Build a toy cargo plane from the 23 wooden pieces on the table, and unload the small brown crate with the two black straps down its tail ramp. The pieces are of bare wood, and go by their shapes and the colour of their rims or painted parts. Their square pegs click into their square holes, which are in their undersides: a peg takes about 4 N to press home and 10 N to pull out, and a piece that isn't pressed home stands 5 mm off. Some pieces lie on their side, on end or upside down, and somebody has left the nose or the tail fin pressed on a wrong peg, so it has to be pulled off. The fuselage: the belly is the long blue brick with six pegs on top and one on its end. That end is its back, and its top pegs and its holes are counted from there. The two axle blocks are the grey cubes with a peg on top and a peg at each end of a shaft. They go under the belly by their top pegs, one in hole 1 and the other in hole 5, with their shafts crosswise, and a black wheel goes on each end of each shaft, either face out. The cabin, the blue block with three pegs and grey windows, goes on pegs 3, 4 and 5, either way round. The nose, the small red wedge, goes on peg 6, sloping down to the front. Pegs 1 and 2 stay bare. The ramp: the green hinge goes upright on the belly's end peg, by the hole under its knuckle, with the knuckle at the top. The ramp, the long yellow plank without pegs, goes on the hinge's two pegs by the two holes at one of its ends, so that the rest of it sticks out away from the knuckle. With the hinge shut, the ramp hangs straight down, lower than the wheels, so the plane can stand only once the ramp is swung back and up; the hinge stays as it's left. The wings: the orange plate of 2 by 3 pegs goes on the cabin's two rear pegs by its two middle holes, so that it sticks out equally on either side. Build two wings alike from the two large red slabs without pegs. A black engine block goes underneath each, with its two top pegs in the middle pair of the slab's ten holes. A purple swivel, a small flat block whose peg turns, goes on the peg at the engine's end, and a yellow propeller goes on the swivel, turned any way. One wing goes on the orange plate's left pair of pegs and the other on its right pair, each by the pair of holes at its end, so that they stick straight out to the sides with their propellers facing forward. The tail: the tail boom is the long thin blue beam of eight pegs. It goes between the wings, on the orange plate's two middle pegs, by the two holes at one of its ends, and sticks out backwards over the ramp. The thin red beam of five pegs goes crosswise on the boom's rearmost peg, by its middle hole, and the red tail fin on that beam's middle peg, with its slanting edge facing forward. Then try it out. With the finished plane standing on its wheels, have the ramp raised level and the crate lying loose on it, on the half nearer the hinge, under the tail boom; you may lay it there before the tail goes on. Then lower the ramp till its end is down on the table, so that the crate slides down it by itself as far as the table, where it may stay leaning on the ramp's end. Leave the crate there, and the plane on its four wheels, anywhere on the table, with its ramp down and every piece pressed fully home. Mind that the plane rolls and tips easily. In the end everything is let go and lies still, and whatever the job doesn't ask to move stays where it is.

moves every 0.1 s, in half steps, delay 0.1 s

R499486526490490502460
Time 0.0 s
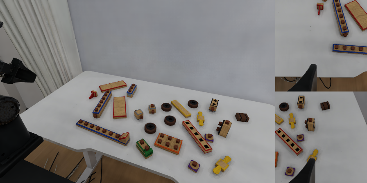C534 R579544290535564568588502453100 L426548341522569569594503467100

R500472551479482501460
R501468553481482501468
R501468566484480497486
R501474577482480498495
R501476577483480500500
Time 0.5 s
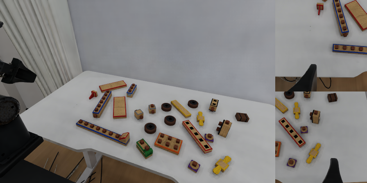C534 R579541302524577559594497466056 L426548341522569569594503467100

R500484581483480500500
R500492585483480500500
R497498589483480500500
R496506591485480499500
R494514592485480499500
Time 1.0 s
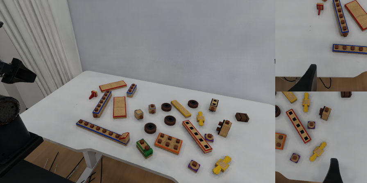C534 R578541316517585550597494478056 L426548341522569569594503467100

R493520590485480499500
R492526588485480499500
R491532584485482501500
R488536583485482501500
R487544580487482500500
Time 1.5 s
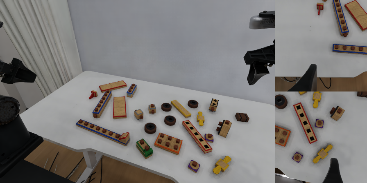C534 R577549332510592537599493492056 L426548341522569569594503467100

R486546578487482500500
R485550574489484500500
R483554570489484500500
R482558566489484500500
R483562562489484500500
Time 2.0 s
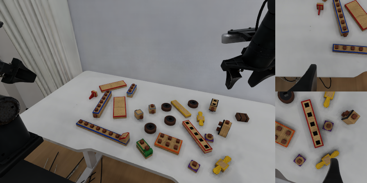C534 R573562345506596527600493504056 L426548341522569569594503467100

R481564558490486502500
R482568554490486502500
R480568550490486502500
R479572546490486502500
R477574543490486502500
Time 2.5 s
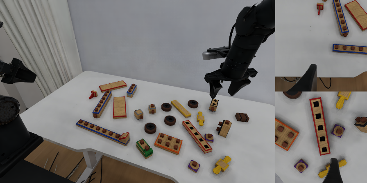C534 R569577354502599516599495514056 L426548341522569569594503467100

R479576540489488500500
R478576534491488499500
R480578531492488501500
R480578527492486501500
R481576524492488501500
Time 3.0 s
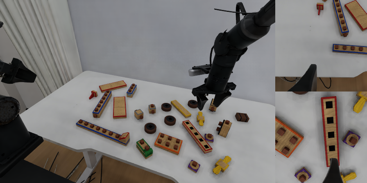C534 R564596359501600506597498524056 L426548341522569569594503467100

R482568520494490500500
R485558516496492501500
R488548513498492501500
R492534514
R494528513500496500500
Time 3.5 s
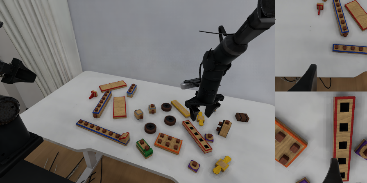C534 R561607360500600501596500528056 L426548341522569569594503467100

R496524512
R497522510
R497520510
R497518510502498499500
R497518510
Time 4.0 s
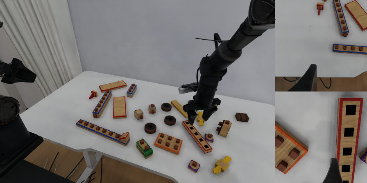C534 R561611360500600500596500529056 L426548341522569569594503467100

R499516509500498500500
R499510509
R501506508
R501502508
R501502508
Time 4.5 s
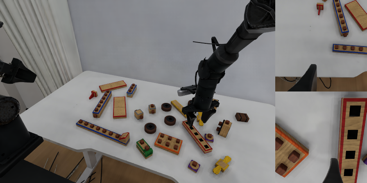C534 R560613360500600499596500530056 L426548341522569569594503467100

R501500508
R501500508
R501500508
R500500506
hold
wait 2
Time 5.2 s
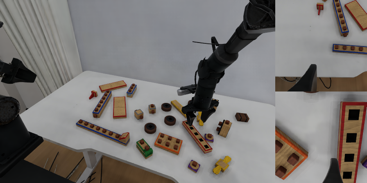C534 R560613361500600500595500530056 L426548341522569569594503467100

hold
R503522497
R507540495503500501500
R507536495
R506536493
R504536492
R503538490
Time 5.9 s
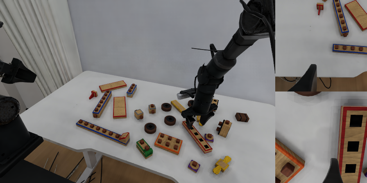C534 R561620362500600502595500531056 L426548341522569569594503467100

R504528492
R502520495
R503518497
R503518497
R503518497
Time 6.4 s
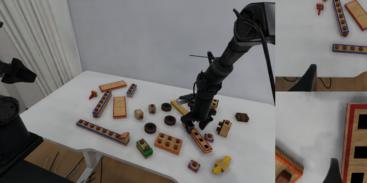C534 R561625361500600501595500531056 L426548341522569569594503467100

R502516499
R503516501
R503510501
R503504501
hold
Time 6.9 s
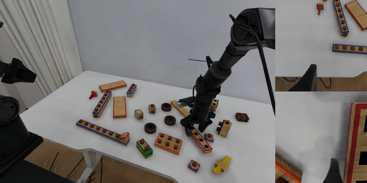C534 R561628361500600501595500530056 L426548341522569569594503467100

hold
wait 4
R500500500500500500460
R500500500500500500460
R500500500500500500460
R500500500500500500470
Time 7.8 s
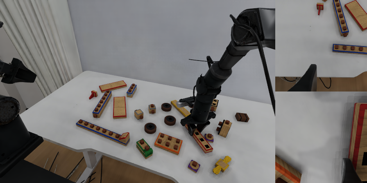C534 R561628361500600501595500530031 L426548341522569569594503467100

R500500500500500500470
R500500500500500500470
R499472498
R500442496
R517410489
R535394480496502500490
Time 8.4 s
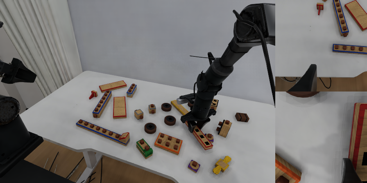C534 R563618363499600504595499530031 L426548341522569569594503467100

R557414468494506500490
R567436462494508500490
R571452461494510500490
R546470468492506501490
R545470466494506500490
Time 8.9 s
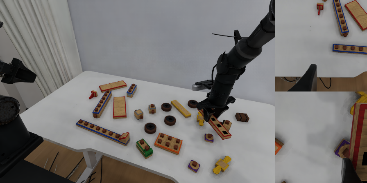C534 R576606360500600504597499524031 L426548341522569569594503467100

R549466460494506500490
R562460455494508500490
R544470462494506502490
R545484460496506501490
R553496453496508501490
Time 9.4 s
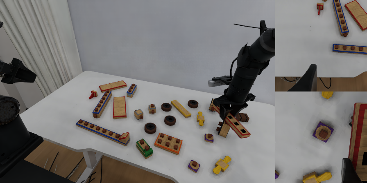C534 R587601354500600503598500519031 L426548341522569569594503467100

R562500449496510501490
R562516449496510501490
R559530452498508501490
R555542454500508500490
R536536465
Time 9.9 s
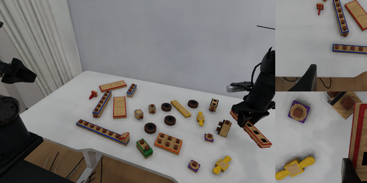C534 R600605345500600502599500512031 L426548341522569569594503467100

R532538460498506501490
R536542454498508501490
R546548445496508501490
R529536457496506501490
R517542466
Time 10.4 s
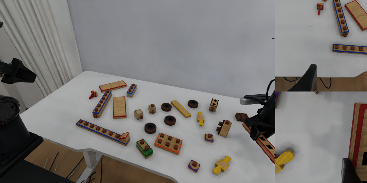C534 R608612338500600502600500506031 L426548341522569569594503467100

R511548472498504501490
R509554473
R507548474
R503534480
R499528485
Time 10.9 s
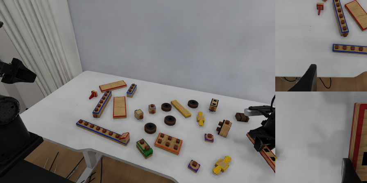C534 R611621335500600502600500505031 L426548341522569569594503467100

R496526489
R494526489
R495522491
R495520493
R495520493
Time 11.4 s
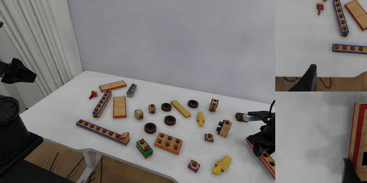C534 R611625334500600502600500505031 L426548341522569569594503467100

R496518495
R497512497
R499506498
hold
hold
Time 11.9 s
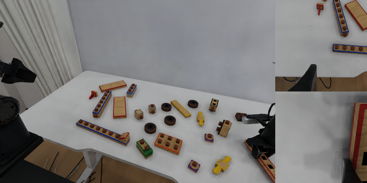C534 R611628333500600501600500505031 L426548341522569569594503467100

hold
R499502498500502500523
R499502498500502500523
R499500498500502500519
hold
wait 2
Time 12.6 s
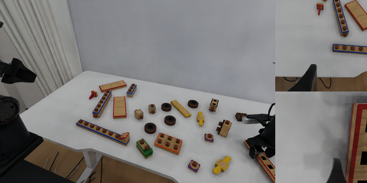C534 R611627334500600502600500505051 L426548341522569569594503467100

hold
R499472496
R499444496498498501500
R491412499498492501500
R484394502496486501500
R467424508492472501500
R453460517487458500500
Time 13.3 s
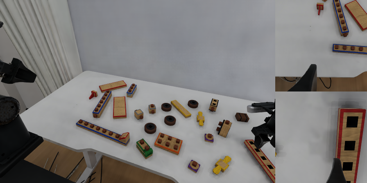C534 R610612336500600502599499511051 L426548341522569569594503467100

R448484526487450499500
R451488533488448496500
R451490533490448495500
R452492531489448493500
R451494529487448494500
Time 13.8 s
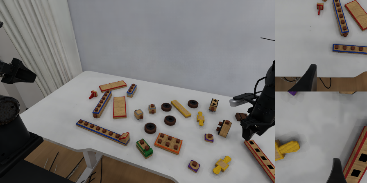C534 R600610343503600498592498540051 L426548341522569569594503467100

R450494527487450494500
R450494527487450494500
R450492525488450492500
R449492523488450492500
R449492523488448490500
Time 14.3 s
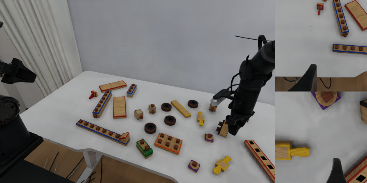C534 R589609349509599494574498567051 L426548341522569569594503467100

R448490521488450490500
R446490522488450490500
R446488520489450487500
R446488520489450487500
R453502517491454486500
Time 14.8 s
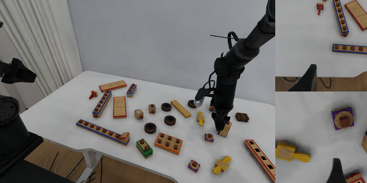C534 R578608355517598493548498588051 L426548341522569569594503467100

R461514515491462488500
R472520510492470490500
R486512507495480493500
R497512503496488495500
R503514501499492496500
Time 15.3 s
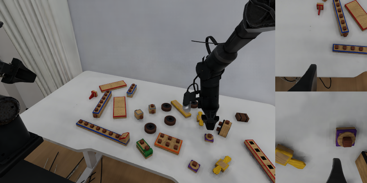C534 R572611357523597493532499595051 L426548341522569569594503467100

R503516503499494498500
R501516504
R503516501
R504516500
R504516500
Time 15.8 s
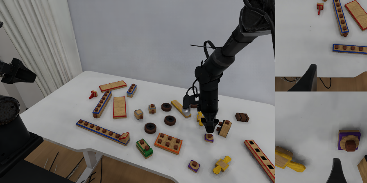C534 R572615356523597493531500595051 L426548341522569569594503467100

R504512500
R506506498
R504502499
R504500500
R504500499
R504500499
hold
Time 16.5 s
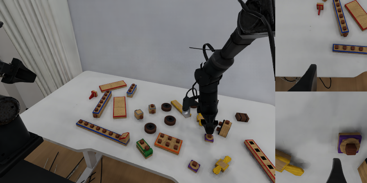C534 R572616356524597493530500595051 L426548341522569569594503467100

hold
hold
hold
R505522496
R511540496
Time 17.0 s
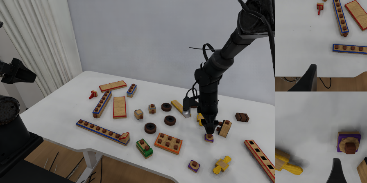C534 R573618356524597493529500596051 L426548341522569569594503467100

R509534497
R509534495
R507532497
R507532497
R507524497
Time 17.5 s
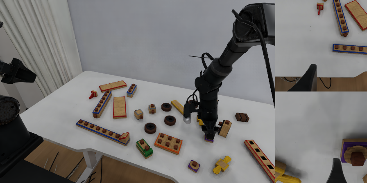C534 R575624355524597492529500596051 L426548341522569569594503467100

R506518500
R506516500
R506516500
R504516500
R505516502
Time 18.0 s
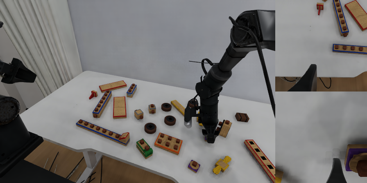C534 R576628355524597492529500596051 L426548341522569569594503467100

R505516502
R503510503
R502504506
R501500508
R500498506
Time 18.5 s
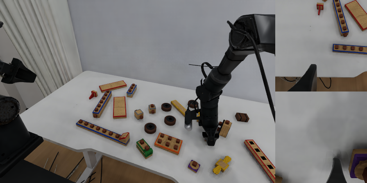C534 R576630354524597492529501596051 L426548341522569569594503467100

R500498506
R500498506
R500498506
R500498504
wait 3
R501500502499500498460
R501500502499500498460
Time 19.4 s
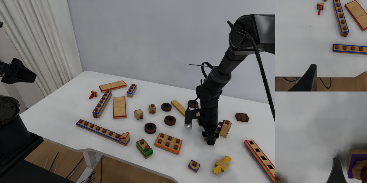C534 R576630355524597493530500596039 L426548341522569569594503467100

R500500500500500500461
R497500499500498500470
R499502496498498501470
R499502496498500501470
R500474496
R503448497
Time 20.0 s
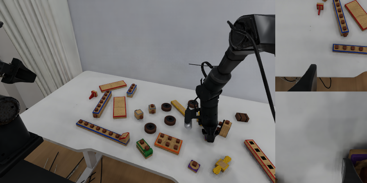C534 R576630356524597493529499596031 L426548341522569569594503467100

R518416502499508498490
R532396505497518497490
R545388507495526498490
R552384513496530500490
R554418512497532503490
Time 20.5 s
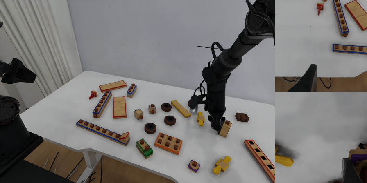C534 R584609360525597491542498591031 L426548341522569569594503467100

R550456507497530503490
R542484504497526503490
R530494500497520503490
R520506497497516503490
R514510497497512503490
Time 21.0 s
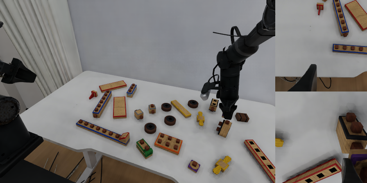C534 R591606362522597488554498584031 L426548341522569569594503467100

R510512498497510503490
R508512499498510501490
R508512499498510501490
R510512498498510501490
R508510499499508503490
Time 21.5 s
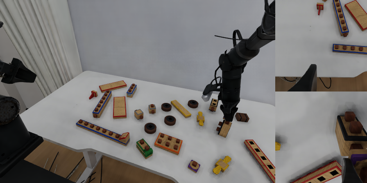C534 R593609362521597486557499582031 L426548341522569569594503467100

R506504500499508503490
hold
hold
hold
R499500496
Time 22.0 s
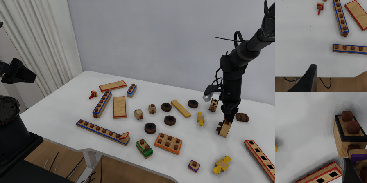C534 R594609363520597486559499581031 L426548341522569569594503467100

R499500496
R500500496
hold
hold
hold
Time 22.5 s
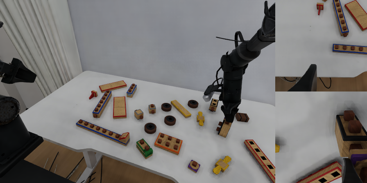C534 R594610362520597485560500580031 L426548341522569569594503467100

hold
R499504498
R500508496
R500510496
R500514496
R499514496
R499514498
R499512498
R499510498
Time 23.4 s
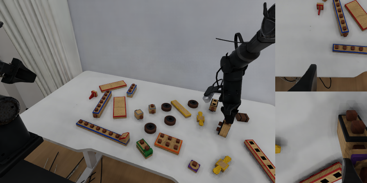C534 R594611361519597484561501579031 L426548341522569569594503467100

R499510498
R499510498
R499510498
R501508497
R501508497
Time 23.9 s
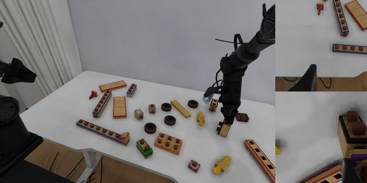C534 R594612361519597484561501579031 L426548341522569569594503467100

R501506497
R499506498
R499506498
R499504498
R499504498
R499504498
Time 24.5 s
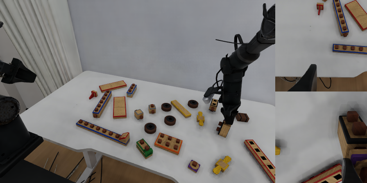C534 R594612361519597485561500580031 L426548341522569569594503467100

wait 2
R500496500
R500490500501500502490
R498488501
R498486501
R498486501
R499488503
R499488503
R498486505
R498488505
R500488504
R500490504
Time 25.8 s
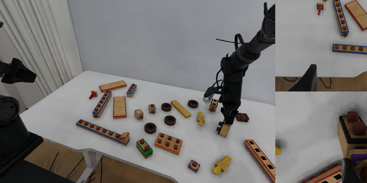C534 R593611361519597486560500580031 L426548341522569569594503467100

R501494502
R500496500
hold
hold
hold
hold
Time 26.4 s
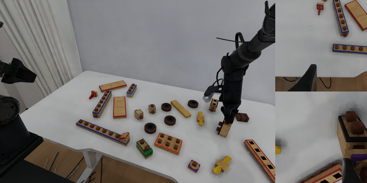C534 R593610361519597486560500580031 L426548341522569569594503467100

hold
R500502504
R500508504
R500510504
R499512503
R498514501
R497514499
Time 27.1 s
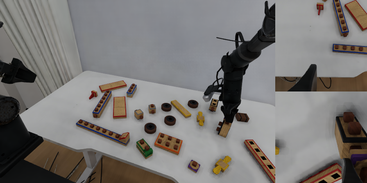C534 R594610362519597486560500580031 L426548341522569569594503467100

R498514501
R498514501
R498514501
R498512501
R498510501
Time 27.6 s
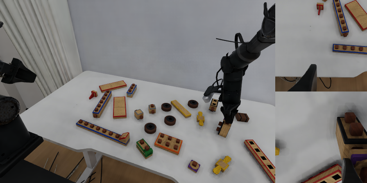C534 R593611362519597485560501580031 L426548341522569569594503467100

R498510501
R498510501
R499508503
R499506503
R499502503
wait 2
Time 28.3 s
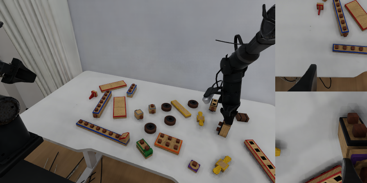C534 R593612362519597485560501580031 L426548341522569569594503467100

R500504500
R500508500
R500510500
R499510498
R499512498
R499518498
R499516498
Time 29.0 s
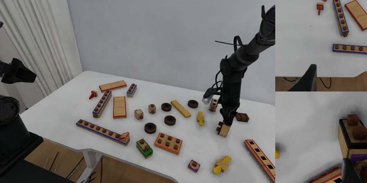C534 R593613362518597485561501579031 L426548341522569569594503467100

R499518496
R496520495
R496522495498498501490
R495524493
R497526491
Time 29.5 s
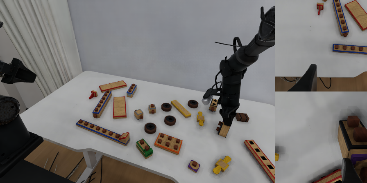C534 R593614362518597485561501579031 L426548341522569569594503467100

R500500500500500500490
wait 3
R499504498500500500524
R499502498500500500524
R499502498500500500519
hold
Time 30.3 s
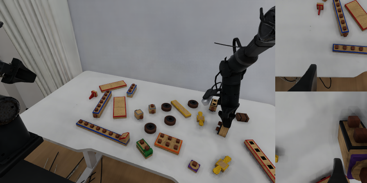C534 R593615362518597485561500579051 L426548341522569569594503467100

hold
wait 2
R494470500
R487442505498502501500
R478438517503516501500
R475448524507530502500
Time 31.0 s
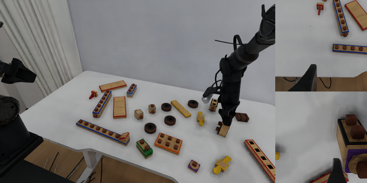C534 R592610363518597485563500578051 L426548341522569569594503467100

R475472531511542502500
R476490532514546503500
R478498532514548503500
R479506529512550504500
R477508530512550504500
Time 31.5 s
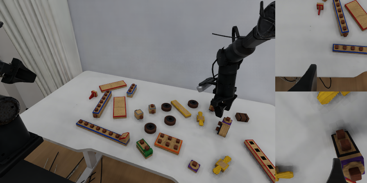C534 R587608369513599489583495555051 L426548341522569569594503467100

R478508532512548504500
R478506534513548506500
R476506534513548506500
R476506534513548506500
R476506534511548507500
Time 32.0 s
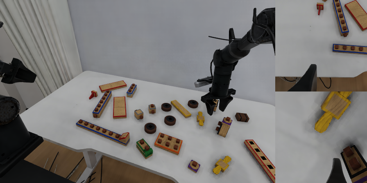C534 R583610374508599492597494523051 L426548341522569569594503467100

R477506536511550507500
R475504537511550507500
R477504536511550507500
R478504534511546507500
R484502527508532505500
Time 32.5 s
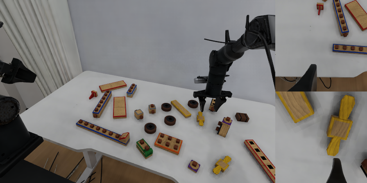C534 R578612379502600496599497489051 L426548341522569569594503467100

R489506521506522504500
R494508517505514502500
R494510517505510502500
R494510517505510502500
R494510517505510502500
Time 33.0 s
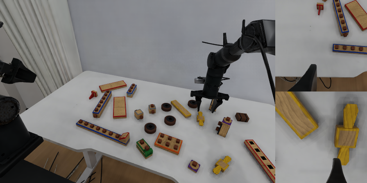C534 R576615381500600497597499477051 L426548341522569569594503467100

R496510517505510502500
R497504514505506502500
R498500511
R498496511
R500496511
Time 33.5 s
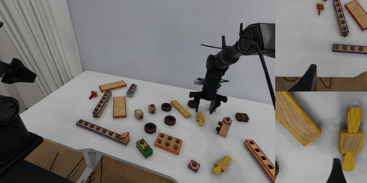C534 R576617382499600498596500474051 L426548341522569569594503467100

R499496509
R499496509
R501496508
R500496506
R501498504
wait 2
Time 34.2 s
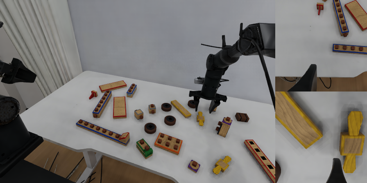C534 R575617383499600500596501473051 L426548341522569569594503467100

R503518501501500497500
R503536503
R503546503
R503546501
R503536501
R503522501
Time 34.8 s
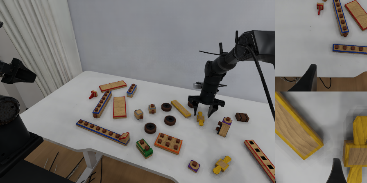C534 R575625383499600500596501473051 L426548341522569569594503467100

R503518501
R503516501
R503518501
R503516501
R503516501
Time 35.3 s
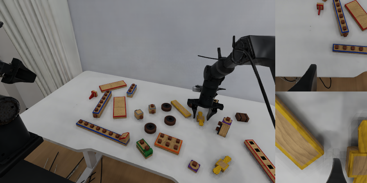C534 R576629383499600500596501473051 L426548341522569569594503467100

R503516501
R502512499
R502506499
hold
hold
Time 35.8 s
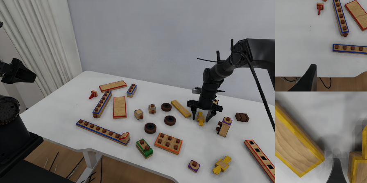C534 R576630383499600500596501472051 L426548341522569569594503467100

hold
R502500499499500498460
R502500499499500498460
R502500499499500498462
R500500500500500500470
R500500500500500500470
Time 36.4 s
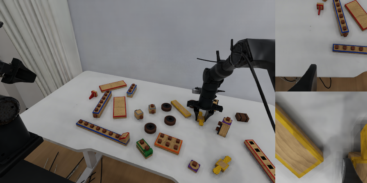C534 R576631383500600500596500472031 L426548341522569569594503467100

R500500500500500500470
R499472498
R499446496
R507412489498504501490
R516392479498508501490
R539396456496522501490
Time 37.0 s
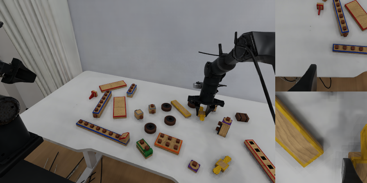C534 R577617384500600503596501470031 L426548341522569569594503467100

R559408435496532501490
R570422419494540502490
R569428410494542502490
R554452416494538502490
R539472428496530501490
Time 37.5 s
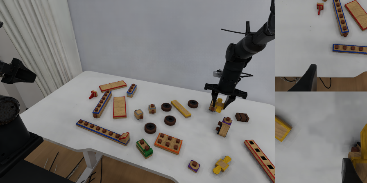C534 R589602372501600503586501449031 L426548341522569569594503467100

R527488441496524501490
R521494454498518501490
R516504473500512500490
R509512484500506500490
R505516490
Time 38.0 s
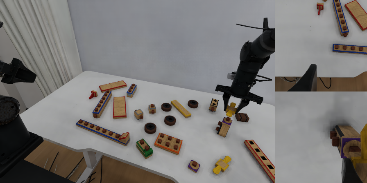C534 R592601364500600501580500440031 L426548341522569569594503467100

R503518490
R505522490
R504524488
R503522486
R503516486
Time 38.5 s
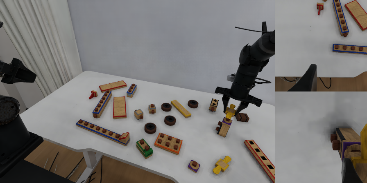C534 R592604364501600501580500440031 L426548341522569569594503467100

R502512489
R502508489
R502508489
R502508489
R502506489
R503506490
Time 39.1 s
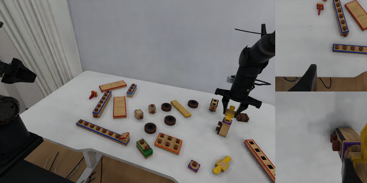C534 R593605363500600501580500439031 L426548341522569569594503467100

R502504495
hold
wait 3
R499502503
R495506504
R495510504
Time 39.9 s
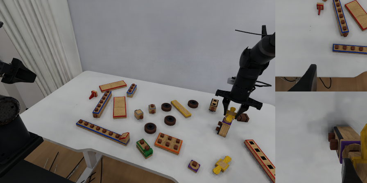C534 R593606362500600500579500439031 L426548341522569569594503467100

R495510504
R496508506
R495506504
R495504504
R495504504
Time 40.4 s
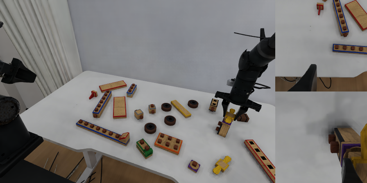C534 R593608363500600500579500438031 L426548341522569569594503467100

R495504504
R495504504
R495504504
R495504504
R495504504
R495504504
R497504503
R497504503
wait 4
R500496500
R501488497
R499488498
R496486500
R496486500
R497486499
R499486498
R499486498
R499488498
R500492500
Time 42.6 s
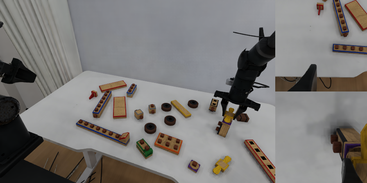C534 R592607364501600501579500439031 L426548341522569569594503467100

hold
hold
hold
hold
hold
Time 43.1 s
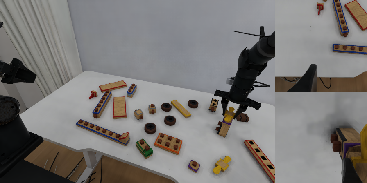C534 R592606363501600501579500439031 L426548341522569569594503467100

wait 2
R500504500
R499508498
R499508498
R499508498
R500508500
R500510500
R500510500
R501512502
R501512502
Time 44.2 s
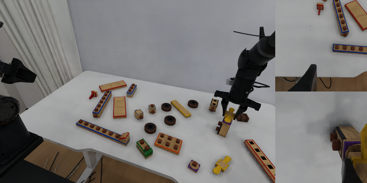C534 R592607363500600500579500439031 L426548341522569569594503467100

R501512502
R501508504
R501508504
R501506504
R501506504
R501504502
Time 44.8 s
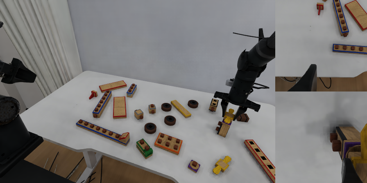C534 R592608363500600500579500439031 L426548341522569569594503467100

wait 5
R501496497
R500490496
R501488497
R502486499
R501486497
R502486499
R502488499
R502488499
R502486499
R502486499
R502488499
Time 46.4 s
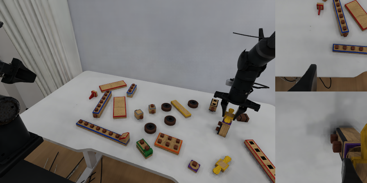C534 R592607363501600501579500439031 L426548341522569569594503467100

R502492499
R501496497
hold
hold
hold
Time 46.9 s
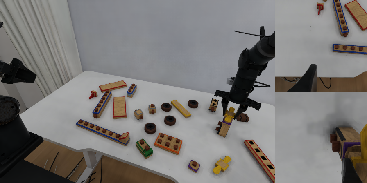C534 R592606363501600501579500439031 L426548341522569569594503467100

hold
R500494500
R500490500
R498490494
R495494491
R493498488
R492502484
R492502484
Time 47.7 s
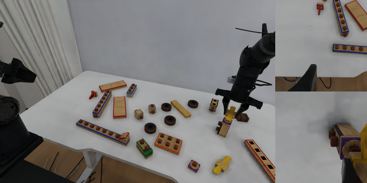C534 R592604361500600500579500439031 L426548341522569569594503467100

R493504486
R493504494
R496504500
R497502503
R498502505
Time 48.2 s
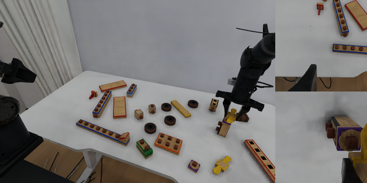C534 R591604359500600499579499439031 L426548341522569569594503467100

R498502505
R498504505
R497504503
R496502501
hold
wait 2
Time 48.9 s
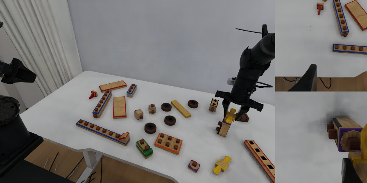C534 R591605359500600500579500439031 L426548341522569569594503467100

hold
R502504506
R506506511
R507508514
R509510518
R509510518
R509508514498500501490
R507506508
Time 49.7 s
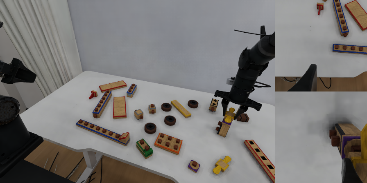C534 R592606362501600501579500439031 L426548341522569569594503467100

R505504502
R504502500
R504502500
R504502499
R503502497
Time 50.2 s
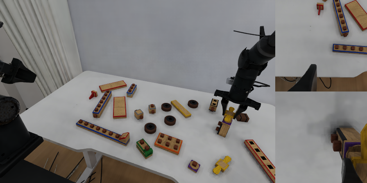C534 R592606363501600501579500439031 L426548341522569569594503467100

hold
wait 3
R499502503
R498506505
R498506505
R497504503
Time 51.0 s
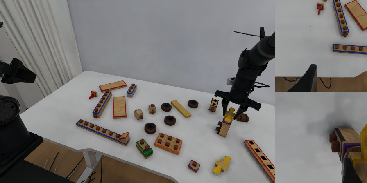C534 R593607363500600500579500439031 L426548341522569569594503467100

R499504503
R497504503
R498504505
R500504504
R500504504
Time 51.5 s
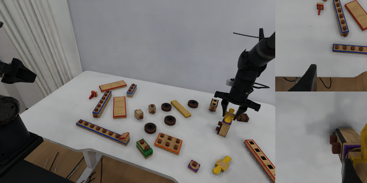C534 R593608363500600500579500439031 L426548341522569569594503467100

R497504503
R497504503
R499504503
R499504503
R497504503
R497504503
R498504501
hold
R497502499
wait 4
R499496498
R501490497
R500488496
R498486494
R499488496
R499488498
R499488498
R499488498
R499488498
R499488498
R500492500
R499496498
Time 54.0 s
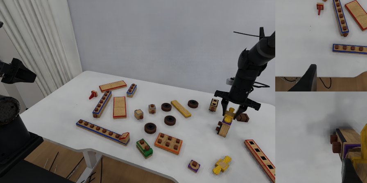C534 R592607364501600501579500439031 L426548341522569569594503467100

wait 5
R500504500
R499506498
R499506498
R500506500
R501506504
R502508506
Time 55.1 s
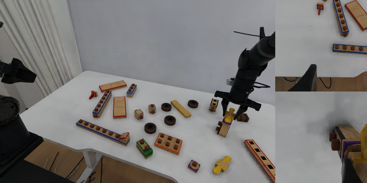C534 R592607363500600500579500439031 L426548341522569569594503467100

R502508506
R500510506
R502512506
R502512506
R502510506
R502508506
R502506506
R502506506
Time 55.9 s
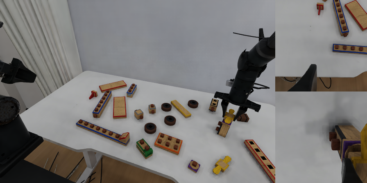C534 R592608362500600499579499439031 L426548341522569569594503467100

R503504507
R502502506
R501504504
hold
hold
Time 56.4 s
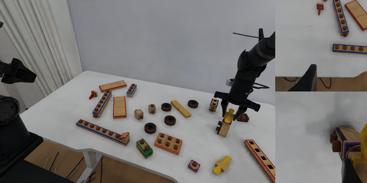C534 R592608363500600500579500439031 L426548341522569569594503467100

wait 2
R499496498
R499490496
R499488496
R500486496
R500488496
R500488496
R501488497
R501488497
R501488497
R501488497
R501490497
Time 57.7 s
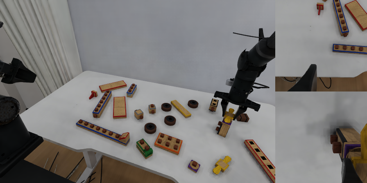C534 R592607364501600501579500439031 L426548341522569569594503467100

R501492497
R500498496
R500500496
hold
hold
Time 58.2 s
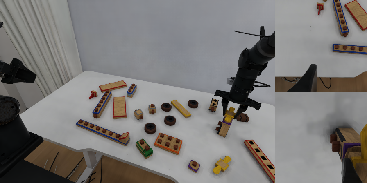C534 R592607363500600500579500439031 L426548341522569569594503467100

hold
R498504501
R498506501
R499508503
R499510503
R499508503
R499508503
R499508503
R499508503
R499508503
R499506503
R499504503
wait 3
R499500503
hold
R500500504
R501498504
R501498504
R501498504
hold
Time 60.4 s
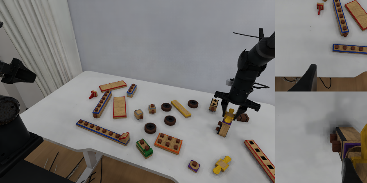C534 R592608363500600500579500439031 L426548341522569569594503467100

hold
hold
hold
hold
hold
R499500498
hold
R501500497
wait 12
R500500500
R499502498
R499504498
hold
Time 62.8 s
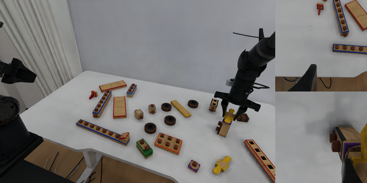C534 R592608362500600499579499439031 L426548341522569569594503467100

R501504504
R501506502
R501504502
R501504504
R501504502
R501504502
R501504502
R500504500
R499504498
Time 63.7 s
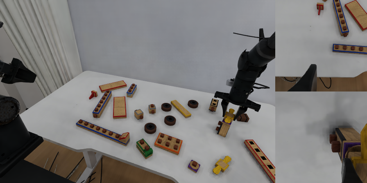C534 R593608363500600500579500439031 L426548341522569569594503467100

R499504498
R499504498
R497504499
R499504498
R499504498
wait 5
R499496496502498499490
R498490494
R499488496
R499486498497498499490
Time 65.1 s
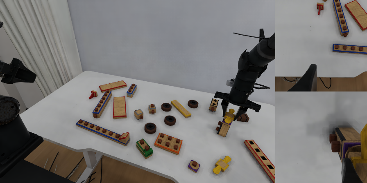C534 R592608362500600501579500439031 L426548341522569569594503467100

R500488500
R500488500
R501486504
R501486504
R501486504
R501488504
R503488507
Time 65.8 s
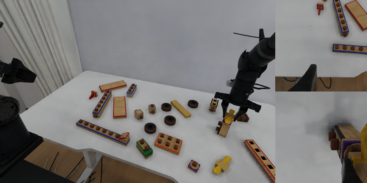C534 R592608362501600499580499439031 L426548341522569569594503467100

R501490508
R500492506
R501494504
R501494504
R501496502
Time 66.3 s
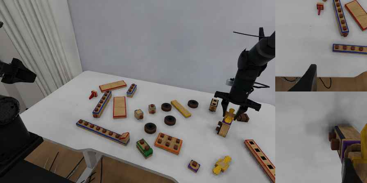C534 R592607363501600500580499440031 L426548341522569569594503467100

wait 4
R501504502
R501506504501502502490
R501506504
R501508504
R501508502
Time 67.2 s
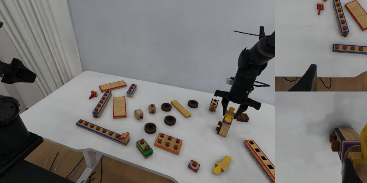C534 R592606364501600501580499440031 L426548341522569569594503467100

R500510500
R499510498
R499510498
R501508497
R502504499
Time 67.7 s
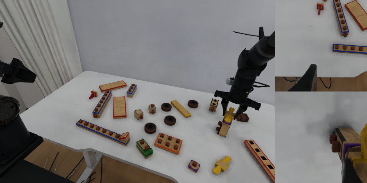C534 R593607363501600500579499439031 L426548341522569569594503467100

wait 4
R498502501
R498504501
R498504501
R498504501
R497504499
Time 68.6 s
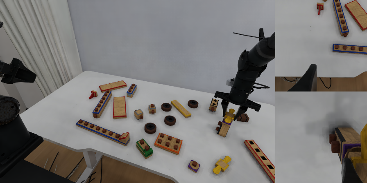C534 R592608363500600499579499439031 L426548341522569569594503467100

R498506501
R498504501
R498504501
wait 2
R499504503
R499506503
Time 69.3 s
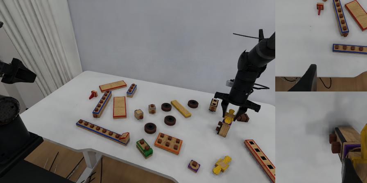C534 R592609363500600499579499439031 L426548341522569569594503467100

R498508501
R498508501
R497510499
R499514496
R498516494
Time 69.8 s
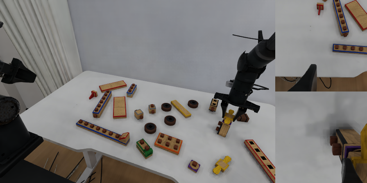C534 R593609364501600501579500439031 L426548341522569569594503467100

R497518491
R496520489496500501490
R494522485494500502490
R494524485494500502490
R494526483493500503490
R493530481493500503490
R492534479490500502490
R491538476490500502490
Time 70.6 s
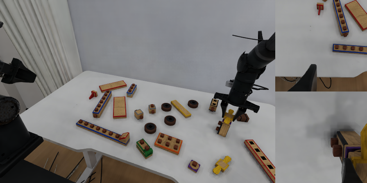C534 R593610364501600501579500439031 L426548341522569569594503467100

R490540474489500504490
R500500500500500500490
hold
R499504498
R499504496
R499504496498500501515 L500500500500500500460
R499504498498500501515 L500500500500500500460
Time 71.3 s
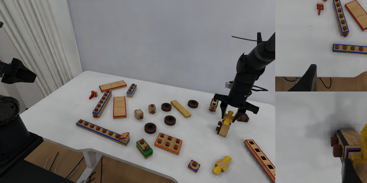C534 R592611363500600499579500439037 L426548341522569569594503467076

R499504498498500501513 L500500500500500500460
L500500500500500500477
L500500500500500500491
hold
hold
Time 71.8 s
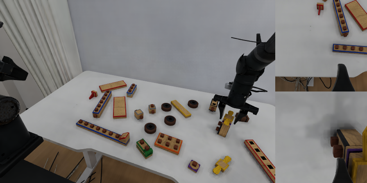C534 R592611363500600499579499439043 L426548341522570568594503467045

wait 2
R497472499 L525498514488500490500
R495444498 L548498527475500479500
R470438507501486502500 L565498538466496472500
R445444514503472501500 L573498541465492468500
R423472522505460502500 L571500542465488470500
R413490524505456502500 L568504541465486470500
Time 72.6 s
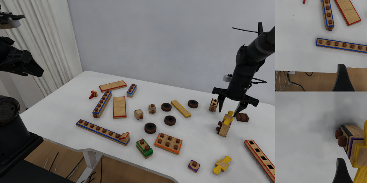C534 R586603365500600501586501448043 L436550347531579552594483471045

R437498515505468502500 L549502529477490479500
R438502512505468502500 L547506529476488481500
R433504514507466502500 L550510532473486480500
R446504509505472502500 L541508525479488482500
R436506507505470502500 L544512526477484483500
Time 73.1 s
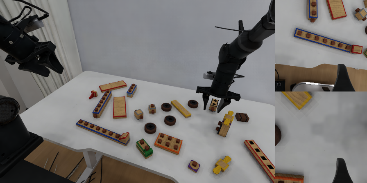C534 R571603369497600504596504473043 L446553353537585538593466485045

R427510504505466502500 L547518529472482483500
R443508502504472500500 L538514527478484487500
R436510500504468500500 L540518528478482487500
R427512499504464500500 L543524529474478486500
R444510497503472501500 L534520524478482487500
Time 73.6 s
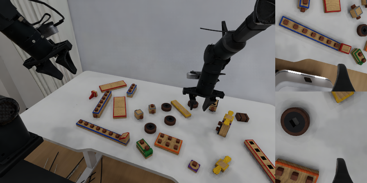C534 R560603371495600507600505493043 L452558357539588528591459502045

R438512493503470503500 L537524525478480487500
R428514490503466503500 L540532528474478488500
R443512491503472501500 L532524524479480491500
R436512490504470500500 L532530522478478491500
R427512487504466500500 L534540524474474493500
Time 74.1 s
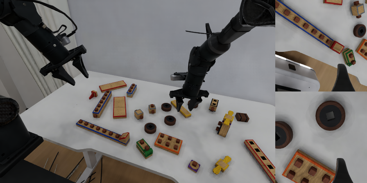C534 R547604370492599508599507514043 L458564361541589519587456521045

R445512489504472500500 L529530519481478494500
R437512485504470500500 L529536519479476495500
R429514482505466502500 L529546519475474496500
R445512484503472501500 L523536517480478497500
R439512480504470500500 L523542515480476497500
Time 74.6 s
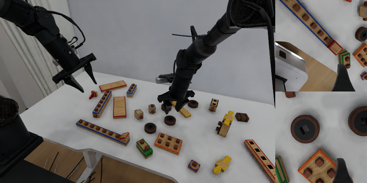C534 R532606368489599510592507538043 L463575365539591509581461544045

R431512476504466500500 L523552515476472498500
R446510482504472500500 L519542512480476499500
R440510475505468502500 L519548512481474501500
R432512472505466502500 L519556510478472504500
R446512475504472500500 L514546510482476503500
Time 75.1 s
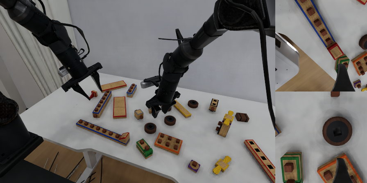C534 R521606365485598511583506556043 L465585366537593502573469561045

R440510471504470500500 L511552507482474504500
R434512465506466500500 L510562505479470506500
R449510472504472500500 L510550503482476504500
R445510467505470502500 L504554500483474506500
R439512463507466502500 L503564497482470509500
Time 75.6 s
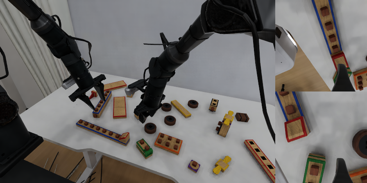C534 R508607360482598511568504573043 L466596367533594496563481575045

R452510469504474500500 L503554497484474508500
R451510467504474500500 L500552496486476509500
R456510467504476500500 L499548496486478509500
R459510470504476500500 L497548493486480509500
R466510472504480500500 L500542494488482507500
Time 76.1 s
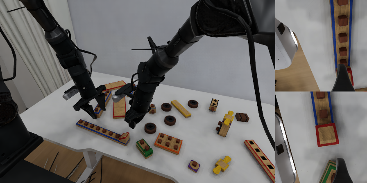C534 R497608354479597511552502585043 L465608365526596491550495586045

R475516477503486501500 L502534495493486505500
R481518484502490499500 L504528494495490504500
R487520488502492499500 L505524496496494501500
R489518489502494499500 L504522494496496501500
R488516492502494499500 L505520496
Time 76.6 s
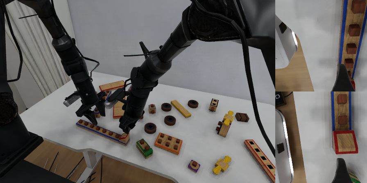C534 R494610351478597511546501589043 L464613365524597490544499590045

R488516492503494501500 L505520496498498501500
R487516494503494501500 L505520496498498501500
R490510495 L503514497
R494506496 L504506499
R497502497 L504502499
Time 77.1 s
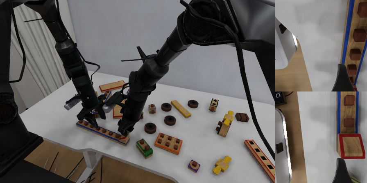C534 R492612351477597511544500590043 L465616364523597489543499590045

L504502499
L504502499
L504502499
R501504497 L503502497
R501504497
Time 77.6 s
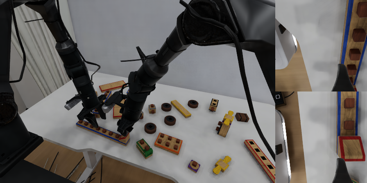C534 R492612351477597512543500590043 L465616364523597489544499590045

hold
hold
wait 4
R497516503 L506520498
R493532505498500501500 L511538496
R491526505 L510532498
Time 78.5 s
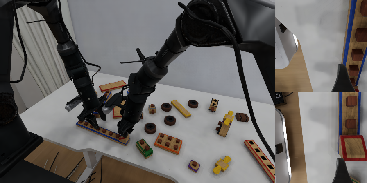C534 R492617350478597509543501590043 L466620363523596488544501590045

R486524509 L509532501
R482520515 L508530504
R483522517 L507532502
R486516514 L505522502
R488512513 L505518502
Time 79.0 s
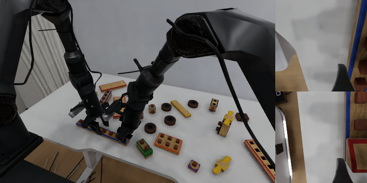C534 R491622350478597509543502590043 L467625363524596488544500590045

R488508513 L505516502
R488508513 L503518501
R487508511 L503516501
R487508511 L503516501
R488508513 L503516503
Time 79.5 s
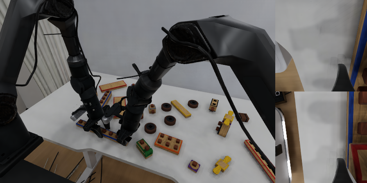C534 R490625351478597509543502590043 L468629362524596488543500590045

R488504513 L503512501
R490498512 L501506502
R491494510
R491492510
R491492510
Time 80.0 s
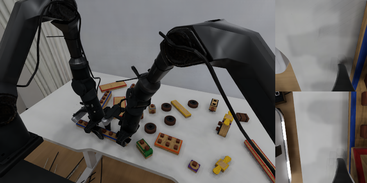C534 R490627351478597509543501590043 L469630362524596489543500590045

R493494509
R496496506
hold
hold
hold
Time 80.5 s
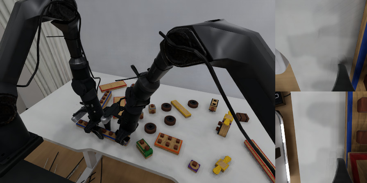C534 R489626352477597510543501590043 L469630363523597489543500590045

R500500500500500500460 L500500500499500503460
R500500500500500500460 L500500500499500503460
R500500500500500500470 L500500500498500501470
R500500500500500500470 L499500498500500500470
R500500500500500500470 L499500498500500500470
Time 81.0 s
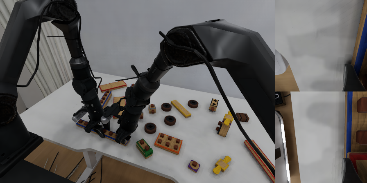C534 R489626352477597510544501590031 L469630363523597489544500590031

hold
hold
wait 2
L493504498500500504490
R502498499501500502490 L486510497498500507490
R504500499496500501490 L478518493498498511490
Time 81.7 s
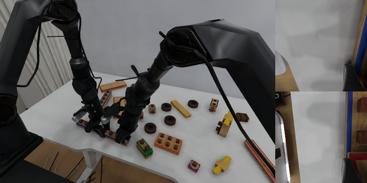C534 R489626352477597510543501590031 L469630363523597489544500590031

R503502497493500498490 L472524487496500512490
R502502495496500495490 L474522488498500511490
R500500494498500494490 L475522490498500511490
R496494501504502499490 L476522492498502511490
R493488509510502503490 L478522491498500511490
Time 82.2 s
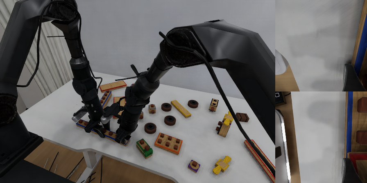C534 R489626352478597510544501590031 L469630363523597488544501590031

R492482512507502506490 L475522490498500511490
R492478514505502509490 L475522490498500511490
R488468519505500509490 L475522490498502511490
R483458523505500507490 L475522490498502511490
R479450529508502505490 L475522490498500511490
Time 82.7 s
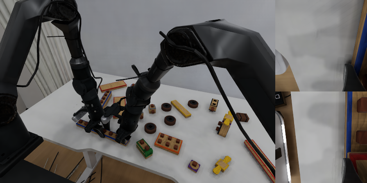C534 R489626352476597509543502590031 L469630363523597488544501590031

R474442533512502504490 L475522490498500511490
R474438533515502507490 L475522490498502511490
R474436533519502510490 L477522489498502511490
R476430532516502513490 L478522491498500511490
R478426532512502515490 L475522490498500511490
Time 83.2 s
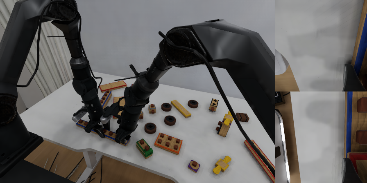C534 R489624352478597511544500590031 L469630363523597488544501590031

R483434523508500510490 L475522490498500511490
R494462507501500502490 L475522490498502511490
R508488493 L477522489498502511490
R513496484493500494490 L475522490498500511490
R513494482493500494490 L475522490498500511490
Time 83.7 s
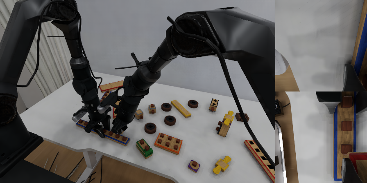C534 R486616355474595514543499590031 L469630363523597488544501590031

R516496479492500495490 L477522489498502511490
R515496482493500494490 L477522489498502511490
R518498479491500493490 L475522490498500511490
R519498476491500493490 L475522490498500511490
R516498479492500495490 L475522490498502511490
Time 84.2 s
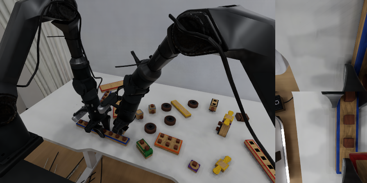C534 R487615354475596512544500590031 L469630363523597488544501590031

R513500484494500496490 L478522491498502511490
R512500487 L478522491498500511490
R510500488 L475522490498500511490
R508500488 L474522488498500511490
R508498488 L474522488498502511490
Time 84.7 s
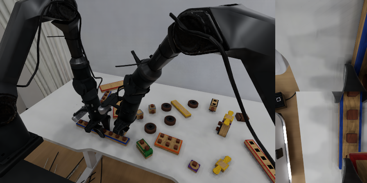C534 R488615353476596511543501590031 L469630363522597488544501590031

R507498491 L477522489498500511490
R506500493 L478522491498500511490
R503500497 L478522491498502511490
L477522489498500511490
L475522490498500511490
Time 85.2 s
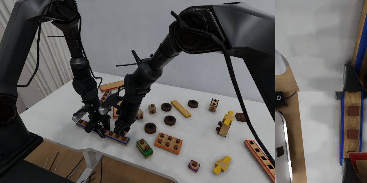C534 R489615352477597510544501590031 L469630363522597488544501590031

L475522490498500511490
L485514493498502507490
L492508496500502504490
L497504499501500502490
L504498500499500498490
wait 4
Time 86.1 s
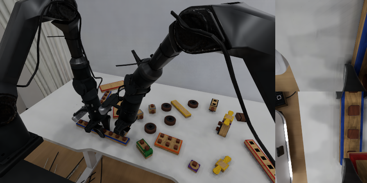C534 R489615352477597510544501590031 L469630363522597488544501590031

L500500500500500500516
L500500500500500500516
L500500500500500500512
hold
hold
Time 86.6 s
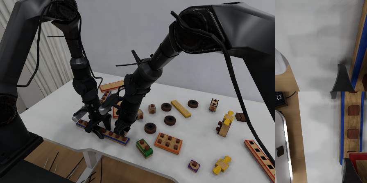C534 R489615352477597510544501590031 L469630363522597488543501590045

hold
L494480502
L489458504
L483440513502504499500
L480432514504510499500
L478444515507522497500
L480456514511534496500
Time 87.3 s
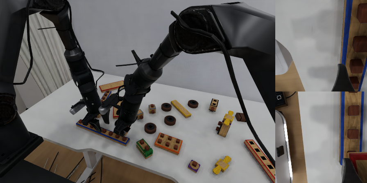C534 R489615352477597510544501590031 L466621366522597490549498587045

L480466516515540494500
L482470515518544496500
L482470515518546496500
L481470518518546496500
L479470518520546497500
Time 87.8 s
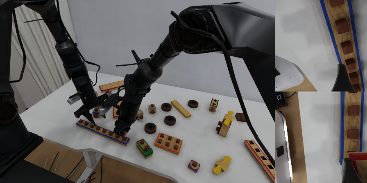C534 R489615352477597510544501590031 L462615369522597494572488569045

L479470518520546497500
R503498514499514498490 L478472517519546499500
R509496529499528498490 L477472519519546499500
R508508544499538498490 L477472517520546501500
R509522554500544500490 L476472515520546501500
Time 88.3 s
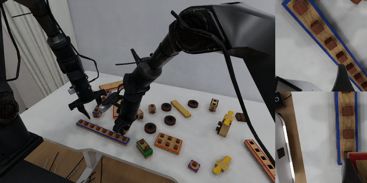C534 R489615356480597512556501583031 L458610373522598501590480539045

R514536555500546500490 L475472514520546501500
R518540553500548500490 L474472516520546503500
R516544554503546501490 L473472514518546504500
R515548556503546503490 L473472514519546506500
R510556543503534503490 L473472514519546506500
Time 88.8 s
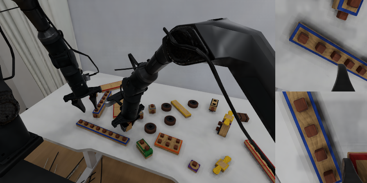C534 R492623365486597518579500562031 L453605377520598507598479506045

R506562532503522503490 L473472512519546506500
R503544520503512503490 L471472513520544508500
R501522515503506503490 L470472511518544508500
R499506515505504502490 L470474511519544510500
R497502516505502502490 L470474511519546510500
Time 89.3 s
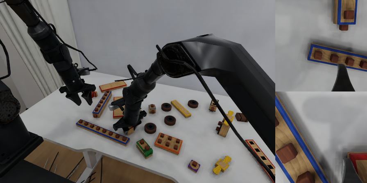C534 R493630366487597518583500556031 L447601380519597514595485474045

R499502515 L471476509517542511500
R499502513 L475478507514538510500
R499504509 L479480506514532508500
R500504506 L486486503508520505500
L485486501507518506500
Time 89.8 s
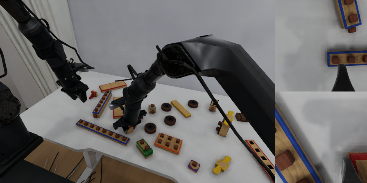C534 R492630368486597520583500556031 L444598381517597517588493453045

L485486501507516506500
L484484504508520505500
L482484504509520507500
L486488503508516505500
L491492499505510502500
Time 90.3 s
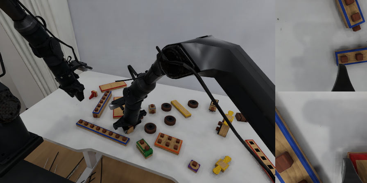C534 R492630368486597520583500556031 L441596381515597520582499442045

L496494500
L496492501
L499492503
L499492503
L498496501
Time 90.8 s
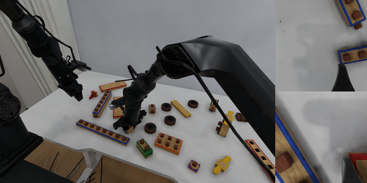C534 R492630368486597520583500556031 L441596382515597521580500440045

hold
hold
hold
hold
R500500500500500500515 L500500500500500500509
R500500500500500500515 L500500500500500500509
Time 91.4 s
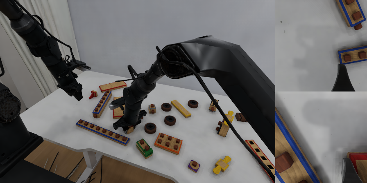C534 R492630368486597520583500556037 L440595382515597521581500441051

R500500500500500500513 L500500500500500500505
hold
hold
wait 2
R505474492 L525504504492486496500
R511448483497500499500 L549508505486474492500
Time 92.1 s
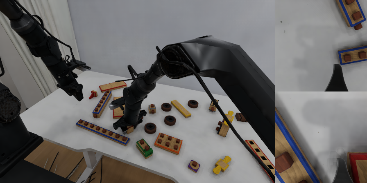C534 R493630368486597520583500556043 L441595382516597521582499442053

R530430484496504500500 L560510507484464491500
R548426486496506500500 L560512506483466494500
R555438488495506498500 L550512503485472495500
R569458491493508498500 L547512500486474497500
R577472495493508498500 L547512500486474497500
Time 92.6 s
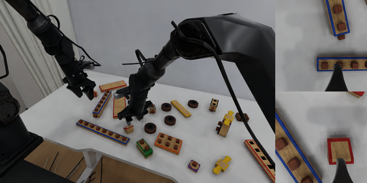C534 R500616368486597522585500553043 L452597382517597515592490462053

R585478498494510500500 L549512499484472497500
R588480497496510500500 L548514497485472499500
R588478495496512501500 L549514495485472501500
R586478496498512501500 L548516493487470500500
R583478493498512501500 L548516493488470502500
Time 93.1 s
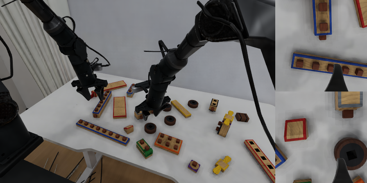C534 R518611369488597520589501545043 L462599381516598509598486483053

R584478490498510501500 L548516491488470502500
R582478486499510503500 L548516491488472502500
R583480482499512503500 L546516487489472504500
R582480478499512503500 L548516486489472506500
R583480476498512501500 L548516484489470506500
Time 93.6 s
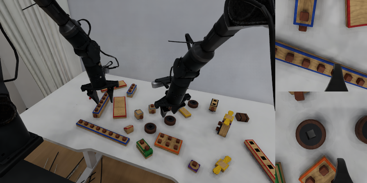C534 R538607368490597521593502535043 L472602379513599505599487507053

R552486480500508500500 L531514491493480505500
R551486477501508502500 L530514489493480505500
R560486471501510502500 L536516487494478507500
R575484466499512503500 L543518484492472507500
R577482461498514501500 L544518480493470509500
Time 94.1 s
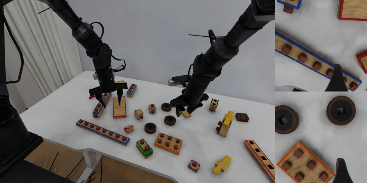C534 R552603363491597522596503528043 L480604376509600502597491524054

R575482455500514500500 L543518478495470508500
R572484454500514500500 L542518476495470508500
R570486448500514500500 L542520476496470508500
R569486444501514502500 L542522474497470510500
R566486443501514502500 L542522474497470510500
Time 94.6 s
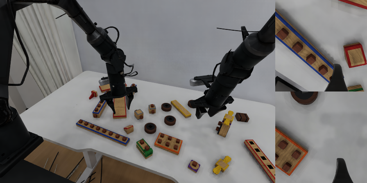C534 R568600355494597524599502517043 L489607371504600500589496545054

R562488438500516500500 L533528479499476509500
R559488435500516500500 L526534484500480506500
R558488432500516500500 L521540488500484506500
R552490427500516500500 L515528494501490504500
R547492425500516500500 L510516498
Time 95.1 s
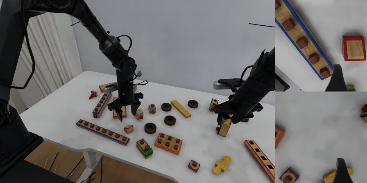C534 R580597343497597525600502506043 L492612367500600499583501556054

R541494427500516500500 L507508502
R527496445500510500500 L508506504
R519496453500508500500 L508506504
R514498456499508498500 L507506502
R512500457499508498500 L505504502
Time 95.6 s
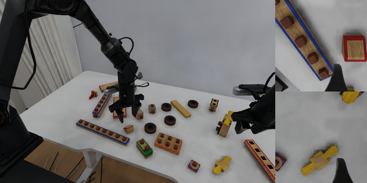C534 R588595333500597526600501497043 L493613368500600500583500556054

R509500460498508501500 L503502501
R506500466498506501500
R504500471
R500502472498504501500
R499502475
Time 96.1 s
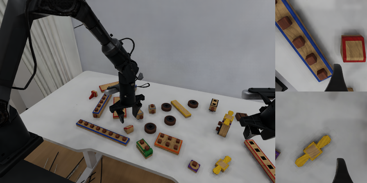C534 R590595327502597525600500492043 L493613368500600500583500556054

R499502475499504503500
R500500477501504502500
R497502482
R495502487
R495502491
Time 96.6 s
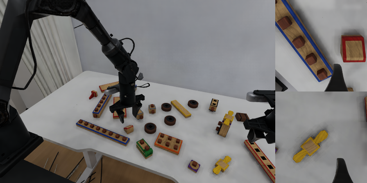C534 R591595325502597526599500490043 L493613368500600500583500556054

R495502491
R493502492
R493502492
R493502494
R496502495
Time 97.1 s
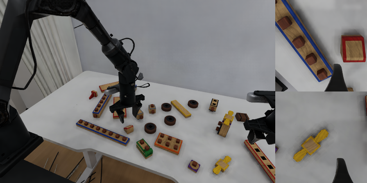C534 R591595324502597526599501490043 L493613368500600500583500556054

hold
hold
hold
hold
L498522501
L494542502
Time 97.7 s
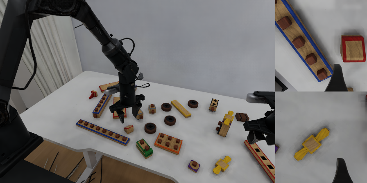C534 R590595324502597526599501490043 L493614368500600500583500556054

L494538502
L495536504
L494534502
L494534502
L497524503
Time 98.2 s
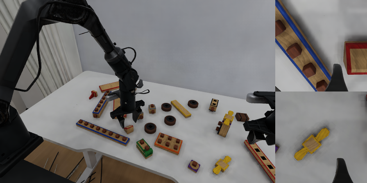C534 R590595324502597526599501490043 L493622367500600500583500555054

L498520505
L498518505
L498518507
L498516507
L498516507
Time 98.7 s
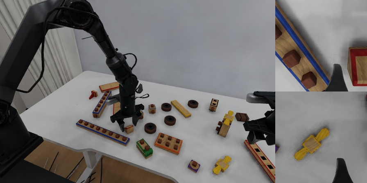C534 R590595324502597526599501490043 L493626368499600500583500555054

L500516504
L498512505
L498506505
L500502504
L498500505
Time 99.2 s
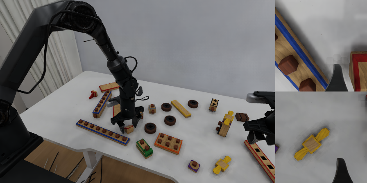C534 R590595324502597526599501490043 L493628368500600500583500555054

L498500505
L497500503
hold
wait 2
L500500500500500500460
L500500500500500500460
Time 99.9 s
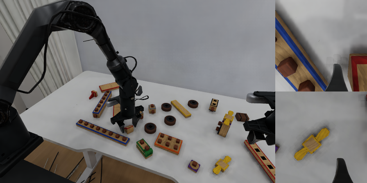C534 R590595324502597526599501490043 L493628368500600500583500556039

L500500500500500500462
L500500500500500500471
L500500500500500500471
L500500500500500500471
L500472504498502501490
L500444511498504501490
L498444539500514500490
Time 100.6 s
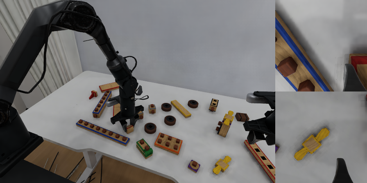C534 R590595324502597526599501490043 L493624370500600500584500554031

L497454565500522500490
L495468579500526500490
L488476581501528502490
L482482579499530503490
L477490577497530503490
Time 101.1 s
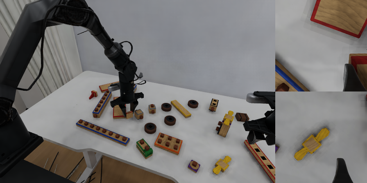C534 R590595324502597526599501490043 L491619387500600502592499540031

L482494549497524503490
L479492548497522503490
L476492556497524503490
L472490568498528501490
L476492550498522501490
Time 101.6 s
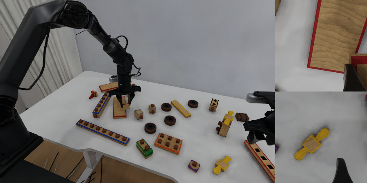C534 R590595324502597526599501490043 L486617401500600502597500524031

L471490549498520501490
L468488552498522501490
L464486563498528501490
L472490545498520501490
L467490544496520501490
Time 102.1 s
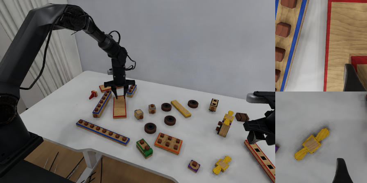C534 R590595324502597526599501490043 L480616412500600502599500512031

L462488546496522501490
L453486556498528501490
L464488541497520499490
L463490537497520499490
L466490534497520499490
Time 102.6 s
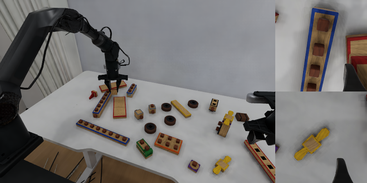C534 R590595324502597526599501490043 L471614423500600502600501498031

L467490532498520501490
L470490528498518501490
L476492522497514499490
L479498518497512499490
L485502512497510499490
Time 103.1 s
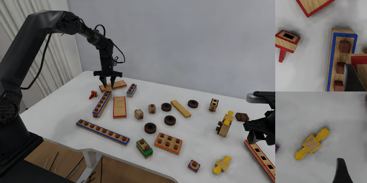C534 R590595324502597526599501490043 L464613429499600502599501489031

L490504508497508499490
L492502507497508499490
L492502507497508499490
L492502507497508499490
L492502507497506499490
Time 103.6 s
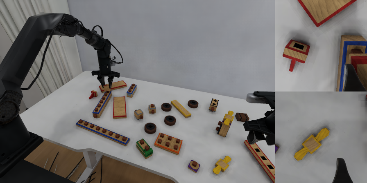C534 R590595324502597526599501490043 L461615431499600501599501484031

L497500503
hold
L504496499
L506496498
L506496498
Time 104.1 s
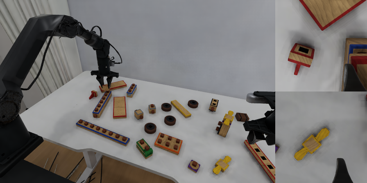C534 R590595324502597526599501490043 L461615432499600501599501483031

L503498497
hold
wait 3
L504504500
L509506501
L510510503502502499490
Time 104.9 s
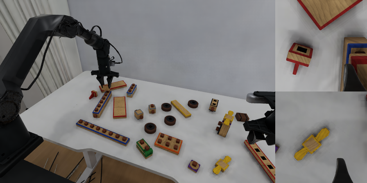C534 R590595324502597526599501490043 L461615432500600500598500482031

L509514501
L507512502
L505510502
L505508502
L506508504
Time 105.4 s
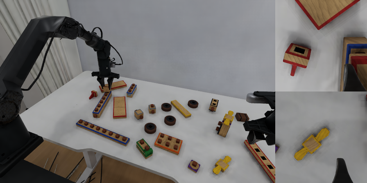C534 R590595324502597526599501490043 L461617431499600499598500482031

L506508504
L506508504
L506506504
L506504504
L506506504
L506506504
L503504503
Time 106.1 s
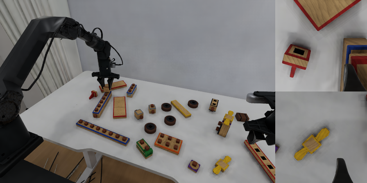C534 R590595324502597526599501490043 L462617431500600500598500482031

L503504501
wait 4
L497504499
L497510499
L497510499
L497514497
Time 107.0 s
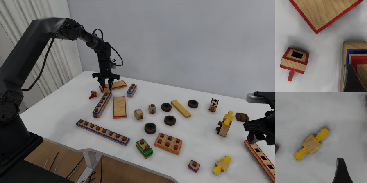C534 R590595324502597526599501490043 L462619432500600501598500482031

L497516497
L496518495
L495520493
L495522493498498501490
L495522491
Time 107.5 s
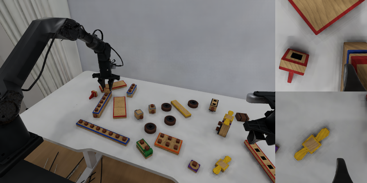C534 R590595324502597526599501490043 L462619432500600501598500482031

L494522489496498501490
L494524489
L493526488
L493528486494500502490
L492534484493500503490
L491536482493500503490
L490538480491498503490
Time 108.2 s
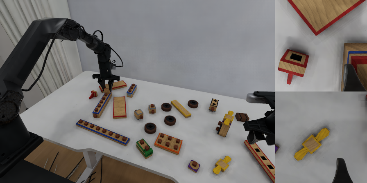C534 R590595324502597526599501490043 L462620432500600501598500482031

L489542476491498503490
L489542476491500503490
L500500500500500500490
hold
L499506496
L499506496
L499506496498500501524
L499506496498500501524
L499506496498500501520
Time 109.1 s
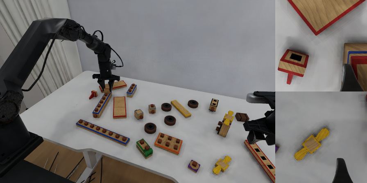C534 R590595324502597526599501490043 L462621431500600500598500482052

hold
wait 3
L500472500
L499446498
L527436509508502499500
L552436519516504498500
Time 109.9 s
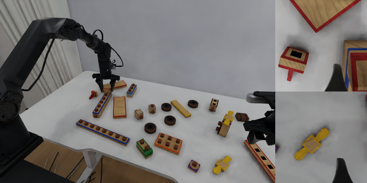C534 R590595324502597526599501490043 L463616431500600501598500481054

L559452521516506498500
L568468522518506497500
L573478524520506497500
L575486523520504497500
L573494520520504497500
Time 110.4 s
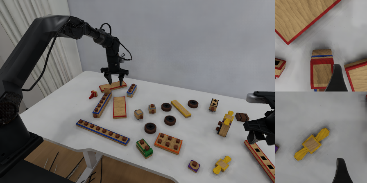C534 R590595324502597526599501490043 L477611434503599511597500476054

L566498516518504496500
L555498516516504496500
L544496516514502497500
L533494515512502498500
L526500514509500497500
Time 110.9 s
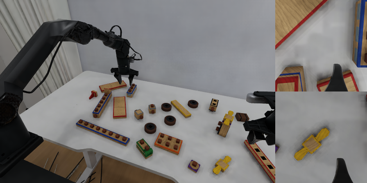C534 R590595324502597526599501490043 L489612435505598519596500473054

L520504514509500497500
L518506513507500497500
L516506513507500497500
L516504513508500499500
L518504513508500499500
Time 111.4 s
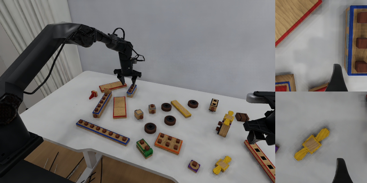C534 R590595324502597526599501490043 L492614436507597522596500472054

L513500512506500498500
L509498512
L504496511
L503494509
L503494507
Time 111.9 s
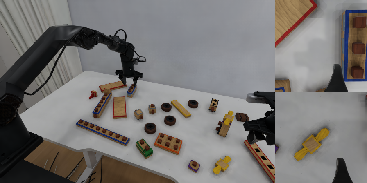C534 R590595324502597526599501490043 L493615437507597523596500472054

L501494508
L500496506
L501498504
hold
hold
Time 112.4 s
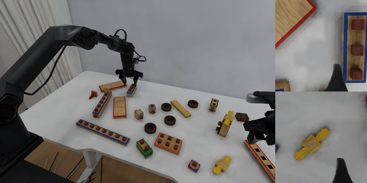C534 R590595324502597526599501490043 L494614437507597524596499472054

hold
hold
L500514511503500501500
L499530520
L501540519
L499542515
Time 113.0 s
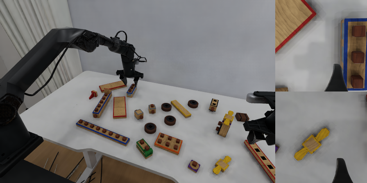C534 R590595324502597526599501490043 L495618440508596525596500472054

L498536511
L496524508
L495520504
L495518504
L495518504
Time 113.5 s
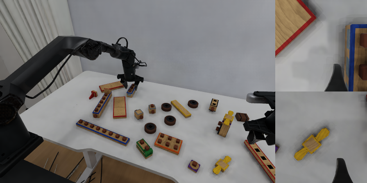C534 R590595324502597526599501490043 L495624441507596525596500473054

L497516503
L498516505
L498516505
L497512503
L494508500
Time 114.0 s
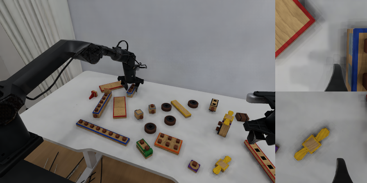C534 R590595324502597526599501490043 L495627442508596526596500473054

L493504498
L493502498
L493502498
L493502498
L495502498
L497502497
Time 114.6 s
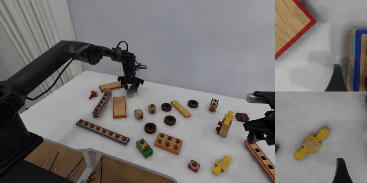C534 R590595324502597526599501490043 L495627443508596526596500473054

hold
hold
hold
hold
hold
L500500500500500500460
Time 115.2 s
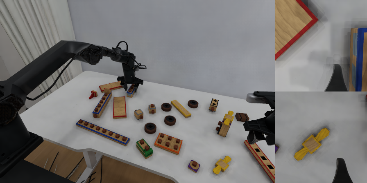C534 R590595324502597526599501490043 L494627442507597525596500472054

L500500500500500500460
L500500500500500500461
L500500500500500500470
L500500500500500500470
L500500500500500500470
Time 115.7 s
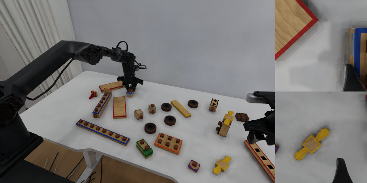C534 R590595324502597526599501490043 L494627442507597525596500472031

L496474500
L492448501
L466434494503496501490
L444422493506494500490
L432432485508492499490
L427448480507492497490
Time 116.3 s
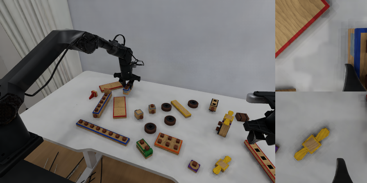C534 R590595324502597526599501490043 L487618438505597524596502473031

L439460480507492497490
L443466474505494496490
L445466467505494496490
L449468466505494496490
L447470462507494495490
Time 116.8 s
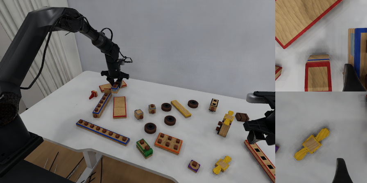C534 R590595324502597526599501490043 L473613430504597524597502477031

L447472456507494497490
L452474456507496495490
L458482460505496496490
L464490466505496496490
L472494470505496496490
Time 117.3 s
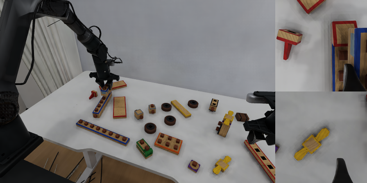C534 R590595324502597526599501490043 L462610420504597524598501480031

L476496475505496496490
L486494486505498496490
L494498496505498496490
L499504503506498498490
L501506502
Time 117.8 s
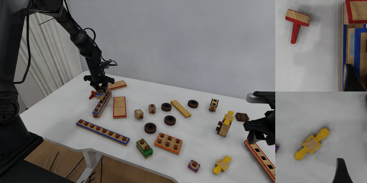C534 R590595324502597526599501490043 L459611416504597525598501481031

L500510500
L501516497
L500520496
L500518496
L501512497
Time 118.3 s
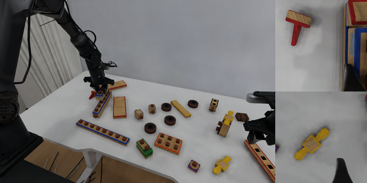C534 R590595324502597526599501490043 L458613416504596526598501481031

L502506499
L502504499
hold
hold
hold
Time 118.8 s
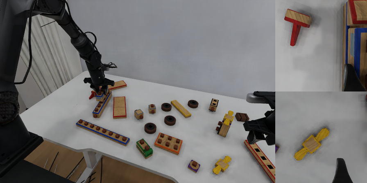C534 R590595324502597526599501490043 L458614416504596527598501482031

hold
hold
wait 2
L501500502498502501490
L503502503
L502502506
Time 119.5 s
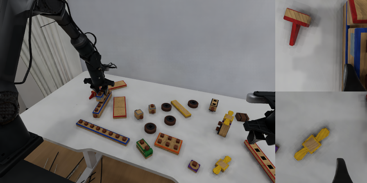C534 R590595324502597526599501490043 L458615415504596527598501481031

L503500509
L503502509
L502504510
L500504506
L500502506
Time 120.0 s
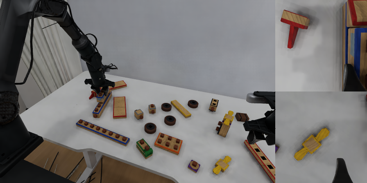C534 R590595324502597526599501490043 L459616416504596526598501481031

L502500506
L503500507
L503500507
L501500508
L500500506
L502500506
L502500506
L501500504
hold
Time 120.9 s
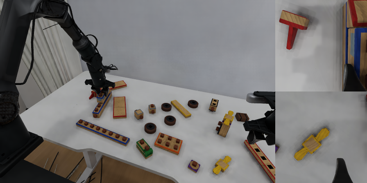C534 R590595324502597526599501490043 L459617416504597526598501481031

L500498504
L500498504
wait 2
L500504500
L500508500
L497514499
L496516495498500501490
L495516493
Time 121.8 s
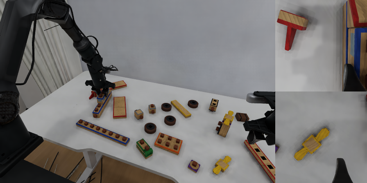C534 R590595324502597526599501490043 L459618417504597526598501481031

L495516491496500501490
L494518489
L493522486494500502490
L492524484494500502490
L489526483493500503490
L488532479491500503490
L486538475489500506490
L484542470488498507490
L483546466486498507490
L482546464486498507490
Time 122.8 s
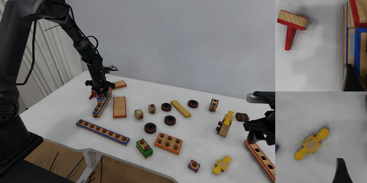C534 R590595324502597526599501490043 L459618417504597525598501481031

L479552461486500507490
L477558455484500508490
L477556455484498508490
L476560451482498509490
L473564446480498510490
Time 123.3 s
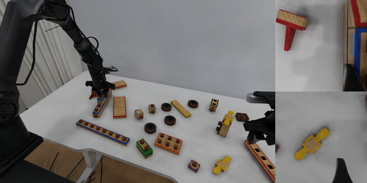C534 R590595324502597526599501490043 L459619416504597525598501481031

L473562446480498510490
L500500500500500500490
hold
L497510493
L497510493
R500500500500500500510 L495510493498500501516
R500500500500500500510 L496508495498500501516
R500500500500500500506 L497508493498500501513
L498504494
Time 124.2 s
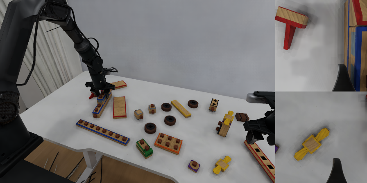C534 R590595324502597526599501490051 L459620416503597525598501481045

hold
hold
hold
R499498530497494503500 L498478488
R496498559496488506500 L496456482498500501500
R495498568496486508500 L496446482
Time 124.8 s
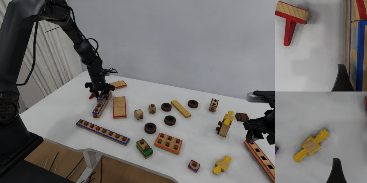C534 R591595328501597526600501491051 L458619414503597524598501481045

R490500572495484508500 L485442471498508501500
R487504575494482507500 L476442458496516501500
R486504582494480507500 L468442448494520502500
R489504555493486505500 L476458464496514501500
R484506555493486505500 L475464460497516499500
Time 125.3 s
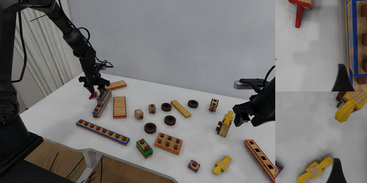C534 R590595344495597524600505503051 L453608407505597522596502473045

R481508565491486503500 L469466452497520499500
R478510579491482503500 L465462440499526498500
R482506556493488503500 L477472462501520497500
R479510553493486503500 L480474463503520497500
R475514560490486502500 L477472455504522499500
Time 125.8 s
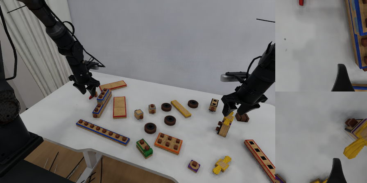C534 R586597357491598520599507512051 L447603397508598519592500461045

R470516573489482500500 L472468442504526499500
R476510550491488499500 L481476460504518499500
R473514548491488499500 L483480459504518499500
R469518554490486497500 L480480452506520498500
R463522567488484496500 L475478439506526498500
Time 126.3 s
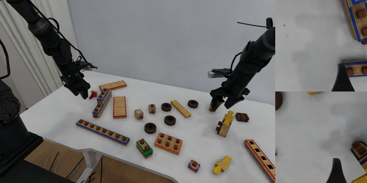C534 R581600371490599514597507523051 L441598385512598519584500446045

R472516545490488497500 L485484459506518498500
R469518542490488495500 L496488482504510499500
R462522546489488493500 L502492499
R453528558488486492500 L501492504
R465520539492490495500 L501494504
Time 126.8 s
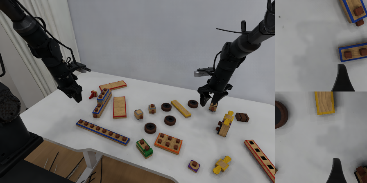C534 R574605382492599508595505531051 L440597381514597519581500441045

R465522532491490493500 L503494503
R466524530490492491500 L503496501
R466524530490492491500 L503496501
R467522525493492492500
R473516519493494494500
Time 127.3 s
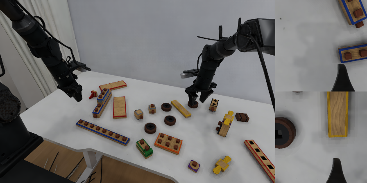C534 R566610388496600503593503537051 L440596381514597520581500441045

R483516513495496493500
R490516508495498493500
R491516505496498495500
R491516503
R491514503
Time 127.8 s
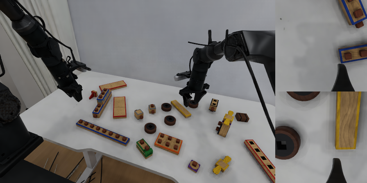C534 R563614390498600501592501539051 L440596381514597520581500441045

R491514505497498497500
R493512505
R494508502
R498504501
hold
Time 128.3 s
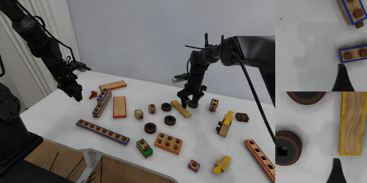C534 R562616391499600500592501540051 L440596381514597520581500441045

hold
hold
hold
hold
hold
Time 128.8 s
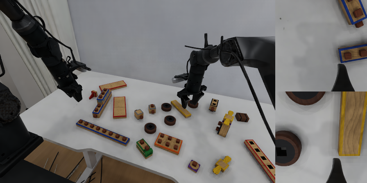C534 R562616391499600500592501540051 L440596381514597520581500441045

hold
hold
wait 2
R498520501
R501538502
R501534504
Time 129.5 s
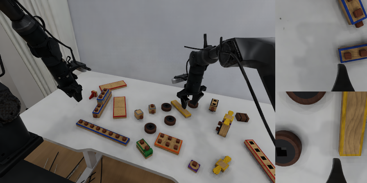C534 R562619390500600497592501540051 L440596381514597520581500441045

R500536504
R500532511
R500530513506500500500
R500524511506500498500
R500520511506500498500
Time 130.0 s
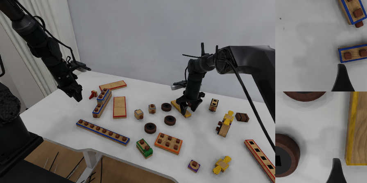C534 R562626390500600497592501540051 L440596381514597520581500441045

R500516511
R500516511
R500516511
R500516511
R502516510
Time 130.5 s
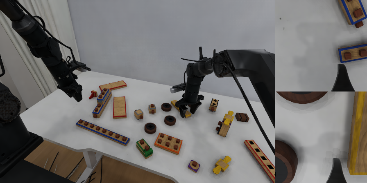C534 R562629390501600497592501540051 L440596381514597520581500441045

R502510510
R500504511
R500500511
R502498510
R501500508
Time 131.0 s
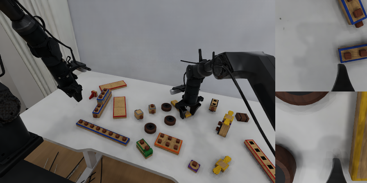C534 R562630390501600497592501540051 L440596381514597520581500441045

R501500508
R500500506
hold
hold
hold
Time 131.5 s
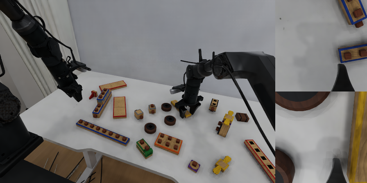C534 R562631391501600499592500540051 L440596381514597520581500441045

hold
hold
R502500499500500500460
R502500499500500500460
R502500499500500500461
R501500497500500500470
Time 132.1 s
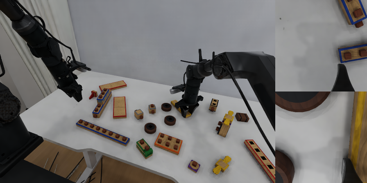C534 R562631391501600499592500540031 L440596381514597520581500441045

R502500499500500500470
R502500499500500500470
R500474496498500501490
R500446494496500500490
R481420488
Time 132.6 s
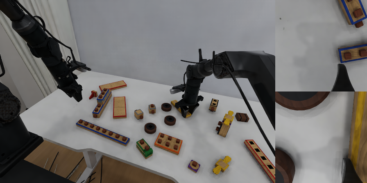C534 R562628391501600500592500540031 L440596381514597520581500441045

R464402484498498501490
R441428473
R422458467498494501490
R418480464498494501490
R421488459
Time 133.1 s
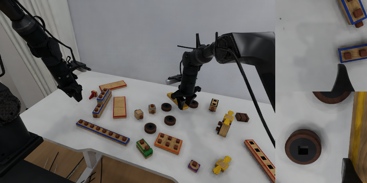C534 R551616386501600498590500543031 L440596381514597520581500441045

R421488461503496501490
R427486463503496501490
R428484461
R429484454503496501490
R433486452503496501490
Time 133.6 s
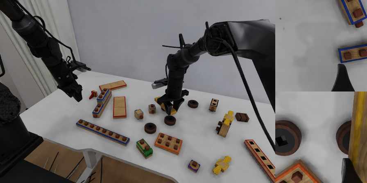C534 R536614376501600497589500546031 L440596381514597520581500441045

R434486450503494501490
R437486446
R439486446503496501490
R442488442503496501490
R445488437503494501490
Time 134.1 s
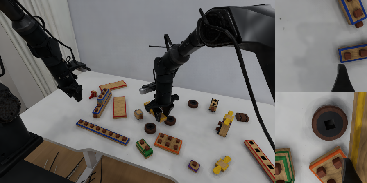C534 R524612363501600497587500549031 L440596381514597520581500441045

R450488435
R454488434503494501490
R457488431
R460490432501494502490
R466500436
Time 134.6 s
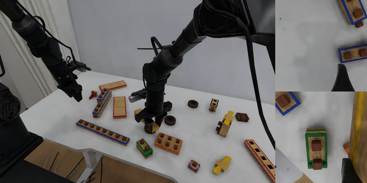C534 R516610348502600498585500553031 L440596381514597520581500441045

R471510445
R477514455501498502490
R480512465
R485506478
R489510489
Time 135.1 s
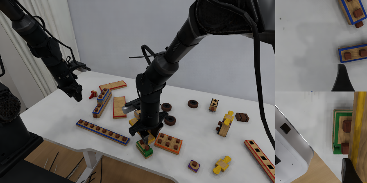C534 R512613339502600497583500555031 L440596381514597520581500441045

R492514496
R493516498
R496520495
R497522493
R498524494
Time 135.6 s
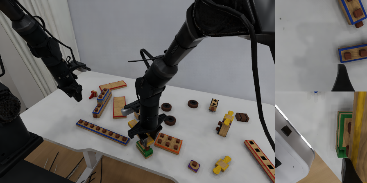C534 R511615339501600499584500555031 L440596381514597520581500441045

R498522494
R498516494
R498508494
R499506496
R499506496
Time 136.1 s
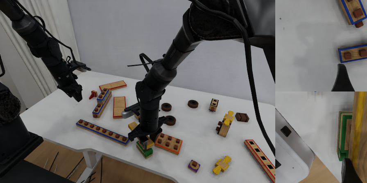C534 R512617339501600498584500554031 L440596381514597520581500441045

R499504496
R499502496
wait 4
R498504501
R498506501
R498508501
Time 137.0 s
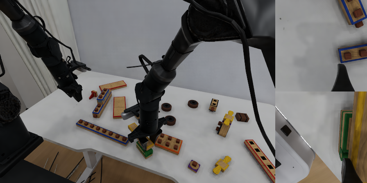C534 R512618338501600498584500555031 L440596381514597520581500441045

R497510503
R495508504
R495504504
R496502506
R496504506
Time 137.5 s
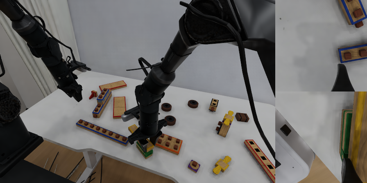C534 R511619338501600498584500554031 L440596381514597520581500441045

R497504503
R497506503
R497506503
R497506503
R499506503
R498504501
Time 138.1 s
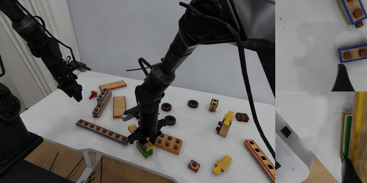C534 R511620338501600498584500554031 L440596381514597520581500441045

hold
R497498503
R497498503
R498498505
R497498503
hold
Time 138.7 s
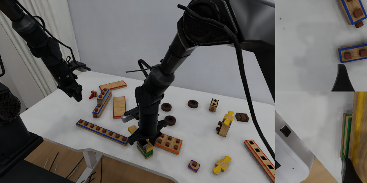C534 R511620338501600498584500554031 L440596381514597520581500441045

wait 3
R500502500
R502504499
R502508499
R501510497
R501512497
R503516497
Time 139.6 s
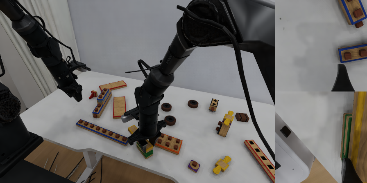C534 R511621338501600498584500554031 L440596381514597520581500441045

R504518494
R504518494499500498490
R505520492
R507522491497500497490
R508524488
R510528486
R513530484494498496490
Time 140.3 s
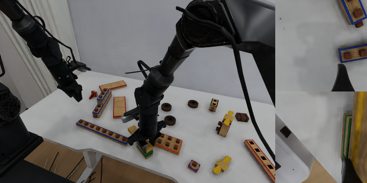C534 R511621338501600498584500554031 L440596381514597520581500441045

R516534481493498494490
R516532481493498494490
R516532479493500494490
R500500500500500500490
hold
R503504497
R501504497
R501504497499500498534
R503504497499500498534
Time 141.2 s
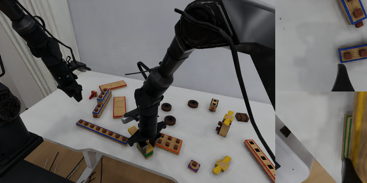C534 R511622338501600498584500554036 L440596381514597520581500441045

R503504497500500500528
R502502499500498500509
hold
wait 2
R504474500500500500500
R506446500497502499500
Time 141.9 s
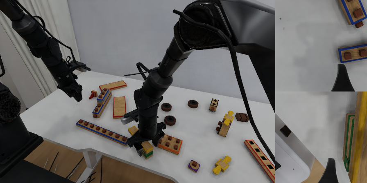C534 R511622338501600498584500554062 L440596381514597520581500441045

R529434519497514499500
R551434539497526499500
R568454551498536501500
R571470555500540500500
R559480544500534500500
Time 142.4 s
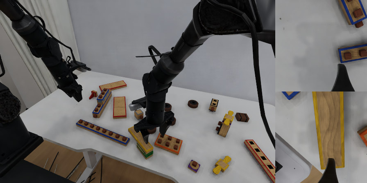C534 R521613346501600498592500539062 L440596381514597520581500441045

R560482542500536500500
R565482542501536502500
R560484540501534502500
R563482538501534502500
R568480539500536500500
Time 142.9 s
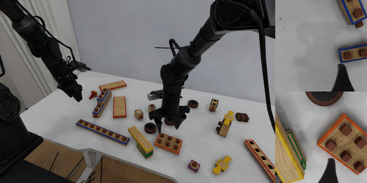C534 R533612353501600498598499520062 L440596381514597520581500441045

R563482532498534501500
R569482530501534502500
R574484528501536502500
R567484524501534502500
R571482525501534502500
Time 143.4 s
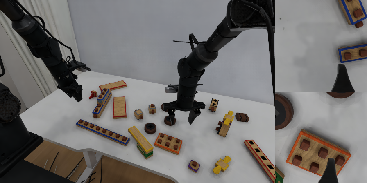C534 R547610359501600498600499498062 L440596381514597520581500441045

R575482523501536502500
R571482518499534503500
R574482515499534503500
R578482514501536502500
R573484511501534502500
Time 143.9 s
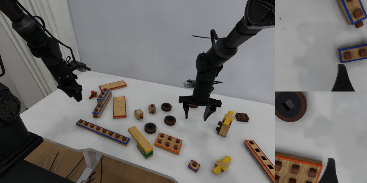C534 R562608363500600499597500476062 L440596381514597520581500441045

R576484508500536500500
R579484505500536500500
R575484502499534503500
R572486499499532503500
R565486497499528503500
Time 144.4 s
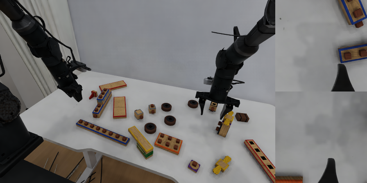C534 R578606364500600499590500456062 L440596381514597520581500441045

R556490496499526503500
R545490496501522502500
R535492496501518502500
R527500498499514503500
R522502501501512502500
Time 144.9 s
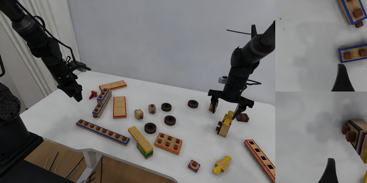C534 R587606364500600500584500445062 L440596381514597520581500441045

R517506500501512502500
R517506500501512502500
R517508500501510502500
R517508500501510502500
R514506503503510501500
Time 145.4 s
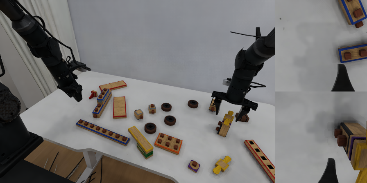C534 R590608362500600498581499442062 L440596381514597520581500441045

R511502507503508501500
R507498508503506501500
R505496507503506501500
R505496507
R504496505
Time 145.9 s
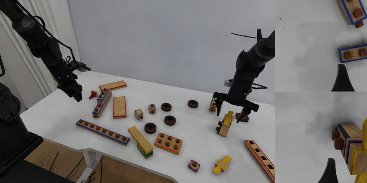C534 R591608363499600499580500440062 L440596381514597520581500441045

R504496505
R501498504
hold
hold
hold
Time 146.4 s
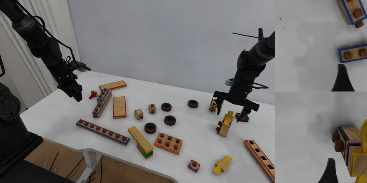C534 R591608363499600499579500438062 L440596381514597520581500441045

hold
R500518500499498498500
R498536501
R499546503
R497544503
R497538503
R497524503
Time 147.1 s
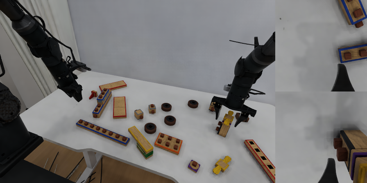C534 R591616363499600499578500438062 L440596381514597520581500441045

R498520505
R498518505
R497518503
R497518503
R497518503
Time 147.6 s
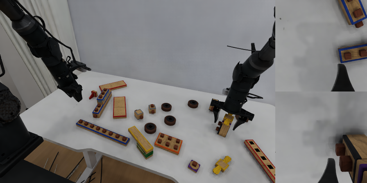C534 R591619363499600499578500438062 L440596381514597520581500441045

R497518503
R497512503
R499506503
R497502503
R497500503
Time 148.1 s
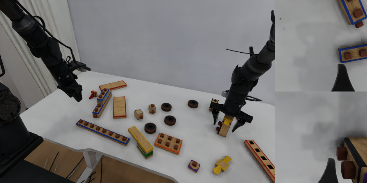C534 R591622363499600499578500438062 L440596381514597520581500441045

hold
hold
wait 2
R500500500502498499460
R502500499502498499460
R501502497500498500460
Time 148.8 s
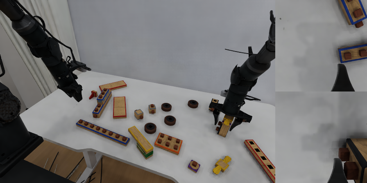C534 R591622364500600500579500439043 L440596381514597520581500441045

R500502496500500500460
R500500494498500501460
R500500494498500501460
R499474492
R500448489496498501490
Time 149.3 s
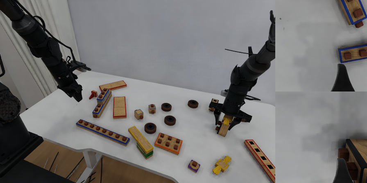C534 R591620364500600500579500439043 L440596381514597520581500441045

R501448491496484501490
R500458494496470500490
R500480496497462499490
R501492497497458499490
R501498497500456500490
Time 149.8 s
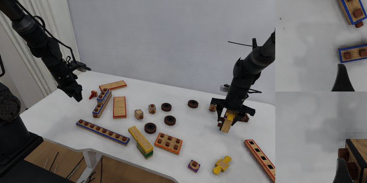C534 R591615364500600500589500454043 L440596381514597520581500441045

R501498497500456500490
R499504498500456500490
R499508498500458500490
R500514500500470500490
R501520502500484500490
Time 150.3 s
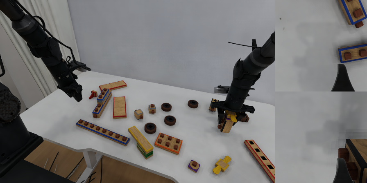C534 R591616363500600499598500483043 L440596381514597520581500441045

R501522502500494500490
R501520502
R501518504502496499490
R502518506
R501514504
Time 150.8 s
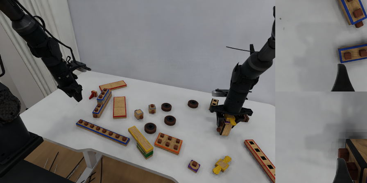C534 R591620362500600499599500486043 L440596381514597520581500441045

R501508504
R501502504
R501500504
R501500504
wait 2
R501500502500500500531
R501500502500500500531
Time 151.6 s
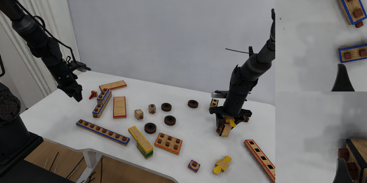C534 R591621362500600499599500487046 L440596381514597520581500441045

R501500502500500500526
R501500502500500500507
hold
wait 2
R499470498
R498438494
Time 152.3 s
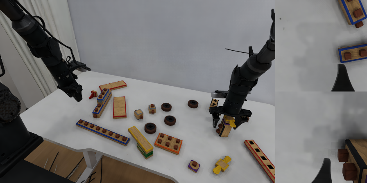C534 R591619363500600500599500487070 L440596381514597520581500441045

R498400494
R497376491
R489394483490488497500
R486418480487476494500
R482458481484464491500
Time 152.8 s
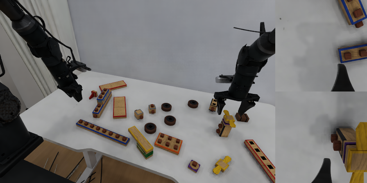C534 R591601363502600499600498491070 L440596381514597520581500441045

R479486484482458487500
R481502488482456487500
R483506489482456487500
R485510488480456486500
R487510488480456486500
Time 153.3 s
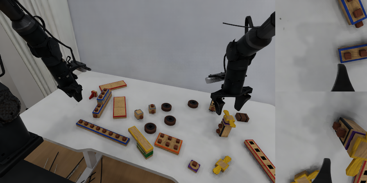C534 R587600362513599491597490523070 L440596381514597520581500441045

R488508490480456486500
R488506490480458486500
R488504492479458484500
R489502493479458484500
R490502495479456484500
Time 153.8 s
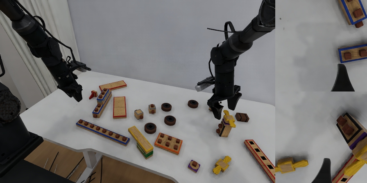C534 R585602361526595485583485553070 L440596381514597520581500441045

R490500495481458484500
R490500497481458484500
R491498499480458482500
R490496502479458482500
R490496502479458482500
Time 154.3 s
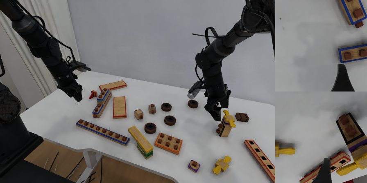C534 R582602362541590485561485578070 L440596381514597520581500441045

R491494503480460482500
R491492503480460480500
R489492506480460480500
R488490509479460478500
R486490509481460477500
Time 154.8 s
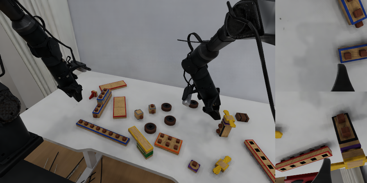C534 R579602365557582490530491595070 L440596381514597520581500441045

R485490512481460477500
R493514503482472479500
R502536495485484482500
R508546488488494485500
R508540488491498488500
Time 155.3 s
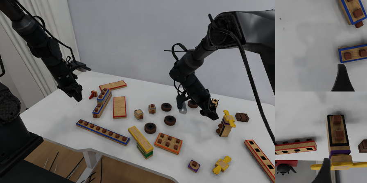C534 R578608366567574493512499599070 L440596381514597520581500441045

R504522494497500493500
R507514495
R509514495500504496500
R511516494
R511516494
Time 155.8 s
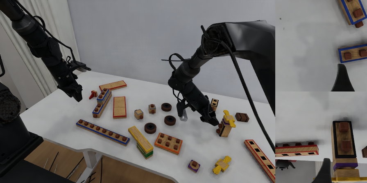C534 R579612365569572492512500599070 L440596381514597520581500441045

R511514496
R513514495
R512516493
R510512492
R507508491
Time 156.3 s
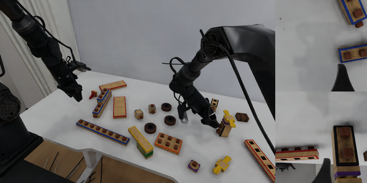C534 R580614365569572492512499599070 L440596381514597520581500441045

R507504491
R507502489
R507502489
R505502492
R502502495
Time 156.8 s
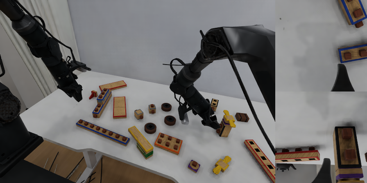C534 R581615364569572492513499599070 L440596381514597520581500441046

hold
hold
hold
hold
R515514494497500499483
R529526491497500499483
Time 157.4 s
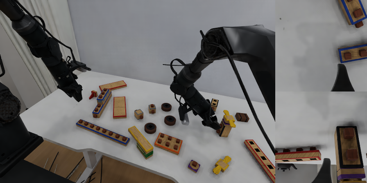C534 R582615364569571491513500599064 L440596381514597520581500441046

R525524493497500499490
R526524495
R523522498
R522524501
R517518500
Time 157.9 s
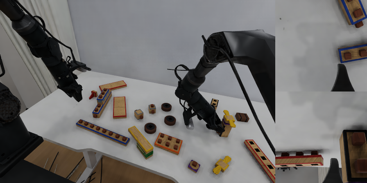C534 R587620362570571490513501599056 L440596381514597520581500441046

R513514500
R511512500
R513512500
R513512500
R513512500
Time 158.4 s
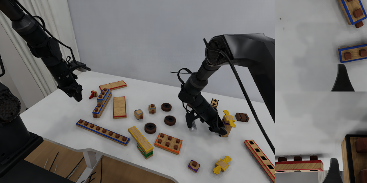C534 R590623362570571490513501599056 L440596381514597520581500441046

R511514500
R506510500
R503504501
hold
hold
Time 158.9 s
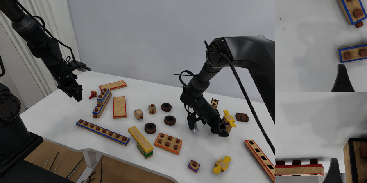C534 R592625362570571490513501599056 L440596381514597520581500441046

hold
R501500502500500500460
R501500502500500500460
R501500502500500500460
R499500503500500500470
R499500503500500500470
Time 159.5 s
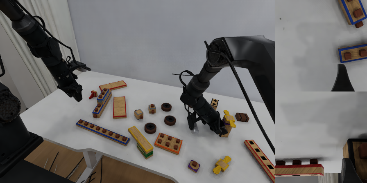C534 R592625362570571490513501599031 L440596381514597520581500441046

R501500502502500499470
R500468500
R499438498498500501490
R498424494502504510490
R496424489505508519490
R496458482511512530490
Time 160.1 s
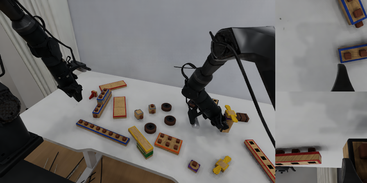C534 R591614362565576491515499599031 L440596381514597520581500441046

R492492484516514537490
R485510488521516539490
R483512494524516540490
R482504503527516539490
R483498506531518538490
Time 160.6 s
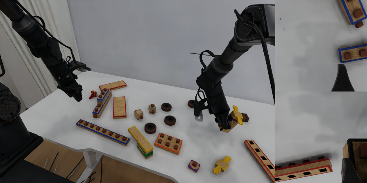C534 R590616360542591497529490595031 L440596381514597520581500441046

R485492512532518535490
R487488516534520534490
R488480519535520532490
R491476522536520529490
R500480528539522526490
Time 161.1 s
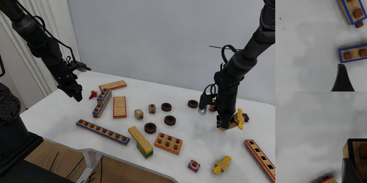C534 R589614361524596511544479587031 L440596381514597520581500441046

R505486530541522523490
R509498529541524523490
R507506530541526523490
R502508527540526528490
R494510524537524531490
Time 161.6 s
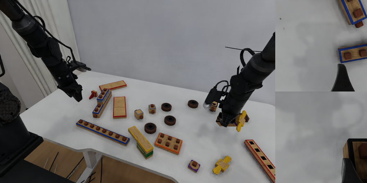C534 R591615366513594533562467571031 L440596381514597520581500441046

R487510518534522534490
R481508513531520538490
R474502510529518538490
R470498507528518541490
R465494502524516542490
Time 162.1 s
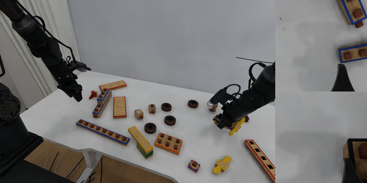C534 R588617368498586550579471553031 L440596381514597520581500441046

R464490501523516545490
R461486498521516545490
R460482496519516546490
R464502496515512541490
R470518499513510534490
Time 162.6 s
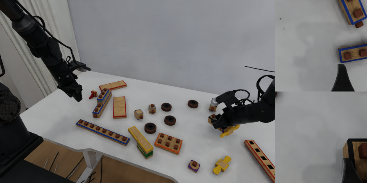C534 R582618367479575562591492540031 L440596381514597520581500441046

R476526498510506526490
R485522501508504516490
R493516505507502508490
R497512510508502504490
R501508515507502502490
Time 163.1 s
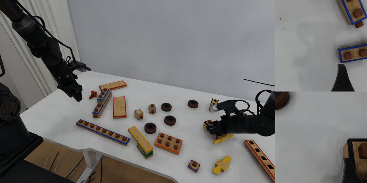C534 R579624365473573563592501539031 L440596381514597520581500441046

R504506516508502499490
R504506516508502499490
R503506514508500499490
R503500514506500500490
R502498512
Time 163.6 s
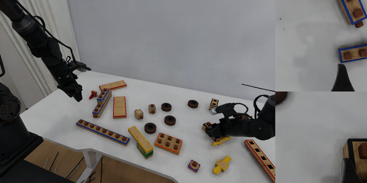C534 R579626366473572564592500538031 L440596381514597520581500441046

R503498507
R503498507
R503498507
R503498507
R502498506
R501498504
R501498504
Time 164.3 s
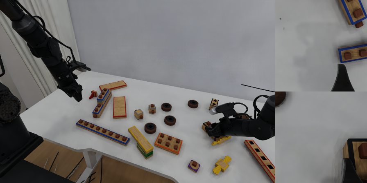C534 R579626366473571565592500538031 L440596381514597520581500441046

hold
hold
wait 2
R498498501500500500531 L500500500500500500540
R498498501500500500531 L500500500500500500540
R498498501500500500525 L500500500500500500526
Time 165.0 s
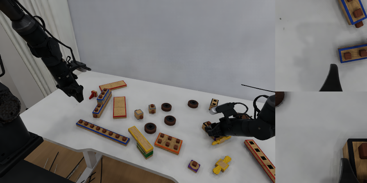C534 R579626367474571565593500538054 L440596381514597520581500441079

R498498501500500500507 L500500500500500500507
hold
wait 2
R506482483 L523504517504494494500
R515466465499500498500 L549508535509488490500
R518464461 L551510539511486489500
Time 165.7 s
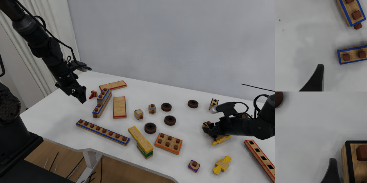C534 R581624366475571566593499537058 L443596383516596522581500442086

R530470459495504491500 L557514543512480487500
R544472462492508484500 L564516545512476487500
R553476463488512479500 L566516546512476487500
R561480462485518476500 L568520545514472486500
R564484461482522475500 L570522544516470486500
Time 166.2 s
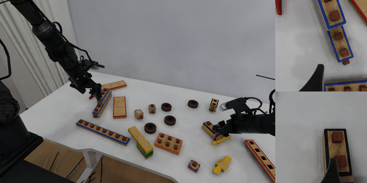C534 R589616361486574565594490532058 L457599391520592532588497452086

R558488466482520479500 L559522538515472488500
R558484455478524481500 L560524535515468490500
R563478445475528479500 L564528534515464490500
R547484448479522484500 L546524526513472495500
R539482439477524489500 L539526520514472497500
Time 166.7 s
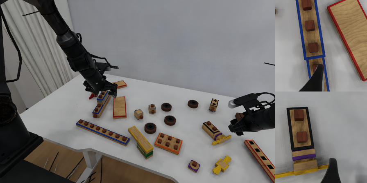C534 R601611353509582556596477518058 L471605398519587546596494472086

R535478427473526491500 L537530514516470498500
R526482433475524495500 L532526512515474499500
R513480425474524499500 L525526505515472499500
R498476415472526506500 L522528502517470500500
R492480420475522507500 L519526499517472500500
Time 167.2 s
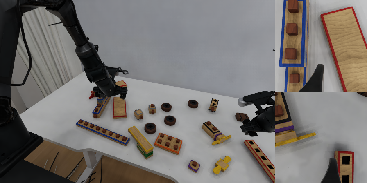C534 R606605343520588543597475506058 L478609399511582556599496486086

R473480422476522515500 L513526495518472502500
R459480425478520521500 L507524491518472502500
R453480426481518522500 L505522490518474502500
R462490444485512518500 L500516494511480502500
R461492457490508519500 L496514501510486503500
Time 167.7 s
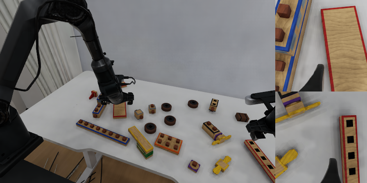C534 R601599331517594529599484495058 L482614397501575566600498501086

R460492468492506520500 L493516505508488504500
R459492470494504519500 L491516505508490504500
R464494471494504517500 L493514505507492502500
R469496473495502515500 L493512505507492502500
R473498474494504513500 L493510505505494502500
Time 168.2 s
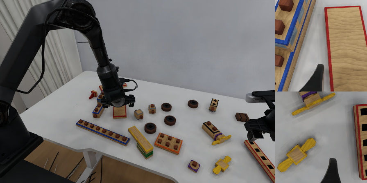C534 R595596328509596528600493493058 L482616397497573568600499506086

R474498476493502511500 L493510505505494502500
R475498477493504511500 L493510503505494502500
R475498479496504512500 L493510503505494502500
R477500479495502510500 L493508503505494502500
R480502482495500508500 L493506503
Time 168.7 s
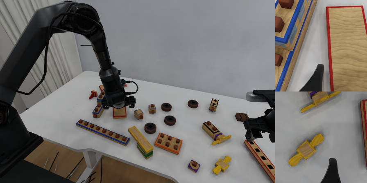C534 R592595326505596528600498491058 L482618398495571570600500508086

R486504484494500507500 L493504503
R488504485496500506500 L494502502
R491504486495500504500 L494502502
R491504486 L494502500
R491506486 L494502500
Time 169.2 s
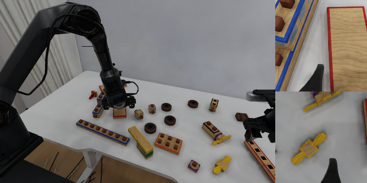C534 R591595325504596527600499490058 L481618398494571571600500509086

R491504488 L496502500
R495502491
R499502496
hold
hold
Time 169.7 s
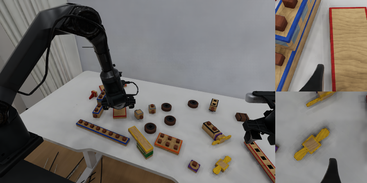C534 R590595324503597526600500491058 L481618398493570571600500510086

hold
L497516514
L496528529498502501500
L497524527
L500522530
L502524527
L503524526
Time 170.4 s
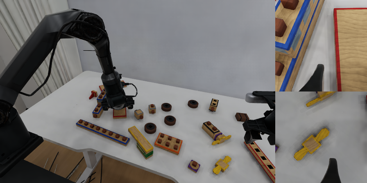C534 R590595324503597526600500490059 L480623403492570571599501510086

L503518520
L504516516
L504514516
L506514515
L505514513
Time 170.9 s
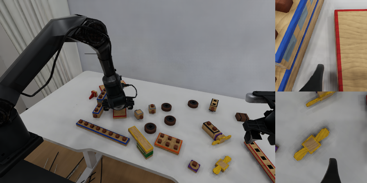C534 R590595324503597526600500490059 L479626406492570571599501510086

L503514514
L503514514
L504510511
L505506507
L503502503
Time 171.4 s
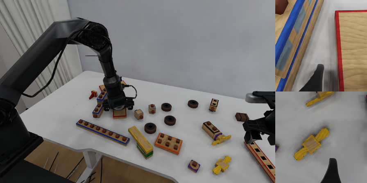C534 R590595324503597525600500490059 L479628408492570571599501510086

L505502502
L503502503
L503502503
hold
hold
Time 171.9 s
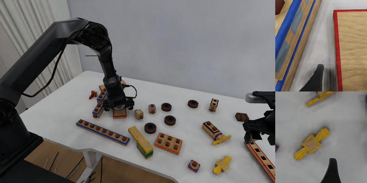C534 R590595324503597525600500490059 L480629408493571570600500510086

hold
hold
L500500500500500500460
L500500500500500500460
L500500500500500500460
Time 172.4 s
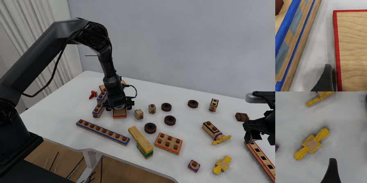C534 R590595324503597525600500490059 L480629408493571570600500509063

L500500500502500499460
L500500500500500500460
L500500500500500500460
L497472499
L497444497
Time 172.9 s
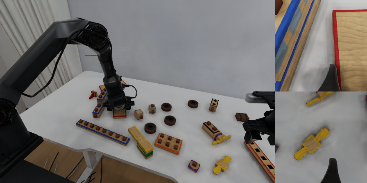C534 R590595324503597525600500490059 L480629408494571570600500509063

L523420498500506496490
L548408503501512491490
L573436501500518487490
L586464496499522485490
L594484495501524485490
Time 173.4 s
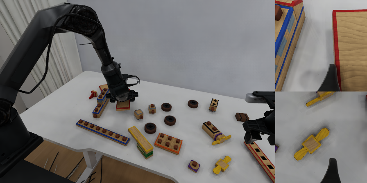C534 R590595324503597525600500490059 L489617409503572569600494502063

L570486498502518489490
L571488497501518487490
L576492493500520487490
L590492490499524485490
L596490483499528485490
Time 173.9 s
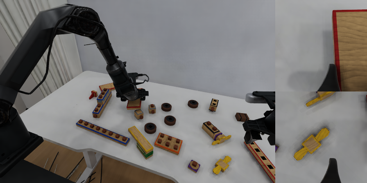C534 R590595324503597525600500490059 L506615408521571567598484485063

L597490481499528485490
L597490479499528485490
L597488475499528485490
L596486471498528488490
L595484469498528488490
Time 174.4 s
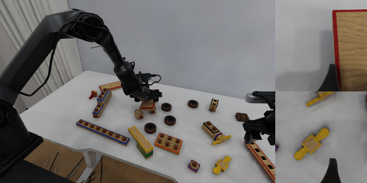C534 R590595324503597525600500490059 L525614404540569560591476467063

L591484464498528490490
L590484462498528490490
L589484458499530492490
L588482455499530492490
L587482453500532494490
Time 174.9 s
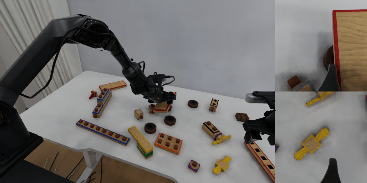C534 R590595324503597525600500490059 L540613397553568551583471452063

L586482451500532494490
L583482448501532497490
L582482444501532497490
L576482442504532499490
L574482441504532500490
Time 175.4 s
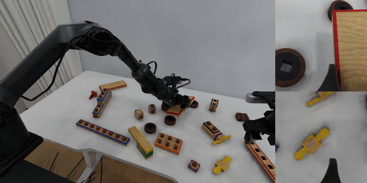C534 R590595324503597525600500490059 L557612386565567536568469433063

L573482439508534504490
L566482443506530504490
L563480440510532505490
L564480438514534508490
L553482448514528508490
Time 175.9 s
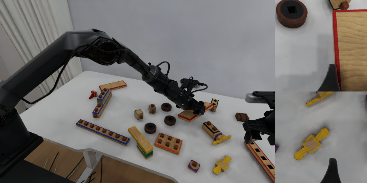C534 R590595324503597525600500490059 L570611375569569524553476418063

L551480449519526510490
L550480451521524511490
L542480463518518508490
L539488468520516508490
L535496474522512507490
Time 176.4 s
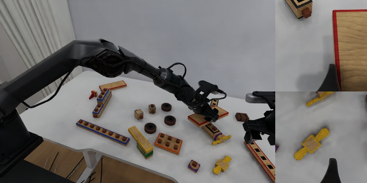C534 R590595324503597525600500490059 L578610368566571523541491409063

L531500480522510507490
L522504483514506503490
L515504490506504500490
L511504494
L511502496
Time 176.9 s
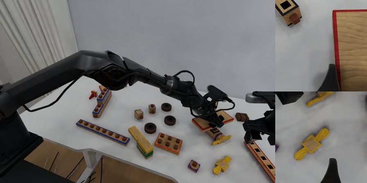C534 R590595324503597525600500490059 L580614366564572526537500407063

L511500496
L511498496
L511496496
L511492496502500493490
L513484495502500493490
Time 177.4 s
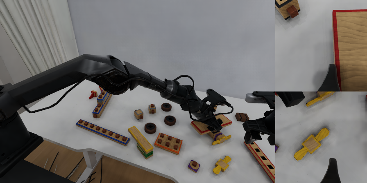C534 R590595324503597525600500490059 L580618366564573526537501407063

L513480495502502493490
L512482493500502494490
L512482491500502494490
L512482493
L510484492
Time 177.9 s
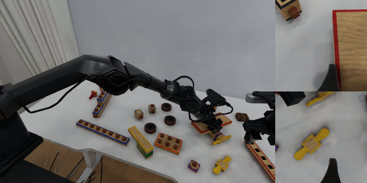C534 R590595324503597525600500490059 L581617366565571526537501407063

L509486495
L506488498
L504490500
L503490501
L503492501
L503494501
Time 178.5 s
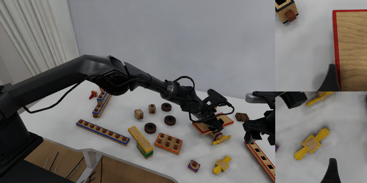C534 R590595324503597525600500490059 L582616366566571526537500407063

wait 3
L500504504
L498510507499498503490
L500512506
L496518506
L491528503
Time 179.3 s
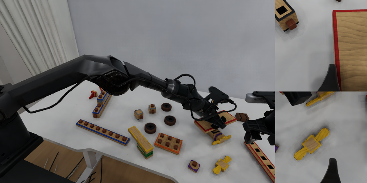C534 R590595324503597525600500490059 L584614366567569526537499407063

L488532502500500506490
L489530504500500506490
L489526504
L491526503
L491524503
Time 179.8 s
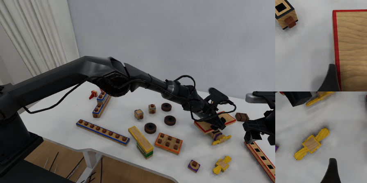C534 R590595324503597525600500490059 L583615366567570526537499407063

L491524503
L491522505
L491522505
L491522505
L491522503
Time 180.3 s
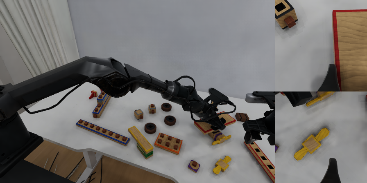C534 R590595324503597525600500490059 L583616366567570526537499407063

L491518503
L493512505
L495506504
L496504501
hold
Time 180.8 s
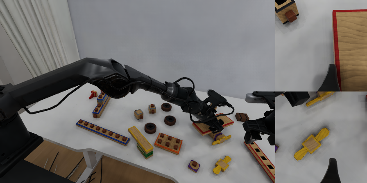C534 R590595324503597525600500490059 L582618366566571526537500407063

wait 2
L497502499
L497502497
L495502498
L495502498
hold
L502492499
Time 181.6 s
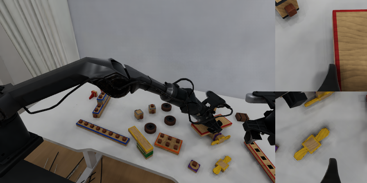C534 R590595324503597525600500490059 L581619366565572526537500407063

L504492499
L504492499
L504492499
L504494499
L504494499
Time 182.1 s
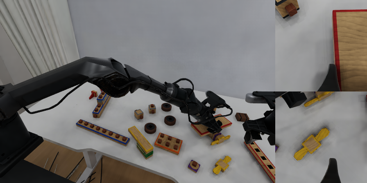C534 R590595324503597525600500490059 L581619366565572526537500407063

L504494499
L504494499
L504494499
L502496499
L502496499
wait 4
L499504498
L497508499
L497510499
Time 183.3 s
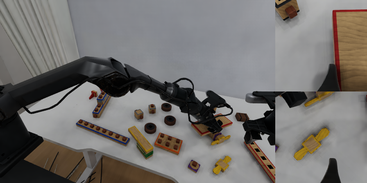C534 R590595324503597525600500490059 L581619366565571526537500407063

L500512500
L497516499
L496520500501500502490
L493526498500500504490
L491528499
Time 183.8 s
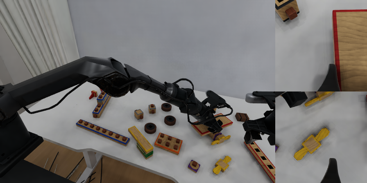C534 R590595324503597525600500490059 L581619366566570526537500407063

L489530498498500507490
L487532499498500507490
L487534499498500507490
L484538497499498509490
L480542499497498510490
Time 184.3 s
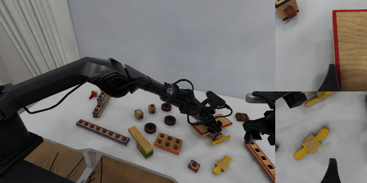C534 R590595324503597525600500490059 L581619366566571526537501407063

L480544497497498510490
L478548498498498511490
L475554496497498514490
L473558497497498514490
L469564497497498516490
L469562497497498514490
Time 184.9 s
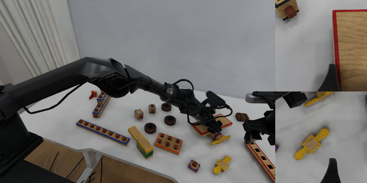C534 R590595324503597525600500490059 L581619366566571526537500407063

L466568495497498516490
L464572494496498517490
L462578495496498518490
L459582494494498519490
L457586494495498521490
L457586494495498521490
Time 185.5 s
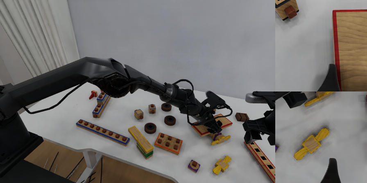C534 R590595324503597525600500490059 L581619366566571526537500407063

L455590493495496521490
L452596492496496523490
L450600493496496525490
L448604492495496525490
L443610491495496525490
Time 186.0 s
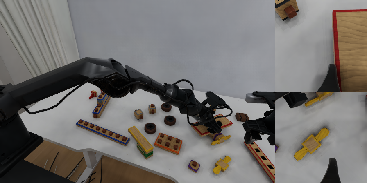C534 R590595324503597525600500490059 L581620366566570526537500407063

L443608491493496528490
L441612490493496528490
L437618491494498530490
L436620490494496530490
L433626491493496533490
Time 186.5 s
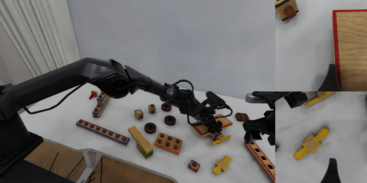C534 R590595324503597525600500490059 L582620366566570526537500407063

L430630490493496533490
L430628490493496533490
L430628490493496533490
L430626490493496533490
L427628489494494534490
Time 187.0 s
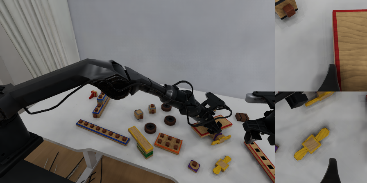C534 R590595324503597525600500490059 L581621366566570526536500407063

L427628489494494534490
L427628489494496534490
L427628489493496533490
L427628489493496533490
L427628489493496533490
L427628489494496534490
L427628489494496534490
L427628489493496533490
L427628489493496533490
L427628489493496533490
L427628489493496533490
L427628489494496534490
L427628489494496534490
L500500500500500500490
hold
L489520500
L491520499
R500500500500500500495 L491520499500500504516
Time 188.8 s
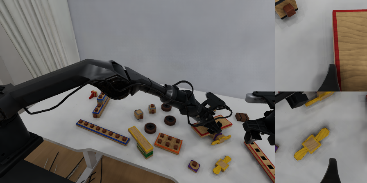C534 R590595324503597525600500490059 L582621366566571526537500407063

R500500500500500500495 L491520499500500504516
L489520500500500504513
L491518499
L491516499
L496512500
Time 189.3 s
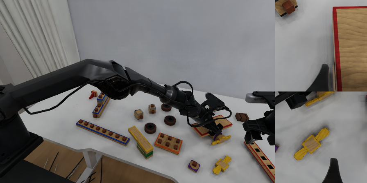C534 R590595324503597525600500490056 L581622366565571526537501407077

L496510500
R509502529506504498500 L483494496
R515504558511508494500 L471480490499498503500
R521502573514510493500 L466474489
R527498590520514490500 L462464506501496504500
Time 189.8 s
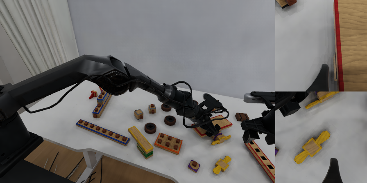C534 R591597329503596527599499489056 L576622365563573526537501407077

R527500597522516490500 L460456524501496502500
R525500602522518490500 L456450536501494502500
R519498574518512491500 L471458532
R516498573518514491500 L465466549501492502500
R515500580519514493500 L458470560501490504500
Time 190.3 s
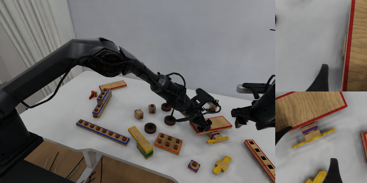C534 R594599344510593535598497480056 L568617369559575528540502408077

R516502594522516492500 L449472570502488506500
R513498576519512493500 L462476553501492504500
R511500575521514492500 L457476552501492504500
R507502583521514492500 L449476557502490506500
R508504595524516491500 L442474562503488507500
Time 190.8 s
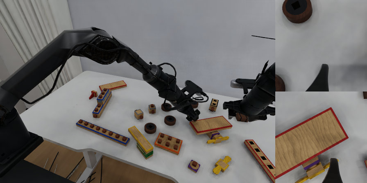C534 R595602360518588544595496470056 L556614381554578532546505411077

R506498574521510492500 L458476548502492506500
R504500573521514492500 L454476547502492506500
R498504582523516494500 L442476549501490508500
R497508595527518492500 L431476556499490509500
R497502572521514494500 L450478542500492506500
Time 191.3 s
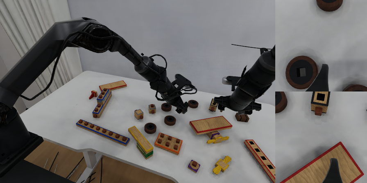C534 R594606373524583551593496462056 L547612389548580534549507413077

R495502568521516494500 L445480542500492506500
R493508573523518494500 L437480543498490507500
R489512585527520492500 L425478545499490509500
R492504565523514494500 L445480535500492506500
R497502550518510496500 L440480535498490507500
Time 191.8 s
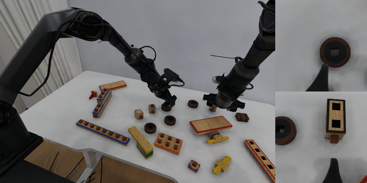C534 R591611385532576557589498454056 L535609397542583536554509416077

R504504545516510496500 L432480534498490507500
R505508549516508496500 L421480536497490510500
R504500539511506496500 L442482528498492507500
R503492525509504497500 L437482526498492507500
R503486518507504497500 L429482522496490508500
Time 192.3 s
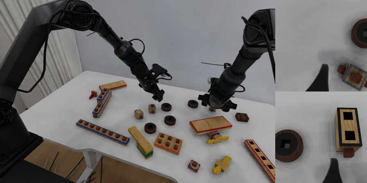C534 R591615390535573559587499450056 L522607402536586537558510419077

R504484516507502497500 L417480524496490508500
R503484514507502497500 L439484520498492507500
R503484514507502497500 L434484518496492506500
R502486512506500498500 L426484515496492506500
R499490509 L415482512495492508500
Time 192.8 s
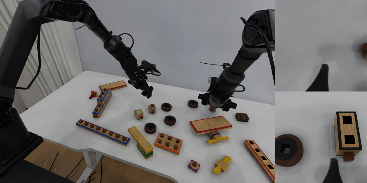C534 R592614392536572560586499449056 L508605405530588536561511422077

R500494504 L436486511496492506500
R500494504 L436486507496492506500
R499496503 L426486502494492507500
R501496502 L413484500494490507500
L435486503496492506500
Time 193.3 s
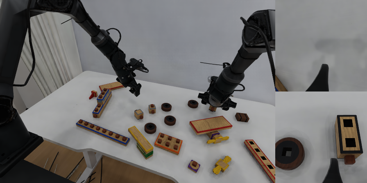C534 R592614392536571561586500449056 L492603407524591534566511425077

L435488498495492504500
L429486492493492505500
L414486487491492505500
L435488492493492505500
L435490486493492505500
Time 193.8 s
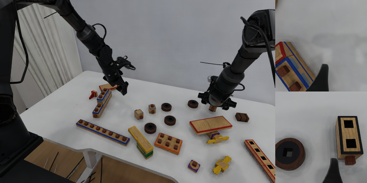C534 R592613392536571561586500450056 L479602405519593532569510428077

L430488479493492503500
L418488475491492503500
L438490483493494503500
L440492477493492503500
L435492469493492503500
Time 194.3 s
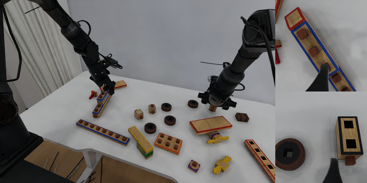C534 R592613392536571561586500450056 L466600402516595528572508431077

L423492460490490502500
L442492470492494501500
L446492465494494500500
L442492458492492501500
L435494452491490499500
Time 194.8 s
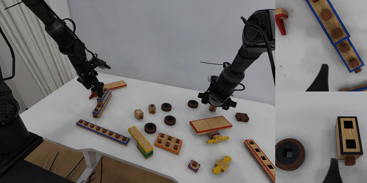C534 R592613392536571561586500449056 L452599393514596524576505436077

L450494463493492498500
L461496463493494498500
L468496465493496498500
L470496466493496498500
L474496469496496500500
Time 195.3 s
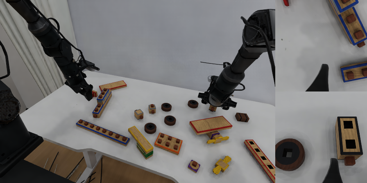C534 R592613392536571561586500449056 L444598387513597521579502439077

L479496473496496500500
L483498478
L485498482497496497500
L485498482
L487496481
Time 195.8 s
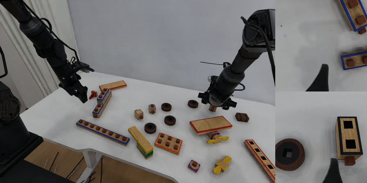C534 R592613392536571561586500449056 L441598383514597519580501440077

L487496483497498499500
L491496488
L495496493
L498498494
L500498494
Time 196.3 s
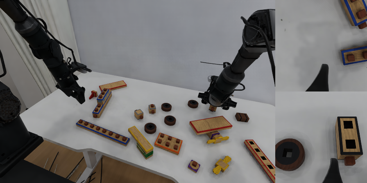C534 R592613392536571561586500449056 L440598382514597519581501441077

L500498494
L500498494
L500498494
L499498496
hold
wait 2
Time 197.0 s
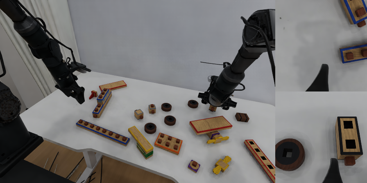C534 R592613392536571561586500449056 L439598381514597519581500441077

hold
R504514511
R511528524
R510526522
R510532520
R510532520
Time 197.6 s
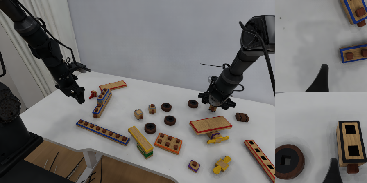C534 R594616396536570561586501448056 L439598381514597519581500441077

R510532522
R508524516
R507522512
R506520511
R506520511
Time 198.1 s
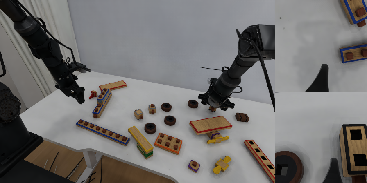C534 R596620399536570561586501449056 L439598381514597519581500441077

R505520509
R505520509
R505520509
R505518507
R501514504
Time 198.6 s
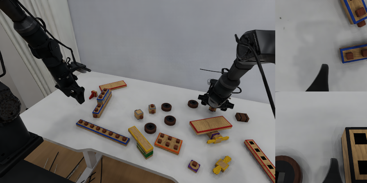C534 R597622401536570562586500449056 L439598381514597519581500441077

R500510500
R499510498
R500508500
R500508500
R499508498
R499504498
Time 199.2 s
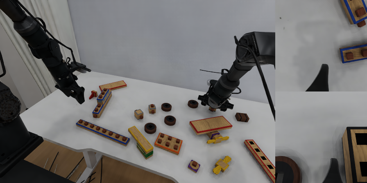C534 R597623401536571561586500449056 L439598381514597519581500441077

hold
hold
hold
R500500500500500500460
R500500500500500500460
R500500500500500500460
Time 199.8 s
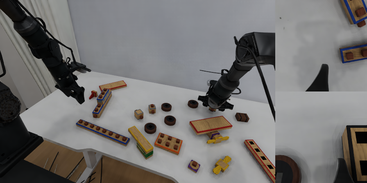C534 R597623401536571561586500449031 L439598381514597519581500441077

R500500500500500500470
R500500500500500500470
R500500500500500500470
R500472500
R501442497
R501402497
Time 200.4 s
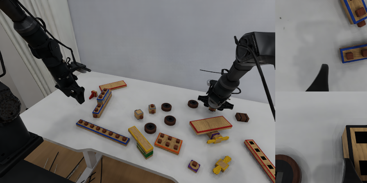C534 R597621401535571561587500450031 L439598381514597519581500441077

R501376497
R475382503501488502490
R450398508500476506490
R426430506498464507490
R410454504496458508490
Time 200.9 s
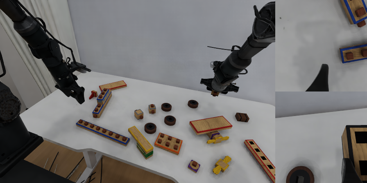C534 R590598403526571565592503460031 L439598381514597519581500441077

R429474499496466508490
R425478494494464507490
R420474487492462507490
R438478487495470504490
R432478478493468503490
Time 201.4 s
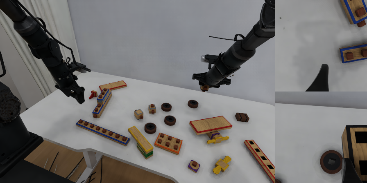C534 R578593403508574566598508480031 L439598381514597519581500441077

R427478470488462502490
R441484473490470502490
R442484464487468500490
R439484450483466500490
R435484435477460500490
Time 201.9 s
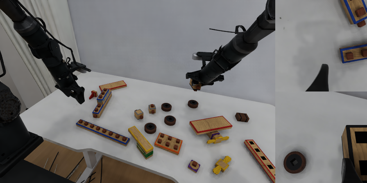C534 R566590397492579560600508502031 L439598381514597519581500441077

R438484425473458497490
R449488414472460493490
R460490408469462490490
R475490405467466485490
R487490402466470483490
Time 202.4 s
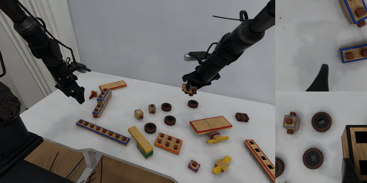C534 R556587379482591537595507531031 L439598381514597519581500441077

R495492429476480488490
R505492428477482485490
R511492421473482480490
R510492434479486482490
R517508432476486481490
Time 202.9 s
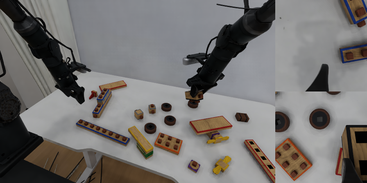C534 R558585366489597520591502542031 L439598381514597519581500441077

R525522424473484478490
R521518441479488482490
R525526440478486481490
R528534436476484477490
R524532444480486480490
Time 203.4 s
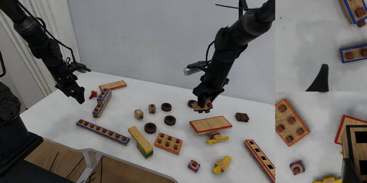C534 R563590356500600506586497551031 L439598381514597519581500441077

R530536438475484479490
R534540432472482476490
R528532443476486481490
R533528439475484477490
R538528435474480476490
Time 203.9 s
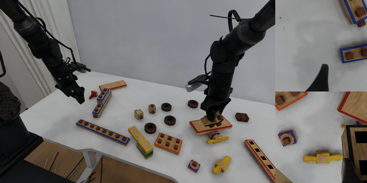C534 R568595347512599494579494561031 L439598381514597519581500441077

R547530425470476471490
R552528423467474469490
R554522427467474468490
R556514432467472468490
R557508436468472467490
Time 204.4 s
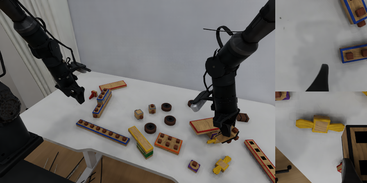C534 R578600334533592479566494575031 L439598381514597519581500441077

R559504440469472469490
R556500445471470468490
R556498449471468468490
R553512459474468469490
R550526469476470470490
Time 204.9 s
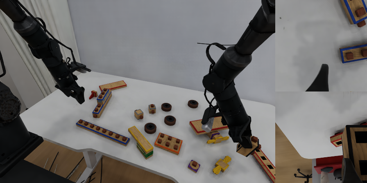C534 R589601325555579473547497588031 L439598381514597519581500441077

R535548479484480480490
R520558484491490488490
R507560491496496495490
R502552493
R499538498
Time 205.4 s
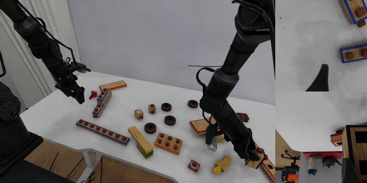C534 R593612322564571471540501592031 L439598381514597519581500441077

R499532503
R499526503
R499524503
R501520502
R501520502
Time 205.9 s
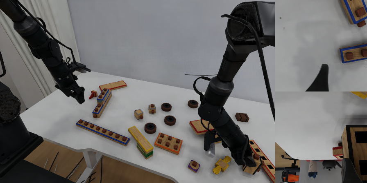C534 R593617322564572471540501592031 L439598381514597519581500441077

R500518500
R500520500
R500514500
R499508503
hold
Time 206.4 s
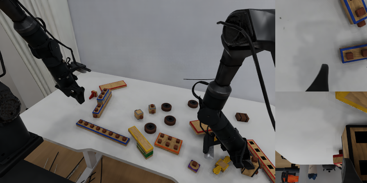C534 R593620322564571472540501592031 L439598381514597519581500441077

hold
hold
R498502501502498499524
R498502501502498499524
R500502500500498500519
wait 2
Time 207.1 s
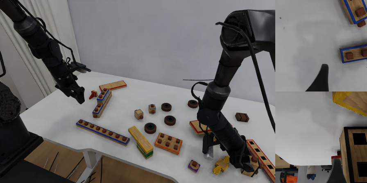C534 R593621322564571473539500592051 L439598381514597519581500441077

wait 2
R482478504
R466456511498504501500
R440454512503508507500
R423462511507512514500
R428474508508514516500
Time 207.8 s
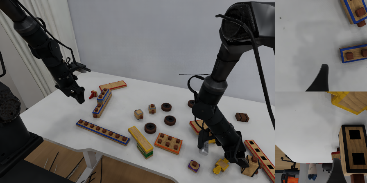C534 R585616324561575473541500591051 L439598381514597519581500441077

R425484504512516521500
R418492503516518526500
R431498504515514522500
R425498504515516524500
R420498504514516527500
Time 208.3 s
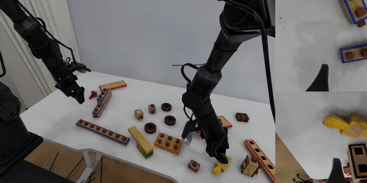C534 R570614325547585475550498587051 L439598381514597519581500441077

R430496502514514525500
R433494504513512523500
R439494503512512521500
R444492504511510519500
R452494503509510518500
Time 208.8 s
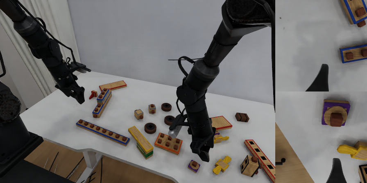C534 R557614327531593480558498581051 L439598381514597519581500441078

R464494501507506512500
R472500500506506511500
R476504498505504509500
R478506499505506509500
R478508499505506509500
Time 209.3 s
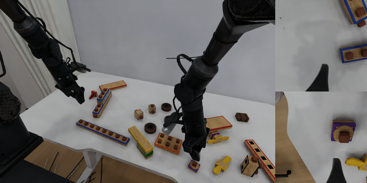C534 R551614327524595483561499579051 L439598381514597519581500441078

R480508499505506509500
R480510497503506509500
R486508497502504506500
R490504495
R495502493
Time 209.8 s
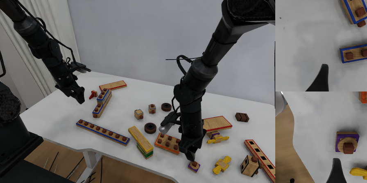C534 R548615328520597485562499578051 L439598381514597519581500441078

R498502494
R498502494
R498502494
R499502496
hold
hold
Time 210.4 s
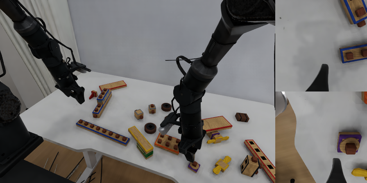C534 R548616327520597484563500578051 L439598381514597519581500441078

hold
hold
R507518495
R512536491
R511532494
R512532498
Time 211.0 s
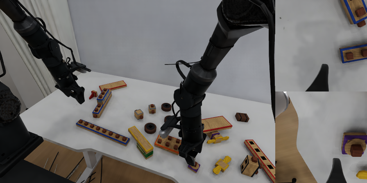C534 R549620325519597483563501577051 L439598381514597519581500441078

R511530500
R512532498
R511524500
R509518501
R509516501
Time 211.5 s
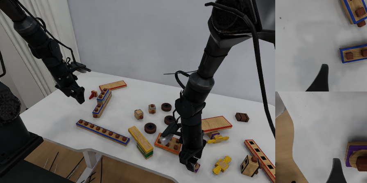C534 R550625325519597484563500577051 L439598381514597519581500441078

R509516501
R509516501
R507516502
R507516502
R507510502
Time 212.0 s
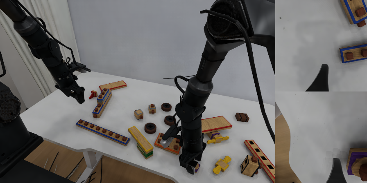C534 R550629325519597484563500577051 L439598381514597519581500441078

R506504504
R506502504
R506500504
R506500504
R506500504
R503500503
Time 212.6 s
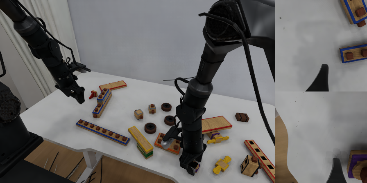C534 R551630325519597484563500578051 L439598381514597519581500441078

hold
hold
hold
R501500502500502500460
R500500500500502500460
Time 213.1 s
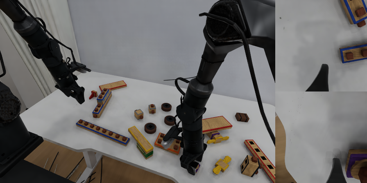C534 R551630325519597484563500577035 L439598381514597519581500441078

R500500500500500500461
R499500498500500500470
R500500500500500500470
R500500500500500500470
R503474501
R507446502500498500490
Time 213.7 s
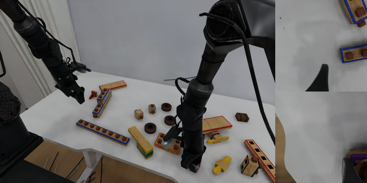C534 R551628325519597485563499578030 L439598381514597519581500441078

R533436507500492500490
R558440506498488501490
R568452505498486501490
R575460502498484501490
R581462500497482499490
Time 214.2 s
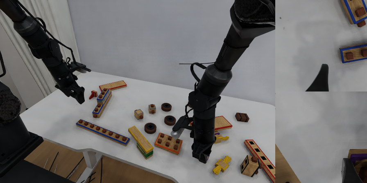C534 R561619327518597487559500580030 L439598381514597519581500441078

R583464499497480499490
R583466495497480499490
R583466488497480499490
R582466485497480497490
R577468482499482496490
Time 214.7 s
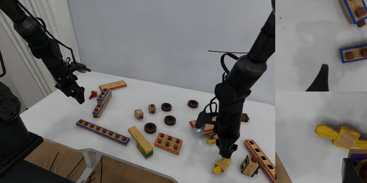C534 R578613327519598489551500586030 L439598381514597519581500441078

R566472482499484496490
R554476480497486497490
R545480483499486496490
R536484487499488498490
R530490489499490498490
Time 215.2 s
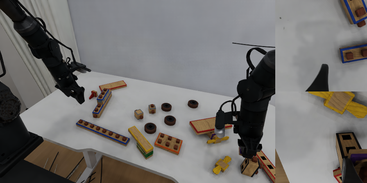C534 R589609323522597490543500590030 L439598381514597519581500441078

R522494492499492498490
R519498495499492498490
R518500496499494498490
R518500496500494500490
R517502494500494500490
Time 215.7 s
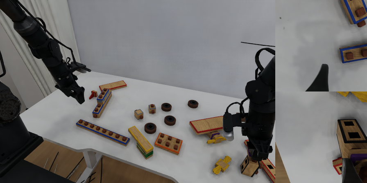C534 R594608322523597489541500591030 L439598381514597519581500441078

R512502493500494500490
R507500495
hold
hold
hold
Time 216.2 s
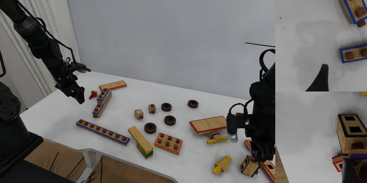C534 R595609321523597490540500592030 L439598381514597519581500441078

R500504500
R501506502501494502490
R501510502
R500512500
R499510498
R499508498
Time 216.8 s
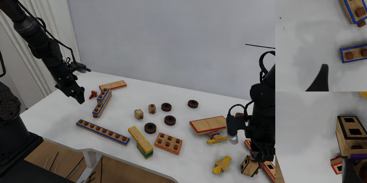C534 R595610321522597491537500593030 L439598381514597519581500441078

R499506498
R499506498
R499506498
R499506498
R499504498
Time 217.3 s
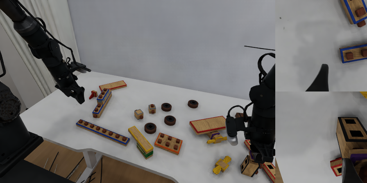C534 R595611321522597491537500593030 L439598381514597519581500441078

hold
hold
hold
R499496498499502498490
R499490498499502496490
R499488498
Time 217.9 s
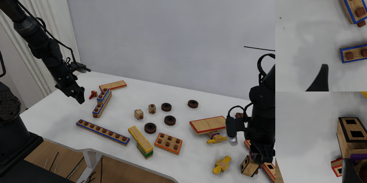C534 R595611321522597491538500592030 L439598381514597519581500441078

R499488498
R501488497
R500490496
R501492497
R500492496
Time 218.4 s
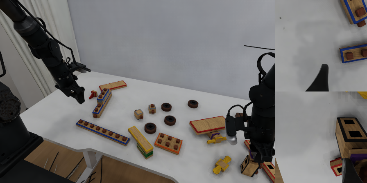C534 R595610321523597492538499593030 L439598381514597519581500441078

R501492497
R501492497
R501496497
hold
hold
hold
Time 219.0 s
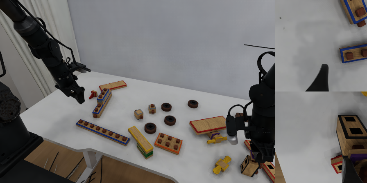C534 R595610321524597491538500593030 L439598381514597519581500441078

R500502500
R500506500
R500506500
R501506502
R501506502
R501506502
R500506500
R501506502
R501504502
R499504503
R500502504
hold
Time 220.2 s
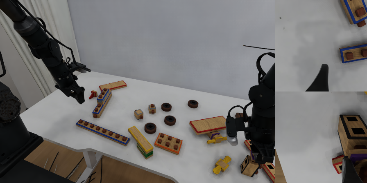C534 R595610320524597490538500593030 L439598381514597519581500441078

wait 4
R499500503
R500500504
hold
R500498504
R500498504
hold
hold
hold
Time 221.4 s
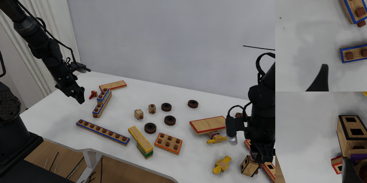C534 R595610321524597490538500593030 L439598381514597519581500441078

hold
R500502500
hold
R500504500
R499504498
R499506498
R500506500
R502504499
hold
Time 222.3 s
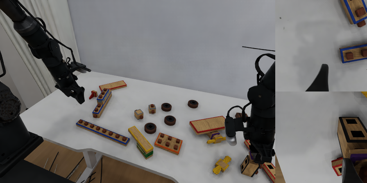C534 R595611321524597490538500592030 L439598381514597519581500441078

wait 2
R502504499501500502490
R501508497
R501510497
R501510497
R500510496
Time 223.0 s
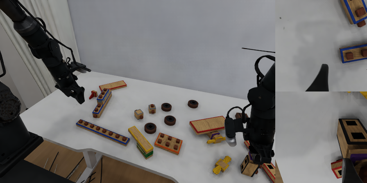C534 R595612321523597490538500593030 L439598381514597519581500441078

R500512496
R498512494
R496512495
R495512493
R493512494
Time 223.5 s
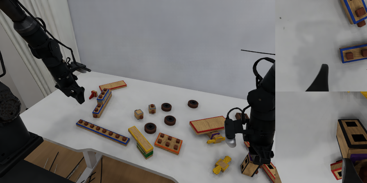C534 R595613321524597491538499592030 L439598381514597519581500441078

R500500500500500500490
hold
hold
hold
hold
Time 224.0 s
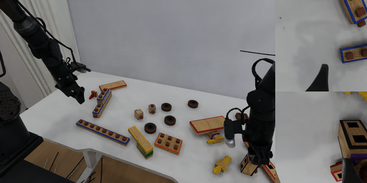C534 R595614322524597491538499593030 L439598381514597519581500441078

R500500500500500500524
R500500500500500500524
R500500500500500500520
hold
hold
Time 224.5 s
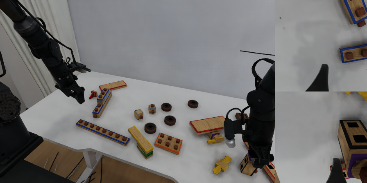C534 R595614322524597491538499593052 L439598381514597519581500441078

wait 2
R494472500
R485444501499502498500
R459448505504514505500
R434464507509524514500
R422492508511534519500
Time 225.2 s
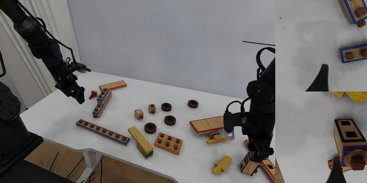C534 R590607324521598494543496590052 L439598381514597519581500441078

R421510506511538519500
R424518503513542519500
R426520502513544519500
R432522500513544517500
R434522501511546517500
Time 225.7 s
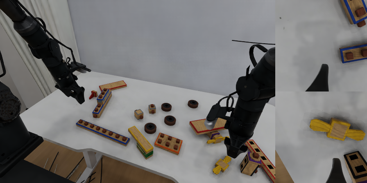C534 R574609327506600501568495573052 L439598381514597519581500441078

R440520499510548515500
R444518499510548515500
R450518497509548514500
R452516497509548512500
R458516496508548510500
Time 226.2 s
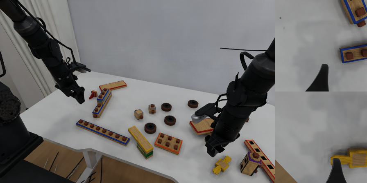C534 R564611329499600509587497550052 L439598381514597519581500441078

R462514495508548510500
R468514495507548508500
R474514493507550508500
R480514492507550506500
R484512491507550506500
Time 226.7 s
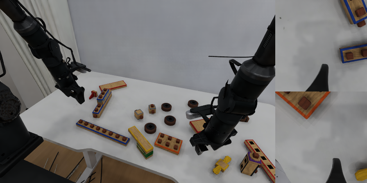C534 R557614330498599516598499519052 L439598381514597519581500441078

R489512489508550504500
R493512488507550502500
R499510485506550500500
R503510486508550499500
R508508482507550497500
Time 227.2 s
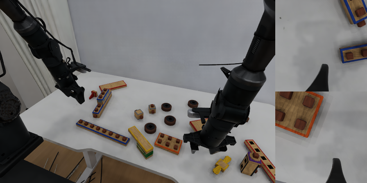C534 R555615330503597523599501485052 L439598381514597519581500441078

R513508482509550497500
R518506479509548495500
R521504477509550495500
R527502475510548492500
R531502474512548491500
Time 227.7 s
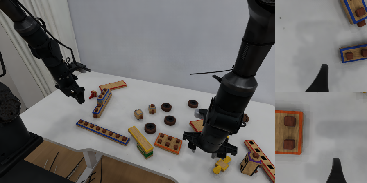C534 R557615329514595528589501454052 L439598381514597519581500441078

R534500472513546489500
R538496471512546487500
R540494470512544487500
R540492470510540488500
R534494472508532488500
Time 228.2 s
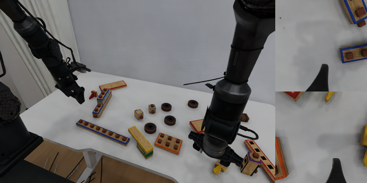C534 R563614325529590531571501430052 L439598381514597519581500441078

R530500478507524491500
R526506484505516492500
R525508486504512492500
R521510488502508495500
R520510490502508495500
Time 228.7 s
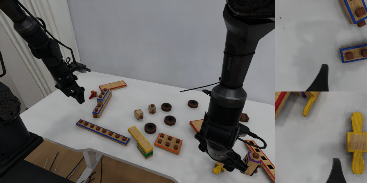C534 R568615324538587531561501421052 L439598381514597519581500441078

R518508491500506496500
R514504491
R510502492
R508502493
R508502493
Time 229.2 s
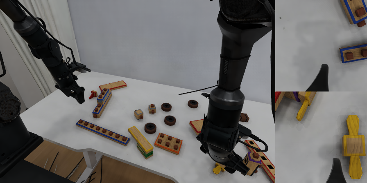C534 R569616323539587530559501420052 L439598381514597519581500441078

R506500493
R506500493
R504500494
R502500495
hold
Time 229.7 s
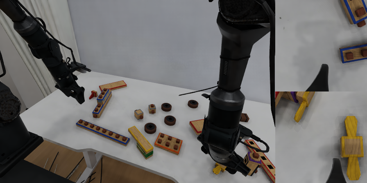C534 R570616323540587530559500420052 L439598381514597519581500441078

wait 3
R508520504
R515536505
R513530506
R508528516
R508528522
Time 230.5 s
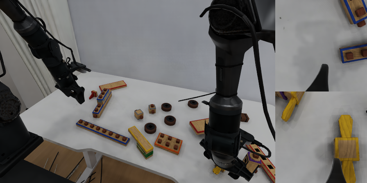C534 R573621322541587528559498420052 L439598381514597519581500441078

R509528524
R504522522
R503518520
R503516520
R503516520
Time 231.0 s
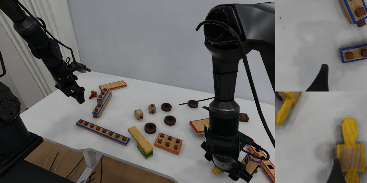C534 R575626323541587528559498420052 L439598381514597519581500441078

R501514519
R503514518
R503514518
R502510516
R499506515
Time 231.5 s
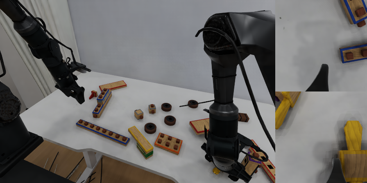C534 R576629324541587528559498420052 L439598381514597519581500441078

R497502514
R497502514
R497500514
R496500512
R497500510
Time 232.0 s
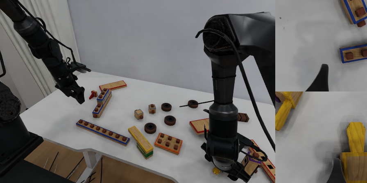C534 R576629326540587529559499420052 L439598381514597519581500441078

R498500505
hold
hold
hold
R500500500500502500460
R500500500500502500460
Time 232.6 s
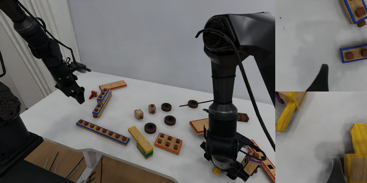C534 R576629326540587530559500420039 L439598381514597519581500441078

R500500500500500500461
R499500498500500500470
R499500498500500500470
R499500498500500500470
R501474497
R502448495499500498490
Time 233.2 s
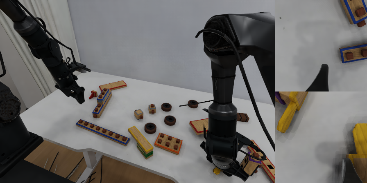C534 R576627327540586531559502419031 L439598381514597519581500441078

R506422498499496503490
R506408498496490508490
R514422508499480513490
R518442515500470517490
R524454512501462515490
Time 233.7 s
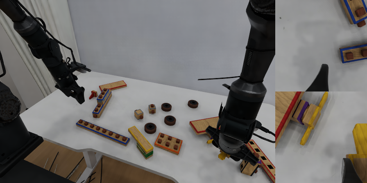C534 R578612331532588536564508423031 L439598381514597519581500441078

R525454510503456509490
R531454497503454501490
R537454486501456497490
R542456469497456491490
R545458460494458485490
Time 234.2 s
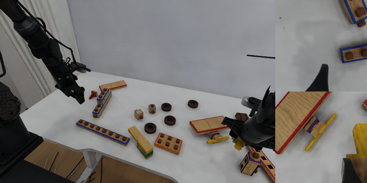C534 R587601331519587546581512443031 L439598381514597519581500441078

R541478455494462483490
R533496458494468483490
R525506465494474485490
R516502479498482488490
R507508491500490494490
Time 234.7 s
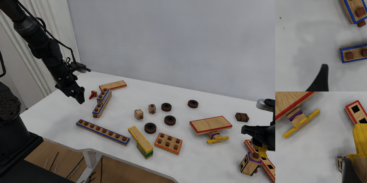C534 R594599324519587547591502459031 L439598381514597519581500441078

R502516493499494496490
R500520494
R500520496
R502518495
R502518495
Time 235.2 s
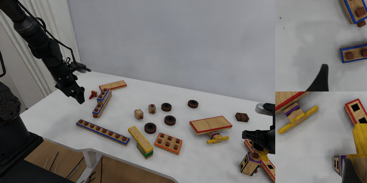C534 R595602324518587547593501462031 L439598381514597519581500441078

R502516493
R500510494
R500504496
R500502496
R500502496
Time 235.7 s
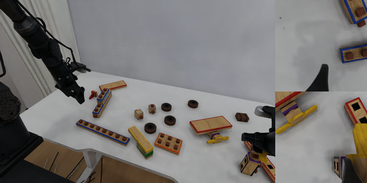C534 R595604324519586547593501462031 L439598381514597519581500441078

R500502494
R499502496
hold
hold
hold
hold
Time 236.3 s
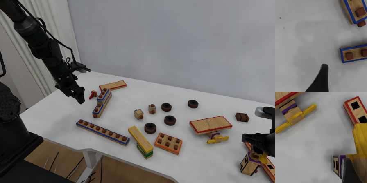C534 R595604323519586547593500462031 L439598381514597519581500441078

R497504497494502496490
R494508496488504492490
R496512495491502493490
R498516494494502496490
R499512496
R499506503
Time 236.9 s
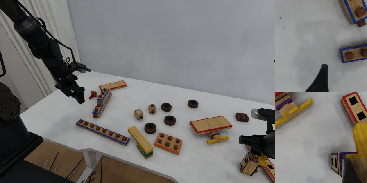C534 R595606323523587543592495461031 L439598381514597519581500441078

R499504503
R499504503
R499504503
R498506501
R497506499
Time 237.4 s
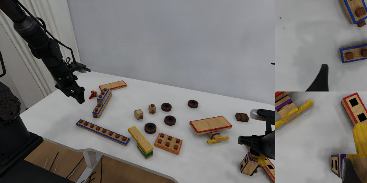C534 R595607323524587544592495461031 L439598381514597519581500441078

R497504497
R497504497
R497506497
R496506495
R497504497
R497504497
R497504497
R496504495
R496504495
R497504497
R497502499
R499498498
R501492497
R499490498
R497490497
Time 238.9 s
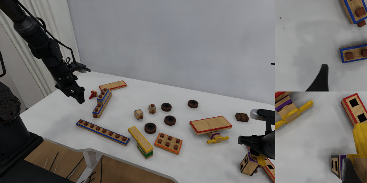C534 R595607323523587543592495461031 L439598381514597519581500441078

R497490499
R501492502
R502492506
R502490506
R502490506
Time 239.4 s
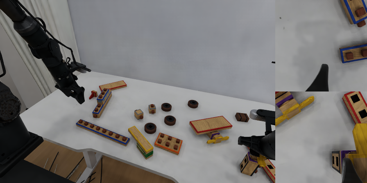C534 R594606322522588542592495461031 L439598381514597519581500441078

R504492505
R504494505
R503494503
R503496503
R503496503
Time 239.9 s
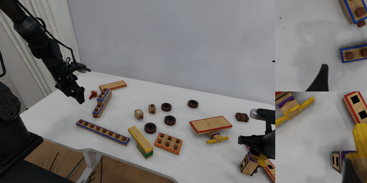C534 R594606322523588542592495461031 L439598381514597519581500441078

R503498503
hold
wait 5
R500502500
R501504502
R501504502
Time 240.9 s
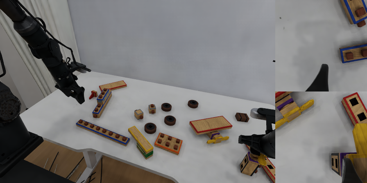C534 R595605323523587543592495461031 L439598381514597519581500441078

R501506502
R500506500
R500504500
hold
hold
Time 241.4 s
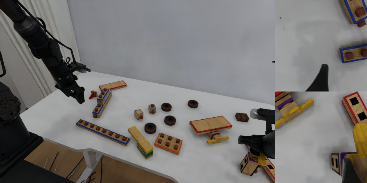C534 R594606323523587543592495461031 L439598381514597519581500441078

hold
R499502503
R500502504
R500500506
R500498506
hold
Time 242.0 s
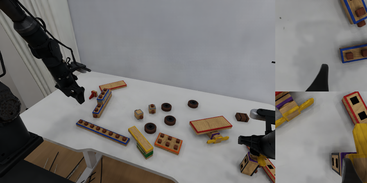C534 R595606323523587543592495461031 L439598381514597519581500441078

hold
hold
R498502501
hold
R499504498
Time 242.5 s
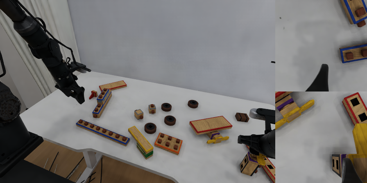C534 R594606323523587543592495461031 L439598381514597519581500441078

R499506498
R500506500
R501504502
R500504500
hold
hold
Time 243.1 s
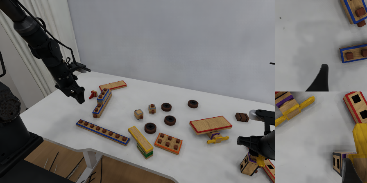C534 R594607323523588542592495461031 L439598381514597519581500441078

hold
hold
hold
hold
R500502500
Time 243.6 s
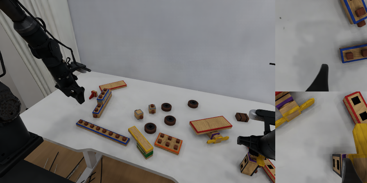C534 R594607323523587543592495461031 L439598381514597519581500441078

R500506500
R500508500
R500508500
R500510500
R498514494498500501490
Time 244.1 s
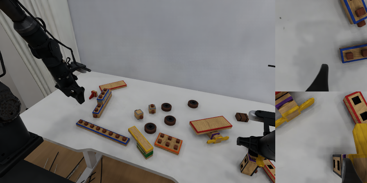C534 R595608324524587544592495461031 L439598381514597519581500441078

R495516491494500502490
R492518484491500503490
R500500500500500500490
hold
hold
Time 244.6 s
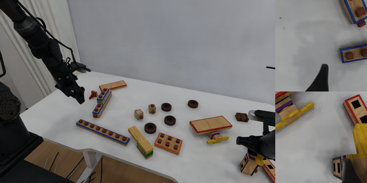C534 R595608325524586545592494461031 L439598381514597519581500441078

hold
R497502493
R496502489
R496502489
R497502491
R497508491
R497512491
R493514488
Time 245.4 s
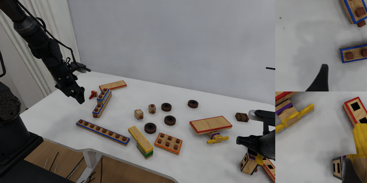C534 R595608325525585547592494461031 L439598381514597519581500441078

R493518486494500502490
R491520482491500505490
R490522480489500506490
R500500500500500500490
hold
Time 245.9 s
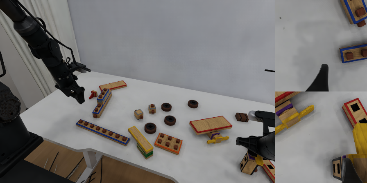C534 R595608325526584548592494461031 L439598381514597519581500441078

R499504498
R497504499
R496502495496498501490
R494502489495498504490
R494502489495498504490
R495502491
R496508495
R497512497498498501490
R496514495
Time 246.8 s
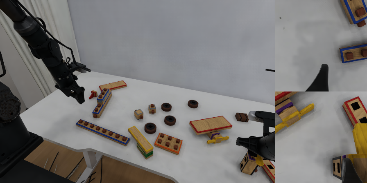C534 R595608325525584548592494461031 L439598381514597519581500441078

R495516491494498502490
R493516486491498505490
R489518483489498506490
R489522481489498506490
R486522480488498507490
R485524478486498507490
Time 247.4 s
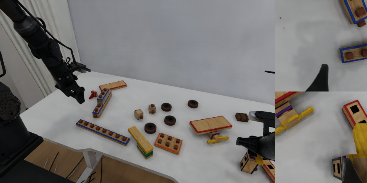C534 R596608325526583549592494461031 L439598381514597519581500441078

R484526474486498507490
R484528474486498507490
R483528472484498508490
R482532468482498509490
R481534466480498510490
R478536463479498512490
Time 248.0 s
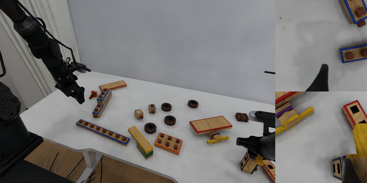C534 R596608325526583549592494461031 L439598381514597519581500441078

R500500500500500500490
hold
R497504497
R495506493
R495504493493496505490
R495502491491494505490
R495496491491494505490
R495488493493496503490
R498488494496496501490
R499490496
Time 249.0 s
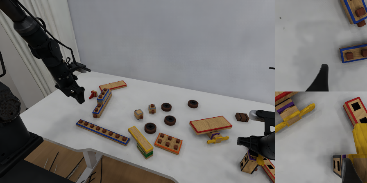C534 R595607324524585547593495463031 L439598381514597519581500441078

R499494498
R499496496
R498498494
R499498496
R499500496
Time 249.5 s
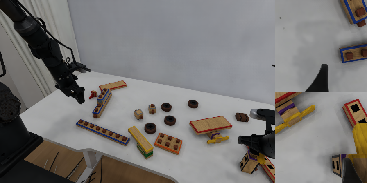C534 R595606324523585547593495463031 L439598381514597519581500441078

R499500496
hold
hold
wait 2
R497496497498500501490
R495492493496500501490
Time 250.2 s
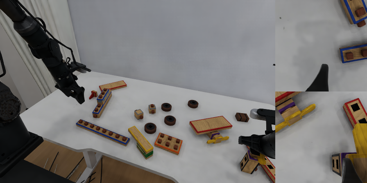C534 R595605324523585547593495464031 L439598381514597519581500441078

R505492490
R513494489
R517496489
R515496494
R516498496
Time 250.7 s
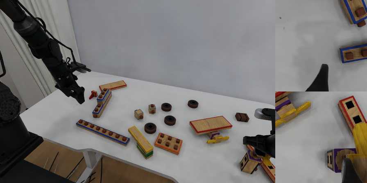C534 R597604322522586545593495464031 L439598381514597519581500441078

R516498498
R519498499
R520498501
R514498503
R508500505
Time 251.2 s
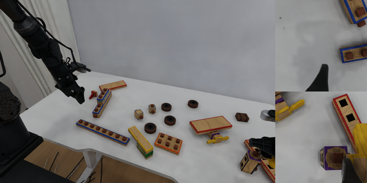C534 R600604320522586545593495464031 L439598381514597519581500441078

R506500504
R504500505
R504500505
R505500507
R504500505
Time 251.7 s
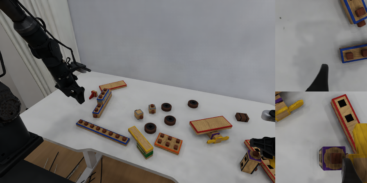C534 R600604321523586546593495464031 L439598381514597519581500441078

R501500504
hold
hold
R493502509
R486502514502498499490
R483502517504500499490
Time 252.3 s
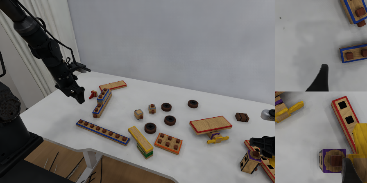C534 R599605322522586546594495466031 L439598381514597519581500441078

R492500512
R493498509
R490500508504500499490
R486500509
R487500511504500499490
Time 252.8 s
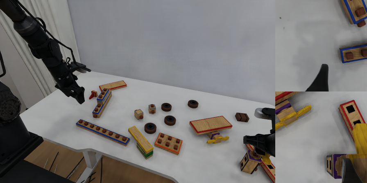C534 R597605325522585548594495466031 L439598381514597519581500441078

R488500507
R493500503
hold
hold
hold
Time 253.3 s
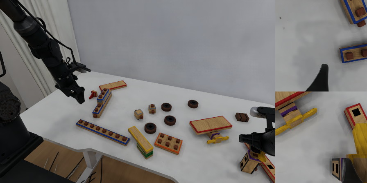C534 R596605326522585548594495466031 L439598381514597519581500441078

hold
R499500496
R499500496
hold
hold
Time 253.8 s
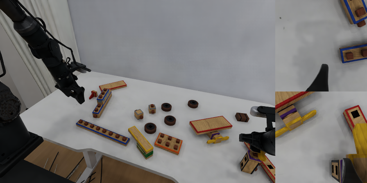C534 R596605326523584549594495466031 L439598381514597519581500441078

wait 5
R499502496
R495506493
R498508494
R499508496
R500506500
hold
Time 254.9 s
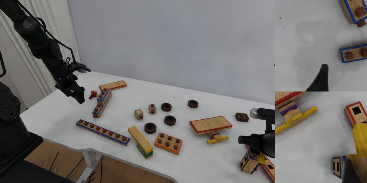C534 R595606325523584549594495465031 L439598381514597519581500441078

hold
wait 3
R502502499
R502504499
R502504499
R503504501
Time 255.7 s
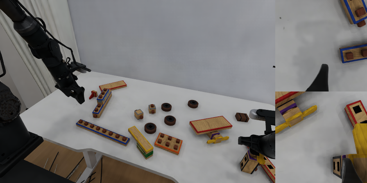C534 R595607325523584549594495466031 L439598381514597519581500441078

R503504501
hold
hold
hold
hold
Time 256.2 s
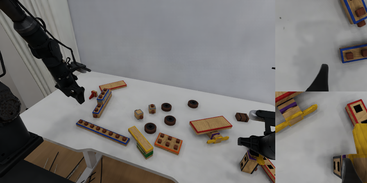C534 R595607325523584549594495466031 L439598381514597519581500441078

R503504501
R503510501
R500514500
R499514496498500501490
R497516491494500502490
R500500500500500500490
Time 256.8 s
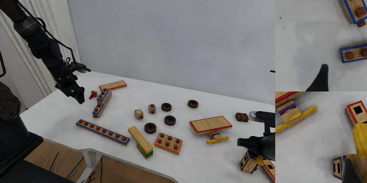C534 R595608325523583550594494466031 L439598381514597519581500441078

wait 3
R499502498496498501490
R497500499494496502490
R497500497494496502490
hold
R500506500
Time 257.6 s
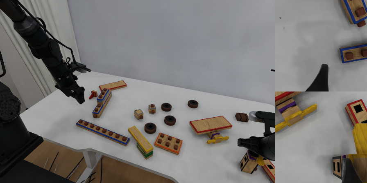C534 R595608325523584549594494466031 L439598381514597519581500441078

R501510502
R499512498
R499514496
R497514493494500502490
R496516489493500503490
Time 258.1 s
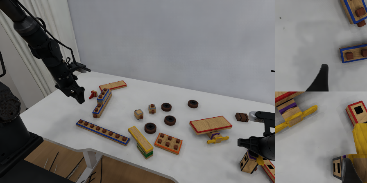C534 R595608325523583550594494467031 L439598381514597519581500441078

R495518487491500503490
R493520486489500506490
R492522484489500506490
R491524482488500507490
R490526480488500507490
R490528478486500507490
R500500500500500500490
hold
R499504496
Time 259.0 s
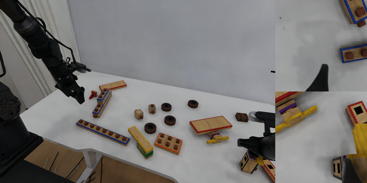C534 R595608325523583550594494467031 L439598381514597519581500441078

R499506496
R498504494494498502490
R498502494493498503490
R497504493493498503490
R498504494
R499506496
R499510498498498501490
R499512496496500501490
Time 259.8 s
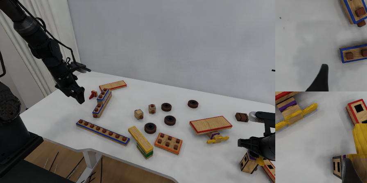C534 R595608325522584550594494467031 L439598381514597519581500441078

R497514493
R496516489493500505490
R493518488491498505490
R492520484489500506490
R491522482489500506490
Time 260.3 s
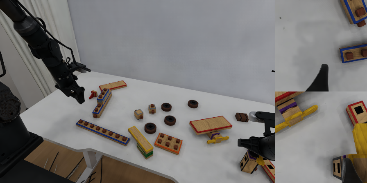C534 R596608325522583550594494467031 L439598381514597519581500441078

R490524480488500507490
R490526478488500507490
R489528476486500507490
R489528476486500507490
R488530474484500508490
R487534471482500509490
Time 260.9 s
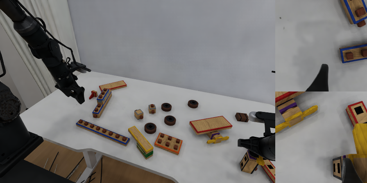C534 R596608325523583551594494467031 L439598381514597519581500441078

R484536468480500510490
R500500500500500500490
R500500500
R498506494
R498508494
R497506493494500502490
R497504493494498502490
R497496491494498502490
R497488491494500502490
R498486494
R497488497
R497494499
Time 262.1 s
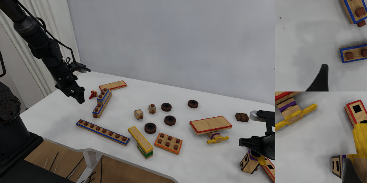C534 R596607324522584549594494467031 L439598381514597519581500441078

R496496500
R496498500
R496498500
R496498500
hold
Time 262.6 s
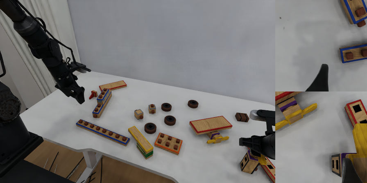C534 R595606324522585549595494468031 L439598381514597519581500441078

hold
hold
hold
R501498502
R503496503502498499490
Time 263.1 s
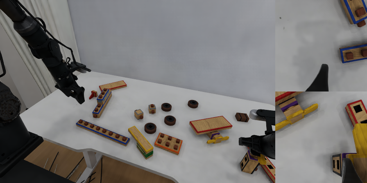C534 R595606324522585548594494468031 L439598381514597519581500441078

R503498503
hold
hold
hold
hold
hold
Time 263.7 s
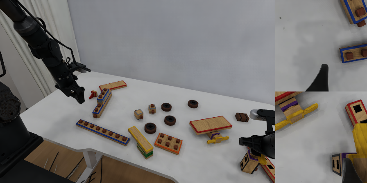C534 R595606324522585548595494468031 L439598381514597519581500441078

hold
hold
hold
hold
hold
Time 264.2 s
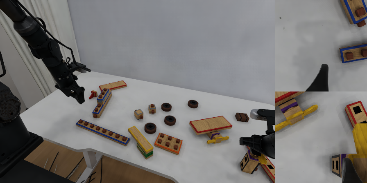C534 R595606325522584549595494468031 L439598381514597519581500441078

hold
R497504499
R497508497
R497508499
R499506498
R499502498
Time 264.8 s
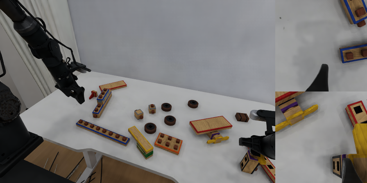C534 R595607325522584550595495468031 L439598381514597519581500441078

hold
hold
hold
R499502498
hold
hold
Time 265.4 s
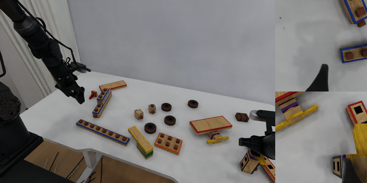C534 R595607325522584550595494468031 L439598381514597519581500441078

R500502500
hold
R500504500
hold
hold
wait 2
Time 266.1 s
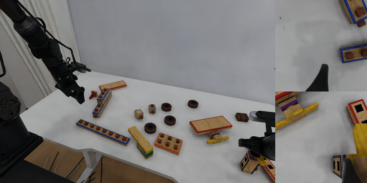C534 R595607325521584549595494468031 L439598381514597519581500441078

R500504500
R499510498
R499514498
R499516496
R497520491
R500500500500500500490
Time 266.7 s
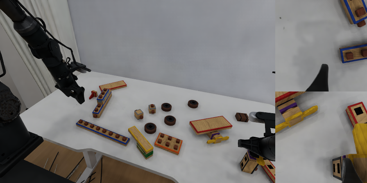C534 R596608325523582552594494468031 L439598381514597519581500441078

R500500500500500500490
R499504496
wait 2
R501502502496498501490
R501502502494498502490
R500502500494498502490
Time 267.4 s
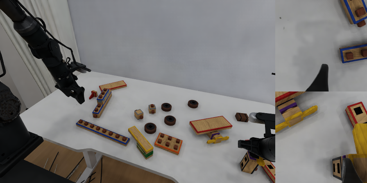C534 R596608325523583551595494468031 L439598381514597519581500441078

hold
R499504498
R500508500
R499510498
R499512496
R497516493495500504490
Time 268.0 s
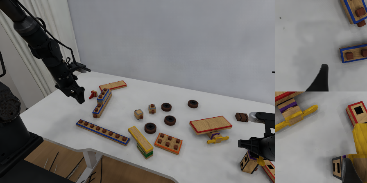C534 R596608325523583551595494468031 L439598381514597519581500441078

R500500500500500500490
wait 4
R499498498
hold
hold
R501502502
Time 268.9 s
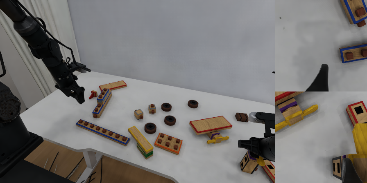C534 R596608325522583551595494469031 L439598381514597519581500441078

R503506501
R502508499
R499512498
R498514494498500501490
R497514493496500501490
R497516491493500505490
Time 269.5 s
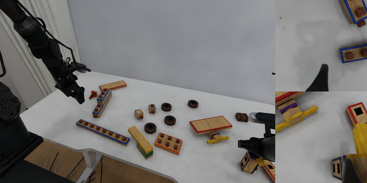C534 R596608325523582552595494468031 L439598381514597519581500441078

R496520489493500505490
R495522487491500505490
R495520487491500505490
R494524485491500505490
R492526484489500506490
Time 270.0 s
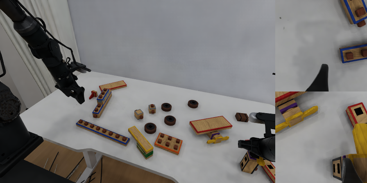C534 R596608325523582553595494469031 L439598381514597519581500441078

R500500500500500500490
hold
R499504498
R499504496
R497504497
R496506495
R496506495
R495506493
R493508492
R493508492
R493508494
R495508493
R495508493
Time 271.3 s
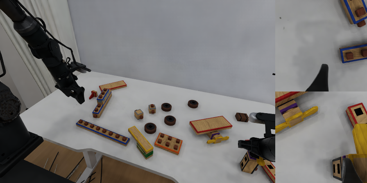C534 R596608325523582553595494469031 L439598381514597519581500441078

R495508493
R495506493
R495506493
R493508494
R493508494
R495508493
R495510491498500505490
R494510489496500508490
R493510488496500508490
R493512488495500510490
R494512489497500510490
R492512490496502508490
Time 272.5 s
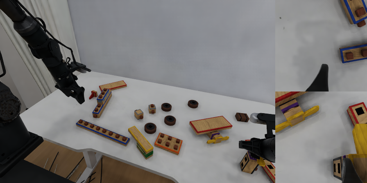C534 R596608325520582554595496470031 L439598381514597519581500441078

R492510490496502506490
R494510489496502506490
R494510489496502506490
R494510489496502506490
R495510491495502504490
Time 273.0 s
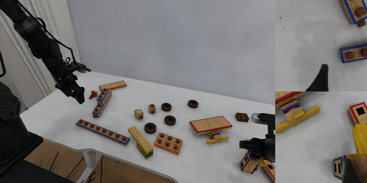C534 R596608325520582554595497470031 L439598381514597519581500441078

R495510491495502504490
R495510491495502504490
R494512489493502505490
R491514488491502505490
R491516486489502506490
R490518485488502509490
R500500500500500500490
hold
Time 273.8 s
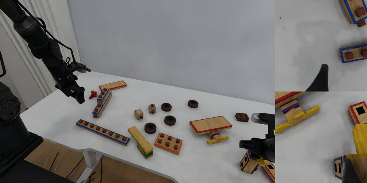C534 R596608325519582553595498469031 L439598381514597519581500441078

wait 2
R497502497496500501490
R497502497495500504490
R497502497493500505490
R496502495491500505490
R496502495491500505490
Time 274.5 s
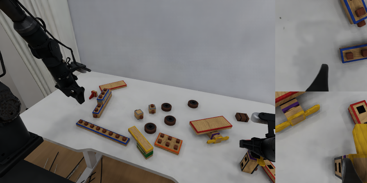C534 R596609325518584551595498469031 L439598381514597519581500441078

R496502495491500505490
R496502495493500505490
R496502495
R496502495
R496500495
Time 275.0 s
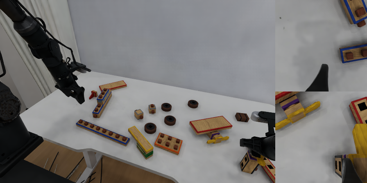C534 R596609325517586549595499469031 L439598381514597519581500441078

R496500495
R497500497
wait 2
R497502499
R497504499
R497504497
R496506495
R495508493496500501490
R495510491
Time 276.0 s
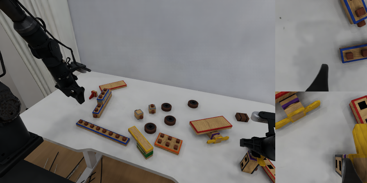C534 R595609325516586548595499469031 L439598381514597519581500441078

R494512489
R496512489
R495512487
R493512488494500502490
R493512488494498502490
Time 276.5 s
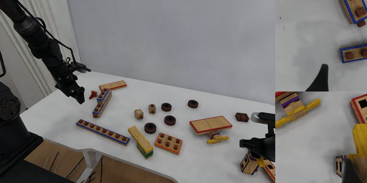C534 R595609324516586548595500469031 L439598381514597519581500441078

R493514486494500502490
R493514488
R493516486494500502490
R500500500500500500490
R500500500
hold
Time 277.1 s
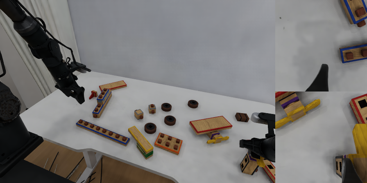C534 R595609324517586549595500468031 L439598381514597519581500441078

hold
R497472503500496500490 L517496500493488494468
R497444510501494497490 L535492502489476487468
R500448513503496497490 L530492501489476487482
R492458531508482493490 L539490501486474484500
R484466544508468488490 L546488498483470483500
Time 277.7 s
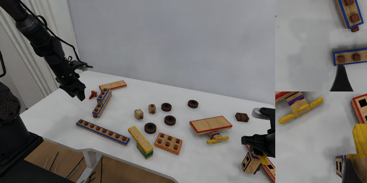C534 R593604323514588545596499473031 L443596382517597516587493451047

R479468557512458485490 L559484497480466480500
R478468566515454482490 L562484494475464479500
R473470565515454482490 L565482491473464478500
R471470564515452482490 L567480490473466478500
R468470563516452481490 L569476489473466478500
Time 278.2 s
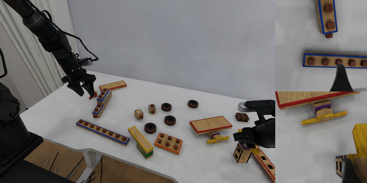C534 R586601332505586551599491506031 L456591381529595507594473477047

R468468563516452481490 L570474487471468479500
R465468562516454481490 L574472485469468480500
R463466561518454480490 L575470483469470480500
R460466558518454480490 L574466481466470478500
R457466557518452480490 L576464480466472478500
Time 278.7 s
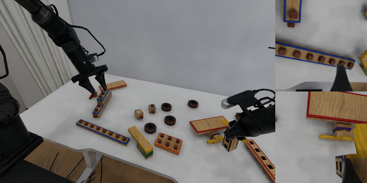C534 R577598340497583556591479537031 L470585379542591497591458504047

R455466557519452482490 L577460478464474479500
R453464556519452482490 L578456475463474480500
R451464552519454482490 L577452471461476480500
R450464549519454482490 L576450470461478480500
R465470539517468489490 L554468478472486487500
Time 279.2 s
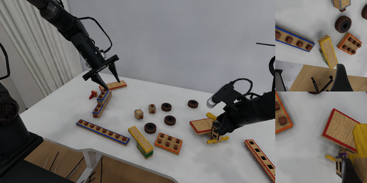C534 R569595346488581558573468560031 L483576375554583487582451528047

R465470537517470489490 L553466476472488487500
R457466539519466489490 L559460474467488487500
R465468539518472491490 L549466477472490489500
R461466538519468489490 L549482477478492491500
R454464538519462489490 L551496477480494492500
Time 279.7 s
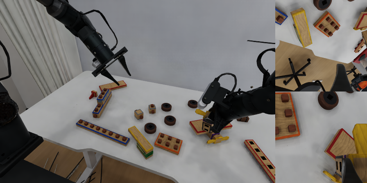C534 R561593350482579558555459573031 L494570371562575478575451544047

R444462538522456485490 L541500483485496495500
R437460538522454485490 L524500491492496496500
R437460536524454485490 L512498498
R436458534524456485490 L508500499
R435458531524454485490 L508500499
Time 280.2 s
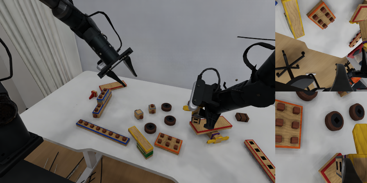C534 R550589353472577558525448581031 L497570370564573475574452547047

R434458529524454485490 L506500500
R433458525525454486490 L506502500
R432458523525454486490
R431458521526456488490
R430458519526456488490
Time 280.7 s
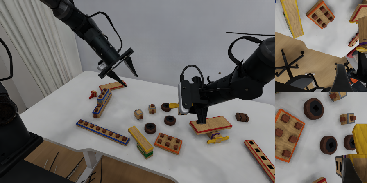C534 R539586355464575556496439579031 L498570369564573475573452548047

R429456516526456488490
R429456516527456488490
R430456511527454488490
R429456509528454490490
R427454506528456490490
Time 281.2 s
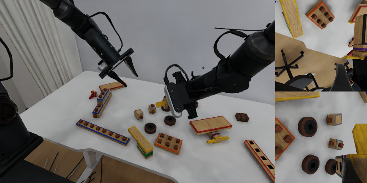C534 R526582355456572553466432565031 L498570370564573475573452548047

R427454504528456490490
R430454502527460492490
R437458502523464494490
R448462502522470496490
R463466505517480500490
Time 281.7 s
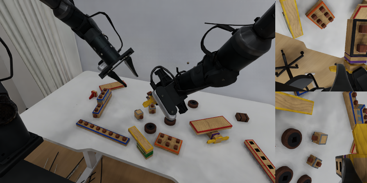C534 R515578354449570549444429543031 L498570370564573475573452548047

R467468504515482501490
R468468506513484501490
R468466506513484501490
R467466504513484501490
R469468503512486504490
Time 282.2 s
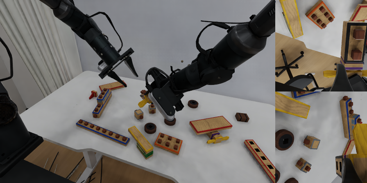C534 R511577353447570548438429535031 L498570370564573475573452548047

R469468503512486504490
R472468504512486504490
R474470505510490505490
R479472506508492505490
R483474506507494506490
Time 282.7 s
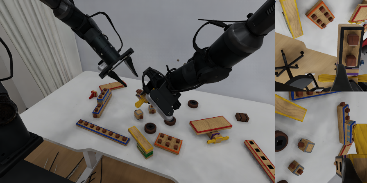C534 R509576353445570547435430529031 L498570370564573475573452548047

R486474507507496506490
R486474507507496508490
R486474509507498508490
R488476507505498507490
R489482504503498507490
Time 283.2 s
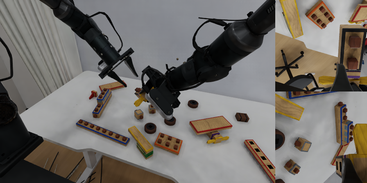C534 R508573354444568548436428526031 L498570370564573475573452548047

R492490501
R495498498
hold
hold
hold
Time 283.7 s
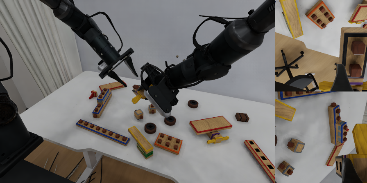C534 R507572354442566548437427525031 L498570370564573475573452548047

hold
L506512493500502500500
L516526486
L523534483
L523538483
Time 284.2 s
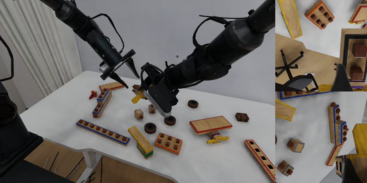C534 R507572354442566548437427525031 L500573369564573475573452548047

L515528488
L513524489
L511522489
L510522488
L507518489
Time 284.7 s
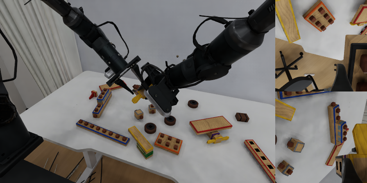C534 R507572354442566548437427525031 L504577367564573476573451548047

L505516490
L505516490
L505516490
L503516490
L503516490
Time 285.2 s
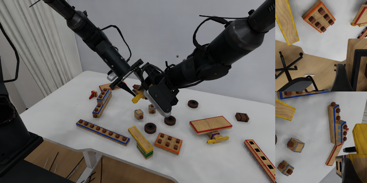C534 R507572354442566548437427525031 L507579366564573476573451548047

L499512492
L497508493
L495506493
L495506493
L495506493
L495506493
L495504493
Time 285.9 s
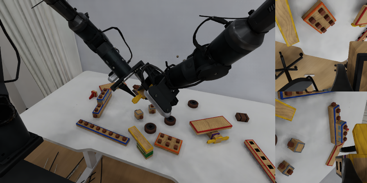C534 R507572354442566548437427526031 L507581366564573475574452547047

L497504497
hold
hold
hold
L500500500499502498460
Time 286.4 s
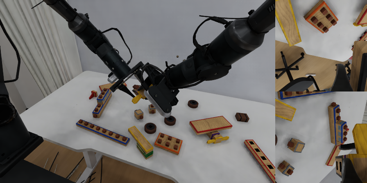C534 R507572354442566548437427526031 L507581365564573475574452547040

L500500500499502498460
L500498500500500500469
L500498500498500501470
L498498501498500501470
L498498501500500500470
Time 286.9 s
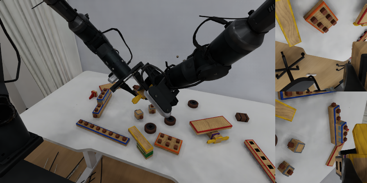C534 R507573354442566548437427526031 L507581365564573475574451546031

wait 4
R500500500500500500515
R501498502500500500515
R501498502499500498513
hold
hold
hold
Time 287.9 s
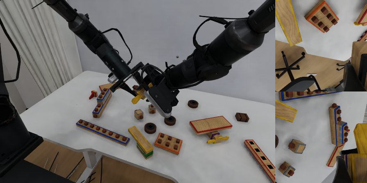C534 R507573353442567547437427526043 L507581365564573474574452546031

R500498504
R517482489 L483508523511508502490
R534470472500502500500 L465518545523518504490
R534474472 L467516544523518504490
R551494477493512503500 L461518549525522505490
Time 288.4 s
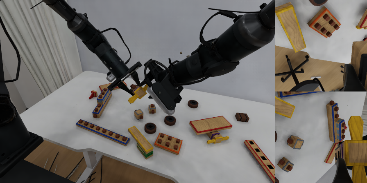C534 R510568352443566549437427525043 L502583370561576477577450539031

R565506484486522507500 L454520553528524507490
R557508487488520507500 L461518544524522506490
R555516492486524509500 L456520548524524508490
R557522498487528511500 L451520552526526507490
R549522499489526511500 L457518546524522506490
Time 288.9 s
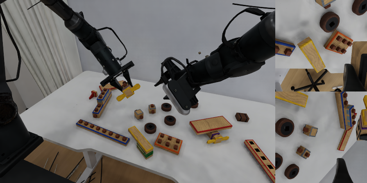C534 R525570352450568554447427543043 L492586380554582481584449516031

R551522500489528511500 L452518548524524508490
R555524499489530511500 L445520553525526510490
R550524496489526511500 L450518549523524511490
R551526494489528511500 L443518549521524511490
R555528492489530511500 L438518551522526513490
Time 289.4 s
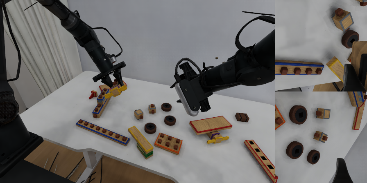C534 R535573353457568559460427555043 L482589389546587486588453498031

R550528490491528510500 L443516547521524511490
R552528489491528510500 L438518546519526512490
R553528487491528510500 L435518548520526514490
R551526488491528510500 L436518545520526514490
R549526484491528510500 L435524543518526515490
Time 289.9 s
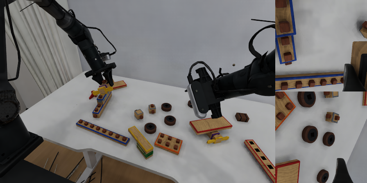C534 R548578352468570564479429567043 L468593398536593491590463476031

R549526482491528510500 L434532546518526515490
R551526481491528510500 L433538548518526515490
R530520484495520508500 L454528538514518510490
R530520483495520508500 L452530537514518510490
R537522480494522507500 L444534540515522512490
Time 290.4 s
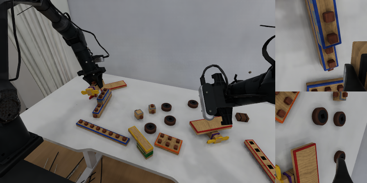C534 R557581350476571566494431572043 L457598404528596492588471462031

R547524476492528507500 L435540543518526513490
R532520482494520507500 L451530535514520510490
R532520477494520507500 L449530534512522510490
R537522473494524507500 L442534534513524512490
R545526471492528507500 L432540536514528514490
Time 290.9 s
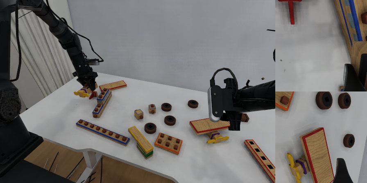C534 R566584347485573566509434575043 L446605409520598495583480448031

R548526467492530507500 L424542537514530514490
R547526465492530507500 L423542535512532515490
R544526462492530507500 L425542532512532515490
R543526461492530507500 L423542529512532515490
R544524458494532507500 L422542527509532514490
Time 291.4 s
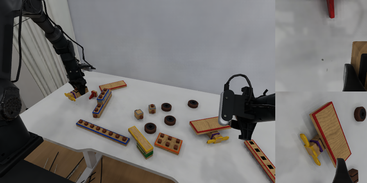C534 R576588341497576564528439574043 L430614413511599497572490431031

R542524459494530507500 L426540525509532514490
R539524456494530507500 L429542522507532514490
R535522457493530505500 L434542518507530512490
R530520459493526505500 L442538517506528511490
R524516466495520504500 L454532515505522509490
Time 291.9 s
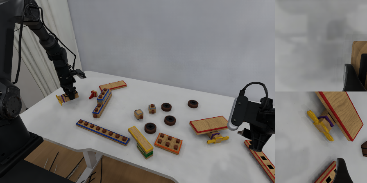C534 R585592333508579561546443568043 L415622415503600497558496418031

R519516465495518504500 L471528515506516504490
R513516467495516504500 L484524514505510502490
R512514470495516504500 L492522514505508502490
R510512475496512501500 L494520513505506502490
R506512476496510501500 L494518513505504502490
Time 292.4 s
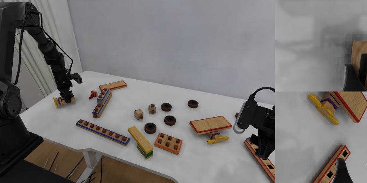C534 R589593329513581557554446564043 L412627415501600498553497415031

R506512476496510501500 L495516510505504502490
R507512478497510503500 L495516510504504500490
R507510478497510503500 L495516510504504500490
R502508482497506503500 L495512510
R497508486 L498508511
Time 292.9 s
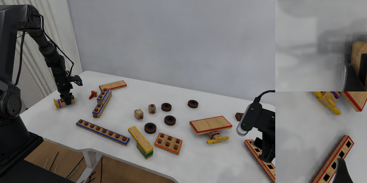C534 R592594326517582555559447561043 L411629415501600498552498414031

R496508489 L498504511
R494508489 L498504511
R494508489 L498504511
R492506490 L498502511
R493504494 L499502509
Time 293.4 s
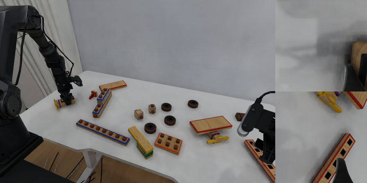C534 R591595325516582554559448561043 L411630416501600499551499414031

R497502497 L500502504
hold
hold
hold
hold
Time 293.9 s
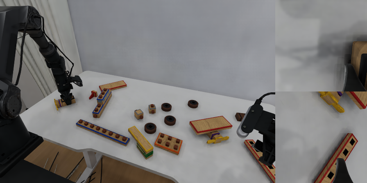C534 R591595325516582554560448561043 L411630417501600500551500414031

L500498500500500500540
L500500500500500500540
L500500500500500500536
L500500500500500500517
hold
hold
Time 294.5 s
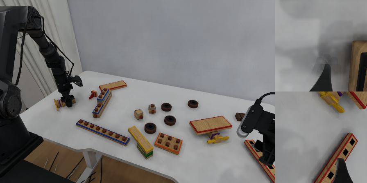C534 R591595325516582554560448561043 L411630417501600500551500414073

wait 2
L502474499
L504448499
L522440519502500495500
L539444535503498490500
L544460537502500489500
L558472547505500485500
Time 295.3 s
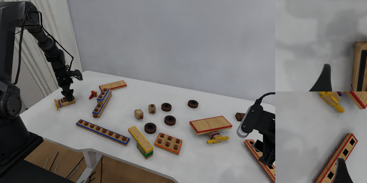C534 R591595325516582554560448561043 L415621423504600504551501414073

L564482553507500485500
L569490553506500483500
L573496547506502481500
L577498546506504481500
L576496544506504481500
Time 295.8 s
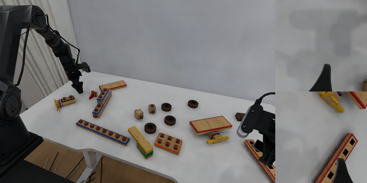C534 R591595325516582554560448561043 L425619435514598511551502414073

L578494544506504481500
L582490542505504479500
L581490540505504479500
L584488537505506479500
L585486534505506479500
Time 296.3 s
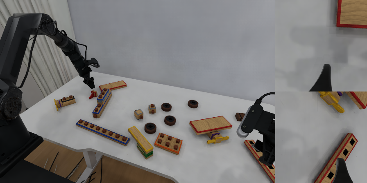C534 R591595325516582554560448561043 L440618446526595517548502413073

L585484533505506479500
L581484528505506479500
L575486523506506481500
L566488516504506482500
L555490511501506485500
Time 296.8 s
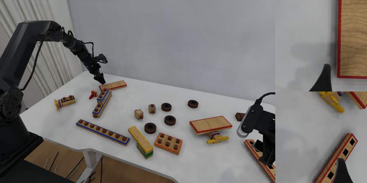C534 R591595325516582554560448561043 L454615454538590521545502411073

L545492507500504487500
L538498505499504492500
L535502502499502492500
L532504501500502494500
L530504500500502494500
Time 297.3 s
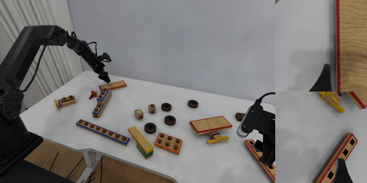C534 R591595325516582554560448561043 L459616455542588522544501410073

L529504502500502494500
L529502502500502494500
L526502501498502494500
L521500499
L518498496
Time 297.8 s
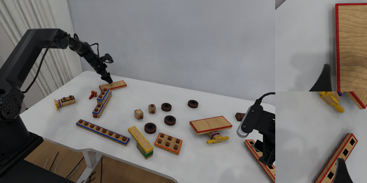C534 R591595325516582554560448561043 L461617457544587522543502410073

L514496493
L514496493
L511498496
L507498497
hold
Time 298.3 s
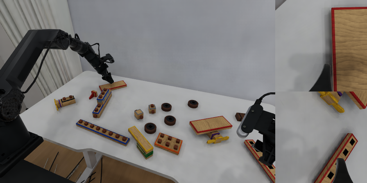C534 R591595325516582554560448561043 L463617456545587521542500409073

hold
hold
hold
L508516505
L519534510502498499500
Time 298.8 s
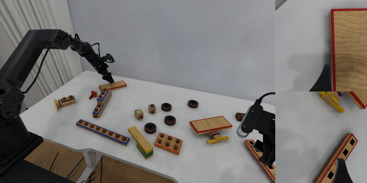C534 R591595325516582554560448561043 L464618457545587521543500410073

L515530507
L515532505
L515528512501500502500
L513524517
L508520510
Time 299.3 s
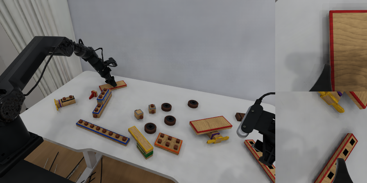C534 R591595325516582554560448561043 L468624458546586521543499410073

L506518504
L503518503
L504516505
L503516503
L503516503
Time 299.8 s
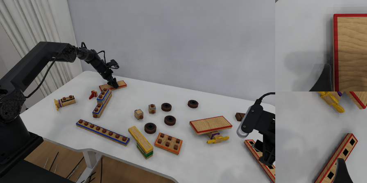C534 R591595325516582554560448561043 L469627459546586521543499410073

L504516505
L503512503
L500506500
hold
L496502501
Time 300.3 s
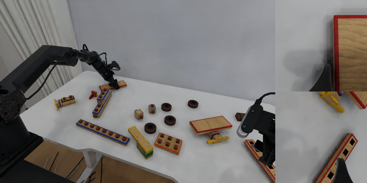C534 R591595325516582554560448561043 L470629459546587521543499410073

L496502501
L496500501
hold
hold
hold
L501500502502500499460
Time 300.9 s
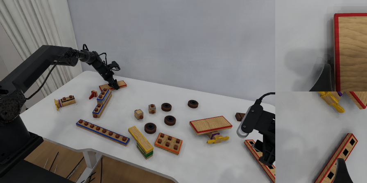C534 R591595325516582554560448561043 L470629459545587521543500410068

L500500500502500499460
L500500500500500500460
L499502498500500500460
L499500498500500500460
L500472500499498498490
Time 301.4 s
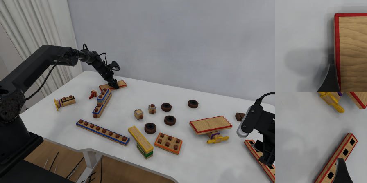C534 R591595325516582554560448561043 L470629459545587521543500410063

L500444500499494496490
L492438507499480492490
L485436518501466487490
L476448526503454484490
L469462526502450482490
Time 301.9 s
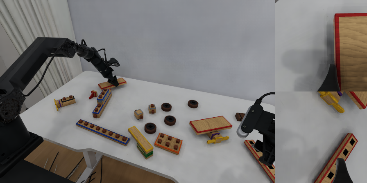C534 R591595325516582554560448561043 L469622458545586525556494417063

L460470524501448485490
L455470521501448487490
L451470518502448489490
L448470515502450489490
L444472510501450491490
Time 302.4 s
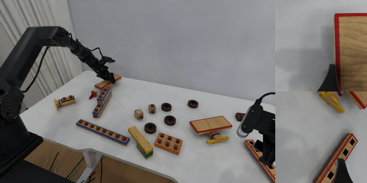C534 R591595325516582554560448561043 L461620458541584537578489438063

L440474505501448491490
L434476501502448493490
L430478496502448495490
L427480489501448497490
L424480486499448498490
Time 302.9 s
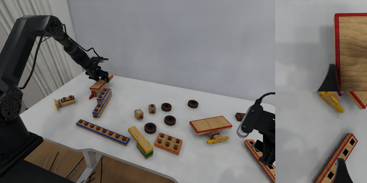C534 R591595325516582554560448561043 L450618454529584546593485467063

L420480479500448500490
L418482475500448500490
L417482467501450502490
L418484462501450504490
L438484478503464503490
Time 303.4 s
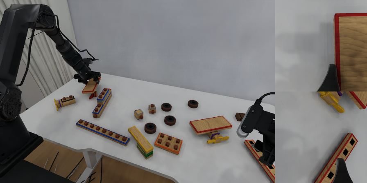C534 R591595325516582554560448561043 L435617446512586550599487500063

L440484475501464504490
L434482467501462504490
L442484470501468504490
L440484465500468506490
L433484459500466511490
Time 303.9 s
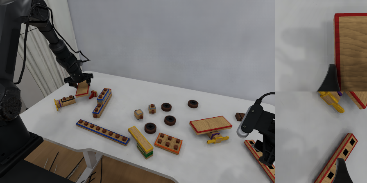C534 R591595325516582554560448561043 L425617437499587549597489522063

L438484459500470511490
L440486458500470511490
L445486461501474508490
L451486465501476508490
L457486471502478506490
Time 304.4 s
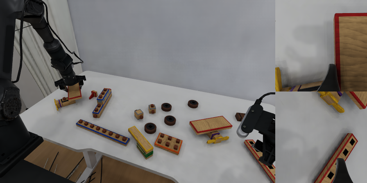C534 R591595325516582554560448561043 L415616427484588545591496541063

L465486481502484506490
L471492485504486505490
L475496490504488505490
L476498492503488503490
L478498493502492506490
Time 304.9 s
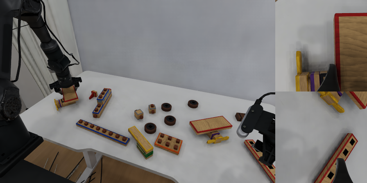C534 R591595325516582554560448561043 L412616423479588543588498547063

L478500493502492506490
L478502491502494506490
L480502492501494504490
L483500496
L487500500
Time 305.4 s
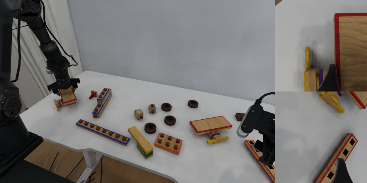C534 R591595325516582554560448561043 L410616421477587542587499550063

L487498500
L490498502
L490498502
L490498502
L494500500
hold
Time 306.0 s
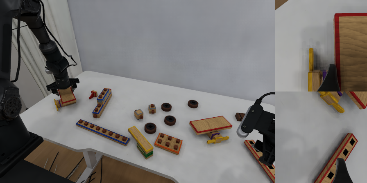C534 R591595325516582554560448561043 L408616421475587543586500551063

hold
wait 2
L501504502
L501508504500498500490
L500510506
L500510506
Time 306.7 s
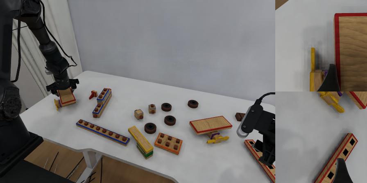C534 R591595325516582554560448561043 L408618420475587542586500551063

L500504511
L500502511
L500500513
L502502510
L501502508
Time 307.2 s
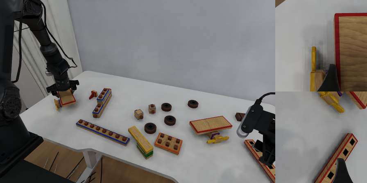C534 R591595325516582554560448561043 L408619421474587542585500552063

L500504506
L502504506
L502504506
L502504506
L502504506
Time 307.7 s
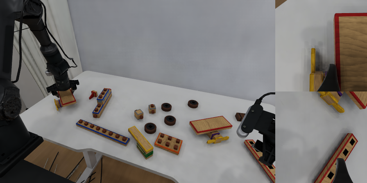C534 R591595325516582554560448561043 L408619421474587543585500552063

L501504504
hold
L501504497
L501504497
L501502497
L502502495
L504502494
L504502492
L505502492
L507502489
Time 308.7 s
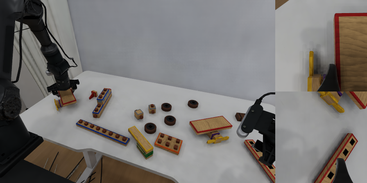C534 R591595325516582554560448561043 L408618422474586543585499552063

L507502489
L507502489
L507502489
L507502489
L507502489
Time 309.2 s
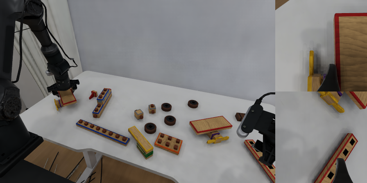C534 R591595325516582554560448561043 L408618422473586544585500553063

L506502493
L505500496
L504500499
L504500499
hold
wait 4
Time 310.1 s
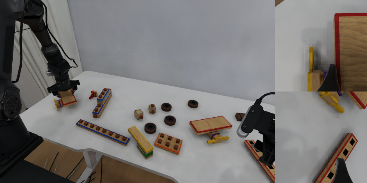C534 R591595325516582554560448561043 L408619421474586543586500552063

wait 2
L496496501
L493490505499500498490
L495490504
L495488504
L493484509
L490484512505498502490
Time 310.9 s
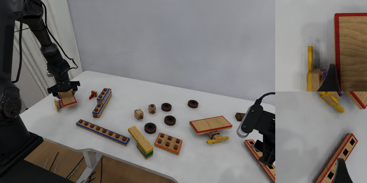C534 R591595325516582554560448561043 L410620419477588540586500551063

L488482513507498502490
L488482515507498502490
L490482514507498502490
L492484514505498502490
L494488513
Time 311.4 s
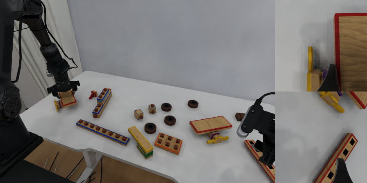C534 R591595325516582554560448561043 L409619419477588541586499551063

L495492510
L495492508
L496494508
L496496508
L498498505
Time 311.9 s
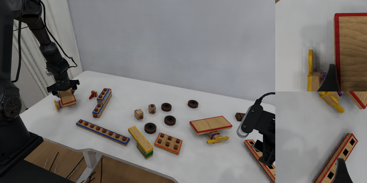C534 R591595325516582554560448561043 L409618420476587542586499551063

hold
hold
hold
L502504495
L503506490502498499490
L503508490
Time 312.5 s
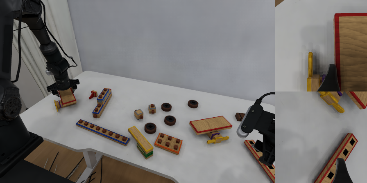C534 R591595325516582554560448561043 L408617421475587543586499552063

L502508489
L502510489
L504512488
L502514489
L502514489
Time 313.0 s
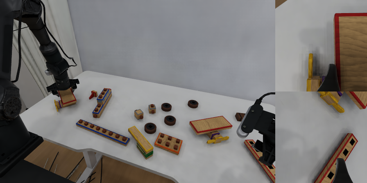C534 R591595325516582554560448561043 L408617421475586544585498552063

L504516488
L503518486
L503518486
L504516488
L504514488
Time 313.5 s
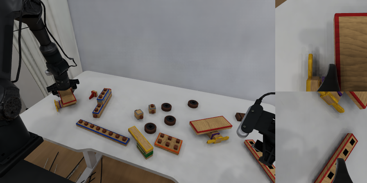C534 R591595325516582554560448561043 L408618421475586544585498553063

L504514488
L502512489
L504508492
L502506493
L502506493
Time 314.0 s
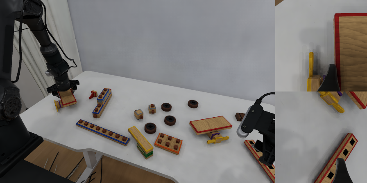C534 R591595325516582554560448561043 L408618421475586544585499552063

L502506493
L502506495
L502506495
L502506495
L502506495
L502504495
L502504495
L500504496
L501504497
L501504497
L501504497
L501504497
L500498500
L497492503497500499490
L500490500
L502488499
L503486501
L501486504
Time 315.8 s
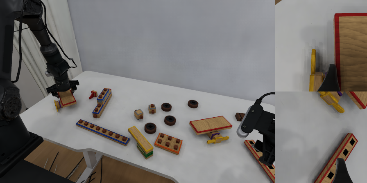C534 R591595325516582554560448561043 L408619419474587542585499553063

L500486506
L501486508
L501486508
L501486508
L501488508
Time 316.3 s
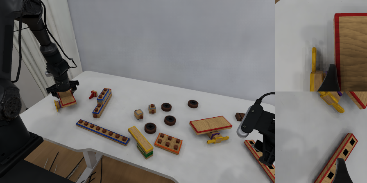C534 R591595325516582554560448561043 L409619419475588541585500553063

L501488508
L499490509
L499490509
L497490510
L497490510
L498492507
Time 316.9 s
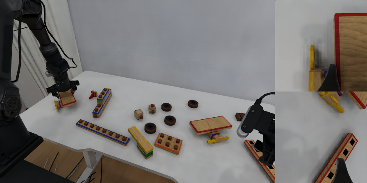C534 R591595325516582554560448561043 L409618419476588541586499552063

L498494505
L498496505
L498498505
L497498503
L497498503
L497498503
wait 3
L503502501
L504504499501502502490
L504506499
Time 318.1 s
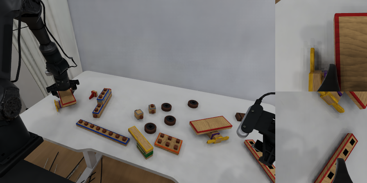C534 R591595325516582554560448561043 L409617420475587542585499552063

L503508497
L502510495
L502514493
L502514493
L501516491
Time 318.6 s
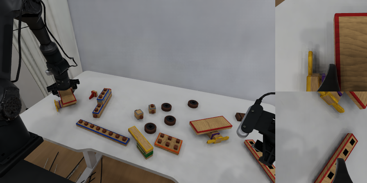C534 R591595325516582554560448561043 L409617420475586544586499552063

L501514491
L501514491
L501514491
L501514491
L502510493
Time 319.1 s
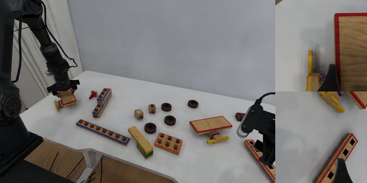C534 R591595325516582554560448561043 L409618420475587543586499551063

L502506495
L500504496
L500504496
L501504497
L500504496
L500502496
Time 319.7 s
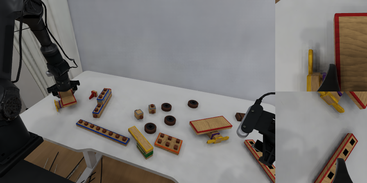C534 R591595325516582554560448561044 L409619420475587543586500551063

L501502497
L501502497
L501502497
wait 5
L501502497
L502502495
L502502493
L502502493
L501502491
L503502490
L501502491
L502502493
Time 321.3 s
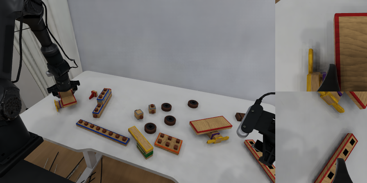C534 R591595325516582554560448561044 L409618420474586543586500552063

L502500495
L502500495
L502502493
L500500496
hold
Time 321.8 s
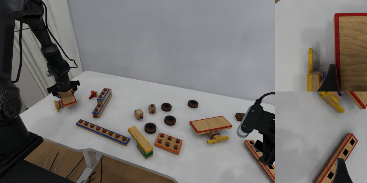C534 R591595325516582554560448561044 L409619418475587542586500551063

hold
L499494509
L498494511
L497494510
L497494510
L499494509
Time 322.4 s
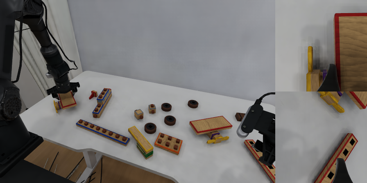C534 R591595325516582554560448561044 L410620417475587542586500551063

L498496507
L498496505
L498496505
L499498503
hold
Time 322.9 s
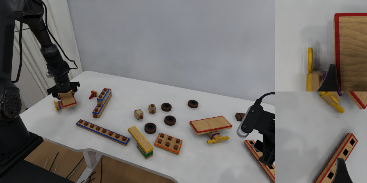C534 R591595325516582554560448561044 L410619418475587542586500551063

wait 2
L497502499500498500490
L497508499
L497510499
L497512499
L499514496
L499516496497498499490
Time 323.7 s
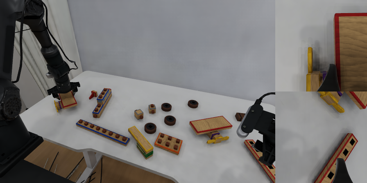C534 R591595325516582554560448561044 L410620418475587543586499552063

L500518494
L502520489
L503522486493500498490
L504524483492500496490
L504526482490500497490
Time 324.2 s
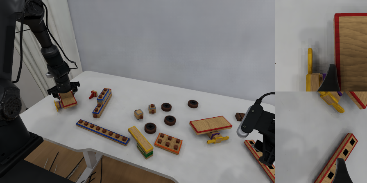C534 R591595325516582554560448561044 L409620419475587543585498552063

L506528481490500497490
L507530478490502497490
L507532478490502495490
L508534476488500496490
L509534473488500496490
L509538471487500494490
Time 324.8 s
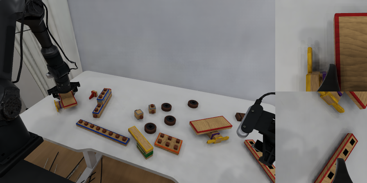C534 R591595325516582554560448561044 L409620419475587543585498552063

L507540467485500495490
L510544464485500495490
L511546462483502494490
L511548460483500494490
L511548455481502494490
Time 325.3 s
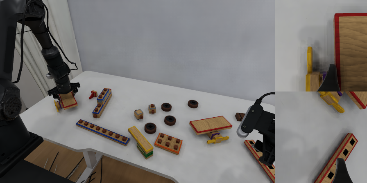C534 R591595325516582554560448561044 L409621419475587543585498552063

L500500500500500500490
hold
L504508492
L504508492
L502508493497500499516
L502508493497500499516
L502508493497500499513
L502508493
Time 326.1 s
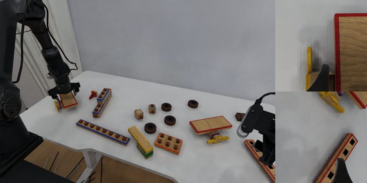C534 R591595325516582554560448561044 L410621419476587543585498552077

L502506493
L502506495
L500504496
L510480481
L520454469497500497500
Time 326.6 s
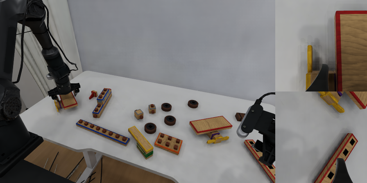C534 R591595325516582554560448561044 L410622418476587542585498552077

L545452460496496484500
L567460462497494474500
L560476471497494475500
L564488470495492470500
L571496467494488466500
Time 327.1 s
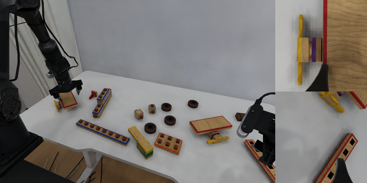C534 R591595325516582554560448561044 L419616410486591538582489556077

L559498474494488472500
L560498467490490472500
L564498459486488469500
L553496465488488474500
L554496456484486474500
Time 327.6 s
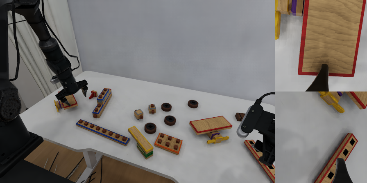C534 R591595325516582554560448561044 L432617403503596529573478565077

L558496449481484473500
L548494457485488478500
L550494450479486478500
L550492441475484479500
L541492450479486482500
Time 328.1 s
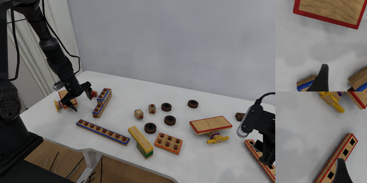C534 R591595325516582554560448561044 L440617394514597518562477575077

L540490440475486486500
L540488434473486484500
L532490443476486488500
L528490443476490492500
L523488447478490493500
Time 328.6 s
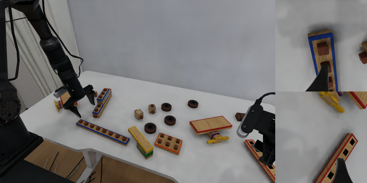C534 R591595325516582554560448561044 L447616382522598502551487585077

L519488448479490495500
L517490453482492496500
L512492470489494498500
L511496477490496497500
L509500479493498498500
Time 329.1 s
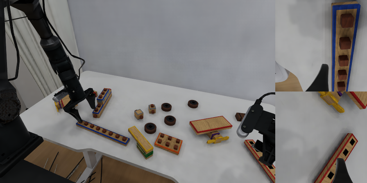C534 R591595325516582554560448561044 L449615375523597493546495589077

L511504479493498498500
L511506477493498498500
L511508477491496499500
L510510475491496499500
L511510477491496499500
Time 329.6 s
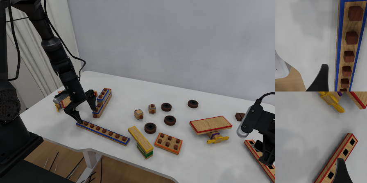C534 R591595325516582554560448561044 L450616373524597491545497589077

L508506482493498498500
L506504487
L504502488
L505500490
L505500490
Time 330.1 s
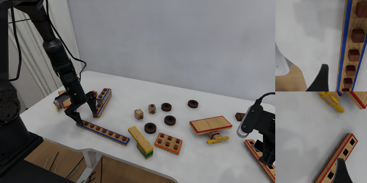C534 R591595325516582554560448561044 L451617372524596489544499590077

L505500490
L503500490
L502500493
hold
hold
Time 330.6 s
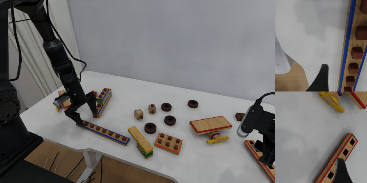C534 R591595325516582554560448561044 L451617371525596488544500590077

hold
hold
L503516503501500502477
L506532504503500503477
L508542505503500503488
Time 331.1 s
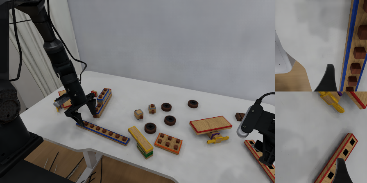C534 R591595325516582554560448561044 L452620369524596486544502590056

L509542512505500502500
L507536512
L504524518507500502500
L504518518507500502500
L504516518507500502500
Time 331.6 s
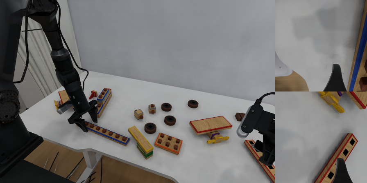C534 R591595325516582554560448561044 L453625368524596486544502590055

L504518516
L503518514
L501516515
L504516516
L502512516
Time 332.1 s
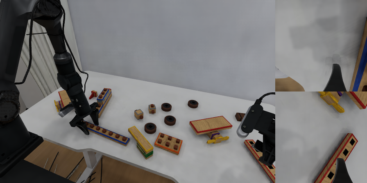C534 R591595325516582554560448561044 L454629368524596487545501590055

L499506515
L497502516
L497502516
L497502516
L497502516
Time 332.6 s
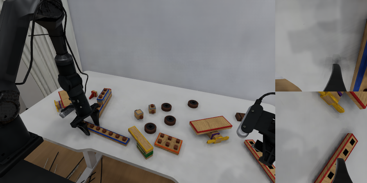C534 R591595325516582554560448561044 L454630368524596487545501590055

L498502511
L498500507
hold
hold
hold
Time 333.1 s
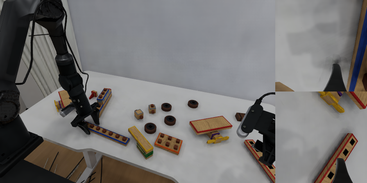C534 R591595325516582554560448561044 L454630370523597489545500590055

hold
L500500500499500498460
L500500500499500498460
L500500500500500500460
L501500497500500500470
L502500499500500500470
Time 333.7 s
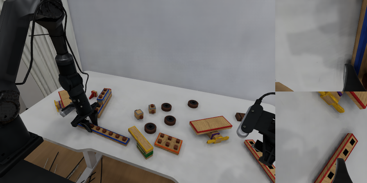C534 R591595325516582554560448561044 L454630370523597489545500589031

L500500500500498500470
L501476497497500499490
L505450496
L503424497
L501410497
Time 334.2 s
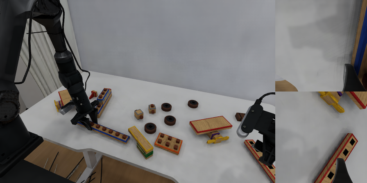C534 R591595325516582554560448561044 L455624372523597490545498589031

L468412512497494497490
L437418526497490499490
L419438530497488499490
L419454528498490501490
L422464531500490500490
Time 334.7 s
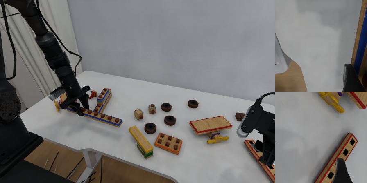C534 R591595325516582554560448561044 L442609377525596490538499592031

L448474521
L445478518500494500490
L436480517501494502490
L422480520501492502490
L444484515
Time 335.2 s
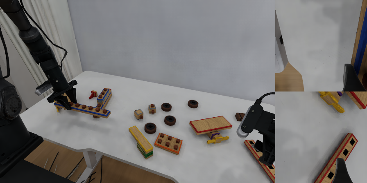C534 R591595325516582554560448561044 L430607381526596492532500595031

L448500520501496502490
L443516523501496502490
L431528528501494502490
L447522518
L447526513501496502490
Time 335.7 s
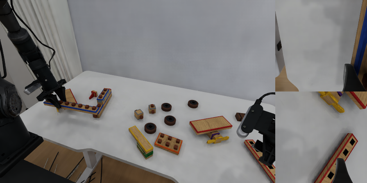C534 R591595325516582554560448561044 L417610385525597493526500597031

L441532513501496502490
L429540516501494502490
L445530514
L452534509503496501490
L457538505
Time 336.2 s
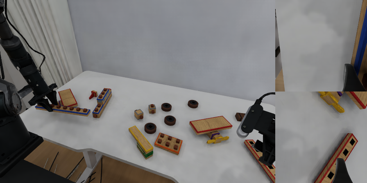C534 R591595325516582554560448561044 L406618387526597494522500598031

L459540505501498502490
L462534508
L473524508503496501490
L483522506
L491522505
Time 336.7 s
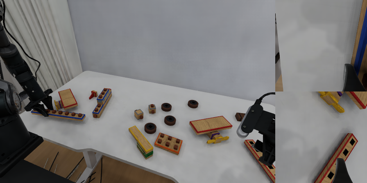C534 R591595325516582554560448561044 L400624387525597495520500598031

L495520504
L498518505
L498516505
L496516506
L496516506
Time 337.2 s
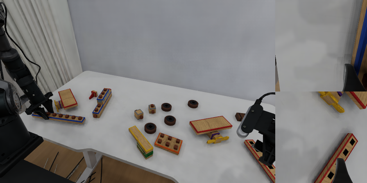C534 R591595325516582554560448561044 L400628387525597495520500598031

L496510506
L498504505
L498500505
L500500504
hold
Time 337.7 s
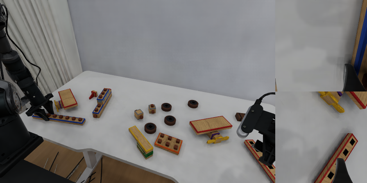C534 R591595325516582554560448561044 L399630388525597495520500598031

hold
hold
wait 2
L501500497497502497490
hold
L502498495
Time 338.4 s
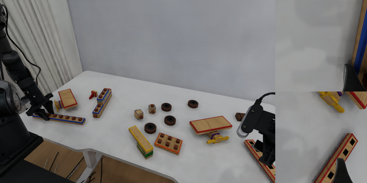C534 R591595325516582554560448561044 L399630388526597496520499598031

L502500495
L502500495
L502500495
L502500495
L502500495
L500500496
hold
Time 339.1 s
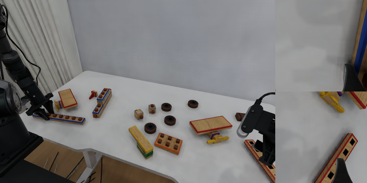C534 R591595325516582554560448561044 L399630388526596495521500598031

hold
hold
R500500500500500500510 L501500497499500498516
R500500500500500500510 L501500497499500498516
R500500500500500500506 L502500499499500498513
hold
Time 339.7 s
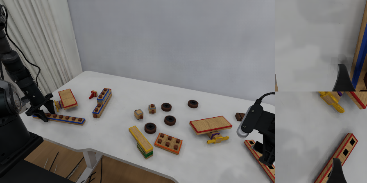C534 R591595325516582554560448561051 L400630387527596494520501598045

L497500503
L498500505
hold
R518514504489510504500 L493474505
R540528509478522510500 L486448507501502504500
R552536513471530513500 L500430511504514505500
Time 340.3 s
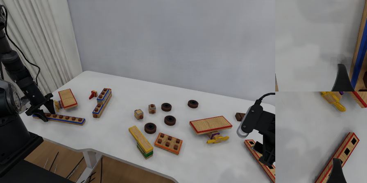C534 R593597325516585550563452561051 L399627388528596493521501598045

R554534512469534514500 L516422513507524506500
R548532510469536514500 L538434509508534505500
R545530507469536514500 L555450505506540504500
R540526504469536514500 L562460500506544504500
R536524504471536513500 L561464499508546504500
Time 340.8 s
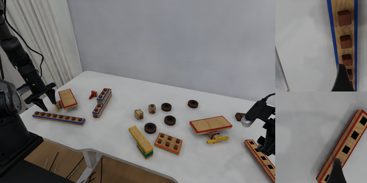C534 R604604327517595526580471553051 L405615391523597493542497591045

R531520503471538513500 L560464495508546504500
R527518503471538513500 L560464495508546504500
R522514502471538513500 L559464493508546505500
R518512502471538513500 L558464489510546505500
R513508501470538511500 L557466487510546503500
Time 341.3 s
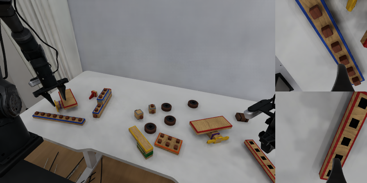C534 R610609329512599501594488532051 L418608390517598492571493571045

R511506500470538511500 L556466485510546503500
R506504500470538511500 L556468484510546505500
R503502501470538511500 L555468482510546505500
R499512496472532510500 L552468479510546503500
R495522493475528507500 L550470479510546503500
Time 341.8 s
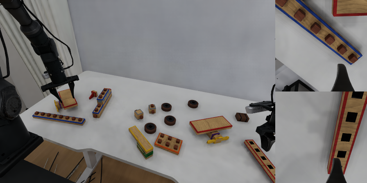C534 R612611329503598479600499509051 L430602387513599494589491544046

R495518493485518506500 L534478483507532502500
R496508495493510503500 L530480483505528502500
L529482481505528502500
R499494503 L529482481505528502500
R499494503 L520486486505520502500
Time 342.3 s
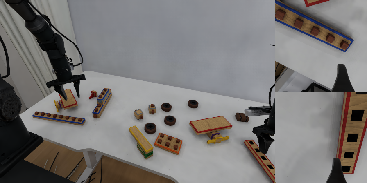C534 R611614328501597475600500504051 L435599385511599495596491527046

R501494502 L517488487504518500500
R501496502 L515488488504516500500
L517488487504516500500
L515488488504516500500
L515488488504516500500
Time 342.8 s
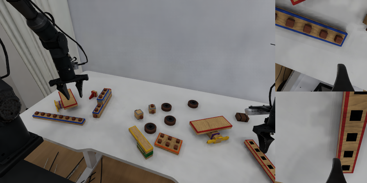C534 R612613328500597474600501503051 L439597383510599496598491517046

L514488486504516500500
L511490489503512501500
L507494491503508501500
L504496494
L502496495
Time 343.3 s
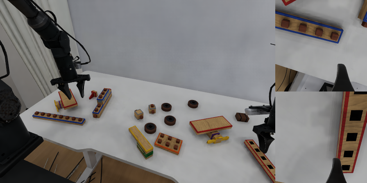C534 R612613328500597474600501503051 L440596382509599496599491510046

L501496497
L501496497
hold
hold
hold
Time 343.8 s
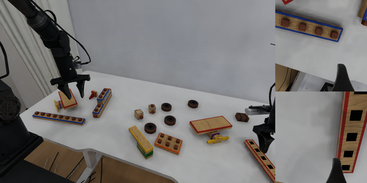C534 R612613328500597474600501503051 L440596381509600497599491509046

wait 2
R500520496
R501538491500498500500
R502534495
R504536492
R505536490
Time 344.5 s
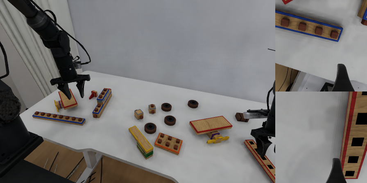C534 R611619328500597474600501503051 L440596381509600497599491509046

R503536486
R503528486
R504522488
R504520488
R504522488
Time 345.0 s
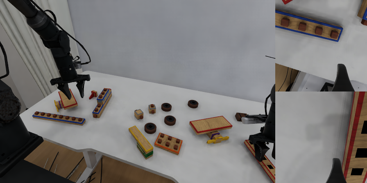C534 R611623327500597474600501503051 L440596381509600497599491509046

R504520488
R502520489
R502520489
R503516490
R503510490
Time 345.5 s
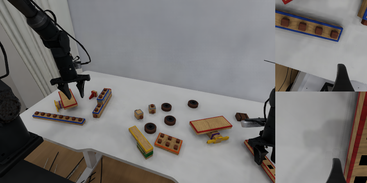C534 R611626326500597474600501503052 L440596381509600497599491509046

R504506492
R502504493
R502504493
R502504493
R502502493
R500502496
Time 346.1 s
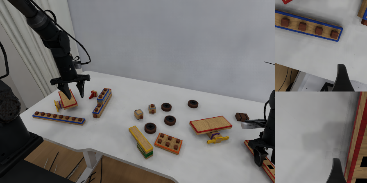C534 R611627325500597474600501504052 L440596381509600497599491509046

hold
hold
hold
R500500500500500500460
R500500500500500500460
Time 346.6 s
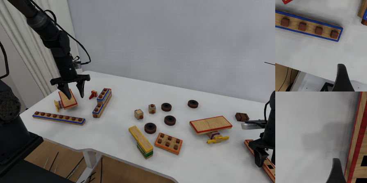C534 R611627325500597474600501504039 L440596381509600497599491509046

R500500500500500500461
R500500500500500500470
R500500500500500500470
R500500500500500500470
R502472506502498499490 L519500493493488492500
R502444512504496499490 L536500487484474487500
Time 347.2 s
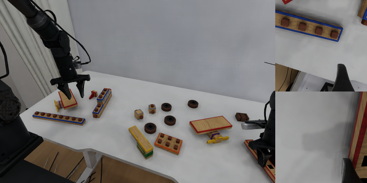C534 R612626325501597475600500504031 L441595381511599496599490511046

R506444540514488491490 L549498484480468480500
R507458566522482485490 L555496482475464479500
R503478561519484487490 L545498488481472484500
R501484572525482486490 L545496490479472484500
R499484584529480485490 L550496490479470482500
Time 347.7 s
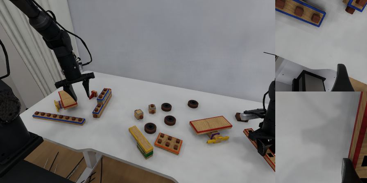C534 R612620333509598484599493512031 L449595378522597488594482529046

R502484574525482486490 L542496493482476485500
R495480579527480488490 L547494493479474484500
R489476585530478489490 L551490494479474482500
R489476579528482490490 L545490494479476484500
R483474581529482491490 L547488495479476482500
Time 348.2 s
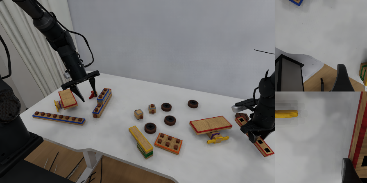C534 R611618348517598504596482523031 L458593376535592481586477546046

R476470586531480493490 L551486498478474481500
R475470577530480493490 L549486499480476482500
R470466580530480493490 L549484501479476482500
R462464582530478495490 L552482502478476481500
R463464578528480496490 L550482503479476482500
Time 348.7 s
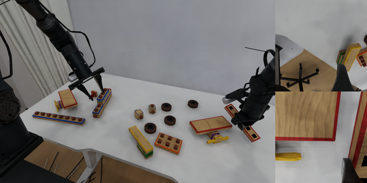C534 R606615362519595523591474532031 L466590376548585477575474561046

R456460578529478498490 L551478505478476481500
R450458578532478499490 L551476506478476481500
R451456576532478499490 L549476505478478481500
R446454573530478501490 L550474507478478481500
R441452571530476501490 L551472511477478479500
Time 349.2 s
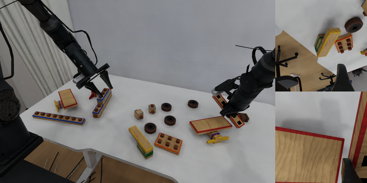C534 R596610376514589544586467539031 L476585377562575475561474575046

R440452567529476502490 L549472512479480478500
R431456562527474505490 L548470514479480478500
R424460558526474507490 L549468516478480476500
R421462557526474507490 L549466516479480478500
R416468550525474510490 L550476513480482482500
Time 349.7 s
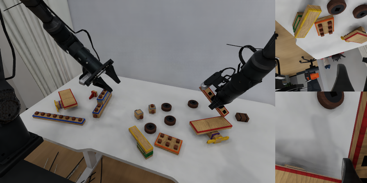C534 R583605386502581558580463548031 L484580379574563476547476585046

R410474546523474511490 L548486510484486485500
R409480542521474511490 L548494508486488486500
R404486534520472514490 L534496506489492489500
R402486530518472515490 L522496507493494492500
R402482528518472515490 L511496507496496495500
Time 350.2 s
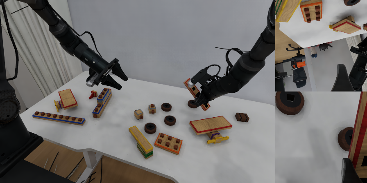C534 R567604391486574565574464557031 L490579380579557477541479589046

R431484521515480512490 L508498505
R430482518513480512490 L508498505
R423480516514478514490 L507498506
R407480513514476516490 L506498504
R428478514513482512490 L503498501
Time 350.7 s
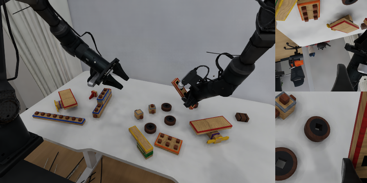C534 R551603391469568566567466566031 L491579380580556478540479589046

R427478510514480514490
R421478506513478517490
R407478503513474519490
R429478505509480514490
R427476499510480515490
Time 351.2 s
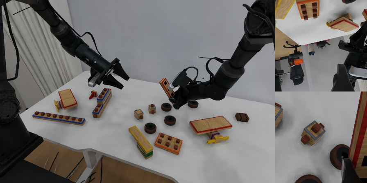C534 R537603389454562563560470574031 L491579380580556478540479589046

R421474495511478517490
R411474490511474519490
R406474482510472522490
R404474478508472522490
R413474479508474521490
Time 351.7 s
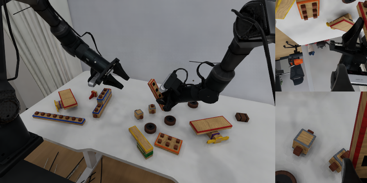C534 R521601384437554556551475582031 L491579380580556478540479589046

R436476488506482517490
R447476490506484515490
R453476490505486513490
R456476491507486512490
R459476492506488511490
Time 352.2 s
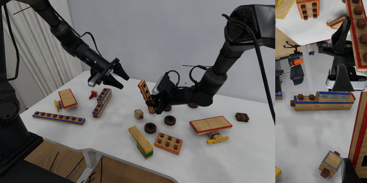C534 R512600380428549549544478587031 L491579380580556478540479589046

R464478494506490511490
R469480497505490509490
R471482498505492509490
R474482499505492509490
R472480500505492509490
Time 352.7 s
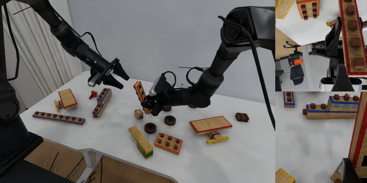C534 R508599378424546546541480589031 L491579380580556478540479589046

R475480501505492509490
R478480504505494507490
R483482506506496504490
R486482507506498504490
R488482509506498504490
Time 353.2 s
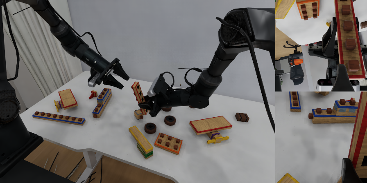C534 R506599376422545543539481590031 L491579380580556478540479589046

R489482511506498504490
R491482510506500504490
R492486507
R493490505
R498492505
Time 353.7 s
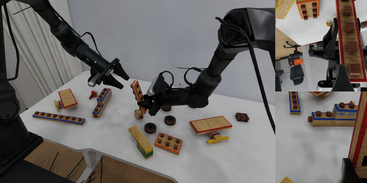C534 R505598377421543544539480590031 L491579380580556478540479589046

R500494504
R501496504
R501496502
hold
hold
hold
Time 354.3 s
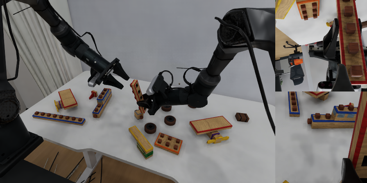C534 R505597378421543544539480590031 L491579380580556478540479589046

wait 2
L513512495
L526522488
L536528487
L538530488
L526524490
L521522492
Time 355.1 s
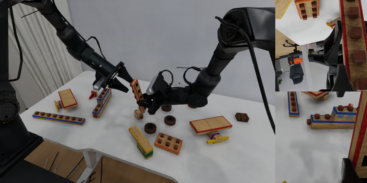C534 R505597378421543544539480590031 L497582378580555477539480590046

L519518493
L519518493
L515516494
L513514495
L514514497
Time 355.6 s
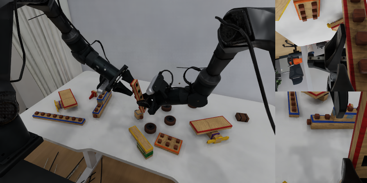C534 R505597378421543544539480590031 L501585377580555477539480590046

L514512497
L514512497
L512510498
L508508499
L504506500
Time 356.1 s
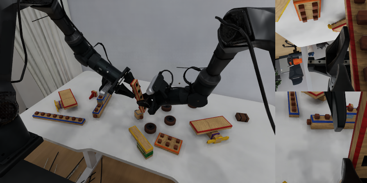C534 R505597378421543544539480590031 L502587376580555477539480590046

L503504501
L503504501
L503504501
hold
hold
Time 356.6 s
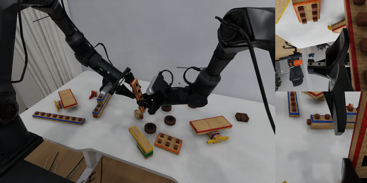C534 R505597378421543544539480590031 L503587376580556477540479589046

hold
L500500500497500499460
L500500500497500499460
L500498500499500498470
L499498498499500498470
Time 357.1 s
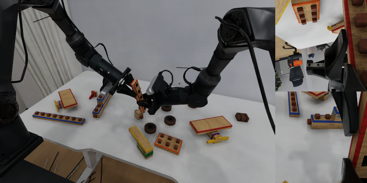C534 R505597377421543544539479590031 L503587377580555478539479589031

L499498498499500498470
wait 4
R501500502500500500515
R500500500500500500515
R500500500500500500512
hold
hold
hold
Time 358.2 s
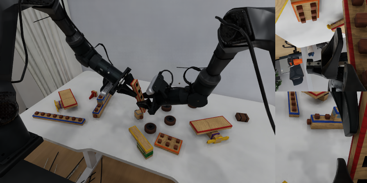C534 R505597377421543544539479590043 L503587376581555477540479589031

R524490489
R549480476
R573478484502508493500
R583484499502516489500
R573492507503518486500
R575502517501524485500 L501472502
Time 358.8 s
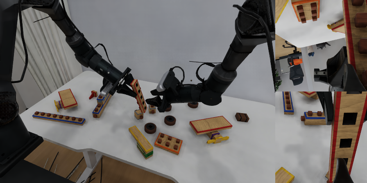C534 R518591377426544551546476586043 L503587376581555477539479590031

R579508524499530481500 L501442502
R576510525499530481500 L501430502
R581510523497530482500 L476438515509502507490
R586510519497532482500 L449454530518504515490
R578512516496528482500 L444468534521504516490
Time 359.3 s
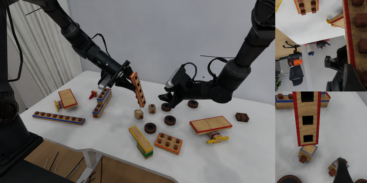C534 R531591381441549564558471576043 L500578377578558478541479589031

R578512509494528483500 L436486539523504517490
R579512505494528483500 L430502541526504518490
R582512504492528484500 L424510543529504521490
R560512501493520488500 L445506535523502515490
R560512495491520488500 L444506534523502515490
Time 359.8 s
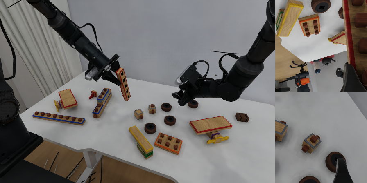C534 R545591384458555572568466565043 L485578384570570485545473585031

R567512490491522486500 L435508533524504519490
R579512488488526485500 L422512537527506522490
R562512490491522488500 L439508531521504518490
R561512486489522489500 L436508530521504518490
R565514480488522490500 L429506528522504519490
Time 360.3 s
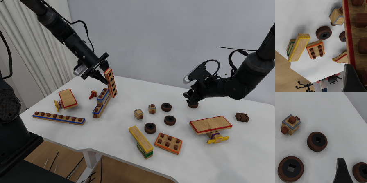C534 R556591383472560575574464557043 L473580389561579492551469580031

R576514476485526488500 L418506533525506523490
R561514480488520492500 L438504527520504518490
R559514474486520492500 L435504526520504520490
R562514466484522491500 L427502527521506522490
R571514461483526489500 L416502531524506525490
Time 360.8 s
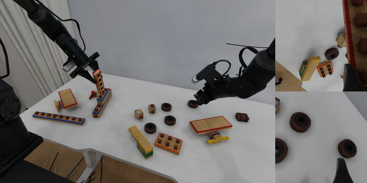C534 R568591380486565574580463547043 L459582393551586499557467575031

R555514469486520492500 L435500526520504520490
R551516464485520495500 L433498525520504520490
R554516456483522496500 L425496523519506523490
R562516449479526495500 L414496526521506527490
R549514458483518496500 L432496523518506521490
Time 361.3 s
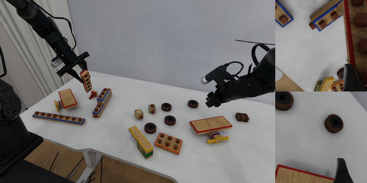C534 R580592373501572570586463536043 L443583396537593507564469570031

R545514455482518498500 L431494521518506521490
R544516447480520499500 L423492522519506523490
R550516439478524498500 L412490522521506527490
R537516450480518499500 L431490521517506522490
R534516447481518501500 L430488518517506522490
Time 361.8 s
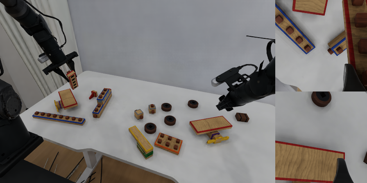C534 R588593365510577562589465528043 L429583398526596512569473567031

R533516439480520503500 L423484516516506526490
R536518429478524504500 L411482518519508529490
R526516443481518505500 L430484518515506524490
R521516441481516507500 L428482514515506524490
R516514434479518508500 L423480511514506527490
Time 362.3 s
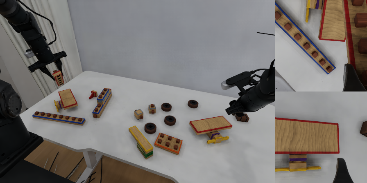C534 R594594356516583553593469519043 L416581399512598517575479563031

R517516425478520508500 L411476512516508530490
R512516440481516507500 L430480513513508523490
R506514440481516511500 L430482511514508525490
R501514434480518514500 L421484510514508527490
R499514423478520517500 L410482510514508531490
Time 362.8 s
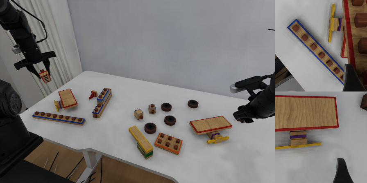C534 R597594344517589542597477510043 L399580398497597522580489559031

R499514439481516513500 L431484511514508525490
R491512441485514516500 L431494511512510526490
R485510437484514519500 L425504511512512527490
R480510429483516523500 L413510513512514532490
R482510445485512518500 L434508512509510524490
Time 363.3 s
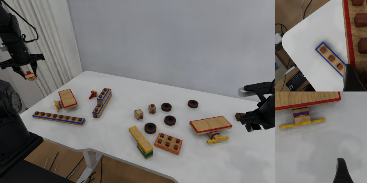C534 R596595333513594533599487499043 L384581398482595527583501555031

R474508448486510520500 L436514511509514524490
R467506446488512524500 L428518508509518524490
R462506439486516526500 L422522508510522528490
R469506456491510521500 L420528504511530530490
R479506472492504514500 L422532501511536530490
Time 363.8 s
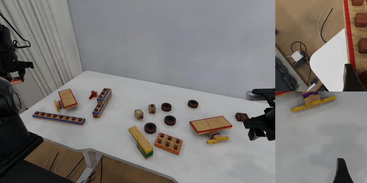C534 R592595326505596527600498490043 L371586396471590532587511547031

R486506484495500508500 L445522506508530522490
R489506487494500507500 L461526504511536517490
R489506489496498506500 L469532503512542515490
R489506489495498504500 L486540497517550511490
R492504490495498504500 L504540494517552504490
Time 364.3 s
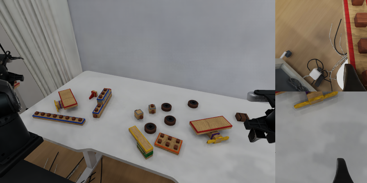C534 R592595325504596527599499490043 L362595392470585543594520526031

R493504492 L530536495520552497490
R496502495 L547532493522552492490
L563522492524550485490
L573516490527546481490
L584510490530542476490
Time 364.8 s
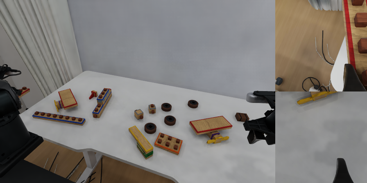C534 R591595324502597526600500490043 L370602388493580559599511497031

L588506491531540474490
L565524497525528480490
L540540504517518487490
L518546508513508495490
L507540512510504498490
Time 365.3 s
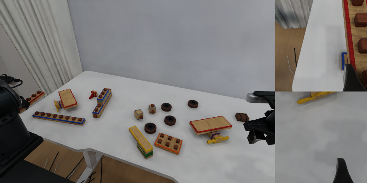C534 R591595324502597526600500490043 L382610385514573567598498481031

L499526515511502500490
L495518515509502501490
L495514515509500501490
L494512513510500503490
L494510513510500503490
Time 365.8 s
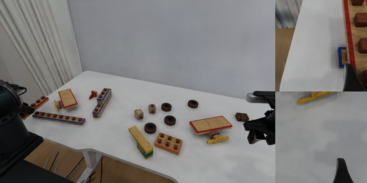C534 R591595324502597526600500490043 L383617384515573567598498480031

L492508514508500504490
L492508514507500502490
L495508515507500502490
L495504515509500501490
L495498515509500501490
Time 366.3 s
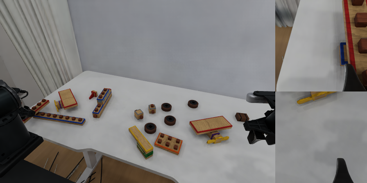C534 R591595324502597526600500490043 L383620384515573567598498480031

L495492515509500501490
L495490515507500502490
L495490515507500502490
L494492513507500502490
L493492511507500502490
L496494508
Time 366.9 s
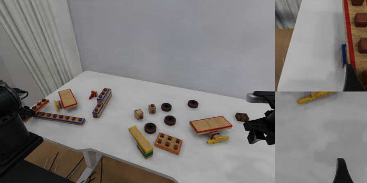C534 R591595324502597526600500490043 L382620386514571569598499481031

L500498504
hold
hold
hold
L501504497
L503508497502502499490
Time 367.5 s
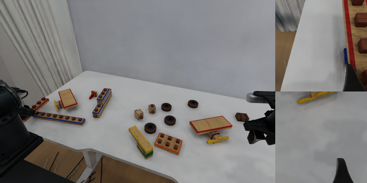C534 R591595324502597526600500490043 L382620386514570569598500480031

L501510497
L499510498
L499508498
L500506500
L500504500
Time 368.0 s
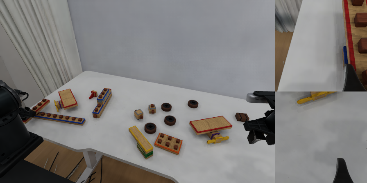C534 R591595324502597526600500490043 L382622386515570570598499479031

L500504500
L500504500
L500504500
hold
hold
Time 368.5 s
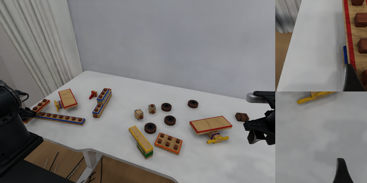C534 R591595324502597526600500490043 L382622386515569570598500479031

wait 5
L499502496
L499504496
L498504494
L498504494
L500504494
L500504494
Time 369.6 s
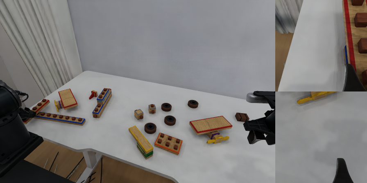C534 R591595324502597526600500490043 L382622386515569571598500480031

L500504494
L500504494
L500504494
L500504494
L500504494
L500502496
hold
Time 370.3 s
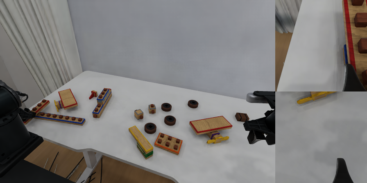C534 R591595324502597526600500490043 L382623385515570569598499479031

L500496504
L500494506
L500494506
L500496504
L498496505
L500496504
L499496503
L499496503
L499496503
hold
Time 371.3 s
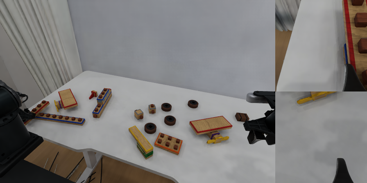C534 R591595324502597526600500490043 L381623385515570570598499480031

hold
hold
L501504502500496500490
L501508502
L502514499498496501490
L503520497
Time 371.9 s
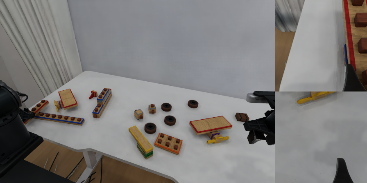C534 R591595324502597526600500490043 L381623385513569571598500482031

L505518496
L505518492495500498490
L508520488490500497490
L509522484490500497490
L511526483488500496490
L510528481486500497490
L509530479486500497490
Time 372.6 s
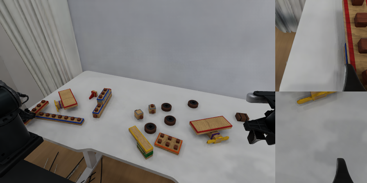C534 R591595324502597526600500490043 L381624386512569571598501482031

L510534475483500496490
L510538471482500496490
L512540468479500495490
L513542465477502496490
L513544461475500496490
L513546459475500495490
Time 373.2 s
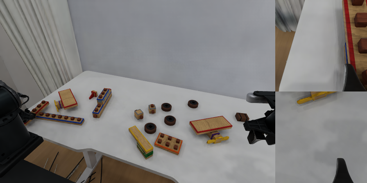C534 R591595324502597526600500490043 L381625385513570570598501481031

L513548459475500495490
L513552455471500496490
L500500500500500500490
hold
L500506496
L502508495
L502508495496500500524
L502508495496500500524
L500508496496500500519
L503504497
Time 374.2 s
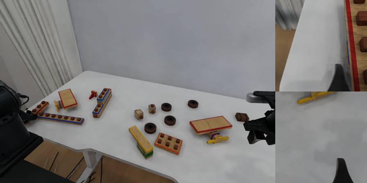C534 R591595324502597526600500490043 L380625385512571569598501482053

L504502499
L504502499
hold
L501480478
L497458456
L505432475497506499500
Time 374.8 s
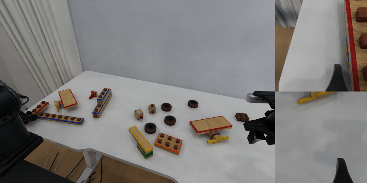C534 R591595324502597526600500490043 L380624382512572569598501482053

L516416503496510500500
L534442539496512500500
L545472558496512500500
L549492569497512499500
L528494553498506501500
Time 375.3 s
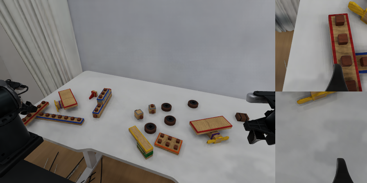C534 R591595324502597526600500490043 L388615390520574564596500471053

L527492554501504502500
L534492558501506502500
L544490567501508502500
L532490552503506501500
L536490551503504501500
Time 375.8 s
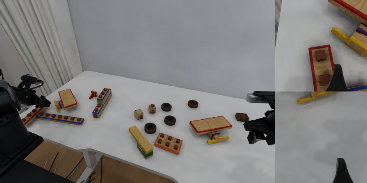C534 R591595324502597526600500490043 L396615400523575562593501464053

L545488553503506501500
L556488558502506499500
L542488544
L544486543504504499500
L553486544504504499500
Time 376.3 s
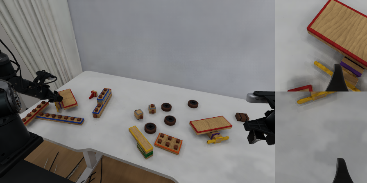C534 R591595324502597526600500490043 L407614409527575561591501459053

L566484550504506499500
L548486538
L549484535504504499500
L558484536503504497500
L570482540503506497500
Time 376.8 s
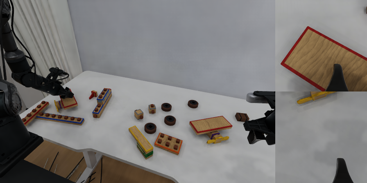C534 R591595324502597526600500490043 L419614415531574559589500454053

L554482531503504497500
L551490528505502496500
L550498526505502496500
L552502525505504496500
L546504521503504497500
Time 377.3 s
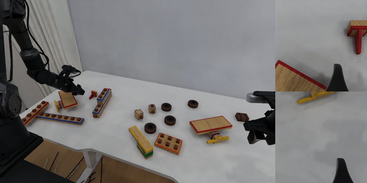C534 R591595324502597526600500490043 L431614420535573559586499450053

L534500517
L519506516
L510512515
L506514515
L506510515
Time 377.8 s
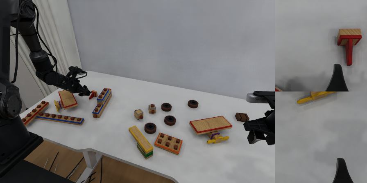C534 R591595324502597526600500490043 L435617421536574558586498449053

L506508515
L506508515506500498500
L507506514506500498500
L505502513506500498500
L504496511
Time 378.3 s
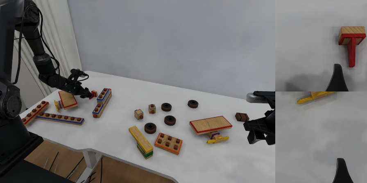C534 R591595324502597526600500490043 L436620422536573558586498449053

L502492512
L502492510
L502492510
L503492507
L503494507
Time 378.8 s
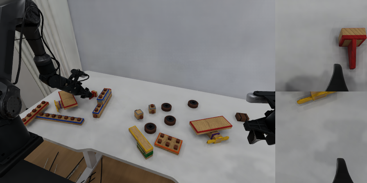C534 R591595324502597526600500490043 L436620423536573559586499449053

L501496504
hold
hold
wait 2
L506508517503500501500
L512518532504502500500
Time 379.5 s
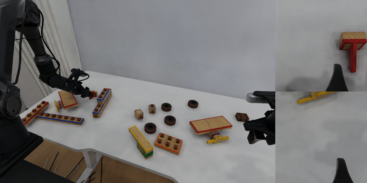C534 R591595324502597526600500490043 L437620424536572560586499449053

L510516528
L510520522
L511522519
L511524519
L507520514
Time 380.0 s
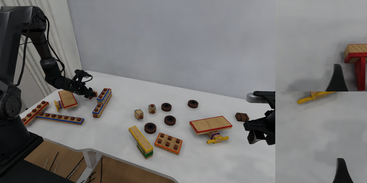C534 R591595324502597526600500490043 L440624430537570561585500448053

L506516511
L505516509
L505516509
L503516507
L503516507
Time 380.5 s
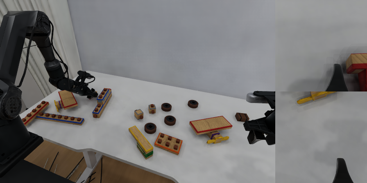C534 R591595324502597526600500490043 L441627433537570561585501447053

L503518507
L501514504
L498510501496496500500
L497506497496496500500
L497506497
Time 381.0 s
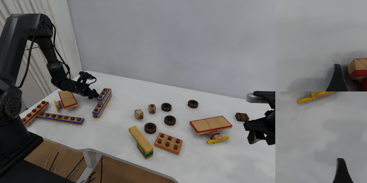C534 R591595324502597526600500490043 L442628434537570561585501448053

L497506497
L497506497
L499504496
hold
hold
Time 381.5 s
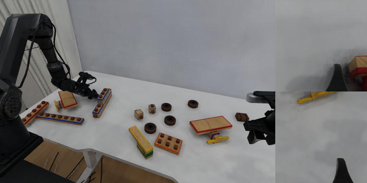C534 R591595324502597526600500490043 L442629433536571561586500448053

hold
L500500500500500500460
L500500500500500500460
L500500500500500500462
L500500500500500500471
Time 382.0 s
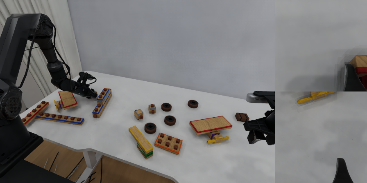C534 R591595324502597525600500490043 L442629433536571561586500448031

L500500500500500500471
L500500500500500500471
L500472500
L501442497
L503402497
L506376498500504500490
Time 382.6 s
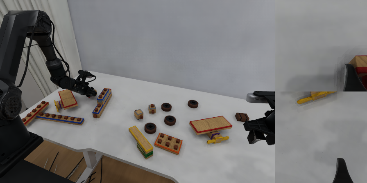C534 R591595324502597525600500490043 L441622434535571561587500450031

L514390491500510513490
L519412482499514526490
L526448471497520537490
L528470466496522542490
L528480460495526544490
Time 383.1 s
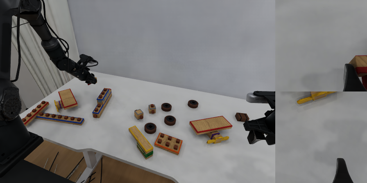C534 R591595324502597525600500490043 L446605431529577557581513442030

L529480457493526543490
L529476451492526541490
L529476446489526540490
L529474440489530540490
L528474432487530539490
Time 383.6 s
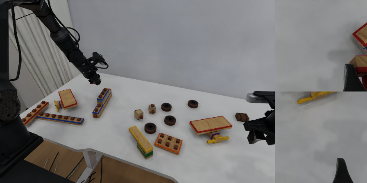C534 R591595324502597525600500490043 L453601422515587548562529427030

L527474424484532536490
L528474419480532533490
L526474414480534531490
L523474413481534529490
L513478438486524520490
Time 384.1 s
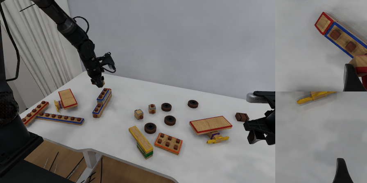C534 R591595324502597525600500490043 L460596406505594534536530412030

L510480436485524518490
L511478427483526517490
L509480437484524514490
L505492434484528519490
L501504429484530525490
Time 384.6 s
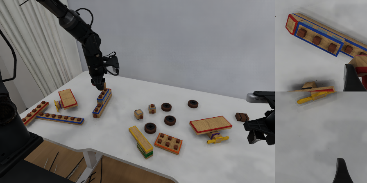C534 R591595324502597525600500490043 L463592394499597523518523404030

L496520427484534532490
L492532433487534535490
L482540440491534540490
L477544444492534541490
L473540450494532541490
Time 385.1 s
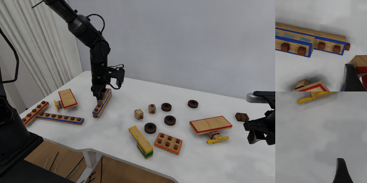C534 R591595324502597525600500490043 L464599380481597517489515402030

L473536455496534540490
L473530461499534539490
L472528464502534540490
L472522470504534539490
L471520474506536538490
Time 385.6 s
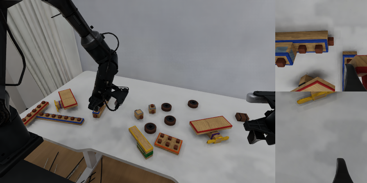C534 R591595324502597525600500490043 L461604372465591523465510407030

L473514480508536538490
L475512484508538538490
L476508488509538537490
L479506491511538536490
L485520495514538533490
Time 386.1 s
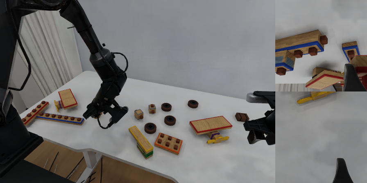C534 R591595324502597525600500490043 L459608368453579540439504421030

L489534500513536529490
L490552502510524520490
L491558503507514512490
L491558503502506506490
L500550504
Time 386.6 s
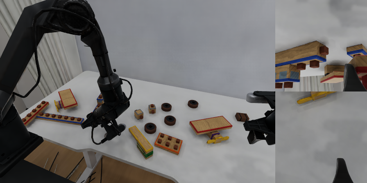C534 R591595324502597525600500490043 L457618367450571549430500429031

L504538505
L502532506
L500526504
L498522505
L498520505
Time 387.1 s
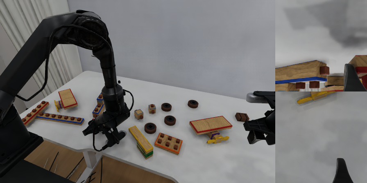C534 R591595324502597525600500490043 L458625367451572549429500429031

L498518505
L498518505
L498518505
L498512505
L498506505
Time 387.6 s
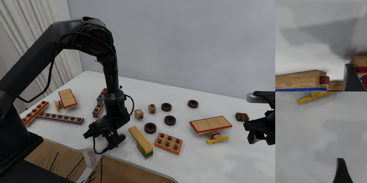C534 R591595324502597525600500490043 L458628367451572549429500429031

L498502505
L498500505
L497500503
L497500503
hold
hold
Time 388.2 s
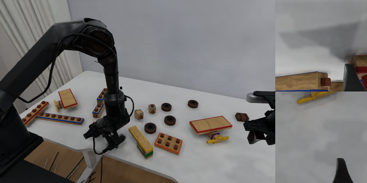C534 R591595324502597525600500490043 L458628368451571550428500430031

hold
hold
L498500501500500500516
L500500500500500500516
L500500500500500500513
hold
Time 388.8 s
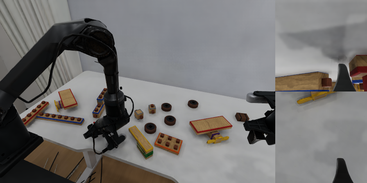C534 R591595324502597525600500490043 L458629368451571550428500430045

hold
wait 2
L513480484
L527460471
L545432454
L553414442
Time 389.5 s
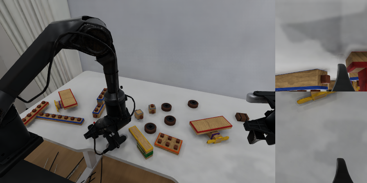C534 R591595324502597525600500490043 L461624364452572550428500430045

L548412446494498500500
L537416450484496497500
L511442477473494491500
L489464500465496485500
L477480517463498480500
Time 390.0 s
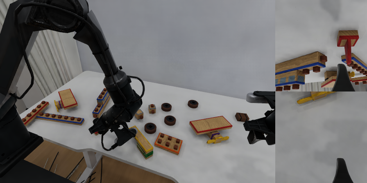C534 R591595324502597525600500490043 L469610357455580540430497429045

L469484520463500475500
L475484518470502471500
L481484518476502470500
L488486515483504472500
L494490507489504483500
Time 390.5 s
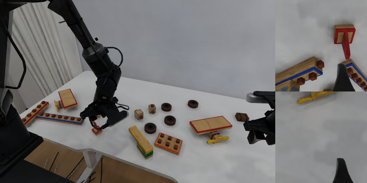C534 R591595324502597525600500490043 L462607362470593522430495429045

L495498504493504488500
L495502504496502489500
L494504507495502487500
L493506509495504487500
L493506511498504488500
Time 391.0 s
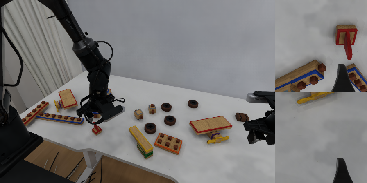C534 R591595324502597525600500490043 L461608364477596519430497429045

L496502508498504490500
L500498504500504494500
L501496502
hold
hold
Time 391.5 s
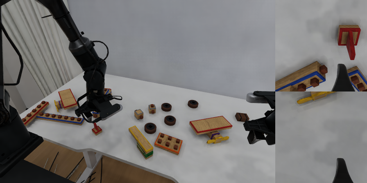C534 R591595324502597525600500490043 L460609365481596518429499429045

hold
hold
hold
hold
hold
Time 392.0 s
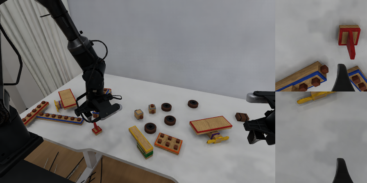C534 R591595324502597525600500490043 L461609365482597518428500430045

hold
L500520504500500500482
L496538508500502500482
L496536506500500500491
L494538502
L493538503
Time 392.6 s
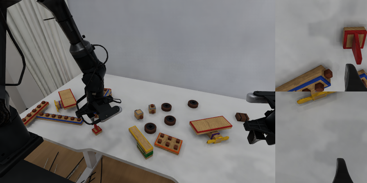C534 R591595324502597525600500490043 L461613366483597519427501432028

L490538502
L492530501
L492526501
L492524501
L492526501
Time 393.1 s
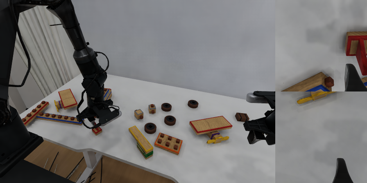C534 R591595324502597525600500490043 L460618367483597519427501432028

L494524500
L494524500
L494522500
L496518500
L497512499
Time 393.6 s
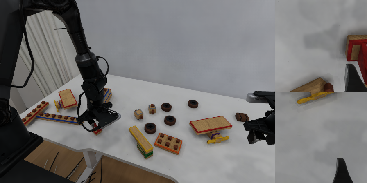C534 R591595324502597525600500490043 L459621367483597519427501432028

L497508499
L497508499
L497508499
L499508498
L500504500
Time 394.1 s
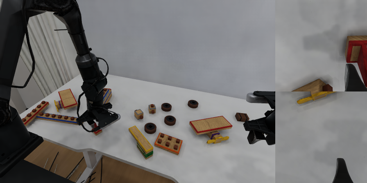C534 R591595324502597525600500490043 L458622367482597519427500431028

hold
hold
hold
hold
hold
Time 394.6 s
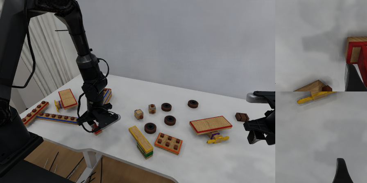C534 R591595324502597525600500490043 L458622367482597519427500431028

L500500500500500500472
L500500500500500500472
L500500500500500500487
hold
hold
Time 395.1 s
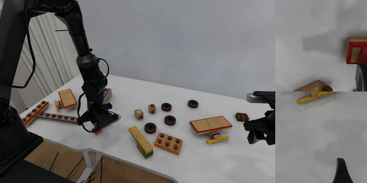C534 R591595324502597525600500490043 L459622367482597519427500431005

hold
L497474499
L493446498501500502496
L483420513501498502496
L470410522499494503496
L449434536497488503496
L438462546495484504496
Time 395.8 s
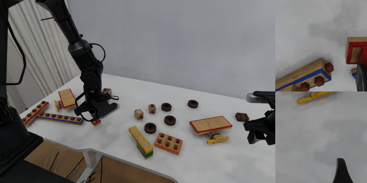C534 R591595324502597525600500490043 L456610371482597518431501428005

L439478555497484503496
L437482555500484500496
L435482554500484500496
L434484552500484500496
L430484547500486500496
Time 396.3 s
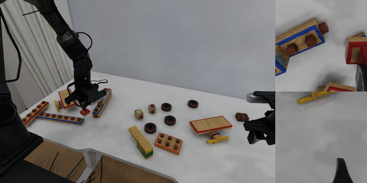C534 R591595324502597525600500490043 L442608382480597513442499419005

L426484542500486500496
L425484539501486502496
L423482535503486501496
L420482532503484501496
L421482529503486501496
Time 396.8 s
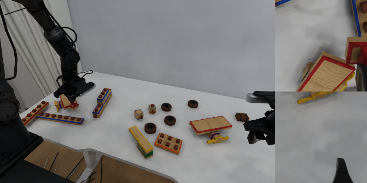C534 R591595324502597525600500490043 L426606390478597511453499412005

L419482524503486501496
L418482520501486502496
L419482517501486502496
L417482512501488502496
L415482506501486502496
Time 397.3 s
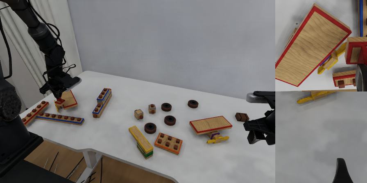C534 R591595324502597525600500490043 L409604394477597508464499407005

L415482502501488502496
L416482497501488502496
L415480495501488502496
L418480492501488502496
L424490492501490502496
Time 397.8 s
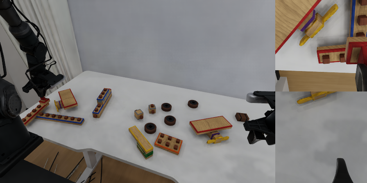C534 R591595324502597525600500490043 L390603393476597506475499403005

L437500491501492504496
L448506492501494504496
L459510494
L472508500503498501496
L484512502
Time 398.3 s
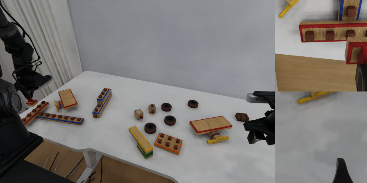C534 R591595324502597525600500490043 L381604391475597504481499402005

L491514503
L495516504
L499516503
L498516501
L498518501
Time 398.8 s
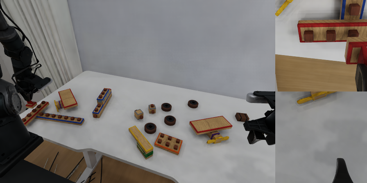C534 R591595324502597525600500490043 L380607391475597505481500402005

L499516498
L499510498
L501504497
L500502496
L500502496
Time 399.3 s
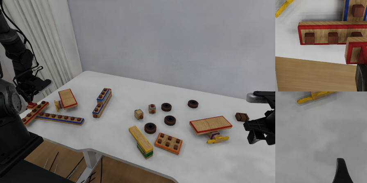C534 R591595324502597525600500490043 L380609392474597505481500402005

L500502496
L500502496
L502502495
hold
hold
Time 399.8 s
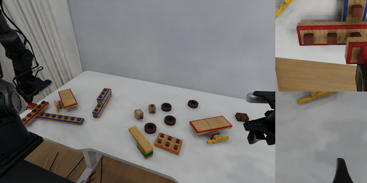C534 R591595324502597525600500490043 L380609391474597505480500402005

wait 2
L501502502
L501506502499500498496
L501510502
L501512502
L500508504
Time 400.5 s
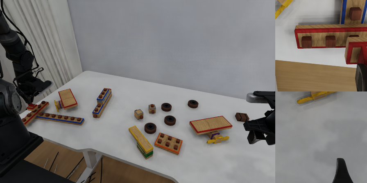C534 R591595324502597525600500490043 L381611391475597504480499402005

L498506505
L498504505
L498504505
L498504505
L498504505
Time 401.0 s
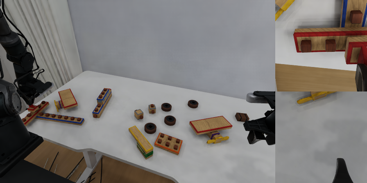C534 R591595324502597525600500490043 L381612391475597504480499402005

L498502505
L498502505
hold
hold
hold
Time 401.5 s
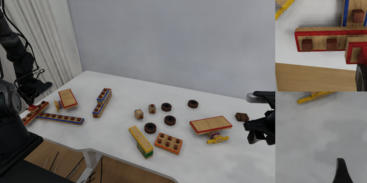C534 R591595324502597525600500490043 L380612391475597505480500402005

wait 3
L499500503
L499504503
L499506503
L501508502
L500510500
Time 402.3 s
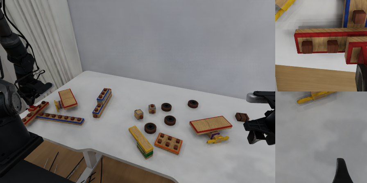C534 R591595324502597525600500490043 L380613391475597504480499402005

L501512497
L503514497
L504514494499498498496
L505514492
L507514491497500497496
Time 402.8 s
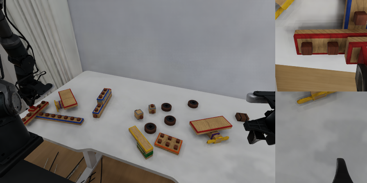C534 R591595324502597525600500490043 L380614391474597505481500402005

L507516489
L508518488
L508518486495500498496
L500500500500500500496
hold
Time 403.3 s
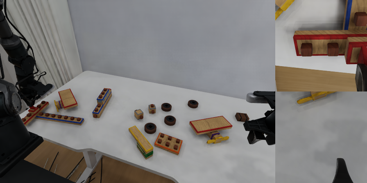C534 R591595324502597525600500490043 L380615391475597505481500402005

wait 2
L502502499500500500540
L502502499500500500540
L502502499500500500532
L499500498500500500512
hold
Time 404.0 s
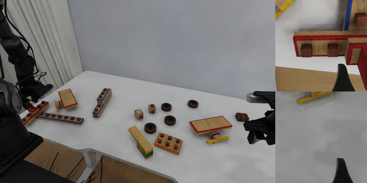C534 R591595324502597525600500490043 L380615391475597505481500402047

hold
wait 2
L511474496
L519446495498500501500
L543444512496506501500
L561456526494512502500
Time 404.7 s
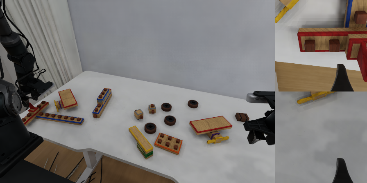C534 R591595324502597525600500490043 L382609392474597505480500402047

L567468537496514501500
L568478545499516503500
L571486546500516504500
L575492547500518504500
L552498530497510503500
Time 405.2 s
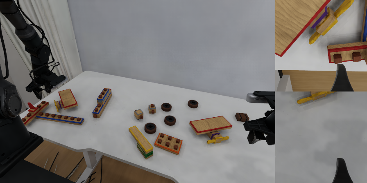C534 R591595324502597525600500490043 L398606402473596508466499406047

L553502523497510503500
L562502524497510503500
L577502529498514505500
L557500521500510504500
L558502517500510504500
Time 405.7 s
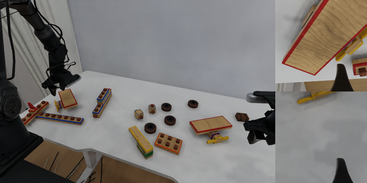C534 R591595324502597525600500490043 L410607407472596510459497409047

L566502516498510505500
L578502520498514505500
L559500514500510504500
L558500508500510504500
L567500507500510504500
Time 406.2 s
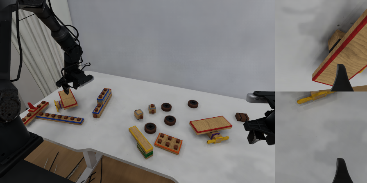C534 R591595324502597525600500490043 L424608411471595513451496413047

L582500508500514506500
L560500506500510504500
L560500501500510504500
L566500499500510506500
L580500498502512506500
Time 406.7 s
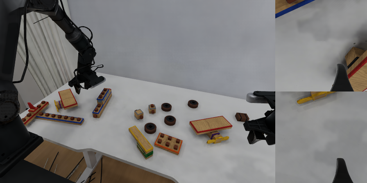C534 R591595324502597525600500490043 L437608412470594516444496417047

L561500499501510504500
L560498495502510506500
L567498490502510506500
L579500488502512506500
L560500490501510504500
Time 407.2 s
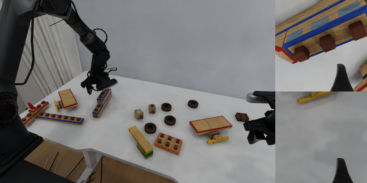C534 R591595324502597525600500490043 L452609411469593520437496423047

L559498487502510506500
L564498483502510506500
L577498478504512505500
L558498483503510503500
L556498479504510505500
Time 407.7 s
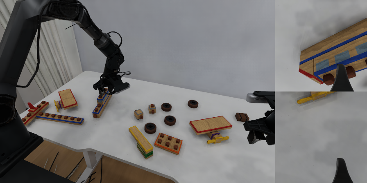C534 R591595324502597525600500490043 L466609407470592525430496429047

L563498474504510505500
L575500468504512505500
L557498475503508503500
L554498473503508503500
L558498468504510505500
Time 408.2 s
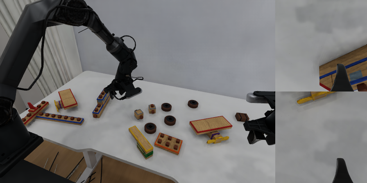C534 R591595324502597525600500490043 L478610403470591529425497434047

L570498459506512504500
L552498468503510503500
L549498467503508503500
L554496461506510504500
L563498451506510504500
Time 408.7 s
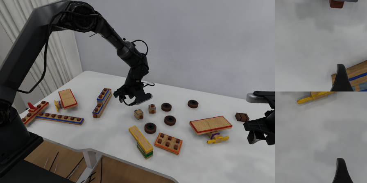C534 R591595324502597525600500490043 L490611396471589534420498440047

L550496462505508502500
L544496462505508502500
L539498462505508502500
L539498462505508502500
L538498465503508503500
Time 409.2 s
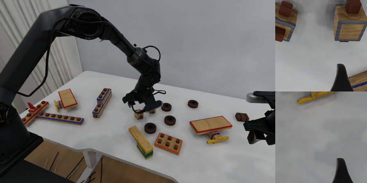C534 R591595324502597525600500490043 L501611387474588539416499446047

L530496472503506503500
L522500479
L515504484503502501500
L512508487
L511508489503502501500
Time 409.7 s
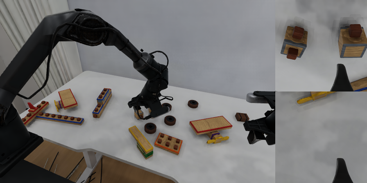C534 R591595324502597525600500490043 L505613383474587541414499449047

L514506491
L515506490502504499500
L514504493
L511502494
L509498497
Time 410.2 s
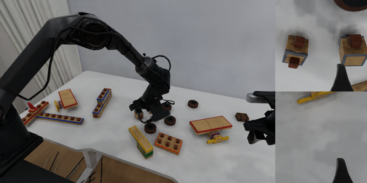C534 R591595324502597525600500490043 L506614381475587542413499450047

L508496499
L508496499
L508496499
L506498498
hold
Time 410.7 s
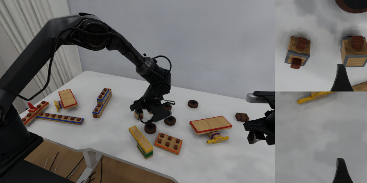C534 R591595324502597525600500490043 L507614381475587543413500451047

hold
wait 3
L493514511503498501508
L487530522503496501508
L488526519
L489528521
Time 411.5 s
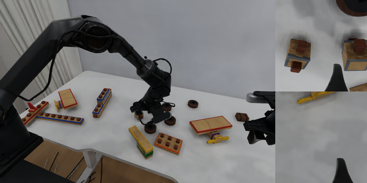C534 R591595324502597525600500490043 L507617382474586543413499450054

L491528521
L491528521
L493520515
L495516515
L494516513
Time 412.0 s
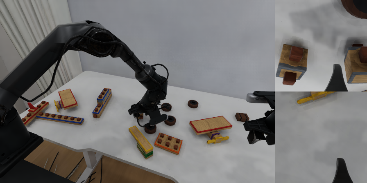C534 R591595324502597525600500490043 L505622385474586543414499450054

L494516513
L494516513
L496514512
L494514513
L495510510
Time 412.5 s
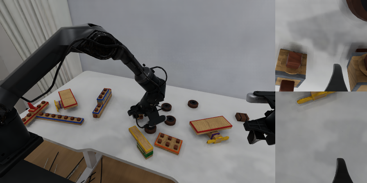C534 R591595324502597525600500490043 L504626387474586543414499450054

L496506508
L498502505
hold
hold
hold
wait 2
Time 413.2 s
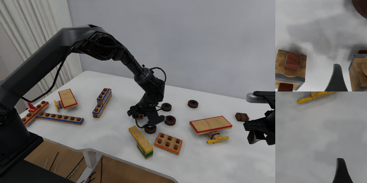C534 R591595324502597525600500490043 L504626388474586543414500449054

hold
hold
L500500500500500500460
L500500500500500500460
L500500500500500500461
L500500500500500500471
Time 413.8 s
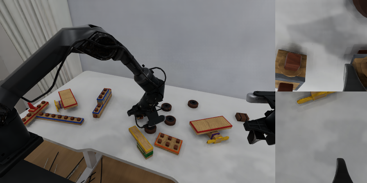C534 R591595324502597525600500490043 L504626388474586543414500449031

L500500500500500500470
L500500500500500500471
L499470498
L497440499
L499400496
L497372493
L521412475495496487490
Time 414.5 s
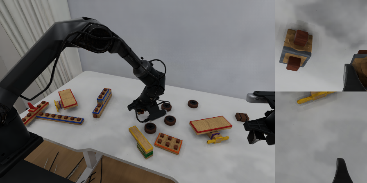C534 R591595324502597525600500490043 L505614389476586544414502449031

L547460459492494473490
L542496459493494475490
L550514456491492471490
L559520452492490467490
L551516460491492471490
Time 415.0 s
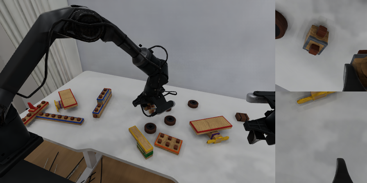C534 R591595324502597525600500490043 L514610383489591541418515445031

L556520456490492467490
L562524449487490464490
L550522456490490472490
L554520450486490469490
L559520446484488468490
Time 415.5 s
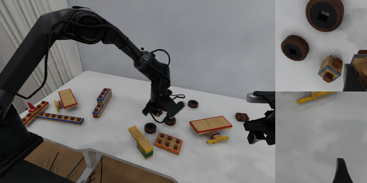C534 R591595324502597525600500490043 L525613376507593536426529439031

L547518455486490473490
L551516449484488470490
L558514444481486466490
L545510454486488473490
L550508450483488472490
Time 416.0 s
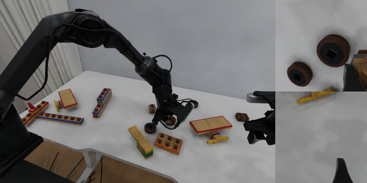C534 R591595324502597525600500490043 L536616368525593528439538430031

L556506443479486467490
L564504436475484462490
L567500433472482459490
L564496431470482460490
L562492432470482460490
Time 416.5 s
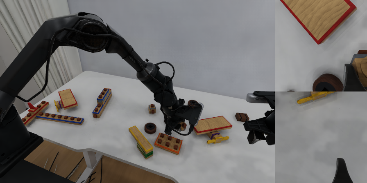C534 R591595324502597525600500490043 L548617358544588519457540419031

L560488433468482461490
L559486435468482461490
L555482437467482463490
L552478438467482463490
L548474440465482464490
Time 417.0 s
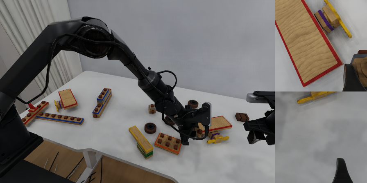C534 R591595324502597525600500490043 L561614345565575509479529407031

L547470442465484462490
L543466443463484463490
L542464446463484465490
L538472447461484465490
L537478450461486465490
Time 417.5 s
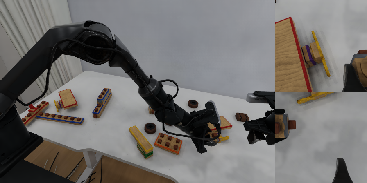C534 R591595324502597525600500490043 L569609336580560502493512401031

L525514465473490474490
L516540479486494484490
L511548489493496492490
L511540494497498493490
L511522496499500492490
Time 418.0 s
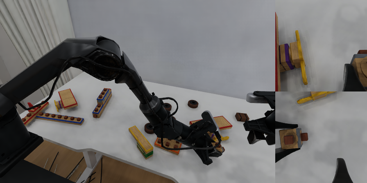C534 R591595324502597525600500490043 L570618332584554499499500400031

L511512496499500492490
L511508496500500494490
L512506498500500494490
L510506498
L508506499
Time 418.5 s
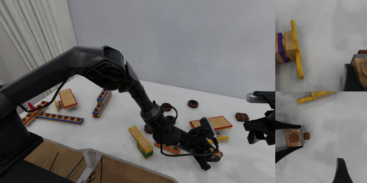C534 R591595324502597525600500490043 L571624331585553499499500400031

L508504499
L508504499
L508498499502498493490
L508496499
L506496500
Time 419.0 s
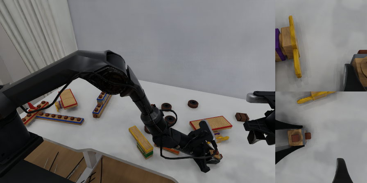C534 R591595324502597525600500490043 L571625332586552499499500400031

L506496498
L504496499
L503496497
L503496497
L503496497
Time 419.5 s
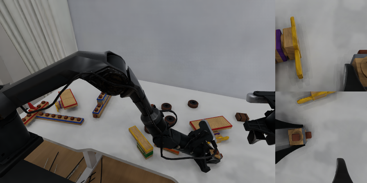C534 R591595324502597525600500490043 L572625332586551500500500400031

L503496497
L502496499
L502496499
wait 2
R500500500500500500510 L502498499500500500532
R500500500500500500510 L502498499500500500532
R500500500500500500506 L500498500500500500525
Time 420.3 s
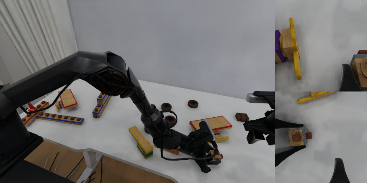C534 R591595324502597525600500490051 L572625331586550500500500400058

L500500500500500500506
hold
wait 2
R499508503495512510500 L472488504501500502500
R498514505490524519500 L445474508
R496516508489530523500 L437470532502494506500
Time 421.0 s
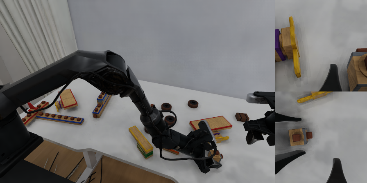C534 R590597324498598522598506483051 L567623331585552499499500400061

R497514510489530523500 L444466557505488507500
R498514507491528521500 L453468573505484509500
R496512508492528518500 L456474583505482509500
R496510506492528518500 L457482586504482511500
R494510507490526519500 L458488588505482513500
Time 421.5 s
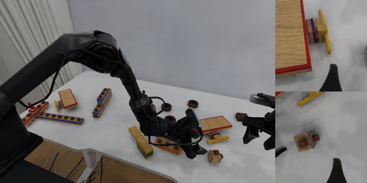C534 R590599325490598517593516467051 L559617343583555509508504400061

R496508506492518514500 L467494561502488512500
R496508508492520514500 L462494559502488512500
R496508508492522514500 L457492563503486514500
R496510508491524516500 L449490575504484516500
R496506506494518513500 L460494558502486512500
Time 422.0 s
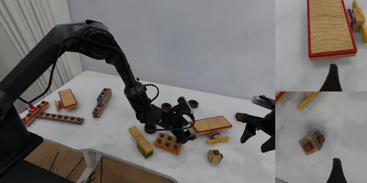C534 R589602326482598512585522453051 L552615356578560518516507402061

R496506506492520514500 L455494557500486513500
R496508508490522514500 L448494560500486513500
R495510508489526517500 L440490567499484515500
R496506506492518514500 L454494553500488511500
R496506506492518514500 L449494551500486513500
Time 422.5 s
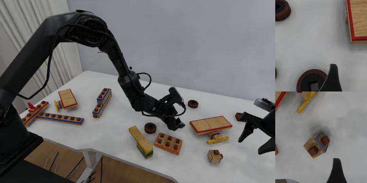C534 R588604326474596508575526440051 L543613370571565526526510404061

R495506508490520514500 L440492552499486513500
R495508508489526517500 L432490559499484515500
R496506506492520512500 L447494545498488511500
R496506506492520512500 L442494545499486513500
R494506507490520514500 L433494544497486514500
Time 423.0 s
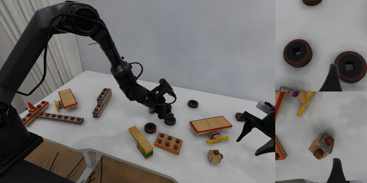C534 R587605327468594506566527430051 L534610379565569532534512407061

R493508509487524518500 L424492549496484517500
R494504507490518514500 L441496537496488512500
R494504507490518514500 L436496534496488512500
R494506507490520514500 L428494535497486514500
R495508508487524516500 L417492540495484515500
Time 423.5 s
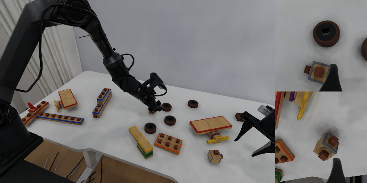C534 R586607327460591503554527420051 L523608387557574536540514410061

R496504506490518512500 L436496528494488513500
R494504507490518512500 L433496525493488511500
R494504507488520515500 L424494524492486514500
R493506509487524518500 L412492526493484515500
R494504507490518514500 L432496519493488511500
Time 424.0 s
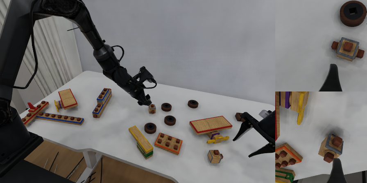C534 R586609328452588502540524412051 L510606394547579540548515413061

R494502507490518512500 L429496516492488512500
R494504507487520516500 L421494512490486512500
R495504508485522516500 L409494513488484515500
R494502507488518513500 L429496509492488512500
R494502507488518513500 L427496504491488510500
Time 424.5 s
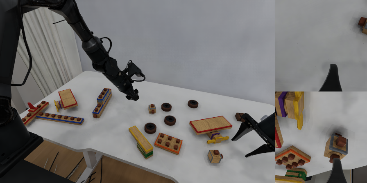C534 R585610329445584500527518406051 L495603398538583541555515418061

R494504507487520516500 L418496498489488511500
R495504508485522518500 L408494498487484511500
R494502507488516515500 L428498497488488509500
R494500507488516515500 L428496490488488509500
R494502507487518516500 L422496484486488509500
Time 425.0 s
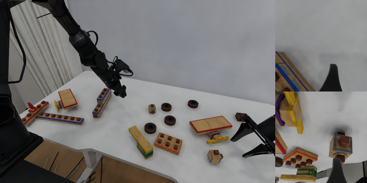C534 R584611330438578500515512402051 L482601400531587539561514422061

R495502508483522517500 L408494483485486510500
R494500507488516513500 L431498485486488509500
R488506507490514512500 L430498479486488509500
R481514507490512512500 L423496471484486508500
R477520506490514512500 L410494465482484509500
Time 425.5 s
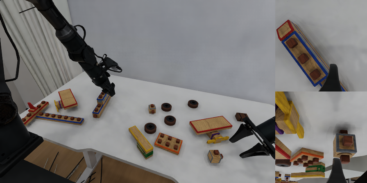C534 R583614330431573500503503400051 L466599397523591535568511427061

R481514507493510509500 L431498470486488507500
R488504507496506506500 L434498465485488506500
R493500505 L428496456482486504500
R496498506 L422496452481486505500
R496498506 L440498458484488504500
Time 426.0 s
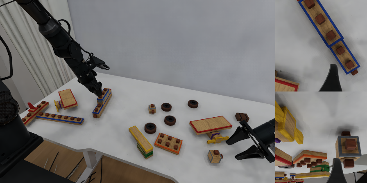C534 R581615330430571500500501400051 L454597393518594530574507433061

R496498506 L450500459485490501500
R495498504 L457500458485492501500
R496498501 L461500457485492501500
L466500461487492500500
L472500466487494500500
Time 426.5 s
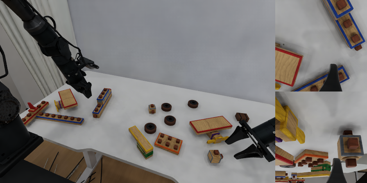C534 R581615331429571501499500400051 L446596387516595526578504438061

L476502469489496500500
L479502472489496500500
L481504471490496502500
L481502471490496502500
L481502471490496502500
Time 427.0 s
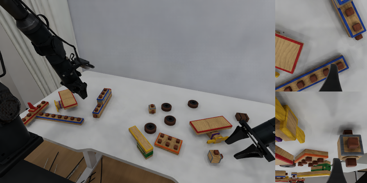C534 R581615331429571501499500400051 L442595384515596523580501440061

L485504476492496501500
L488504479494498500500
L491506482494500500500
L494504483
L496504484
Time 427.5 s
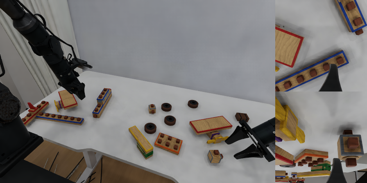C534 R581615331429571501499500400051 L441595384515596522580501440061

L496504484494498500500
L495504487
L497502491
L498502494
hold
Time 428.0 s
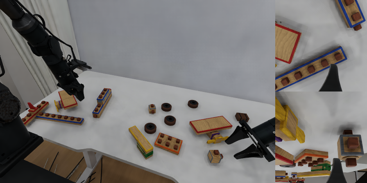C534 R581615331429571501499500400051 L441595382515597520580500440061

hold
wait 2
R485516499
R472530500
R476528498
R475530496
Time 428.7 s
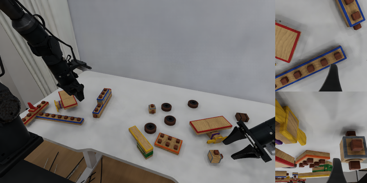C534 R578618332429570501499500400051 L441595381515597520581499441061

R475530495
R476530494
R483522494
R485520495
R487518494
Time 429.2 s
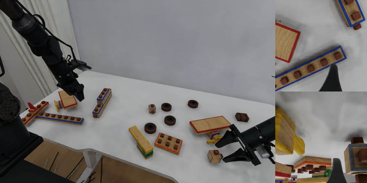C534 R573622332429570501499500400051 L441595381515597520581499441061

R486518492
R488518492
R488518492
R486518492
R491514493
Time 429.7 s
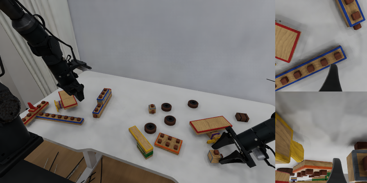C534 R571625332429570501499501400051 L441595381515597520581499441061

R495510493
R499506492
R499506492
R499506492
R499506492
R500504494
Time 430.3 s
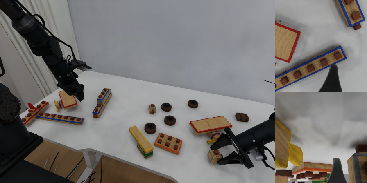C534 R570625332429570501499501400051 L441595381515597520581499441061

R500502496
hold
hold
hold
hold
R500500500500498500460
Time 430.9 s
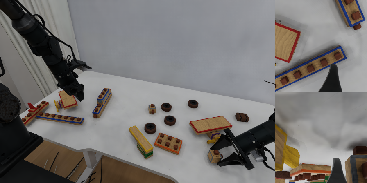C534 R570626331429571501499501400045 L441595381515597520581499441061

R500500500500498500460
R500500500500500500462
R500500500500500500470
R500500500500500500470
R500500500500500500470
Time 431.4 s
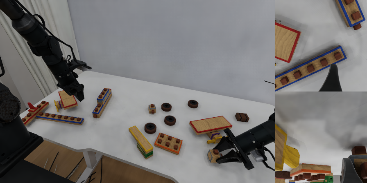C534 R570626331429571501499501400031 L441595381515597520581499441061

R501470502
R503440503
R501400504
R498374501
R492390496501488497490
R488416492502476489490
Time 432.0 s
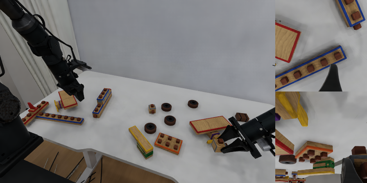C534 R572609333431572502500503400031 L441595381515597520581499441061

R492454495504468482490
R493478498507464478490
R497488503509462478490
R502492512512462474490
R506490521515462471490
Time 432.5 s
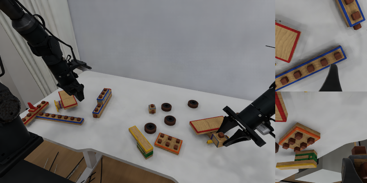C534 R568603331444582487530505405031 L441595381515597520581499441061

R509488529517462472490
R510486533519462471490
R509484537522462473490
R506482540522464473490
R505480543522464473490
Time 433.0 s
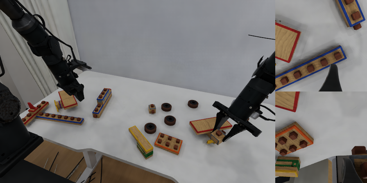C534 R568602336463592483557508418031 L441595381515597520581499441061

R503476548524464474490
R502472551524464474490
R499468554527464475490
R497466556528464477490
R492464558530464476490
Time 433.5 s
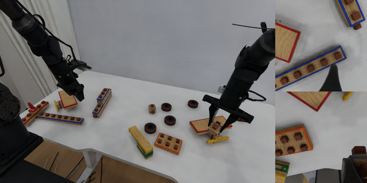C534 R566597343482598489578507438031 L441595381515597520581499441061

R489460562530464478490
R483456564530464478490
R480452567533464479490
R474462567534464481490
R471472571534464481490
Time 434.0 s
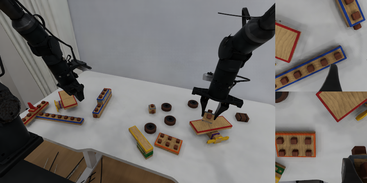C534 R561592351497600502593504463031 L441595381515597520581499441061

R461488574534464483490
R456500578536464487490
R448508577534462489490
R440512574533462492490
R430510569534460494490
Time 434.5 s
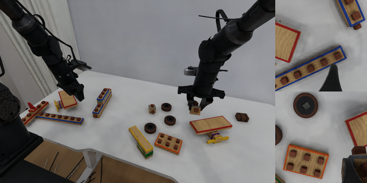C534 R551595363502598521599500489031 L441595381515597520581499441061

R424506567533460496490
R444500551525472497490
R442498545523472500490
R433498544526470501490
R440496539522474502490
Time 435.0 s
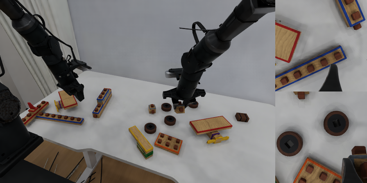C534 R540598369498594533599498510031 L441595381515597520581499441061

R432496534522472502490
R422496531523470504490
R432494530521474505490
R424494526522472507490
R417494522522470509490
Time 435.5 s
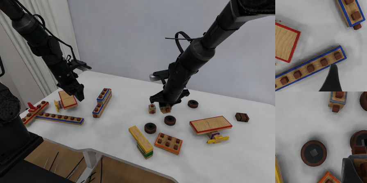C534 R526601372488590542595497532031 L441595381515597520581499441061

R424494520520472508490
R419494513518470508490
R411494507519470510490
R417492507517472511490
R414490504518470513490
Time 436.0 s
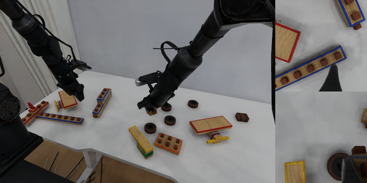C534 R512603371477586546588498548031 L441595381515597520581499441061

R409488497518468513490
R413488496517468511490
R411488490517468511490
R409490485516466513490
R413488485516468513490
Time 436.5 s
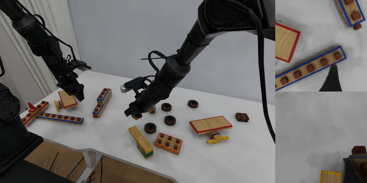C534 R495605366461581545574498567031 L441595381515597520581499441061

R413488479514468516490
R411486473513468517490
R412486471513468517490
R416498469510470515490
R419510466510472515490
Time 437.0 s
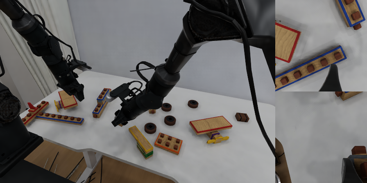C534 R481607358447576538559500581031 L441595381515597520581499441061

R427514470508474516490
R447530483509482512490
R466536500506490511490
R479538512507496508490
R485530516505500509490
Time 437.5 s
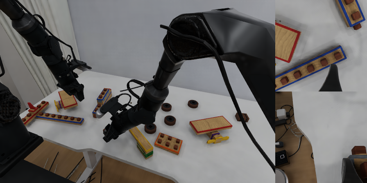C534 R474619352441574533549501587031 L441595381515597520581499441061

R485516518507502508490
R485508518507502508490
R485504518507502508490
R485500518505500509490
R485500516505500509490
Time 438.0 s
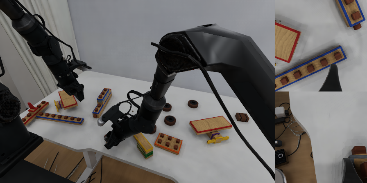C534 R475624352441574533550501587031 L441595381515597520581499441061

R485498516505500509490
R487498518507502508490
R488498519507502506490
R491498516504502505490
R492498514
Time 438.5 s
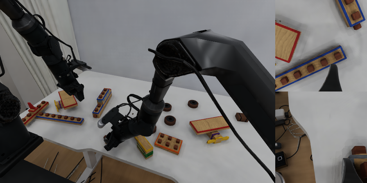C534 R473625353440572534550500587031 L441595381515597520581499441061

R493498511
R495498510
R497498510
R496498508
R496498508
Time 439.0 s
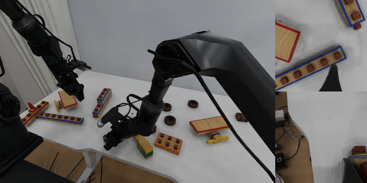C534 R473626354439571535550500587031 L441595381515597520581499441061

R498498505
R500498504
hold
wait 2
R501498502501500502515 L500500500500500500493
R501498502501500502515 L500500500500500500493
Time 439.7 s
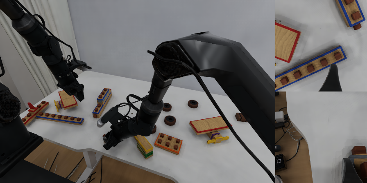C534 R472626354439571535550500587032 L441595381515597520581499441058

R501498502500500500513
R498494501
R496494500
R496494500
R496494500
R514478491 L516504526494494500500
R529462481 L530508551487486499500
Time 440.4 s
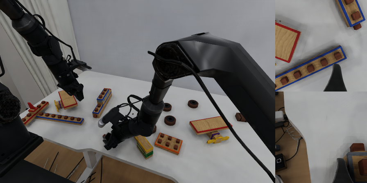C534 R474624354439571535550501586043 L442596384515597519582498443055

R533462479 L530508553487484499500
R550464490500502496500 L535512553485482501500
R565464502502506493500 L537520553482482503500
R575464506503510490500 L539522558480480503500
R582476519502514489500 L537526554482478504500
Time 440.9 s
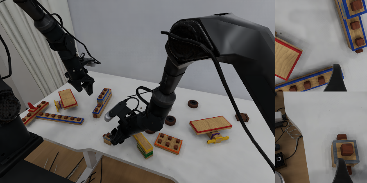C534 R483616353441571538553499585043 L448598396513598512589494454055

R584486526501518487500 L535528549483478506500
R587494534501520485500 L535530547484478508500
R566498522500514487500 L523520532488484507500
R569500519498514488500 L521522528488484509500
R577498518497516486500 L522528530489482511500
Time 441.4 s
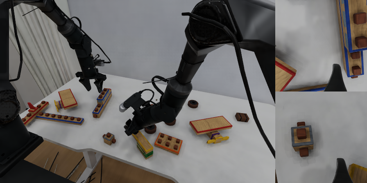C534 R498612361451574546563494577043 L454604406507600504595495470055

R589496522496520484500 L527534537489480511500
R569498513498516488500 L518526525493486509500
R569498508496516489500 L513526517494490507500
R577498507495516487500 L509530512496494506500
R591496509494520485500 L511534511496494506500
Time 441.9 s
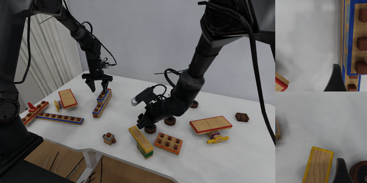C534 R511610365461577551571490570043 L457610411502600501598498480055

R572500503495516487500 L509524507498496505500
R572500499494516489500 L506512504
R580498496491516488500 L504504500
R592496496491520486500
R570500493492514490500
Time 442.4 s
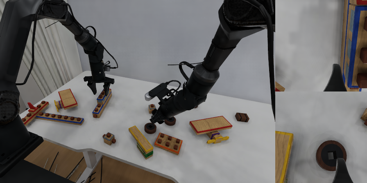C534 R526608368473580553579487560043 L458613412500600500598500482055

R570500487492514490500 L504502500
R578498481490516491500
R590496479489520489500
R570500482490516491500
R568500477488516492500
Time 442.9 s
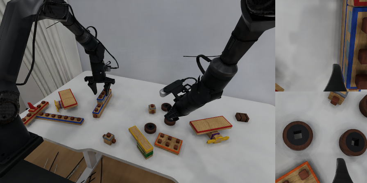C534 R542606367484583553585484550043 L458613412500600500598500481055

R574498470488518492500
R587496465486520492500
R566500471489516493500
R564500466487516494500
R568498458485516495500
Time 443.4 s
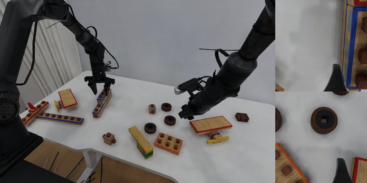C534 R556604364494586550590483539043 L458613412500600500598500481055

R580498451483520496500
R559500459486516497500
R555500454486516497500
R561498445484518497500
R570496436483522500500
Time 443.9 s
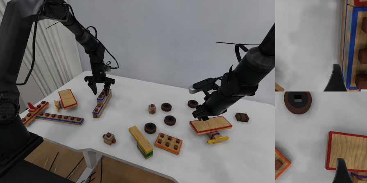C534 R568602358501589546594483529043 L458613412500600500598500481055

R551500447485516499500
R545500443485516501500
R548498433484518504500
R557496423482522504500
R539500439485516506500
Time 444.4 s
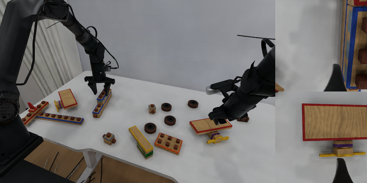C534 R580599348507592538598486516043 L458613412500600500598500481055

R533498434486516507500
R530496427485518510500
R532496420485520512500
R522498432487516511500
R511500438489514511500
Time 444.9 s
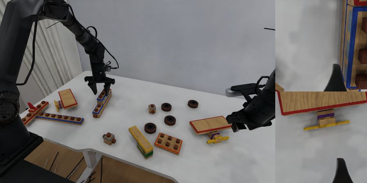C534 R588597337508595531600491503043 L458613412500600500598500481055

R503500445490512512500
R500500449492512512500
R498500456492508512500
R496502461493506509500
R494502466493506509500
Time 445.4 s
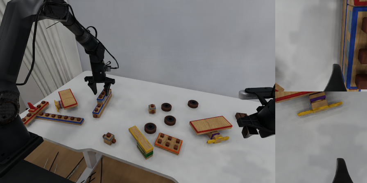C534 R591595329505596528600496494043 L458613412500600500598500481055

R494502468495506508500
R493502469495506508500
R493504469495504508500
R491504471494502507500
R490506478494500507500
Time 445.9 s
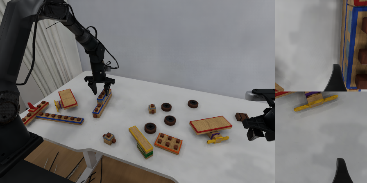C534 R592595326505596528599498490043 L458613412500600500598500481055

R489506483494500507500
R490506485495500504500
R491506486495500504500
R491506486
R491504488
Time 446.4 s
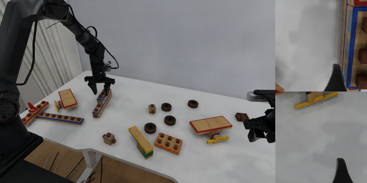C534 R591595325504596527599499489043 L458613412500600500598500481055

R493504492
R496502495
hold
hold
hold
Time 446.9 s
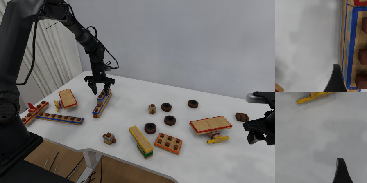C534 R591595324503597526599500489043 L458613412500600500598500481055

hold
L500520500
L500538500499500498500
L501536502
L500536504
L501532508
L501532508
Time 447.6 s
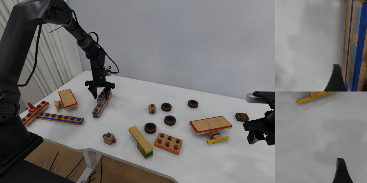C534 R591595324503597526599500489043 L458620411499600498598501481055

L499522509
L499518509
L499516509
L499518509
L500516506
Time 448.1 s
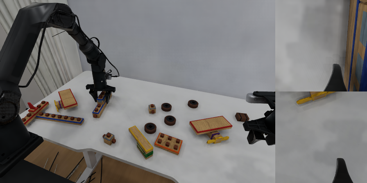C534 R591595324503597526599500489043 L458625411499600498598500481055

L500516506
L498516507
L499512509
L499506509
L499500509
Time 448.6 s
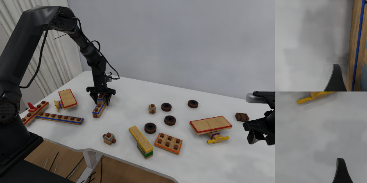C534 R591595324503597526599500489043 L458628411499600498598500481055

L498500507
L498500507
L500500504
hold
hold
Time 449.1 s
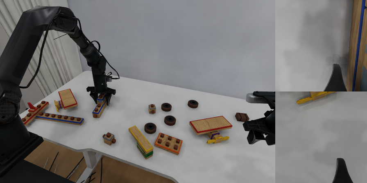C534 R591595324503597526599500490043 L458628412500600499598500481055

hold
hold
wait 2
L500500500500500500460
L500500500500500500460
L499500498500500500461
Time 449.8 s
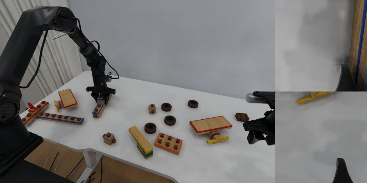C534 R591595324503597526599500490043 L458628412500600499598500481031

L499500498500500500470
L499500498500500500470
L500500500500500500470
L497472499498496501490
L497444499496494501490
L495444508498478501490
L493454522500464500490
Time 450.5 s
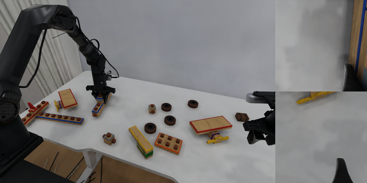C534 R591595324503597526599500490043 L458624411500600498599500483031

L495472532502452499490
L492480535502450499490
L492486535501448497490
L490492531499450498490
L490494529499448498490
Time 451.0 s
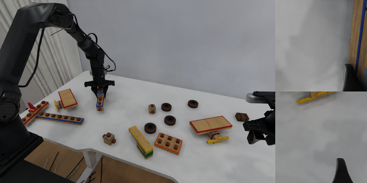C534 R591595324503597526599500490043 L456621417500600499599500516031

L491494527500448500490
L489494528500448500490
L490494529499450498490
L488494530499450498490
L489494528497450499490
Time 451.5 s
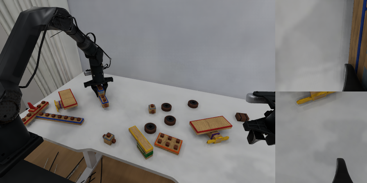C534 R591595324503597526599500490043 L454621423501600500588499548031

L487494528498450501490
L486492526500450500490
L486492526500448500490
L486492526499450498490
L484492527499450498490
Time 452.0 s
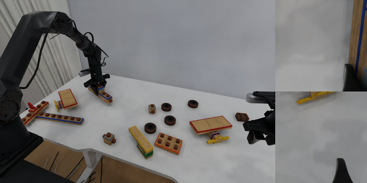C534 R591595324503597526599500490043 L451622428501600500566500575031

L484492527499450498490
L486492525499448498490
L484492525499448498490
L486494525499448498490
L484496525497450499490
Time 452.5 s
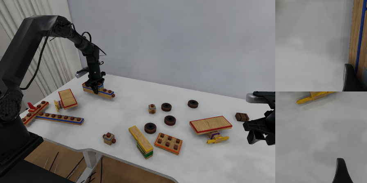C534 R591595324503597526599500490043 L447622433502600500534499594031

L489504517498464501490
L493508511500478500490
L496512506500488500490
L499510509500492500490
L500508511502494499490
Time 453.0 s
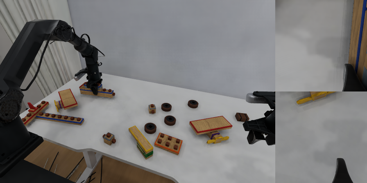C534 R591595324503597526599500490043 L446626434501600498522501598031

L500508513504494500490
L500506513504494500490
L500500513504494499490
L500496511
L499496509
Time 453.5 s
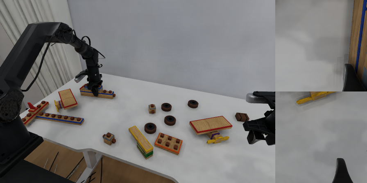C534 R591595324503597526599500490043 L446627434501600499520501598031

L501496508
L501496508
L501498508
L502498506
L501498504
hold
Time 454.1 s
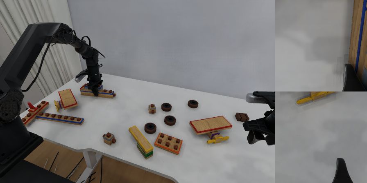C534 R591595324503597526599500490043 L446628435502600500519500598031

hold
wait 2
L500498500500500500531
L500498500501500502531
L500498500501500502525
L499500498498500501506
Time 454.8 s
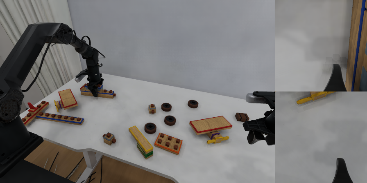C534 R591595324503597526599500490043 L446627435502600500518499598060

hold
hold
L499502496
L497474493
L497444491
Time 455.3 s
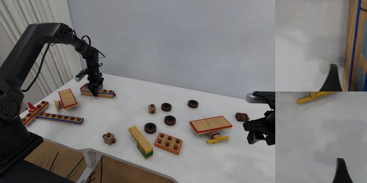C534 R591595324503597526599500490043 L446627436502600501518499598061

L497412491497508499500
L499394492498516501500
L501424491498532501500
L502460489498542501500
L501486491499548503500
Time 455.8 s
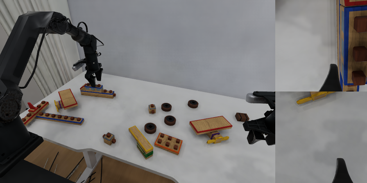C534 R591595324503597526599500490043 L446610436502600501534498594061

L502494493499550503500
L501496491499552503500
L504494492499552503500
L504492492499552503500
L504492492499552503500
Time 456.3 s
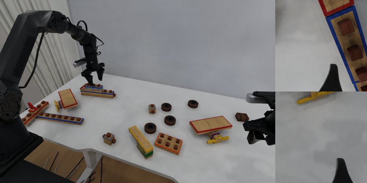C534 R591595324503597526599500490043 L446610436502600500563498577061

L504492494499554503500
L505492496501554502500
L505490496501554502500
L507490497501554502500
L507490495501552502500
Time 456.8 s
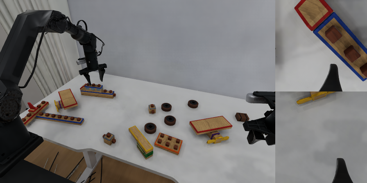C534 R591595324503597526599500490043 L446610435502600500584498554061

L507490495501552504500
L507488497501554504500
L507490495501554504500
L507490495501554502500
L506490498501554502500
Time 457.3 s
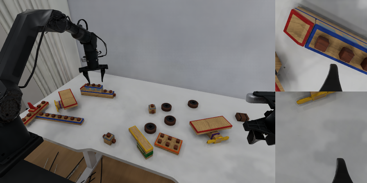C534 R591595324503597526599500490043 L447609435502600500598498521061

L505492496501554502500
L505492496501552502500
L507490495501552502500
L507490495501554502500
L507490495501554504500
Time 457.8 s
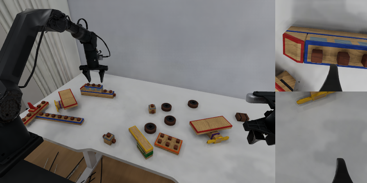C534 R591595324503597526599500490043 L447608435502600500599498487061

L507490495500554504500
L507492495500554504500
L507490495499554503500
L508490499501552502500
L508490499501552502500
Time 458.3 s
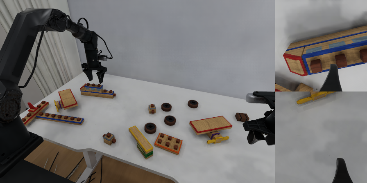C534 R591595324503597526599500490043 L447607434501600499587499450061

L508490499503552501500
L508488499503554501500
L506488500503554501500
L507490497501554502500
L507490497501554502500
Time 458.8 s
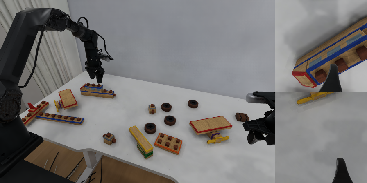C534 R591595324503597526599500490043 L448606435501600499564499423061

L507490497501554502500
L507490497501554502500
L508488499501552504500
L508488499501552504500
L508486499501552502500
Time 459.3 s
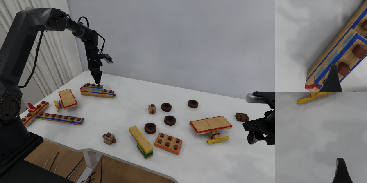C534 R591595324503597526599500490043 L448606434500600499537499407061

L508486499501554502500
L506486500503554501500
L506488500503554501500
L507488497501554502500
L508508499501550502500
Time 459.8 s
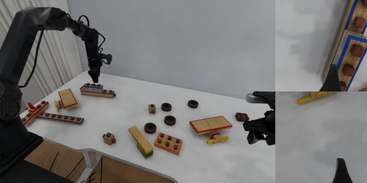C534 R591595324503597526599500490043 L449605434500600500499500400061

L508522499501546502500
L506522500503532501500
L506528500501520502500
L505532496500510500500
L504532494498506501500
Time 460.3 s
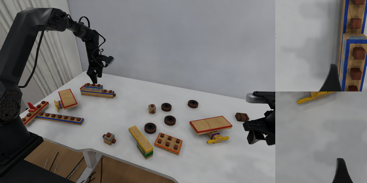C534 R590595324503597526599500490043 L449607435500600501483501401061

L504530494
L504530494
L502530495
L502530493
L504522492
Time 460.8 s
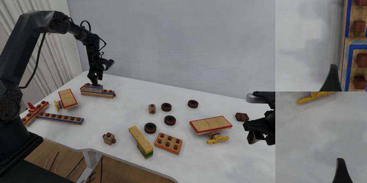C534 R590595324503597526599500490043 L449611435500600501483501402061

L502518493
L502514493
L502512493
L502512493
L502512493
L502510495
L502506495
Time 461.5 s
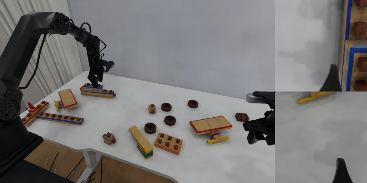C534 R590595324503597526599500490043 L449613434500600500482500402061

L503504497
hold
hold
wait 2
L503520501500500500494
L505540502500502500494
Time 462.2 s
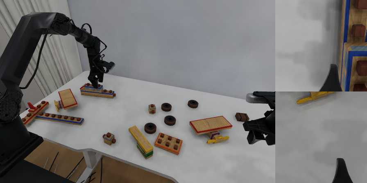C534 R590595324503597526599500490043 L450615434500600500481500402057

L505534502
L503532503
L503528507
L501528508
L501520508
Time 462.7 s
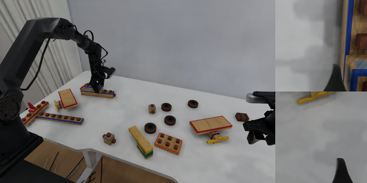C534 R590595324503597526599500490043 L450622433499600499480498402056

L502514510
L502510510
L502510510
L502510510
L500510511
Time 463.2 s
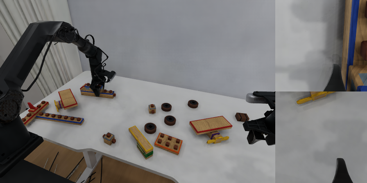C534 R590595324503597526599500490043 L450626433499600498480498402056

L500510511
L500506511
L500500511
L500496511
L500494511
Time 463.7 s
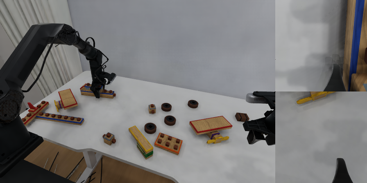C534 R590595324503597526599500490043 L450628433500600499480499402056

L500494511
L501494508
L500496504
hold
hold
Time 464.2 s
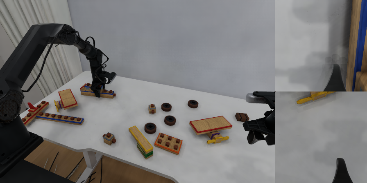C534 R590595324503597526599500490043 L450628434500600500480500402056

hold
L498500501500498500460
L498500501500498500460
L500500500500498500460
L500500500500500500470
L500500500500500500470
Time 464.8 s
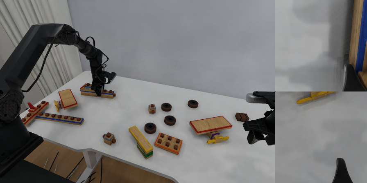C534 R590595324503597526599500490043 L450628434500600500480500402031

L500500500500500500470
L506472493500496500490
L512444487498494501490
L534442470500482500490
L557446459502472499490
L561464458501470497490
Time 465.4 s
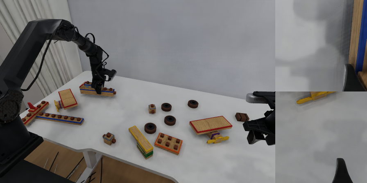C534 R590595324503597525599500490043 L453622430499600499488499401031

L563476451501468497490
L564478448501464497490
L555480454501468497490
L556480449503466497490
L556480443503464497490
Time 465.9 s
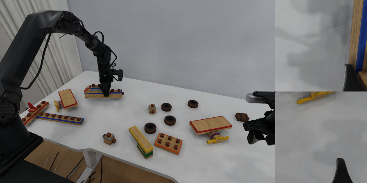C534 R590595324503597525599500490043 L464620419499600498510498401031

L550480450503466497490
L550480445503466497490
L550480439503464497490
L542482446501466497490
L540482440501466497490
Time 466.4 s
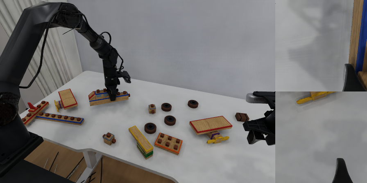C534 R590595324503597525599500490043 L473618407499600498534499406031

L538482435501462497490
L533482441503468497490
L532482437503466497490
L532482431501462497490
L525484440501468497490
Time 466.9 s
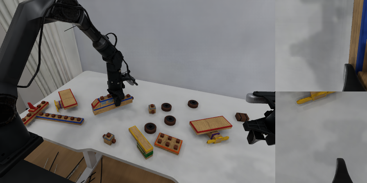C534 R590595324503597525599500490043 L479616394499600498555499417031

L522486434501466497490
L520484427501462497490
L517486438501466497490
L513486442501470497490
L510488447501472497490
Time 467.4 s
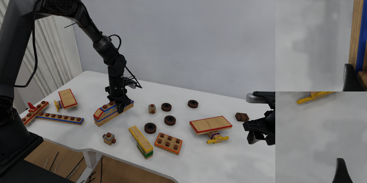C534 R590595324503597525599500490043 L482614380499600498573500431031

L506488449501472497490
L507488455501476497490
L507490472501486497490
L505496479501488497490
L504500482501490497490
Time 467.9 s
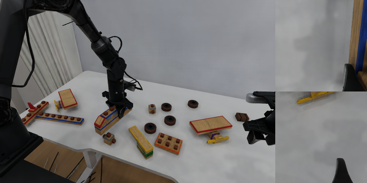C534 R590595324503597525599500490043 L482614373499600498582500442031

L503500480501490497490
L503500480501490497490
L505500479501490497490
L503502480502490499490
L504500482502492499490
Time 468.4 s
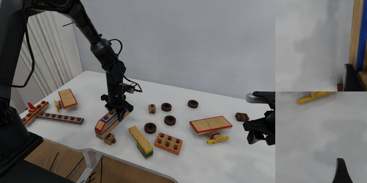C534 R590595324503597525599500490043 L482615369499600499585500448031

L504498488
L502496493
L502496495
L500496496
L502496495
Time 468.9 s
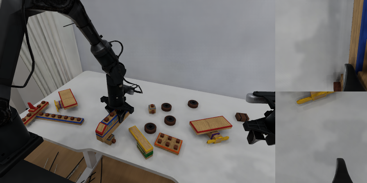C534 R590595324503597525599500490043 L482616368499600499586501450031

L502496495
L501496497
L502496499
hold
hold
hold
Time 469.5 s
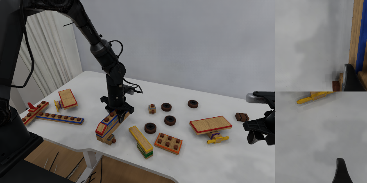C534 R590595324503597525599500490043 L483615368499600500586500450031

hold
L500504500
L498508501499498498490
L498510501
L498512501
L498512501
L496514500
L496514500
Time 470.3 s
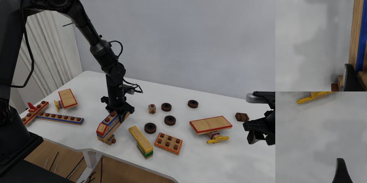C534 R590595324503597525599500490043 L483616368501600501586500450031

L496514500
L494514500
L494514500
L496512500
L496510500
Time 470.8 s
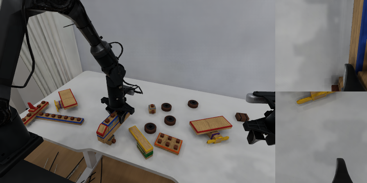C534 R590595324503597525599500490043 L483616368501600501586499450031

L496510500
L495510498
L496508500
hold
hold
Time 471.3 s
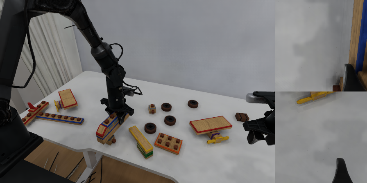C534 R590595324503597525599500490043 L483618368500600500587500450031

hold
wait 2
L500502500
L500504500
L500508500
L500508500
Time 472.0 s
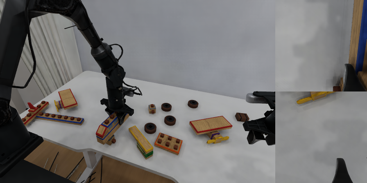C534 R590595324503597525599500490044 L483619368500600500587500450031

L500510500
L501512502
L501514502
L503512501
L503512501
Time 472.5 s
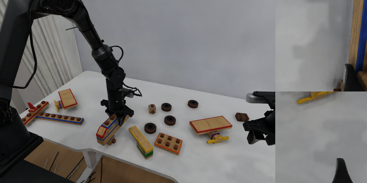C534 R590595324503597525599500490044 L483620368500600499587500450031

L503510501
L503510501
L500500500
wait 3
L501474504500504500490
L504444505501506502490
L519444523501520502490
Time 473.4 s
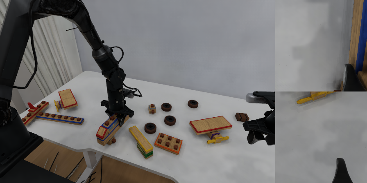C534 R590595324502597525599500490044 L483617369500600499586500448031

L537454542501534502490
L547472553500544500490
L546484555500548500490
L540492551499548503490
L537494548500548504490
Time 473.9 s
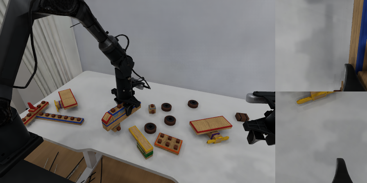C534 R590595324502597525599500490044 L493613380501600500566499425031

L537492548500548504490
L537492548499548503490
L533492548499548503490
L530490546501546502490
L519490529499532503490
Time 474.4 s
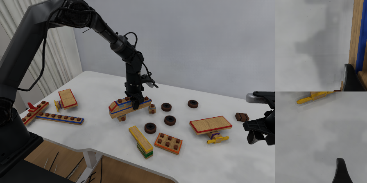C534 R590595324502597525599500490044 L500613389501600500541500409031

L516490526499530503490
L514490525499528503490
L515490524501528502490
L511490517501520502490
L509496514499516503490
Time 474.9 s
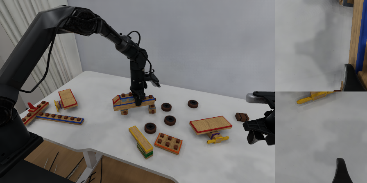C534 R590595324502597525599500490044 L504613395501600500522500403031

L507500512499514503490
L505502513498512501490
L504502511500512500490
L505502513500512500490
L506498511500510500490
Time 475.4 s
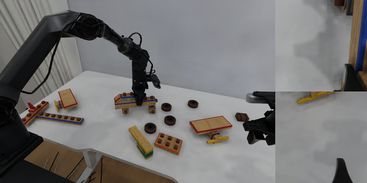C534 R590595324502597525599500490044 L505616397500600500514500401031

L505494507500506500490
L503490503
L503490501
L501490502
L500490500
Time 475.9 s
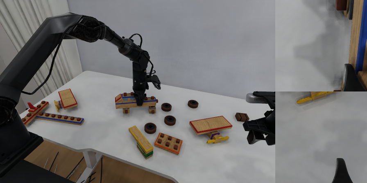C534 R590595324502597525599500490044 L505616398500600500512500401031

L500492500
L501492502
L503494501
L503494501
L501496502
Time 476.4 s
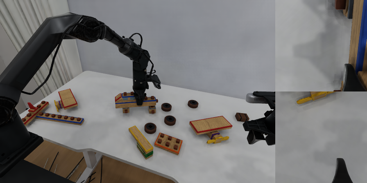C534 R590595324502597525599500490044 L505615398500600499512499401031

L501496502
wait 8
L504504499
L506508498500502500490
L506508500
L504512499
L502514495
L500518494
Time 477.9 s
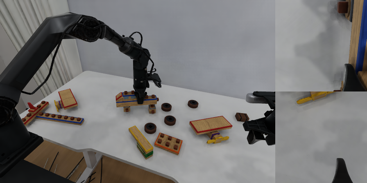C534 R590595324502597525599500490044 L506615399501600500512500401031

L500520494
L500520494
L500518496
L502518495
L502516495
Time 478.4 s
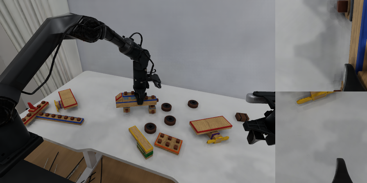C534 R590595324502597525599500490044 L506615398500600500511500401031

L502516495
L502514495
L502514495
L500512496
L501508497
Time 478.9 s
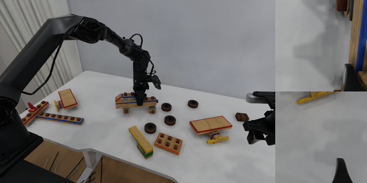C534 R590595324502597525599500490044 L505617398500600499511499401031

L502504499
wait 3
L500502500
L498506501
L500508500
L498510501
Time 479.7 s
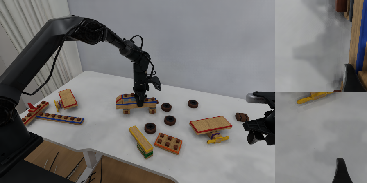C534 R590595324502597525599500490044 L506618398500600499511499401031

L497514499
L496516500501502502490
L492518496
L492520495497502503490
L489522493
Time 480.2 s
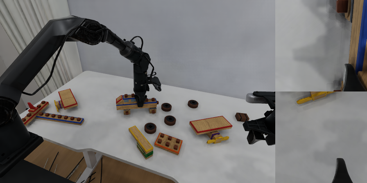C534 R590595324502597525599500490044 L506619398500600500510500401031

L486524492498500505490
L486528490496500506490
L482532487494500507490
L480536486495500508490
L479540482493500509490
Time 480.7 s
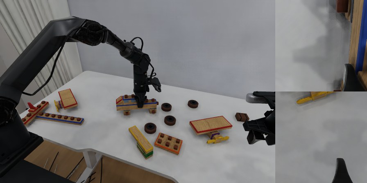C534 R590595324502597525599500490044 L506620398500600500510500401031

L479536482493500509490
L475542479492500512490
L472548476492500512490
L470548477492500512490
L467554474490500512490
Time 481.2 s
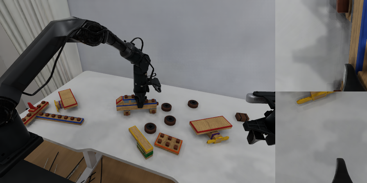C534 R590595324502597525599500490044 L506620398500600499510499401031

L465562470488500515490
L464562471488502515490
L460568468487500516490
L456574463485500516490
L456574463485500518490
L454580462485500518490
L500500500500500500490
hold
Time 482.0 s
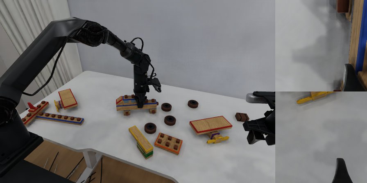C534 R590595324502597525599500490044 L506620398500600499510499401031

L494512496
L494512496
R494500530499494503530 L492490495497498503490
R487500558498488505530 L487468494496496501490
R485500574498486505517 L485454495494496502490
R480502578496486506500 L481450494490490497490
R474506578494486507500 L475452495487482494490
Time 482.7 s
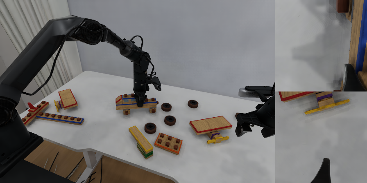C534 R587595336497597524600503498071 L506615397501600497513496401031

R471508581494486507500 L471460491485478493490
R479506559495490504500 L474472493486482497490
R476506556495490504500 L476474492485482495490
R467510561493488503500 L475474490485482493490
R461512572493486503500 L474472488484478491490
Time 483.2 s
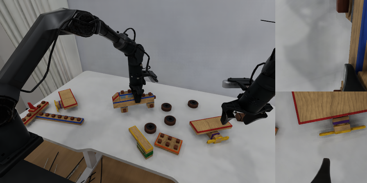C534 R582597348493598520600506506071 L502611396506599489524488404031

R470508556494490502500 L479476491486484492490
R466510551494490500500 L480474492486484492490
R461514555492490501500 L478472491486482490490
R452516565491486499500 L477468489483478489490
R462512548494490500500 L481474490486484492490
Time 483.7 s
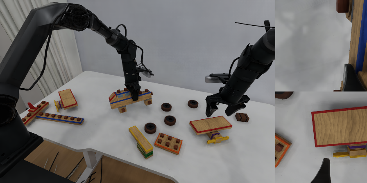C534 R572600361490599514598508516071 L499607395516597481537477410031

R459514545493490498500 L484472491486484492490
R454518547492490496500 L484470491486482490490
R444522555492490496500 L481468488483478489490
R457516539495492498500 L486472490486484492490
R454516536494492496500 L486472492486484490490
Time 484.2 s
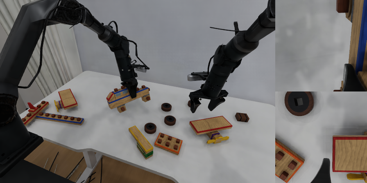C534 R562603369490599509597508522071 L497603394524594477545468417031

R448520538493492494500 L485468493485482488490
R438524545493490492500 L483464489484478487490
R452518533493492494500 L488470490488484490490
R452518526493494494500 L488470492488484490490
R453520524495494493500 L487470494488484490490
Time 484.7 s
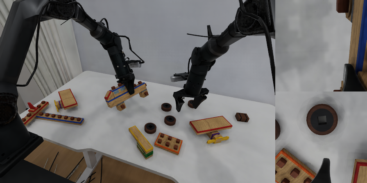C534 R551607376494600503596505528071 L495599394533591474553459425031

R453522524497494493500 L488468492488484490490
R456520520497494493500 L490470491488486490490
R466514517498496494500 L491474493490488491490
R477514513 L493482492492494495490
R485516512 L495486491495498498490
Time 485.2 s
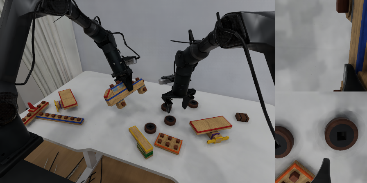C534 R543611379498600501595502532071 L494595394541587473557453433031

R491516510499500498500 L495488491
R490516508 L495488491
R490514508499498498500 L497488491
R490514508 L497490491
R488514509501498497500 L495492493
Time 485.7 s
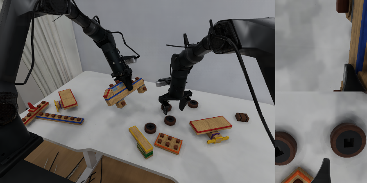C534 R541615379498600500594502533071 L494594393541587473557452433031

R492508507 L497494497
R496504508
R499500509
R501500508
R500500506
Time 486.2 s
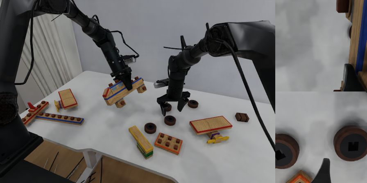C534 R540616380499600500594501534071 L493594393541587472557451434031

R500500506
R500500506
hold
hold
hold
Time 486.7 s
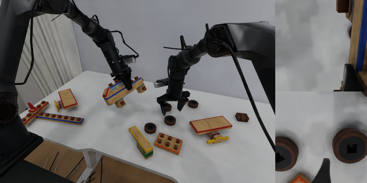C534 R540616381499600501594500534071 L493594393541587472557451434031

hold
R500520500
R501540502
R501534502
R500534504
R499530509
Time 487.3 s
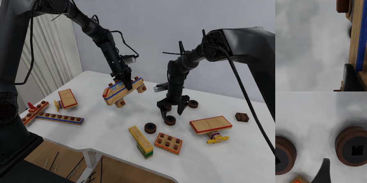C534 R540622379500600497594501534071 L493594393541587472557451434031

R498532511
R500524511
R500520511
R500516511
R500516511
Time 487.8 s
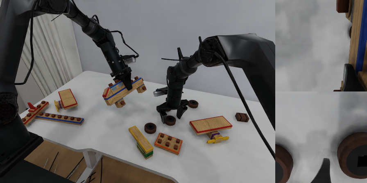C534 R540627379500600498594501534071 L493594393541587472557451434031

R499516509
R499516509
R500516511
R500510511
R499504509
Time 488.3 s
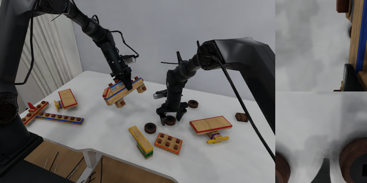C534 R540630379500600498594501534071 L493594393541587472557451434031

R499500509
R499500509
R499500509
R499500509
R500500506
hold
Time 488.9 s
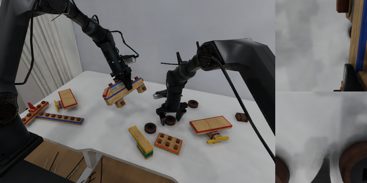C534 R540631380500600499594500534071 L493594393541587472557451434031

hold
hold
hold
hold
R502500499500500500460
R502500499500500500460
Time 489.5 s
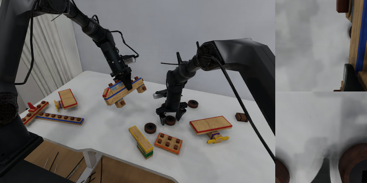C534 R540631380500600500594500534055 L493594393541587472557451434031

R502500499500500500460
R502500499500500500460
R502500499500500500460
R501500497500502500460
R500472496497500499490 L492504490507510506490
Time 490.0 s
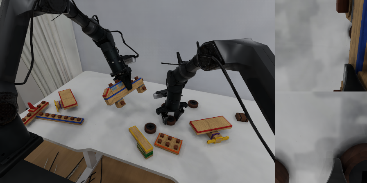C534 R540631380500600500594500534051 L493594393541587472557451434031

R500446494 L484506480515520512490
R497422503504498500490 L485508482513518512490
R493408511511496502490 L488510490509512507490
R493422511511496502490 L493510498506506504490
R489434521522494502490 L494508500
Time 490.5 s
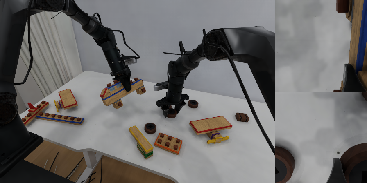C534 R539617383499600506594499534051 L492593390536589473554457428031

R486442531531490503490 L496506500
R479440542540488504490 L496506500
R475436548545486507490 L496506500
R474428546548486508490 L498504501
R474424544548486508490
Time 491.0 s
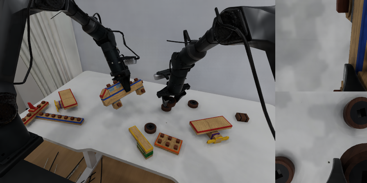C534 R537605390493594533592493538051 L491594390534590474553459426031

R472424540547486506490
R471424536547486506490
R469442531548486508490
R466460528548486508490
R458476520547484510490
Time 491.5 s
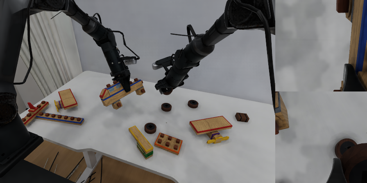C534 R533595396486581557590486542051 L491594390534590474553459426031

R452480514544482516490
R442476500542480521490
R434474490537476525490
R430474477534474528490
R427474470530474529490
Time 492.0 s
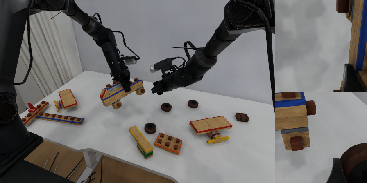C534 R523592395466558574585485551051 L491594390534590474553459426031

R447480477519482523490
R452488475514484520490
R454494474511486519490
R458498473511486519490
R466500476508488516490
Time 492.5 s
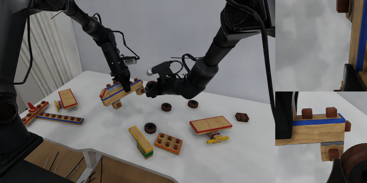C534 R516590391453546575581490557051 L491594390534590474553459426031

R474506488506492511490
R478510499504496505490
R482514504
R486512507
R485506512506498504490
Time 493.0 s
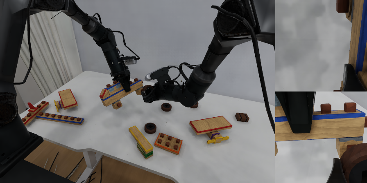C534 R512594388448544573579493560051 L491594390534590474553459426031

R487504516506498504490
R488500515506500504490
R490496512
R491492510
R491490510
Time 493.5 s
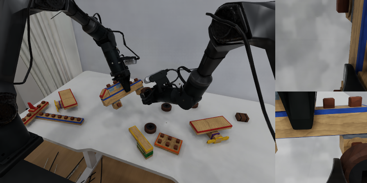C534 R512596389448543573579493561051 L491594390534590474553459426031

R493490509
R492490507
R494492507
R497496503
hold
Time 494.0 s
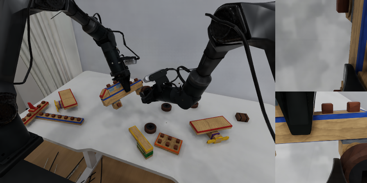C534 R511595390448541574580493560051 L491594390534590474553459426031

hold
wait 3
R499500503502498499490
R496500506504496499490
R495504508
R495506508
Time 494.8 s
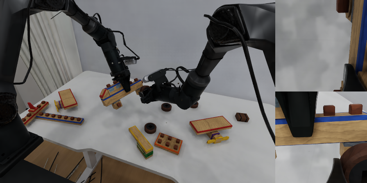C534 R510595391447540575579492561051 L491594390534590474553459426031

R496506506
R497504503500500500490
R496504501
R496504501
R497502503
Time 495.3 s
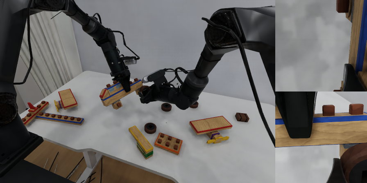C534 R510596392447540575579492561051 L491594390534590474553459426031

R497502503
hold
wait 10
R500500500
R497498499
hold
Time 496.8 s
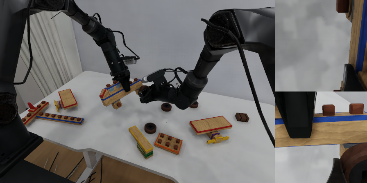C534 R510596393447540575579492561051 L491594391534591475553459426031

R497498499
R497496499
R496494500
R496496500
R497496499
R497494499
R497494499
R497496499
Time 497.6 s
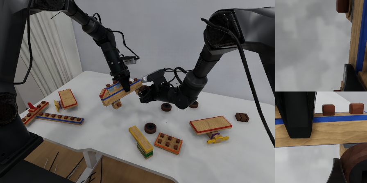C534 R509596393447541575579492560051 L491594391534591475553459426031

R497496499
R497496499
R497496499
R497496499
R497496499
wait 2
L498502507
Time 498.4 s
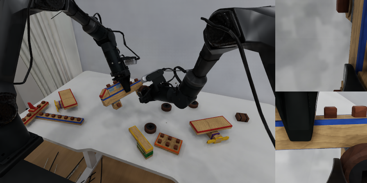C534 R509596393447541574579491561051 L491594390534590473552458426031

L498502507
L498502505
L498502505
L498502505
L498502505
L498502505
L498502505
L498502505
L497502503
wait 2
R499504503501500497490 L500500500
R498508505 L501500497
R496508508 L502498495497500499490
R495510510 L504496492
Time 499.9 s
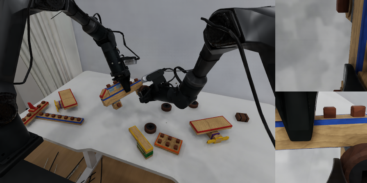C534 R509596393447540575579492560051 L491594390534590474553459426031

R495508508 L505496490
R494508507 L506494487495502498490
R496508506 L506494483493502498490
R496506506 L508492480493504498490
R493508505 L509492478492504496490
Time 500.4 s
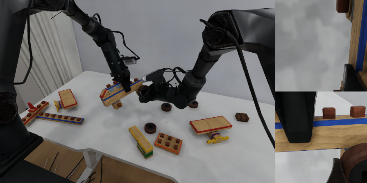C534 R509596394447540575579492560051 L491594391535590475553459426031

R495508504 L510490475490504497490
R495508504 L511490472490506497490
R496508501 L514488469490508497490
R496508501 L515488465490508497490
R497506499 L518486461488510496490
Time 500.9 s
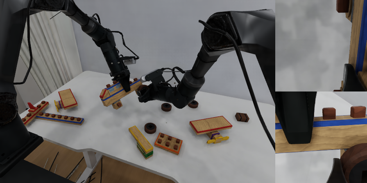C534 R508596395448540575579491560051 L491594391535590475554458427031

R497506499 L520486456486512497490
R497504499500498500490 L521484452486512497490
R497504499 L520484450486514497490
R497504499 L522482445483514496490
R498504501 L525480440481514494490
R498504501 L528478436479514495490
R498504501 L528478436481514494490
R500500500 L500500500500500500490
hold
L504498494
L505498492
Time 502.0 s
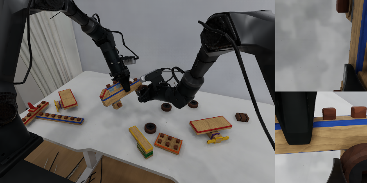C534 R508596395448540575579491560051 L491594391536590475555458428031

L505498492
R501500497497490497490 L504498492
R501500497494480496490 L504498492
R499502498494484496490 L505496490
R499502498495490498490 L508494486497504499490
R497502499 L509494484495504498490
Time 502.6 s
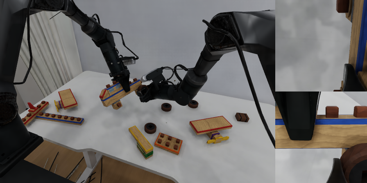C534 R508597395442542570573490567051 L491595391536590474556458429031

L511492483495506498490
L512490481494506496490
L513490478494506496490
R498502501 L514488475492506496490
L512488476494508496490
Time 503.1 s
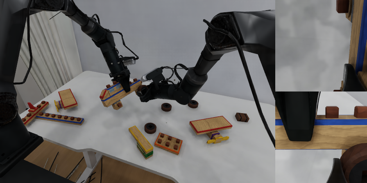C534 R508597395442543569573491567051 L491594390536589474557456430031

L514488474494510496490
R496500500 L515488471492510495490
R496500500 L517486466492512495490
R496502500 L518484461490514495490
R496500500 L518484461490514495490
R494500500 L520484456487514494490
R494502500 L522482449487516494490
R494502500 L523480447485518493490
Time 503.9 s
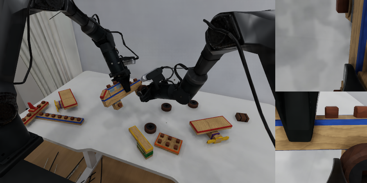C534 R508597395442543569573491567051 L491594390537589473557455431031

R494500500 L525478442484518491490
R494500500 L528476436482518492490
R494502502 L531476433479520491490
R494502500 L530476431481520490490
R493500503 L533474428479520491490
R493500503 L535472423479522491490
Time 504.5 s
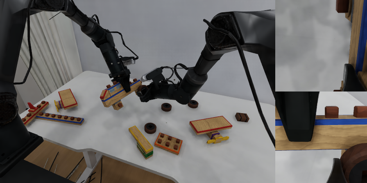C534 R508597395442543569573491568051 L491594390537588472558454433031

R493500503 L538470418477522489490
R493500503 L538468418477522489490
R493500503 L540468413476524488490
R500500500 L500500500500500500490
hold
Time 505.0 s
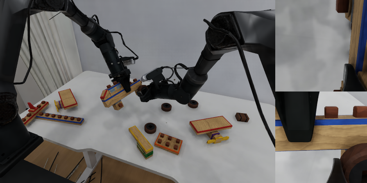C534 R508597395442543569573491568051 L491594390538588472559454434031

L505496492
L507496491
R500500500 L504500494
R502500499 L499502498501502502490
R502498499 L498504501
R504498499 L497504503503500501490
R504498499 L496506506
R504498499 L496506506503500503490
R504498499 L496504506
R504498499 L496504506
R504498499 L496504506
R504498499 L496504506
L496504506
L496504506
L496504506
L496502506
L496502508
L496502506
L496502506
L498502505
L498502505
L498502505
L498502505
L497502503
hold
L499500498
R502500499 L502500495500502500490
R504500500 L499502498
R504498500 L495504504503500501490
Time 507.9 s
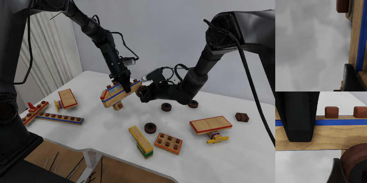C534 R508597394441543568573491568051 L491595389537589472558455433031

R504498500 L494504507
R504498500 L494506507
R504498500 L496504506
R504498500 L496504506
R503498501 L494504507
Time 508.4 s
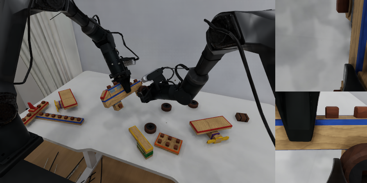C534 R508597394441543568573491568051 L492595389537589472558455432031

L494504507
L494504507
L494504507
L496504506
L496504506
L496504506
L496504506
L498502505
L498502505
L497502503
L497502503
L497502503
L497502503
R503500501500502500523 L497502503
R503500501500502500523 L497502503
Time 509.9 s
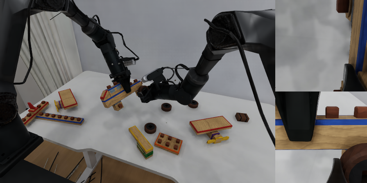C534 R508596394441543569573491568062 L490596391537589474559456432031

R500500500500500500519 L499502503
R501512497 L510492486
R502518495495502498500 L519486470495510498490
R502518495495502498500 L517488472495510498490
R503518497 L512488481497506499490
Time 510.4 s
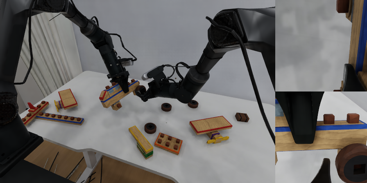C534 R508594395441541569573491568071 L490597391535590475560457433031

R517508477 L489480504496496495490
R531496458494498496500 L469472524493486492490
R547498476491508493500 L447472541495480493490
R552496508492516490500 L432478553499476496490
R544502522491516488500 L440482550502480499490
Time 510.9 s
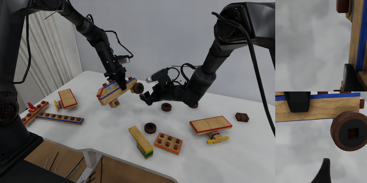C534 R514596391445547569575492566071 L484593396540588475565453440031

R548520538484524487500 L462490531502488499490
R550526554480530486500 L484492514
R551528562478534487500 L496494506
R553534557474536488500 L498494505
R552536547472536489500 L498494505
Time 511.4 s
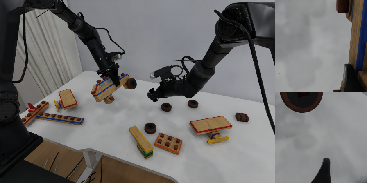C534 R524602400464561570585491551071 L479593399542588477568453444031

R549534539471538491500 L498494505
R544528533470538494500 L498496505
R539526526471538496500 L498498505
R534522517469536497500
R529520510470536499500
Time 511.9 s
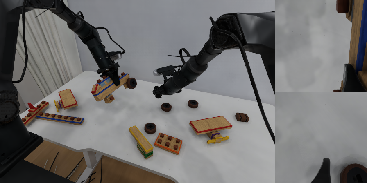C534 R535609406487578561596496526071 L479592399542588478568453443031

R524518502470534499500
R520516497470534499500
R515512490468532499500
R510510486467534502500
R504508477465532504500
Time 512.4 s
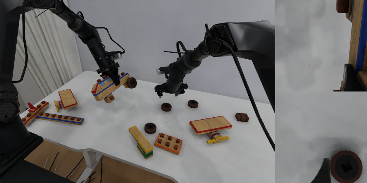C534 R540612406500589546600497506071 L479592399542588478568453443031

R498504473466530506500
R496502478474520505500
R494506485482514504500
R495510491488510502500
R495514493490510502500
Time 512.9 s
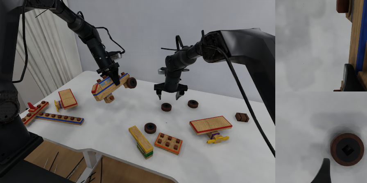C534 R540614402503595531600500492071 L479592399542588478568453443031

R494514496490510502500
R494510496490508502500
R495504498494504500500
R495500498
R494496500
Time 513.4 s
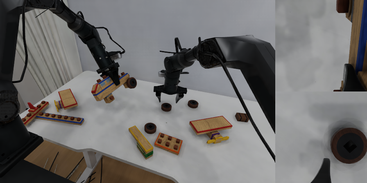C534 R540616401503597525599500488071 L479592399542588478568453443031

R494496502
R494496502
R494496502
R496496500
hold
hold
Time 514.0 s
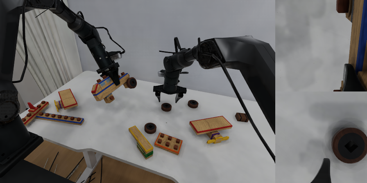C534 R539616401503597525599500487071 L479592399542588478568453443031

hold
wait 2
R503516509
R504532516503500501500
R504544516
R505546513
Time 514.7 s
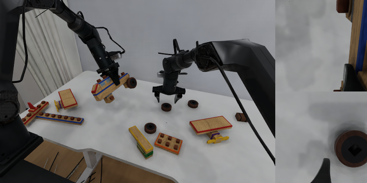C534 R538620402503597525599500487071 L479592399542588478568453443031

R506538515
R506524515
R506518515
R506516515
R504516516
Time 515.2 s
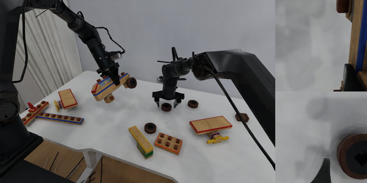C534 R539626403504597524599500487071 L479592399542588478568453443031

R505516513
R504516511
R505516509
R503512509
R503506509
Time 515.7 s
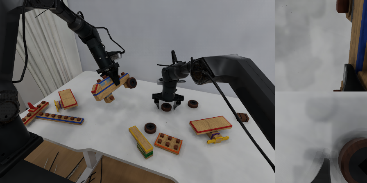C534 R539629404504597524599500487071 L479592399542588478568453443031

R503502509
R503500509
R503500509
R503500507
R501500504
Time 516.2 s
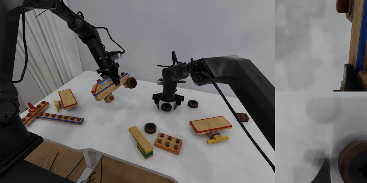C534 R539630405503597526599500487071 L479592399542588478568453443031

hold
hold
hold
hold
R500502500498500501460
R500502500498500501460
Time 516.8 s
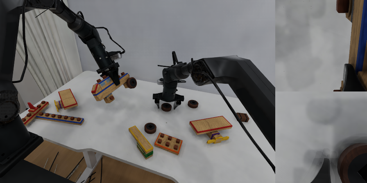C534 R539630405503596526599500487059 L479592399542588478568453443031

R502500499498500501460
R502500495497500499460
R502500495497500499460
R502500495497500499460
R498472494498502501490
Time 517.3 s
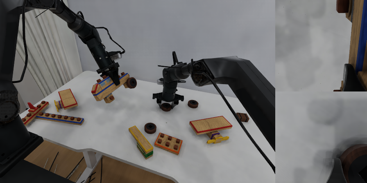C534 R539630405502596526599501488051 L479592399542588478568453443031

R493444494501502502490
R474426488501512515490
R456422484501520525490
R441432479501528532490
R435442475498530535490
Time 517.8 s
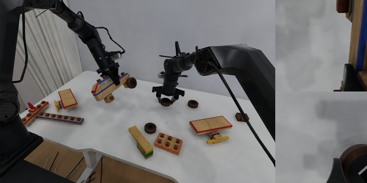C534 R535617402494597525596512476051 L479592399542588478568453443031

R436446472499532537490
R435444475501532536490
R440442475501532536490
R442440477500532534490
R446440475498534535490
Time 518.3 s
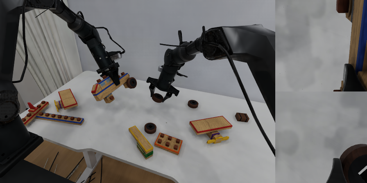C534 R523606396477594525584532456051 L479592399542588478568453443031

R448442475497534533490
R452442473495534534490 L522496501493488492490
R453442472495536532490 L543494501487478483490
R457442471495536532490 L559490504483470478490
R462444472496536529490 L563490504480466475490
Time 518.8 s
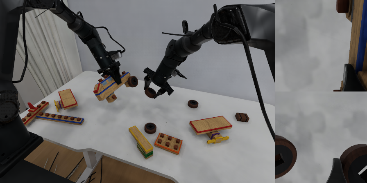C534 R515596390465590527564544437051 L483590400549584478569447450031

R472460483498524522490 L548496503486474484490
R477466485499522520490 L544496505486476486490
R481468484498520518490 L541496506486478486490
R483470483497522516490 L539496507486478486490
R485474488499518513490 L532498505488482490490
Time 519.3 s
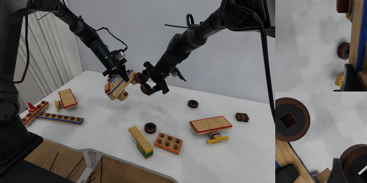C534 R511588386457585530547549427051 L491589401561576479569436466031

R485482493498514511490 L530498506490484491490
R483488494499512509490 L527498505490486491490
R483490494499512509490 L527498505490486491490
R483492494498512507490 L526498507490486491490
R483490494498512507490 L525498505491484493490
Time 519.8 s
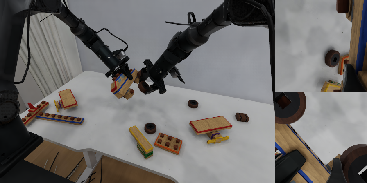C534 R508586384454583531537550422051 L495588402567571481567430476031

R485490493498512507490 L525498505491486493490
R490492495500508506490 L520500503492490495490
R493494498501506504490 L513502500492492496490
R496496501 L510502498495496498490
R498496501 L508502499
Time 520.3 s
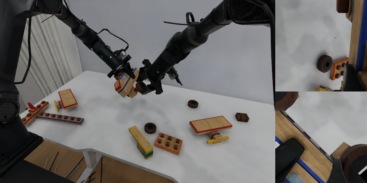C534 R507586383453582532533550420051 L497587403570569482567428480031

R498496501 L508502499
R498496501 L507502497
R498496501 L507502497
L506502498
hold
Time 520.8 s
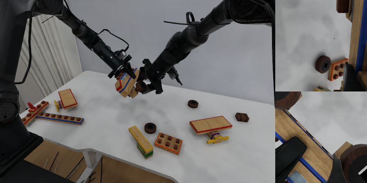C534 R507585384453582533532551420051 L498588403570569482566427482031

hold
hold
hold
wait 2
R499502503506494498490
R496504506511490496490
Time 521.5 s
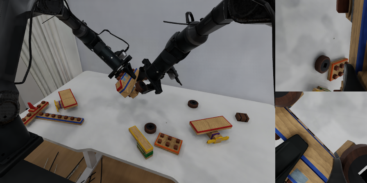C534 R506585383453582533532551420051 L498588403570569481566427482031

R494506507511490496490
R494508507507494495490
R495508504
R496510501
R496512501
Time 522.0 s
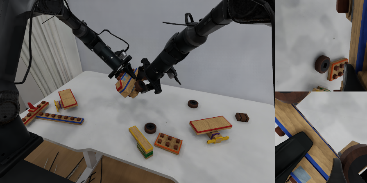C534 R505585384453580536535554424051 L498588403570569482566427482031

R497512503
R498512505
R498510505
R498508505
R500506504
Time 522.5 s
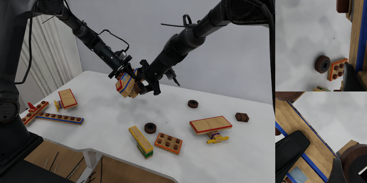C534 R505586384453581535535554423051 L498588403570569482566427482031

R500504506
R500504506
R500504506
R500504504
hold
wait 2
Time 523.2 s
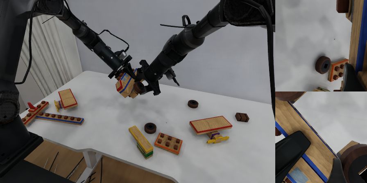C534 R504587385453581536536554424051 L498588403570569482567427482031

hold
R501502502
hold
R503504501
R503504501
R505504502
R505506502
R505506502
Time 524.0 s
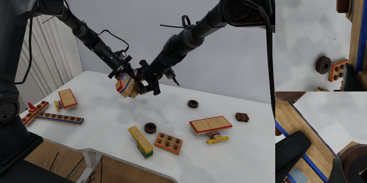C534 R505587385453581536537554424051 L498588403570569482567428482031

R505504502
R504504500
R504504500
R503504501
hold
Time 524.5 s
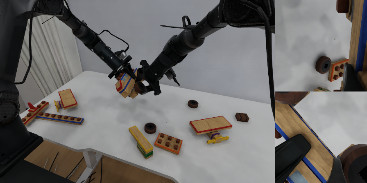C534 R505587386454581536537554424051 L498588403570569482566427482031

hold
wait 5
R503494497497500503490
R508490493495502504490
R509486490495502504490
R511484489
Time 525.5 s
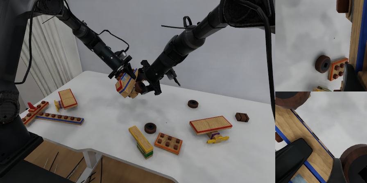C534 R506587386453581536535554424051 L498588402570569481566427482031

R509484490
R507486491 L498500505
R505488492 L496502506
R506490493 L496502506
R506490493 L496502506
R504488494 L498502505
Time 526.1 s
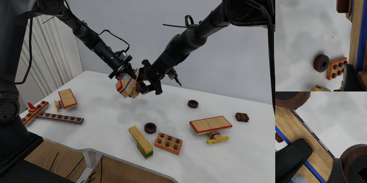C534 R507586385453581535535554423051 L498588402571568481566427483031

R502490495 L498502505
R501494497 L498502505
L497500503
hold
hold
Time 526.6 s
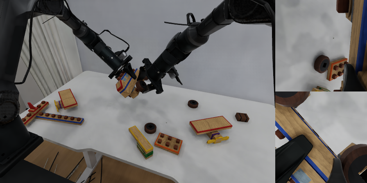C534 R507585385452581535534554423051 L498588403571568481566427483031

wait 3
R502498499
R504494499
R498490488
R490488480
R486490475
R486494480
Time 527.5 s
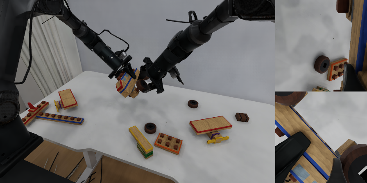C534 R507583382452581535533553422051 L498588403571568481566427483031

R485496482
R486496486
R487494488
R488494492
R488494492
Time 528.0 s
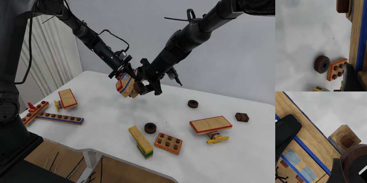C534 R504582377452581533534552422051 L498588403571568482566427483031

R492496495
R493498498
R497498503
R498498505
R498500505
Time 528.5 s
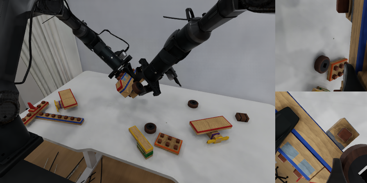C534 R503582376452581533534552422051 L498588403571568481566427483031

R498500505
R498500505
hold
hold
hold
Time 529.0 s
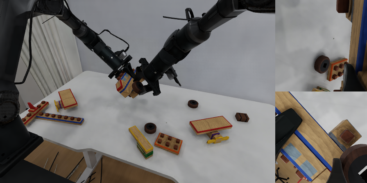C534 R503582377452581534534553422051 L498588403570568481566427483031

hold
R504506511502498499490
R508510521504496499490
R510512526506494498490
R509510524506496498490
R508506522
R506506521504496500490
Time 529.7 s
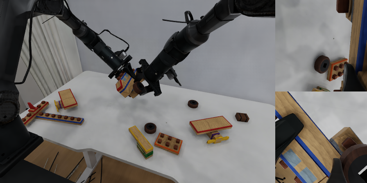C534 R504584379453581535538554425051 L498588403570568481566427483031

R506506523
R508506522504496500490
R508506522
R507506519
R505504513
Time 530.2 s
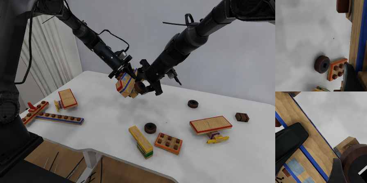C534 R506585383453580536540556427051 L498588403570568481566427483031

R501502508
R500500504
hold
hold
hold
hold
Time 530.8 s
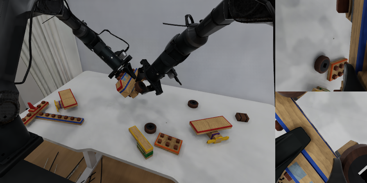C534 R506585384452580537539557427051 L498588403570568481566427483031

hold
hold
hold
hold
hold
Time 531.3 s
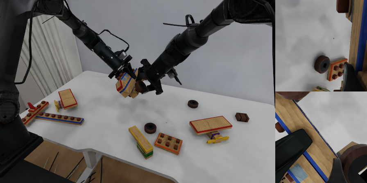C534 R506585384452580536539557427051 L498588403570568481566427483031

hold
R501502504502500499490
R501504508
R500504506
R500504504
hold
R497502503
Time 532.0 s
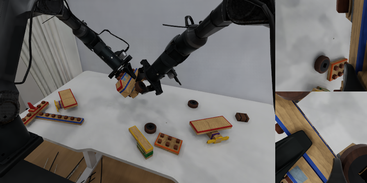C534 R506586385452580536539557428051 L498588403570568481566427483031

R496502501
R496502501502500499490
R496504501
R496504501
R496502501
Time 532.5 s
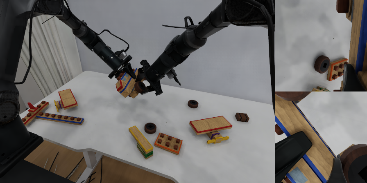C534 R506587385452580536540557428051 L498588403570569481566427483031

R496500501
R496500501
R496500501
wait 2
R498500501
hold
R497500499
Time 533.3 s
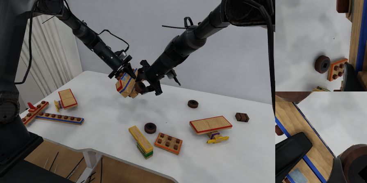C534 R505587385452580537539557428051 L498588403570569482566427483031

R497500497
R496498495
R494498496
R496500495
R496500495
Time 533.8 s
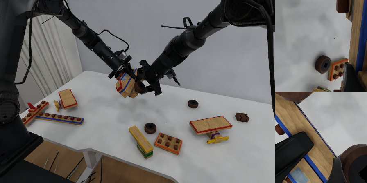C534 R505587385452580537539557428051 L498588403570569482567427483031

R496500495
R498500494
R499500496
R499500496
R499500496
R499500496
R499500496
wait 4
R506496498500498500490
R510490498501494502490
R513488495501494502490
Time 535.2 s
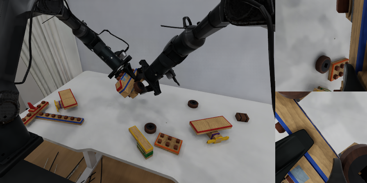C534 R505586385452580537540558429051 L498588403570569482566427482031

R513486495
R514490497
R511492502
R508494504
R508494505
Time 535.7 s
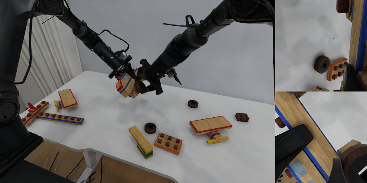C534 R505585384451579536541558430051 L498588403571568481566427483031

R508494505
R508494505
R506494504
R503496503
hold
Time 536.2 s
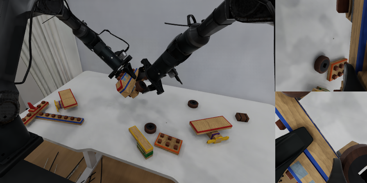C534 R506585384451579537541558429051 L498588403571568481566427483031

hold
hold
R502498499
R506494498
R500492489
R496494482
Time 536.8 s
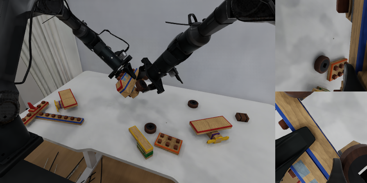C534 R507583384451579537541559430051 L498588403571568481566427483031

R490496480
R489498483
R487500481
R487500483
R487500483
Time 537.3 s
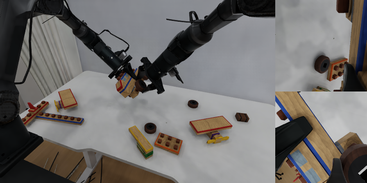C534 R505582380450579535542558430051 L498588403570568481566427483031

R488498485
R493498492
hold
hold
R499504503
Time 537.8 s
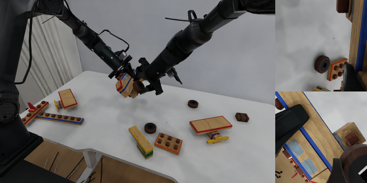C534 R504582378450579535541558430051 L498588403570568481566427483031

hold
hold
hold
hold
R505506509
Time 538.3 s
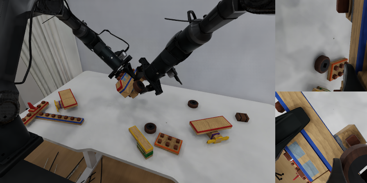C534 R504582379451579536541558429051 L498588403570568481566427483031

R508510516
R510512520499502498490
R510508520
R508506521
R510508520
R510510520501500497490
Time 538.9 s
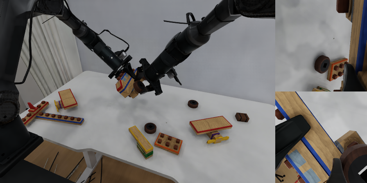C534 R505584382451579537539558428051 L498588403570568481566427483031

R510512520
R510510520
R508506516
R508504510
R505502507
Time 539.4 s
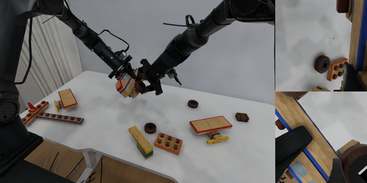C534 R506585384452579537539558428051 L498588403570568481566427483031

R504502505
R504502505
R504502505
R503502503
hold
hold
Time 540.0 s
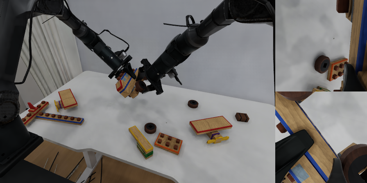C534 R506585385452579538539558429051 L498588403570568481566427483031

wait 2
R497502497
R492506495498496501490
R492506496
R492506496
R493502498
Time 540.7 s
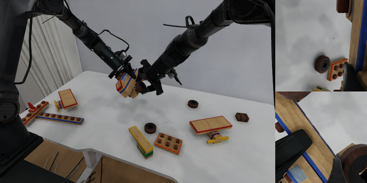C534 R506586384452580536541557429051 L498588403570568481566427483031

R492502501
R492502501
R492502501
R491502499
R491502499
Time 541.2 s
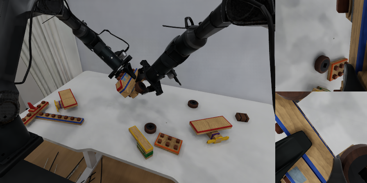C534 R506587385452580536541557429051 L498588403570569481566427483031

R490500497
R490500497
R492500496
R492500496
R495500498
R495500498
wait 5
R497500499
R497498499
R495498498
R495498498
R495498498
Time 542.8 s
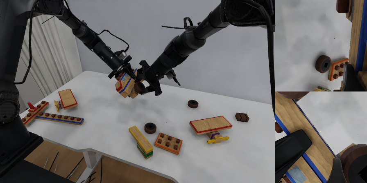C534 R505587385452580536540557428051 L498588403570569481567428482031

R495498498
R497498499
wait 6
R496502501503502501490 L500500500
R495506504 L497502499
R493508505
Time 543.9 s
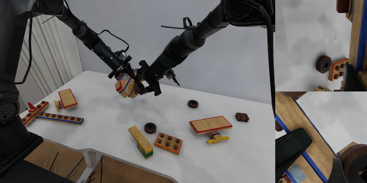C534 R504587385451579537540558429051 L497588403570569482567428482031

R493510505
R493514503 L503500497
R490516502 L507496495
R491516499 L508494493497500499490
R490516497 L510492492
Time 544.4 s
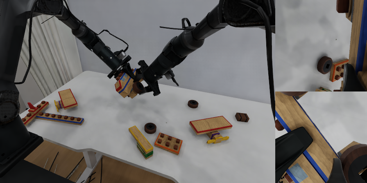C534 R503587385452579538540558429051 L497588404570569483567428482031

R492516496498498501490 L514490491494500496490
R490518495 L515486490493500494490
R489518493 L517484489493498494490
R490518491 L519482489493498492490
R490520491494498502490 L520480486493498492490
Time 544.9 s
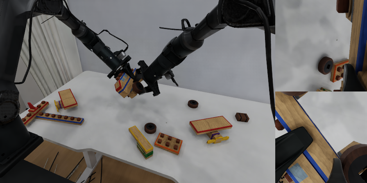C534 R503587386451579538540559430051 L497588404570569483567428481031

R489522489494498500490 L523478487490498491490
R487522488494498500490 L527476486490498491490
R488522492 L529472485489498489490
R488524490 L533468486489496487490
R487524488494498500490 L537464486488494485490
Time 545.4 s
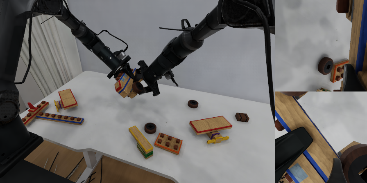C534 R503587386451579538540559430051 L497588404570569483567428481031

R486526486494498500490 L541460485486492484490
R486528484492498501490 L543458484485492482490
R482530481492496501490 L545454483482492481490
R480530480492496501490 L549450482482492479490
R500500500500500500490 L500500500500500500490
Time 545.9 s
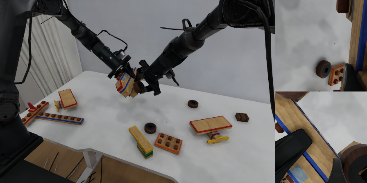C534 R505587387452578539539559430051 L497588405572568486566426483031

R500500500 L500500500500500500490
R497504497 L506494498
R496506495 L506494498
R496506495 L506494498
R498502494499492496490 L505496496
R502500495498486494490 L503498497
R506498493498488494490 L503498497
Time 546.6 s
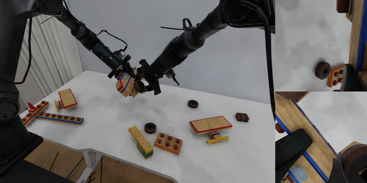C534 R505586387452579539542559431051 L497588406573567486565426483031

R511496494497492497490 L503498497
R511500496 L503498497
R511502496
R510502498
R510502498
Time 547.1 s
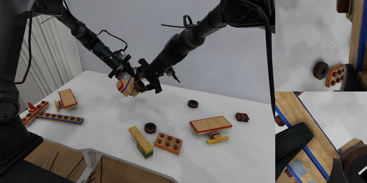C534 R505586387452579536545558432051 L498587405573567486565426484031

R510502498
R510502498
R506502500
R506504498
R504504499
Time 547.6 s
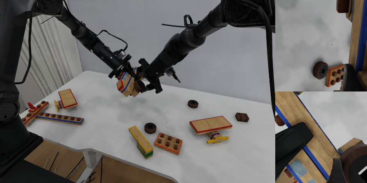C534 R505586386451580536545558432051 L498587405573567486565425484031

R504502500
R503502501
R502502499
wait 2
R505496496
R508490493498500501490
R503488486
R497484482
R494482483 L496504501
R493482488 L496504501
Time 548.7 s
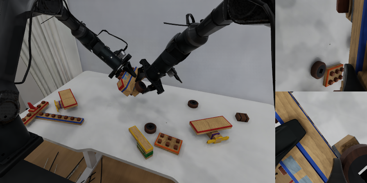C534 R506585383451581534545556431051 L498587405574566485564425485031

R489484489 L496504501
R489486489 L496504501
R489486487 L496504501
R490484491 L498504501
R493486498 L498502501
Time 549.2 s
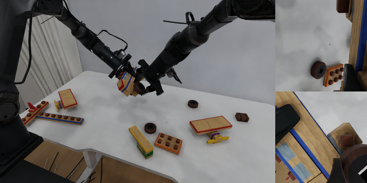C534 R504584379451581531547555431051 L498587405574566485564425485031

R495486504504504500490
R499488509504504500490
R500488511507504502490
R500488511507504502490
R502488510506504500490
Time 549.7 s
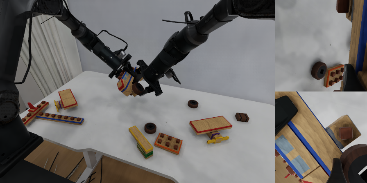C534 R503584378451581532546556431051 L498587405574566486564425485031

R499488509
R498492505
R499496503
hold
hold
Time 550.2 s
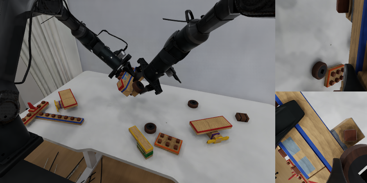C534 R503582379451580534545557431051 L498587405574566486564425485031

hold
hold
R504502505490510502490
R509506512481522505490
R508508516470532507490
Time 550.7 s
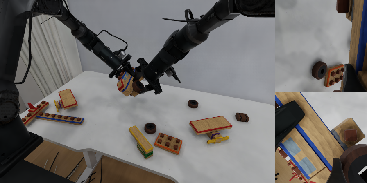C534 R504582381453581535538555426051 L498587405574566486564425485031

R510512515467534508490
R513516512464536507490
R515516512466536506490
R511514507476524505490
R511514507476522505490
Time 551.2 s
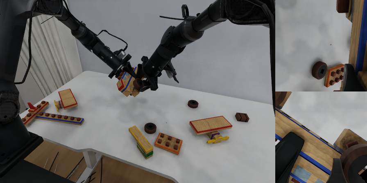C534 R505583384456585530519541411051 L498587405574566486564425485031

R512514508474524505490
R511512507476522505490
R513514506474524503490
R514514508472526504490
R511514507476522505490
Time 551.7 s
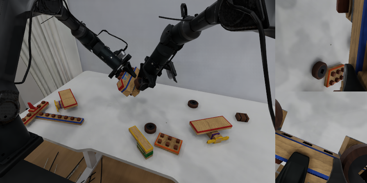C534 R506584387457587525502529404051 L498587405574566486564425485031

R511512500484514502490
R507512497489504500490
R505510496494500500490
R505508496
R507508497
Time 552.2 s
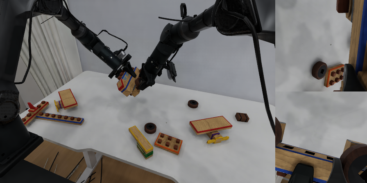C534 R507584387458588523495523403051 L498587405574566486564425485031

R505508496
R504504499
R500500500
hold
hold
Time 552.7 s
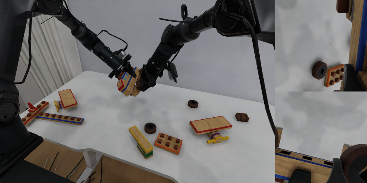C534 R507585387458588521496522402051 L498587405574566486564425485031

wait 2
R497502499
R496506500498500501490
R496504500
R496504500
R496502500
R494502502
R494502500
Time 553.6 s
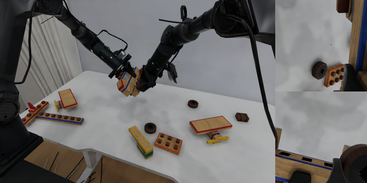C534 R507586387458588521496521402051 L498587405574566486564425485031

R494502500
R494502500
R494502500
R493502498
R493502498
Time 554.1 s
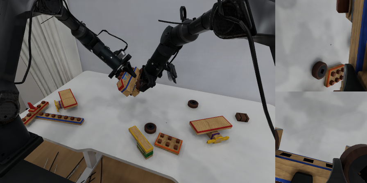C534 R507587388458588521496521402051 L498587405573566486564425485031

R495502498
R495500498
R495500498
R495500498
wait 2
R497500497
R497500497
R496500495
R496500495
R495500493
R497500491
R497502493
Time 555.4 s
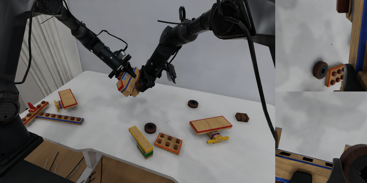C534 R506587387458588521496521402051 L498587405573567486565425484031

R497502493
R500500494
R500500494
R499500496
hold
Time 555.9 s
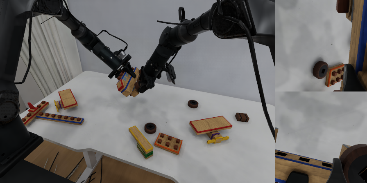C534 R506587386458589520496520402051 L498587405573567485565425484031

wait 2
R504496500 L502498499
R509494501501502502490 L505496496497500499490
R513492500 L505496496
R513490500 L504496499
R511492502 L504496499
R510494505 L504498499
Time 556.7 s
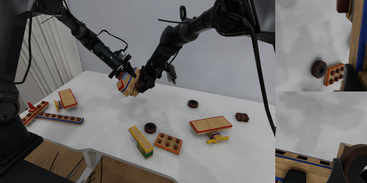C534 R506586385457588520495520402051 L498587405574566485564425485031

R511496507
R511496507
R511498507
R511498507
R508498505
R505498502
hold
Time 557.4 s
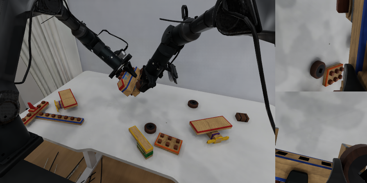C534 R507585386457588521495521402051 L499587404574566485564425485031

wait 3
R501500502
hold
R499498503
R500498504
R500498504
R500498504
R500500504
R500500504
hold
hold
R500504500
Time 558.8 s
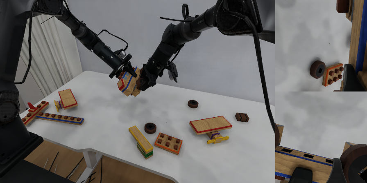C534 R507584387457588522495522403051 L499587404574566485564425485031

R499504498
R501504497
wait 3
R501504497
R502504495
R502504495
R502504495
R500502496
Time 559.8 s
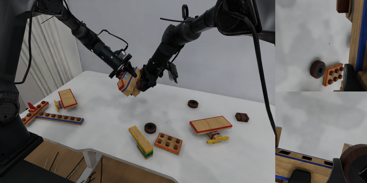C534 R507585386457588521495521402051 L499587404574566485564425485031

hold
hold
hold
R501496502
R501496502
R499496503
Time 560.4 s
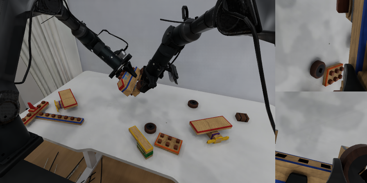C534 R508586385457588520495520402051 L499587404574566485564425485031

R498496501
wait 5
R499500503
R495500504
R495500504
R495502504
R493502505
R493504505
R493504505
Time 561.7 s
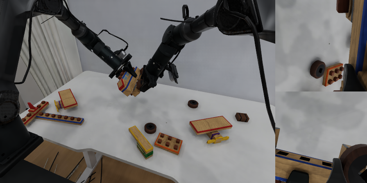C534 R507585386457588521495521402051 L499587404574566485564425485031

R494506502
R494504502
R495504504
R497504503
R497504503
hold
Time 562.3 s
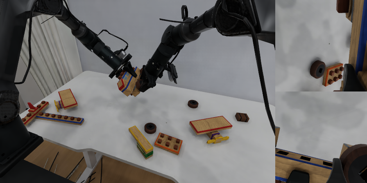C534 R507586386457588520495521402051 L499587404574566485564425485031

hold
hold
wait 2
R500502500497500497490 L504496499
R498506501495502498490 L506494498499500498490
R496506501 L506496498
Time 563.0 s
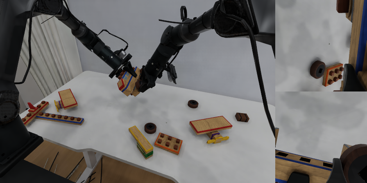C534 R506586386458589520495519402051 L499586405574566485564425485031

R494508502 L505496496
R494510500 L507494495499500496490
R494512500 L509490495
R494512500 L511488494496500495490
R496512500 L512486493495500493490
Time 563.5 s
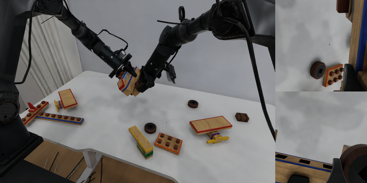C534 R506587387458589519494519402051 L499586405574566486564425485031

R495514498 L514484493495500493490
R495514498 L516482492495500491490
R494516496 L518480491495498491490
R492516496498500501490 L520478490494498489490
R492518495 L522476490492498490490
R492518495 L521474488492498490490
R491520493 L523472487491498488490
R491522493496500500490 L526470488491498488490
R488522492 L528468490491496486490
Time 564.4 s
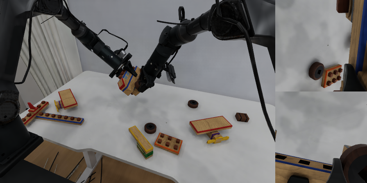C534 R506587387458589520494519402051 L499586405575565486563424486031

R488522490 L532464488488494485490
R488524490 L536460489487494483490
R487526488494500502490 L538456488487492481490
R486526486494500502490 L540454487484492480490
R484528485494500500490 L543452488484490480490
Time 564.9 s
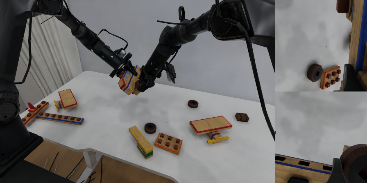C534 R507587388459589520494519402051 L500585406576564487562423485031

R481530484492500501490 L544448486482490479490
R478532481492498501490 L548444484481490477490
R500500500500500500490 L500500500500500500490
R500500500 L500500500
R497504497 L506492500
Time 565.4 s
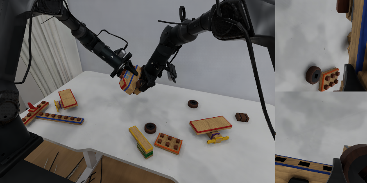C534 R507587388459589520494520402051 L500585406577563488561422485031

R497504497 L506492500
R497504497 L506492498
R497506497 L506494498
R499502496495494493490 L506494498
R499500498490490485490 L506494498
R497502499493492486490 L507492497496498495490
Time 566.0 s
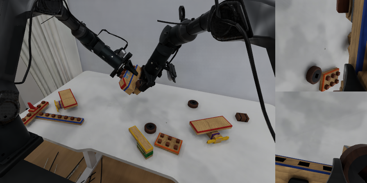C534 R507587388461590518496518402051 L500585406577563488562423485031

R497506497495496491490 L509488497496498495490
R495510493 L511486496497498493490
R493512492 L512484493497498493490
R490514491 L514482493495500493490
R490516491 L516478492495498491490
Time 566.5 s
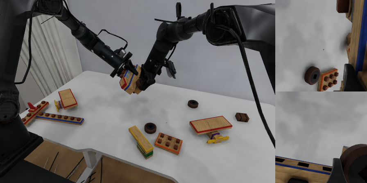C534 R507586389464592516498516401051 L500585406577562488561422486031

R489518489 L520476490494498489490
R488520490496498500490 L522472492494498489490
R487522488 L524468491493498488490
R487522488 L529464491491496486490
R486522486 L529464491491496486490
R484524487 L531460491489494483490
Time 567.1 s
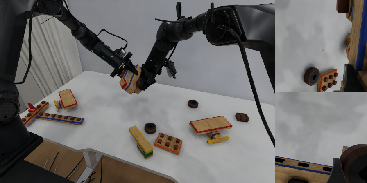C534 R508586389464592516498516401051 L501585407578562489560421486031

R484526485494498500490 L535456491489494481490
R481526484494496500490 L537454491487492481490
R480530482494496500490 L539450490487492481490
R477532479494496500490 L540446487484492480490
R475536477491496499490 L541444485483494478490
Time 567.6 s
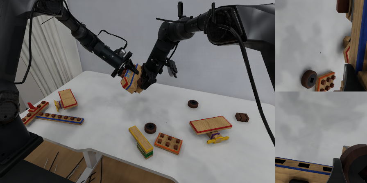C534 R509585390464592517497517401051 L501584407579560490559420488031

R474538476491496499490 L545440483483494477490
R471540474491494499490 L549434482480494475490
R468544471489496500490 L550432479479494473490
R468544471490494502490 L549430477480494475490
R500500500500500500490 L500500500500500500490
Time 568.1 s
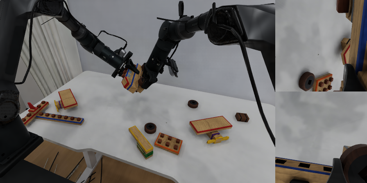C534 R510585390465592517497517402051 L502584408581559491558419489031

hold
R494506496 L506490500
R494506496 L506490500
R497502497 L504496499
R497500499 L500502500500500500490
R500498500500500500490 L499502498
R500496500 L497506499501500502490
R503494501502500499490 L494510500501500504490
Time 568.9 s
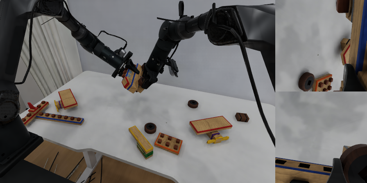C534 R510585390465592517497517401051 L502584408581559491558419489031

R503494501 L494512500
R503492501 L492512501502500506490
R503492501 L492512501
R503492501 L494512500
R503492503 L494512502
R503492503 L494512502
R503492503 L494510502
R503494503 L494510502
R503494503 L494508502
R503494503 L494508502
R501494502 L494508502
R501494502 L494508502
R501494502 L494508502
R501494502 L494506502
R501496502 L496506501
R500496500 L496506501
R501496502 L496504501
R500496500 L496504501
R500496500 L498504501
L498504501
R501496502
R501496502
R501496502503500501523
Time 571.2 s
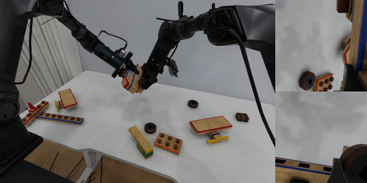C534 R510585390465592516498517401052 L502585407580559491559420489031

R501496502502500499523
R501496502502500499519
R500512500 L506488493498502494490
R501522497 L512480493497502493490
R501520497 L512480493497502493490
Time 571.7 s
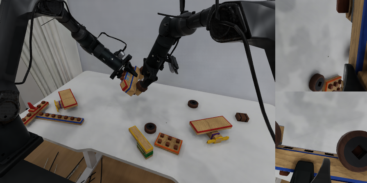C534 R509582390464592519497519402071 L500588409577563493562422487031

R501518497 L511482494497502493490
R505498492496500500500 L487474518497494493490
R510480486 L465466539497484493490
R511474483494500500500 L459466545497482493490
R516466479493500498500 L444468555500478496490
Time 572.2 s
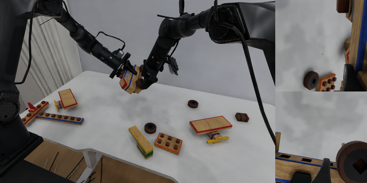C534 R510582390464592518497519402071 L497585411580559494559420492031

R520464473490500497500 L437474555501478497490
R522458473492500496500 L432478557502478499490
R518468480495500498500 L451484540500484500490
R519510476492498496500 L474488522500492500490
R518552468488498496500 L492488512
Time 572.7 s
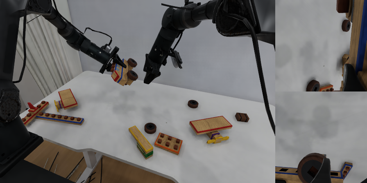C534 R512577386466593515498515401071 L486582420581558505558419500031

R516572464485498495500 L500490504
R518578461487498494500 L500492504
R518580461489498493500 L500492504
R517576460490498495500 L499494503
R518576457490498495500 L499494503
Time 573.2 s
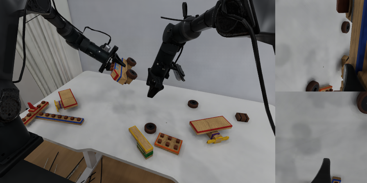C534 R515591379470595507499507400071 L486581420581558505558419500031

R517576453490498495500
R517572453490498495500
R515568460490498495500
R509562467492500496500
R507556474495500498500
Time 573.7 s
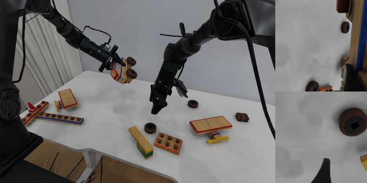C534 R519606371474596501500501400071 L486581420581558505559419499031

R504548477
R501536480496498500500
R499530485
R496526489
R496524489
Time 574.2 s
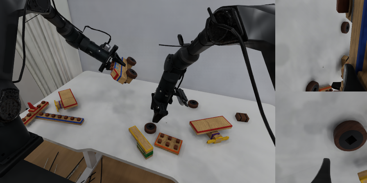C534 R520612369474597500500500400071 L486581420581558505559419499031

R495522491
R495522491
R495522491
R495518491
R495510493
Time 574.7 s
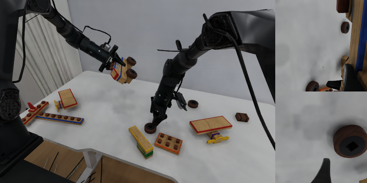C534 R519616369474597500500500400071 L486581420581558505559419499031

R497506493
R497504493
R497504493
R497504493
R497504493
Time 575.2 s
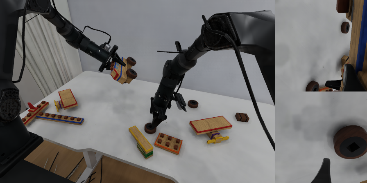C534 R519616369474597500500500400071 L486581420581558505559419499031

R500504494
R500502496
R500502496
hold
hold
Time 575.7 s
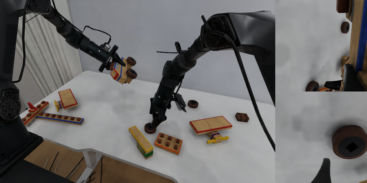C534 R519617368474597499500499400071 L486581420581558505559419499031

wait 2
R499516503
R497532503
R493542505
R489538511
R487530516
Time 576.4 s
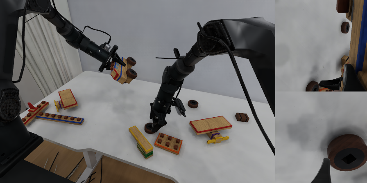C534 R519624367474597497500497400071 L486581420581558505559419499031

R489516517506500500500
R490512514
R492510514
R492510514
R493510515
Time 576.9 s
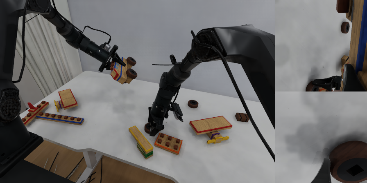C534 R517628366475597497501498400071 L486581420581558505559419499031

R493510515
R491510516
R492506514
R494500513
R496498512
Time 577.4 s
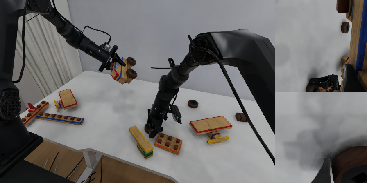C534 R516630367475597498500498400071 L486581420581558505559419499031

R498498511
R498498511
R497498510
R498498507
R500498504
hold
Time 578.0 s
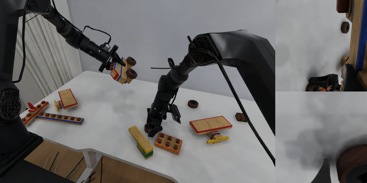C534 R516630368475597499501499400071 L486581420581558505559419499031

hold
hold
R500498500500500500460
R500500500500500500460
R500500500500500500460
R500500500500500500460
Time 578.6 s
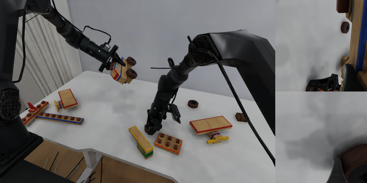C534 R516630368475597499501500400051 L486581420581558505559419499031

R500500500500500500460
R500500500500500500460
R501474497 L507506489486492497490
R502448493497500499490 L514510480471484496490
R497424493506500498490 L519514470460480496490
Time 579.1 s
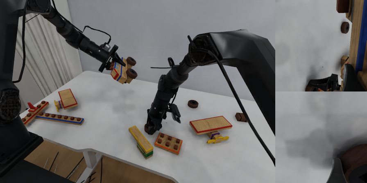C534 R516627369474597501500501400051 L486581420581558505558419505031

R491414493514498497490 L525516463456478495490
R483440489524494495490 L527516462454478496490
R475470490534492494490 L525514463454478496490
R474484493541492495490 L523514464454478496490
R476486494543492495490 L522516462452478498490
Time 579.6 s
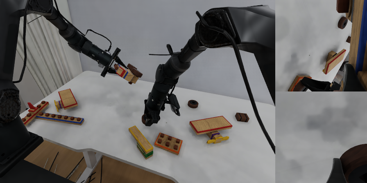C534 R511616368476596516504518402051 L490583414582557500553424538031

R478476493545492496490 L522516462452478498490
R478468493546490498490 L521516460452480498490
R477462489545490500490 L520516461452480498490
R476456488546488502490 L520516461453480500490
R479450482546488502490 L521516458451480501490
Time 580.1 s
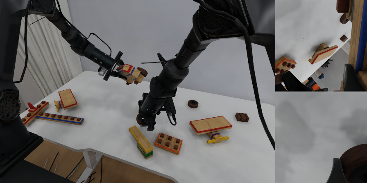C534 R506611365475587543512546412051 L493585408582556495545440566031

R482446479546488502490 L520518456451480501490
R484440474546488504490 L520518456451478501490
R483434470546486504490 L517518455449478502490
R484440468545484507490 L517518455450480504490
R485450465543484507490 L516518458452480503490
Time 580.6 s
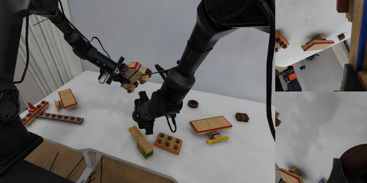C534 R503601359468570564517571432051 L497588401583556490534465587031

R488486485530488506490 L516518456452480503490
R491516505519494506490 L515518454450480504490
R495522510508496504490 L515518454451480505490
R498512507 L515518454451480505490
R498498507 L512518453451480505490
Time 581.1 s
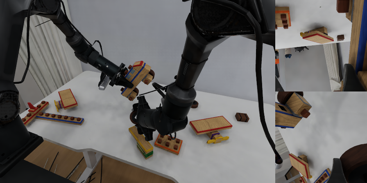C534 R501602358463561570519579442051 L499590394583555486519497598031

R498494507 L512518453449480506490
R498494505 L512518453450480508490
R498496505 L512518453450482508490
R500496504 L510518452450482508490
L510518452450482508490
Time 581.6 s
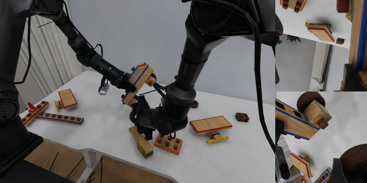C534 R501601358462560571518580443051 L501591388582554482505524597031

L507516461463488505490
L505516462466488506490
L505518462468490506490
L505518462466488506490
L503516469474492505490
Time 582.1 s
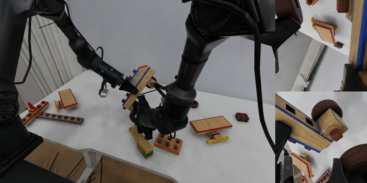C534 R501601359462559571518580443051 L502592384582553479495543590031

L501516470474494505490
L503516469474494505490
L502518465470492507490
L503518463470492507490
L501516468476494505490
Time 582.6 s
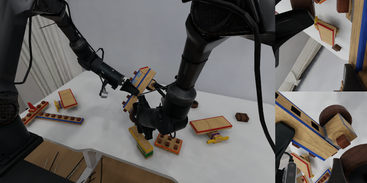C534 R501601359462559571518580443051 L503592381582553478488554583031

L501516474484498504490
L499514479490500502490
L499514481492500501490
L499514481492502501490
L499514481492502501490
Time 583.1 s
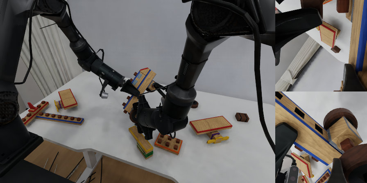C534 R501601359462559571518580443051 L503593380582553477486558581031

L500510483494502500490
L500506487
L500502494
hold
hold
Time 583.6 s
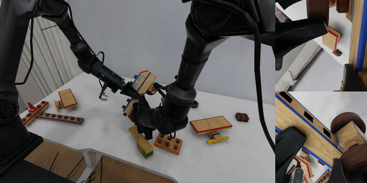C534 R501601359462559571518580443051 L503594378581552475486559579031

hold
R499502503499504503490
R500502504498506505490
R498504507500504504490
R497506510
R499504509
R499502509
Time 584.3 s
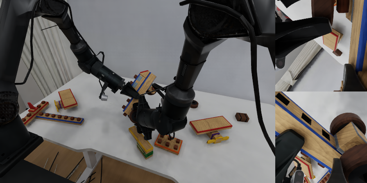C534 R501602360462559571516580442051 L503594378581552475486560579031

R498502507
R498502505
R498502505
R498502505
R500502504
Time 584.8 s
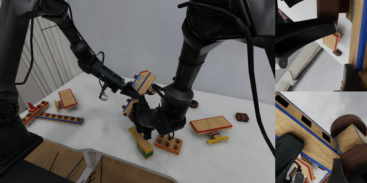C534 R500603360462559571515580442051 L503594378581552475486559579031

hold
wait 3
R500498504
R500498504
R500496504
R500496504
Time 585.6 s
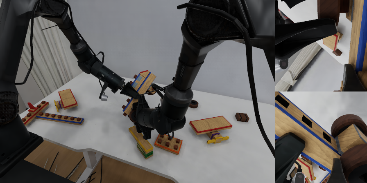C534 R500603361462558572515580443051 L503594378581552475486559580031

hold
R499498503
hold
hold
hold
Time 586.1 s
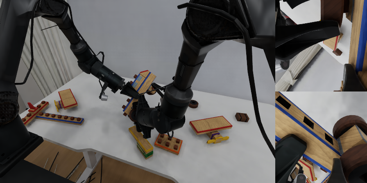C534 R500603361462559572515580442051 L503594378582552475486560579031

hold
R501504502499500498490
R501508504499500496490 L501500502
R501508504
R500508504 L500500500
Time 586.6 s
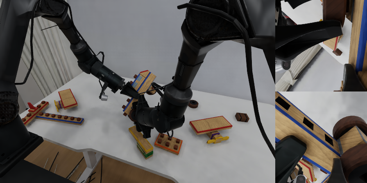C534 R500603362463559571516580442051 L503594378582552475486559579031

R500508506 L501496497
R502508506 L502494495497502499490
R501506504 L503492490
R503504503 L504490488494502496490
R503506503 L505488485494504496490
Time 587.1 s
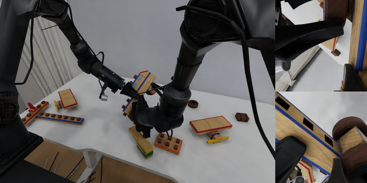C534 R500604363463559571516580442051 L503594379581553476485559579031

R503506503 L507486485493504494490
R504506505 L506486483493504494490
R503504503 L508484480493506494490
R505504502 L509482478491506493490
R505504502 L510478475490506491490
R505504502 L510476471489508489490
R505504502 L512472468487508488490
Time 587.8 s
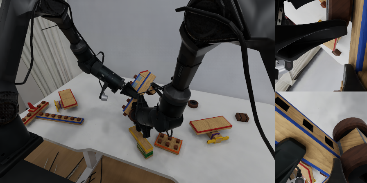C534 R500604363463559571516580442051 L503594378582552475486559579031

R505504502 L513470465487508488490
R505504502 L513472465485508488490
R505504502 L515468460484510487490
R505504502500504500490 L516464458484510485490
R505506502 L518464457483512483490
R505504502 L519460453480512482490
R506506504 L520456450479514482490
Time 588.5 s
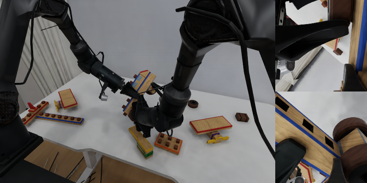C534 R500604363462559571517580443051 L503594378582551475487559580031

R506504504 L522454449480514482490
R500500500500500500490 L500500500500500500490
hold
L502496495
L502494495
L502494495
R501500497 L501498497499500498490
R500498496 L501500502500500500490
R500498496 L500502504503498501490
R498498494 L499504509
R498496494 L499506509503498503490
R500496494500498500490 L497506510
R498496494 L497506510
R498496494 L497506510
R500498494 L498506511
R500496494 L497506510
R500498494 L499506509
R500498494 L499506509
R498498494 L497506510
R499498496 L497504510
R497498497 L497504510
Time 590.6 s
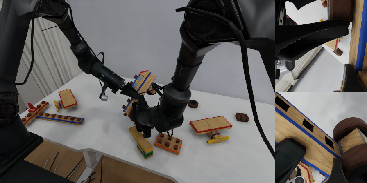C534 R500604363463559571517580442051 L503594378582552475487559579031

R497498499 L496504508
L498504507
L498504507
L498504507
L498504507
L498504507
L498502505
L498502505
L498502505
L499502503
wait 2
L499500503
hold
R500500500500500500523
R500498500500500500523
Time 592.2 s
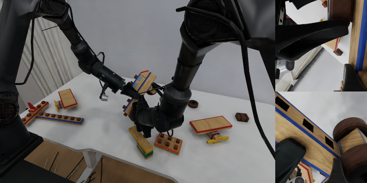C534 R500604363463559571517580442054 L503594378582552475487559580031

R500498500500500500519
L508486482492502495490
R500506500 L515480471486504492490
R500506500 L514482474486504492490
R500504500 L509486479490502495490
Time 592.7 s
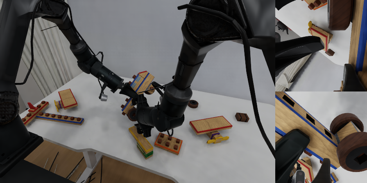C534 R500603363462559571517580443071 L502596381581555478485555582031

R513490482 L489482504492494495490
R527476462 L469476526492488495490
R523488481495494491500 L452474548493480494490
R511504513490486485500 L438476563499476496490
R503516526489482481500 L446482554502480499490
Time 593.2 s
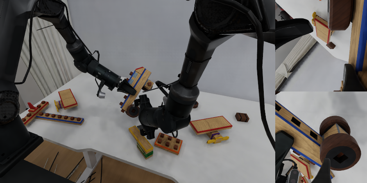C534 R503602360462562569521578441071 L497592386585550483480561577031

R510524543489480476500 L442486551500480500490
R516532554490478472500 L440486552500480500490
R519534551490482474500 L444486544500482500490
R530538553491482471500 L438484546501480502490
R542538555490482467500 L433484548503478501490
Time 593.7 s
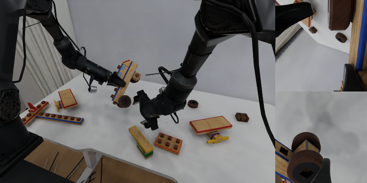C534 R506607371465573559542569441071 L485590398587550497467561572031

R542532550491484471500 L441486541503482501490
R552528549493484469500 L462492523501488502490
R559528550492486467500 L482494509
R560526548493488469500 L494496500
R569524547493490469500 L496496500
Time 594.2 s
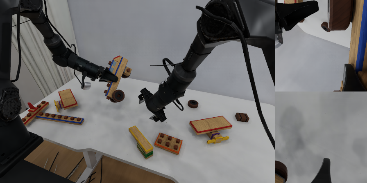C534 R515612382474581553560556443071 L479589403587550503462561570031

R574522545493490469500 L496496500
R579520545494490466500 L496496500
R584516543494492466500 L496498500
R587512540494494466500
R589510539494498466500
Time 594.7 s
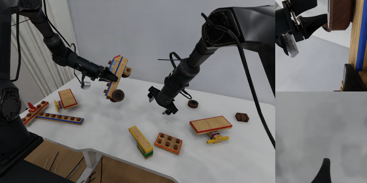C534 R529615390486586549573543446071 L479588402586550503462561570031

R592508536494498466500
R594506535493500469500
R595504533493500469500
R597500530493500469500
R598498528493500469500
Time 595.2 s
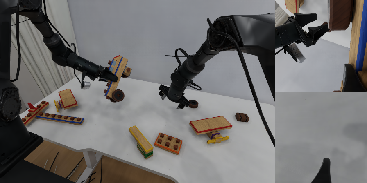C534 R545616398503588547580526446071 L479588402586550503462561570031

R599496525493502469500
R596494522493502470500
R587494517494504472500
R575494513494504477500
R564494510495504481500
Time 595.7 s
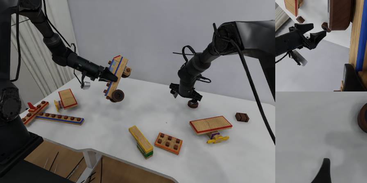C534 R561615403518588545583511445071 L479588402586551503462560570031

R552496508494502483500
R543500507495502487500
R539504507496502489500
R534506506497504491500
R532506505497504491500
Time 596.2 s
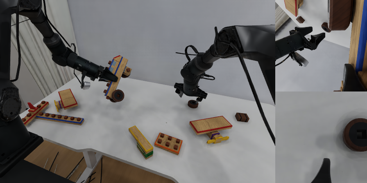C534 R567615405524587543583505445071 L479588402586551503462560570031

R532506505497502493500
R532504505497502493500
R530502506497502493500
R523500504498502494500
R517498500498502494500
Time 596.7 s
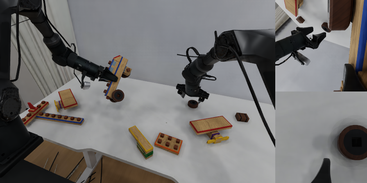C534 R570617406526587543583503444071 L479588402586551503462560570031

R516498498498502494500
R516498498
R515498499
R512500498
R508500499
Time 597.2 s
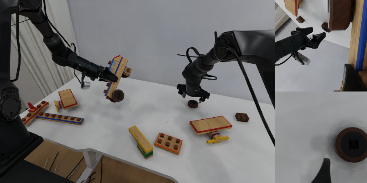C534 R572617406528586542583500444071 L479588402586551503462560570031

R504500500
hold
hold
hold
R505516509
R511534517499502503500
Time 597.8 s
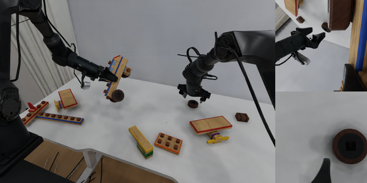C534 R572617406528586542583500444071 L479588402586551503462560570031

R509530514
R509530512
R506528511
R505528513
R505522509
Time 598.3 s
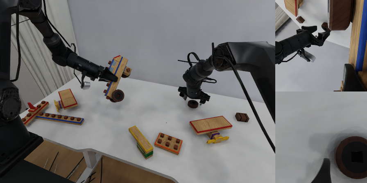C534 R574624410528587541582500443071 L479588402586551503462560570031

R505518507
R502514506
R503514507
R502514506
R502516506
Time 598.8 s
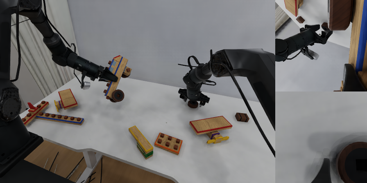C534 R576627411528587541582500443071 L479588402586551503462560570031

R502516506
R501512504
R500506500
hold
hold
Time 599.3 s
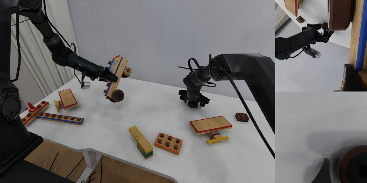C534 R576629412528587541582500443071 L479588402586551503462560570031

hold
R498500501501500502460
R498500501501500502460
R498500501500500500460
R497500499500500500460
R498500501500500500460
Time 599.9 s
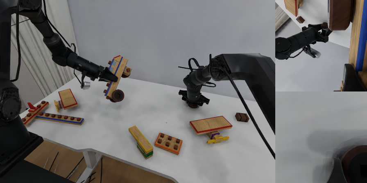C534 R576629412528587541582500443051 L479588402586551503462560570031

R498500501500498500460
R491472499501500502490
R485444499501500504490
R456442495505502513490
R430452494508502521490
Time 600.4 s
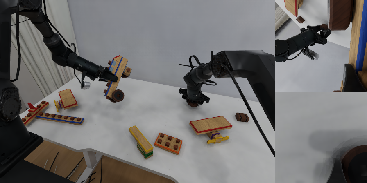C534 R575624412527587541581503442051 L479588402586551503462560570031

R411470490508502527490
R401482488509502529490
R400482490509504531490
R400480490510506533490
R430482494509504524490
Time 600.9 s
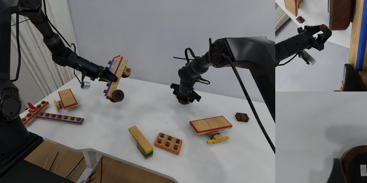C534 R557620408512589543578518440051 L479588402586551503462560570031

R433480491509506524490
R425476487510506526490
R413474483509508531490
R433478491508506522490
R432474489509508524490
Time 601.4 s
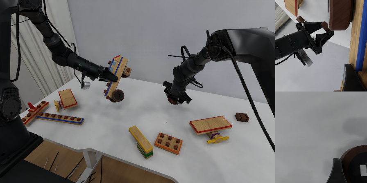C534 R543617405499588547571534438051 L479588402586551503462560570031

R427472482510510526490
R421468478509512531490
R416464474510514533490
R412460471511514534490
R424462473509514531490
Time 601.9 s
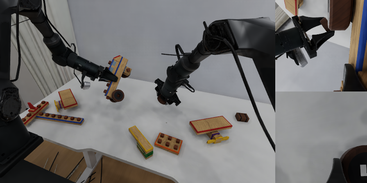C534 R530612399488586550559547434051 L479588402586551503462560570031

R427460470508516533490
R429456464508520533490
R442462470509518529490
R444458465509520529490
R444454459508524533490
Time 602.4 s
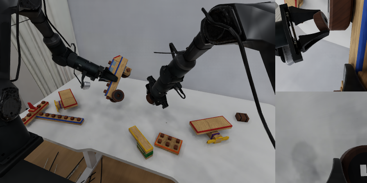C534 R517606392478580555540559430051 L479588402586551503462560570031

R456462467508522527490
R464462466507524525490 L516508475495502508490
R468460461507524525490 L531514450487502518490
R476464464508522521490 L532516448486500520490
R482464464508522521490 L534518436483500523490
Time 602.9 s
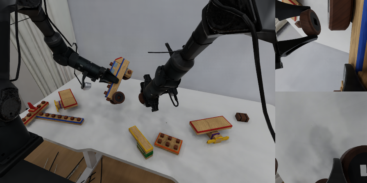C534 R509599383474575561517566427051 L482590397582557500458560568031

R489462459508526521490 L529518429484498525490
R494466462508526521490 L526518433484498525490
R494470466508528521490 L520518428487496528490
R493476470507528519490 L516518428490494529490
R495480474508526516490 L510518430491494529490
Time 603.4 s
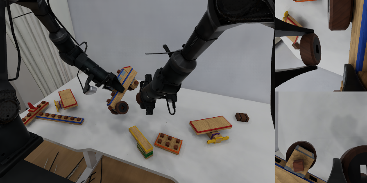C534 R507594376476570567496569427051 L486592382571570496447557563031

R498484484506518511490 L506514453494496519490
R502488493504510505490 L499512464496496517490
R504490499503506503490 L497510469499494515490
R504492500 L496510467499494515490
R503492501 L495510470499496513490
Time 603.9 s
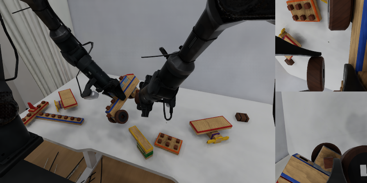C534 R507593374478568570488569429051 L487594372561579495439551561031

R502492499 L498508477500494511490
R502494499 L497506482500496511490
L498506484499496509490
L496506484499496509490
L496508484501496508490
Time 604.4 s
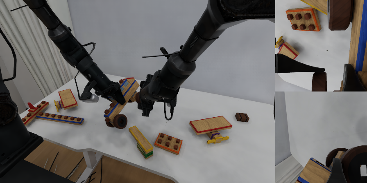C534 R507592374479567571487570430051 L486595368557582496435548559031

L496508489501496508490
L498506494500498506490
hold
hold
hold
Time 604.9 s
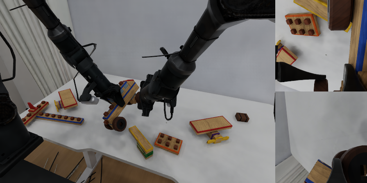C534 R507592374479567571486570430051 L486595367555583496434547558031

hold
hold
hold
hold
hold
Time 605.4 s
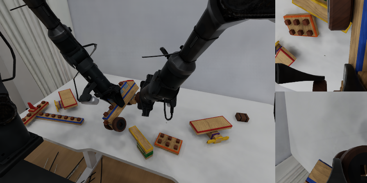C534 R507592374479567571486570430051 L486595367555584496433546558031

hold
R496502500
R491506499497500499490
R490508502
R489508506
R490508508
R491508505
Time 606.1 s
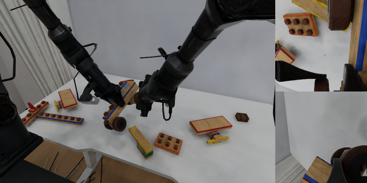C534 R506592374479567571486570430051 L486595367555584497433546559031

R493510505
R493510503
R493510505
R491508505
R493508505
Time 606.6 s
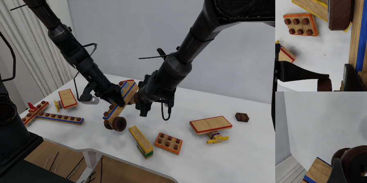C534 R505592374479567571486570430051 L486595367555584497433546559031

R494508502
R494508502
R494506502
R494506502
R496506500
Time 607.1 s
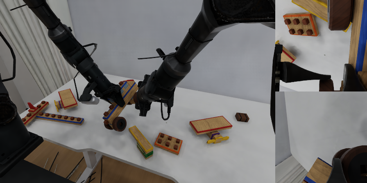C534 R505592375479567571486570430051 L486595367555584497433546559031

R497506499
R499504498
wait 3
R500500500
R501500502
hold
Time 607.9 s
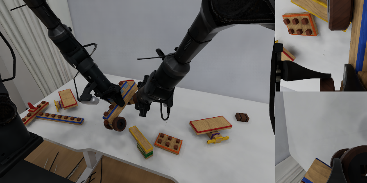C534 R505593375479568570487569429051 L486595367554584497433546558031

R501502502
hold
R501500504
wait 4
R505496496500502500490
R509492490499506503490
R513490489
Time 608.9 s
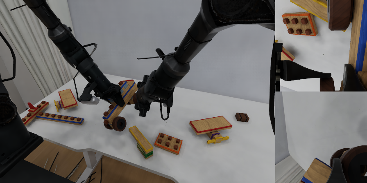C534 R505593375479568570486569429051 L486595367554584497433546558031

R517488487
R513490489
R510492492 L497502503
R509494495 L497502503
R509496495 L497500503
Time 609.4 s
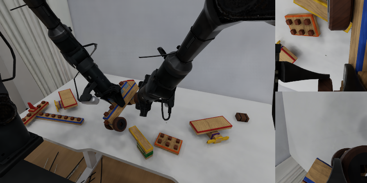C534 R506592374479568570485569429051 L486595366555583496434547559031

R509496495 L497502503
R509496495 L497502503
R507496497 L497500503
R504496500
R503498501
hold
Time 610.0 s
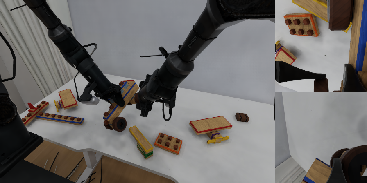C534 R507592373479568570485568429051 L486595367555584496433546559031

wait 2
R504498499
R505496496
R495494487
R484494480
R479494478
R480494480
R482494485
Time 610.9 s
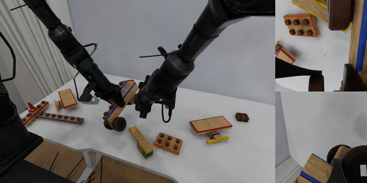C534 R504591369480569570483568428051 L486595367555584496433546559031

R485496488
R485496488
R485496488
R484496487
R488496490
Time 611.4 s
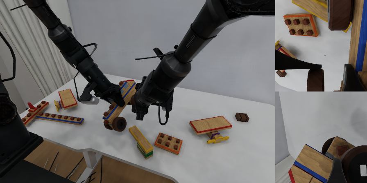C534 R502591367480569570483568428051 L486595367555584496433546559031

R492496495
R495498498
hold
R497498499
hold
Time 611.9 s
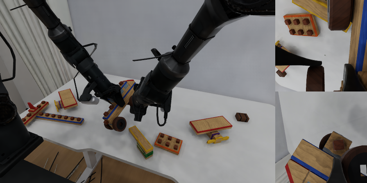C534 R502590366480569570483568429051 L486595367555584496433546559031

hold
hold
hold
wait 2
R507504512499500503490
R513506523
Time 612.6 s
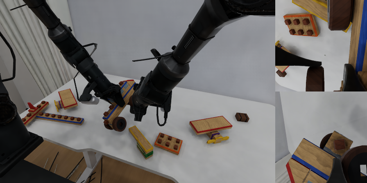C534 R502590366480568570484569429051 L486595367555584496433546559031

R516508526497502503490
R510510522
R504512518
R504512516
R504510518
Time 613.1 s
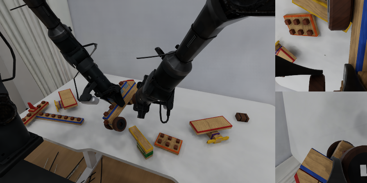C534 R505591370480568571483569429051 L486595367555584496433546559031

R505510519495500504490
R505510519495502504490
R504510518
R500510513
R498508507
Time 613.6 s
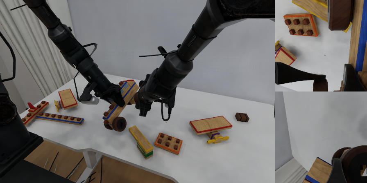C534 R506591373480568571482568429051 L486595367555584496433546559031

R497508503
R497506503
R497506503
R497508503
R497506503
R499504503
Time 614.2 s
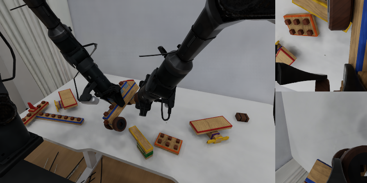C534 R506592374480569570481567428051 L486595367555584496433546559031

hold
hold
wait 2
R499502503
R500502504
R500502504
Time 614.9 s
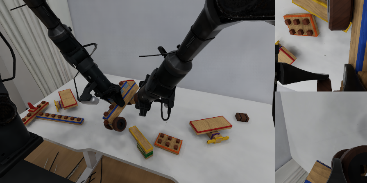C534 R506593374480569569481567428051 L486595367555584496433546559031

R499502503
hold
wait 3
R498500501
R497500503
R497502503
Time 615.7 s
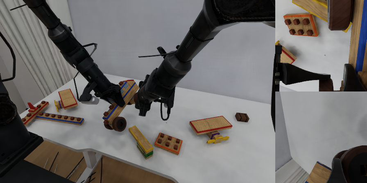C534 R506593375480569570481567428051 L486595367555584496433546559031

R496502501
R496502501
R496502501
hold
hold
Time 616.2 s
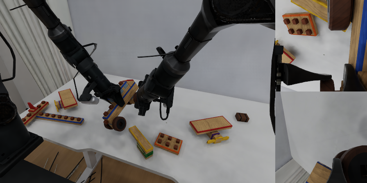C534 R505593375480569570481567428051 L486595367554584497433546558031

hold
hold
R494502502502498499490 L502500499
R491502505504494499490 L500502500
R490502508
R490502508
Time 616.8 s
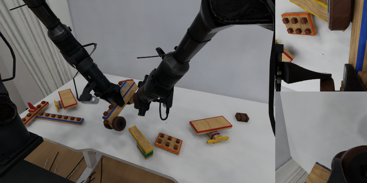C534 R504594376479569570483567428051 L485595368554584498432545558031

R490502508 L504500494
R490502508 L507498491499504496490
R491502505 L510496486496506495490
R493502505 L513494482496508495490
R494502502 L514494480496510495490
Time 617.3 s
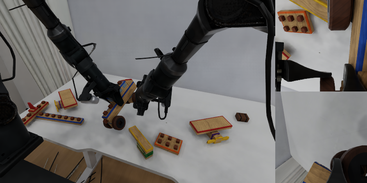C534 R504594377479568570483568428051 L485596369554584499431545557031

R494502502 L515492477495510493490
R494502502 L517492477497512493490
R494502502 L518490474497514493490
R494502500 L519490471495514491490
R492502501 L521488471495516491490
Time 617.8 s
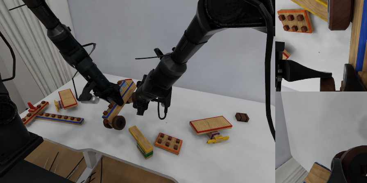C534 R504594377479568570482568429051 L485596369554584499430545556031

R492502501 L524486466494516489490
R492502501 L527484462491518488490
R490504502 L529482457491520486490
R489504500502496499490 L531480452490522485490
R489502500 L532480454492522484490
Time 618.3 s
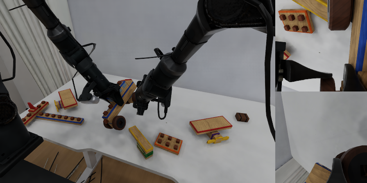C534 R504594377479568570481568429051 L485596369554584498430546555031

R489502500 L534478449490524485490
R487504500 L537476446489526483490
R500500500500500500490 L500500500500500500490
hold
L504498494
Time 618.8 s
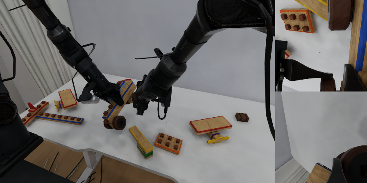C534 R504594377479568570482568429051 L485596368555584498430547553031

L504498494
R501498497499492498490 L503498497
R507498495496486495490 L503500497
R507496491497488497490 L502500495
R510492488497492499490 L502498495
R509492490 L503500497
R508494493
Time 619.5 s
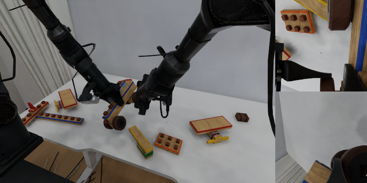C534 R504594376476569568487567427051 L485595368555583497431547555031

R507494495
R507496495
R507496495
R505496496
R506496498
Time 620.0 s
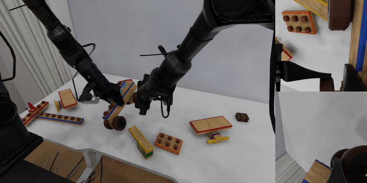C534 R504593376475570567487567427051 L485595368555583497432548555031

R504498499
hold
hold
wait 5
R507496495
R511492489
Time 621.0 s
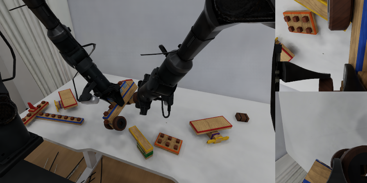C534 R505593375475570567487567426051 L486595367555583497432548555031

R499490481
R486492475
R480492475
R482492479
R486492486
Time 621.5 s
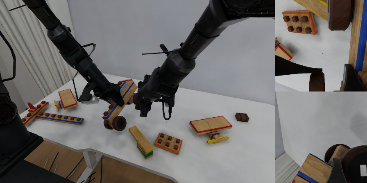C534 R503592370475571566487565425051 L485595368555583497432547555031

R488494490
R488494490
R486494490
R486494490
R488494492
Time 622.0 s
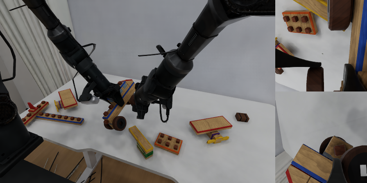C534 R501591368475570566487566426051 L485595368555583497431547555031

R492494496
R496496500
R498496501
R499496503
R499496503
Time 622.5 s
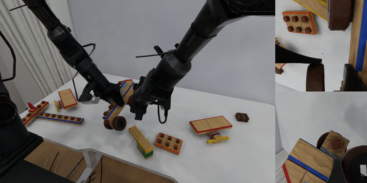C534 R501591367475570566487566426051 L485595368555583497431547555031

R499496503
hold
hold
hold
hold
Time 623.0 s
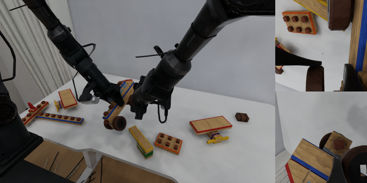C534 R501591368476570568487567427051 L485595368555583497431547555031

hold
R507504512
R513506523
R515506529502502499490
R509508524
R506508521
R506506521
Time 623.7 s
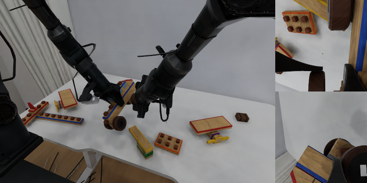C534 R503591371477569568487568427051 L485595368555583497431547555031

R508504522
R508506522
R506508521501502502490
R505510519
R503508514
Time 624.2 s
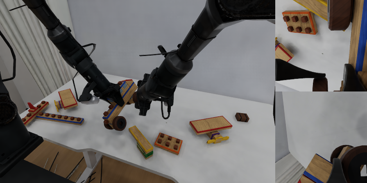C534 R505592374477568569487568428051 L485595368555583497431547555031

R502504512
R499502509
R499502509
R498504507
R500504506
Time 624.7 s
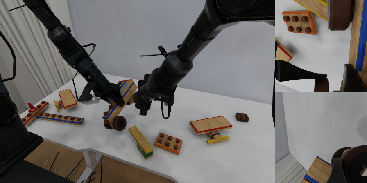C534 R505592375477568570486569429051 L485595368555583497431547555031

R500504504
hold
hold
hold
hold
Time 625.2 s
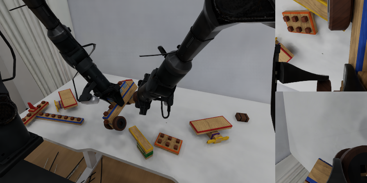C534 R505592376477568570486569429051 L485595368555583497431547555031

hold
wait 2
R501502502
R501504504499500498490
R500504504
hold
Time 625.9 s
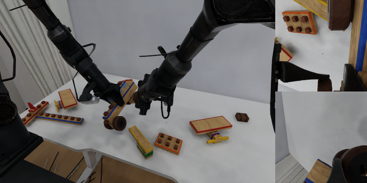C534 R505593376477568569487568428051 L485595368555583497431547555031

hold
hold
hold
hold
hold
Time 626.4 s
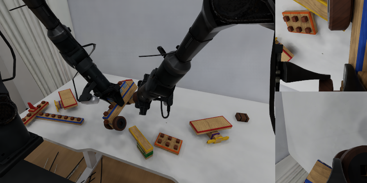C534 R505593376477569569487568428051 L485595368555583497431547555031

hold
R498502501
hold
R496502501
hold
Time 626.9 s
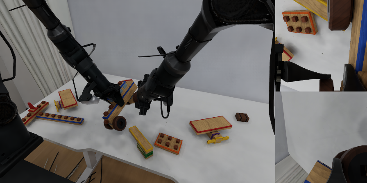C534 R505593376478569569487568428051 L485595368555583497431547555031

R496502501
R496502500
R496502500
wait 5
R497498499
hold
R497498499
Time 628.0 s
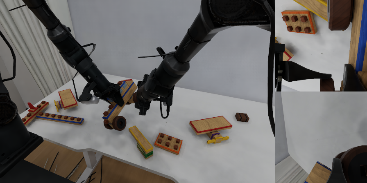C534 R505594377478569569486568428051 L485596368555583497431547555031

R496498500
R496496500
R496496500
R496496500
R496498500
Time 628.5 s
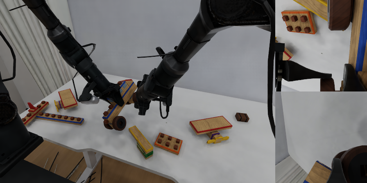C534 R504594376478569569486568428051 L485596368555583497431547555031

R498498501
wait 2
R497500503 L501498497
R496502506501498502490 L502498495499502498490
R494504507 L502498495
R491504505 L502498495
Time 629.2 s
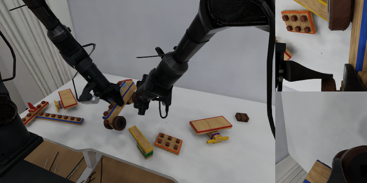C534 R503594377477568569486568428051 L485595368555583497431548555031

R491504505 L504498494
R491504505 L505496492499504498490
R493504505 L507496489499506496490
R494502502500498500490 L508494486497506497490
R494502500 L511492483496508495490
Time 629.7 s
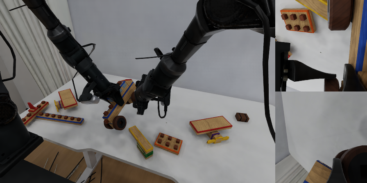C534 R503594378477568570486568428051 L485596368555583498430547554031

R494502500 L513492482496510495490
R494504500497496499490 L514490480498512494490
R494502500 L514490480497512493490
R493502498 L515488477497512493490
R493502498 L517488477497514493490
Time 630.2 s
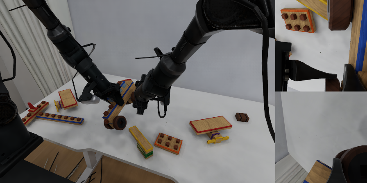C534 R502594378477569569487568428051 L485596368555583498430548553031

R493502498 L520486473497516491490
R493502498 L522482468494516489490
R493502498 L525482465493518488490
R493500498 L528480462493518486490
R493500498 L528478462493518486490
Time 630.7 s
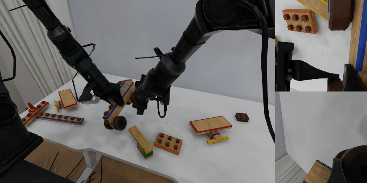C534 R502595378477569568488568427051 L485596368556583496431549553031

R494500500 L531476458492520484490
R494500500 L534474453489520483490
R492500501 L534474453489522483490
R492498501 L537470450489522483490
R492498501 L540468447489524481490
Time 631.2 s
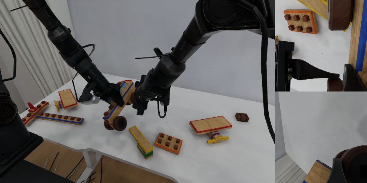C534 R502595378477570568488567427051 L485596367556583495431550552031

R492498501 L540468447490524480490
R500500500500500500490 L500500500500500500490
hold
L504496494
L504496494
R502498499 L501500497500502500490
L498502501
R504498499 L496504501501500502490
R504496500501502502490 L495504504501498504490
R506496500 L494504507
R506496500 L494506507
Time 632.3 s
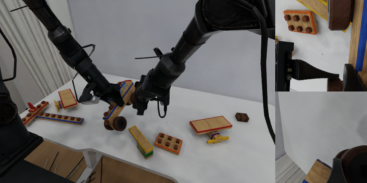C534 R502595378476570568489567427051 L485596367556583496431550552031

R506496500 L494504507
R506496500 L494504507
R506496500 L494504507
R506496500 L494504507
R506496500 L494504507
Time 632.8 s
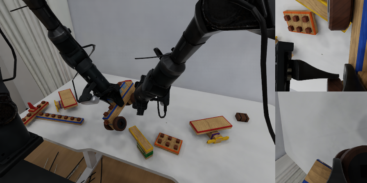C534 R502595378476570568488567427051 L485596367556583495431549553031

R506496500 L496504506
R504496499 L497504503
R502496499 L497504503
R503496501 L496504506
R503496501 L496502506
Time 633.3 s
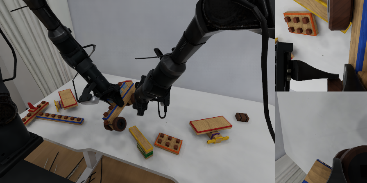C534 R502595377476570568488567427051 L485596367556583495431550553031

L496502506
L496502506
L496502506
L497502503
L497502503
L497502503
L497502503
L497502503
L497502503
L497502503
L497502503
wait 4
R501500502500500500515
R501500502500500500515
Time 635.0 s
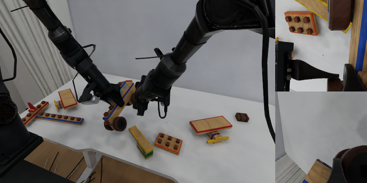C534 R502594378476569568488568427057 L484597369554584497429548551031

R500500500500500500512
R501510497 L513492484502510495490
R500514496 L524486472499516492490
R500514496 L521486475499514492490
R505494473 L514490480500510494490
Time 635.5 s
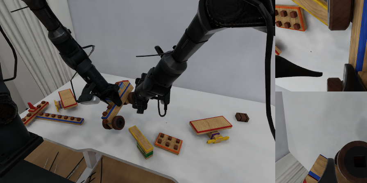C534 R502593378476568569487568428063 L483598370553584498427547549031

R509476450495498498500 L507492489501506497490
R499474445495484491500 L502494495
R484476451494470485500
R470496460495458481500 L483488517497492497490
R466510466494456479500 L465480539495482493490
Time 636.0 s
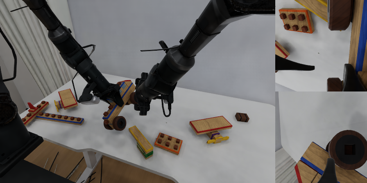C534 R502590370473572564500567426063 L484596369555583497429549551031

R468516471494458479500 L448478556496474495490
R470514477495460481500 L438480563497470499490
R472510483496464484500 L442484558498472501490
R474510482496466484500 L440484556500472500490
R476512481496464484500 L436484558502470499490
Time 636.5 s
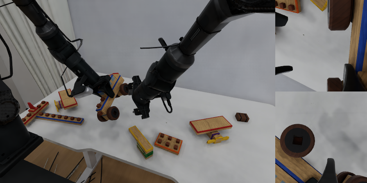C534 R498592365468577555527563427063 L473593379556582506422551536031

R477512483496466484500 L439484555502472499490
R478514481497464482500 L460488536500482500490
R476516477497458480500 L482494520500490500490
R478518474498454477500 L495494510
R479518473497452475500 L497496510
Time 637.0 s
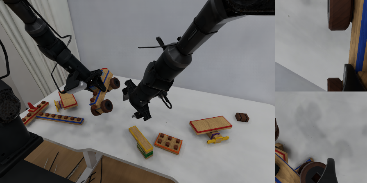C534 R495595361464582545552557436063 L466591385556582512418551526031

R484518474497452475500 L497496510
R488518474495454476500 L497496510
R492516473495454476500 L499496509
R494516472495452476500 L498498507
R497516474497452475500 L500498504
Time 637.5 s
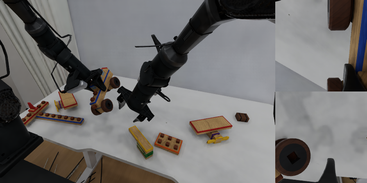C534 R494598356466589531579544458063 L466591386556582513418552526031

R498516473497452475500
R503516473495452476500
R505514475495452476500
R508514476496452478500
R511514479496452478500
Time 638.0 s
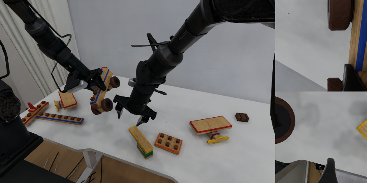C534 R495601351472594519594531486063 L466591386556582513418551526031

R516512479495452476500
R518510480495452476500
R521510482495452476500
R523510483495452476500
R526508484493454475500
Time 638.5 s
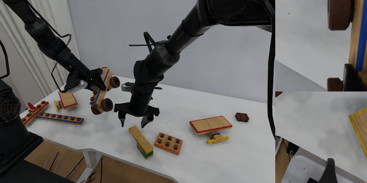C534 R499603347482598509597516517063 L466591386556582513418551526031

R529506485493454475500
R531504486493454475500
R531504486492456478500
R522502492494468483500
R515506494495478487500
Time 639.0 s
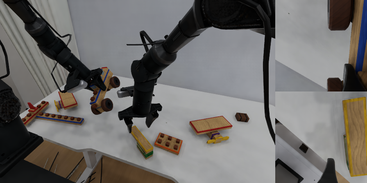C534 R504604345493600503591505542063 L466591386556582513418551526031

R512512498497486491500
R509514497497488491500
R507516497497488493500
R507514497497488493500
R506512498497488493500
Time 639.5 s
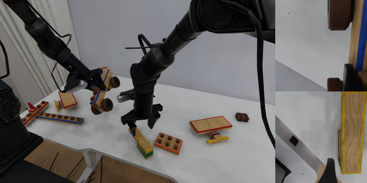C534 R506607345498600501587501549063 L466591386556582513418551526031

R502506499498492494500
hold
hold
hold
hold
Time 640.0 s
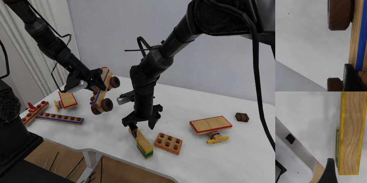C534 R507608345499600501586500551063 L466591386556582513418551526031

hold
hold
hold
hold
hold
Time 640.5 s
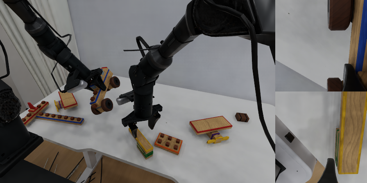C534 R507608345500600500586500552063 L466591386556582513418551526031

R502520499498500501491
R502540499498498501491
R500534500498498501493
R497534503
R494532507
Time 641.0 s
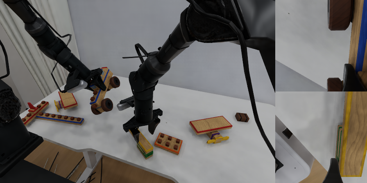C534 R508613343503600497584500554056 L466591386556582513418551526031

R493532509504502505500
R493524509504504505500
R495520508504504505500
R495518508
R496518508
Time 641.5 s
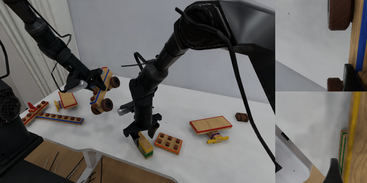C534 R508619343502600497584500554056 L466591386556582513418551526031

R496516506
R496516508
R496516508
R495512508
R495506508
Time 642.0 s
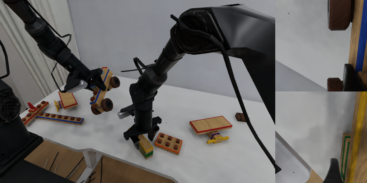C534 R508622343502600497584500554056 L466591386556582513418551526031

R495502508
R495500508
R495500508
R496500508
R498500507
R500500504
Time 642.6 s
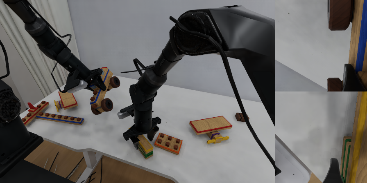C534 R507622344501600499585500553056 L466591386556582513418551526031

hold
hold
hold
R500500500499500498460
R500500500499500498460
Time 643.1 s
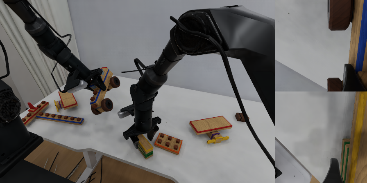C534 R507623345500600499585500553036 L466591386556582513418551526031

R500500500500500500460
R501500497498498501470
R501500497497498499470
R501500497499498498470
R506472500499500498490
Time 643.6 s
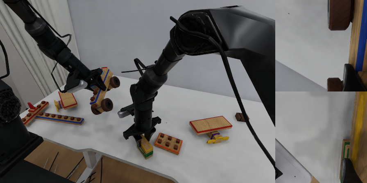C534 R507623345500600499585501552031 L466591386556582513418551526031

R511446502497500499490
R534438517497508499490
R554442531497516499490
R565454538499520498490
R572462537500522500490
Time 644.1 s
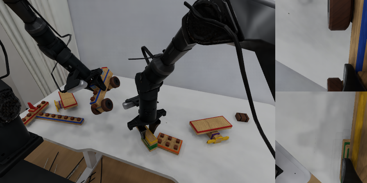C534 R514614349501600498589500546031 L466591386556582513418551526031

R572466537500524500490
R576466538500524500490
R551476522500516500490
R551474522500516500490
R558472523500518500490
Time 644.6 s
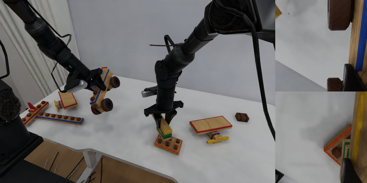C534 R527610356501600498595500532031 L466591386556582513418551526031

R574468526500522500490
R553474521500516500490
R554472518501516502490
R562470517501518502490
R568468517500520500490
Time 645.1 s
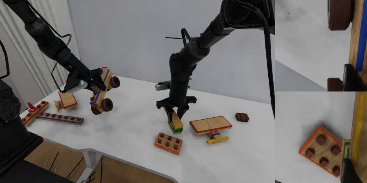C534 R540606360500600498598500518031 L466591386556582513418551526031

R554474512500516500490
R544476509500512500490
R539478507502512499490
R539478507502510499490
R534478505502510499490
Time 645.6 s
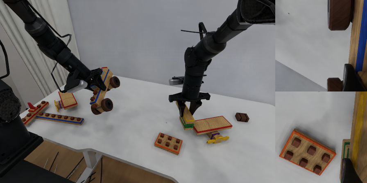C534 R551603363500600498600500507031 L466591386556582513418551526031

R529482502500508500490
R522484501500506500490
R520484501500506500490
R518484502
R518484502500506500490
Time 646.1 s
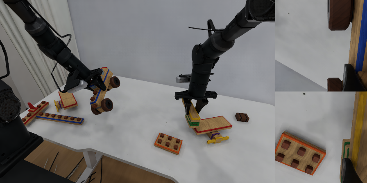C534 R555602363500600497600500503031 L466591386556582513418551526031

R518484502
R511486502
R506486504
R503488503
R501488502
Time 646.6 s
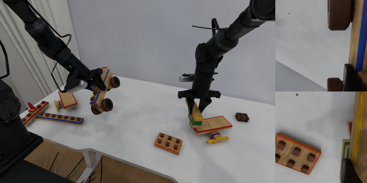C534 R557601363500600497600500501031 L466591386556582513418551526031

R501488502
R501488502
R501490502
R501494502
hold
hold
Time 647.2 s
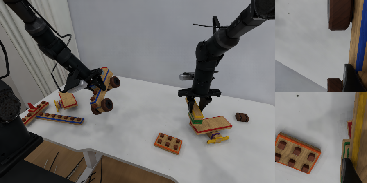C534 R557600363500600497600500501031 L466591386556582513418551526031

hold
L506500500507514502490
L511500502516530503490
L515498501523540504490
L520500497523546504490
L522504492520548503490
L522506490520548503490
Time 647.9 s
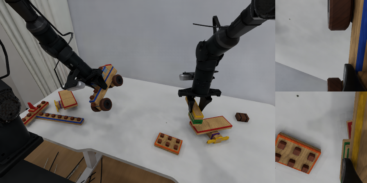C534 R557600363500600497600500501031 L468589388557581512427543553031

L522506490520548503490
L522506490520548503490
L522504490520548503490
L522504490522548502490
L522506490522548501490
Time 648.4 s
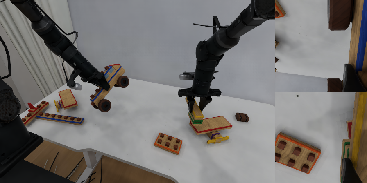C534 R557600363500600497600500501031 L471589388558581509444532576031

L519506489522548501490
L519506489522546501490
L519506489522546501490
L521506488522548501490
L521506488522548501490
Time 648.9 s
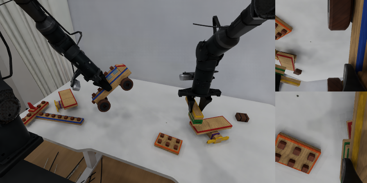C534 R557600363500600497600500501031 L474589388559580504472515595031

L519506489522548501490
L519506489522548501490
L519506489522548501490
L519506487521546499490
L519506487521546499490
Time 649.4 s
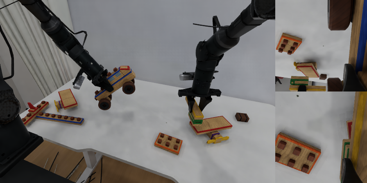C534 R557600363500600497600500501031 L477589388559580500499500600031

L519506487521548499490
L519506487521548499490
L519508487521548499490
L517508487521548499490
L517508487522548496490
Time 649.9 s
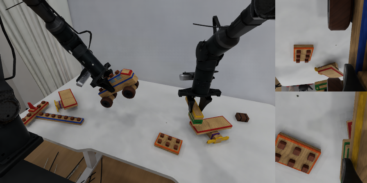C534 R557600363500600497600500501031 L480589387559580495529484594031

L516506486522548496490
L516506486522548496490
L518506485520546497490
L516508486520546497490
L516508486520546497490
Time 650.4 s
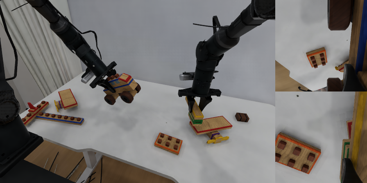C534 R557600363500600497600500501031 L482589386559580490557467575031

L516508486522548496490
R495478491498508505490 L516508486522548496490
R488456485493516509490 L516508486521548494490
R479464478488528515490 L514508486519548495490
R471484473486536520490 L514508486519548495490
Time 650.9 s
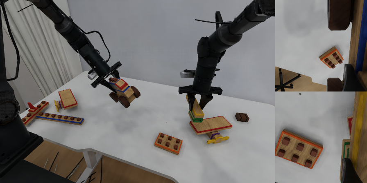C534 R555594361494600494600505492031 L485590386558580486575455549031

R465502470485542523490 L513506484519548495490
R465508470485544523490 L513508484521548494490
R465508468483544523490 L513508484521548492490
R465506468481544522490 L513508484521548492490
R464504471481544522490 L513508484519548493490
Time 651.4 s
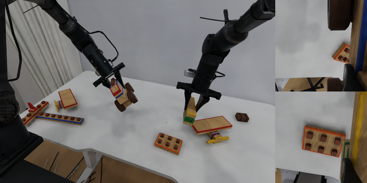C534 R549594358478597490593517466031 L487590385556581482583447519031

R462502472481544522490 L513508484519546493490
R462500473481544522490 L513508484519546493490
R463498475479544523490 L513508484519548493490
R464496479479544523490 L513508482519548493490
R465494481478544521490 L511508483519548493490
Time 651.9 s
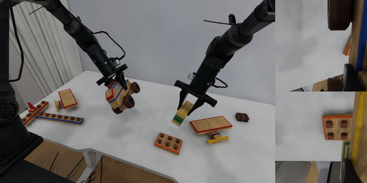C534 R541593355460591489573525437031 L489590384553581477580443482031

R466494483476542522490 L511510483518548491490
R467492485476542522490 L511510483518548491490
R467490487477542524490 L511510483518548491490
R468490488477542524490 L511508483518548491490
R469488492475542524490 L512508485518548491490
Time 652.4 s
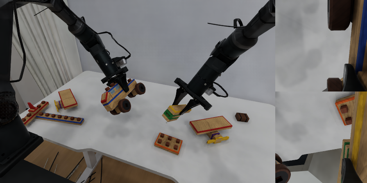C534 R536591354446583492551525418031 L490591383551582473568443454031

R470486494474542522490 L512508485517548489490
R471486496474542522490 L509510484517548489490
R473486497475542524490 L509510484515548490490
R476484498475542524490 L509510484515548490490
R477482502473542525490 L509510484515548490490
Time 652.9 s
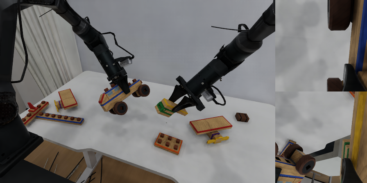C534 R531588356432574499522519404031 L492592383548583469546447428031

R478480504473540525490 L508510482515548490490
R479478506474540527490 L508510482515548490490
R482480509474540527490 L508510482515550490490
R485478510474540527490 L507510485515550490490
R487478511474540527490 L507510485515550490490
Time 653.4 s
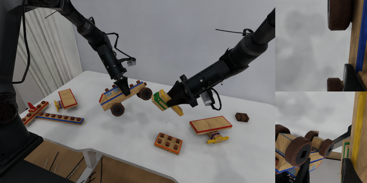C534 R528583360422562511490504401031 L493593382543584466513457411031

R490478512472538528490 L506510483513548489490
R493478515473538529490 L506510483513548489490
R494478517473538529490 L506510483513548489490
R496488517473538529490 L506510483513550489490
R498500518473538529490 L506510483513550489490
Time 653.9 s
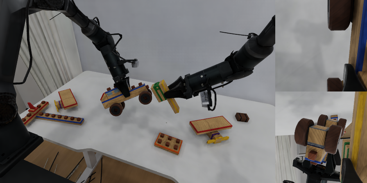C534 R528579365417552523467489406031 L494593381539585463485467407031

R493514511481526522490 L504510483509540490490
R490524502486514514490 L503508484506530493490
R488526496490506508490 L501508487502522495490
R486526492491502505490 L502506489500518496490
R485528493493500505490 L503508486499516498490
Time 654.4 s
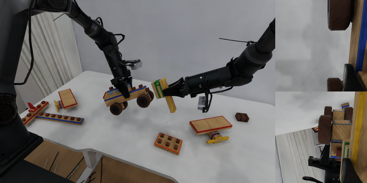C534 R527581368416546529458480412031 L495594380536585462465475410031

R485528493493500503490 L503508486499516498490
R485526495494502502490 L503508486499516498490
R488520496 L501506487499514498490
R492516496 L500506487497510499490
R495516493 L500506487497506499490
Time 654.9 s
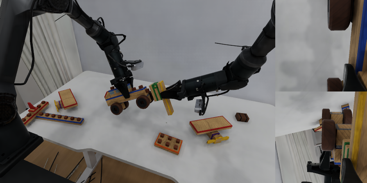C534 R526583368416546529458479412031 L495594380535585461459477412031

R495514491 L501506487
R495514491 L501506487
R495514491494500502490 L500506489
R497512493 L501504491
R498508494 L499502492
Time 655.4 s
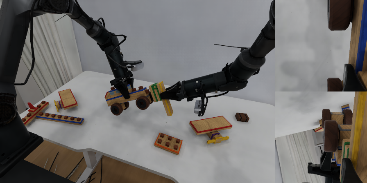C534 R525584367416546529458478412031 L495595379534585460457477413031

R499502496 L500502496
R497500499
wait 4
R497502499
R496504500
R493506503
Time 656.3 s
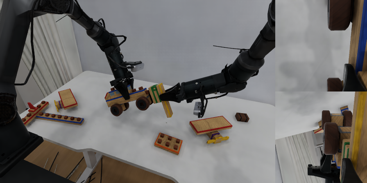C534 R525585367416546529458477412031 L495595379534585460457476413031

R491506503
R493504503
R495502504
R498502505
R498502507
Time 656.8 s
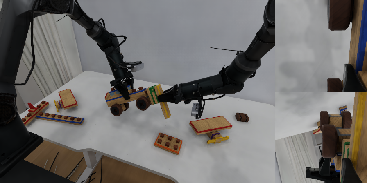C534 R523586367415545528458476412031 L495595379534585460457476413031

R498502507
R498502507
R501500508
R501500508
R501500508
R501500508
R503500507
R502500506
R501500504
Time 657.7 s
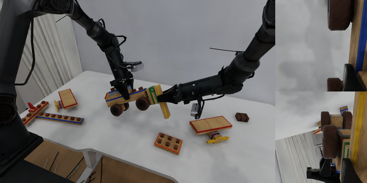C534 R523587367416546529457476413031 L495595379534585460457476413031

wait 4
R497500499
R496502500
R494504500
R493504503
R493504503 L502498499
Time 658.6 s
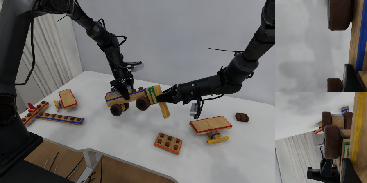C534 R522587368416546529458477412031 L495595379534585459457476413031

R491506503 L504498499499500498490
R493504503 L506496500
R494504502497500499490 L508494499497500497490
R494504500 L509494497
R494506500 L511492496499498496490
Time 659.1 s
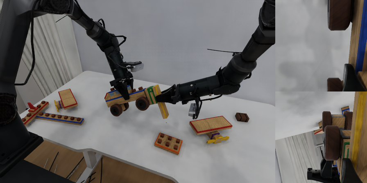C534 R522587368416546529458477412031 L495595379534585459458475413031

R495506498 L516490496
R495506498 L518488496498498494490
R493506498 L518488496498498494490
R493506498 L519486495498498494490
R492508496 L521486494497498493490
R492508496 L521484494497498493490
R492508496 L525482493495496493490
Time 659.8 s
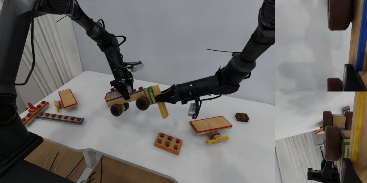C534 R521587368416546529457477413031 L495595379535584459458475413031

R492508495 L529480491495496491490
R492510495 L533478490494496489490
R491510493497496497490 L536476489495494487490
R490510491 L540472487493494488490
R490512491 L545470488494494485490
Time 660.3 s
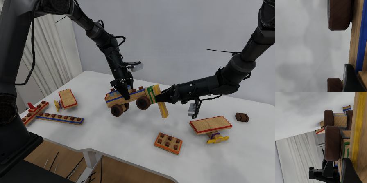C534 R522588369416546530456476413031 L495595379537583459460474412031

R489512489 L548466486494494485490
R500500500500500500490 L500500500500500500490
hold
L508494499
L506496500
R500498500493492494490 L506496498
R503494501488484490490 L504498499
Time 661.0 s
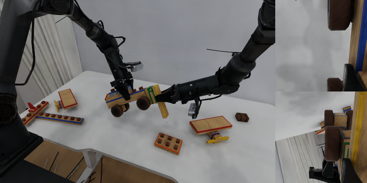C534 R522588369416546529457476413031 L495596379537583459460474412031

R500496500488486490490 L507496497
R499502496492490495490 L511494496
R495504493495496498490 L513490495499498496490
R493504494 L517488494
R493506494 L519488493498498494490
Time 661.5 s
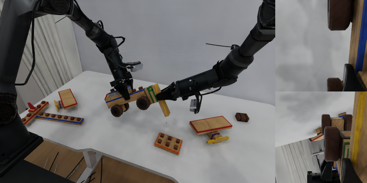C534 R522587370417551522461474412031 L495596379537583459460474412031

R493506492 L521486492497498493490
R493506492 L523484494497498493490
R493508492 L525482493497498493490
R492508490497496499490 L528480494497496491490
R492510490 L531478493497496491490
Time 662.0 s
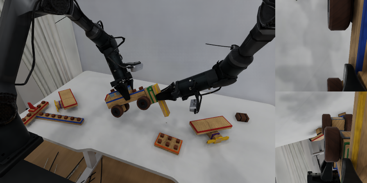C534 R522587370417551522461474412031 L496596379538583459461474412031

R492510490 L533476492496494489490
R492510490 L540472492495492487490
R491510488 L541472491495492487490
R489512489495496498490 L544468492493492488490
R489512487495496498490 L548464491493490486490
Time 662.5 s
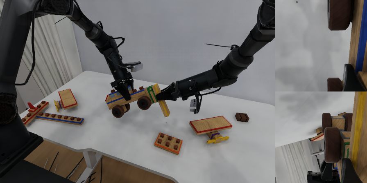C534 R522587370417551522461475411031 L496596379540582459461474412031

R487512488495496498490 L550464490493490486490
R484512487496494500490 L553460489492488484490
R484514485496494500490 L558456489491488482490
R482514485496494500490 L558456489491488482490
R479514484496494500490 L562452488491488482490
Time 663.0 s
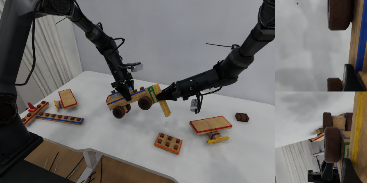C534 R523587370417552522461475411031 L497596379541581458462474411031

R477514483496494500490 L565448486490486480490
R474514482496494500490 L567446486490486480490
R471516481496492500490 L571444484490486478490
R470516481496492500490 L575440485489486476490
R500500500500500500490 L500500500500500500490
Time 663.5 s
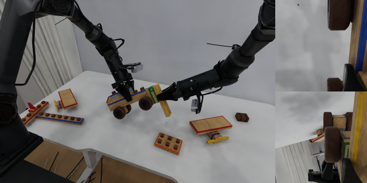C534 R523588370417552522461475411031 L497597378542581458463474411031

L500500500
R495502498 L510492498
L510490498
L512490498
L512490498
R500498500 L508494499
R500496500 L502498499498498501490
R503494501 L500500500
R503494501 L498502501501500502490
R503492501 L496504500
R503492501501502502490 L496504500
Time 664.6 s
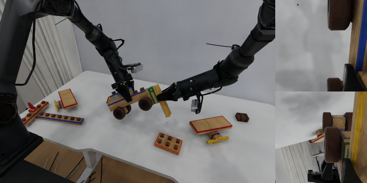C534 R523588370417552521461475411031 L497597378542581458462474411031

R503492503 L496504501
R503492501 L496504501
R503492501 L496504501
R503492501 L496504501
R503494501 L496504501
R503494501 L496502501
R503494501 L496502501
R503494501 L496502501
R500494500 L496502501
R500494500 L496502501
R500496500
R501496502 L496502501
R501496502 L496502501
R501496502
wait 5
R500498500 L503498501
R501502497 L506494500499498498490
R504500499 L503496501
R504498499 L496500501501500502490
R504498500 L496502501
R504498500 L496504501
R504498500 L496504501
R504498500 L496504501
R504498500 L496504501
R504498500 L496504501
R504498500 L498504501
R504498500 L498504501
L496504501
L496504501
L496502501
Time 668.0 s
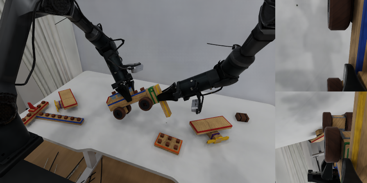C534 R523587369417552521462474411031 L497597378542581458462474411031

L496502501
L496502501
L496502501
L496502501
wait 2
R503502501500498494490 L506490500503496501490
R503502501498494490490 L515476499503492501490
R505500502499490485490 L511474500507492506490
R503502503499488481490 L504474500511492511490
R503504501500486477490 L501476502513492517490
R503506501499484475490 L498476501513492519490
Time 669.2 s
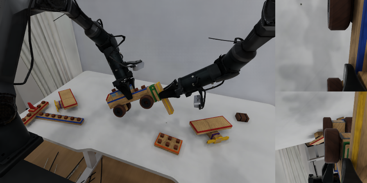C534 R525585370420557516465477409031 L497593378539585464467477409031

R503506503500484470490 L498476501516492520490
R501506504503484469490 L498474501518492519490
R501504504505484466490 L498474501518492521490
R500504506506484464490 L496472501520492520490
R499504509508486463490 L496472501521492522490
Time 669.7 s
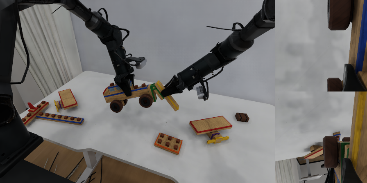C534 R527583370431572508472484405031 L496588378525594477474484405031

R499502509509486462490 L498472501521492522490
R497504510509488462490 L498472501521492522490
R498502511511488462490 L499470503523492521490
R496500512513490461490 L499470503523492521490
R494498513513492461490 L499470503523492521490
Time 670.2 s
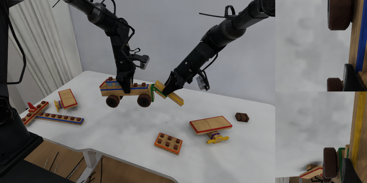C534 R528582371450586506478494403031 L494585378510599492480494402031

R492498512514494463490 L500470500522494519490
R490498512515496465490 L500470500522494519490
R490500512512498476490 L501476502516496513490
R488500513513498478490 L501478502515496512490
R488498513514498475490 L501476502516496513490
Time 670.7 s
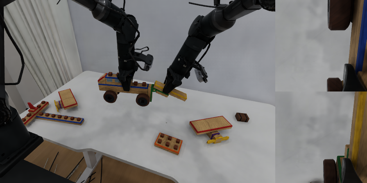C534 R529581371465593508481501402031 L494582378499600503482503402031

R485498512516498473490 L500476500516494513490
R483498513516498475490 L500474500516494515490
R483498513515498477490 L500478500516494513490
R483500513514498480490 L500478500515494512490
R483502513512498485490 L501484502511496507490
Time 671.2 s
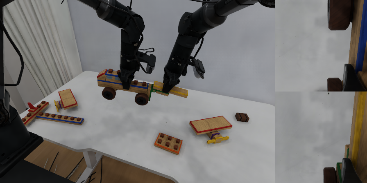C534 R528579371481597513482510402031 L493580377489599513484511402031

R483502513510498492490 L503486501506496504490
R485504512509496497490 L503488501
R485504512508496499490 L503488501
R483506513508496499490 L502490499
R485506512507496497490 L502490499
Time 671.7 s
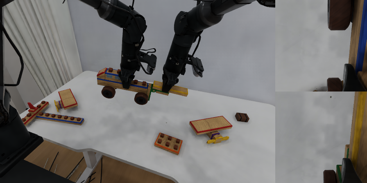C534 R528579371483597514482511402031 L493579378488598514484512402031

R486506509506496498490 L504492500
R489506506 L504494500
R493506505 L506496500
R494506502 L506498498
R496506501 L506498498
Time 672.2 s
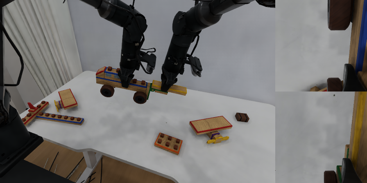C534 R527579372484597516482513402031 L492578378486598515485513402031

R496506501 L506498500
R498504501 L506498500
R498504501 L506496500
L506496500
L506496500
L506496500
R498502501500500500515 L504496500
R498502501500500500515 L504496500
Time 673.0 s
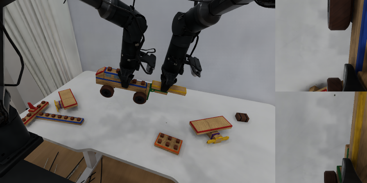C534 R527579372484597516483514402032 L492578378485598515485513402031

R500502500500500500512 L504498499
R503500497
R506498498 L497502497
R506498498 L497502497
R514474491 L509524512495502498490
R520448484497500499500 L522548526489500493490
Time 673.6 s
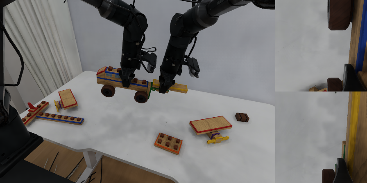C534 R526578372483597517483515402043 L494579379488598514486512402031

R517450487 L522546526491500493490
R540468481495498493500 L521556533491498493490
R562486477494496489500 L518564538491498493490
R573494477493496488500 L519564540491500493490
R581510472493494486500 L518568538490500491490
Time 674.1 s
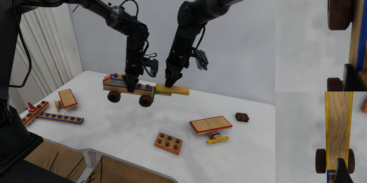C534 R534573371486598517483514402043 L497590384492599507488507401031

R584524467491492486500 L515568539490498491490
R584530467491490486500 L513568540492498490490
R583530465491490486500 L509568537492498490490
R580528464493490488500 L509566535493498492490
R579528464493490488500 L506564534495498491490
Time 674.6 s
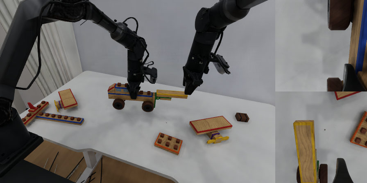C534 R550578364493599509488508401043 L500604392498600501490501400031

R577528461493490488500 L505556524495498493490
R576528457491488488500 L504548516
R575526455492488490500 L502542510
R574526451492488490500 L502528506
R572526446490488491500 L500514506
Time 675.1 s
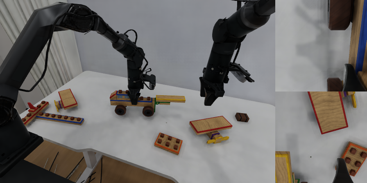C534 R565584356499600503493503400043 L500613394501600499491500400031

R567524445490488491500 L500506504
R565524440489488493500 L500504504
R562524437489488493500 L500504504
R559524435489486493500 L500504504
R556522432488486496500 L499504503
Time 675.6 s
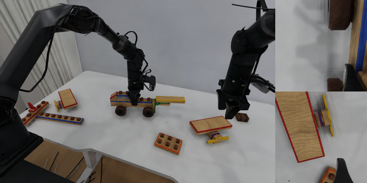C534 R579590343503600494500494400043 L500614395501600499491500400031

R553520429488486496500
R547520431489486498500
R534514449493488498500
R526510456493490498500
R521508460493492498500
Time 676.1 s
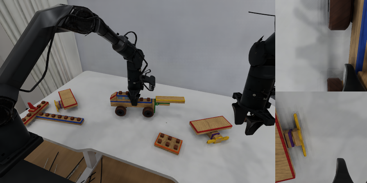C534 R586593332504599488505488401043 L500614395501600499491499400031

R520508461494492500500
R516508464494492500500
R514506469496492500500
R511504472496494500500
R510504475497494499500
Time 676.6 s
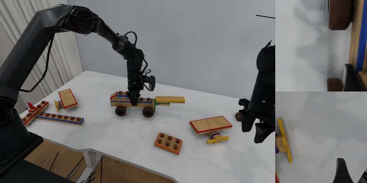C534 R589595327504599485508485401043 L500614395501600499491499400031

R511504477497494499500
R511504477496494500500
R509502478496494500500
R506502483
R503502486
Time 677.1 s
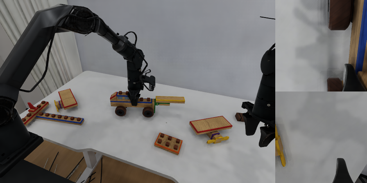C534 R590595324505599484509484402043 L500614395501600499491499400031

R503500490
R503500490
R503500490
R502500493
hold
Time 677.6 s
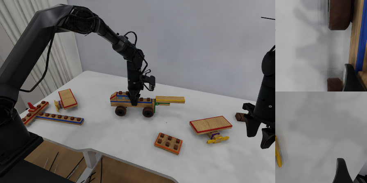C534 R590595323505599484511483402043 L500614395501600499491499400031

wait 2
L498504501
L496510501501500504490
L492514501
L492514501502502506490
L494512502
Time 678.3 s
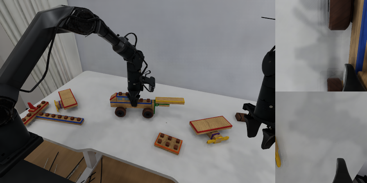C534 R591595323505599484511483402043 L500616395500600499491499400031

L494510502
L498508501
L498506501
hold
hold
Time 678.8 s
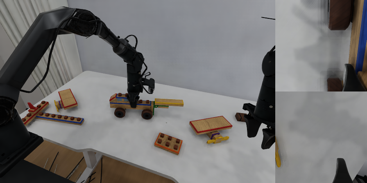C534 R591595323505599484511483402043 L499617395499600500490499400031

hold
hold
hold
L499500498500500500531
L501500497500500500531
L501500497500500500525
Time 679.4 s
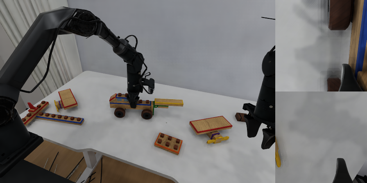C534 R591595323505599484511483402043 L499617395499600500491500400058

L499500498498500501507
hold
hold
hold
hold
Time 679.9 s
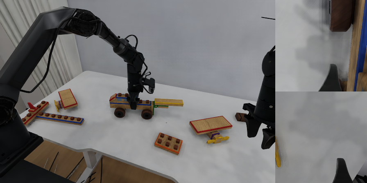C534 R591595323505599484511483402043 L499617396500600500491500400061

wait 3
L499488498
L499476498
L499458498
L502442499
L501420497
L502402495
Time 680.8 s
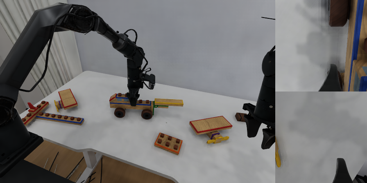C534 R591595323505599484511483402043 L499609396499600500491500400061

L522420473499506498500
L541446450499512498500
L547470442498514501500
L550492434498514501500
L550504434497514499500
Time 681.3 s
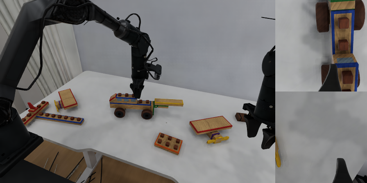C534 R591595323505599484511483402043 L506598389499600501483501402061

L553512431499514498500
L537512450499510498500
L535518446498510501500
L536526437498510501500
L543530426498512501500
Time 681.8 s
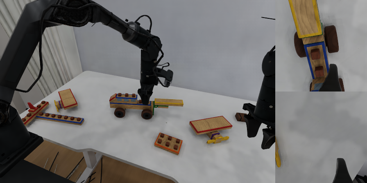C534 R591595323505599484511483402043 L515599376500600501471501404061

L533524445497510499500
L528524443498510501500
L529524436498512501500
L533528424498514501500
L525524440498510501500
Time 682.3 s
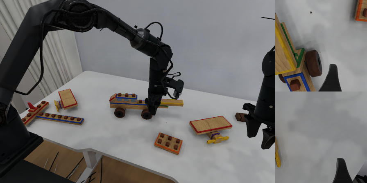C534 R591595323505599484511483402043 L522602363500600501461500408061

L519534448498508501500
L515542454498506501500
L515546454498506501500
L511544455
L506534466498502501500
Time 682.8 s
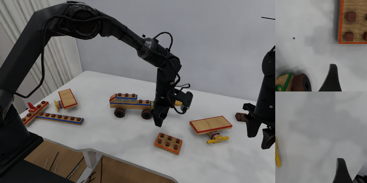C534 R591595323505599484511483402043 L526607355500600501456501410061

L501534478
L498534488
L495534491
L495534491
L495532491
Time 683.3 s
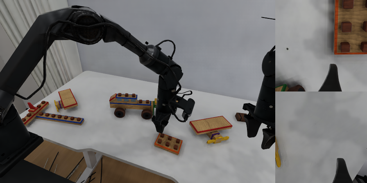C534 R591595323505599484511483402043 L526611354501600501455501411061

L495532491
L495532491
L495526491
L495520491
L495516491
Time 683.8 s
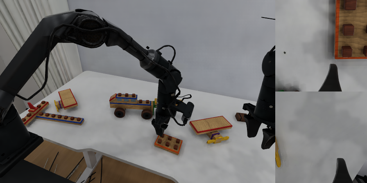C534 R591595323505599484511483402043 L527614354501600501455501411061

L495514491
L495514491
L495510493
L496506495
L499502496
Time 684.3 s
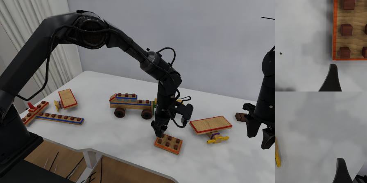C534 R591595323505599484511483402043 L526616353500600500456500410061

L499502498
hold
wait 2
L500508500500502500525
L500516500500502500525
L500528500500502500512
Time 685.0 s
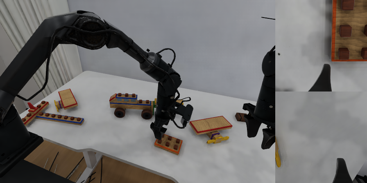C534 R591595323505599484511483402043 L526617353500600500456500410085

L501536502
L501542502
L501538504
L504532505
L506518504
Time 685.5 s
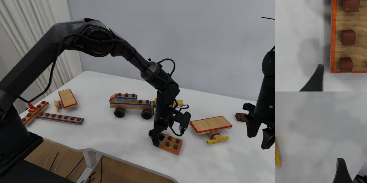C534 R591595323505599484511483402043 L525626352499600499456499410085

L507512506
L509510507
L509512507
L509512507
L509512507
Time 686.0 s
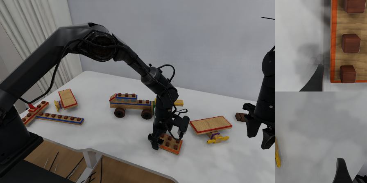C534 R591595323505599484511483402043 L525629352499600499456499410085

L509512507
L510506509
L509500507
L507498508
L507498508
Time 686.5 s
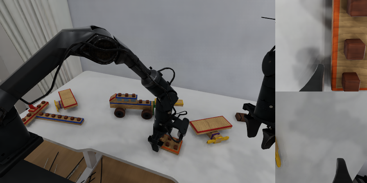C534 R591595323505599484511483402043 L525631352499600499456499410085

L507498508
L507496508
L505498507
L504498505
L501498504
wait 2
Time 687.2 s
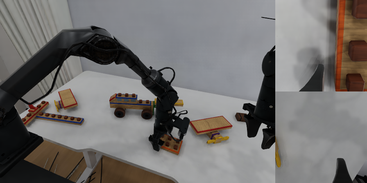C534 R591595323505599484511483402043 L526631353500600500456500410085

hold
L500498500500500500460
L500498500501500502460
L500498500501500502460
L500500500500500500460
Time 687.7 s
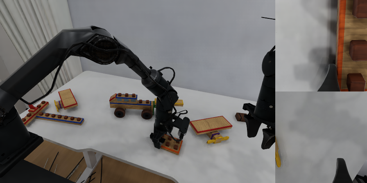C534 R591595323505599484511483402043 L526630353500600500456500410063

L500500500500500500460
L499500498500500500460
L497470497
L497440497
L491414505500490500490
L488400515500478500490
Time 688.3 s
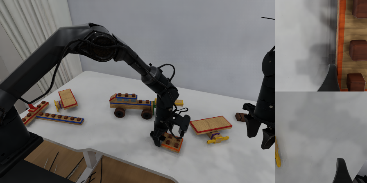C534 R591595323505599484511483402043 L526624353501600500456500410063

L482420526498464501490
L476446532498454501490
L469464537498450501490
L469470537498448501490
L471470536498448501490
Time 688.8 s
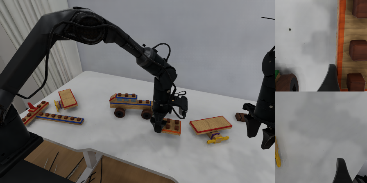C534 R591595323505599484511483402043 L522613360501600500483500401063

L472468534498448501490
L472468534498448501490
L472468534498448501490
L469468533500448500490
L469468533500448500490
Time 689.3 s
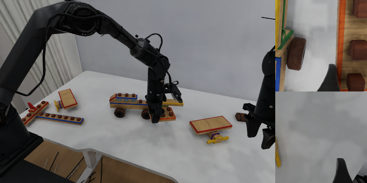C534 R591595323505599484511483402043 L518608367500600500519500402063

L467470532500448500490
L467470532497448499490
L467470532497450499490
L466470530498450501490
L466470530500448500490
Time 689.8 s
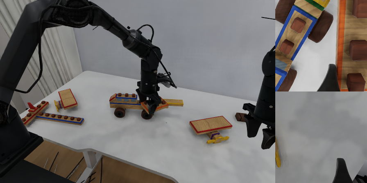C534 R591595323505599484511483402043 L512603375500600500551500414063

L465470526500448500490
L465470526499448498490
L463470527499448498490
L463470527498448501490
L462470525498448501490
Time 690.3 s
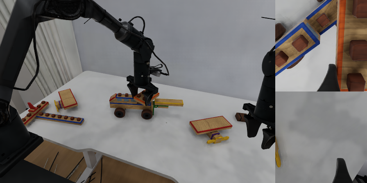C534 R591595323505599484511483402043 L505598380500600501578500437063

L462470523498448501490
L463470522499448498490
L463472520499448498490
L463472520499448498490
L463486520499450498490
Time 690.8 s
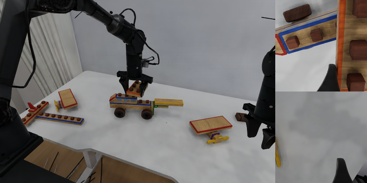C534 R591595323505599484511483402043 L498593386500600501595500469063

L464498518499452498490
L476502511500466500490
L487510505500482500490
L499512503501492497490
L499516503
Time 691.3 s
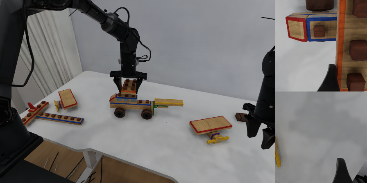C534 R591595323505599484511483402043 L494594388499600500599501488063

L498520501
L498522501
L497524499
L497524499
L497518499
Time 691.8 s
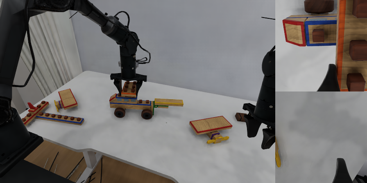C534 R591595323505599484511483402043 L494597388500600501599500488063

L497512499
L497508499
L497506499
L497504499
hold
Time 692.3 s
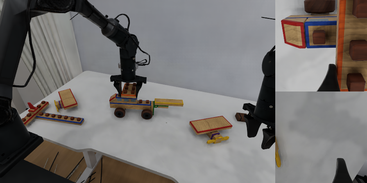C534 R591595323505599484511483402043 L494599388500600501599500489063

hold
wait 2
L503504501502498499490
L503508501
L502510499
L502510499
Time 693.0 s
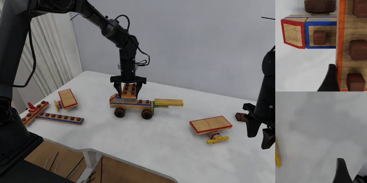C534 R591595323505599484511483402043 L494600388500600501600500491063

L502508499
L502506499
L502504499
L501504497
L501504497
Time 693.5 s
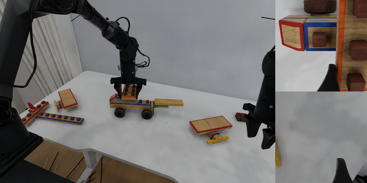C534 R591595323505599484511483402043 L494601388501600501600500491063

L501504497
L502504499
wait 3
L502504499
L500508500502502499490
L500510500
L499512498
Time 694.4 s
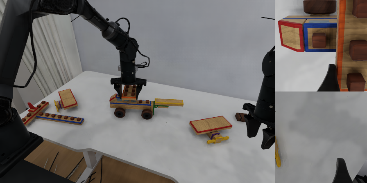C534 R591595323505599484511483402043 L494602388501600502600499491063

L496516495
L493522494
L493524492497502503490
L492524490495502504490
L491526488495502504490
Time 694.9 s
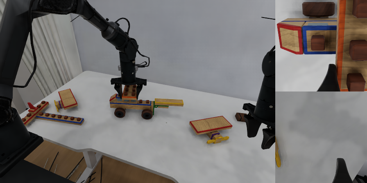C534 R591595323505599484511483402043 L494602389502600503600498491063

L489528487493502505490
L489530487493500505490
L486532486494500507490
L486536484492500507490
L483540483492502507490
L482544479490502508490
L479548478489502511490
L478548476489500511490
L476552475489500511490
L500500500500500500490
hold
L497508497
L497508497
L497502497
L497496497494500502490
L497494493
L495492491
L495492493
L498494494
L498494494
L498492494
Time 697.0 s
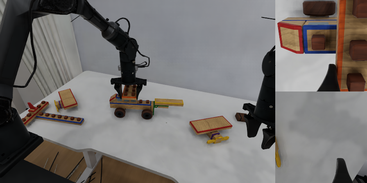C534 R591595323505599484511483402043 L494602388501600502600499491063

L499494496
L499494498
L501494502
L501494502
L501494504
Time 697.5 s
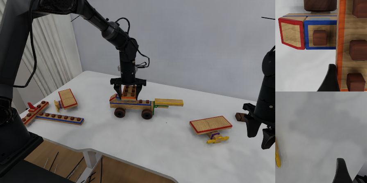C534 R591595323505599484511483402043 L494601387501600500600500491063

L501496504
L501498504
L503498501
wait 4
L502502499
L502506499502502499490
L502508499
L501510497
L499512496
L499512496
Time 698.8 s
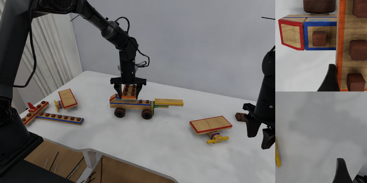C534 R591595323505599484511483402043 L494601388502600501600499491063

L498514494
L498514494
L496514495
L496514495
L495514493
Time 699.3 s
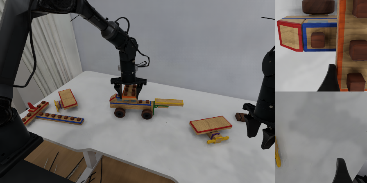C534 R591595323505599484511483402043 L494601388502600502600498491063

L495512493
L495512493
L496512495
L499510496
L499506498
L499504498
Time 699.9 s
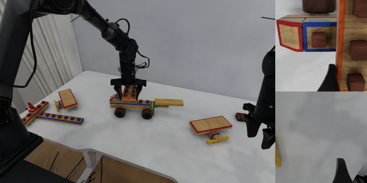C534 R591595323505599484511483402043 L494603387502600501600499491063

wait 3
L499506498
L499512498
L499510498
L497514497
L496520495499500503490
L493520494
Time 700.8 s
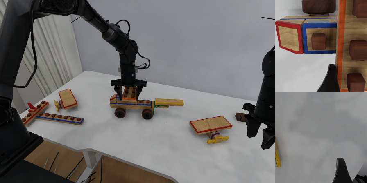C534 R591595323505599484511483402043 L494603387502600502600498490063

L491522493497500503490
L488524492495498504490
L486526490494498507490
L483528489494498507490
L483528489494498507490
L482532487492498507490
L479536484491498510490
L477540483491498510490
L476542481491500510490
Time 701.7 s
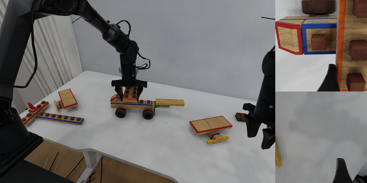C534 R591595323505599484511483402043 L495604387502600502600498490063

L476542481491498510490
L473544478489498511490
L471546479487498511490
L500500500500500500490
hold
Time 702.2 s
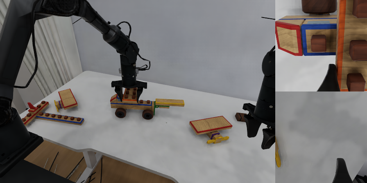C534 R591595323505599484511483402043 L495604387501600502599499490063

L497506499
L497506497
L497506497498500501516
L497506497498500501516
L495506498498500501513
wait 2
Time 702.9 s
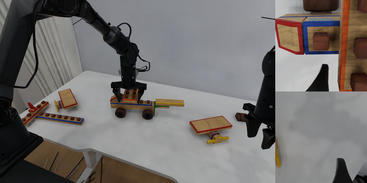C534 R591595323505599484511483402043 L494605386500600501599500490077

hold
hold
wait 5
R496506518508514504522 L497492497499500503500
R491514540514528508522 L493486492497500503500
R490518555519540512512 L493468492
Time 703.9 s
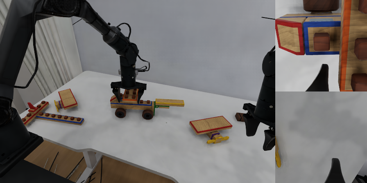C534 R590596324503599485507484401062 L494605386500600500599500490077

R491520567522546513500 L495448493
R495518568519546512500 L487428499497504499500
R500518568519546512500 L478416504499508496500
R501512549514532508500 L482436504499508496500
R504510545513530506500 L459464511502514493500
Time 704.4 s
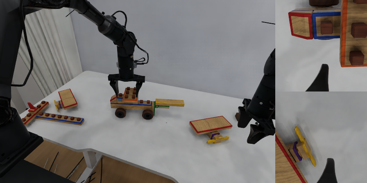C534 R589600336492600498478497403063 L490593386502600499599498486077

R504510545513530506500 L437488513503520490500
R507510547513530506500 L431498511503524490500
R507510548514532508500 L429500516508526488500
R510510550514532508500 L426500515510526488500
R512508549514532508500 L427502510512526487500
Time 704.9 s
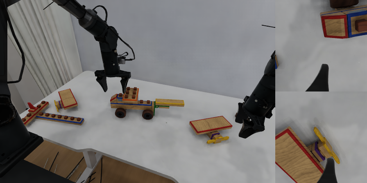C534 R590602343489599506462502408063 L476593388508600500596492472077

R514508548513532506500 L426502506515524488500
R516508548513534506500 L424502503516524492500
R516508548511534507500 L423502501517524494500
R519508546512534508500 L423502494519524495500
R520508548514534508500 L424504490521522499500
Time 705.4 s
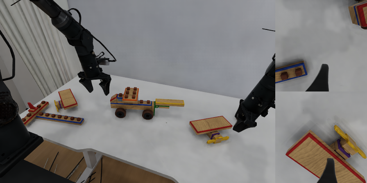C534 R592603350487598516443506418063 L459594387515599507589489456077

R521508545513534506500 L423504488522520501500
R523508545513534506500 L424504484520520503500
R525508544511534507500 L422504480521520505500
R527506543511534507500 L425506477520518508500
R533508548513538506500 L452502486515512505500
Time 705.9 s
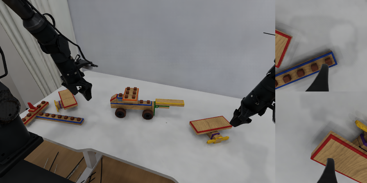C534 R596605358488596525427508433063 L443596382515597517583497444077

R538508552514544508500 L480498497509506501500
R543510552514548510500 L497496503
R547510551514548510500 L501496504
R550510548516548509500
R551510545515550507500
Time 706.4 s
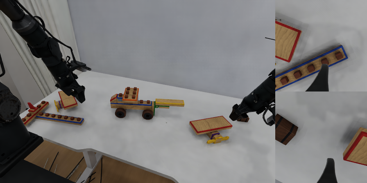C534 R604608367492593537408508461063 L440596381515597520581500441077

R554512542514550508500
R558512540514550508500
R560512535514550508500
R561512533514550508500
R557512528512548508500
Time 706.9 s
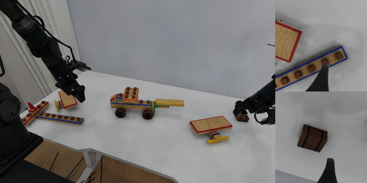C534 R614611373500590545401506490063 L440596382515597521581500441077

R551512524512542508500
R546510519509536507500
R531506514506522504500
R523508515505516502500
R518510515504512500500
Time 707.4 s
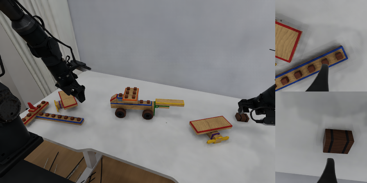C534 R620613375506588548401501510063 L440596382515597521581500441077

R518512515504512500500
R516512515504510500500
R516512515504508500500
R518512515503508501500
R516508513502508499500
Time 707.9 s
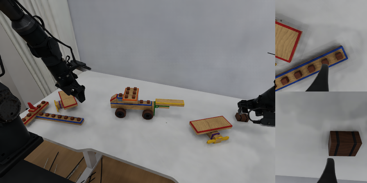C534 R622616377508587548401500516063 L440596382515597521581500441077

R512504510502506499500
R509502507
R507500508
R507500508
R507500508
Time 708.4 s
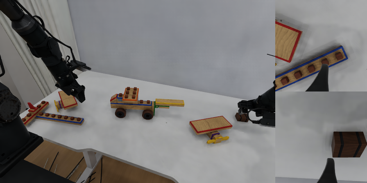C534 R623617378509587549402500518063 L440596382515597521581500441077

R506500504
hold
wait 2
R502518512
R503534520
R500530517
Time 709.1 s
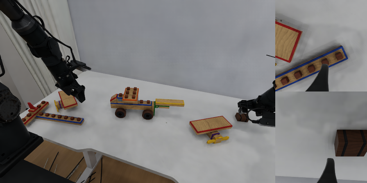C534 R625619380510587549402500519063 L440596382515597521581500441077

R496530518
R497528520
R498526522
R497520514
R496516512
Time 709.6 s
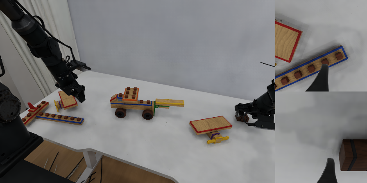C534 R625625383510587549402500519063 L440596382515597521581500441077

R496514512
R496514512
R496512512
R496512512
R496514512
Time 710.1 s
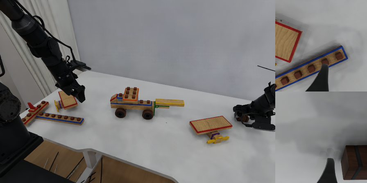C534 R626628385510587549402500520063 L440596382515597521581500441077

R495508508
R493504505
R493500503
R493500503
R493500503
R493500503
R494500502
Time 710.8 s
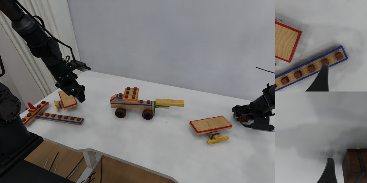C534 R626630385510587549402500519063 L440596382515597521581500441077

hold
hold
hold
hold
R500500500500500500460
R500500500500500500460
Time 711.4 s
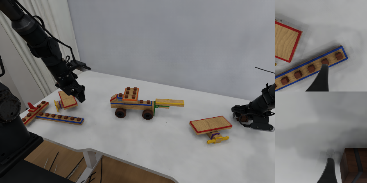C534 R625630386509587549402500519051 L440596382515597521581500441077

R500500500500500500460
R500500500500500500460
R500500500500500500460
R500500500500500500460
R498472501
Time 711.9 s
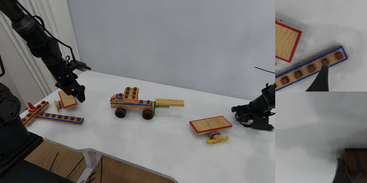C534 R625630386509587549402500519044 L440596382515597521581500441077

R497444499
R481418507500490500490
R465404515500480500490
R440430522496468501490
R421458527495462504490
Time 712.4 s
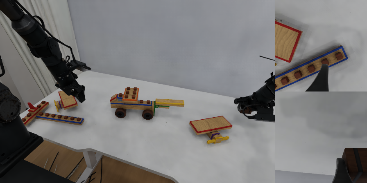C534 R623615388508586550401503511043 L440596382515597521581500441077

R431482521495468504490
R433482525497468503490
R429478528499464503490
R444480523500470500490
R437480521500466500490
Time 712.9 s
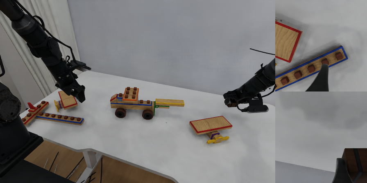C534 R607613394494587548401501486043 L440596382515597521581500441077

R427480521498462501490
R440480518498468501490
R435480516498466501490
R426480513499462503490
R441484509499470503490
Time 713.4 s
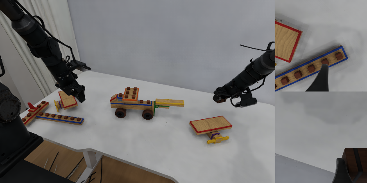C534 R595610398484587546406500466043 L440596382515597521581500441077

R436482507498466501490
R428480508498462501490
R442484505500470500490
R434484501500466500490
R425482500498460501490
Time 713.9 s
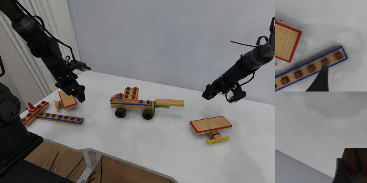C534 R583607400474587541416500446043 L440596382515597521581500441077

R444482499499470503490
R439482497498468501490
R429482492498462501490
R444486493498470501490
R439484491498466501490
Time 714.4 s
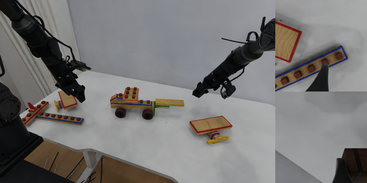C534 R569603400464587534432500427043 L440596382515597521581500441077

R429482488498460501490
R421478482500454500490
R415476478498452501490
R414476474498450501490
R416472474498450501490
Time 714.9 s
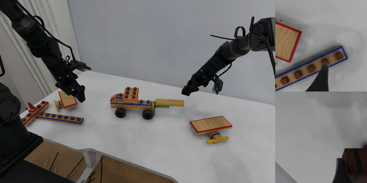C534 R552599398455587522457501410043 L440596382515597521581500441078

R420474468500450500490
R426478468498454501490
R452484473498466501490
R462500478498472501490
R469516480498476501490
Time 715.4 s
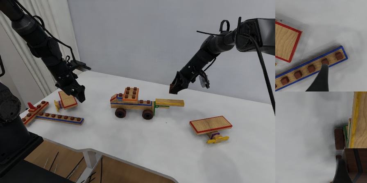C534 R540596394451586511480501402043 L440596382515597521581500441078

R469522480498478501490
R477516483498482501490
R487516488498490501490
R493516494
R499518496
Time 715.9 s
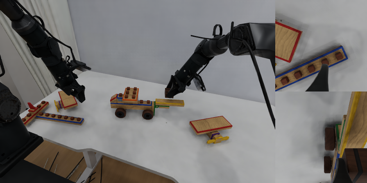C534 R536600391450586506490501401043 L440596382515597521581500441078

R499518498
R498518501
R498516501
R499516503
R499510503
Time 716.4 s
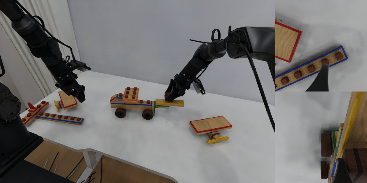C534 R536604391450586505491500400043 L440596382515597521581500441078

R498504501
hold
hold
hold
R498504501502500499490
R501508502
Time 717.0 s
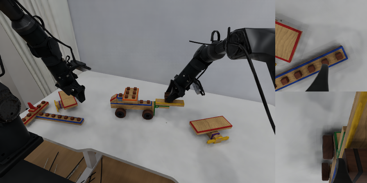C534 R536604391450586505491500400043 L440596382515597521581500441078

R500510500
R501514497
R500514496
R499512496
R498508494
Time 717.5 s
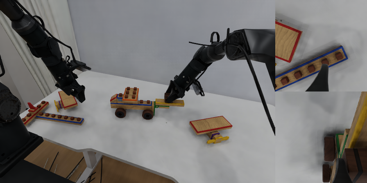C534 R537606391450587506491501400043 L440596382515597521581500441078

R498506494
R499504496
R499504496
R499504496
R499504496
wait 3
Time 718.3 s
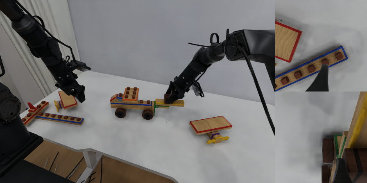C534 R536607391450587505491501400043 L440596382515597521581500441078

hold
R500500500500498500515
R500500500500498500515
R500498500500498500513
R501498504
R501498504
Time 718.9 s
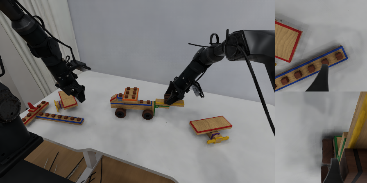C534 R536607391450587505491501400055 L440596382515597521581500441078

R501498504
hold
hold
hold
hold
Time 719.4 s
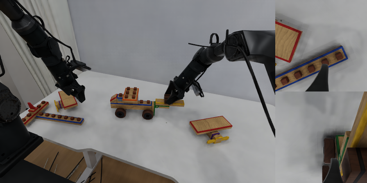C534 R536607391450586506491501400056 L440596382515597521581500441078

hold
R507488497 L500508496496514508477
R514478497 L502516489492528514477
R524460495 L501524487490538519488
R533444496 L501528487488542519500
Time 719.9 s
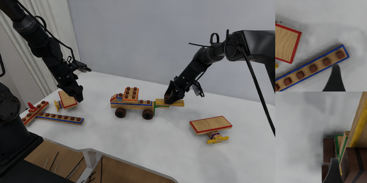C534 R538604391450586505492501400056 L440598380511598517572503431056

R550436490499502498500 L500526489490540519500
R563438481 L500524489489538517500
R560450478497504497500 L499520492492532514500
R563476464492504496500 L500518494492530514500
R568494453490504495500 L498518494492530514500
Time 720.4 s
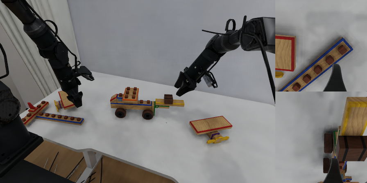C534 R548594390451587507489502401056 L440601379506599511557506418055

R575504444489504493500 L498518494492530514500
R557504458492502495500 L498514494493522511500
R554502456492502495500 L498512494493522511500
R558502449492502495500 L497514497492526514500
R566504437490502495500 L497516497493528515500
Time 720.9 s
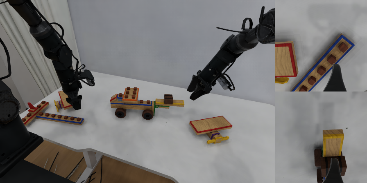C534 R561595380454589502487496401056 L440604378500600507542507409055

R553504453492502496500 L497514497493522511500
R550504450492502496500 L495514498493522511500
R550502441490502497500 L495514498494524513500
R555502430490504495500 L495516498493528515500
R544502445492502496500 L495512498494522513500
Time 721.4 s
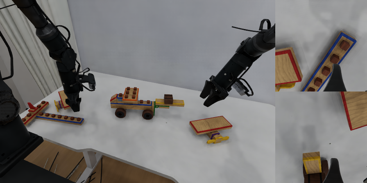C534 R571596370455589499485491402056 L439606378494600505528507404055

R540500442492502496500 L494512500493522511500
R542500435490502497500 L494514500494524513500
R549502424489504498500 L494516500493528515500
R540502442492502496500 L494512500494522513500
R535500438493502498500 L494512500494522513500
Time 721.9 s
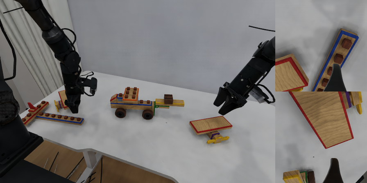C534 R580596358456590494482485403056 L438608378488599504514506401055

R531500429491502499500 L493512503494524513500
R535500417489502500500 L493514503495528515500
R530500438491502499500 L493512503496522512500
R525500435491502499500 L493512503494524513500
R522498426492502501500 L493512505495524515500
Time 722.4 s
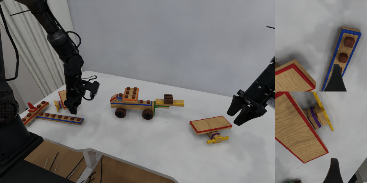C534 R586596345455589489481479404056 L437610379482598504499504400055

R520498416490502502500 L494512507495526515500
R517500432492502501500 L493510505496522512500
R513498442494502500500 L493514505495518510500
R508498448 L493518503497514510500
R505498451496500500500 L493518503496512508500
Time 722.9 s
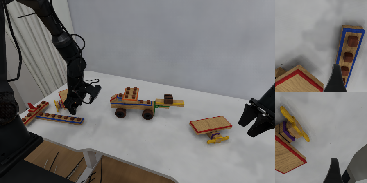C534 R588595332454587486480474405056 L436612380478597505487502401055

R506500457496500500500 L495518504498510507500
R505500462 L498516505498508505500
R503500469496502500500 L500514506500506504500
R502500471 L500512506
R503500473 L500510504
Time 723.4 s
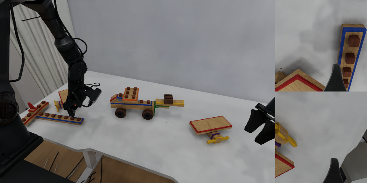C534 R589595327453587484480472406056 L435614380475597505483500401055

R502498471496500501500 L500510504501504502500
R503498473 L500512504499506503500
R501500478 L501510504
R497500482 L501508502
R497500486 L501506504
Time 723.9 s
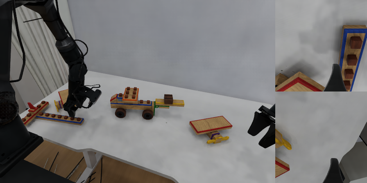C534 R590595325453587483480471406056 L435615380475597505482500402055

R498498488 L501506502
R498498490 L501504502
R498498490 L501504502
R499500492 L501504502
R500500494
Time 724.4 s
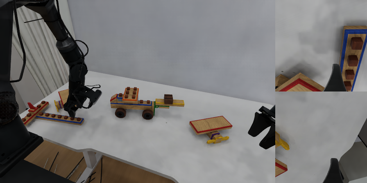C534 R590595323453586483480471406056 L435616381475597505481500402055

hold
hold
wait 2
L494518500
L487538500
L490532502
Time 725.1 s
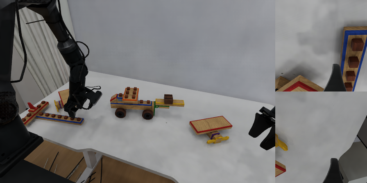C534 R590595323453586483480471406056 L434619381474596505479499402055

L491532503
L491532503
L491532503
L493524505
L495520504
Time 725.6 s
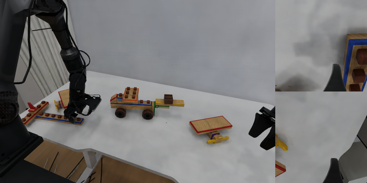C534 R590595323453586483480471406056 L433625381474596505479499402055

L497518503
L494518502
L494516502
L494516502
L497516503
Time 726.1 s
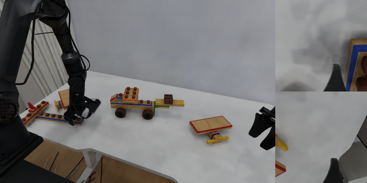C534 R590595323453586483480471406056 L432628381474596505479499402055

L499512503
L499506503
hold
hold
hold
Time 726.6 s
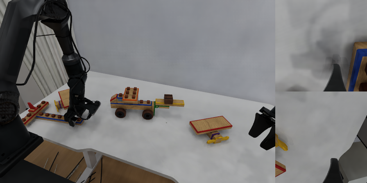C534 R590595323453586483480471406056 L432630381474596505479500402055

L500500500502498499460
L500500500500498500460
L499500498500498500461
L499500498500500500470
L499500498500500500470
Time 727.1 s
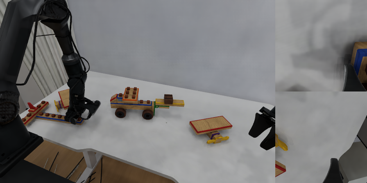C534 R590595323453586483480471406056 L432630382474596506480500402031

L499500498500500500470
L499470498
L497440499499502503490
L499402503501500502490
L494378502501494504490
L499398509504480505490
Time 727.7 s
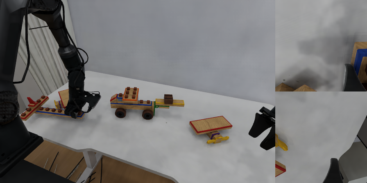C534 R590595323453586483480471406056 L433617384476597508481503402031

L508428516508468504490
L517448528513458501490
L522454537517456500490
L524454536519454499490
L525452533516454498490
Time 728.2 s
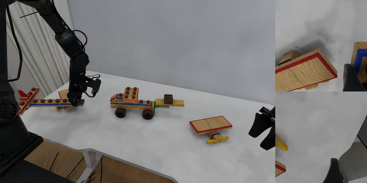C534 R590595323453586483480471406056 L436606390473596509510512401031

L526450531516452496490
L528448528516452496490
L529448526515452494490
L530448523515454494490
L531446520514454493490
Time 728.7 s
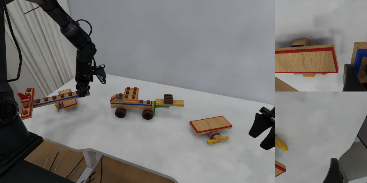C534 R590595323453586483480471406056 L441599396473596510539521410031

L532444518514454493490
L535442515514452491490
L537440514513452489490
L538438511513452489490
L539438507510454488490
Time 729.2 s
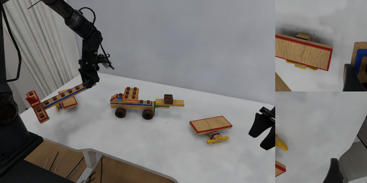C534 R590595323453586483480471406056 L449590400476596511567525430031

L540436504510454488490
L541436502508454486490
L542434499508454486490
L544432497507454485490
L544430492504454483490
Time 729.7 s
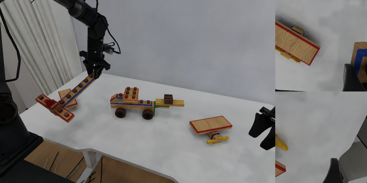C534 R590595323453586483480471406056 L458579402481598510589521460031

L545428490504454483490
L548426484504454482490
L549424482502454482490
L544438481501454480490
L542450480499454481490
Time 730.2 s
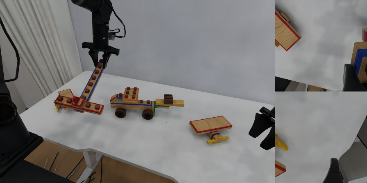C534 R590595323453586483480471406056 L467568401489599508599511492031

L539472483499454481490
L539484485500454483490
L538492488500454483490
L539496490497454482490
L540498494497454482490
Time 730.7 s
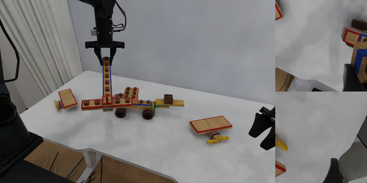C534 R590595323453586483480471406056 L472567398496600504598503521031

L541500495497454482490
L540500494497452482490
L542500493496452482490
L542500493494452483490
L542502493494454483490
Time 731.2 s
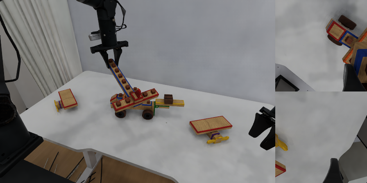C534 R590595323453586483480471406056 L478569397504600502585495553031

L540500494494454483490
L541498495494454483490
L540498494492454484490
L542498493492454484490
L542496493492454484490
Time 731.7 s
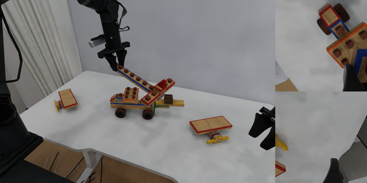C534 R590595323453586483480471406056 L485571396513599500560493579031

L543494495490454485490
L540494494490454485490
L541496495490452485490
L541494495489452483490
L541494495487454483490
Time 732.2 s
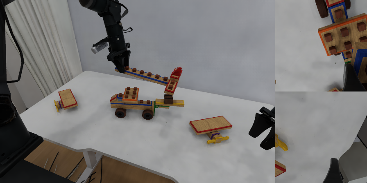C534 R590595323453586483480471406056 L491572396521598498530495595031

L539516496486458486490
L537538497487460488490
L529556498492474490490
L518562497497486493490
L512556498500496496490
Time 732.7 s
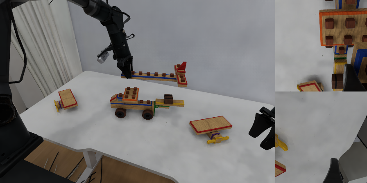C534 R590595323453586483480471406056 L495582395525597497510501600031

L511544500
L511528500
L511520500
L510516498
L510514498
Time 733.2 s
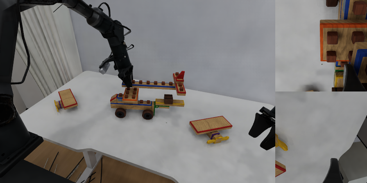C534 R590595323453586483480471406056 L495590396526597497509501600031

L507512497
L507512497
L507510497
L508512499
L508506499
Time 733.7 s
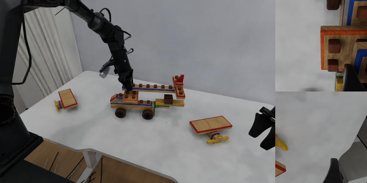C534 R590595323453586483480471406056 L495594395526597497509501600031

L508500499
L508494499
L507492497
L507492497
L506494498
L506494500
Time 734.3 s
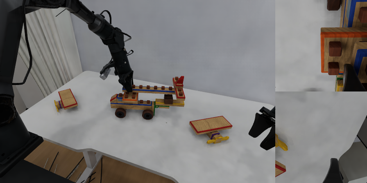C534 R590595323453586483480471406056 L495595395526596497509501600031

L504494500
L503494501
L501494502
L501494502
L501496502
hold
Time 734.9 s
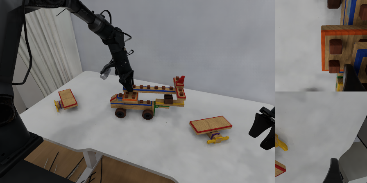C534 R590595323453586483480471406056 L496594395527596497510500600031

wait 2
L501502502
L503506501
L503508501
L503510501
L503512501
L500514500
L499514498
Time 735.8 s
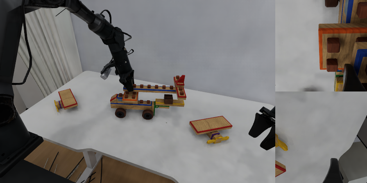C534 R590595323453586483480471406056 L496594396528596498510499600031

L499516498
L499518496
L499518496
L497518497
L496516495
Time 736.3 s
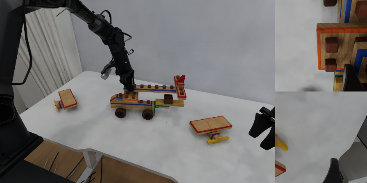C534 R590595323453586483480471406056 L496595396528596499510499600031

L496516495
L496516495
L496516495
L496512495
L499508496
hold
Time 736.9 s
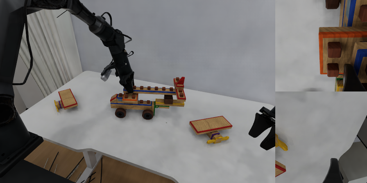C534 R590595323453586483480471406056 L496597395527596498510500600031

hold
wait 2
L500504500499500498490
L498506501500500496490
L498508501
L498510501
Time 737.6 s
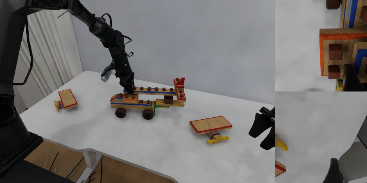C534 R590595323453586483480471406056 L496597395529596498510499599031

L496512500
L496514500498500501490
L493516498
L490516497497500503490
L490518495
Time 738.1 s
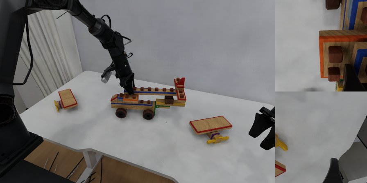C534 R590595323453586483480471406056 L497598395530595498510499599031

L488520496496500506490
L487522494496500506490
L487524494496500506490
L485526493496500506490
L484528491494500507490
L481532490495500508490
L481536488493500509490
L478540487491502510490
L477544483491502510490
L477542483491502510490
L474546482490502512490
L473548478490502512490
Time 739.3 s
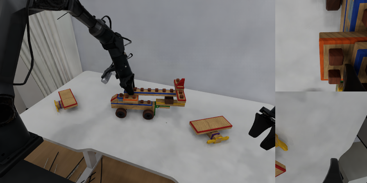C534 R590595323453586483480471406056 L496599395529596498510499599031

L473544480490502512490
L500500500500500500490
hold
L497506499
L495506498
L495506498499500503514
L495506498499500503507
L495506498
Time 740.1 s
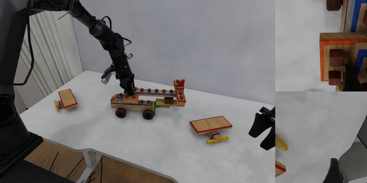C534 R590595323453586483480471406056 L497599395529596498510499600039

L497506497
L497504497
L497504499
L497504499
hold
hold
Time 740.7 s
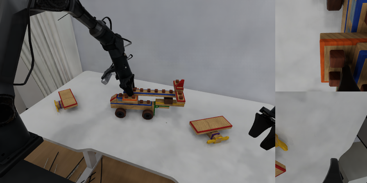C534 R590595323453586483480471406056 L496600395529596497510500600038

hold
R496506529504494500530 L495496498
R494510560511486502530 L490490497499502503500
R495512572514482503516 L488486496
R487514580517480504500 L484474497
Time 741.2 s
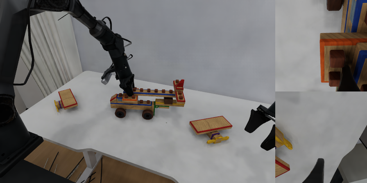C534 R590597331454588484487476404083 L496600395528596497510500599038

R479516582515478507500 L482462498
R475516588516478509500 L482452498
R480510561511484507500 L487462500
R473510559511484507500 L475458501500502500500
R469514565514480508500 L463452503503504501500
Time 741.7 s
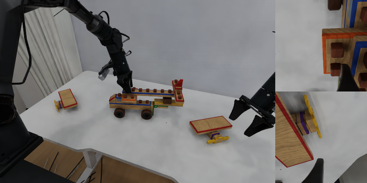C534 R587600343454588487498484401083 L493595395527596496511501599038

R463516580516476509500 L454444502503508503500
R468512559511482507500 L465456504505508502500
R463512556511484507500 L449478502506514504500
R458514560512482508500 L432494500509522507500
R453518569514478510500 L419502500510528509500
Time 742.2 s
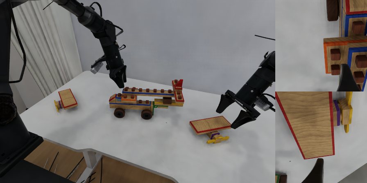C534 R582603356453588489511493401083 L484590394523597496518500598038

R453522556512482508500 L413504502512530510500
R455526540509486507500 L414504498514532510500
R461528527507490506500 L420504498514532508500
R475518520505494502500 L421504493512532508500
R487510518506498500500 L419504489510534509500
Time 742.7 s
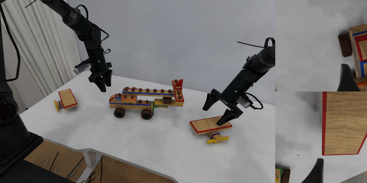C534 R574608363451586488521498402083 L466593391515599496538498593038

R495502515 L426502489510532509500
R497500514 L426504485509532507500
R495500510 L427504482509532507500
R495500510 L434502482507530506500
R495500510 L456498491506522504500
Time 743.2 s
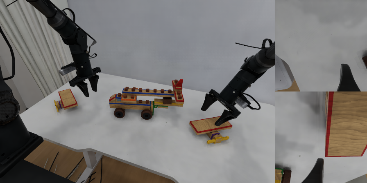C534 R573609364451587489521500402083 L449596386507600496558499581038

R496500508 L465496492505518502500
R500500504 L469496492505518502500
L471496491505516502500
L474496493505514502500
L477494496504512500500
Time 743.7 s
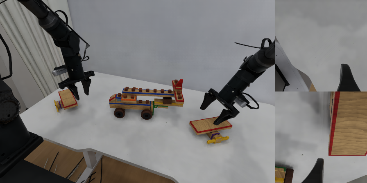C534 R573609365451587490522501402083 L444596383504600495566501575038

L480494499504510500500
L482494498504510500500
L484494497504510500500
L484496497504510500500
L488494502506506500500
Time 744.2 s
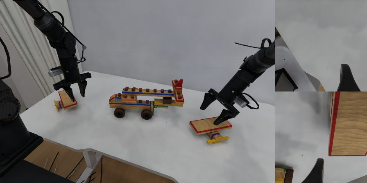C534 R573609365451587490522501402083 L441597380503600495570502571038

L493494505506504498500
L496492508
L498492507
L500492506
L500492506
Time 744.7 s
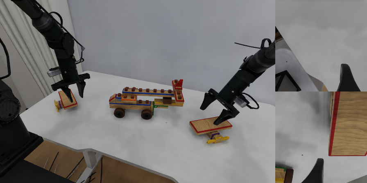C534 R573609365451587490522501402083 L440597381503600496572501570038

L500494504
L499496503
hold
hold
hold
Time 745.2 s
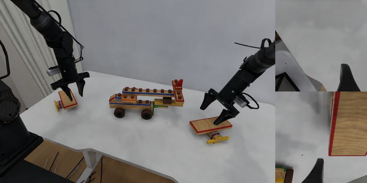C534 R573609365451587490522501402083 L440596381503600497572499570038

hold
R490518495
R480536492498498501500
R479534491
R476536488
R474532488
R475532490
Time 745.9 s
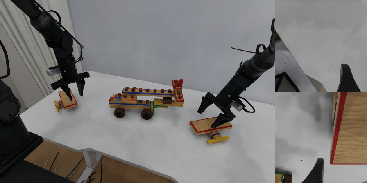C534 R570615365452587490522501403083 L440596381503600497572499570038

R481526490
R483522489
R485520488
R485518488
R485518488
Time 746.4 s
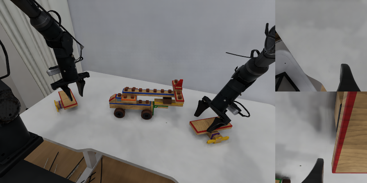C534 R568618364452587490522501402083 L440596381504600497572499570038

R483518489
R483520489
R486514490
R489510489
R492506490
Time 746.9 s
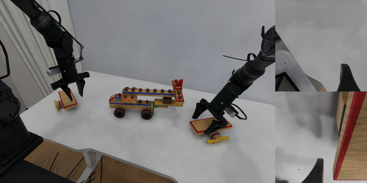C534 R567621364452587490522501402083 L440596381504600497572499570038

R494504489
R494504489
R492504490
R493502494
R496502495
hold
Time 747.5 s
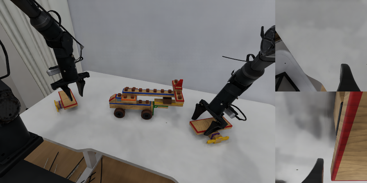C534 R566621363451587489522500403083 L440596381504600497572499570038

hold
hold
hold
R501500502500500500460
R501500502500500500460
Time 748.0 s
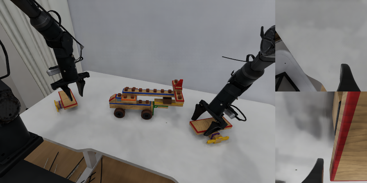C534 R566621363451587489522500403067 L440596381504600497572499570038

R501500502500500500460
R501500502500500500460
R501500502500502500460
R500500500500500500460
R501468502
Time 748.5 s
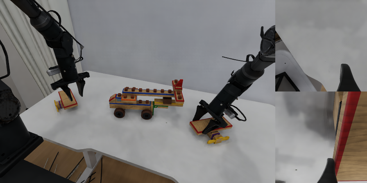C534 R566620363451587489522500402063 L440596381504600497572499570038

R501438502
R500400500502496499490
R501372497504492499490
R504394499511478496490
R507426502518468496490
R508454505521460494490
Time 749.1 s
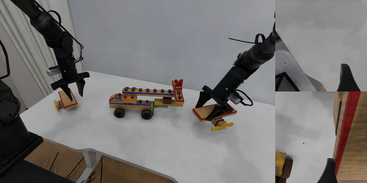C534 R567603365454588491532508406063 L440596381504600497572499570038

R509462507523456494490
R511460513524454491490
R511458517526454490490
R511456517526454490490
R513456517526454490490
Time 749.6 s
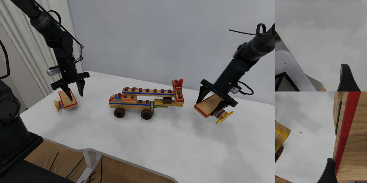C534 R568599366459591492556518419063 L440596381504600497572499570038

R513456519526452490490
R513454519526452488490
R513454519524452489490
R513452519524454489490
R513452519524454489490
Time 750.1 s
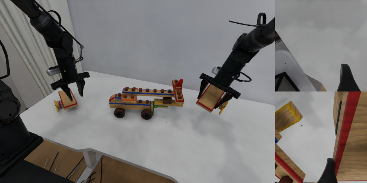C534 R570593369466594495579525444063 L440596381504600497572499570038

R513450519525454486490
R511450519525452486490
R513450519524452485490
R514448520524452485490
R514448520522454485490
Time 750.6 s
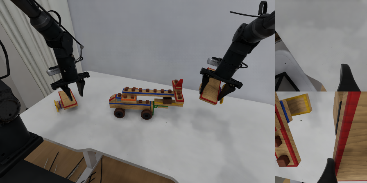C534 R572587372474596499593525475063 L440596381504600497572499570038

R514446520522454485490
R513446519522452485490
R513444519522452483490
R513444519522452483490
R513442519521454482490
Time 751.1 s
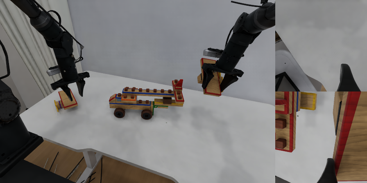C534 R574580375481598504598519508063 L440596381504600497572499570038

R513442519521454482490
R513440517521454482490
R513440517518452480490
R513438517518452480490
R513438517518454480490
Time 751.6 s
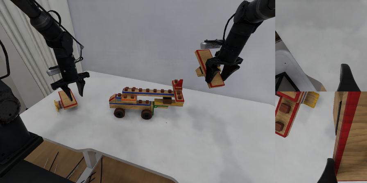C534 R575573378489599510591506540063 L440596381504600497572499570038

R513436517518454479490
R513436517519454478490
R510436515518454479490
R508436516518454479490
R507448512513470484490
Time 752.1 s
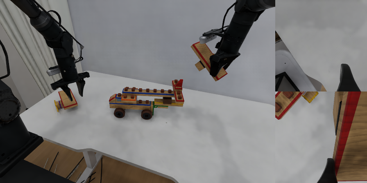C534 R577564380497598517572491569063 L440596381504600497572499570038

R505462509509484490490
R504472505506494493490
R504474505507498495490
R504474505505498496490
R504474505506498498490
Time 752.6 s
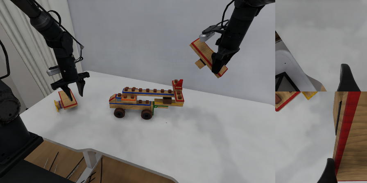C534 R577562381498598518569488571063 L440596381504600497572499570038

R503478503506498498490
R503486501
R503494501
hold
hold
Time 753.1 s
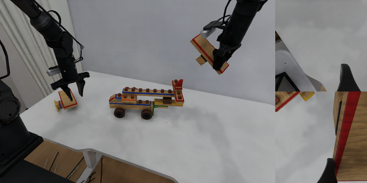C534 R577560381499598520568486572063 L440596381504600497572499570038

hold
R488500509502486493490
R474500516504472488490
R458502520504460483490
R445508525504454483490
R441510526503454484490
R441514526502454482490
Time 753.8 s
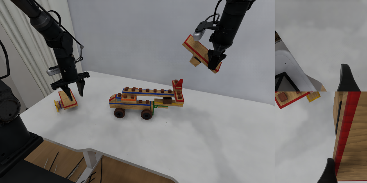C534 R568560384503597522543479588063 L440596381504600497572499570038

R441514524502456482490
R442514522502456482490
R439514520504456483490
R437514519504454483490
R437514519504454483490
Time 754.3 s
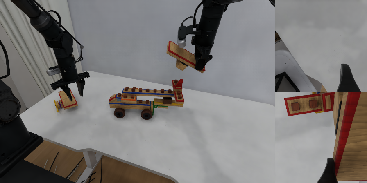C534 R556562387507597525510474596063 L440596381504600497572499570038

R436514517502454482490
R435514516504454482490
R433512514504456483490
R432512512504456483490
R431512511504456483490
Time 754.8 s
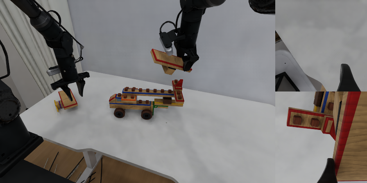C534 R543563388509595529479473594063 L440596381504600497572499570038

R431512509504454482490
R430512507504454482490
R429510505504454482490
R427510504504456483490
R426510502506456483490
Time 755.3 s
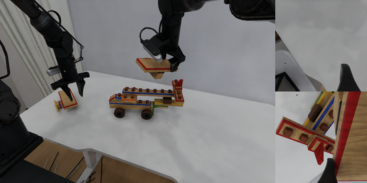C534 R529564389510593534446476581063 L440596381504600497572499570038

R426510502506454483490
R427510499506454481490
R427510497506454481490
R425510494506456481490
R424510492506456483490
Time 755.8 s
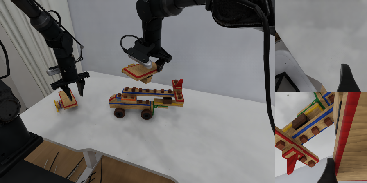C534 R514565387509591540421482559063 L440596381504600497572499570038

R424510490508456482490
R422510486508454482490
R422510486508454480490
R424512484508454480490
R441538490506462483490
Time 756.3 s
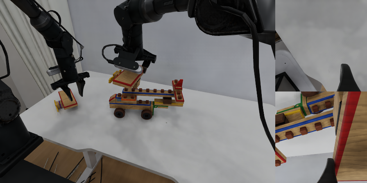C534 R499566384506588547405491529063 L440596381504600497572499570038

R457566494504470483490
R474578499501478487490
R491590499500484487490
R497586497499488492490
R499576496498490494490
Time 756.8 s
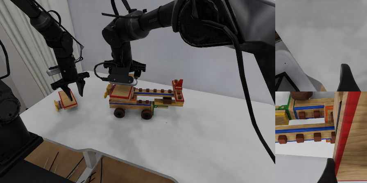C534 R493580383505587550401499512063 L440596381504600497572499570038

R499566496499492496490
R501552497
R501546497
R503540497
R503538497
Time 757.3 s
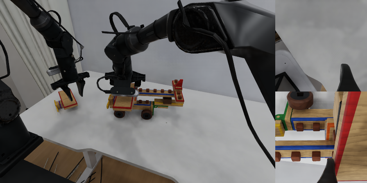C534 R493587383504586550400499509063 L440596381504600497572499570038

R503536497
R505534496
R504534494
R504534494
R505530496
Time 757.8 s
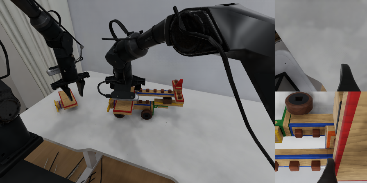C534 R493591383504586550400499509063 L440596381504600497572499570038

R505524496
R504520494
R504516494
R504516494
R503514497
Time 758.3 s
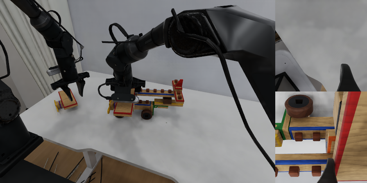C534 R493593383504586550400500509063 L440596381504600497572499570038

R501508497
R502504499
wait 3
R501502504
R503504507
R503504509
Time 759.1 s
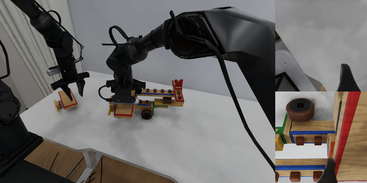C534 R493595383505587549400500510063 L440596381504600497572499570038

R502502512
R499500513
R496500512
R496500508
R496500508
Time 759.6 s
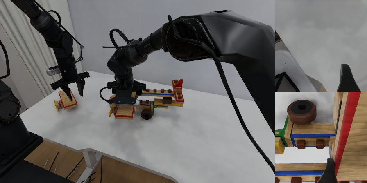C534 R494596383505587549401500510063 L440596381504600497572499570038

R498500507
R498502507
R500502506
R500502504
R500504504
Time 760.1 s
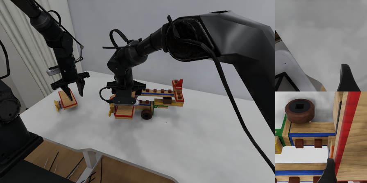C534 R493596384505587550400500509063 L440596381504600497572499570038

R500502504
R501504504
R501504504
R501502504
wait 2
R500496500
R500496500
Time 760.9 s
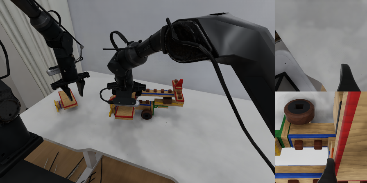C534 R493597384505587550400500509063 L440596381504600497572499570038

R500496500
R500496500
R500496500
R500496500
R500496500
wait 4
R500502500
R500508500
R501512497
R502518495
R502520495497500499490
R504522492
R505524492
R507526489494500496490
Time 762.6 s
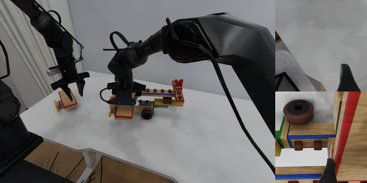C534 R493598384504587550400499510063 L440596381504600497572499570038

R508530488494500496490
R510534486492500496490
R509538484492502495490
R510542481492502495490
R512546481489502493490
R511550479489502493490
R511552479489502493490
R513554478489502493490
R516560475486502492490
R517564472486502492490
R517566472486502492490
R519570471486502490490
R520574469484502491490
R522578466483502489490
R522580466483502489490
R523584464481502490490
R526588461481502488490
R528592460481504488490
R528592460481504488490
R529594457478504487490
R530596455478504487490
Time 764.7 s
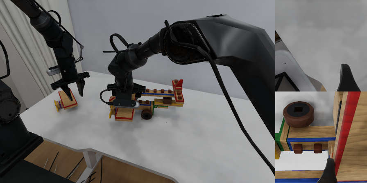C534 R493599384505587550400500509063 L440596381504600497572499570038

R531600452478504487490
R531602452478504487490
R534606449475504486490
R535610446475506486490
R537616446473506484490
R500500500500500500490
R500500500
R504518494
R504518492
R505518492495502498515
R505518492495502498515
R504518492497500499512
R504516494
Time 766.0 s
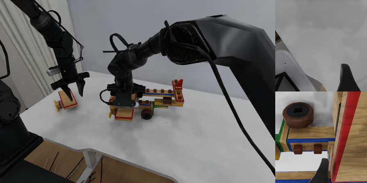C534 R493599384505587549401500510075 L440596381504600497572499570038

R504514494
R505512496
R504506499
hold
hold
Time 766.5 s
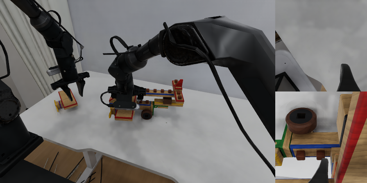C534 R494601383506588548401501511075 L440596381504600497572499570038

hold
hold
hold
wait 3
R500498489497502499500 L483506523501506502540
R502498478495502498500 L466514547503514503540
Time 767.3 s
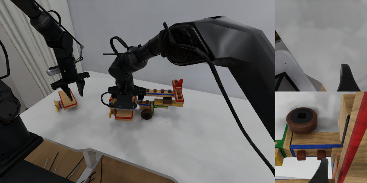C534 R495601383506588548401501510075 L438596383504600498572499569062

R502498478 L471514547503514503534
R499482475 L463518550501518504515
R497468474 L453522556501520504505
R497462474 L451522557504520505500
R515450471496506500500 L446526554504520505500
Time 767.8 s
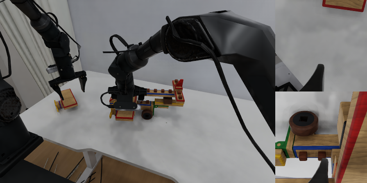C534 R495597379506588547401501510075 L430600393502600499579499562085

R534442466495512498500 L441532554502522506500
R535450468494510496500 L453528545501520504500
R554466480492516496500 L465528532501514504500
R573482490490520495500 L476528522501510504500
R590490494488524496500 L482532520501508504500
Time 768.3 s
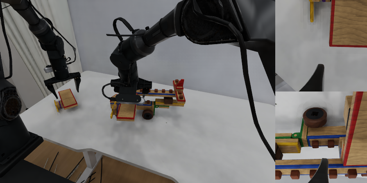C534 R504589376511589544402503519075 L422605399501600499584500555085

R568492494490518495500 L487524516503506501500
R567490490490518497500 L492514514
R572490486490520497500 L495508510
R584490486488522496500 L498506507
R566492488490518495500 L498506507
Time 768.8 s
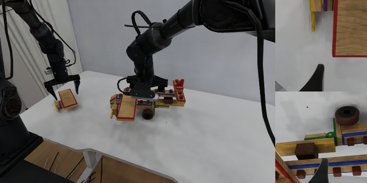C534 R518588376518591538405505531075 L421607400500600500585500553085

R565492484490518495500 L498506507
R571490478490520497500 L500504506
R582490474489522498500 L500502504
R563492479490518497500
R563492474489520498500
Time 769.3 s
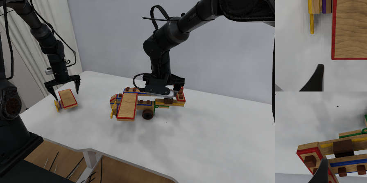C534 R533586374524592530411509544075 L421608400500600500585500553085

R567490469489520498500
R580490464487524499500
R560492471489518498500
R558494468489518498500
R564494459487520499500
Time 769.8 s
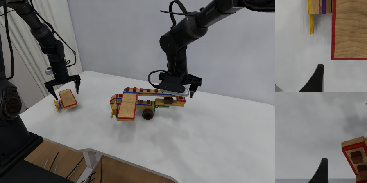C534 R546585370528593522417512554075 L421608401500600500585500553086

R576492452485524499500
R556494462487518500500
R553502459487518500500
R557512453487520500500
R568518447487526499500
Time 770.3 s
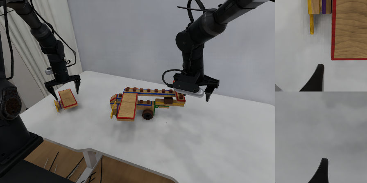C534 R561586362531594510426517565075 L421608401500600500585500553086

R547512461489520500500
R544514458492520501500
R548516452490522502500
R558520442488526502500
R540514459493520503500
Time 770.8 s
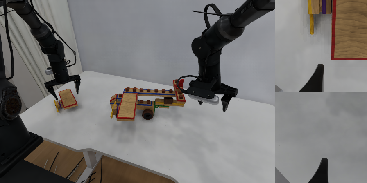C534 R571589353533594500436523573075 L421608401500600500585500553086

R537514456493520503500
R539516449493524503500
R547520438490528502500
R534514453493520503500
R531514450493520503500
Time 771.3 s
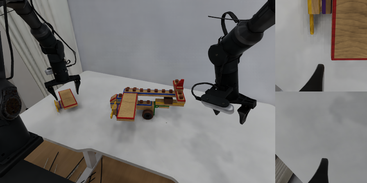C534 R582593342532594488449527581075 L421608401500600500585500553086

R532514441493524503500
R535516434490526502500
R527512447493522503500
R519510454494518502500
R514508458494516502500
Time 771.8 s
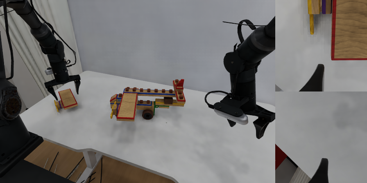C534 R588596331529593479460532586075 L421608401500600500585500553086

R511506460494516502500
R508506465494514502500
R507504472497512503500
R504504477497510503500
R503502480499508503500
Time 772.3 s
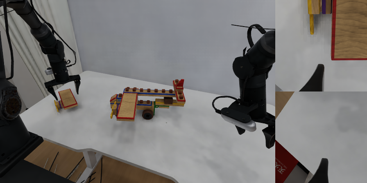C534 R591597325527593474467534588075 L421608401500600500585500553086

R501502480498508501500
R501502480496508501500
R501502480496508501500
R501502485496506501500
R498500490
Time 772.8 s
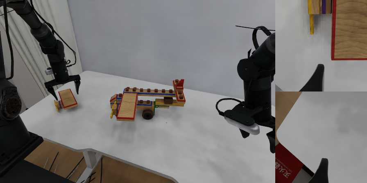C534 R592597322526593472470535589075 L421608401500600500585500553086

R498500494
R496500495
R496500495
R496500495
R496500495
R498500494
R499498496
R499498496
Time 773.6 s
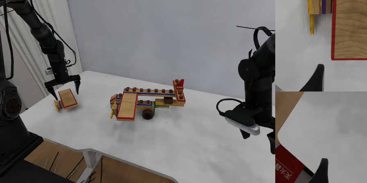C534 R592597322525593472471535589075 L421608401500600500585500553086

R500498496
hold
hold
hold
L500520500
L500540500
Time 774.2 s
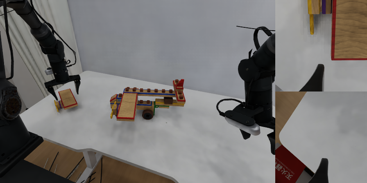C534 R592597322525593471471535589075 L421609401500600500585500553086

L500534500
L500534500
L499532498
L499534498
L499526498
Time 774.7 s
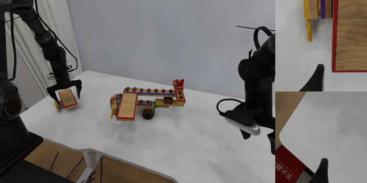C534 R592597322525593471471535589075 L421616401500600500585500553086

L499522498
L499518498
L499518498
L499516498
L499518498
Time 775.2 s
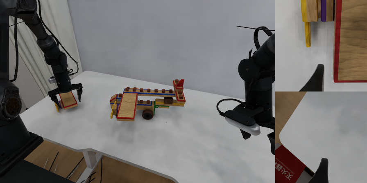C534 R592597322525593471471535589075 L421620401500600500585500552086

L499518498
L500512500
L500506500
hold
hold
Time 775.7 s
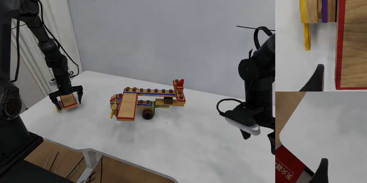C534 R592597322525593471471535589075 L421622401500600500585500552086

hold
L500500500500500500460
L500500500500500500460
L500500500500500500460
L500500500500500500460
L500500500500500500460
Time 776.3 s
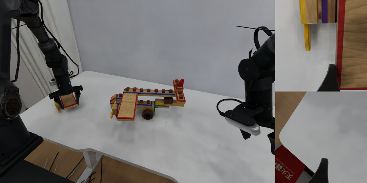C534 R592597322525593471471535589075 L421622401500600500585500552063

L500500500500500500460
L507470502
L515442505500502500490
L535436519500508500490
L559440532500514500490
L572450539500518500490
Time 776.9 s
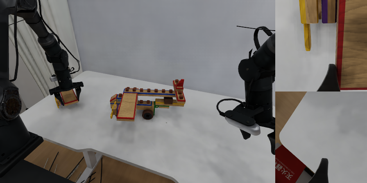C534 R592597322525593471471535589075 L426615404500600500588500547063

L553464527500512500490
L555466522500512500490
L563468521500514500490
L577464525500518500490
L562474517500514500490
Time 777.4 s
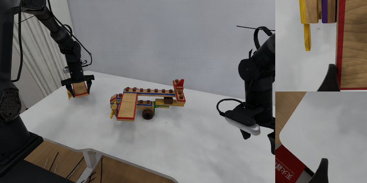C534 R592597322525593471471535589075 L438610410500600501593500538063

L562476511500512500490
L567474507498514501490
L580468509498516501490
L562474507498512501490
L563474502498512501490
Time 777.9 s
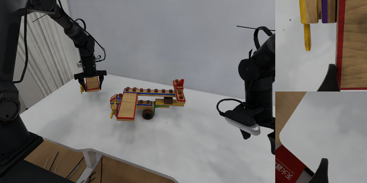C534 R592597322525593471471535589075 L452605413500600501596499527063

L567472496498514501490
L580466496498516501490
L563472496500512500490
L561470492500512500490
L566470488498514501490
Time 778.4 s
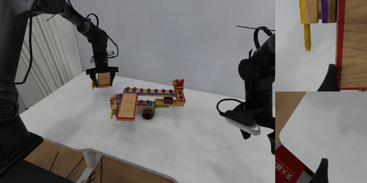C534 R592597322525593471471535589075 L464601413500600501598499517063

L578464486498516501490
L562470488500512500490
L560470482500512500490
L564468478498512501490
L576462474498514501490
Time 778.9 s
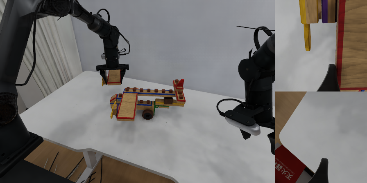C534 R592597322525593471471535589075 L478596411500600500600500507063

L558468478500512500490
L555472475500512500490
L552476474498510501490
L554476473498510501490
L550476473500510500490
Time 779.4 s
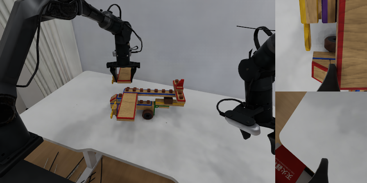C534 R592597322525593471471535589075 L491591407500600500600500496063

L538480477500508500490
L524494485
L515504490
L511510494
L509510495
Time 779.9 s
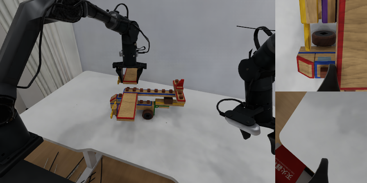C534 R592597322525593471471535589075 L494592404499600499600501493063

L511508496501500497490
L511508496
L511510496
L508508493
L508502493
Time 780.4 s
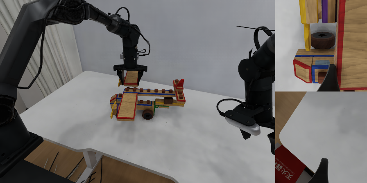C534 R592597322525593471471535589075 L495595405500600500600500493063

L506498493
L506496493
L506496493
L506496493
L505496496
L504494499
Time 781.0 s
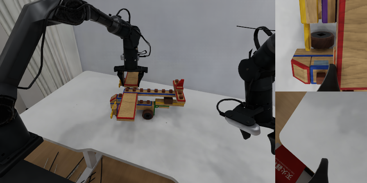C534 R592597322525593471471535589075 L496595404500600499600500493063

L502494499
L500494500
L500496500
L500496500
L501494502
L501496502
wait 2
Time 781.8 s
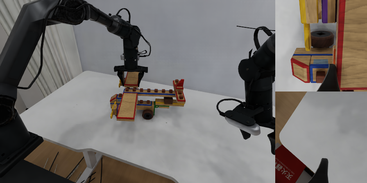C534 R592597322525593471471535589075 L496595404500600500600500493063

hold
L500502500502502499490
L501504497
L500504496
L500506494
L500506496
L501508497
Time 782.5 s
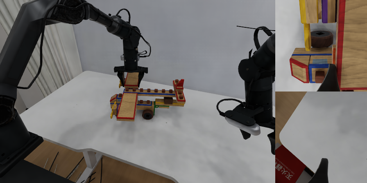C534 R592597322525593471471535589075 L496596403501600500600499493063

L499508498
L499508498
L499510498
L499508498
L499510498
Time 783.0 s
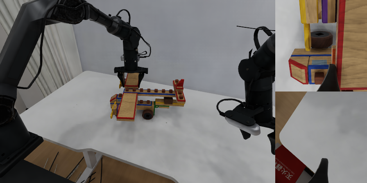C534 R592597322525593471471535589075 L496596403501600501600499492063

L499512498
L499510498
L497510497
L497510497
L497510497
L499510496
L499508496
L497508499
L499506498
L499504498
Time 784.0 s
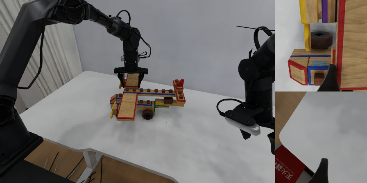C534 R592597322525593471471535589075 L496597403501600501600499492063

L500502500
hold
hold
L498502501
hold
L497502499
L496502500
L496502500
L496502500
L496504500
L496502500
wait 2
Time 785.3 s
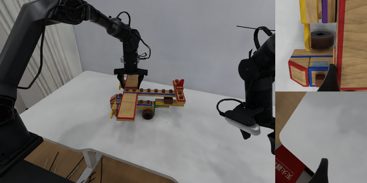C534 R592597322525593471471535589075 L496598403501600501600499492063

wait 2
L500502500
L502508499
L502512499
L499518498
L499518498499500503490
L497516497
L496518495
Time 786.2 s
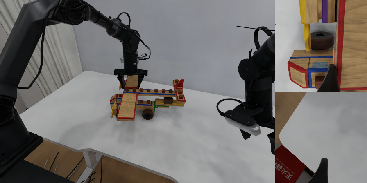C534 R592597322525593471471535589075 L496599403501600501600499492063

L496520495
L495522493497500503490
L495524493
L493526494
L493528492496500506490
L492532490494500507490
L491536488494500507490
L489542487492500507490
L487546483492500507490
L487544483492500507490
L485548482491500510490
L484554480491500510490
L484552480491500510490
L481554477489500511490
L480556475489500511490
L500500500500500500490
hold
L497508497
L497508497
L497508497498500501515
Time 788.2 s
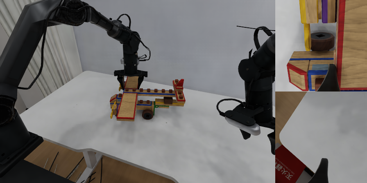C534 R592597322525593471471535589075 L496600403500600500600500492063

L497508497498500501515
L499508496498500501513
L499506498
L500504500
L500504500
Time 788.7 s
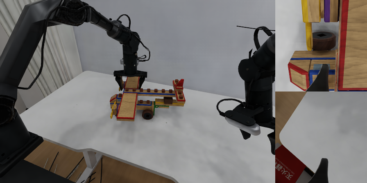C534 R592597322525593471471535589075 L495600402500600500600500492077

hold
hold
hold
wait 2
R488506502501516504460 L499492498499500503500
R478510504503530507460 L496484495
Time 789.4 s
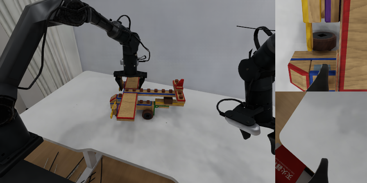C534 R592597322524593471472535589062 L495601402500600500600500493077

R471514509503544509460 L496462495
R467518514504548511460 L499442496
R466518519504550511469 L483422500500508496500
R465516521503548509487 L469412503501514491500
R477512517502534506500 L471434502502514493500
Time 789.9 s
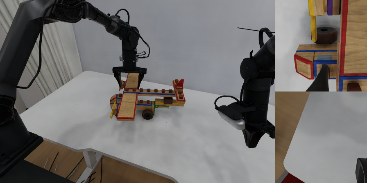C534 R585600323507595469498532595000 L493592402501600500599499489077

R480510516500530506500 L452468497501518491500
R481510518501530508500 L433494493502524489500
R479510518501532508500 L431504493505528485500
R478510521500532506500 L430502496510528486500
R479510523500532506500 L431500492514526486500
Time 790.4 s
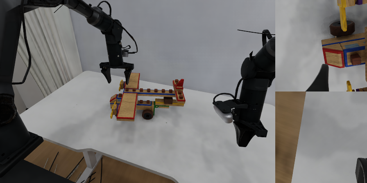C534 R580602326496595469516532594000 L479590401507600499596493475077

R479508523500532506500 L429502486514526486500
R485506518502524506500 L452498490513518489500
R485506518500524506500 L453500488514518491500
R484508521500526506500 L444500482514516493500
R482508526500530506500 L433504474517520494500
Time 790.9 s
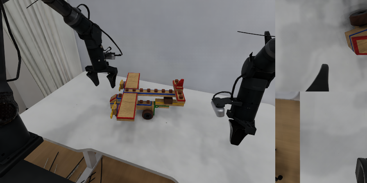C534 R576603329485594471532533589000 L464593396514599505590489459077

R486506520500524504500 L449500483513514495500
R485506523500524506500 L452500479516514496500
R483506523498526507500 L448502475516514498500
R483506528499530509500 L436506466519516499500
R487504522500524504500 L453502477515512501500
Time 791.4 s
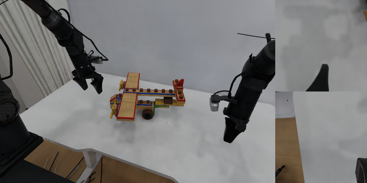C534 R573604332477594473544535583000 L452595389516598511586492450077

R488504524500524506500 L454502474516512503500
R484504527498526507500 L450502468517512504500
R484506532499530509500 L439506457517514506500
R488504524498524507500 L455504470512510504500
R484504532499530509500 L479498489509506501500
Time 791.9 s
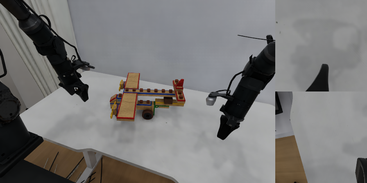C534 R570605336468592477556537574000 L441597381514597518581499442077

R480504539498536511500 L496494501506502500500
R478504549497544514500 L502494506
R476502551497548516500 L501494504
R478500555496548517500 L503494501
R479498557496548517500 L503494501
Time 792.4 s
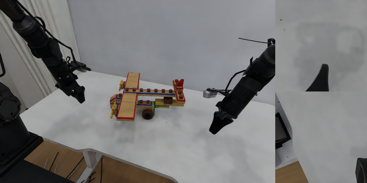C534 R565605344455588486570545555000 L440597382514597520581500441077

R481498558496546518500 L503496501
R484496559496546518500
R486496561496546518500
R488494564495546521500
R492492565495546521500
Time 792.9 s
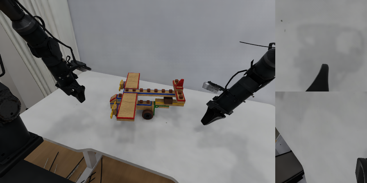C534 R562604356441581502578556527000 L440596382515597521581500441077

R494492564495546521500
R497490565496546523500
R499488566496544523500
R502488568496544525500
R506486568495544525500
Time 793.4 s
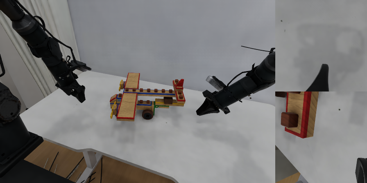C534 R561603367433573517574567503000 L440596382515597521581500441077

R511484569495544525500
R512484568495542525500
R514482567497542527500
R517482568498542529500
R505492566498534524500
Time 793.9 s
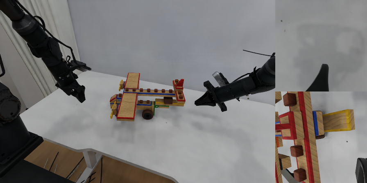C534 R563600379430561536559579480000 L440596382515597521581500441077

R495502562499528520500
R488508554499520515500
R489508540499514509500
R486510531500508504500
R486512525
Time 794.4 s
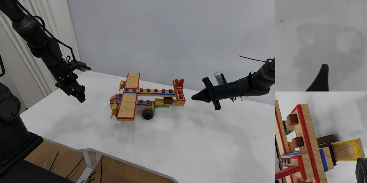C534 R561602388429554544546584472000 L440596382515597521581500441077

R487512522
R489512521
R488512519
R490512519
R490512519
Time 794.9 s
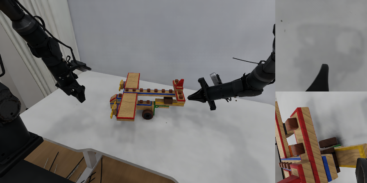C534 R559603390429554544546584471000 L440596382515597521581500441077

R494510517
R497506514
R500504513
R502504512
R502504512
R502504510
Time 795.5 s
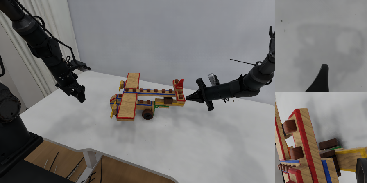C534 R558604391429554545546584471000 L440596382515597521581500441077

R501502508
R500500504
hold
hold
hold
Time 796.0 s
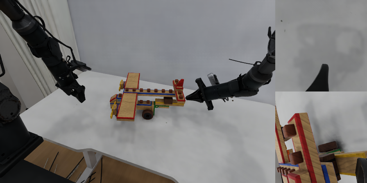C534 R558605392430555545547584471000 L440596382515597521581500441077

R485506501
R471512502
R470516500
R471518498
R487526494
R500534494
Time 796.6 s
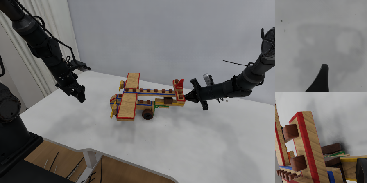C534 R553608393430555546546584471000 L440596382515597521581500441077

R504526494
R505522496
R506518500
R506520500
R506516500
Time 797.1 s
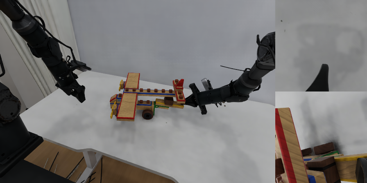C534 R553612392429555545546584470000 L440596382515597521581500441077

R506514500
R506514500
R506516500
R506514500
R506508500
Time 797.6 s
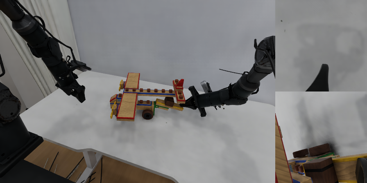C534 R553615392429555545546584470000 L440596382515597521581500441077

R506504500
R506502500
R506500500
R504500500
hold
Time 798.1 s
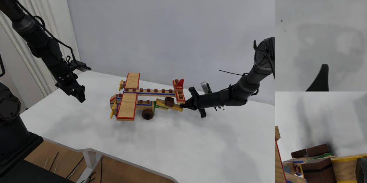C534 R553616392430555545547584471000 L440596382515597521581500441077

hold
hold
R521482492 L518474513503502497460
R540464487499498498500 L537448525509502495460
R548462469494496489500 L558450540514502491460
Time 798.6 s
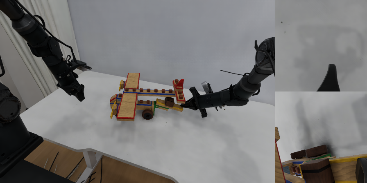C534 R557614392431555546547583471000 L443593383516596523581501441044

R544466452491494482500 L568468550517502487460
R535476440488494479500 L573482552519502487470
R522490456489496483500 L551490541513500489488
R522494451489496481500 L555494539514500491500
R526494443490494478500 L564494540514502491500
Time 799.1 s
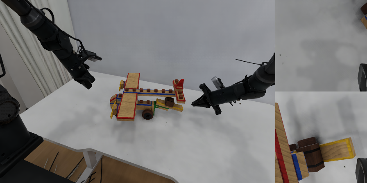C534 R564609385437566541558575469000 L454589391523592532579502439000

R530492431488494474500 L578492548517502487500
R522494451491496482500 L556494535513498489500
R524494449492496479500 L557494534513498489500
R526492439491494476500 L566494535515498490500
R533490428491492471500 L580492538517500487500
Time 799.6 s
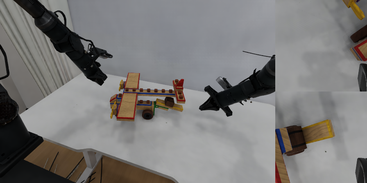C534 R570607374446576536570564468000 L467588397530586541578502438000

R523494447492494479500 L558494530512498491500
R524494444492494479500 L559494527511496489500
R526490437494496477500 L567494526513496489500
R532488426492494473500 L583492529517496487500
R523492447495496481500 L560492523514496491500
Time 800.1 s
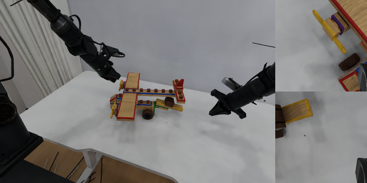C534 R576604363458585531581551470000 L482587402536580549579502438000

R524492444494494479500 L561494520514496493500
R526490437495494476500 L568494517515494490500
R532488424496492472500 L585494517517494489500
R524492444496494478500 L561496514514496493500
R522490445496492478500 L558496508514496493500
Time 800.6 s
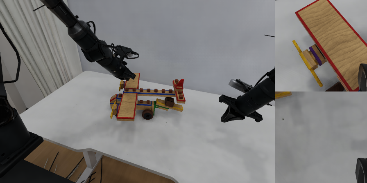C534 R582602351472592528590536474000 L497586404539571558580504440000

R524488438497490475500 L567498503516494492500
R528486426496490472500 L585496498517492489500
R522492445497494480500 L560496501512494491500
R520492446499494479500 L555498494512492493500
R521488441500492477500 L563502485517492494500
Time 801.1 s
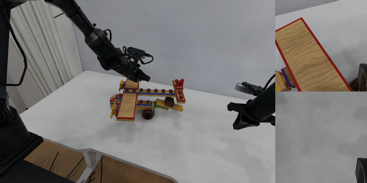C534 R585599341482595525595524479000 L509585403541564565582505443000

R523486430498490473500 L577504478519490493500
R517492449499492479500 L554502484513492495500
R515492449499492479500 L547504478514492497500
R515490443500490477500 L549506467518490496500
R518486434501488474500 L561510456519488495500
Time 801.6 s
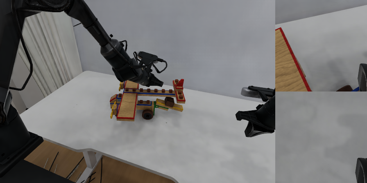C534 R589596329497597525599507487000 L523587396540554574585509448000

R513492450501492480500 L543508467514490497500
R507496474500496489500 L533512462515490499500
R505500490 L529516453515488501500
R502500493 L535520440519486499500
R502500493 L526516456513490500500
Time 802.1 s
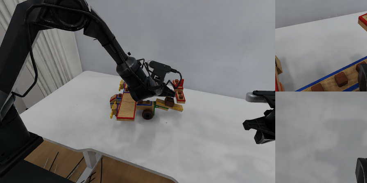C534 R590595325502597525600501490000 L531590385536545582588513455000

R500500494 L512534476509494501500
R500502494 L505546492504496500500
R499502496 L503554497504496500500
L506548493
L509534495
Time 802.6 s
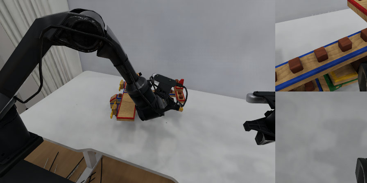C534 R591595324503597525599500490000 L531599382533543584589516457000

L507524497
L507520502
L507520502
L507518502
L505518502
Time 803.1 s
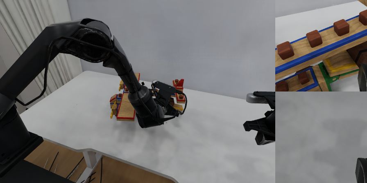C534 R591595324503597525599500490000 L531603382533543584589516457000

L505518502
L505516502
L505512502
L505506502
L505502502
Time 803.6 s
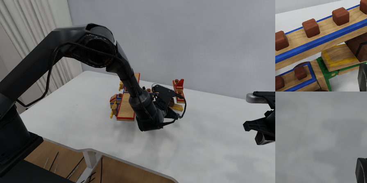C534 R590595324502597525599500490000 L531606382533543584589516457000

L505500502
L505500502
L505500502
hold
hold
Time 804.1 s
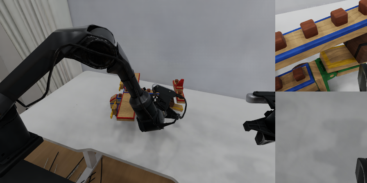C534 R590595324502597525599500490000 L532606382533542584589515457000

hold
hold
L500502513
L500502523
L500502530
L500504523
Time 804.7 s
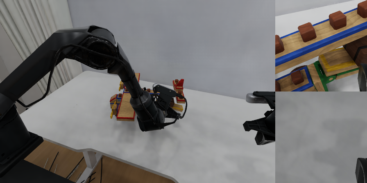C534 R590595324502597525599500490000 L532606385533541585589515458000

L501506519
L502508516
L502508516
L500506517
L500506517
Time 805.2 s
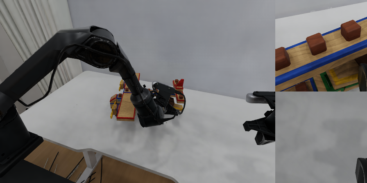C534 R590595324502597525600500490000 L532606388533541585590515458000

L501508515
L501506508
L501506504
L500506500
L500506500
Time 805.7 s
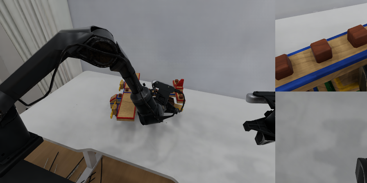C534 R590595324502597525600500490000 L533606390533541585590514458000

L500506500
L500506500
L500504500
hold
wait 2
L500504500502498499500
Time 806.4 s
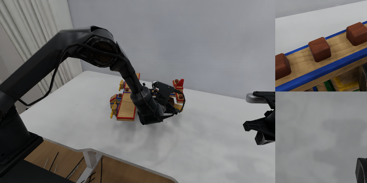C534 R590595324502597525600500490000 L533607390533542584589515457000

L498508501
L500508500
L502506499
L504504500
L504502500
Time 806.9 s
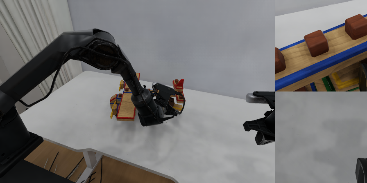C534 R590595324502597525600500490000 L533609390533542584589515457000

L504504499
L504508499
L502510499
L501510497
L499510496
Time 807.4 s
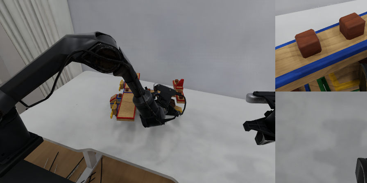C534 R590595324502597525600500490000 L535611390534542585589515457000

L499510496
L497506497
L497504497
L497502497
L497502497
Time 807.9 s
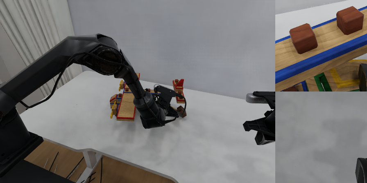C534 R590595324502597525600500490000 L535611390533542585589515457000

L497502497
L497502497
hold
hold
hold
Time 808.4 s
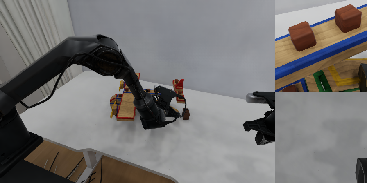C534 R590595324502597525600500490000 L535612390533541585589516457000

hold
L500502500
L503504501
L504506500
L504508500
L503506501
L500506500
L500504500
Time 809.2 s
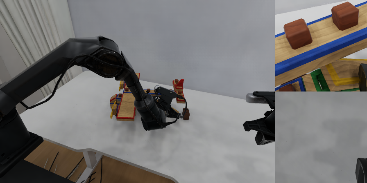C534 R590595324502597525600500490000 L535612390533541585589515458000

hold
L500504500
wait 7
L500504500
L502506499
L502504499
hold
hold
hold
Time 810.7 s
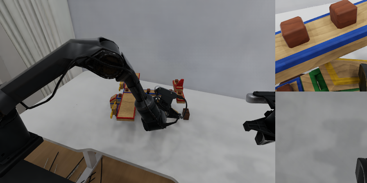C534 R590595324503597525600500490000 L536613390533540585589515458000

L500498500
L500492500
L500488487
L498486477
L496484472
L499482479
L502478482
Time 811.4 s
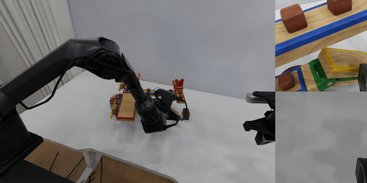C534 R590595324503597525600500490000 L534614386532543585589516458000

L505474485
L504472483
L504472482505500496500
L503472484505500496500
L501472487505500496500
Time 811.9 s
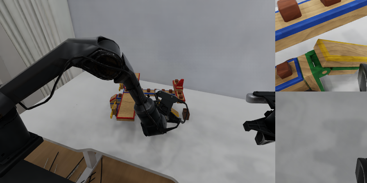C534 R590595324503597525600500490000 L534613383532543584589516458000

L502472495504500494500
L504474499504498494500
L504474500504498494500
L504474500504500494500
L506474500504500494500
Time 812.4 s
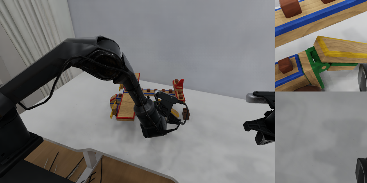C534 R590595324503597525600500490000 L534613382532543584589517458000

L507474502504500494500
L506478500
L504488500
L502494499
hold
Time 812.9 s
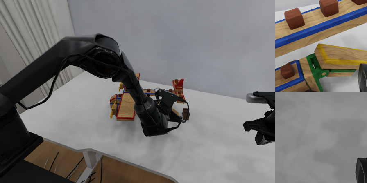C534 R590595324503597525600500490000 L534610382532541585590515459000

hold
hold
hold
L500474500
L500446500
L486418507497496503500
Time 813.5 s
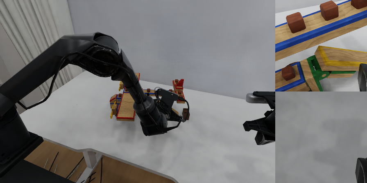C534 R590595324503597525600500490000 L535604382533540586590514458000

L471404515495494504500
L445434525490490508500
L427468534489486511500
L417494540487484511500
L413504537485482512500
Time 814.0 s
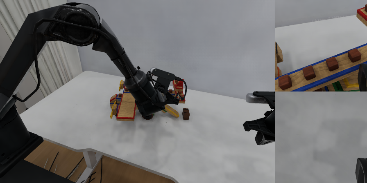C534 R590595324503597525600500490000 L523591387525544586592516465000

L412504533485482510500
L413502530486482509500
L413502524486484507500
L411502520486484507500
L411504518486484507500
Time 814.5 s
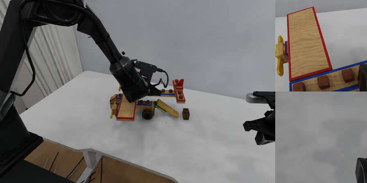C534 R590595324503597525600500490000 L507589393513551585595518474000

L409504514486482507500
L408506511486482507500
L409506508485484506500
L409506502485484506500
L408506498485484506500
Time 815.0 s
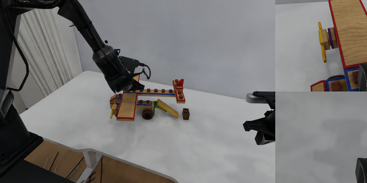C534 R590595324503597525600500490000 L489588395502557582597520485000

L407508496485482506500
L410508493484482504500
L410510489484482504500
L410510487484484504500
L409510480484484504500
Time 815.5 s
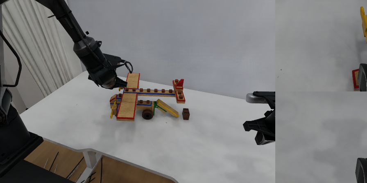C534 R590595324503597525600500490000 L468587393489563577598521496000

L411510478484484504500
L412512475484482504500
L414514470484482502500
L420514468485484501500
L429514469485486501500
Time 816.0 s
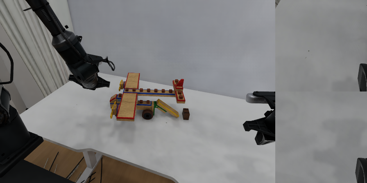C534 R590595324503597525600500490000 L452587389480568570597523505000

L442512475487488500500
L458522479489490500500
L470528483492494501500
L477532485494494500500
L482532487494496500500
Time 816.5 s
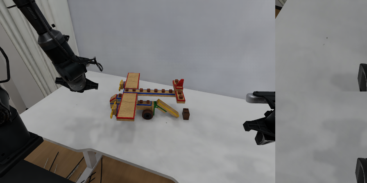C534 R590595324503597525600500490000 L443589385476571567597523510000

L485530488494496500500
L488528490494498500500
L488528490492498501500
L487528488492498501500
L487526488492498501500
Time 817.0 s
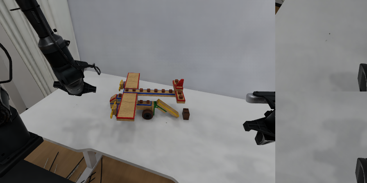C534 R590595324503597525600500490000 L441592384476571566597523511000

L490522491494498500500
L493518492494498502500
L493516494494498502500
L493514494494498502500
L493514494494498502500
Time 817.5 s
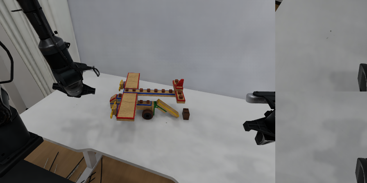C534 R590595324503597525600500490000 L440593384475572565597523511000

L495514493494498502500
L496512495
L499506496
L499504498
hold
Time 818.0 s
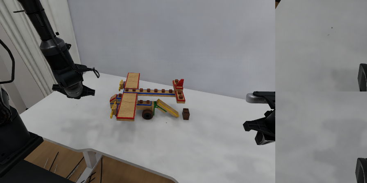C534 R590595324503597525600500490000 L440595383474573563596524511000

hold
hold
R502500499500500500540 L500498500500500500540
R502500499500500500540 L500498500500500500540
R500500500500500500540 L500500500500500500540
R500500500500500500530 L501500502500500500529
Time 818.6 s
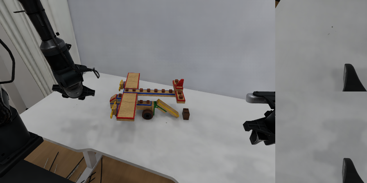C534 R590595324503597525600500490043 L440595383474573563596524511045

R500500500500500500516 L501498502500500500515
R500500500500500500507 L501498502500500500505
hold
hold
hold
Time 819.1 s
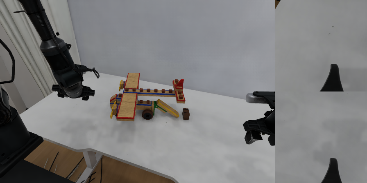C534 R590595324503597525600500490058 L439595383474573563596524511059

hold
hold
hold
hold
hold
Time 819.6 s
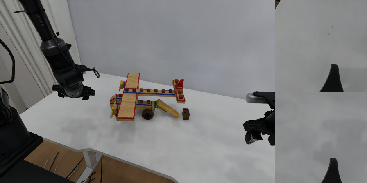C534 R590595324503597525600500490058 L440595383474573563596524512059

hold
hold
hold
hold
hold
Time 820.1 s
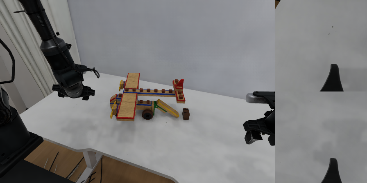C534 R590595324503597525600500490058 L440595383474573563596524512059

hold
hold
hold
hold
hold
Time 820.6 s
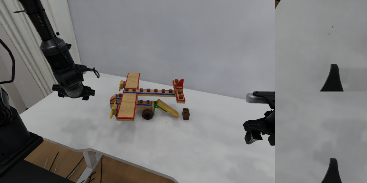C534 R590595324503597525600500490058 L440595383474573563596524512059

done
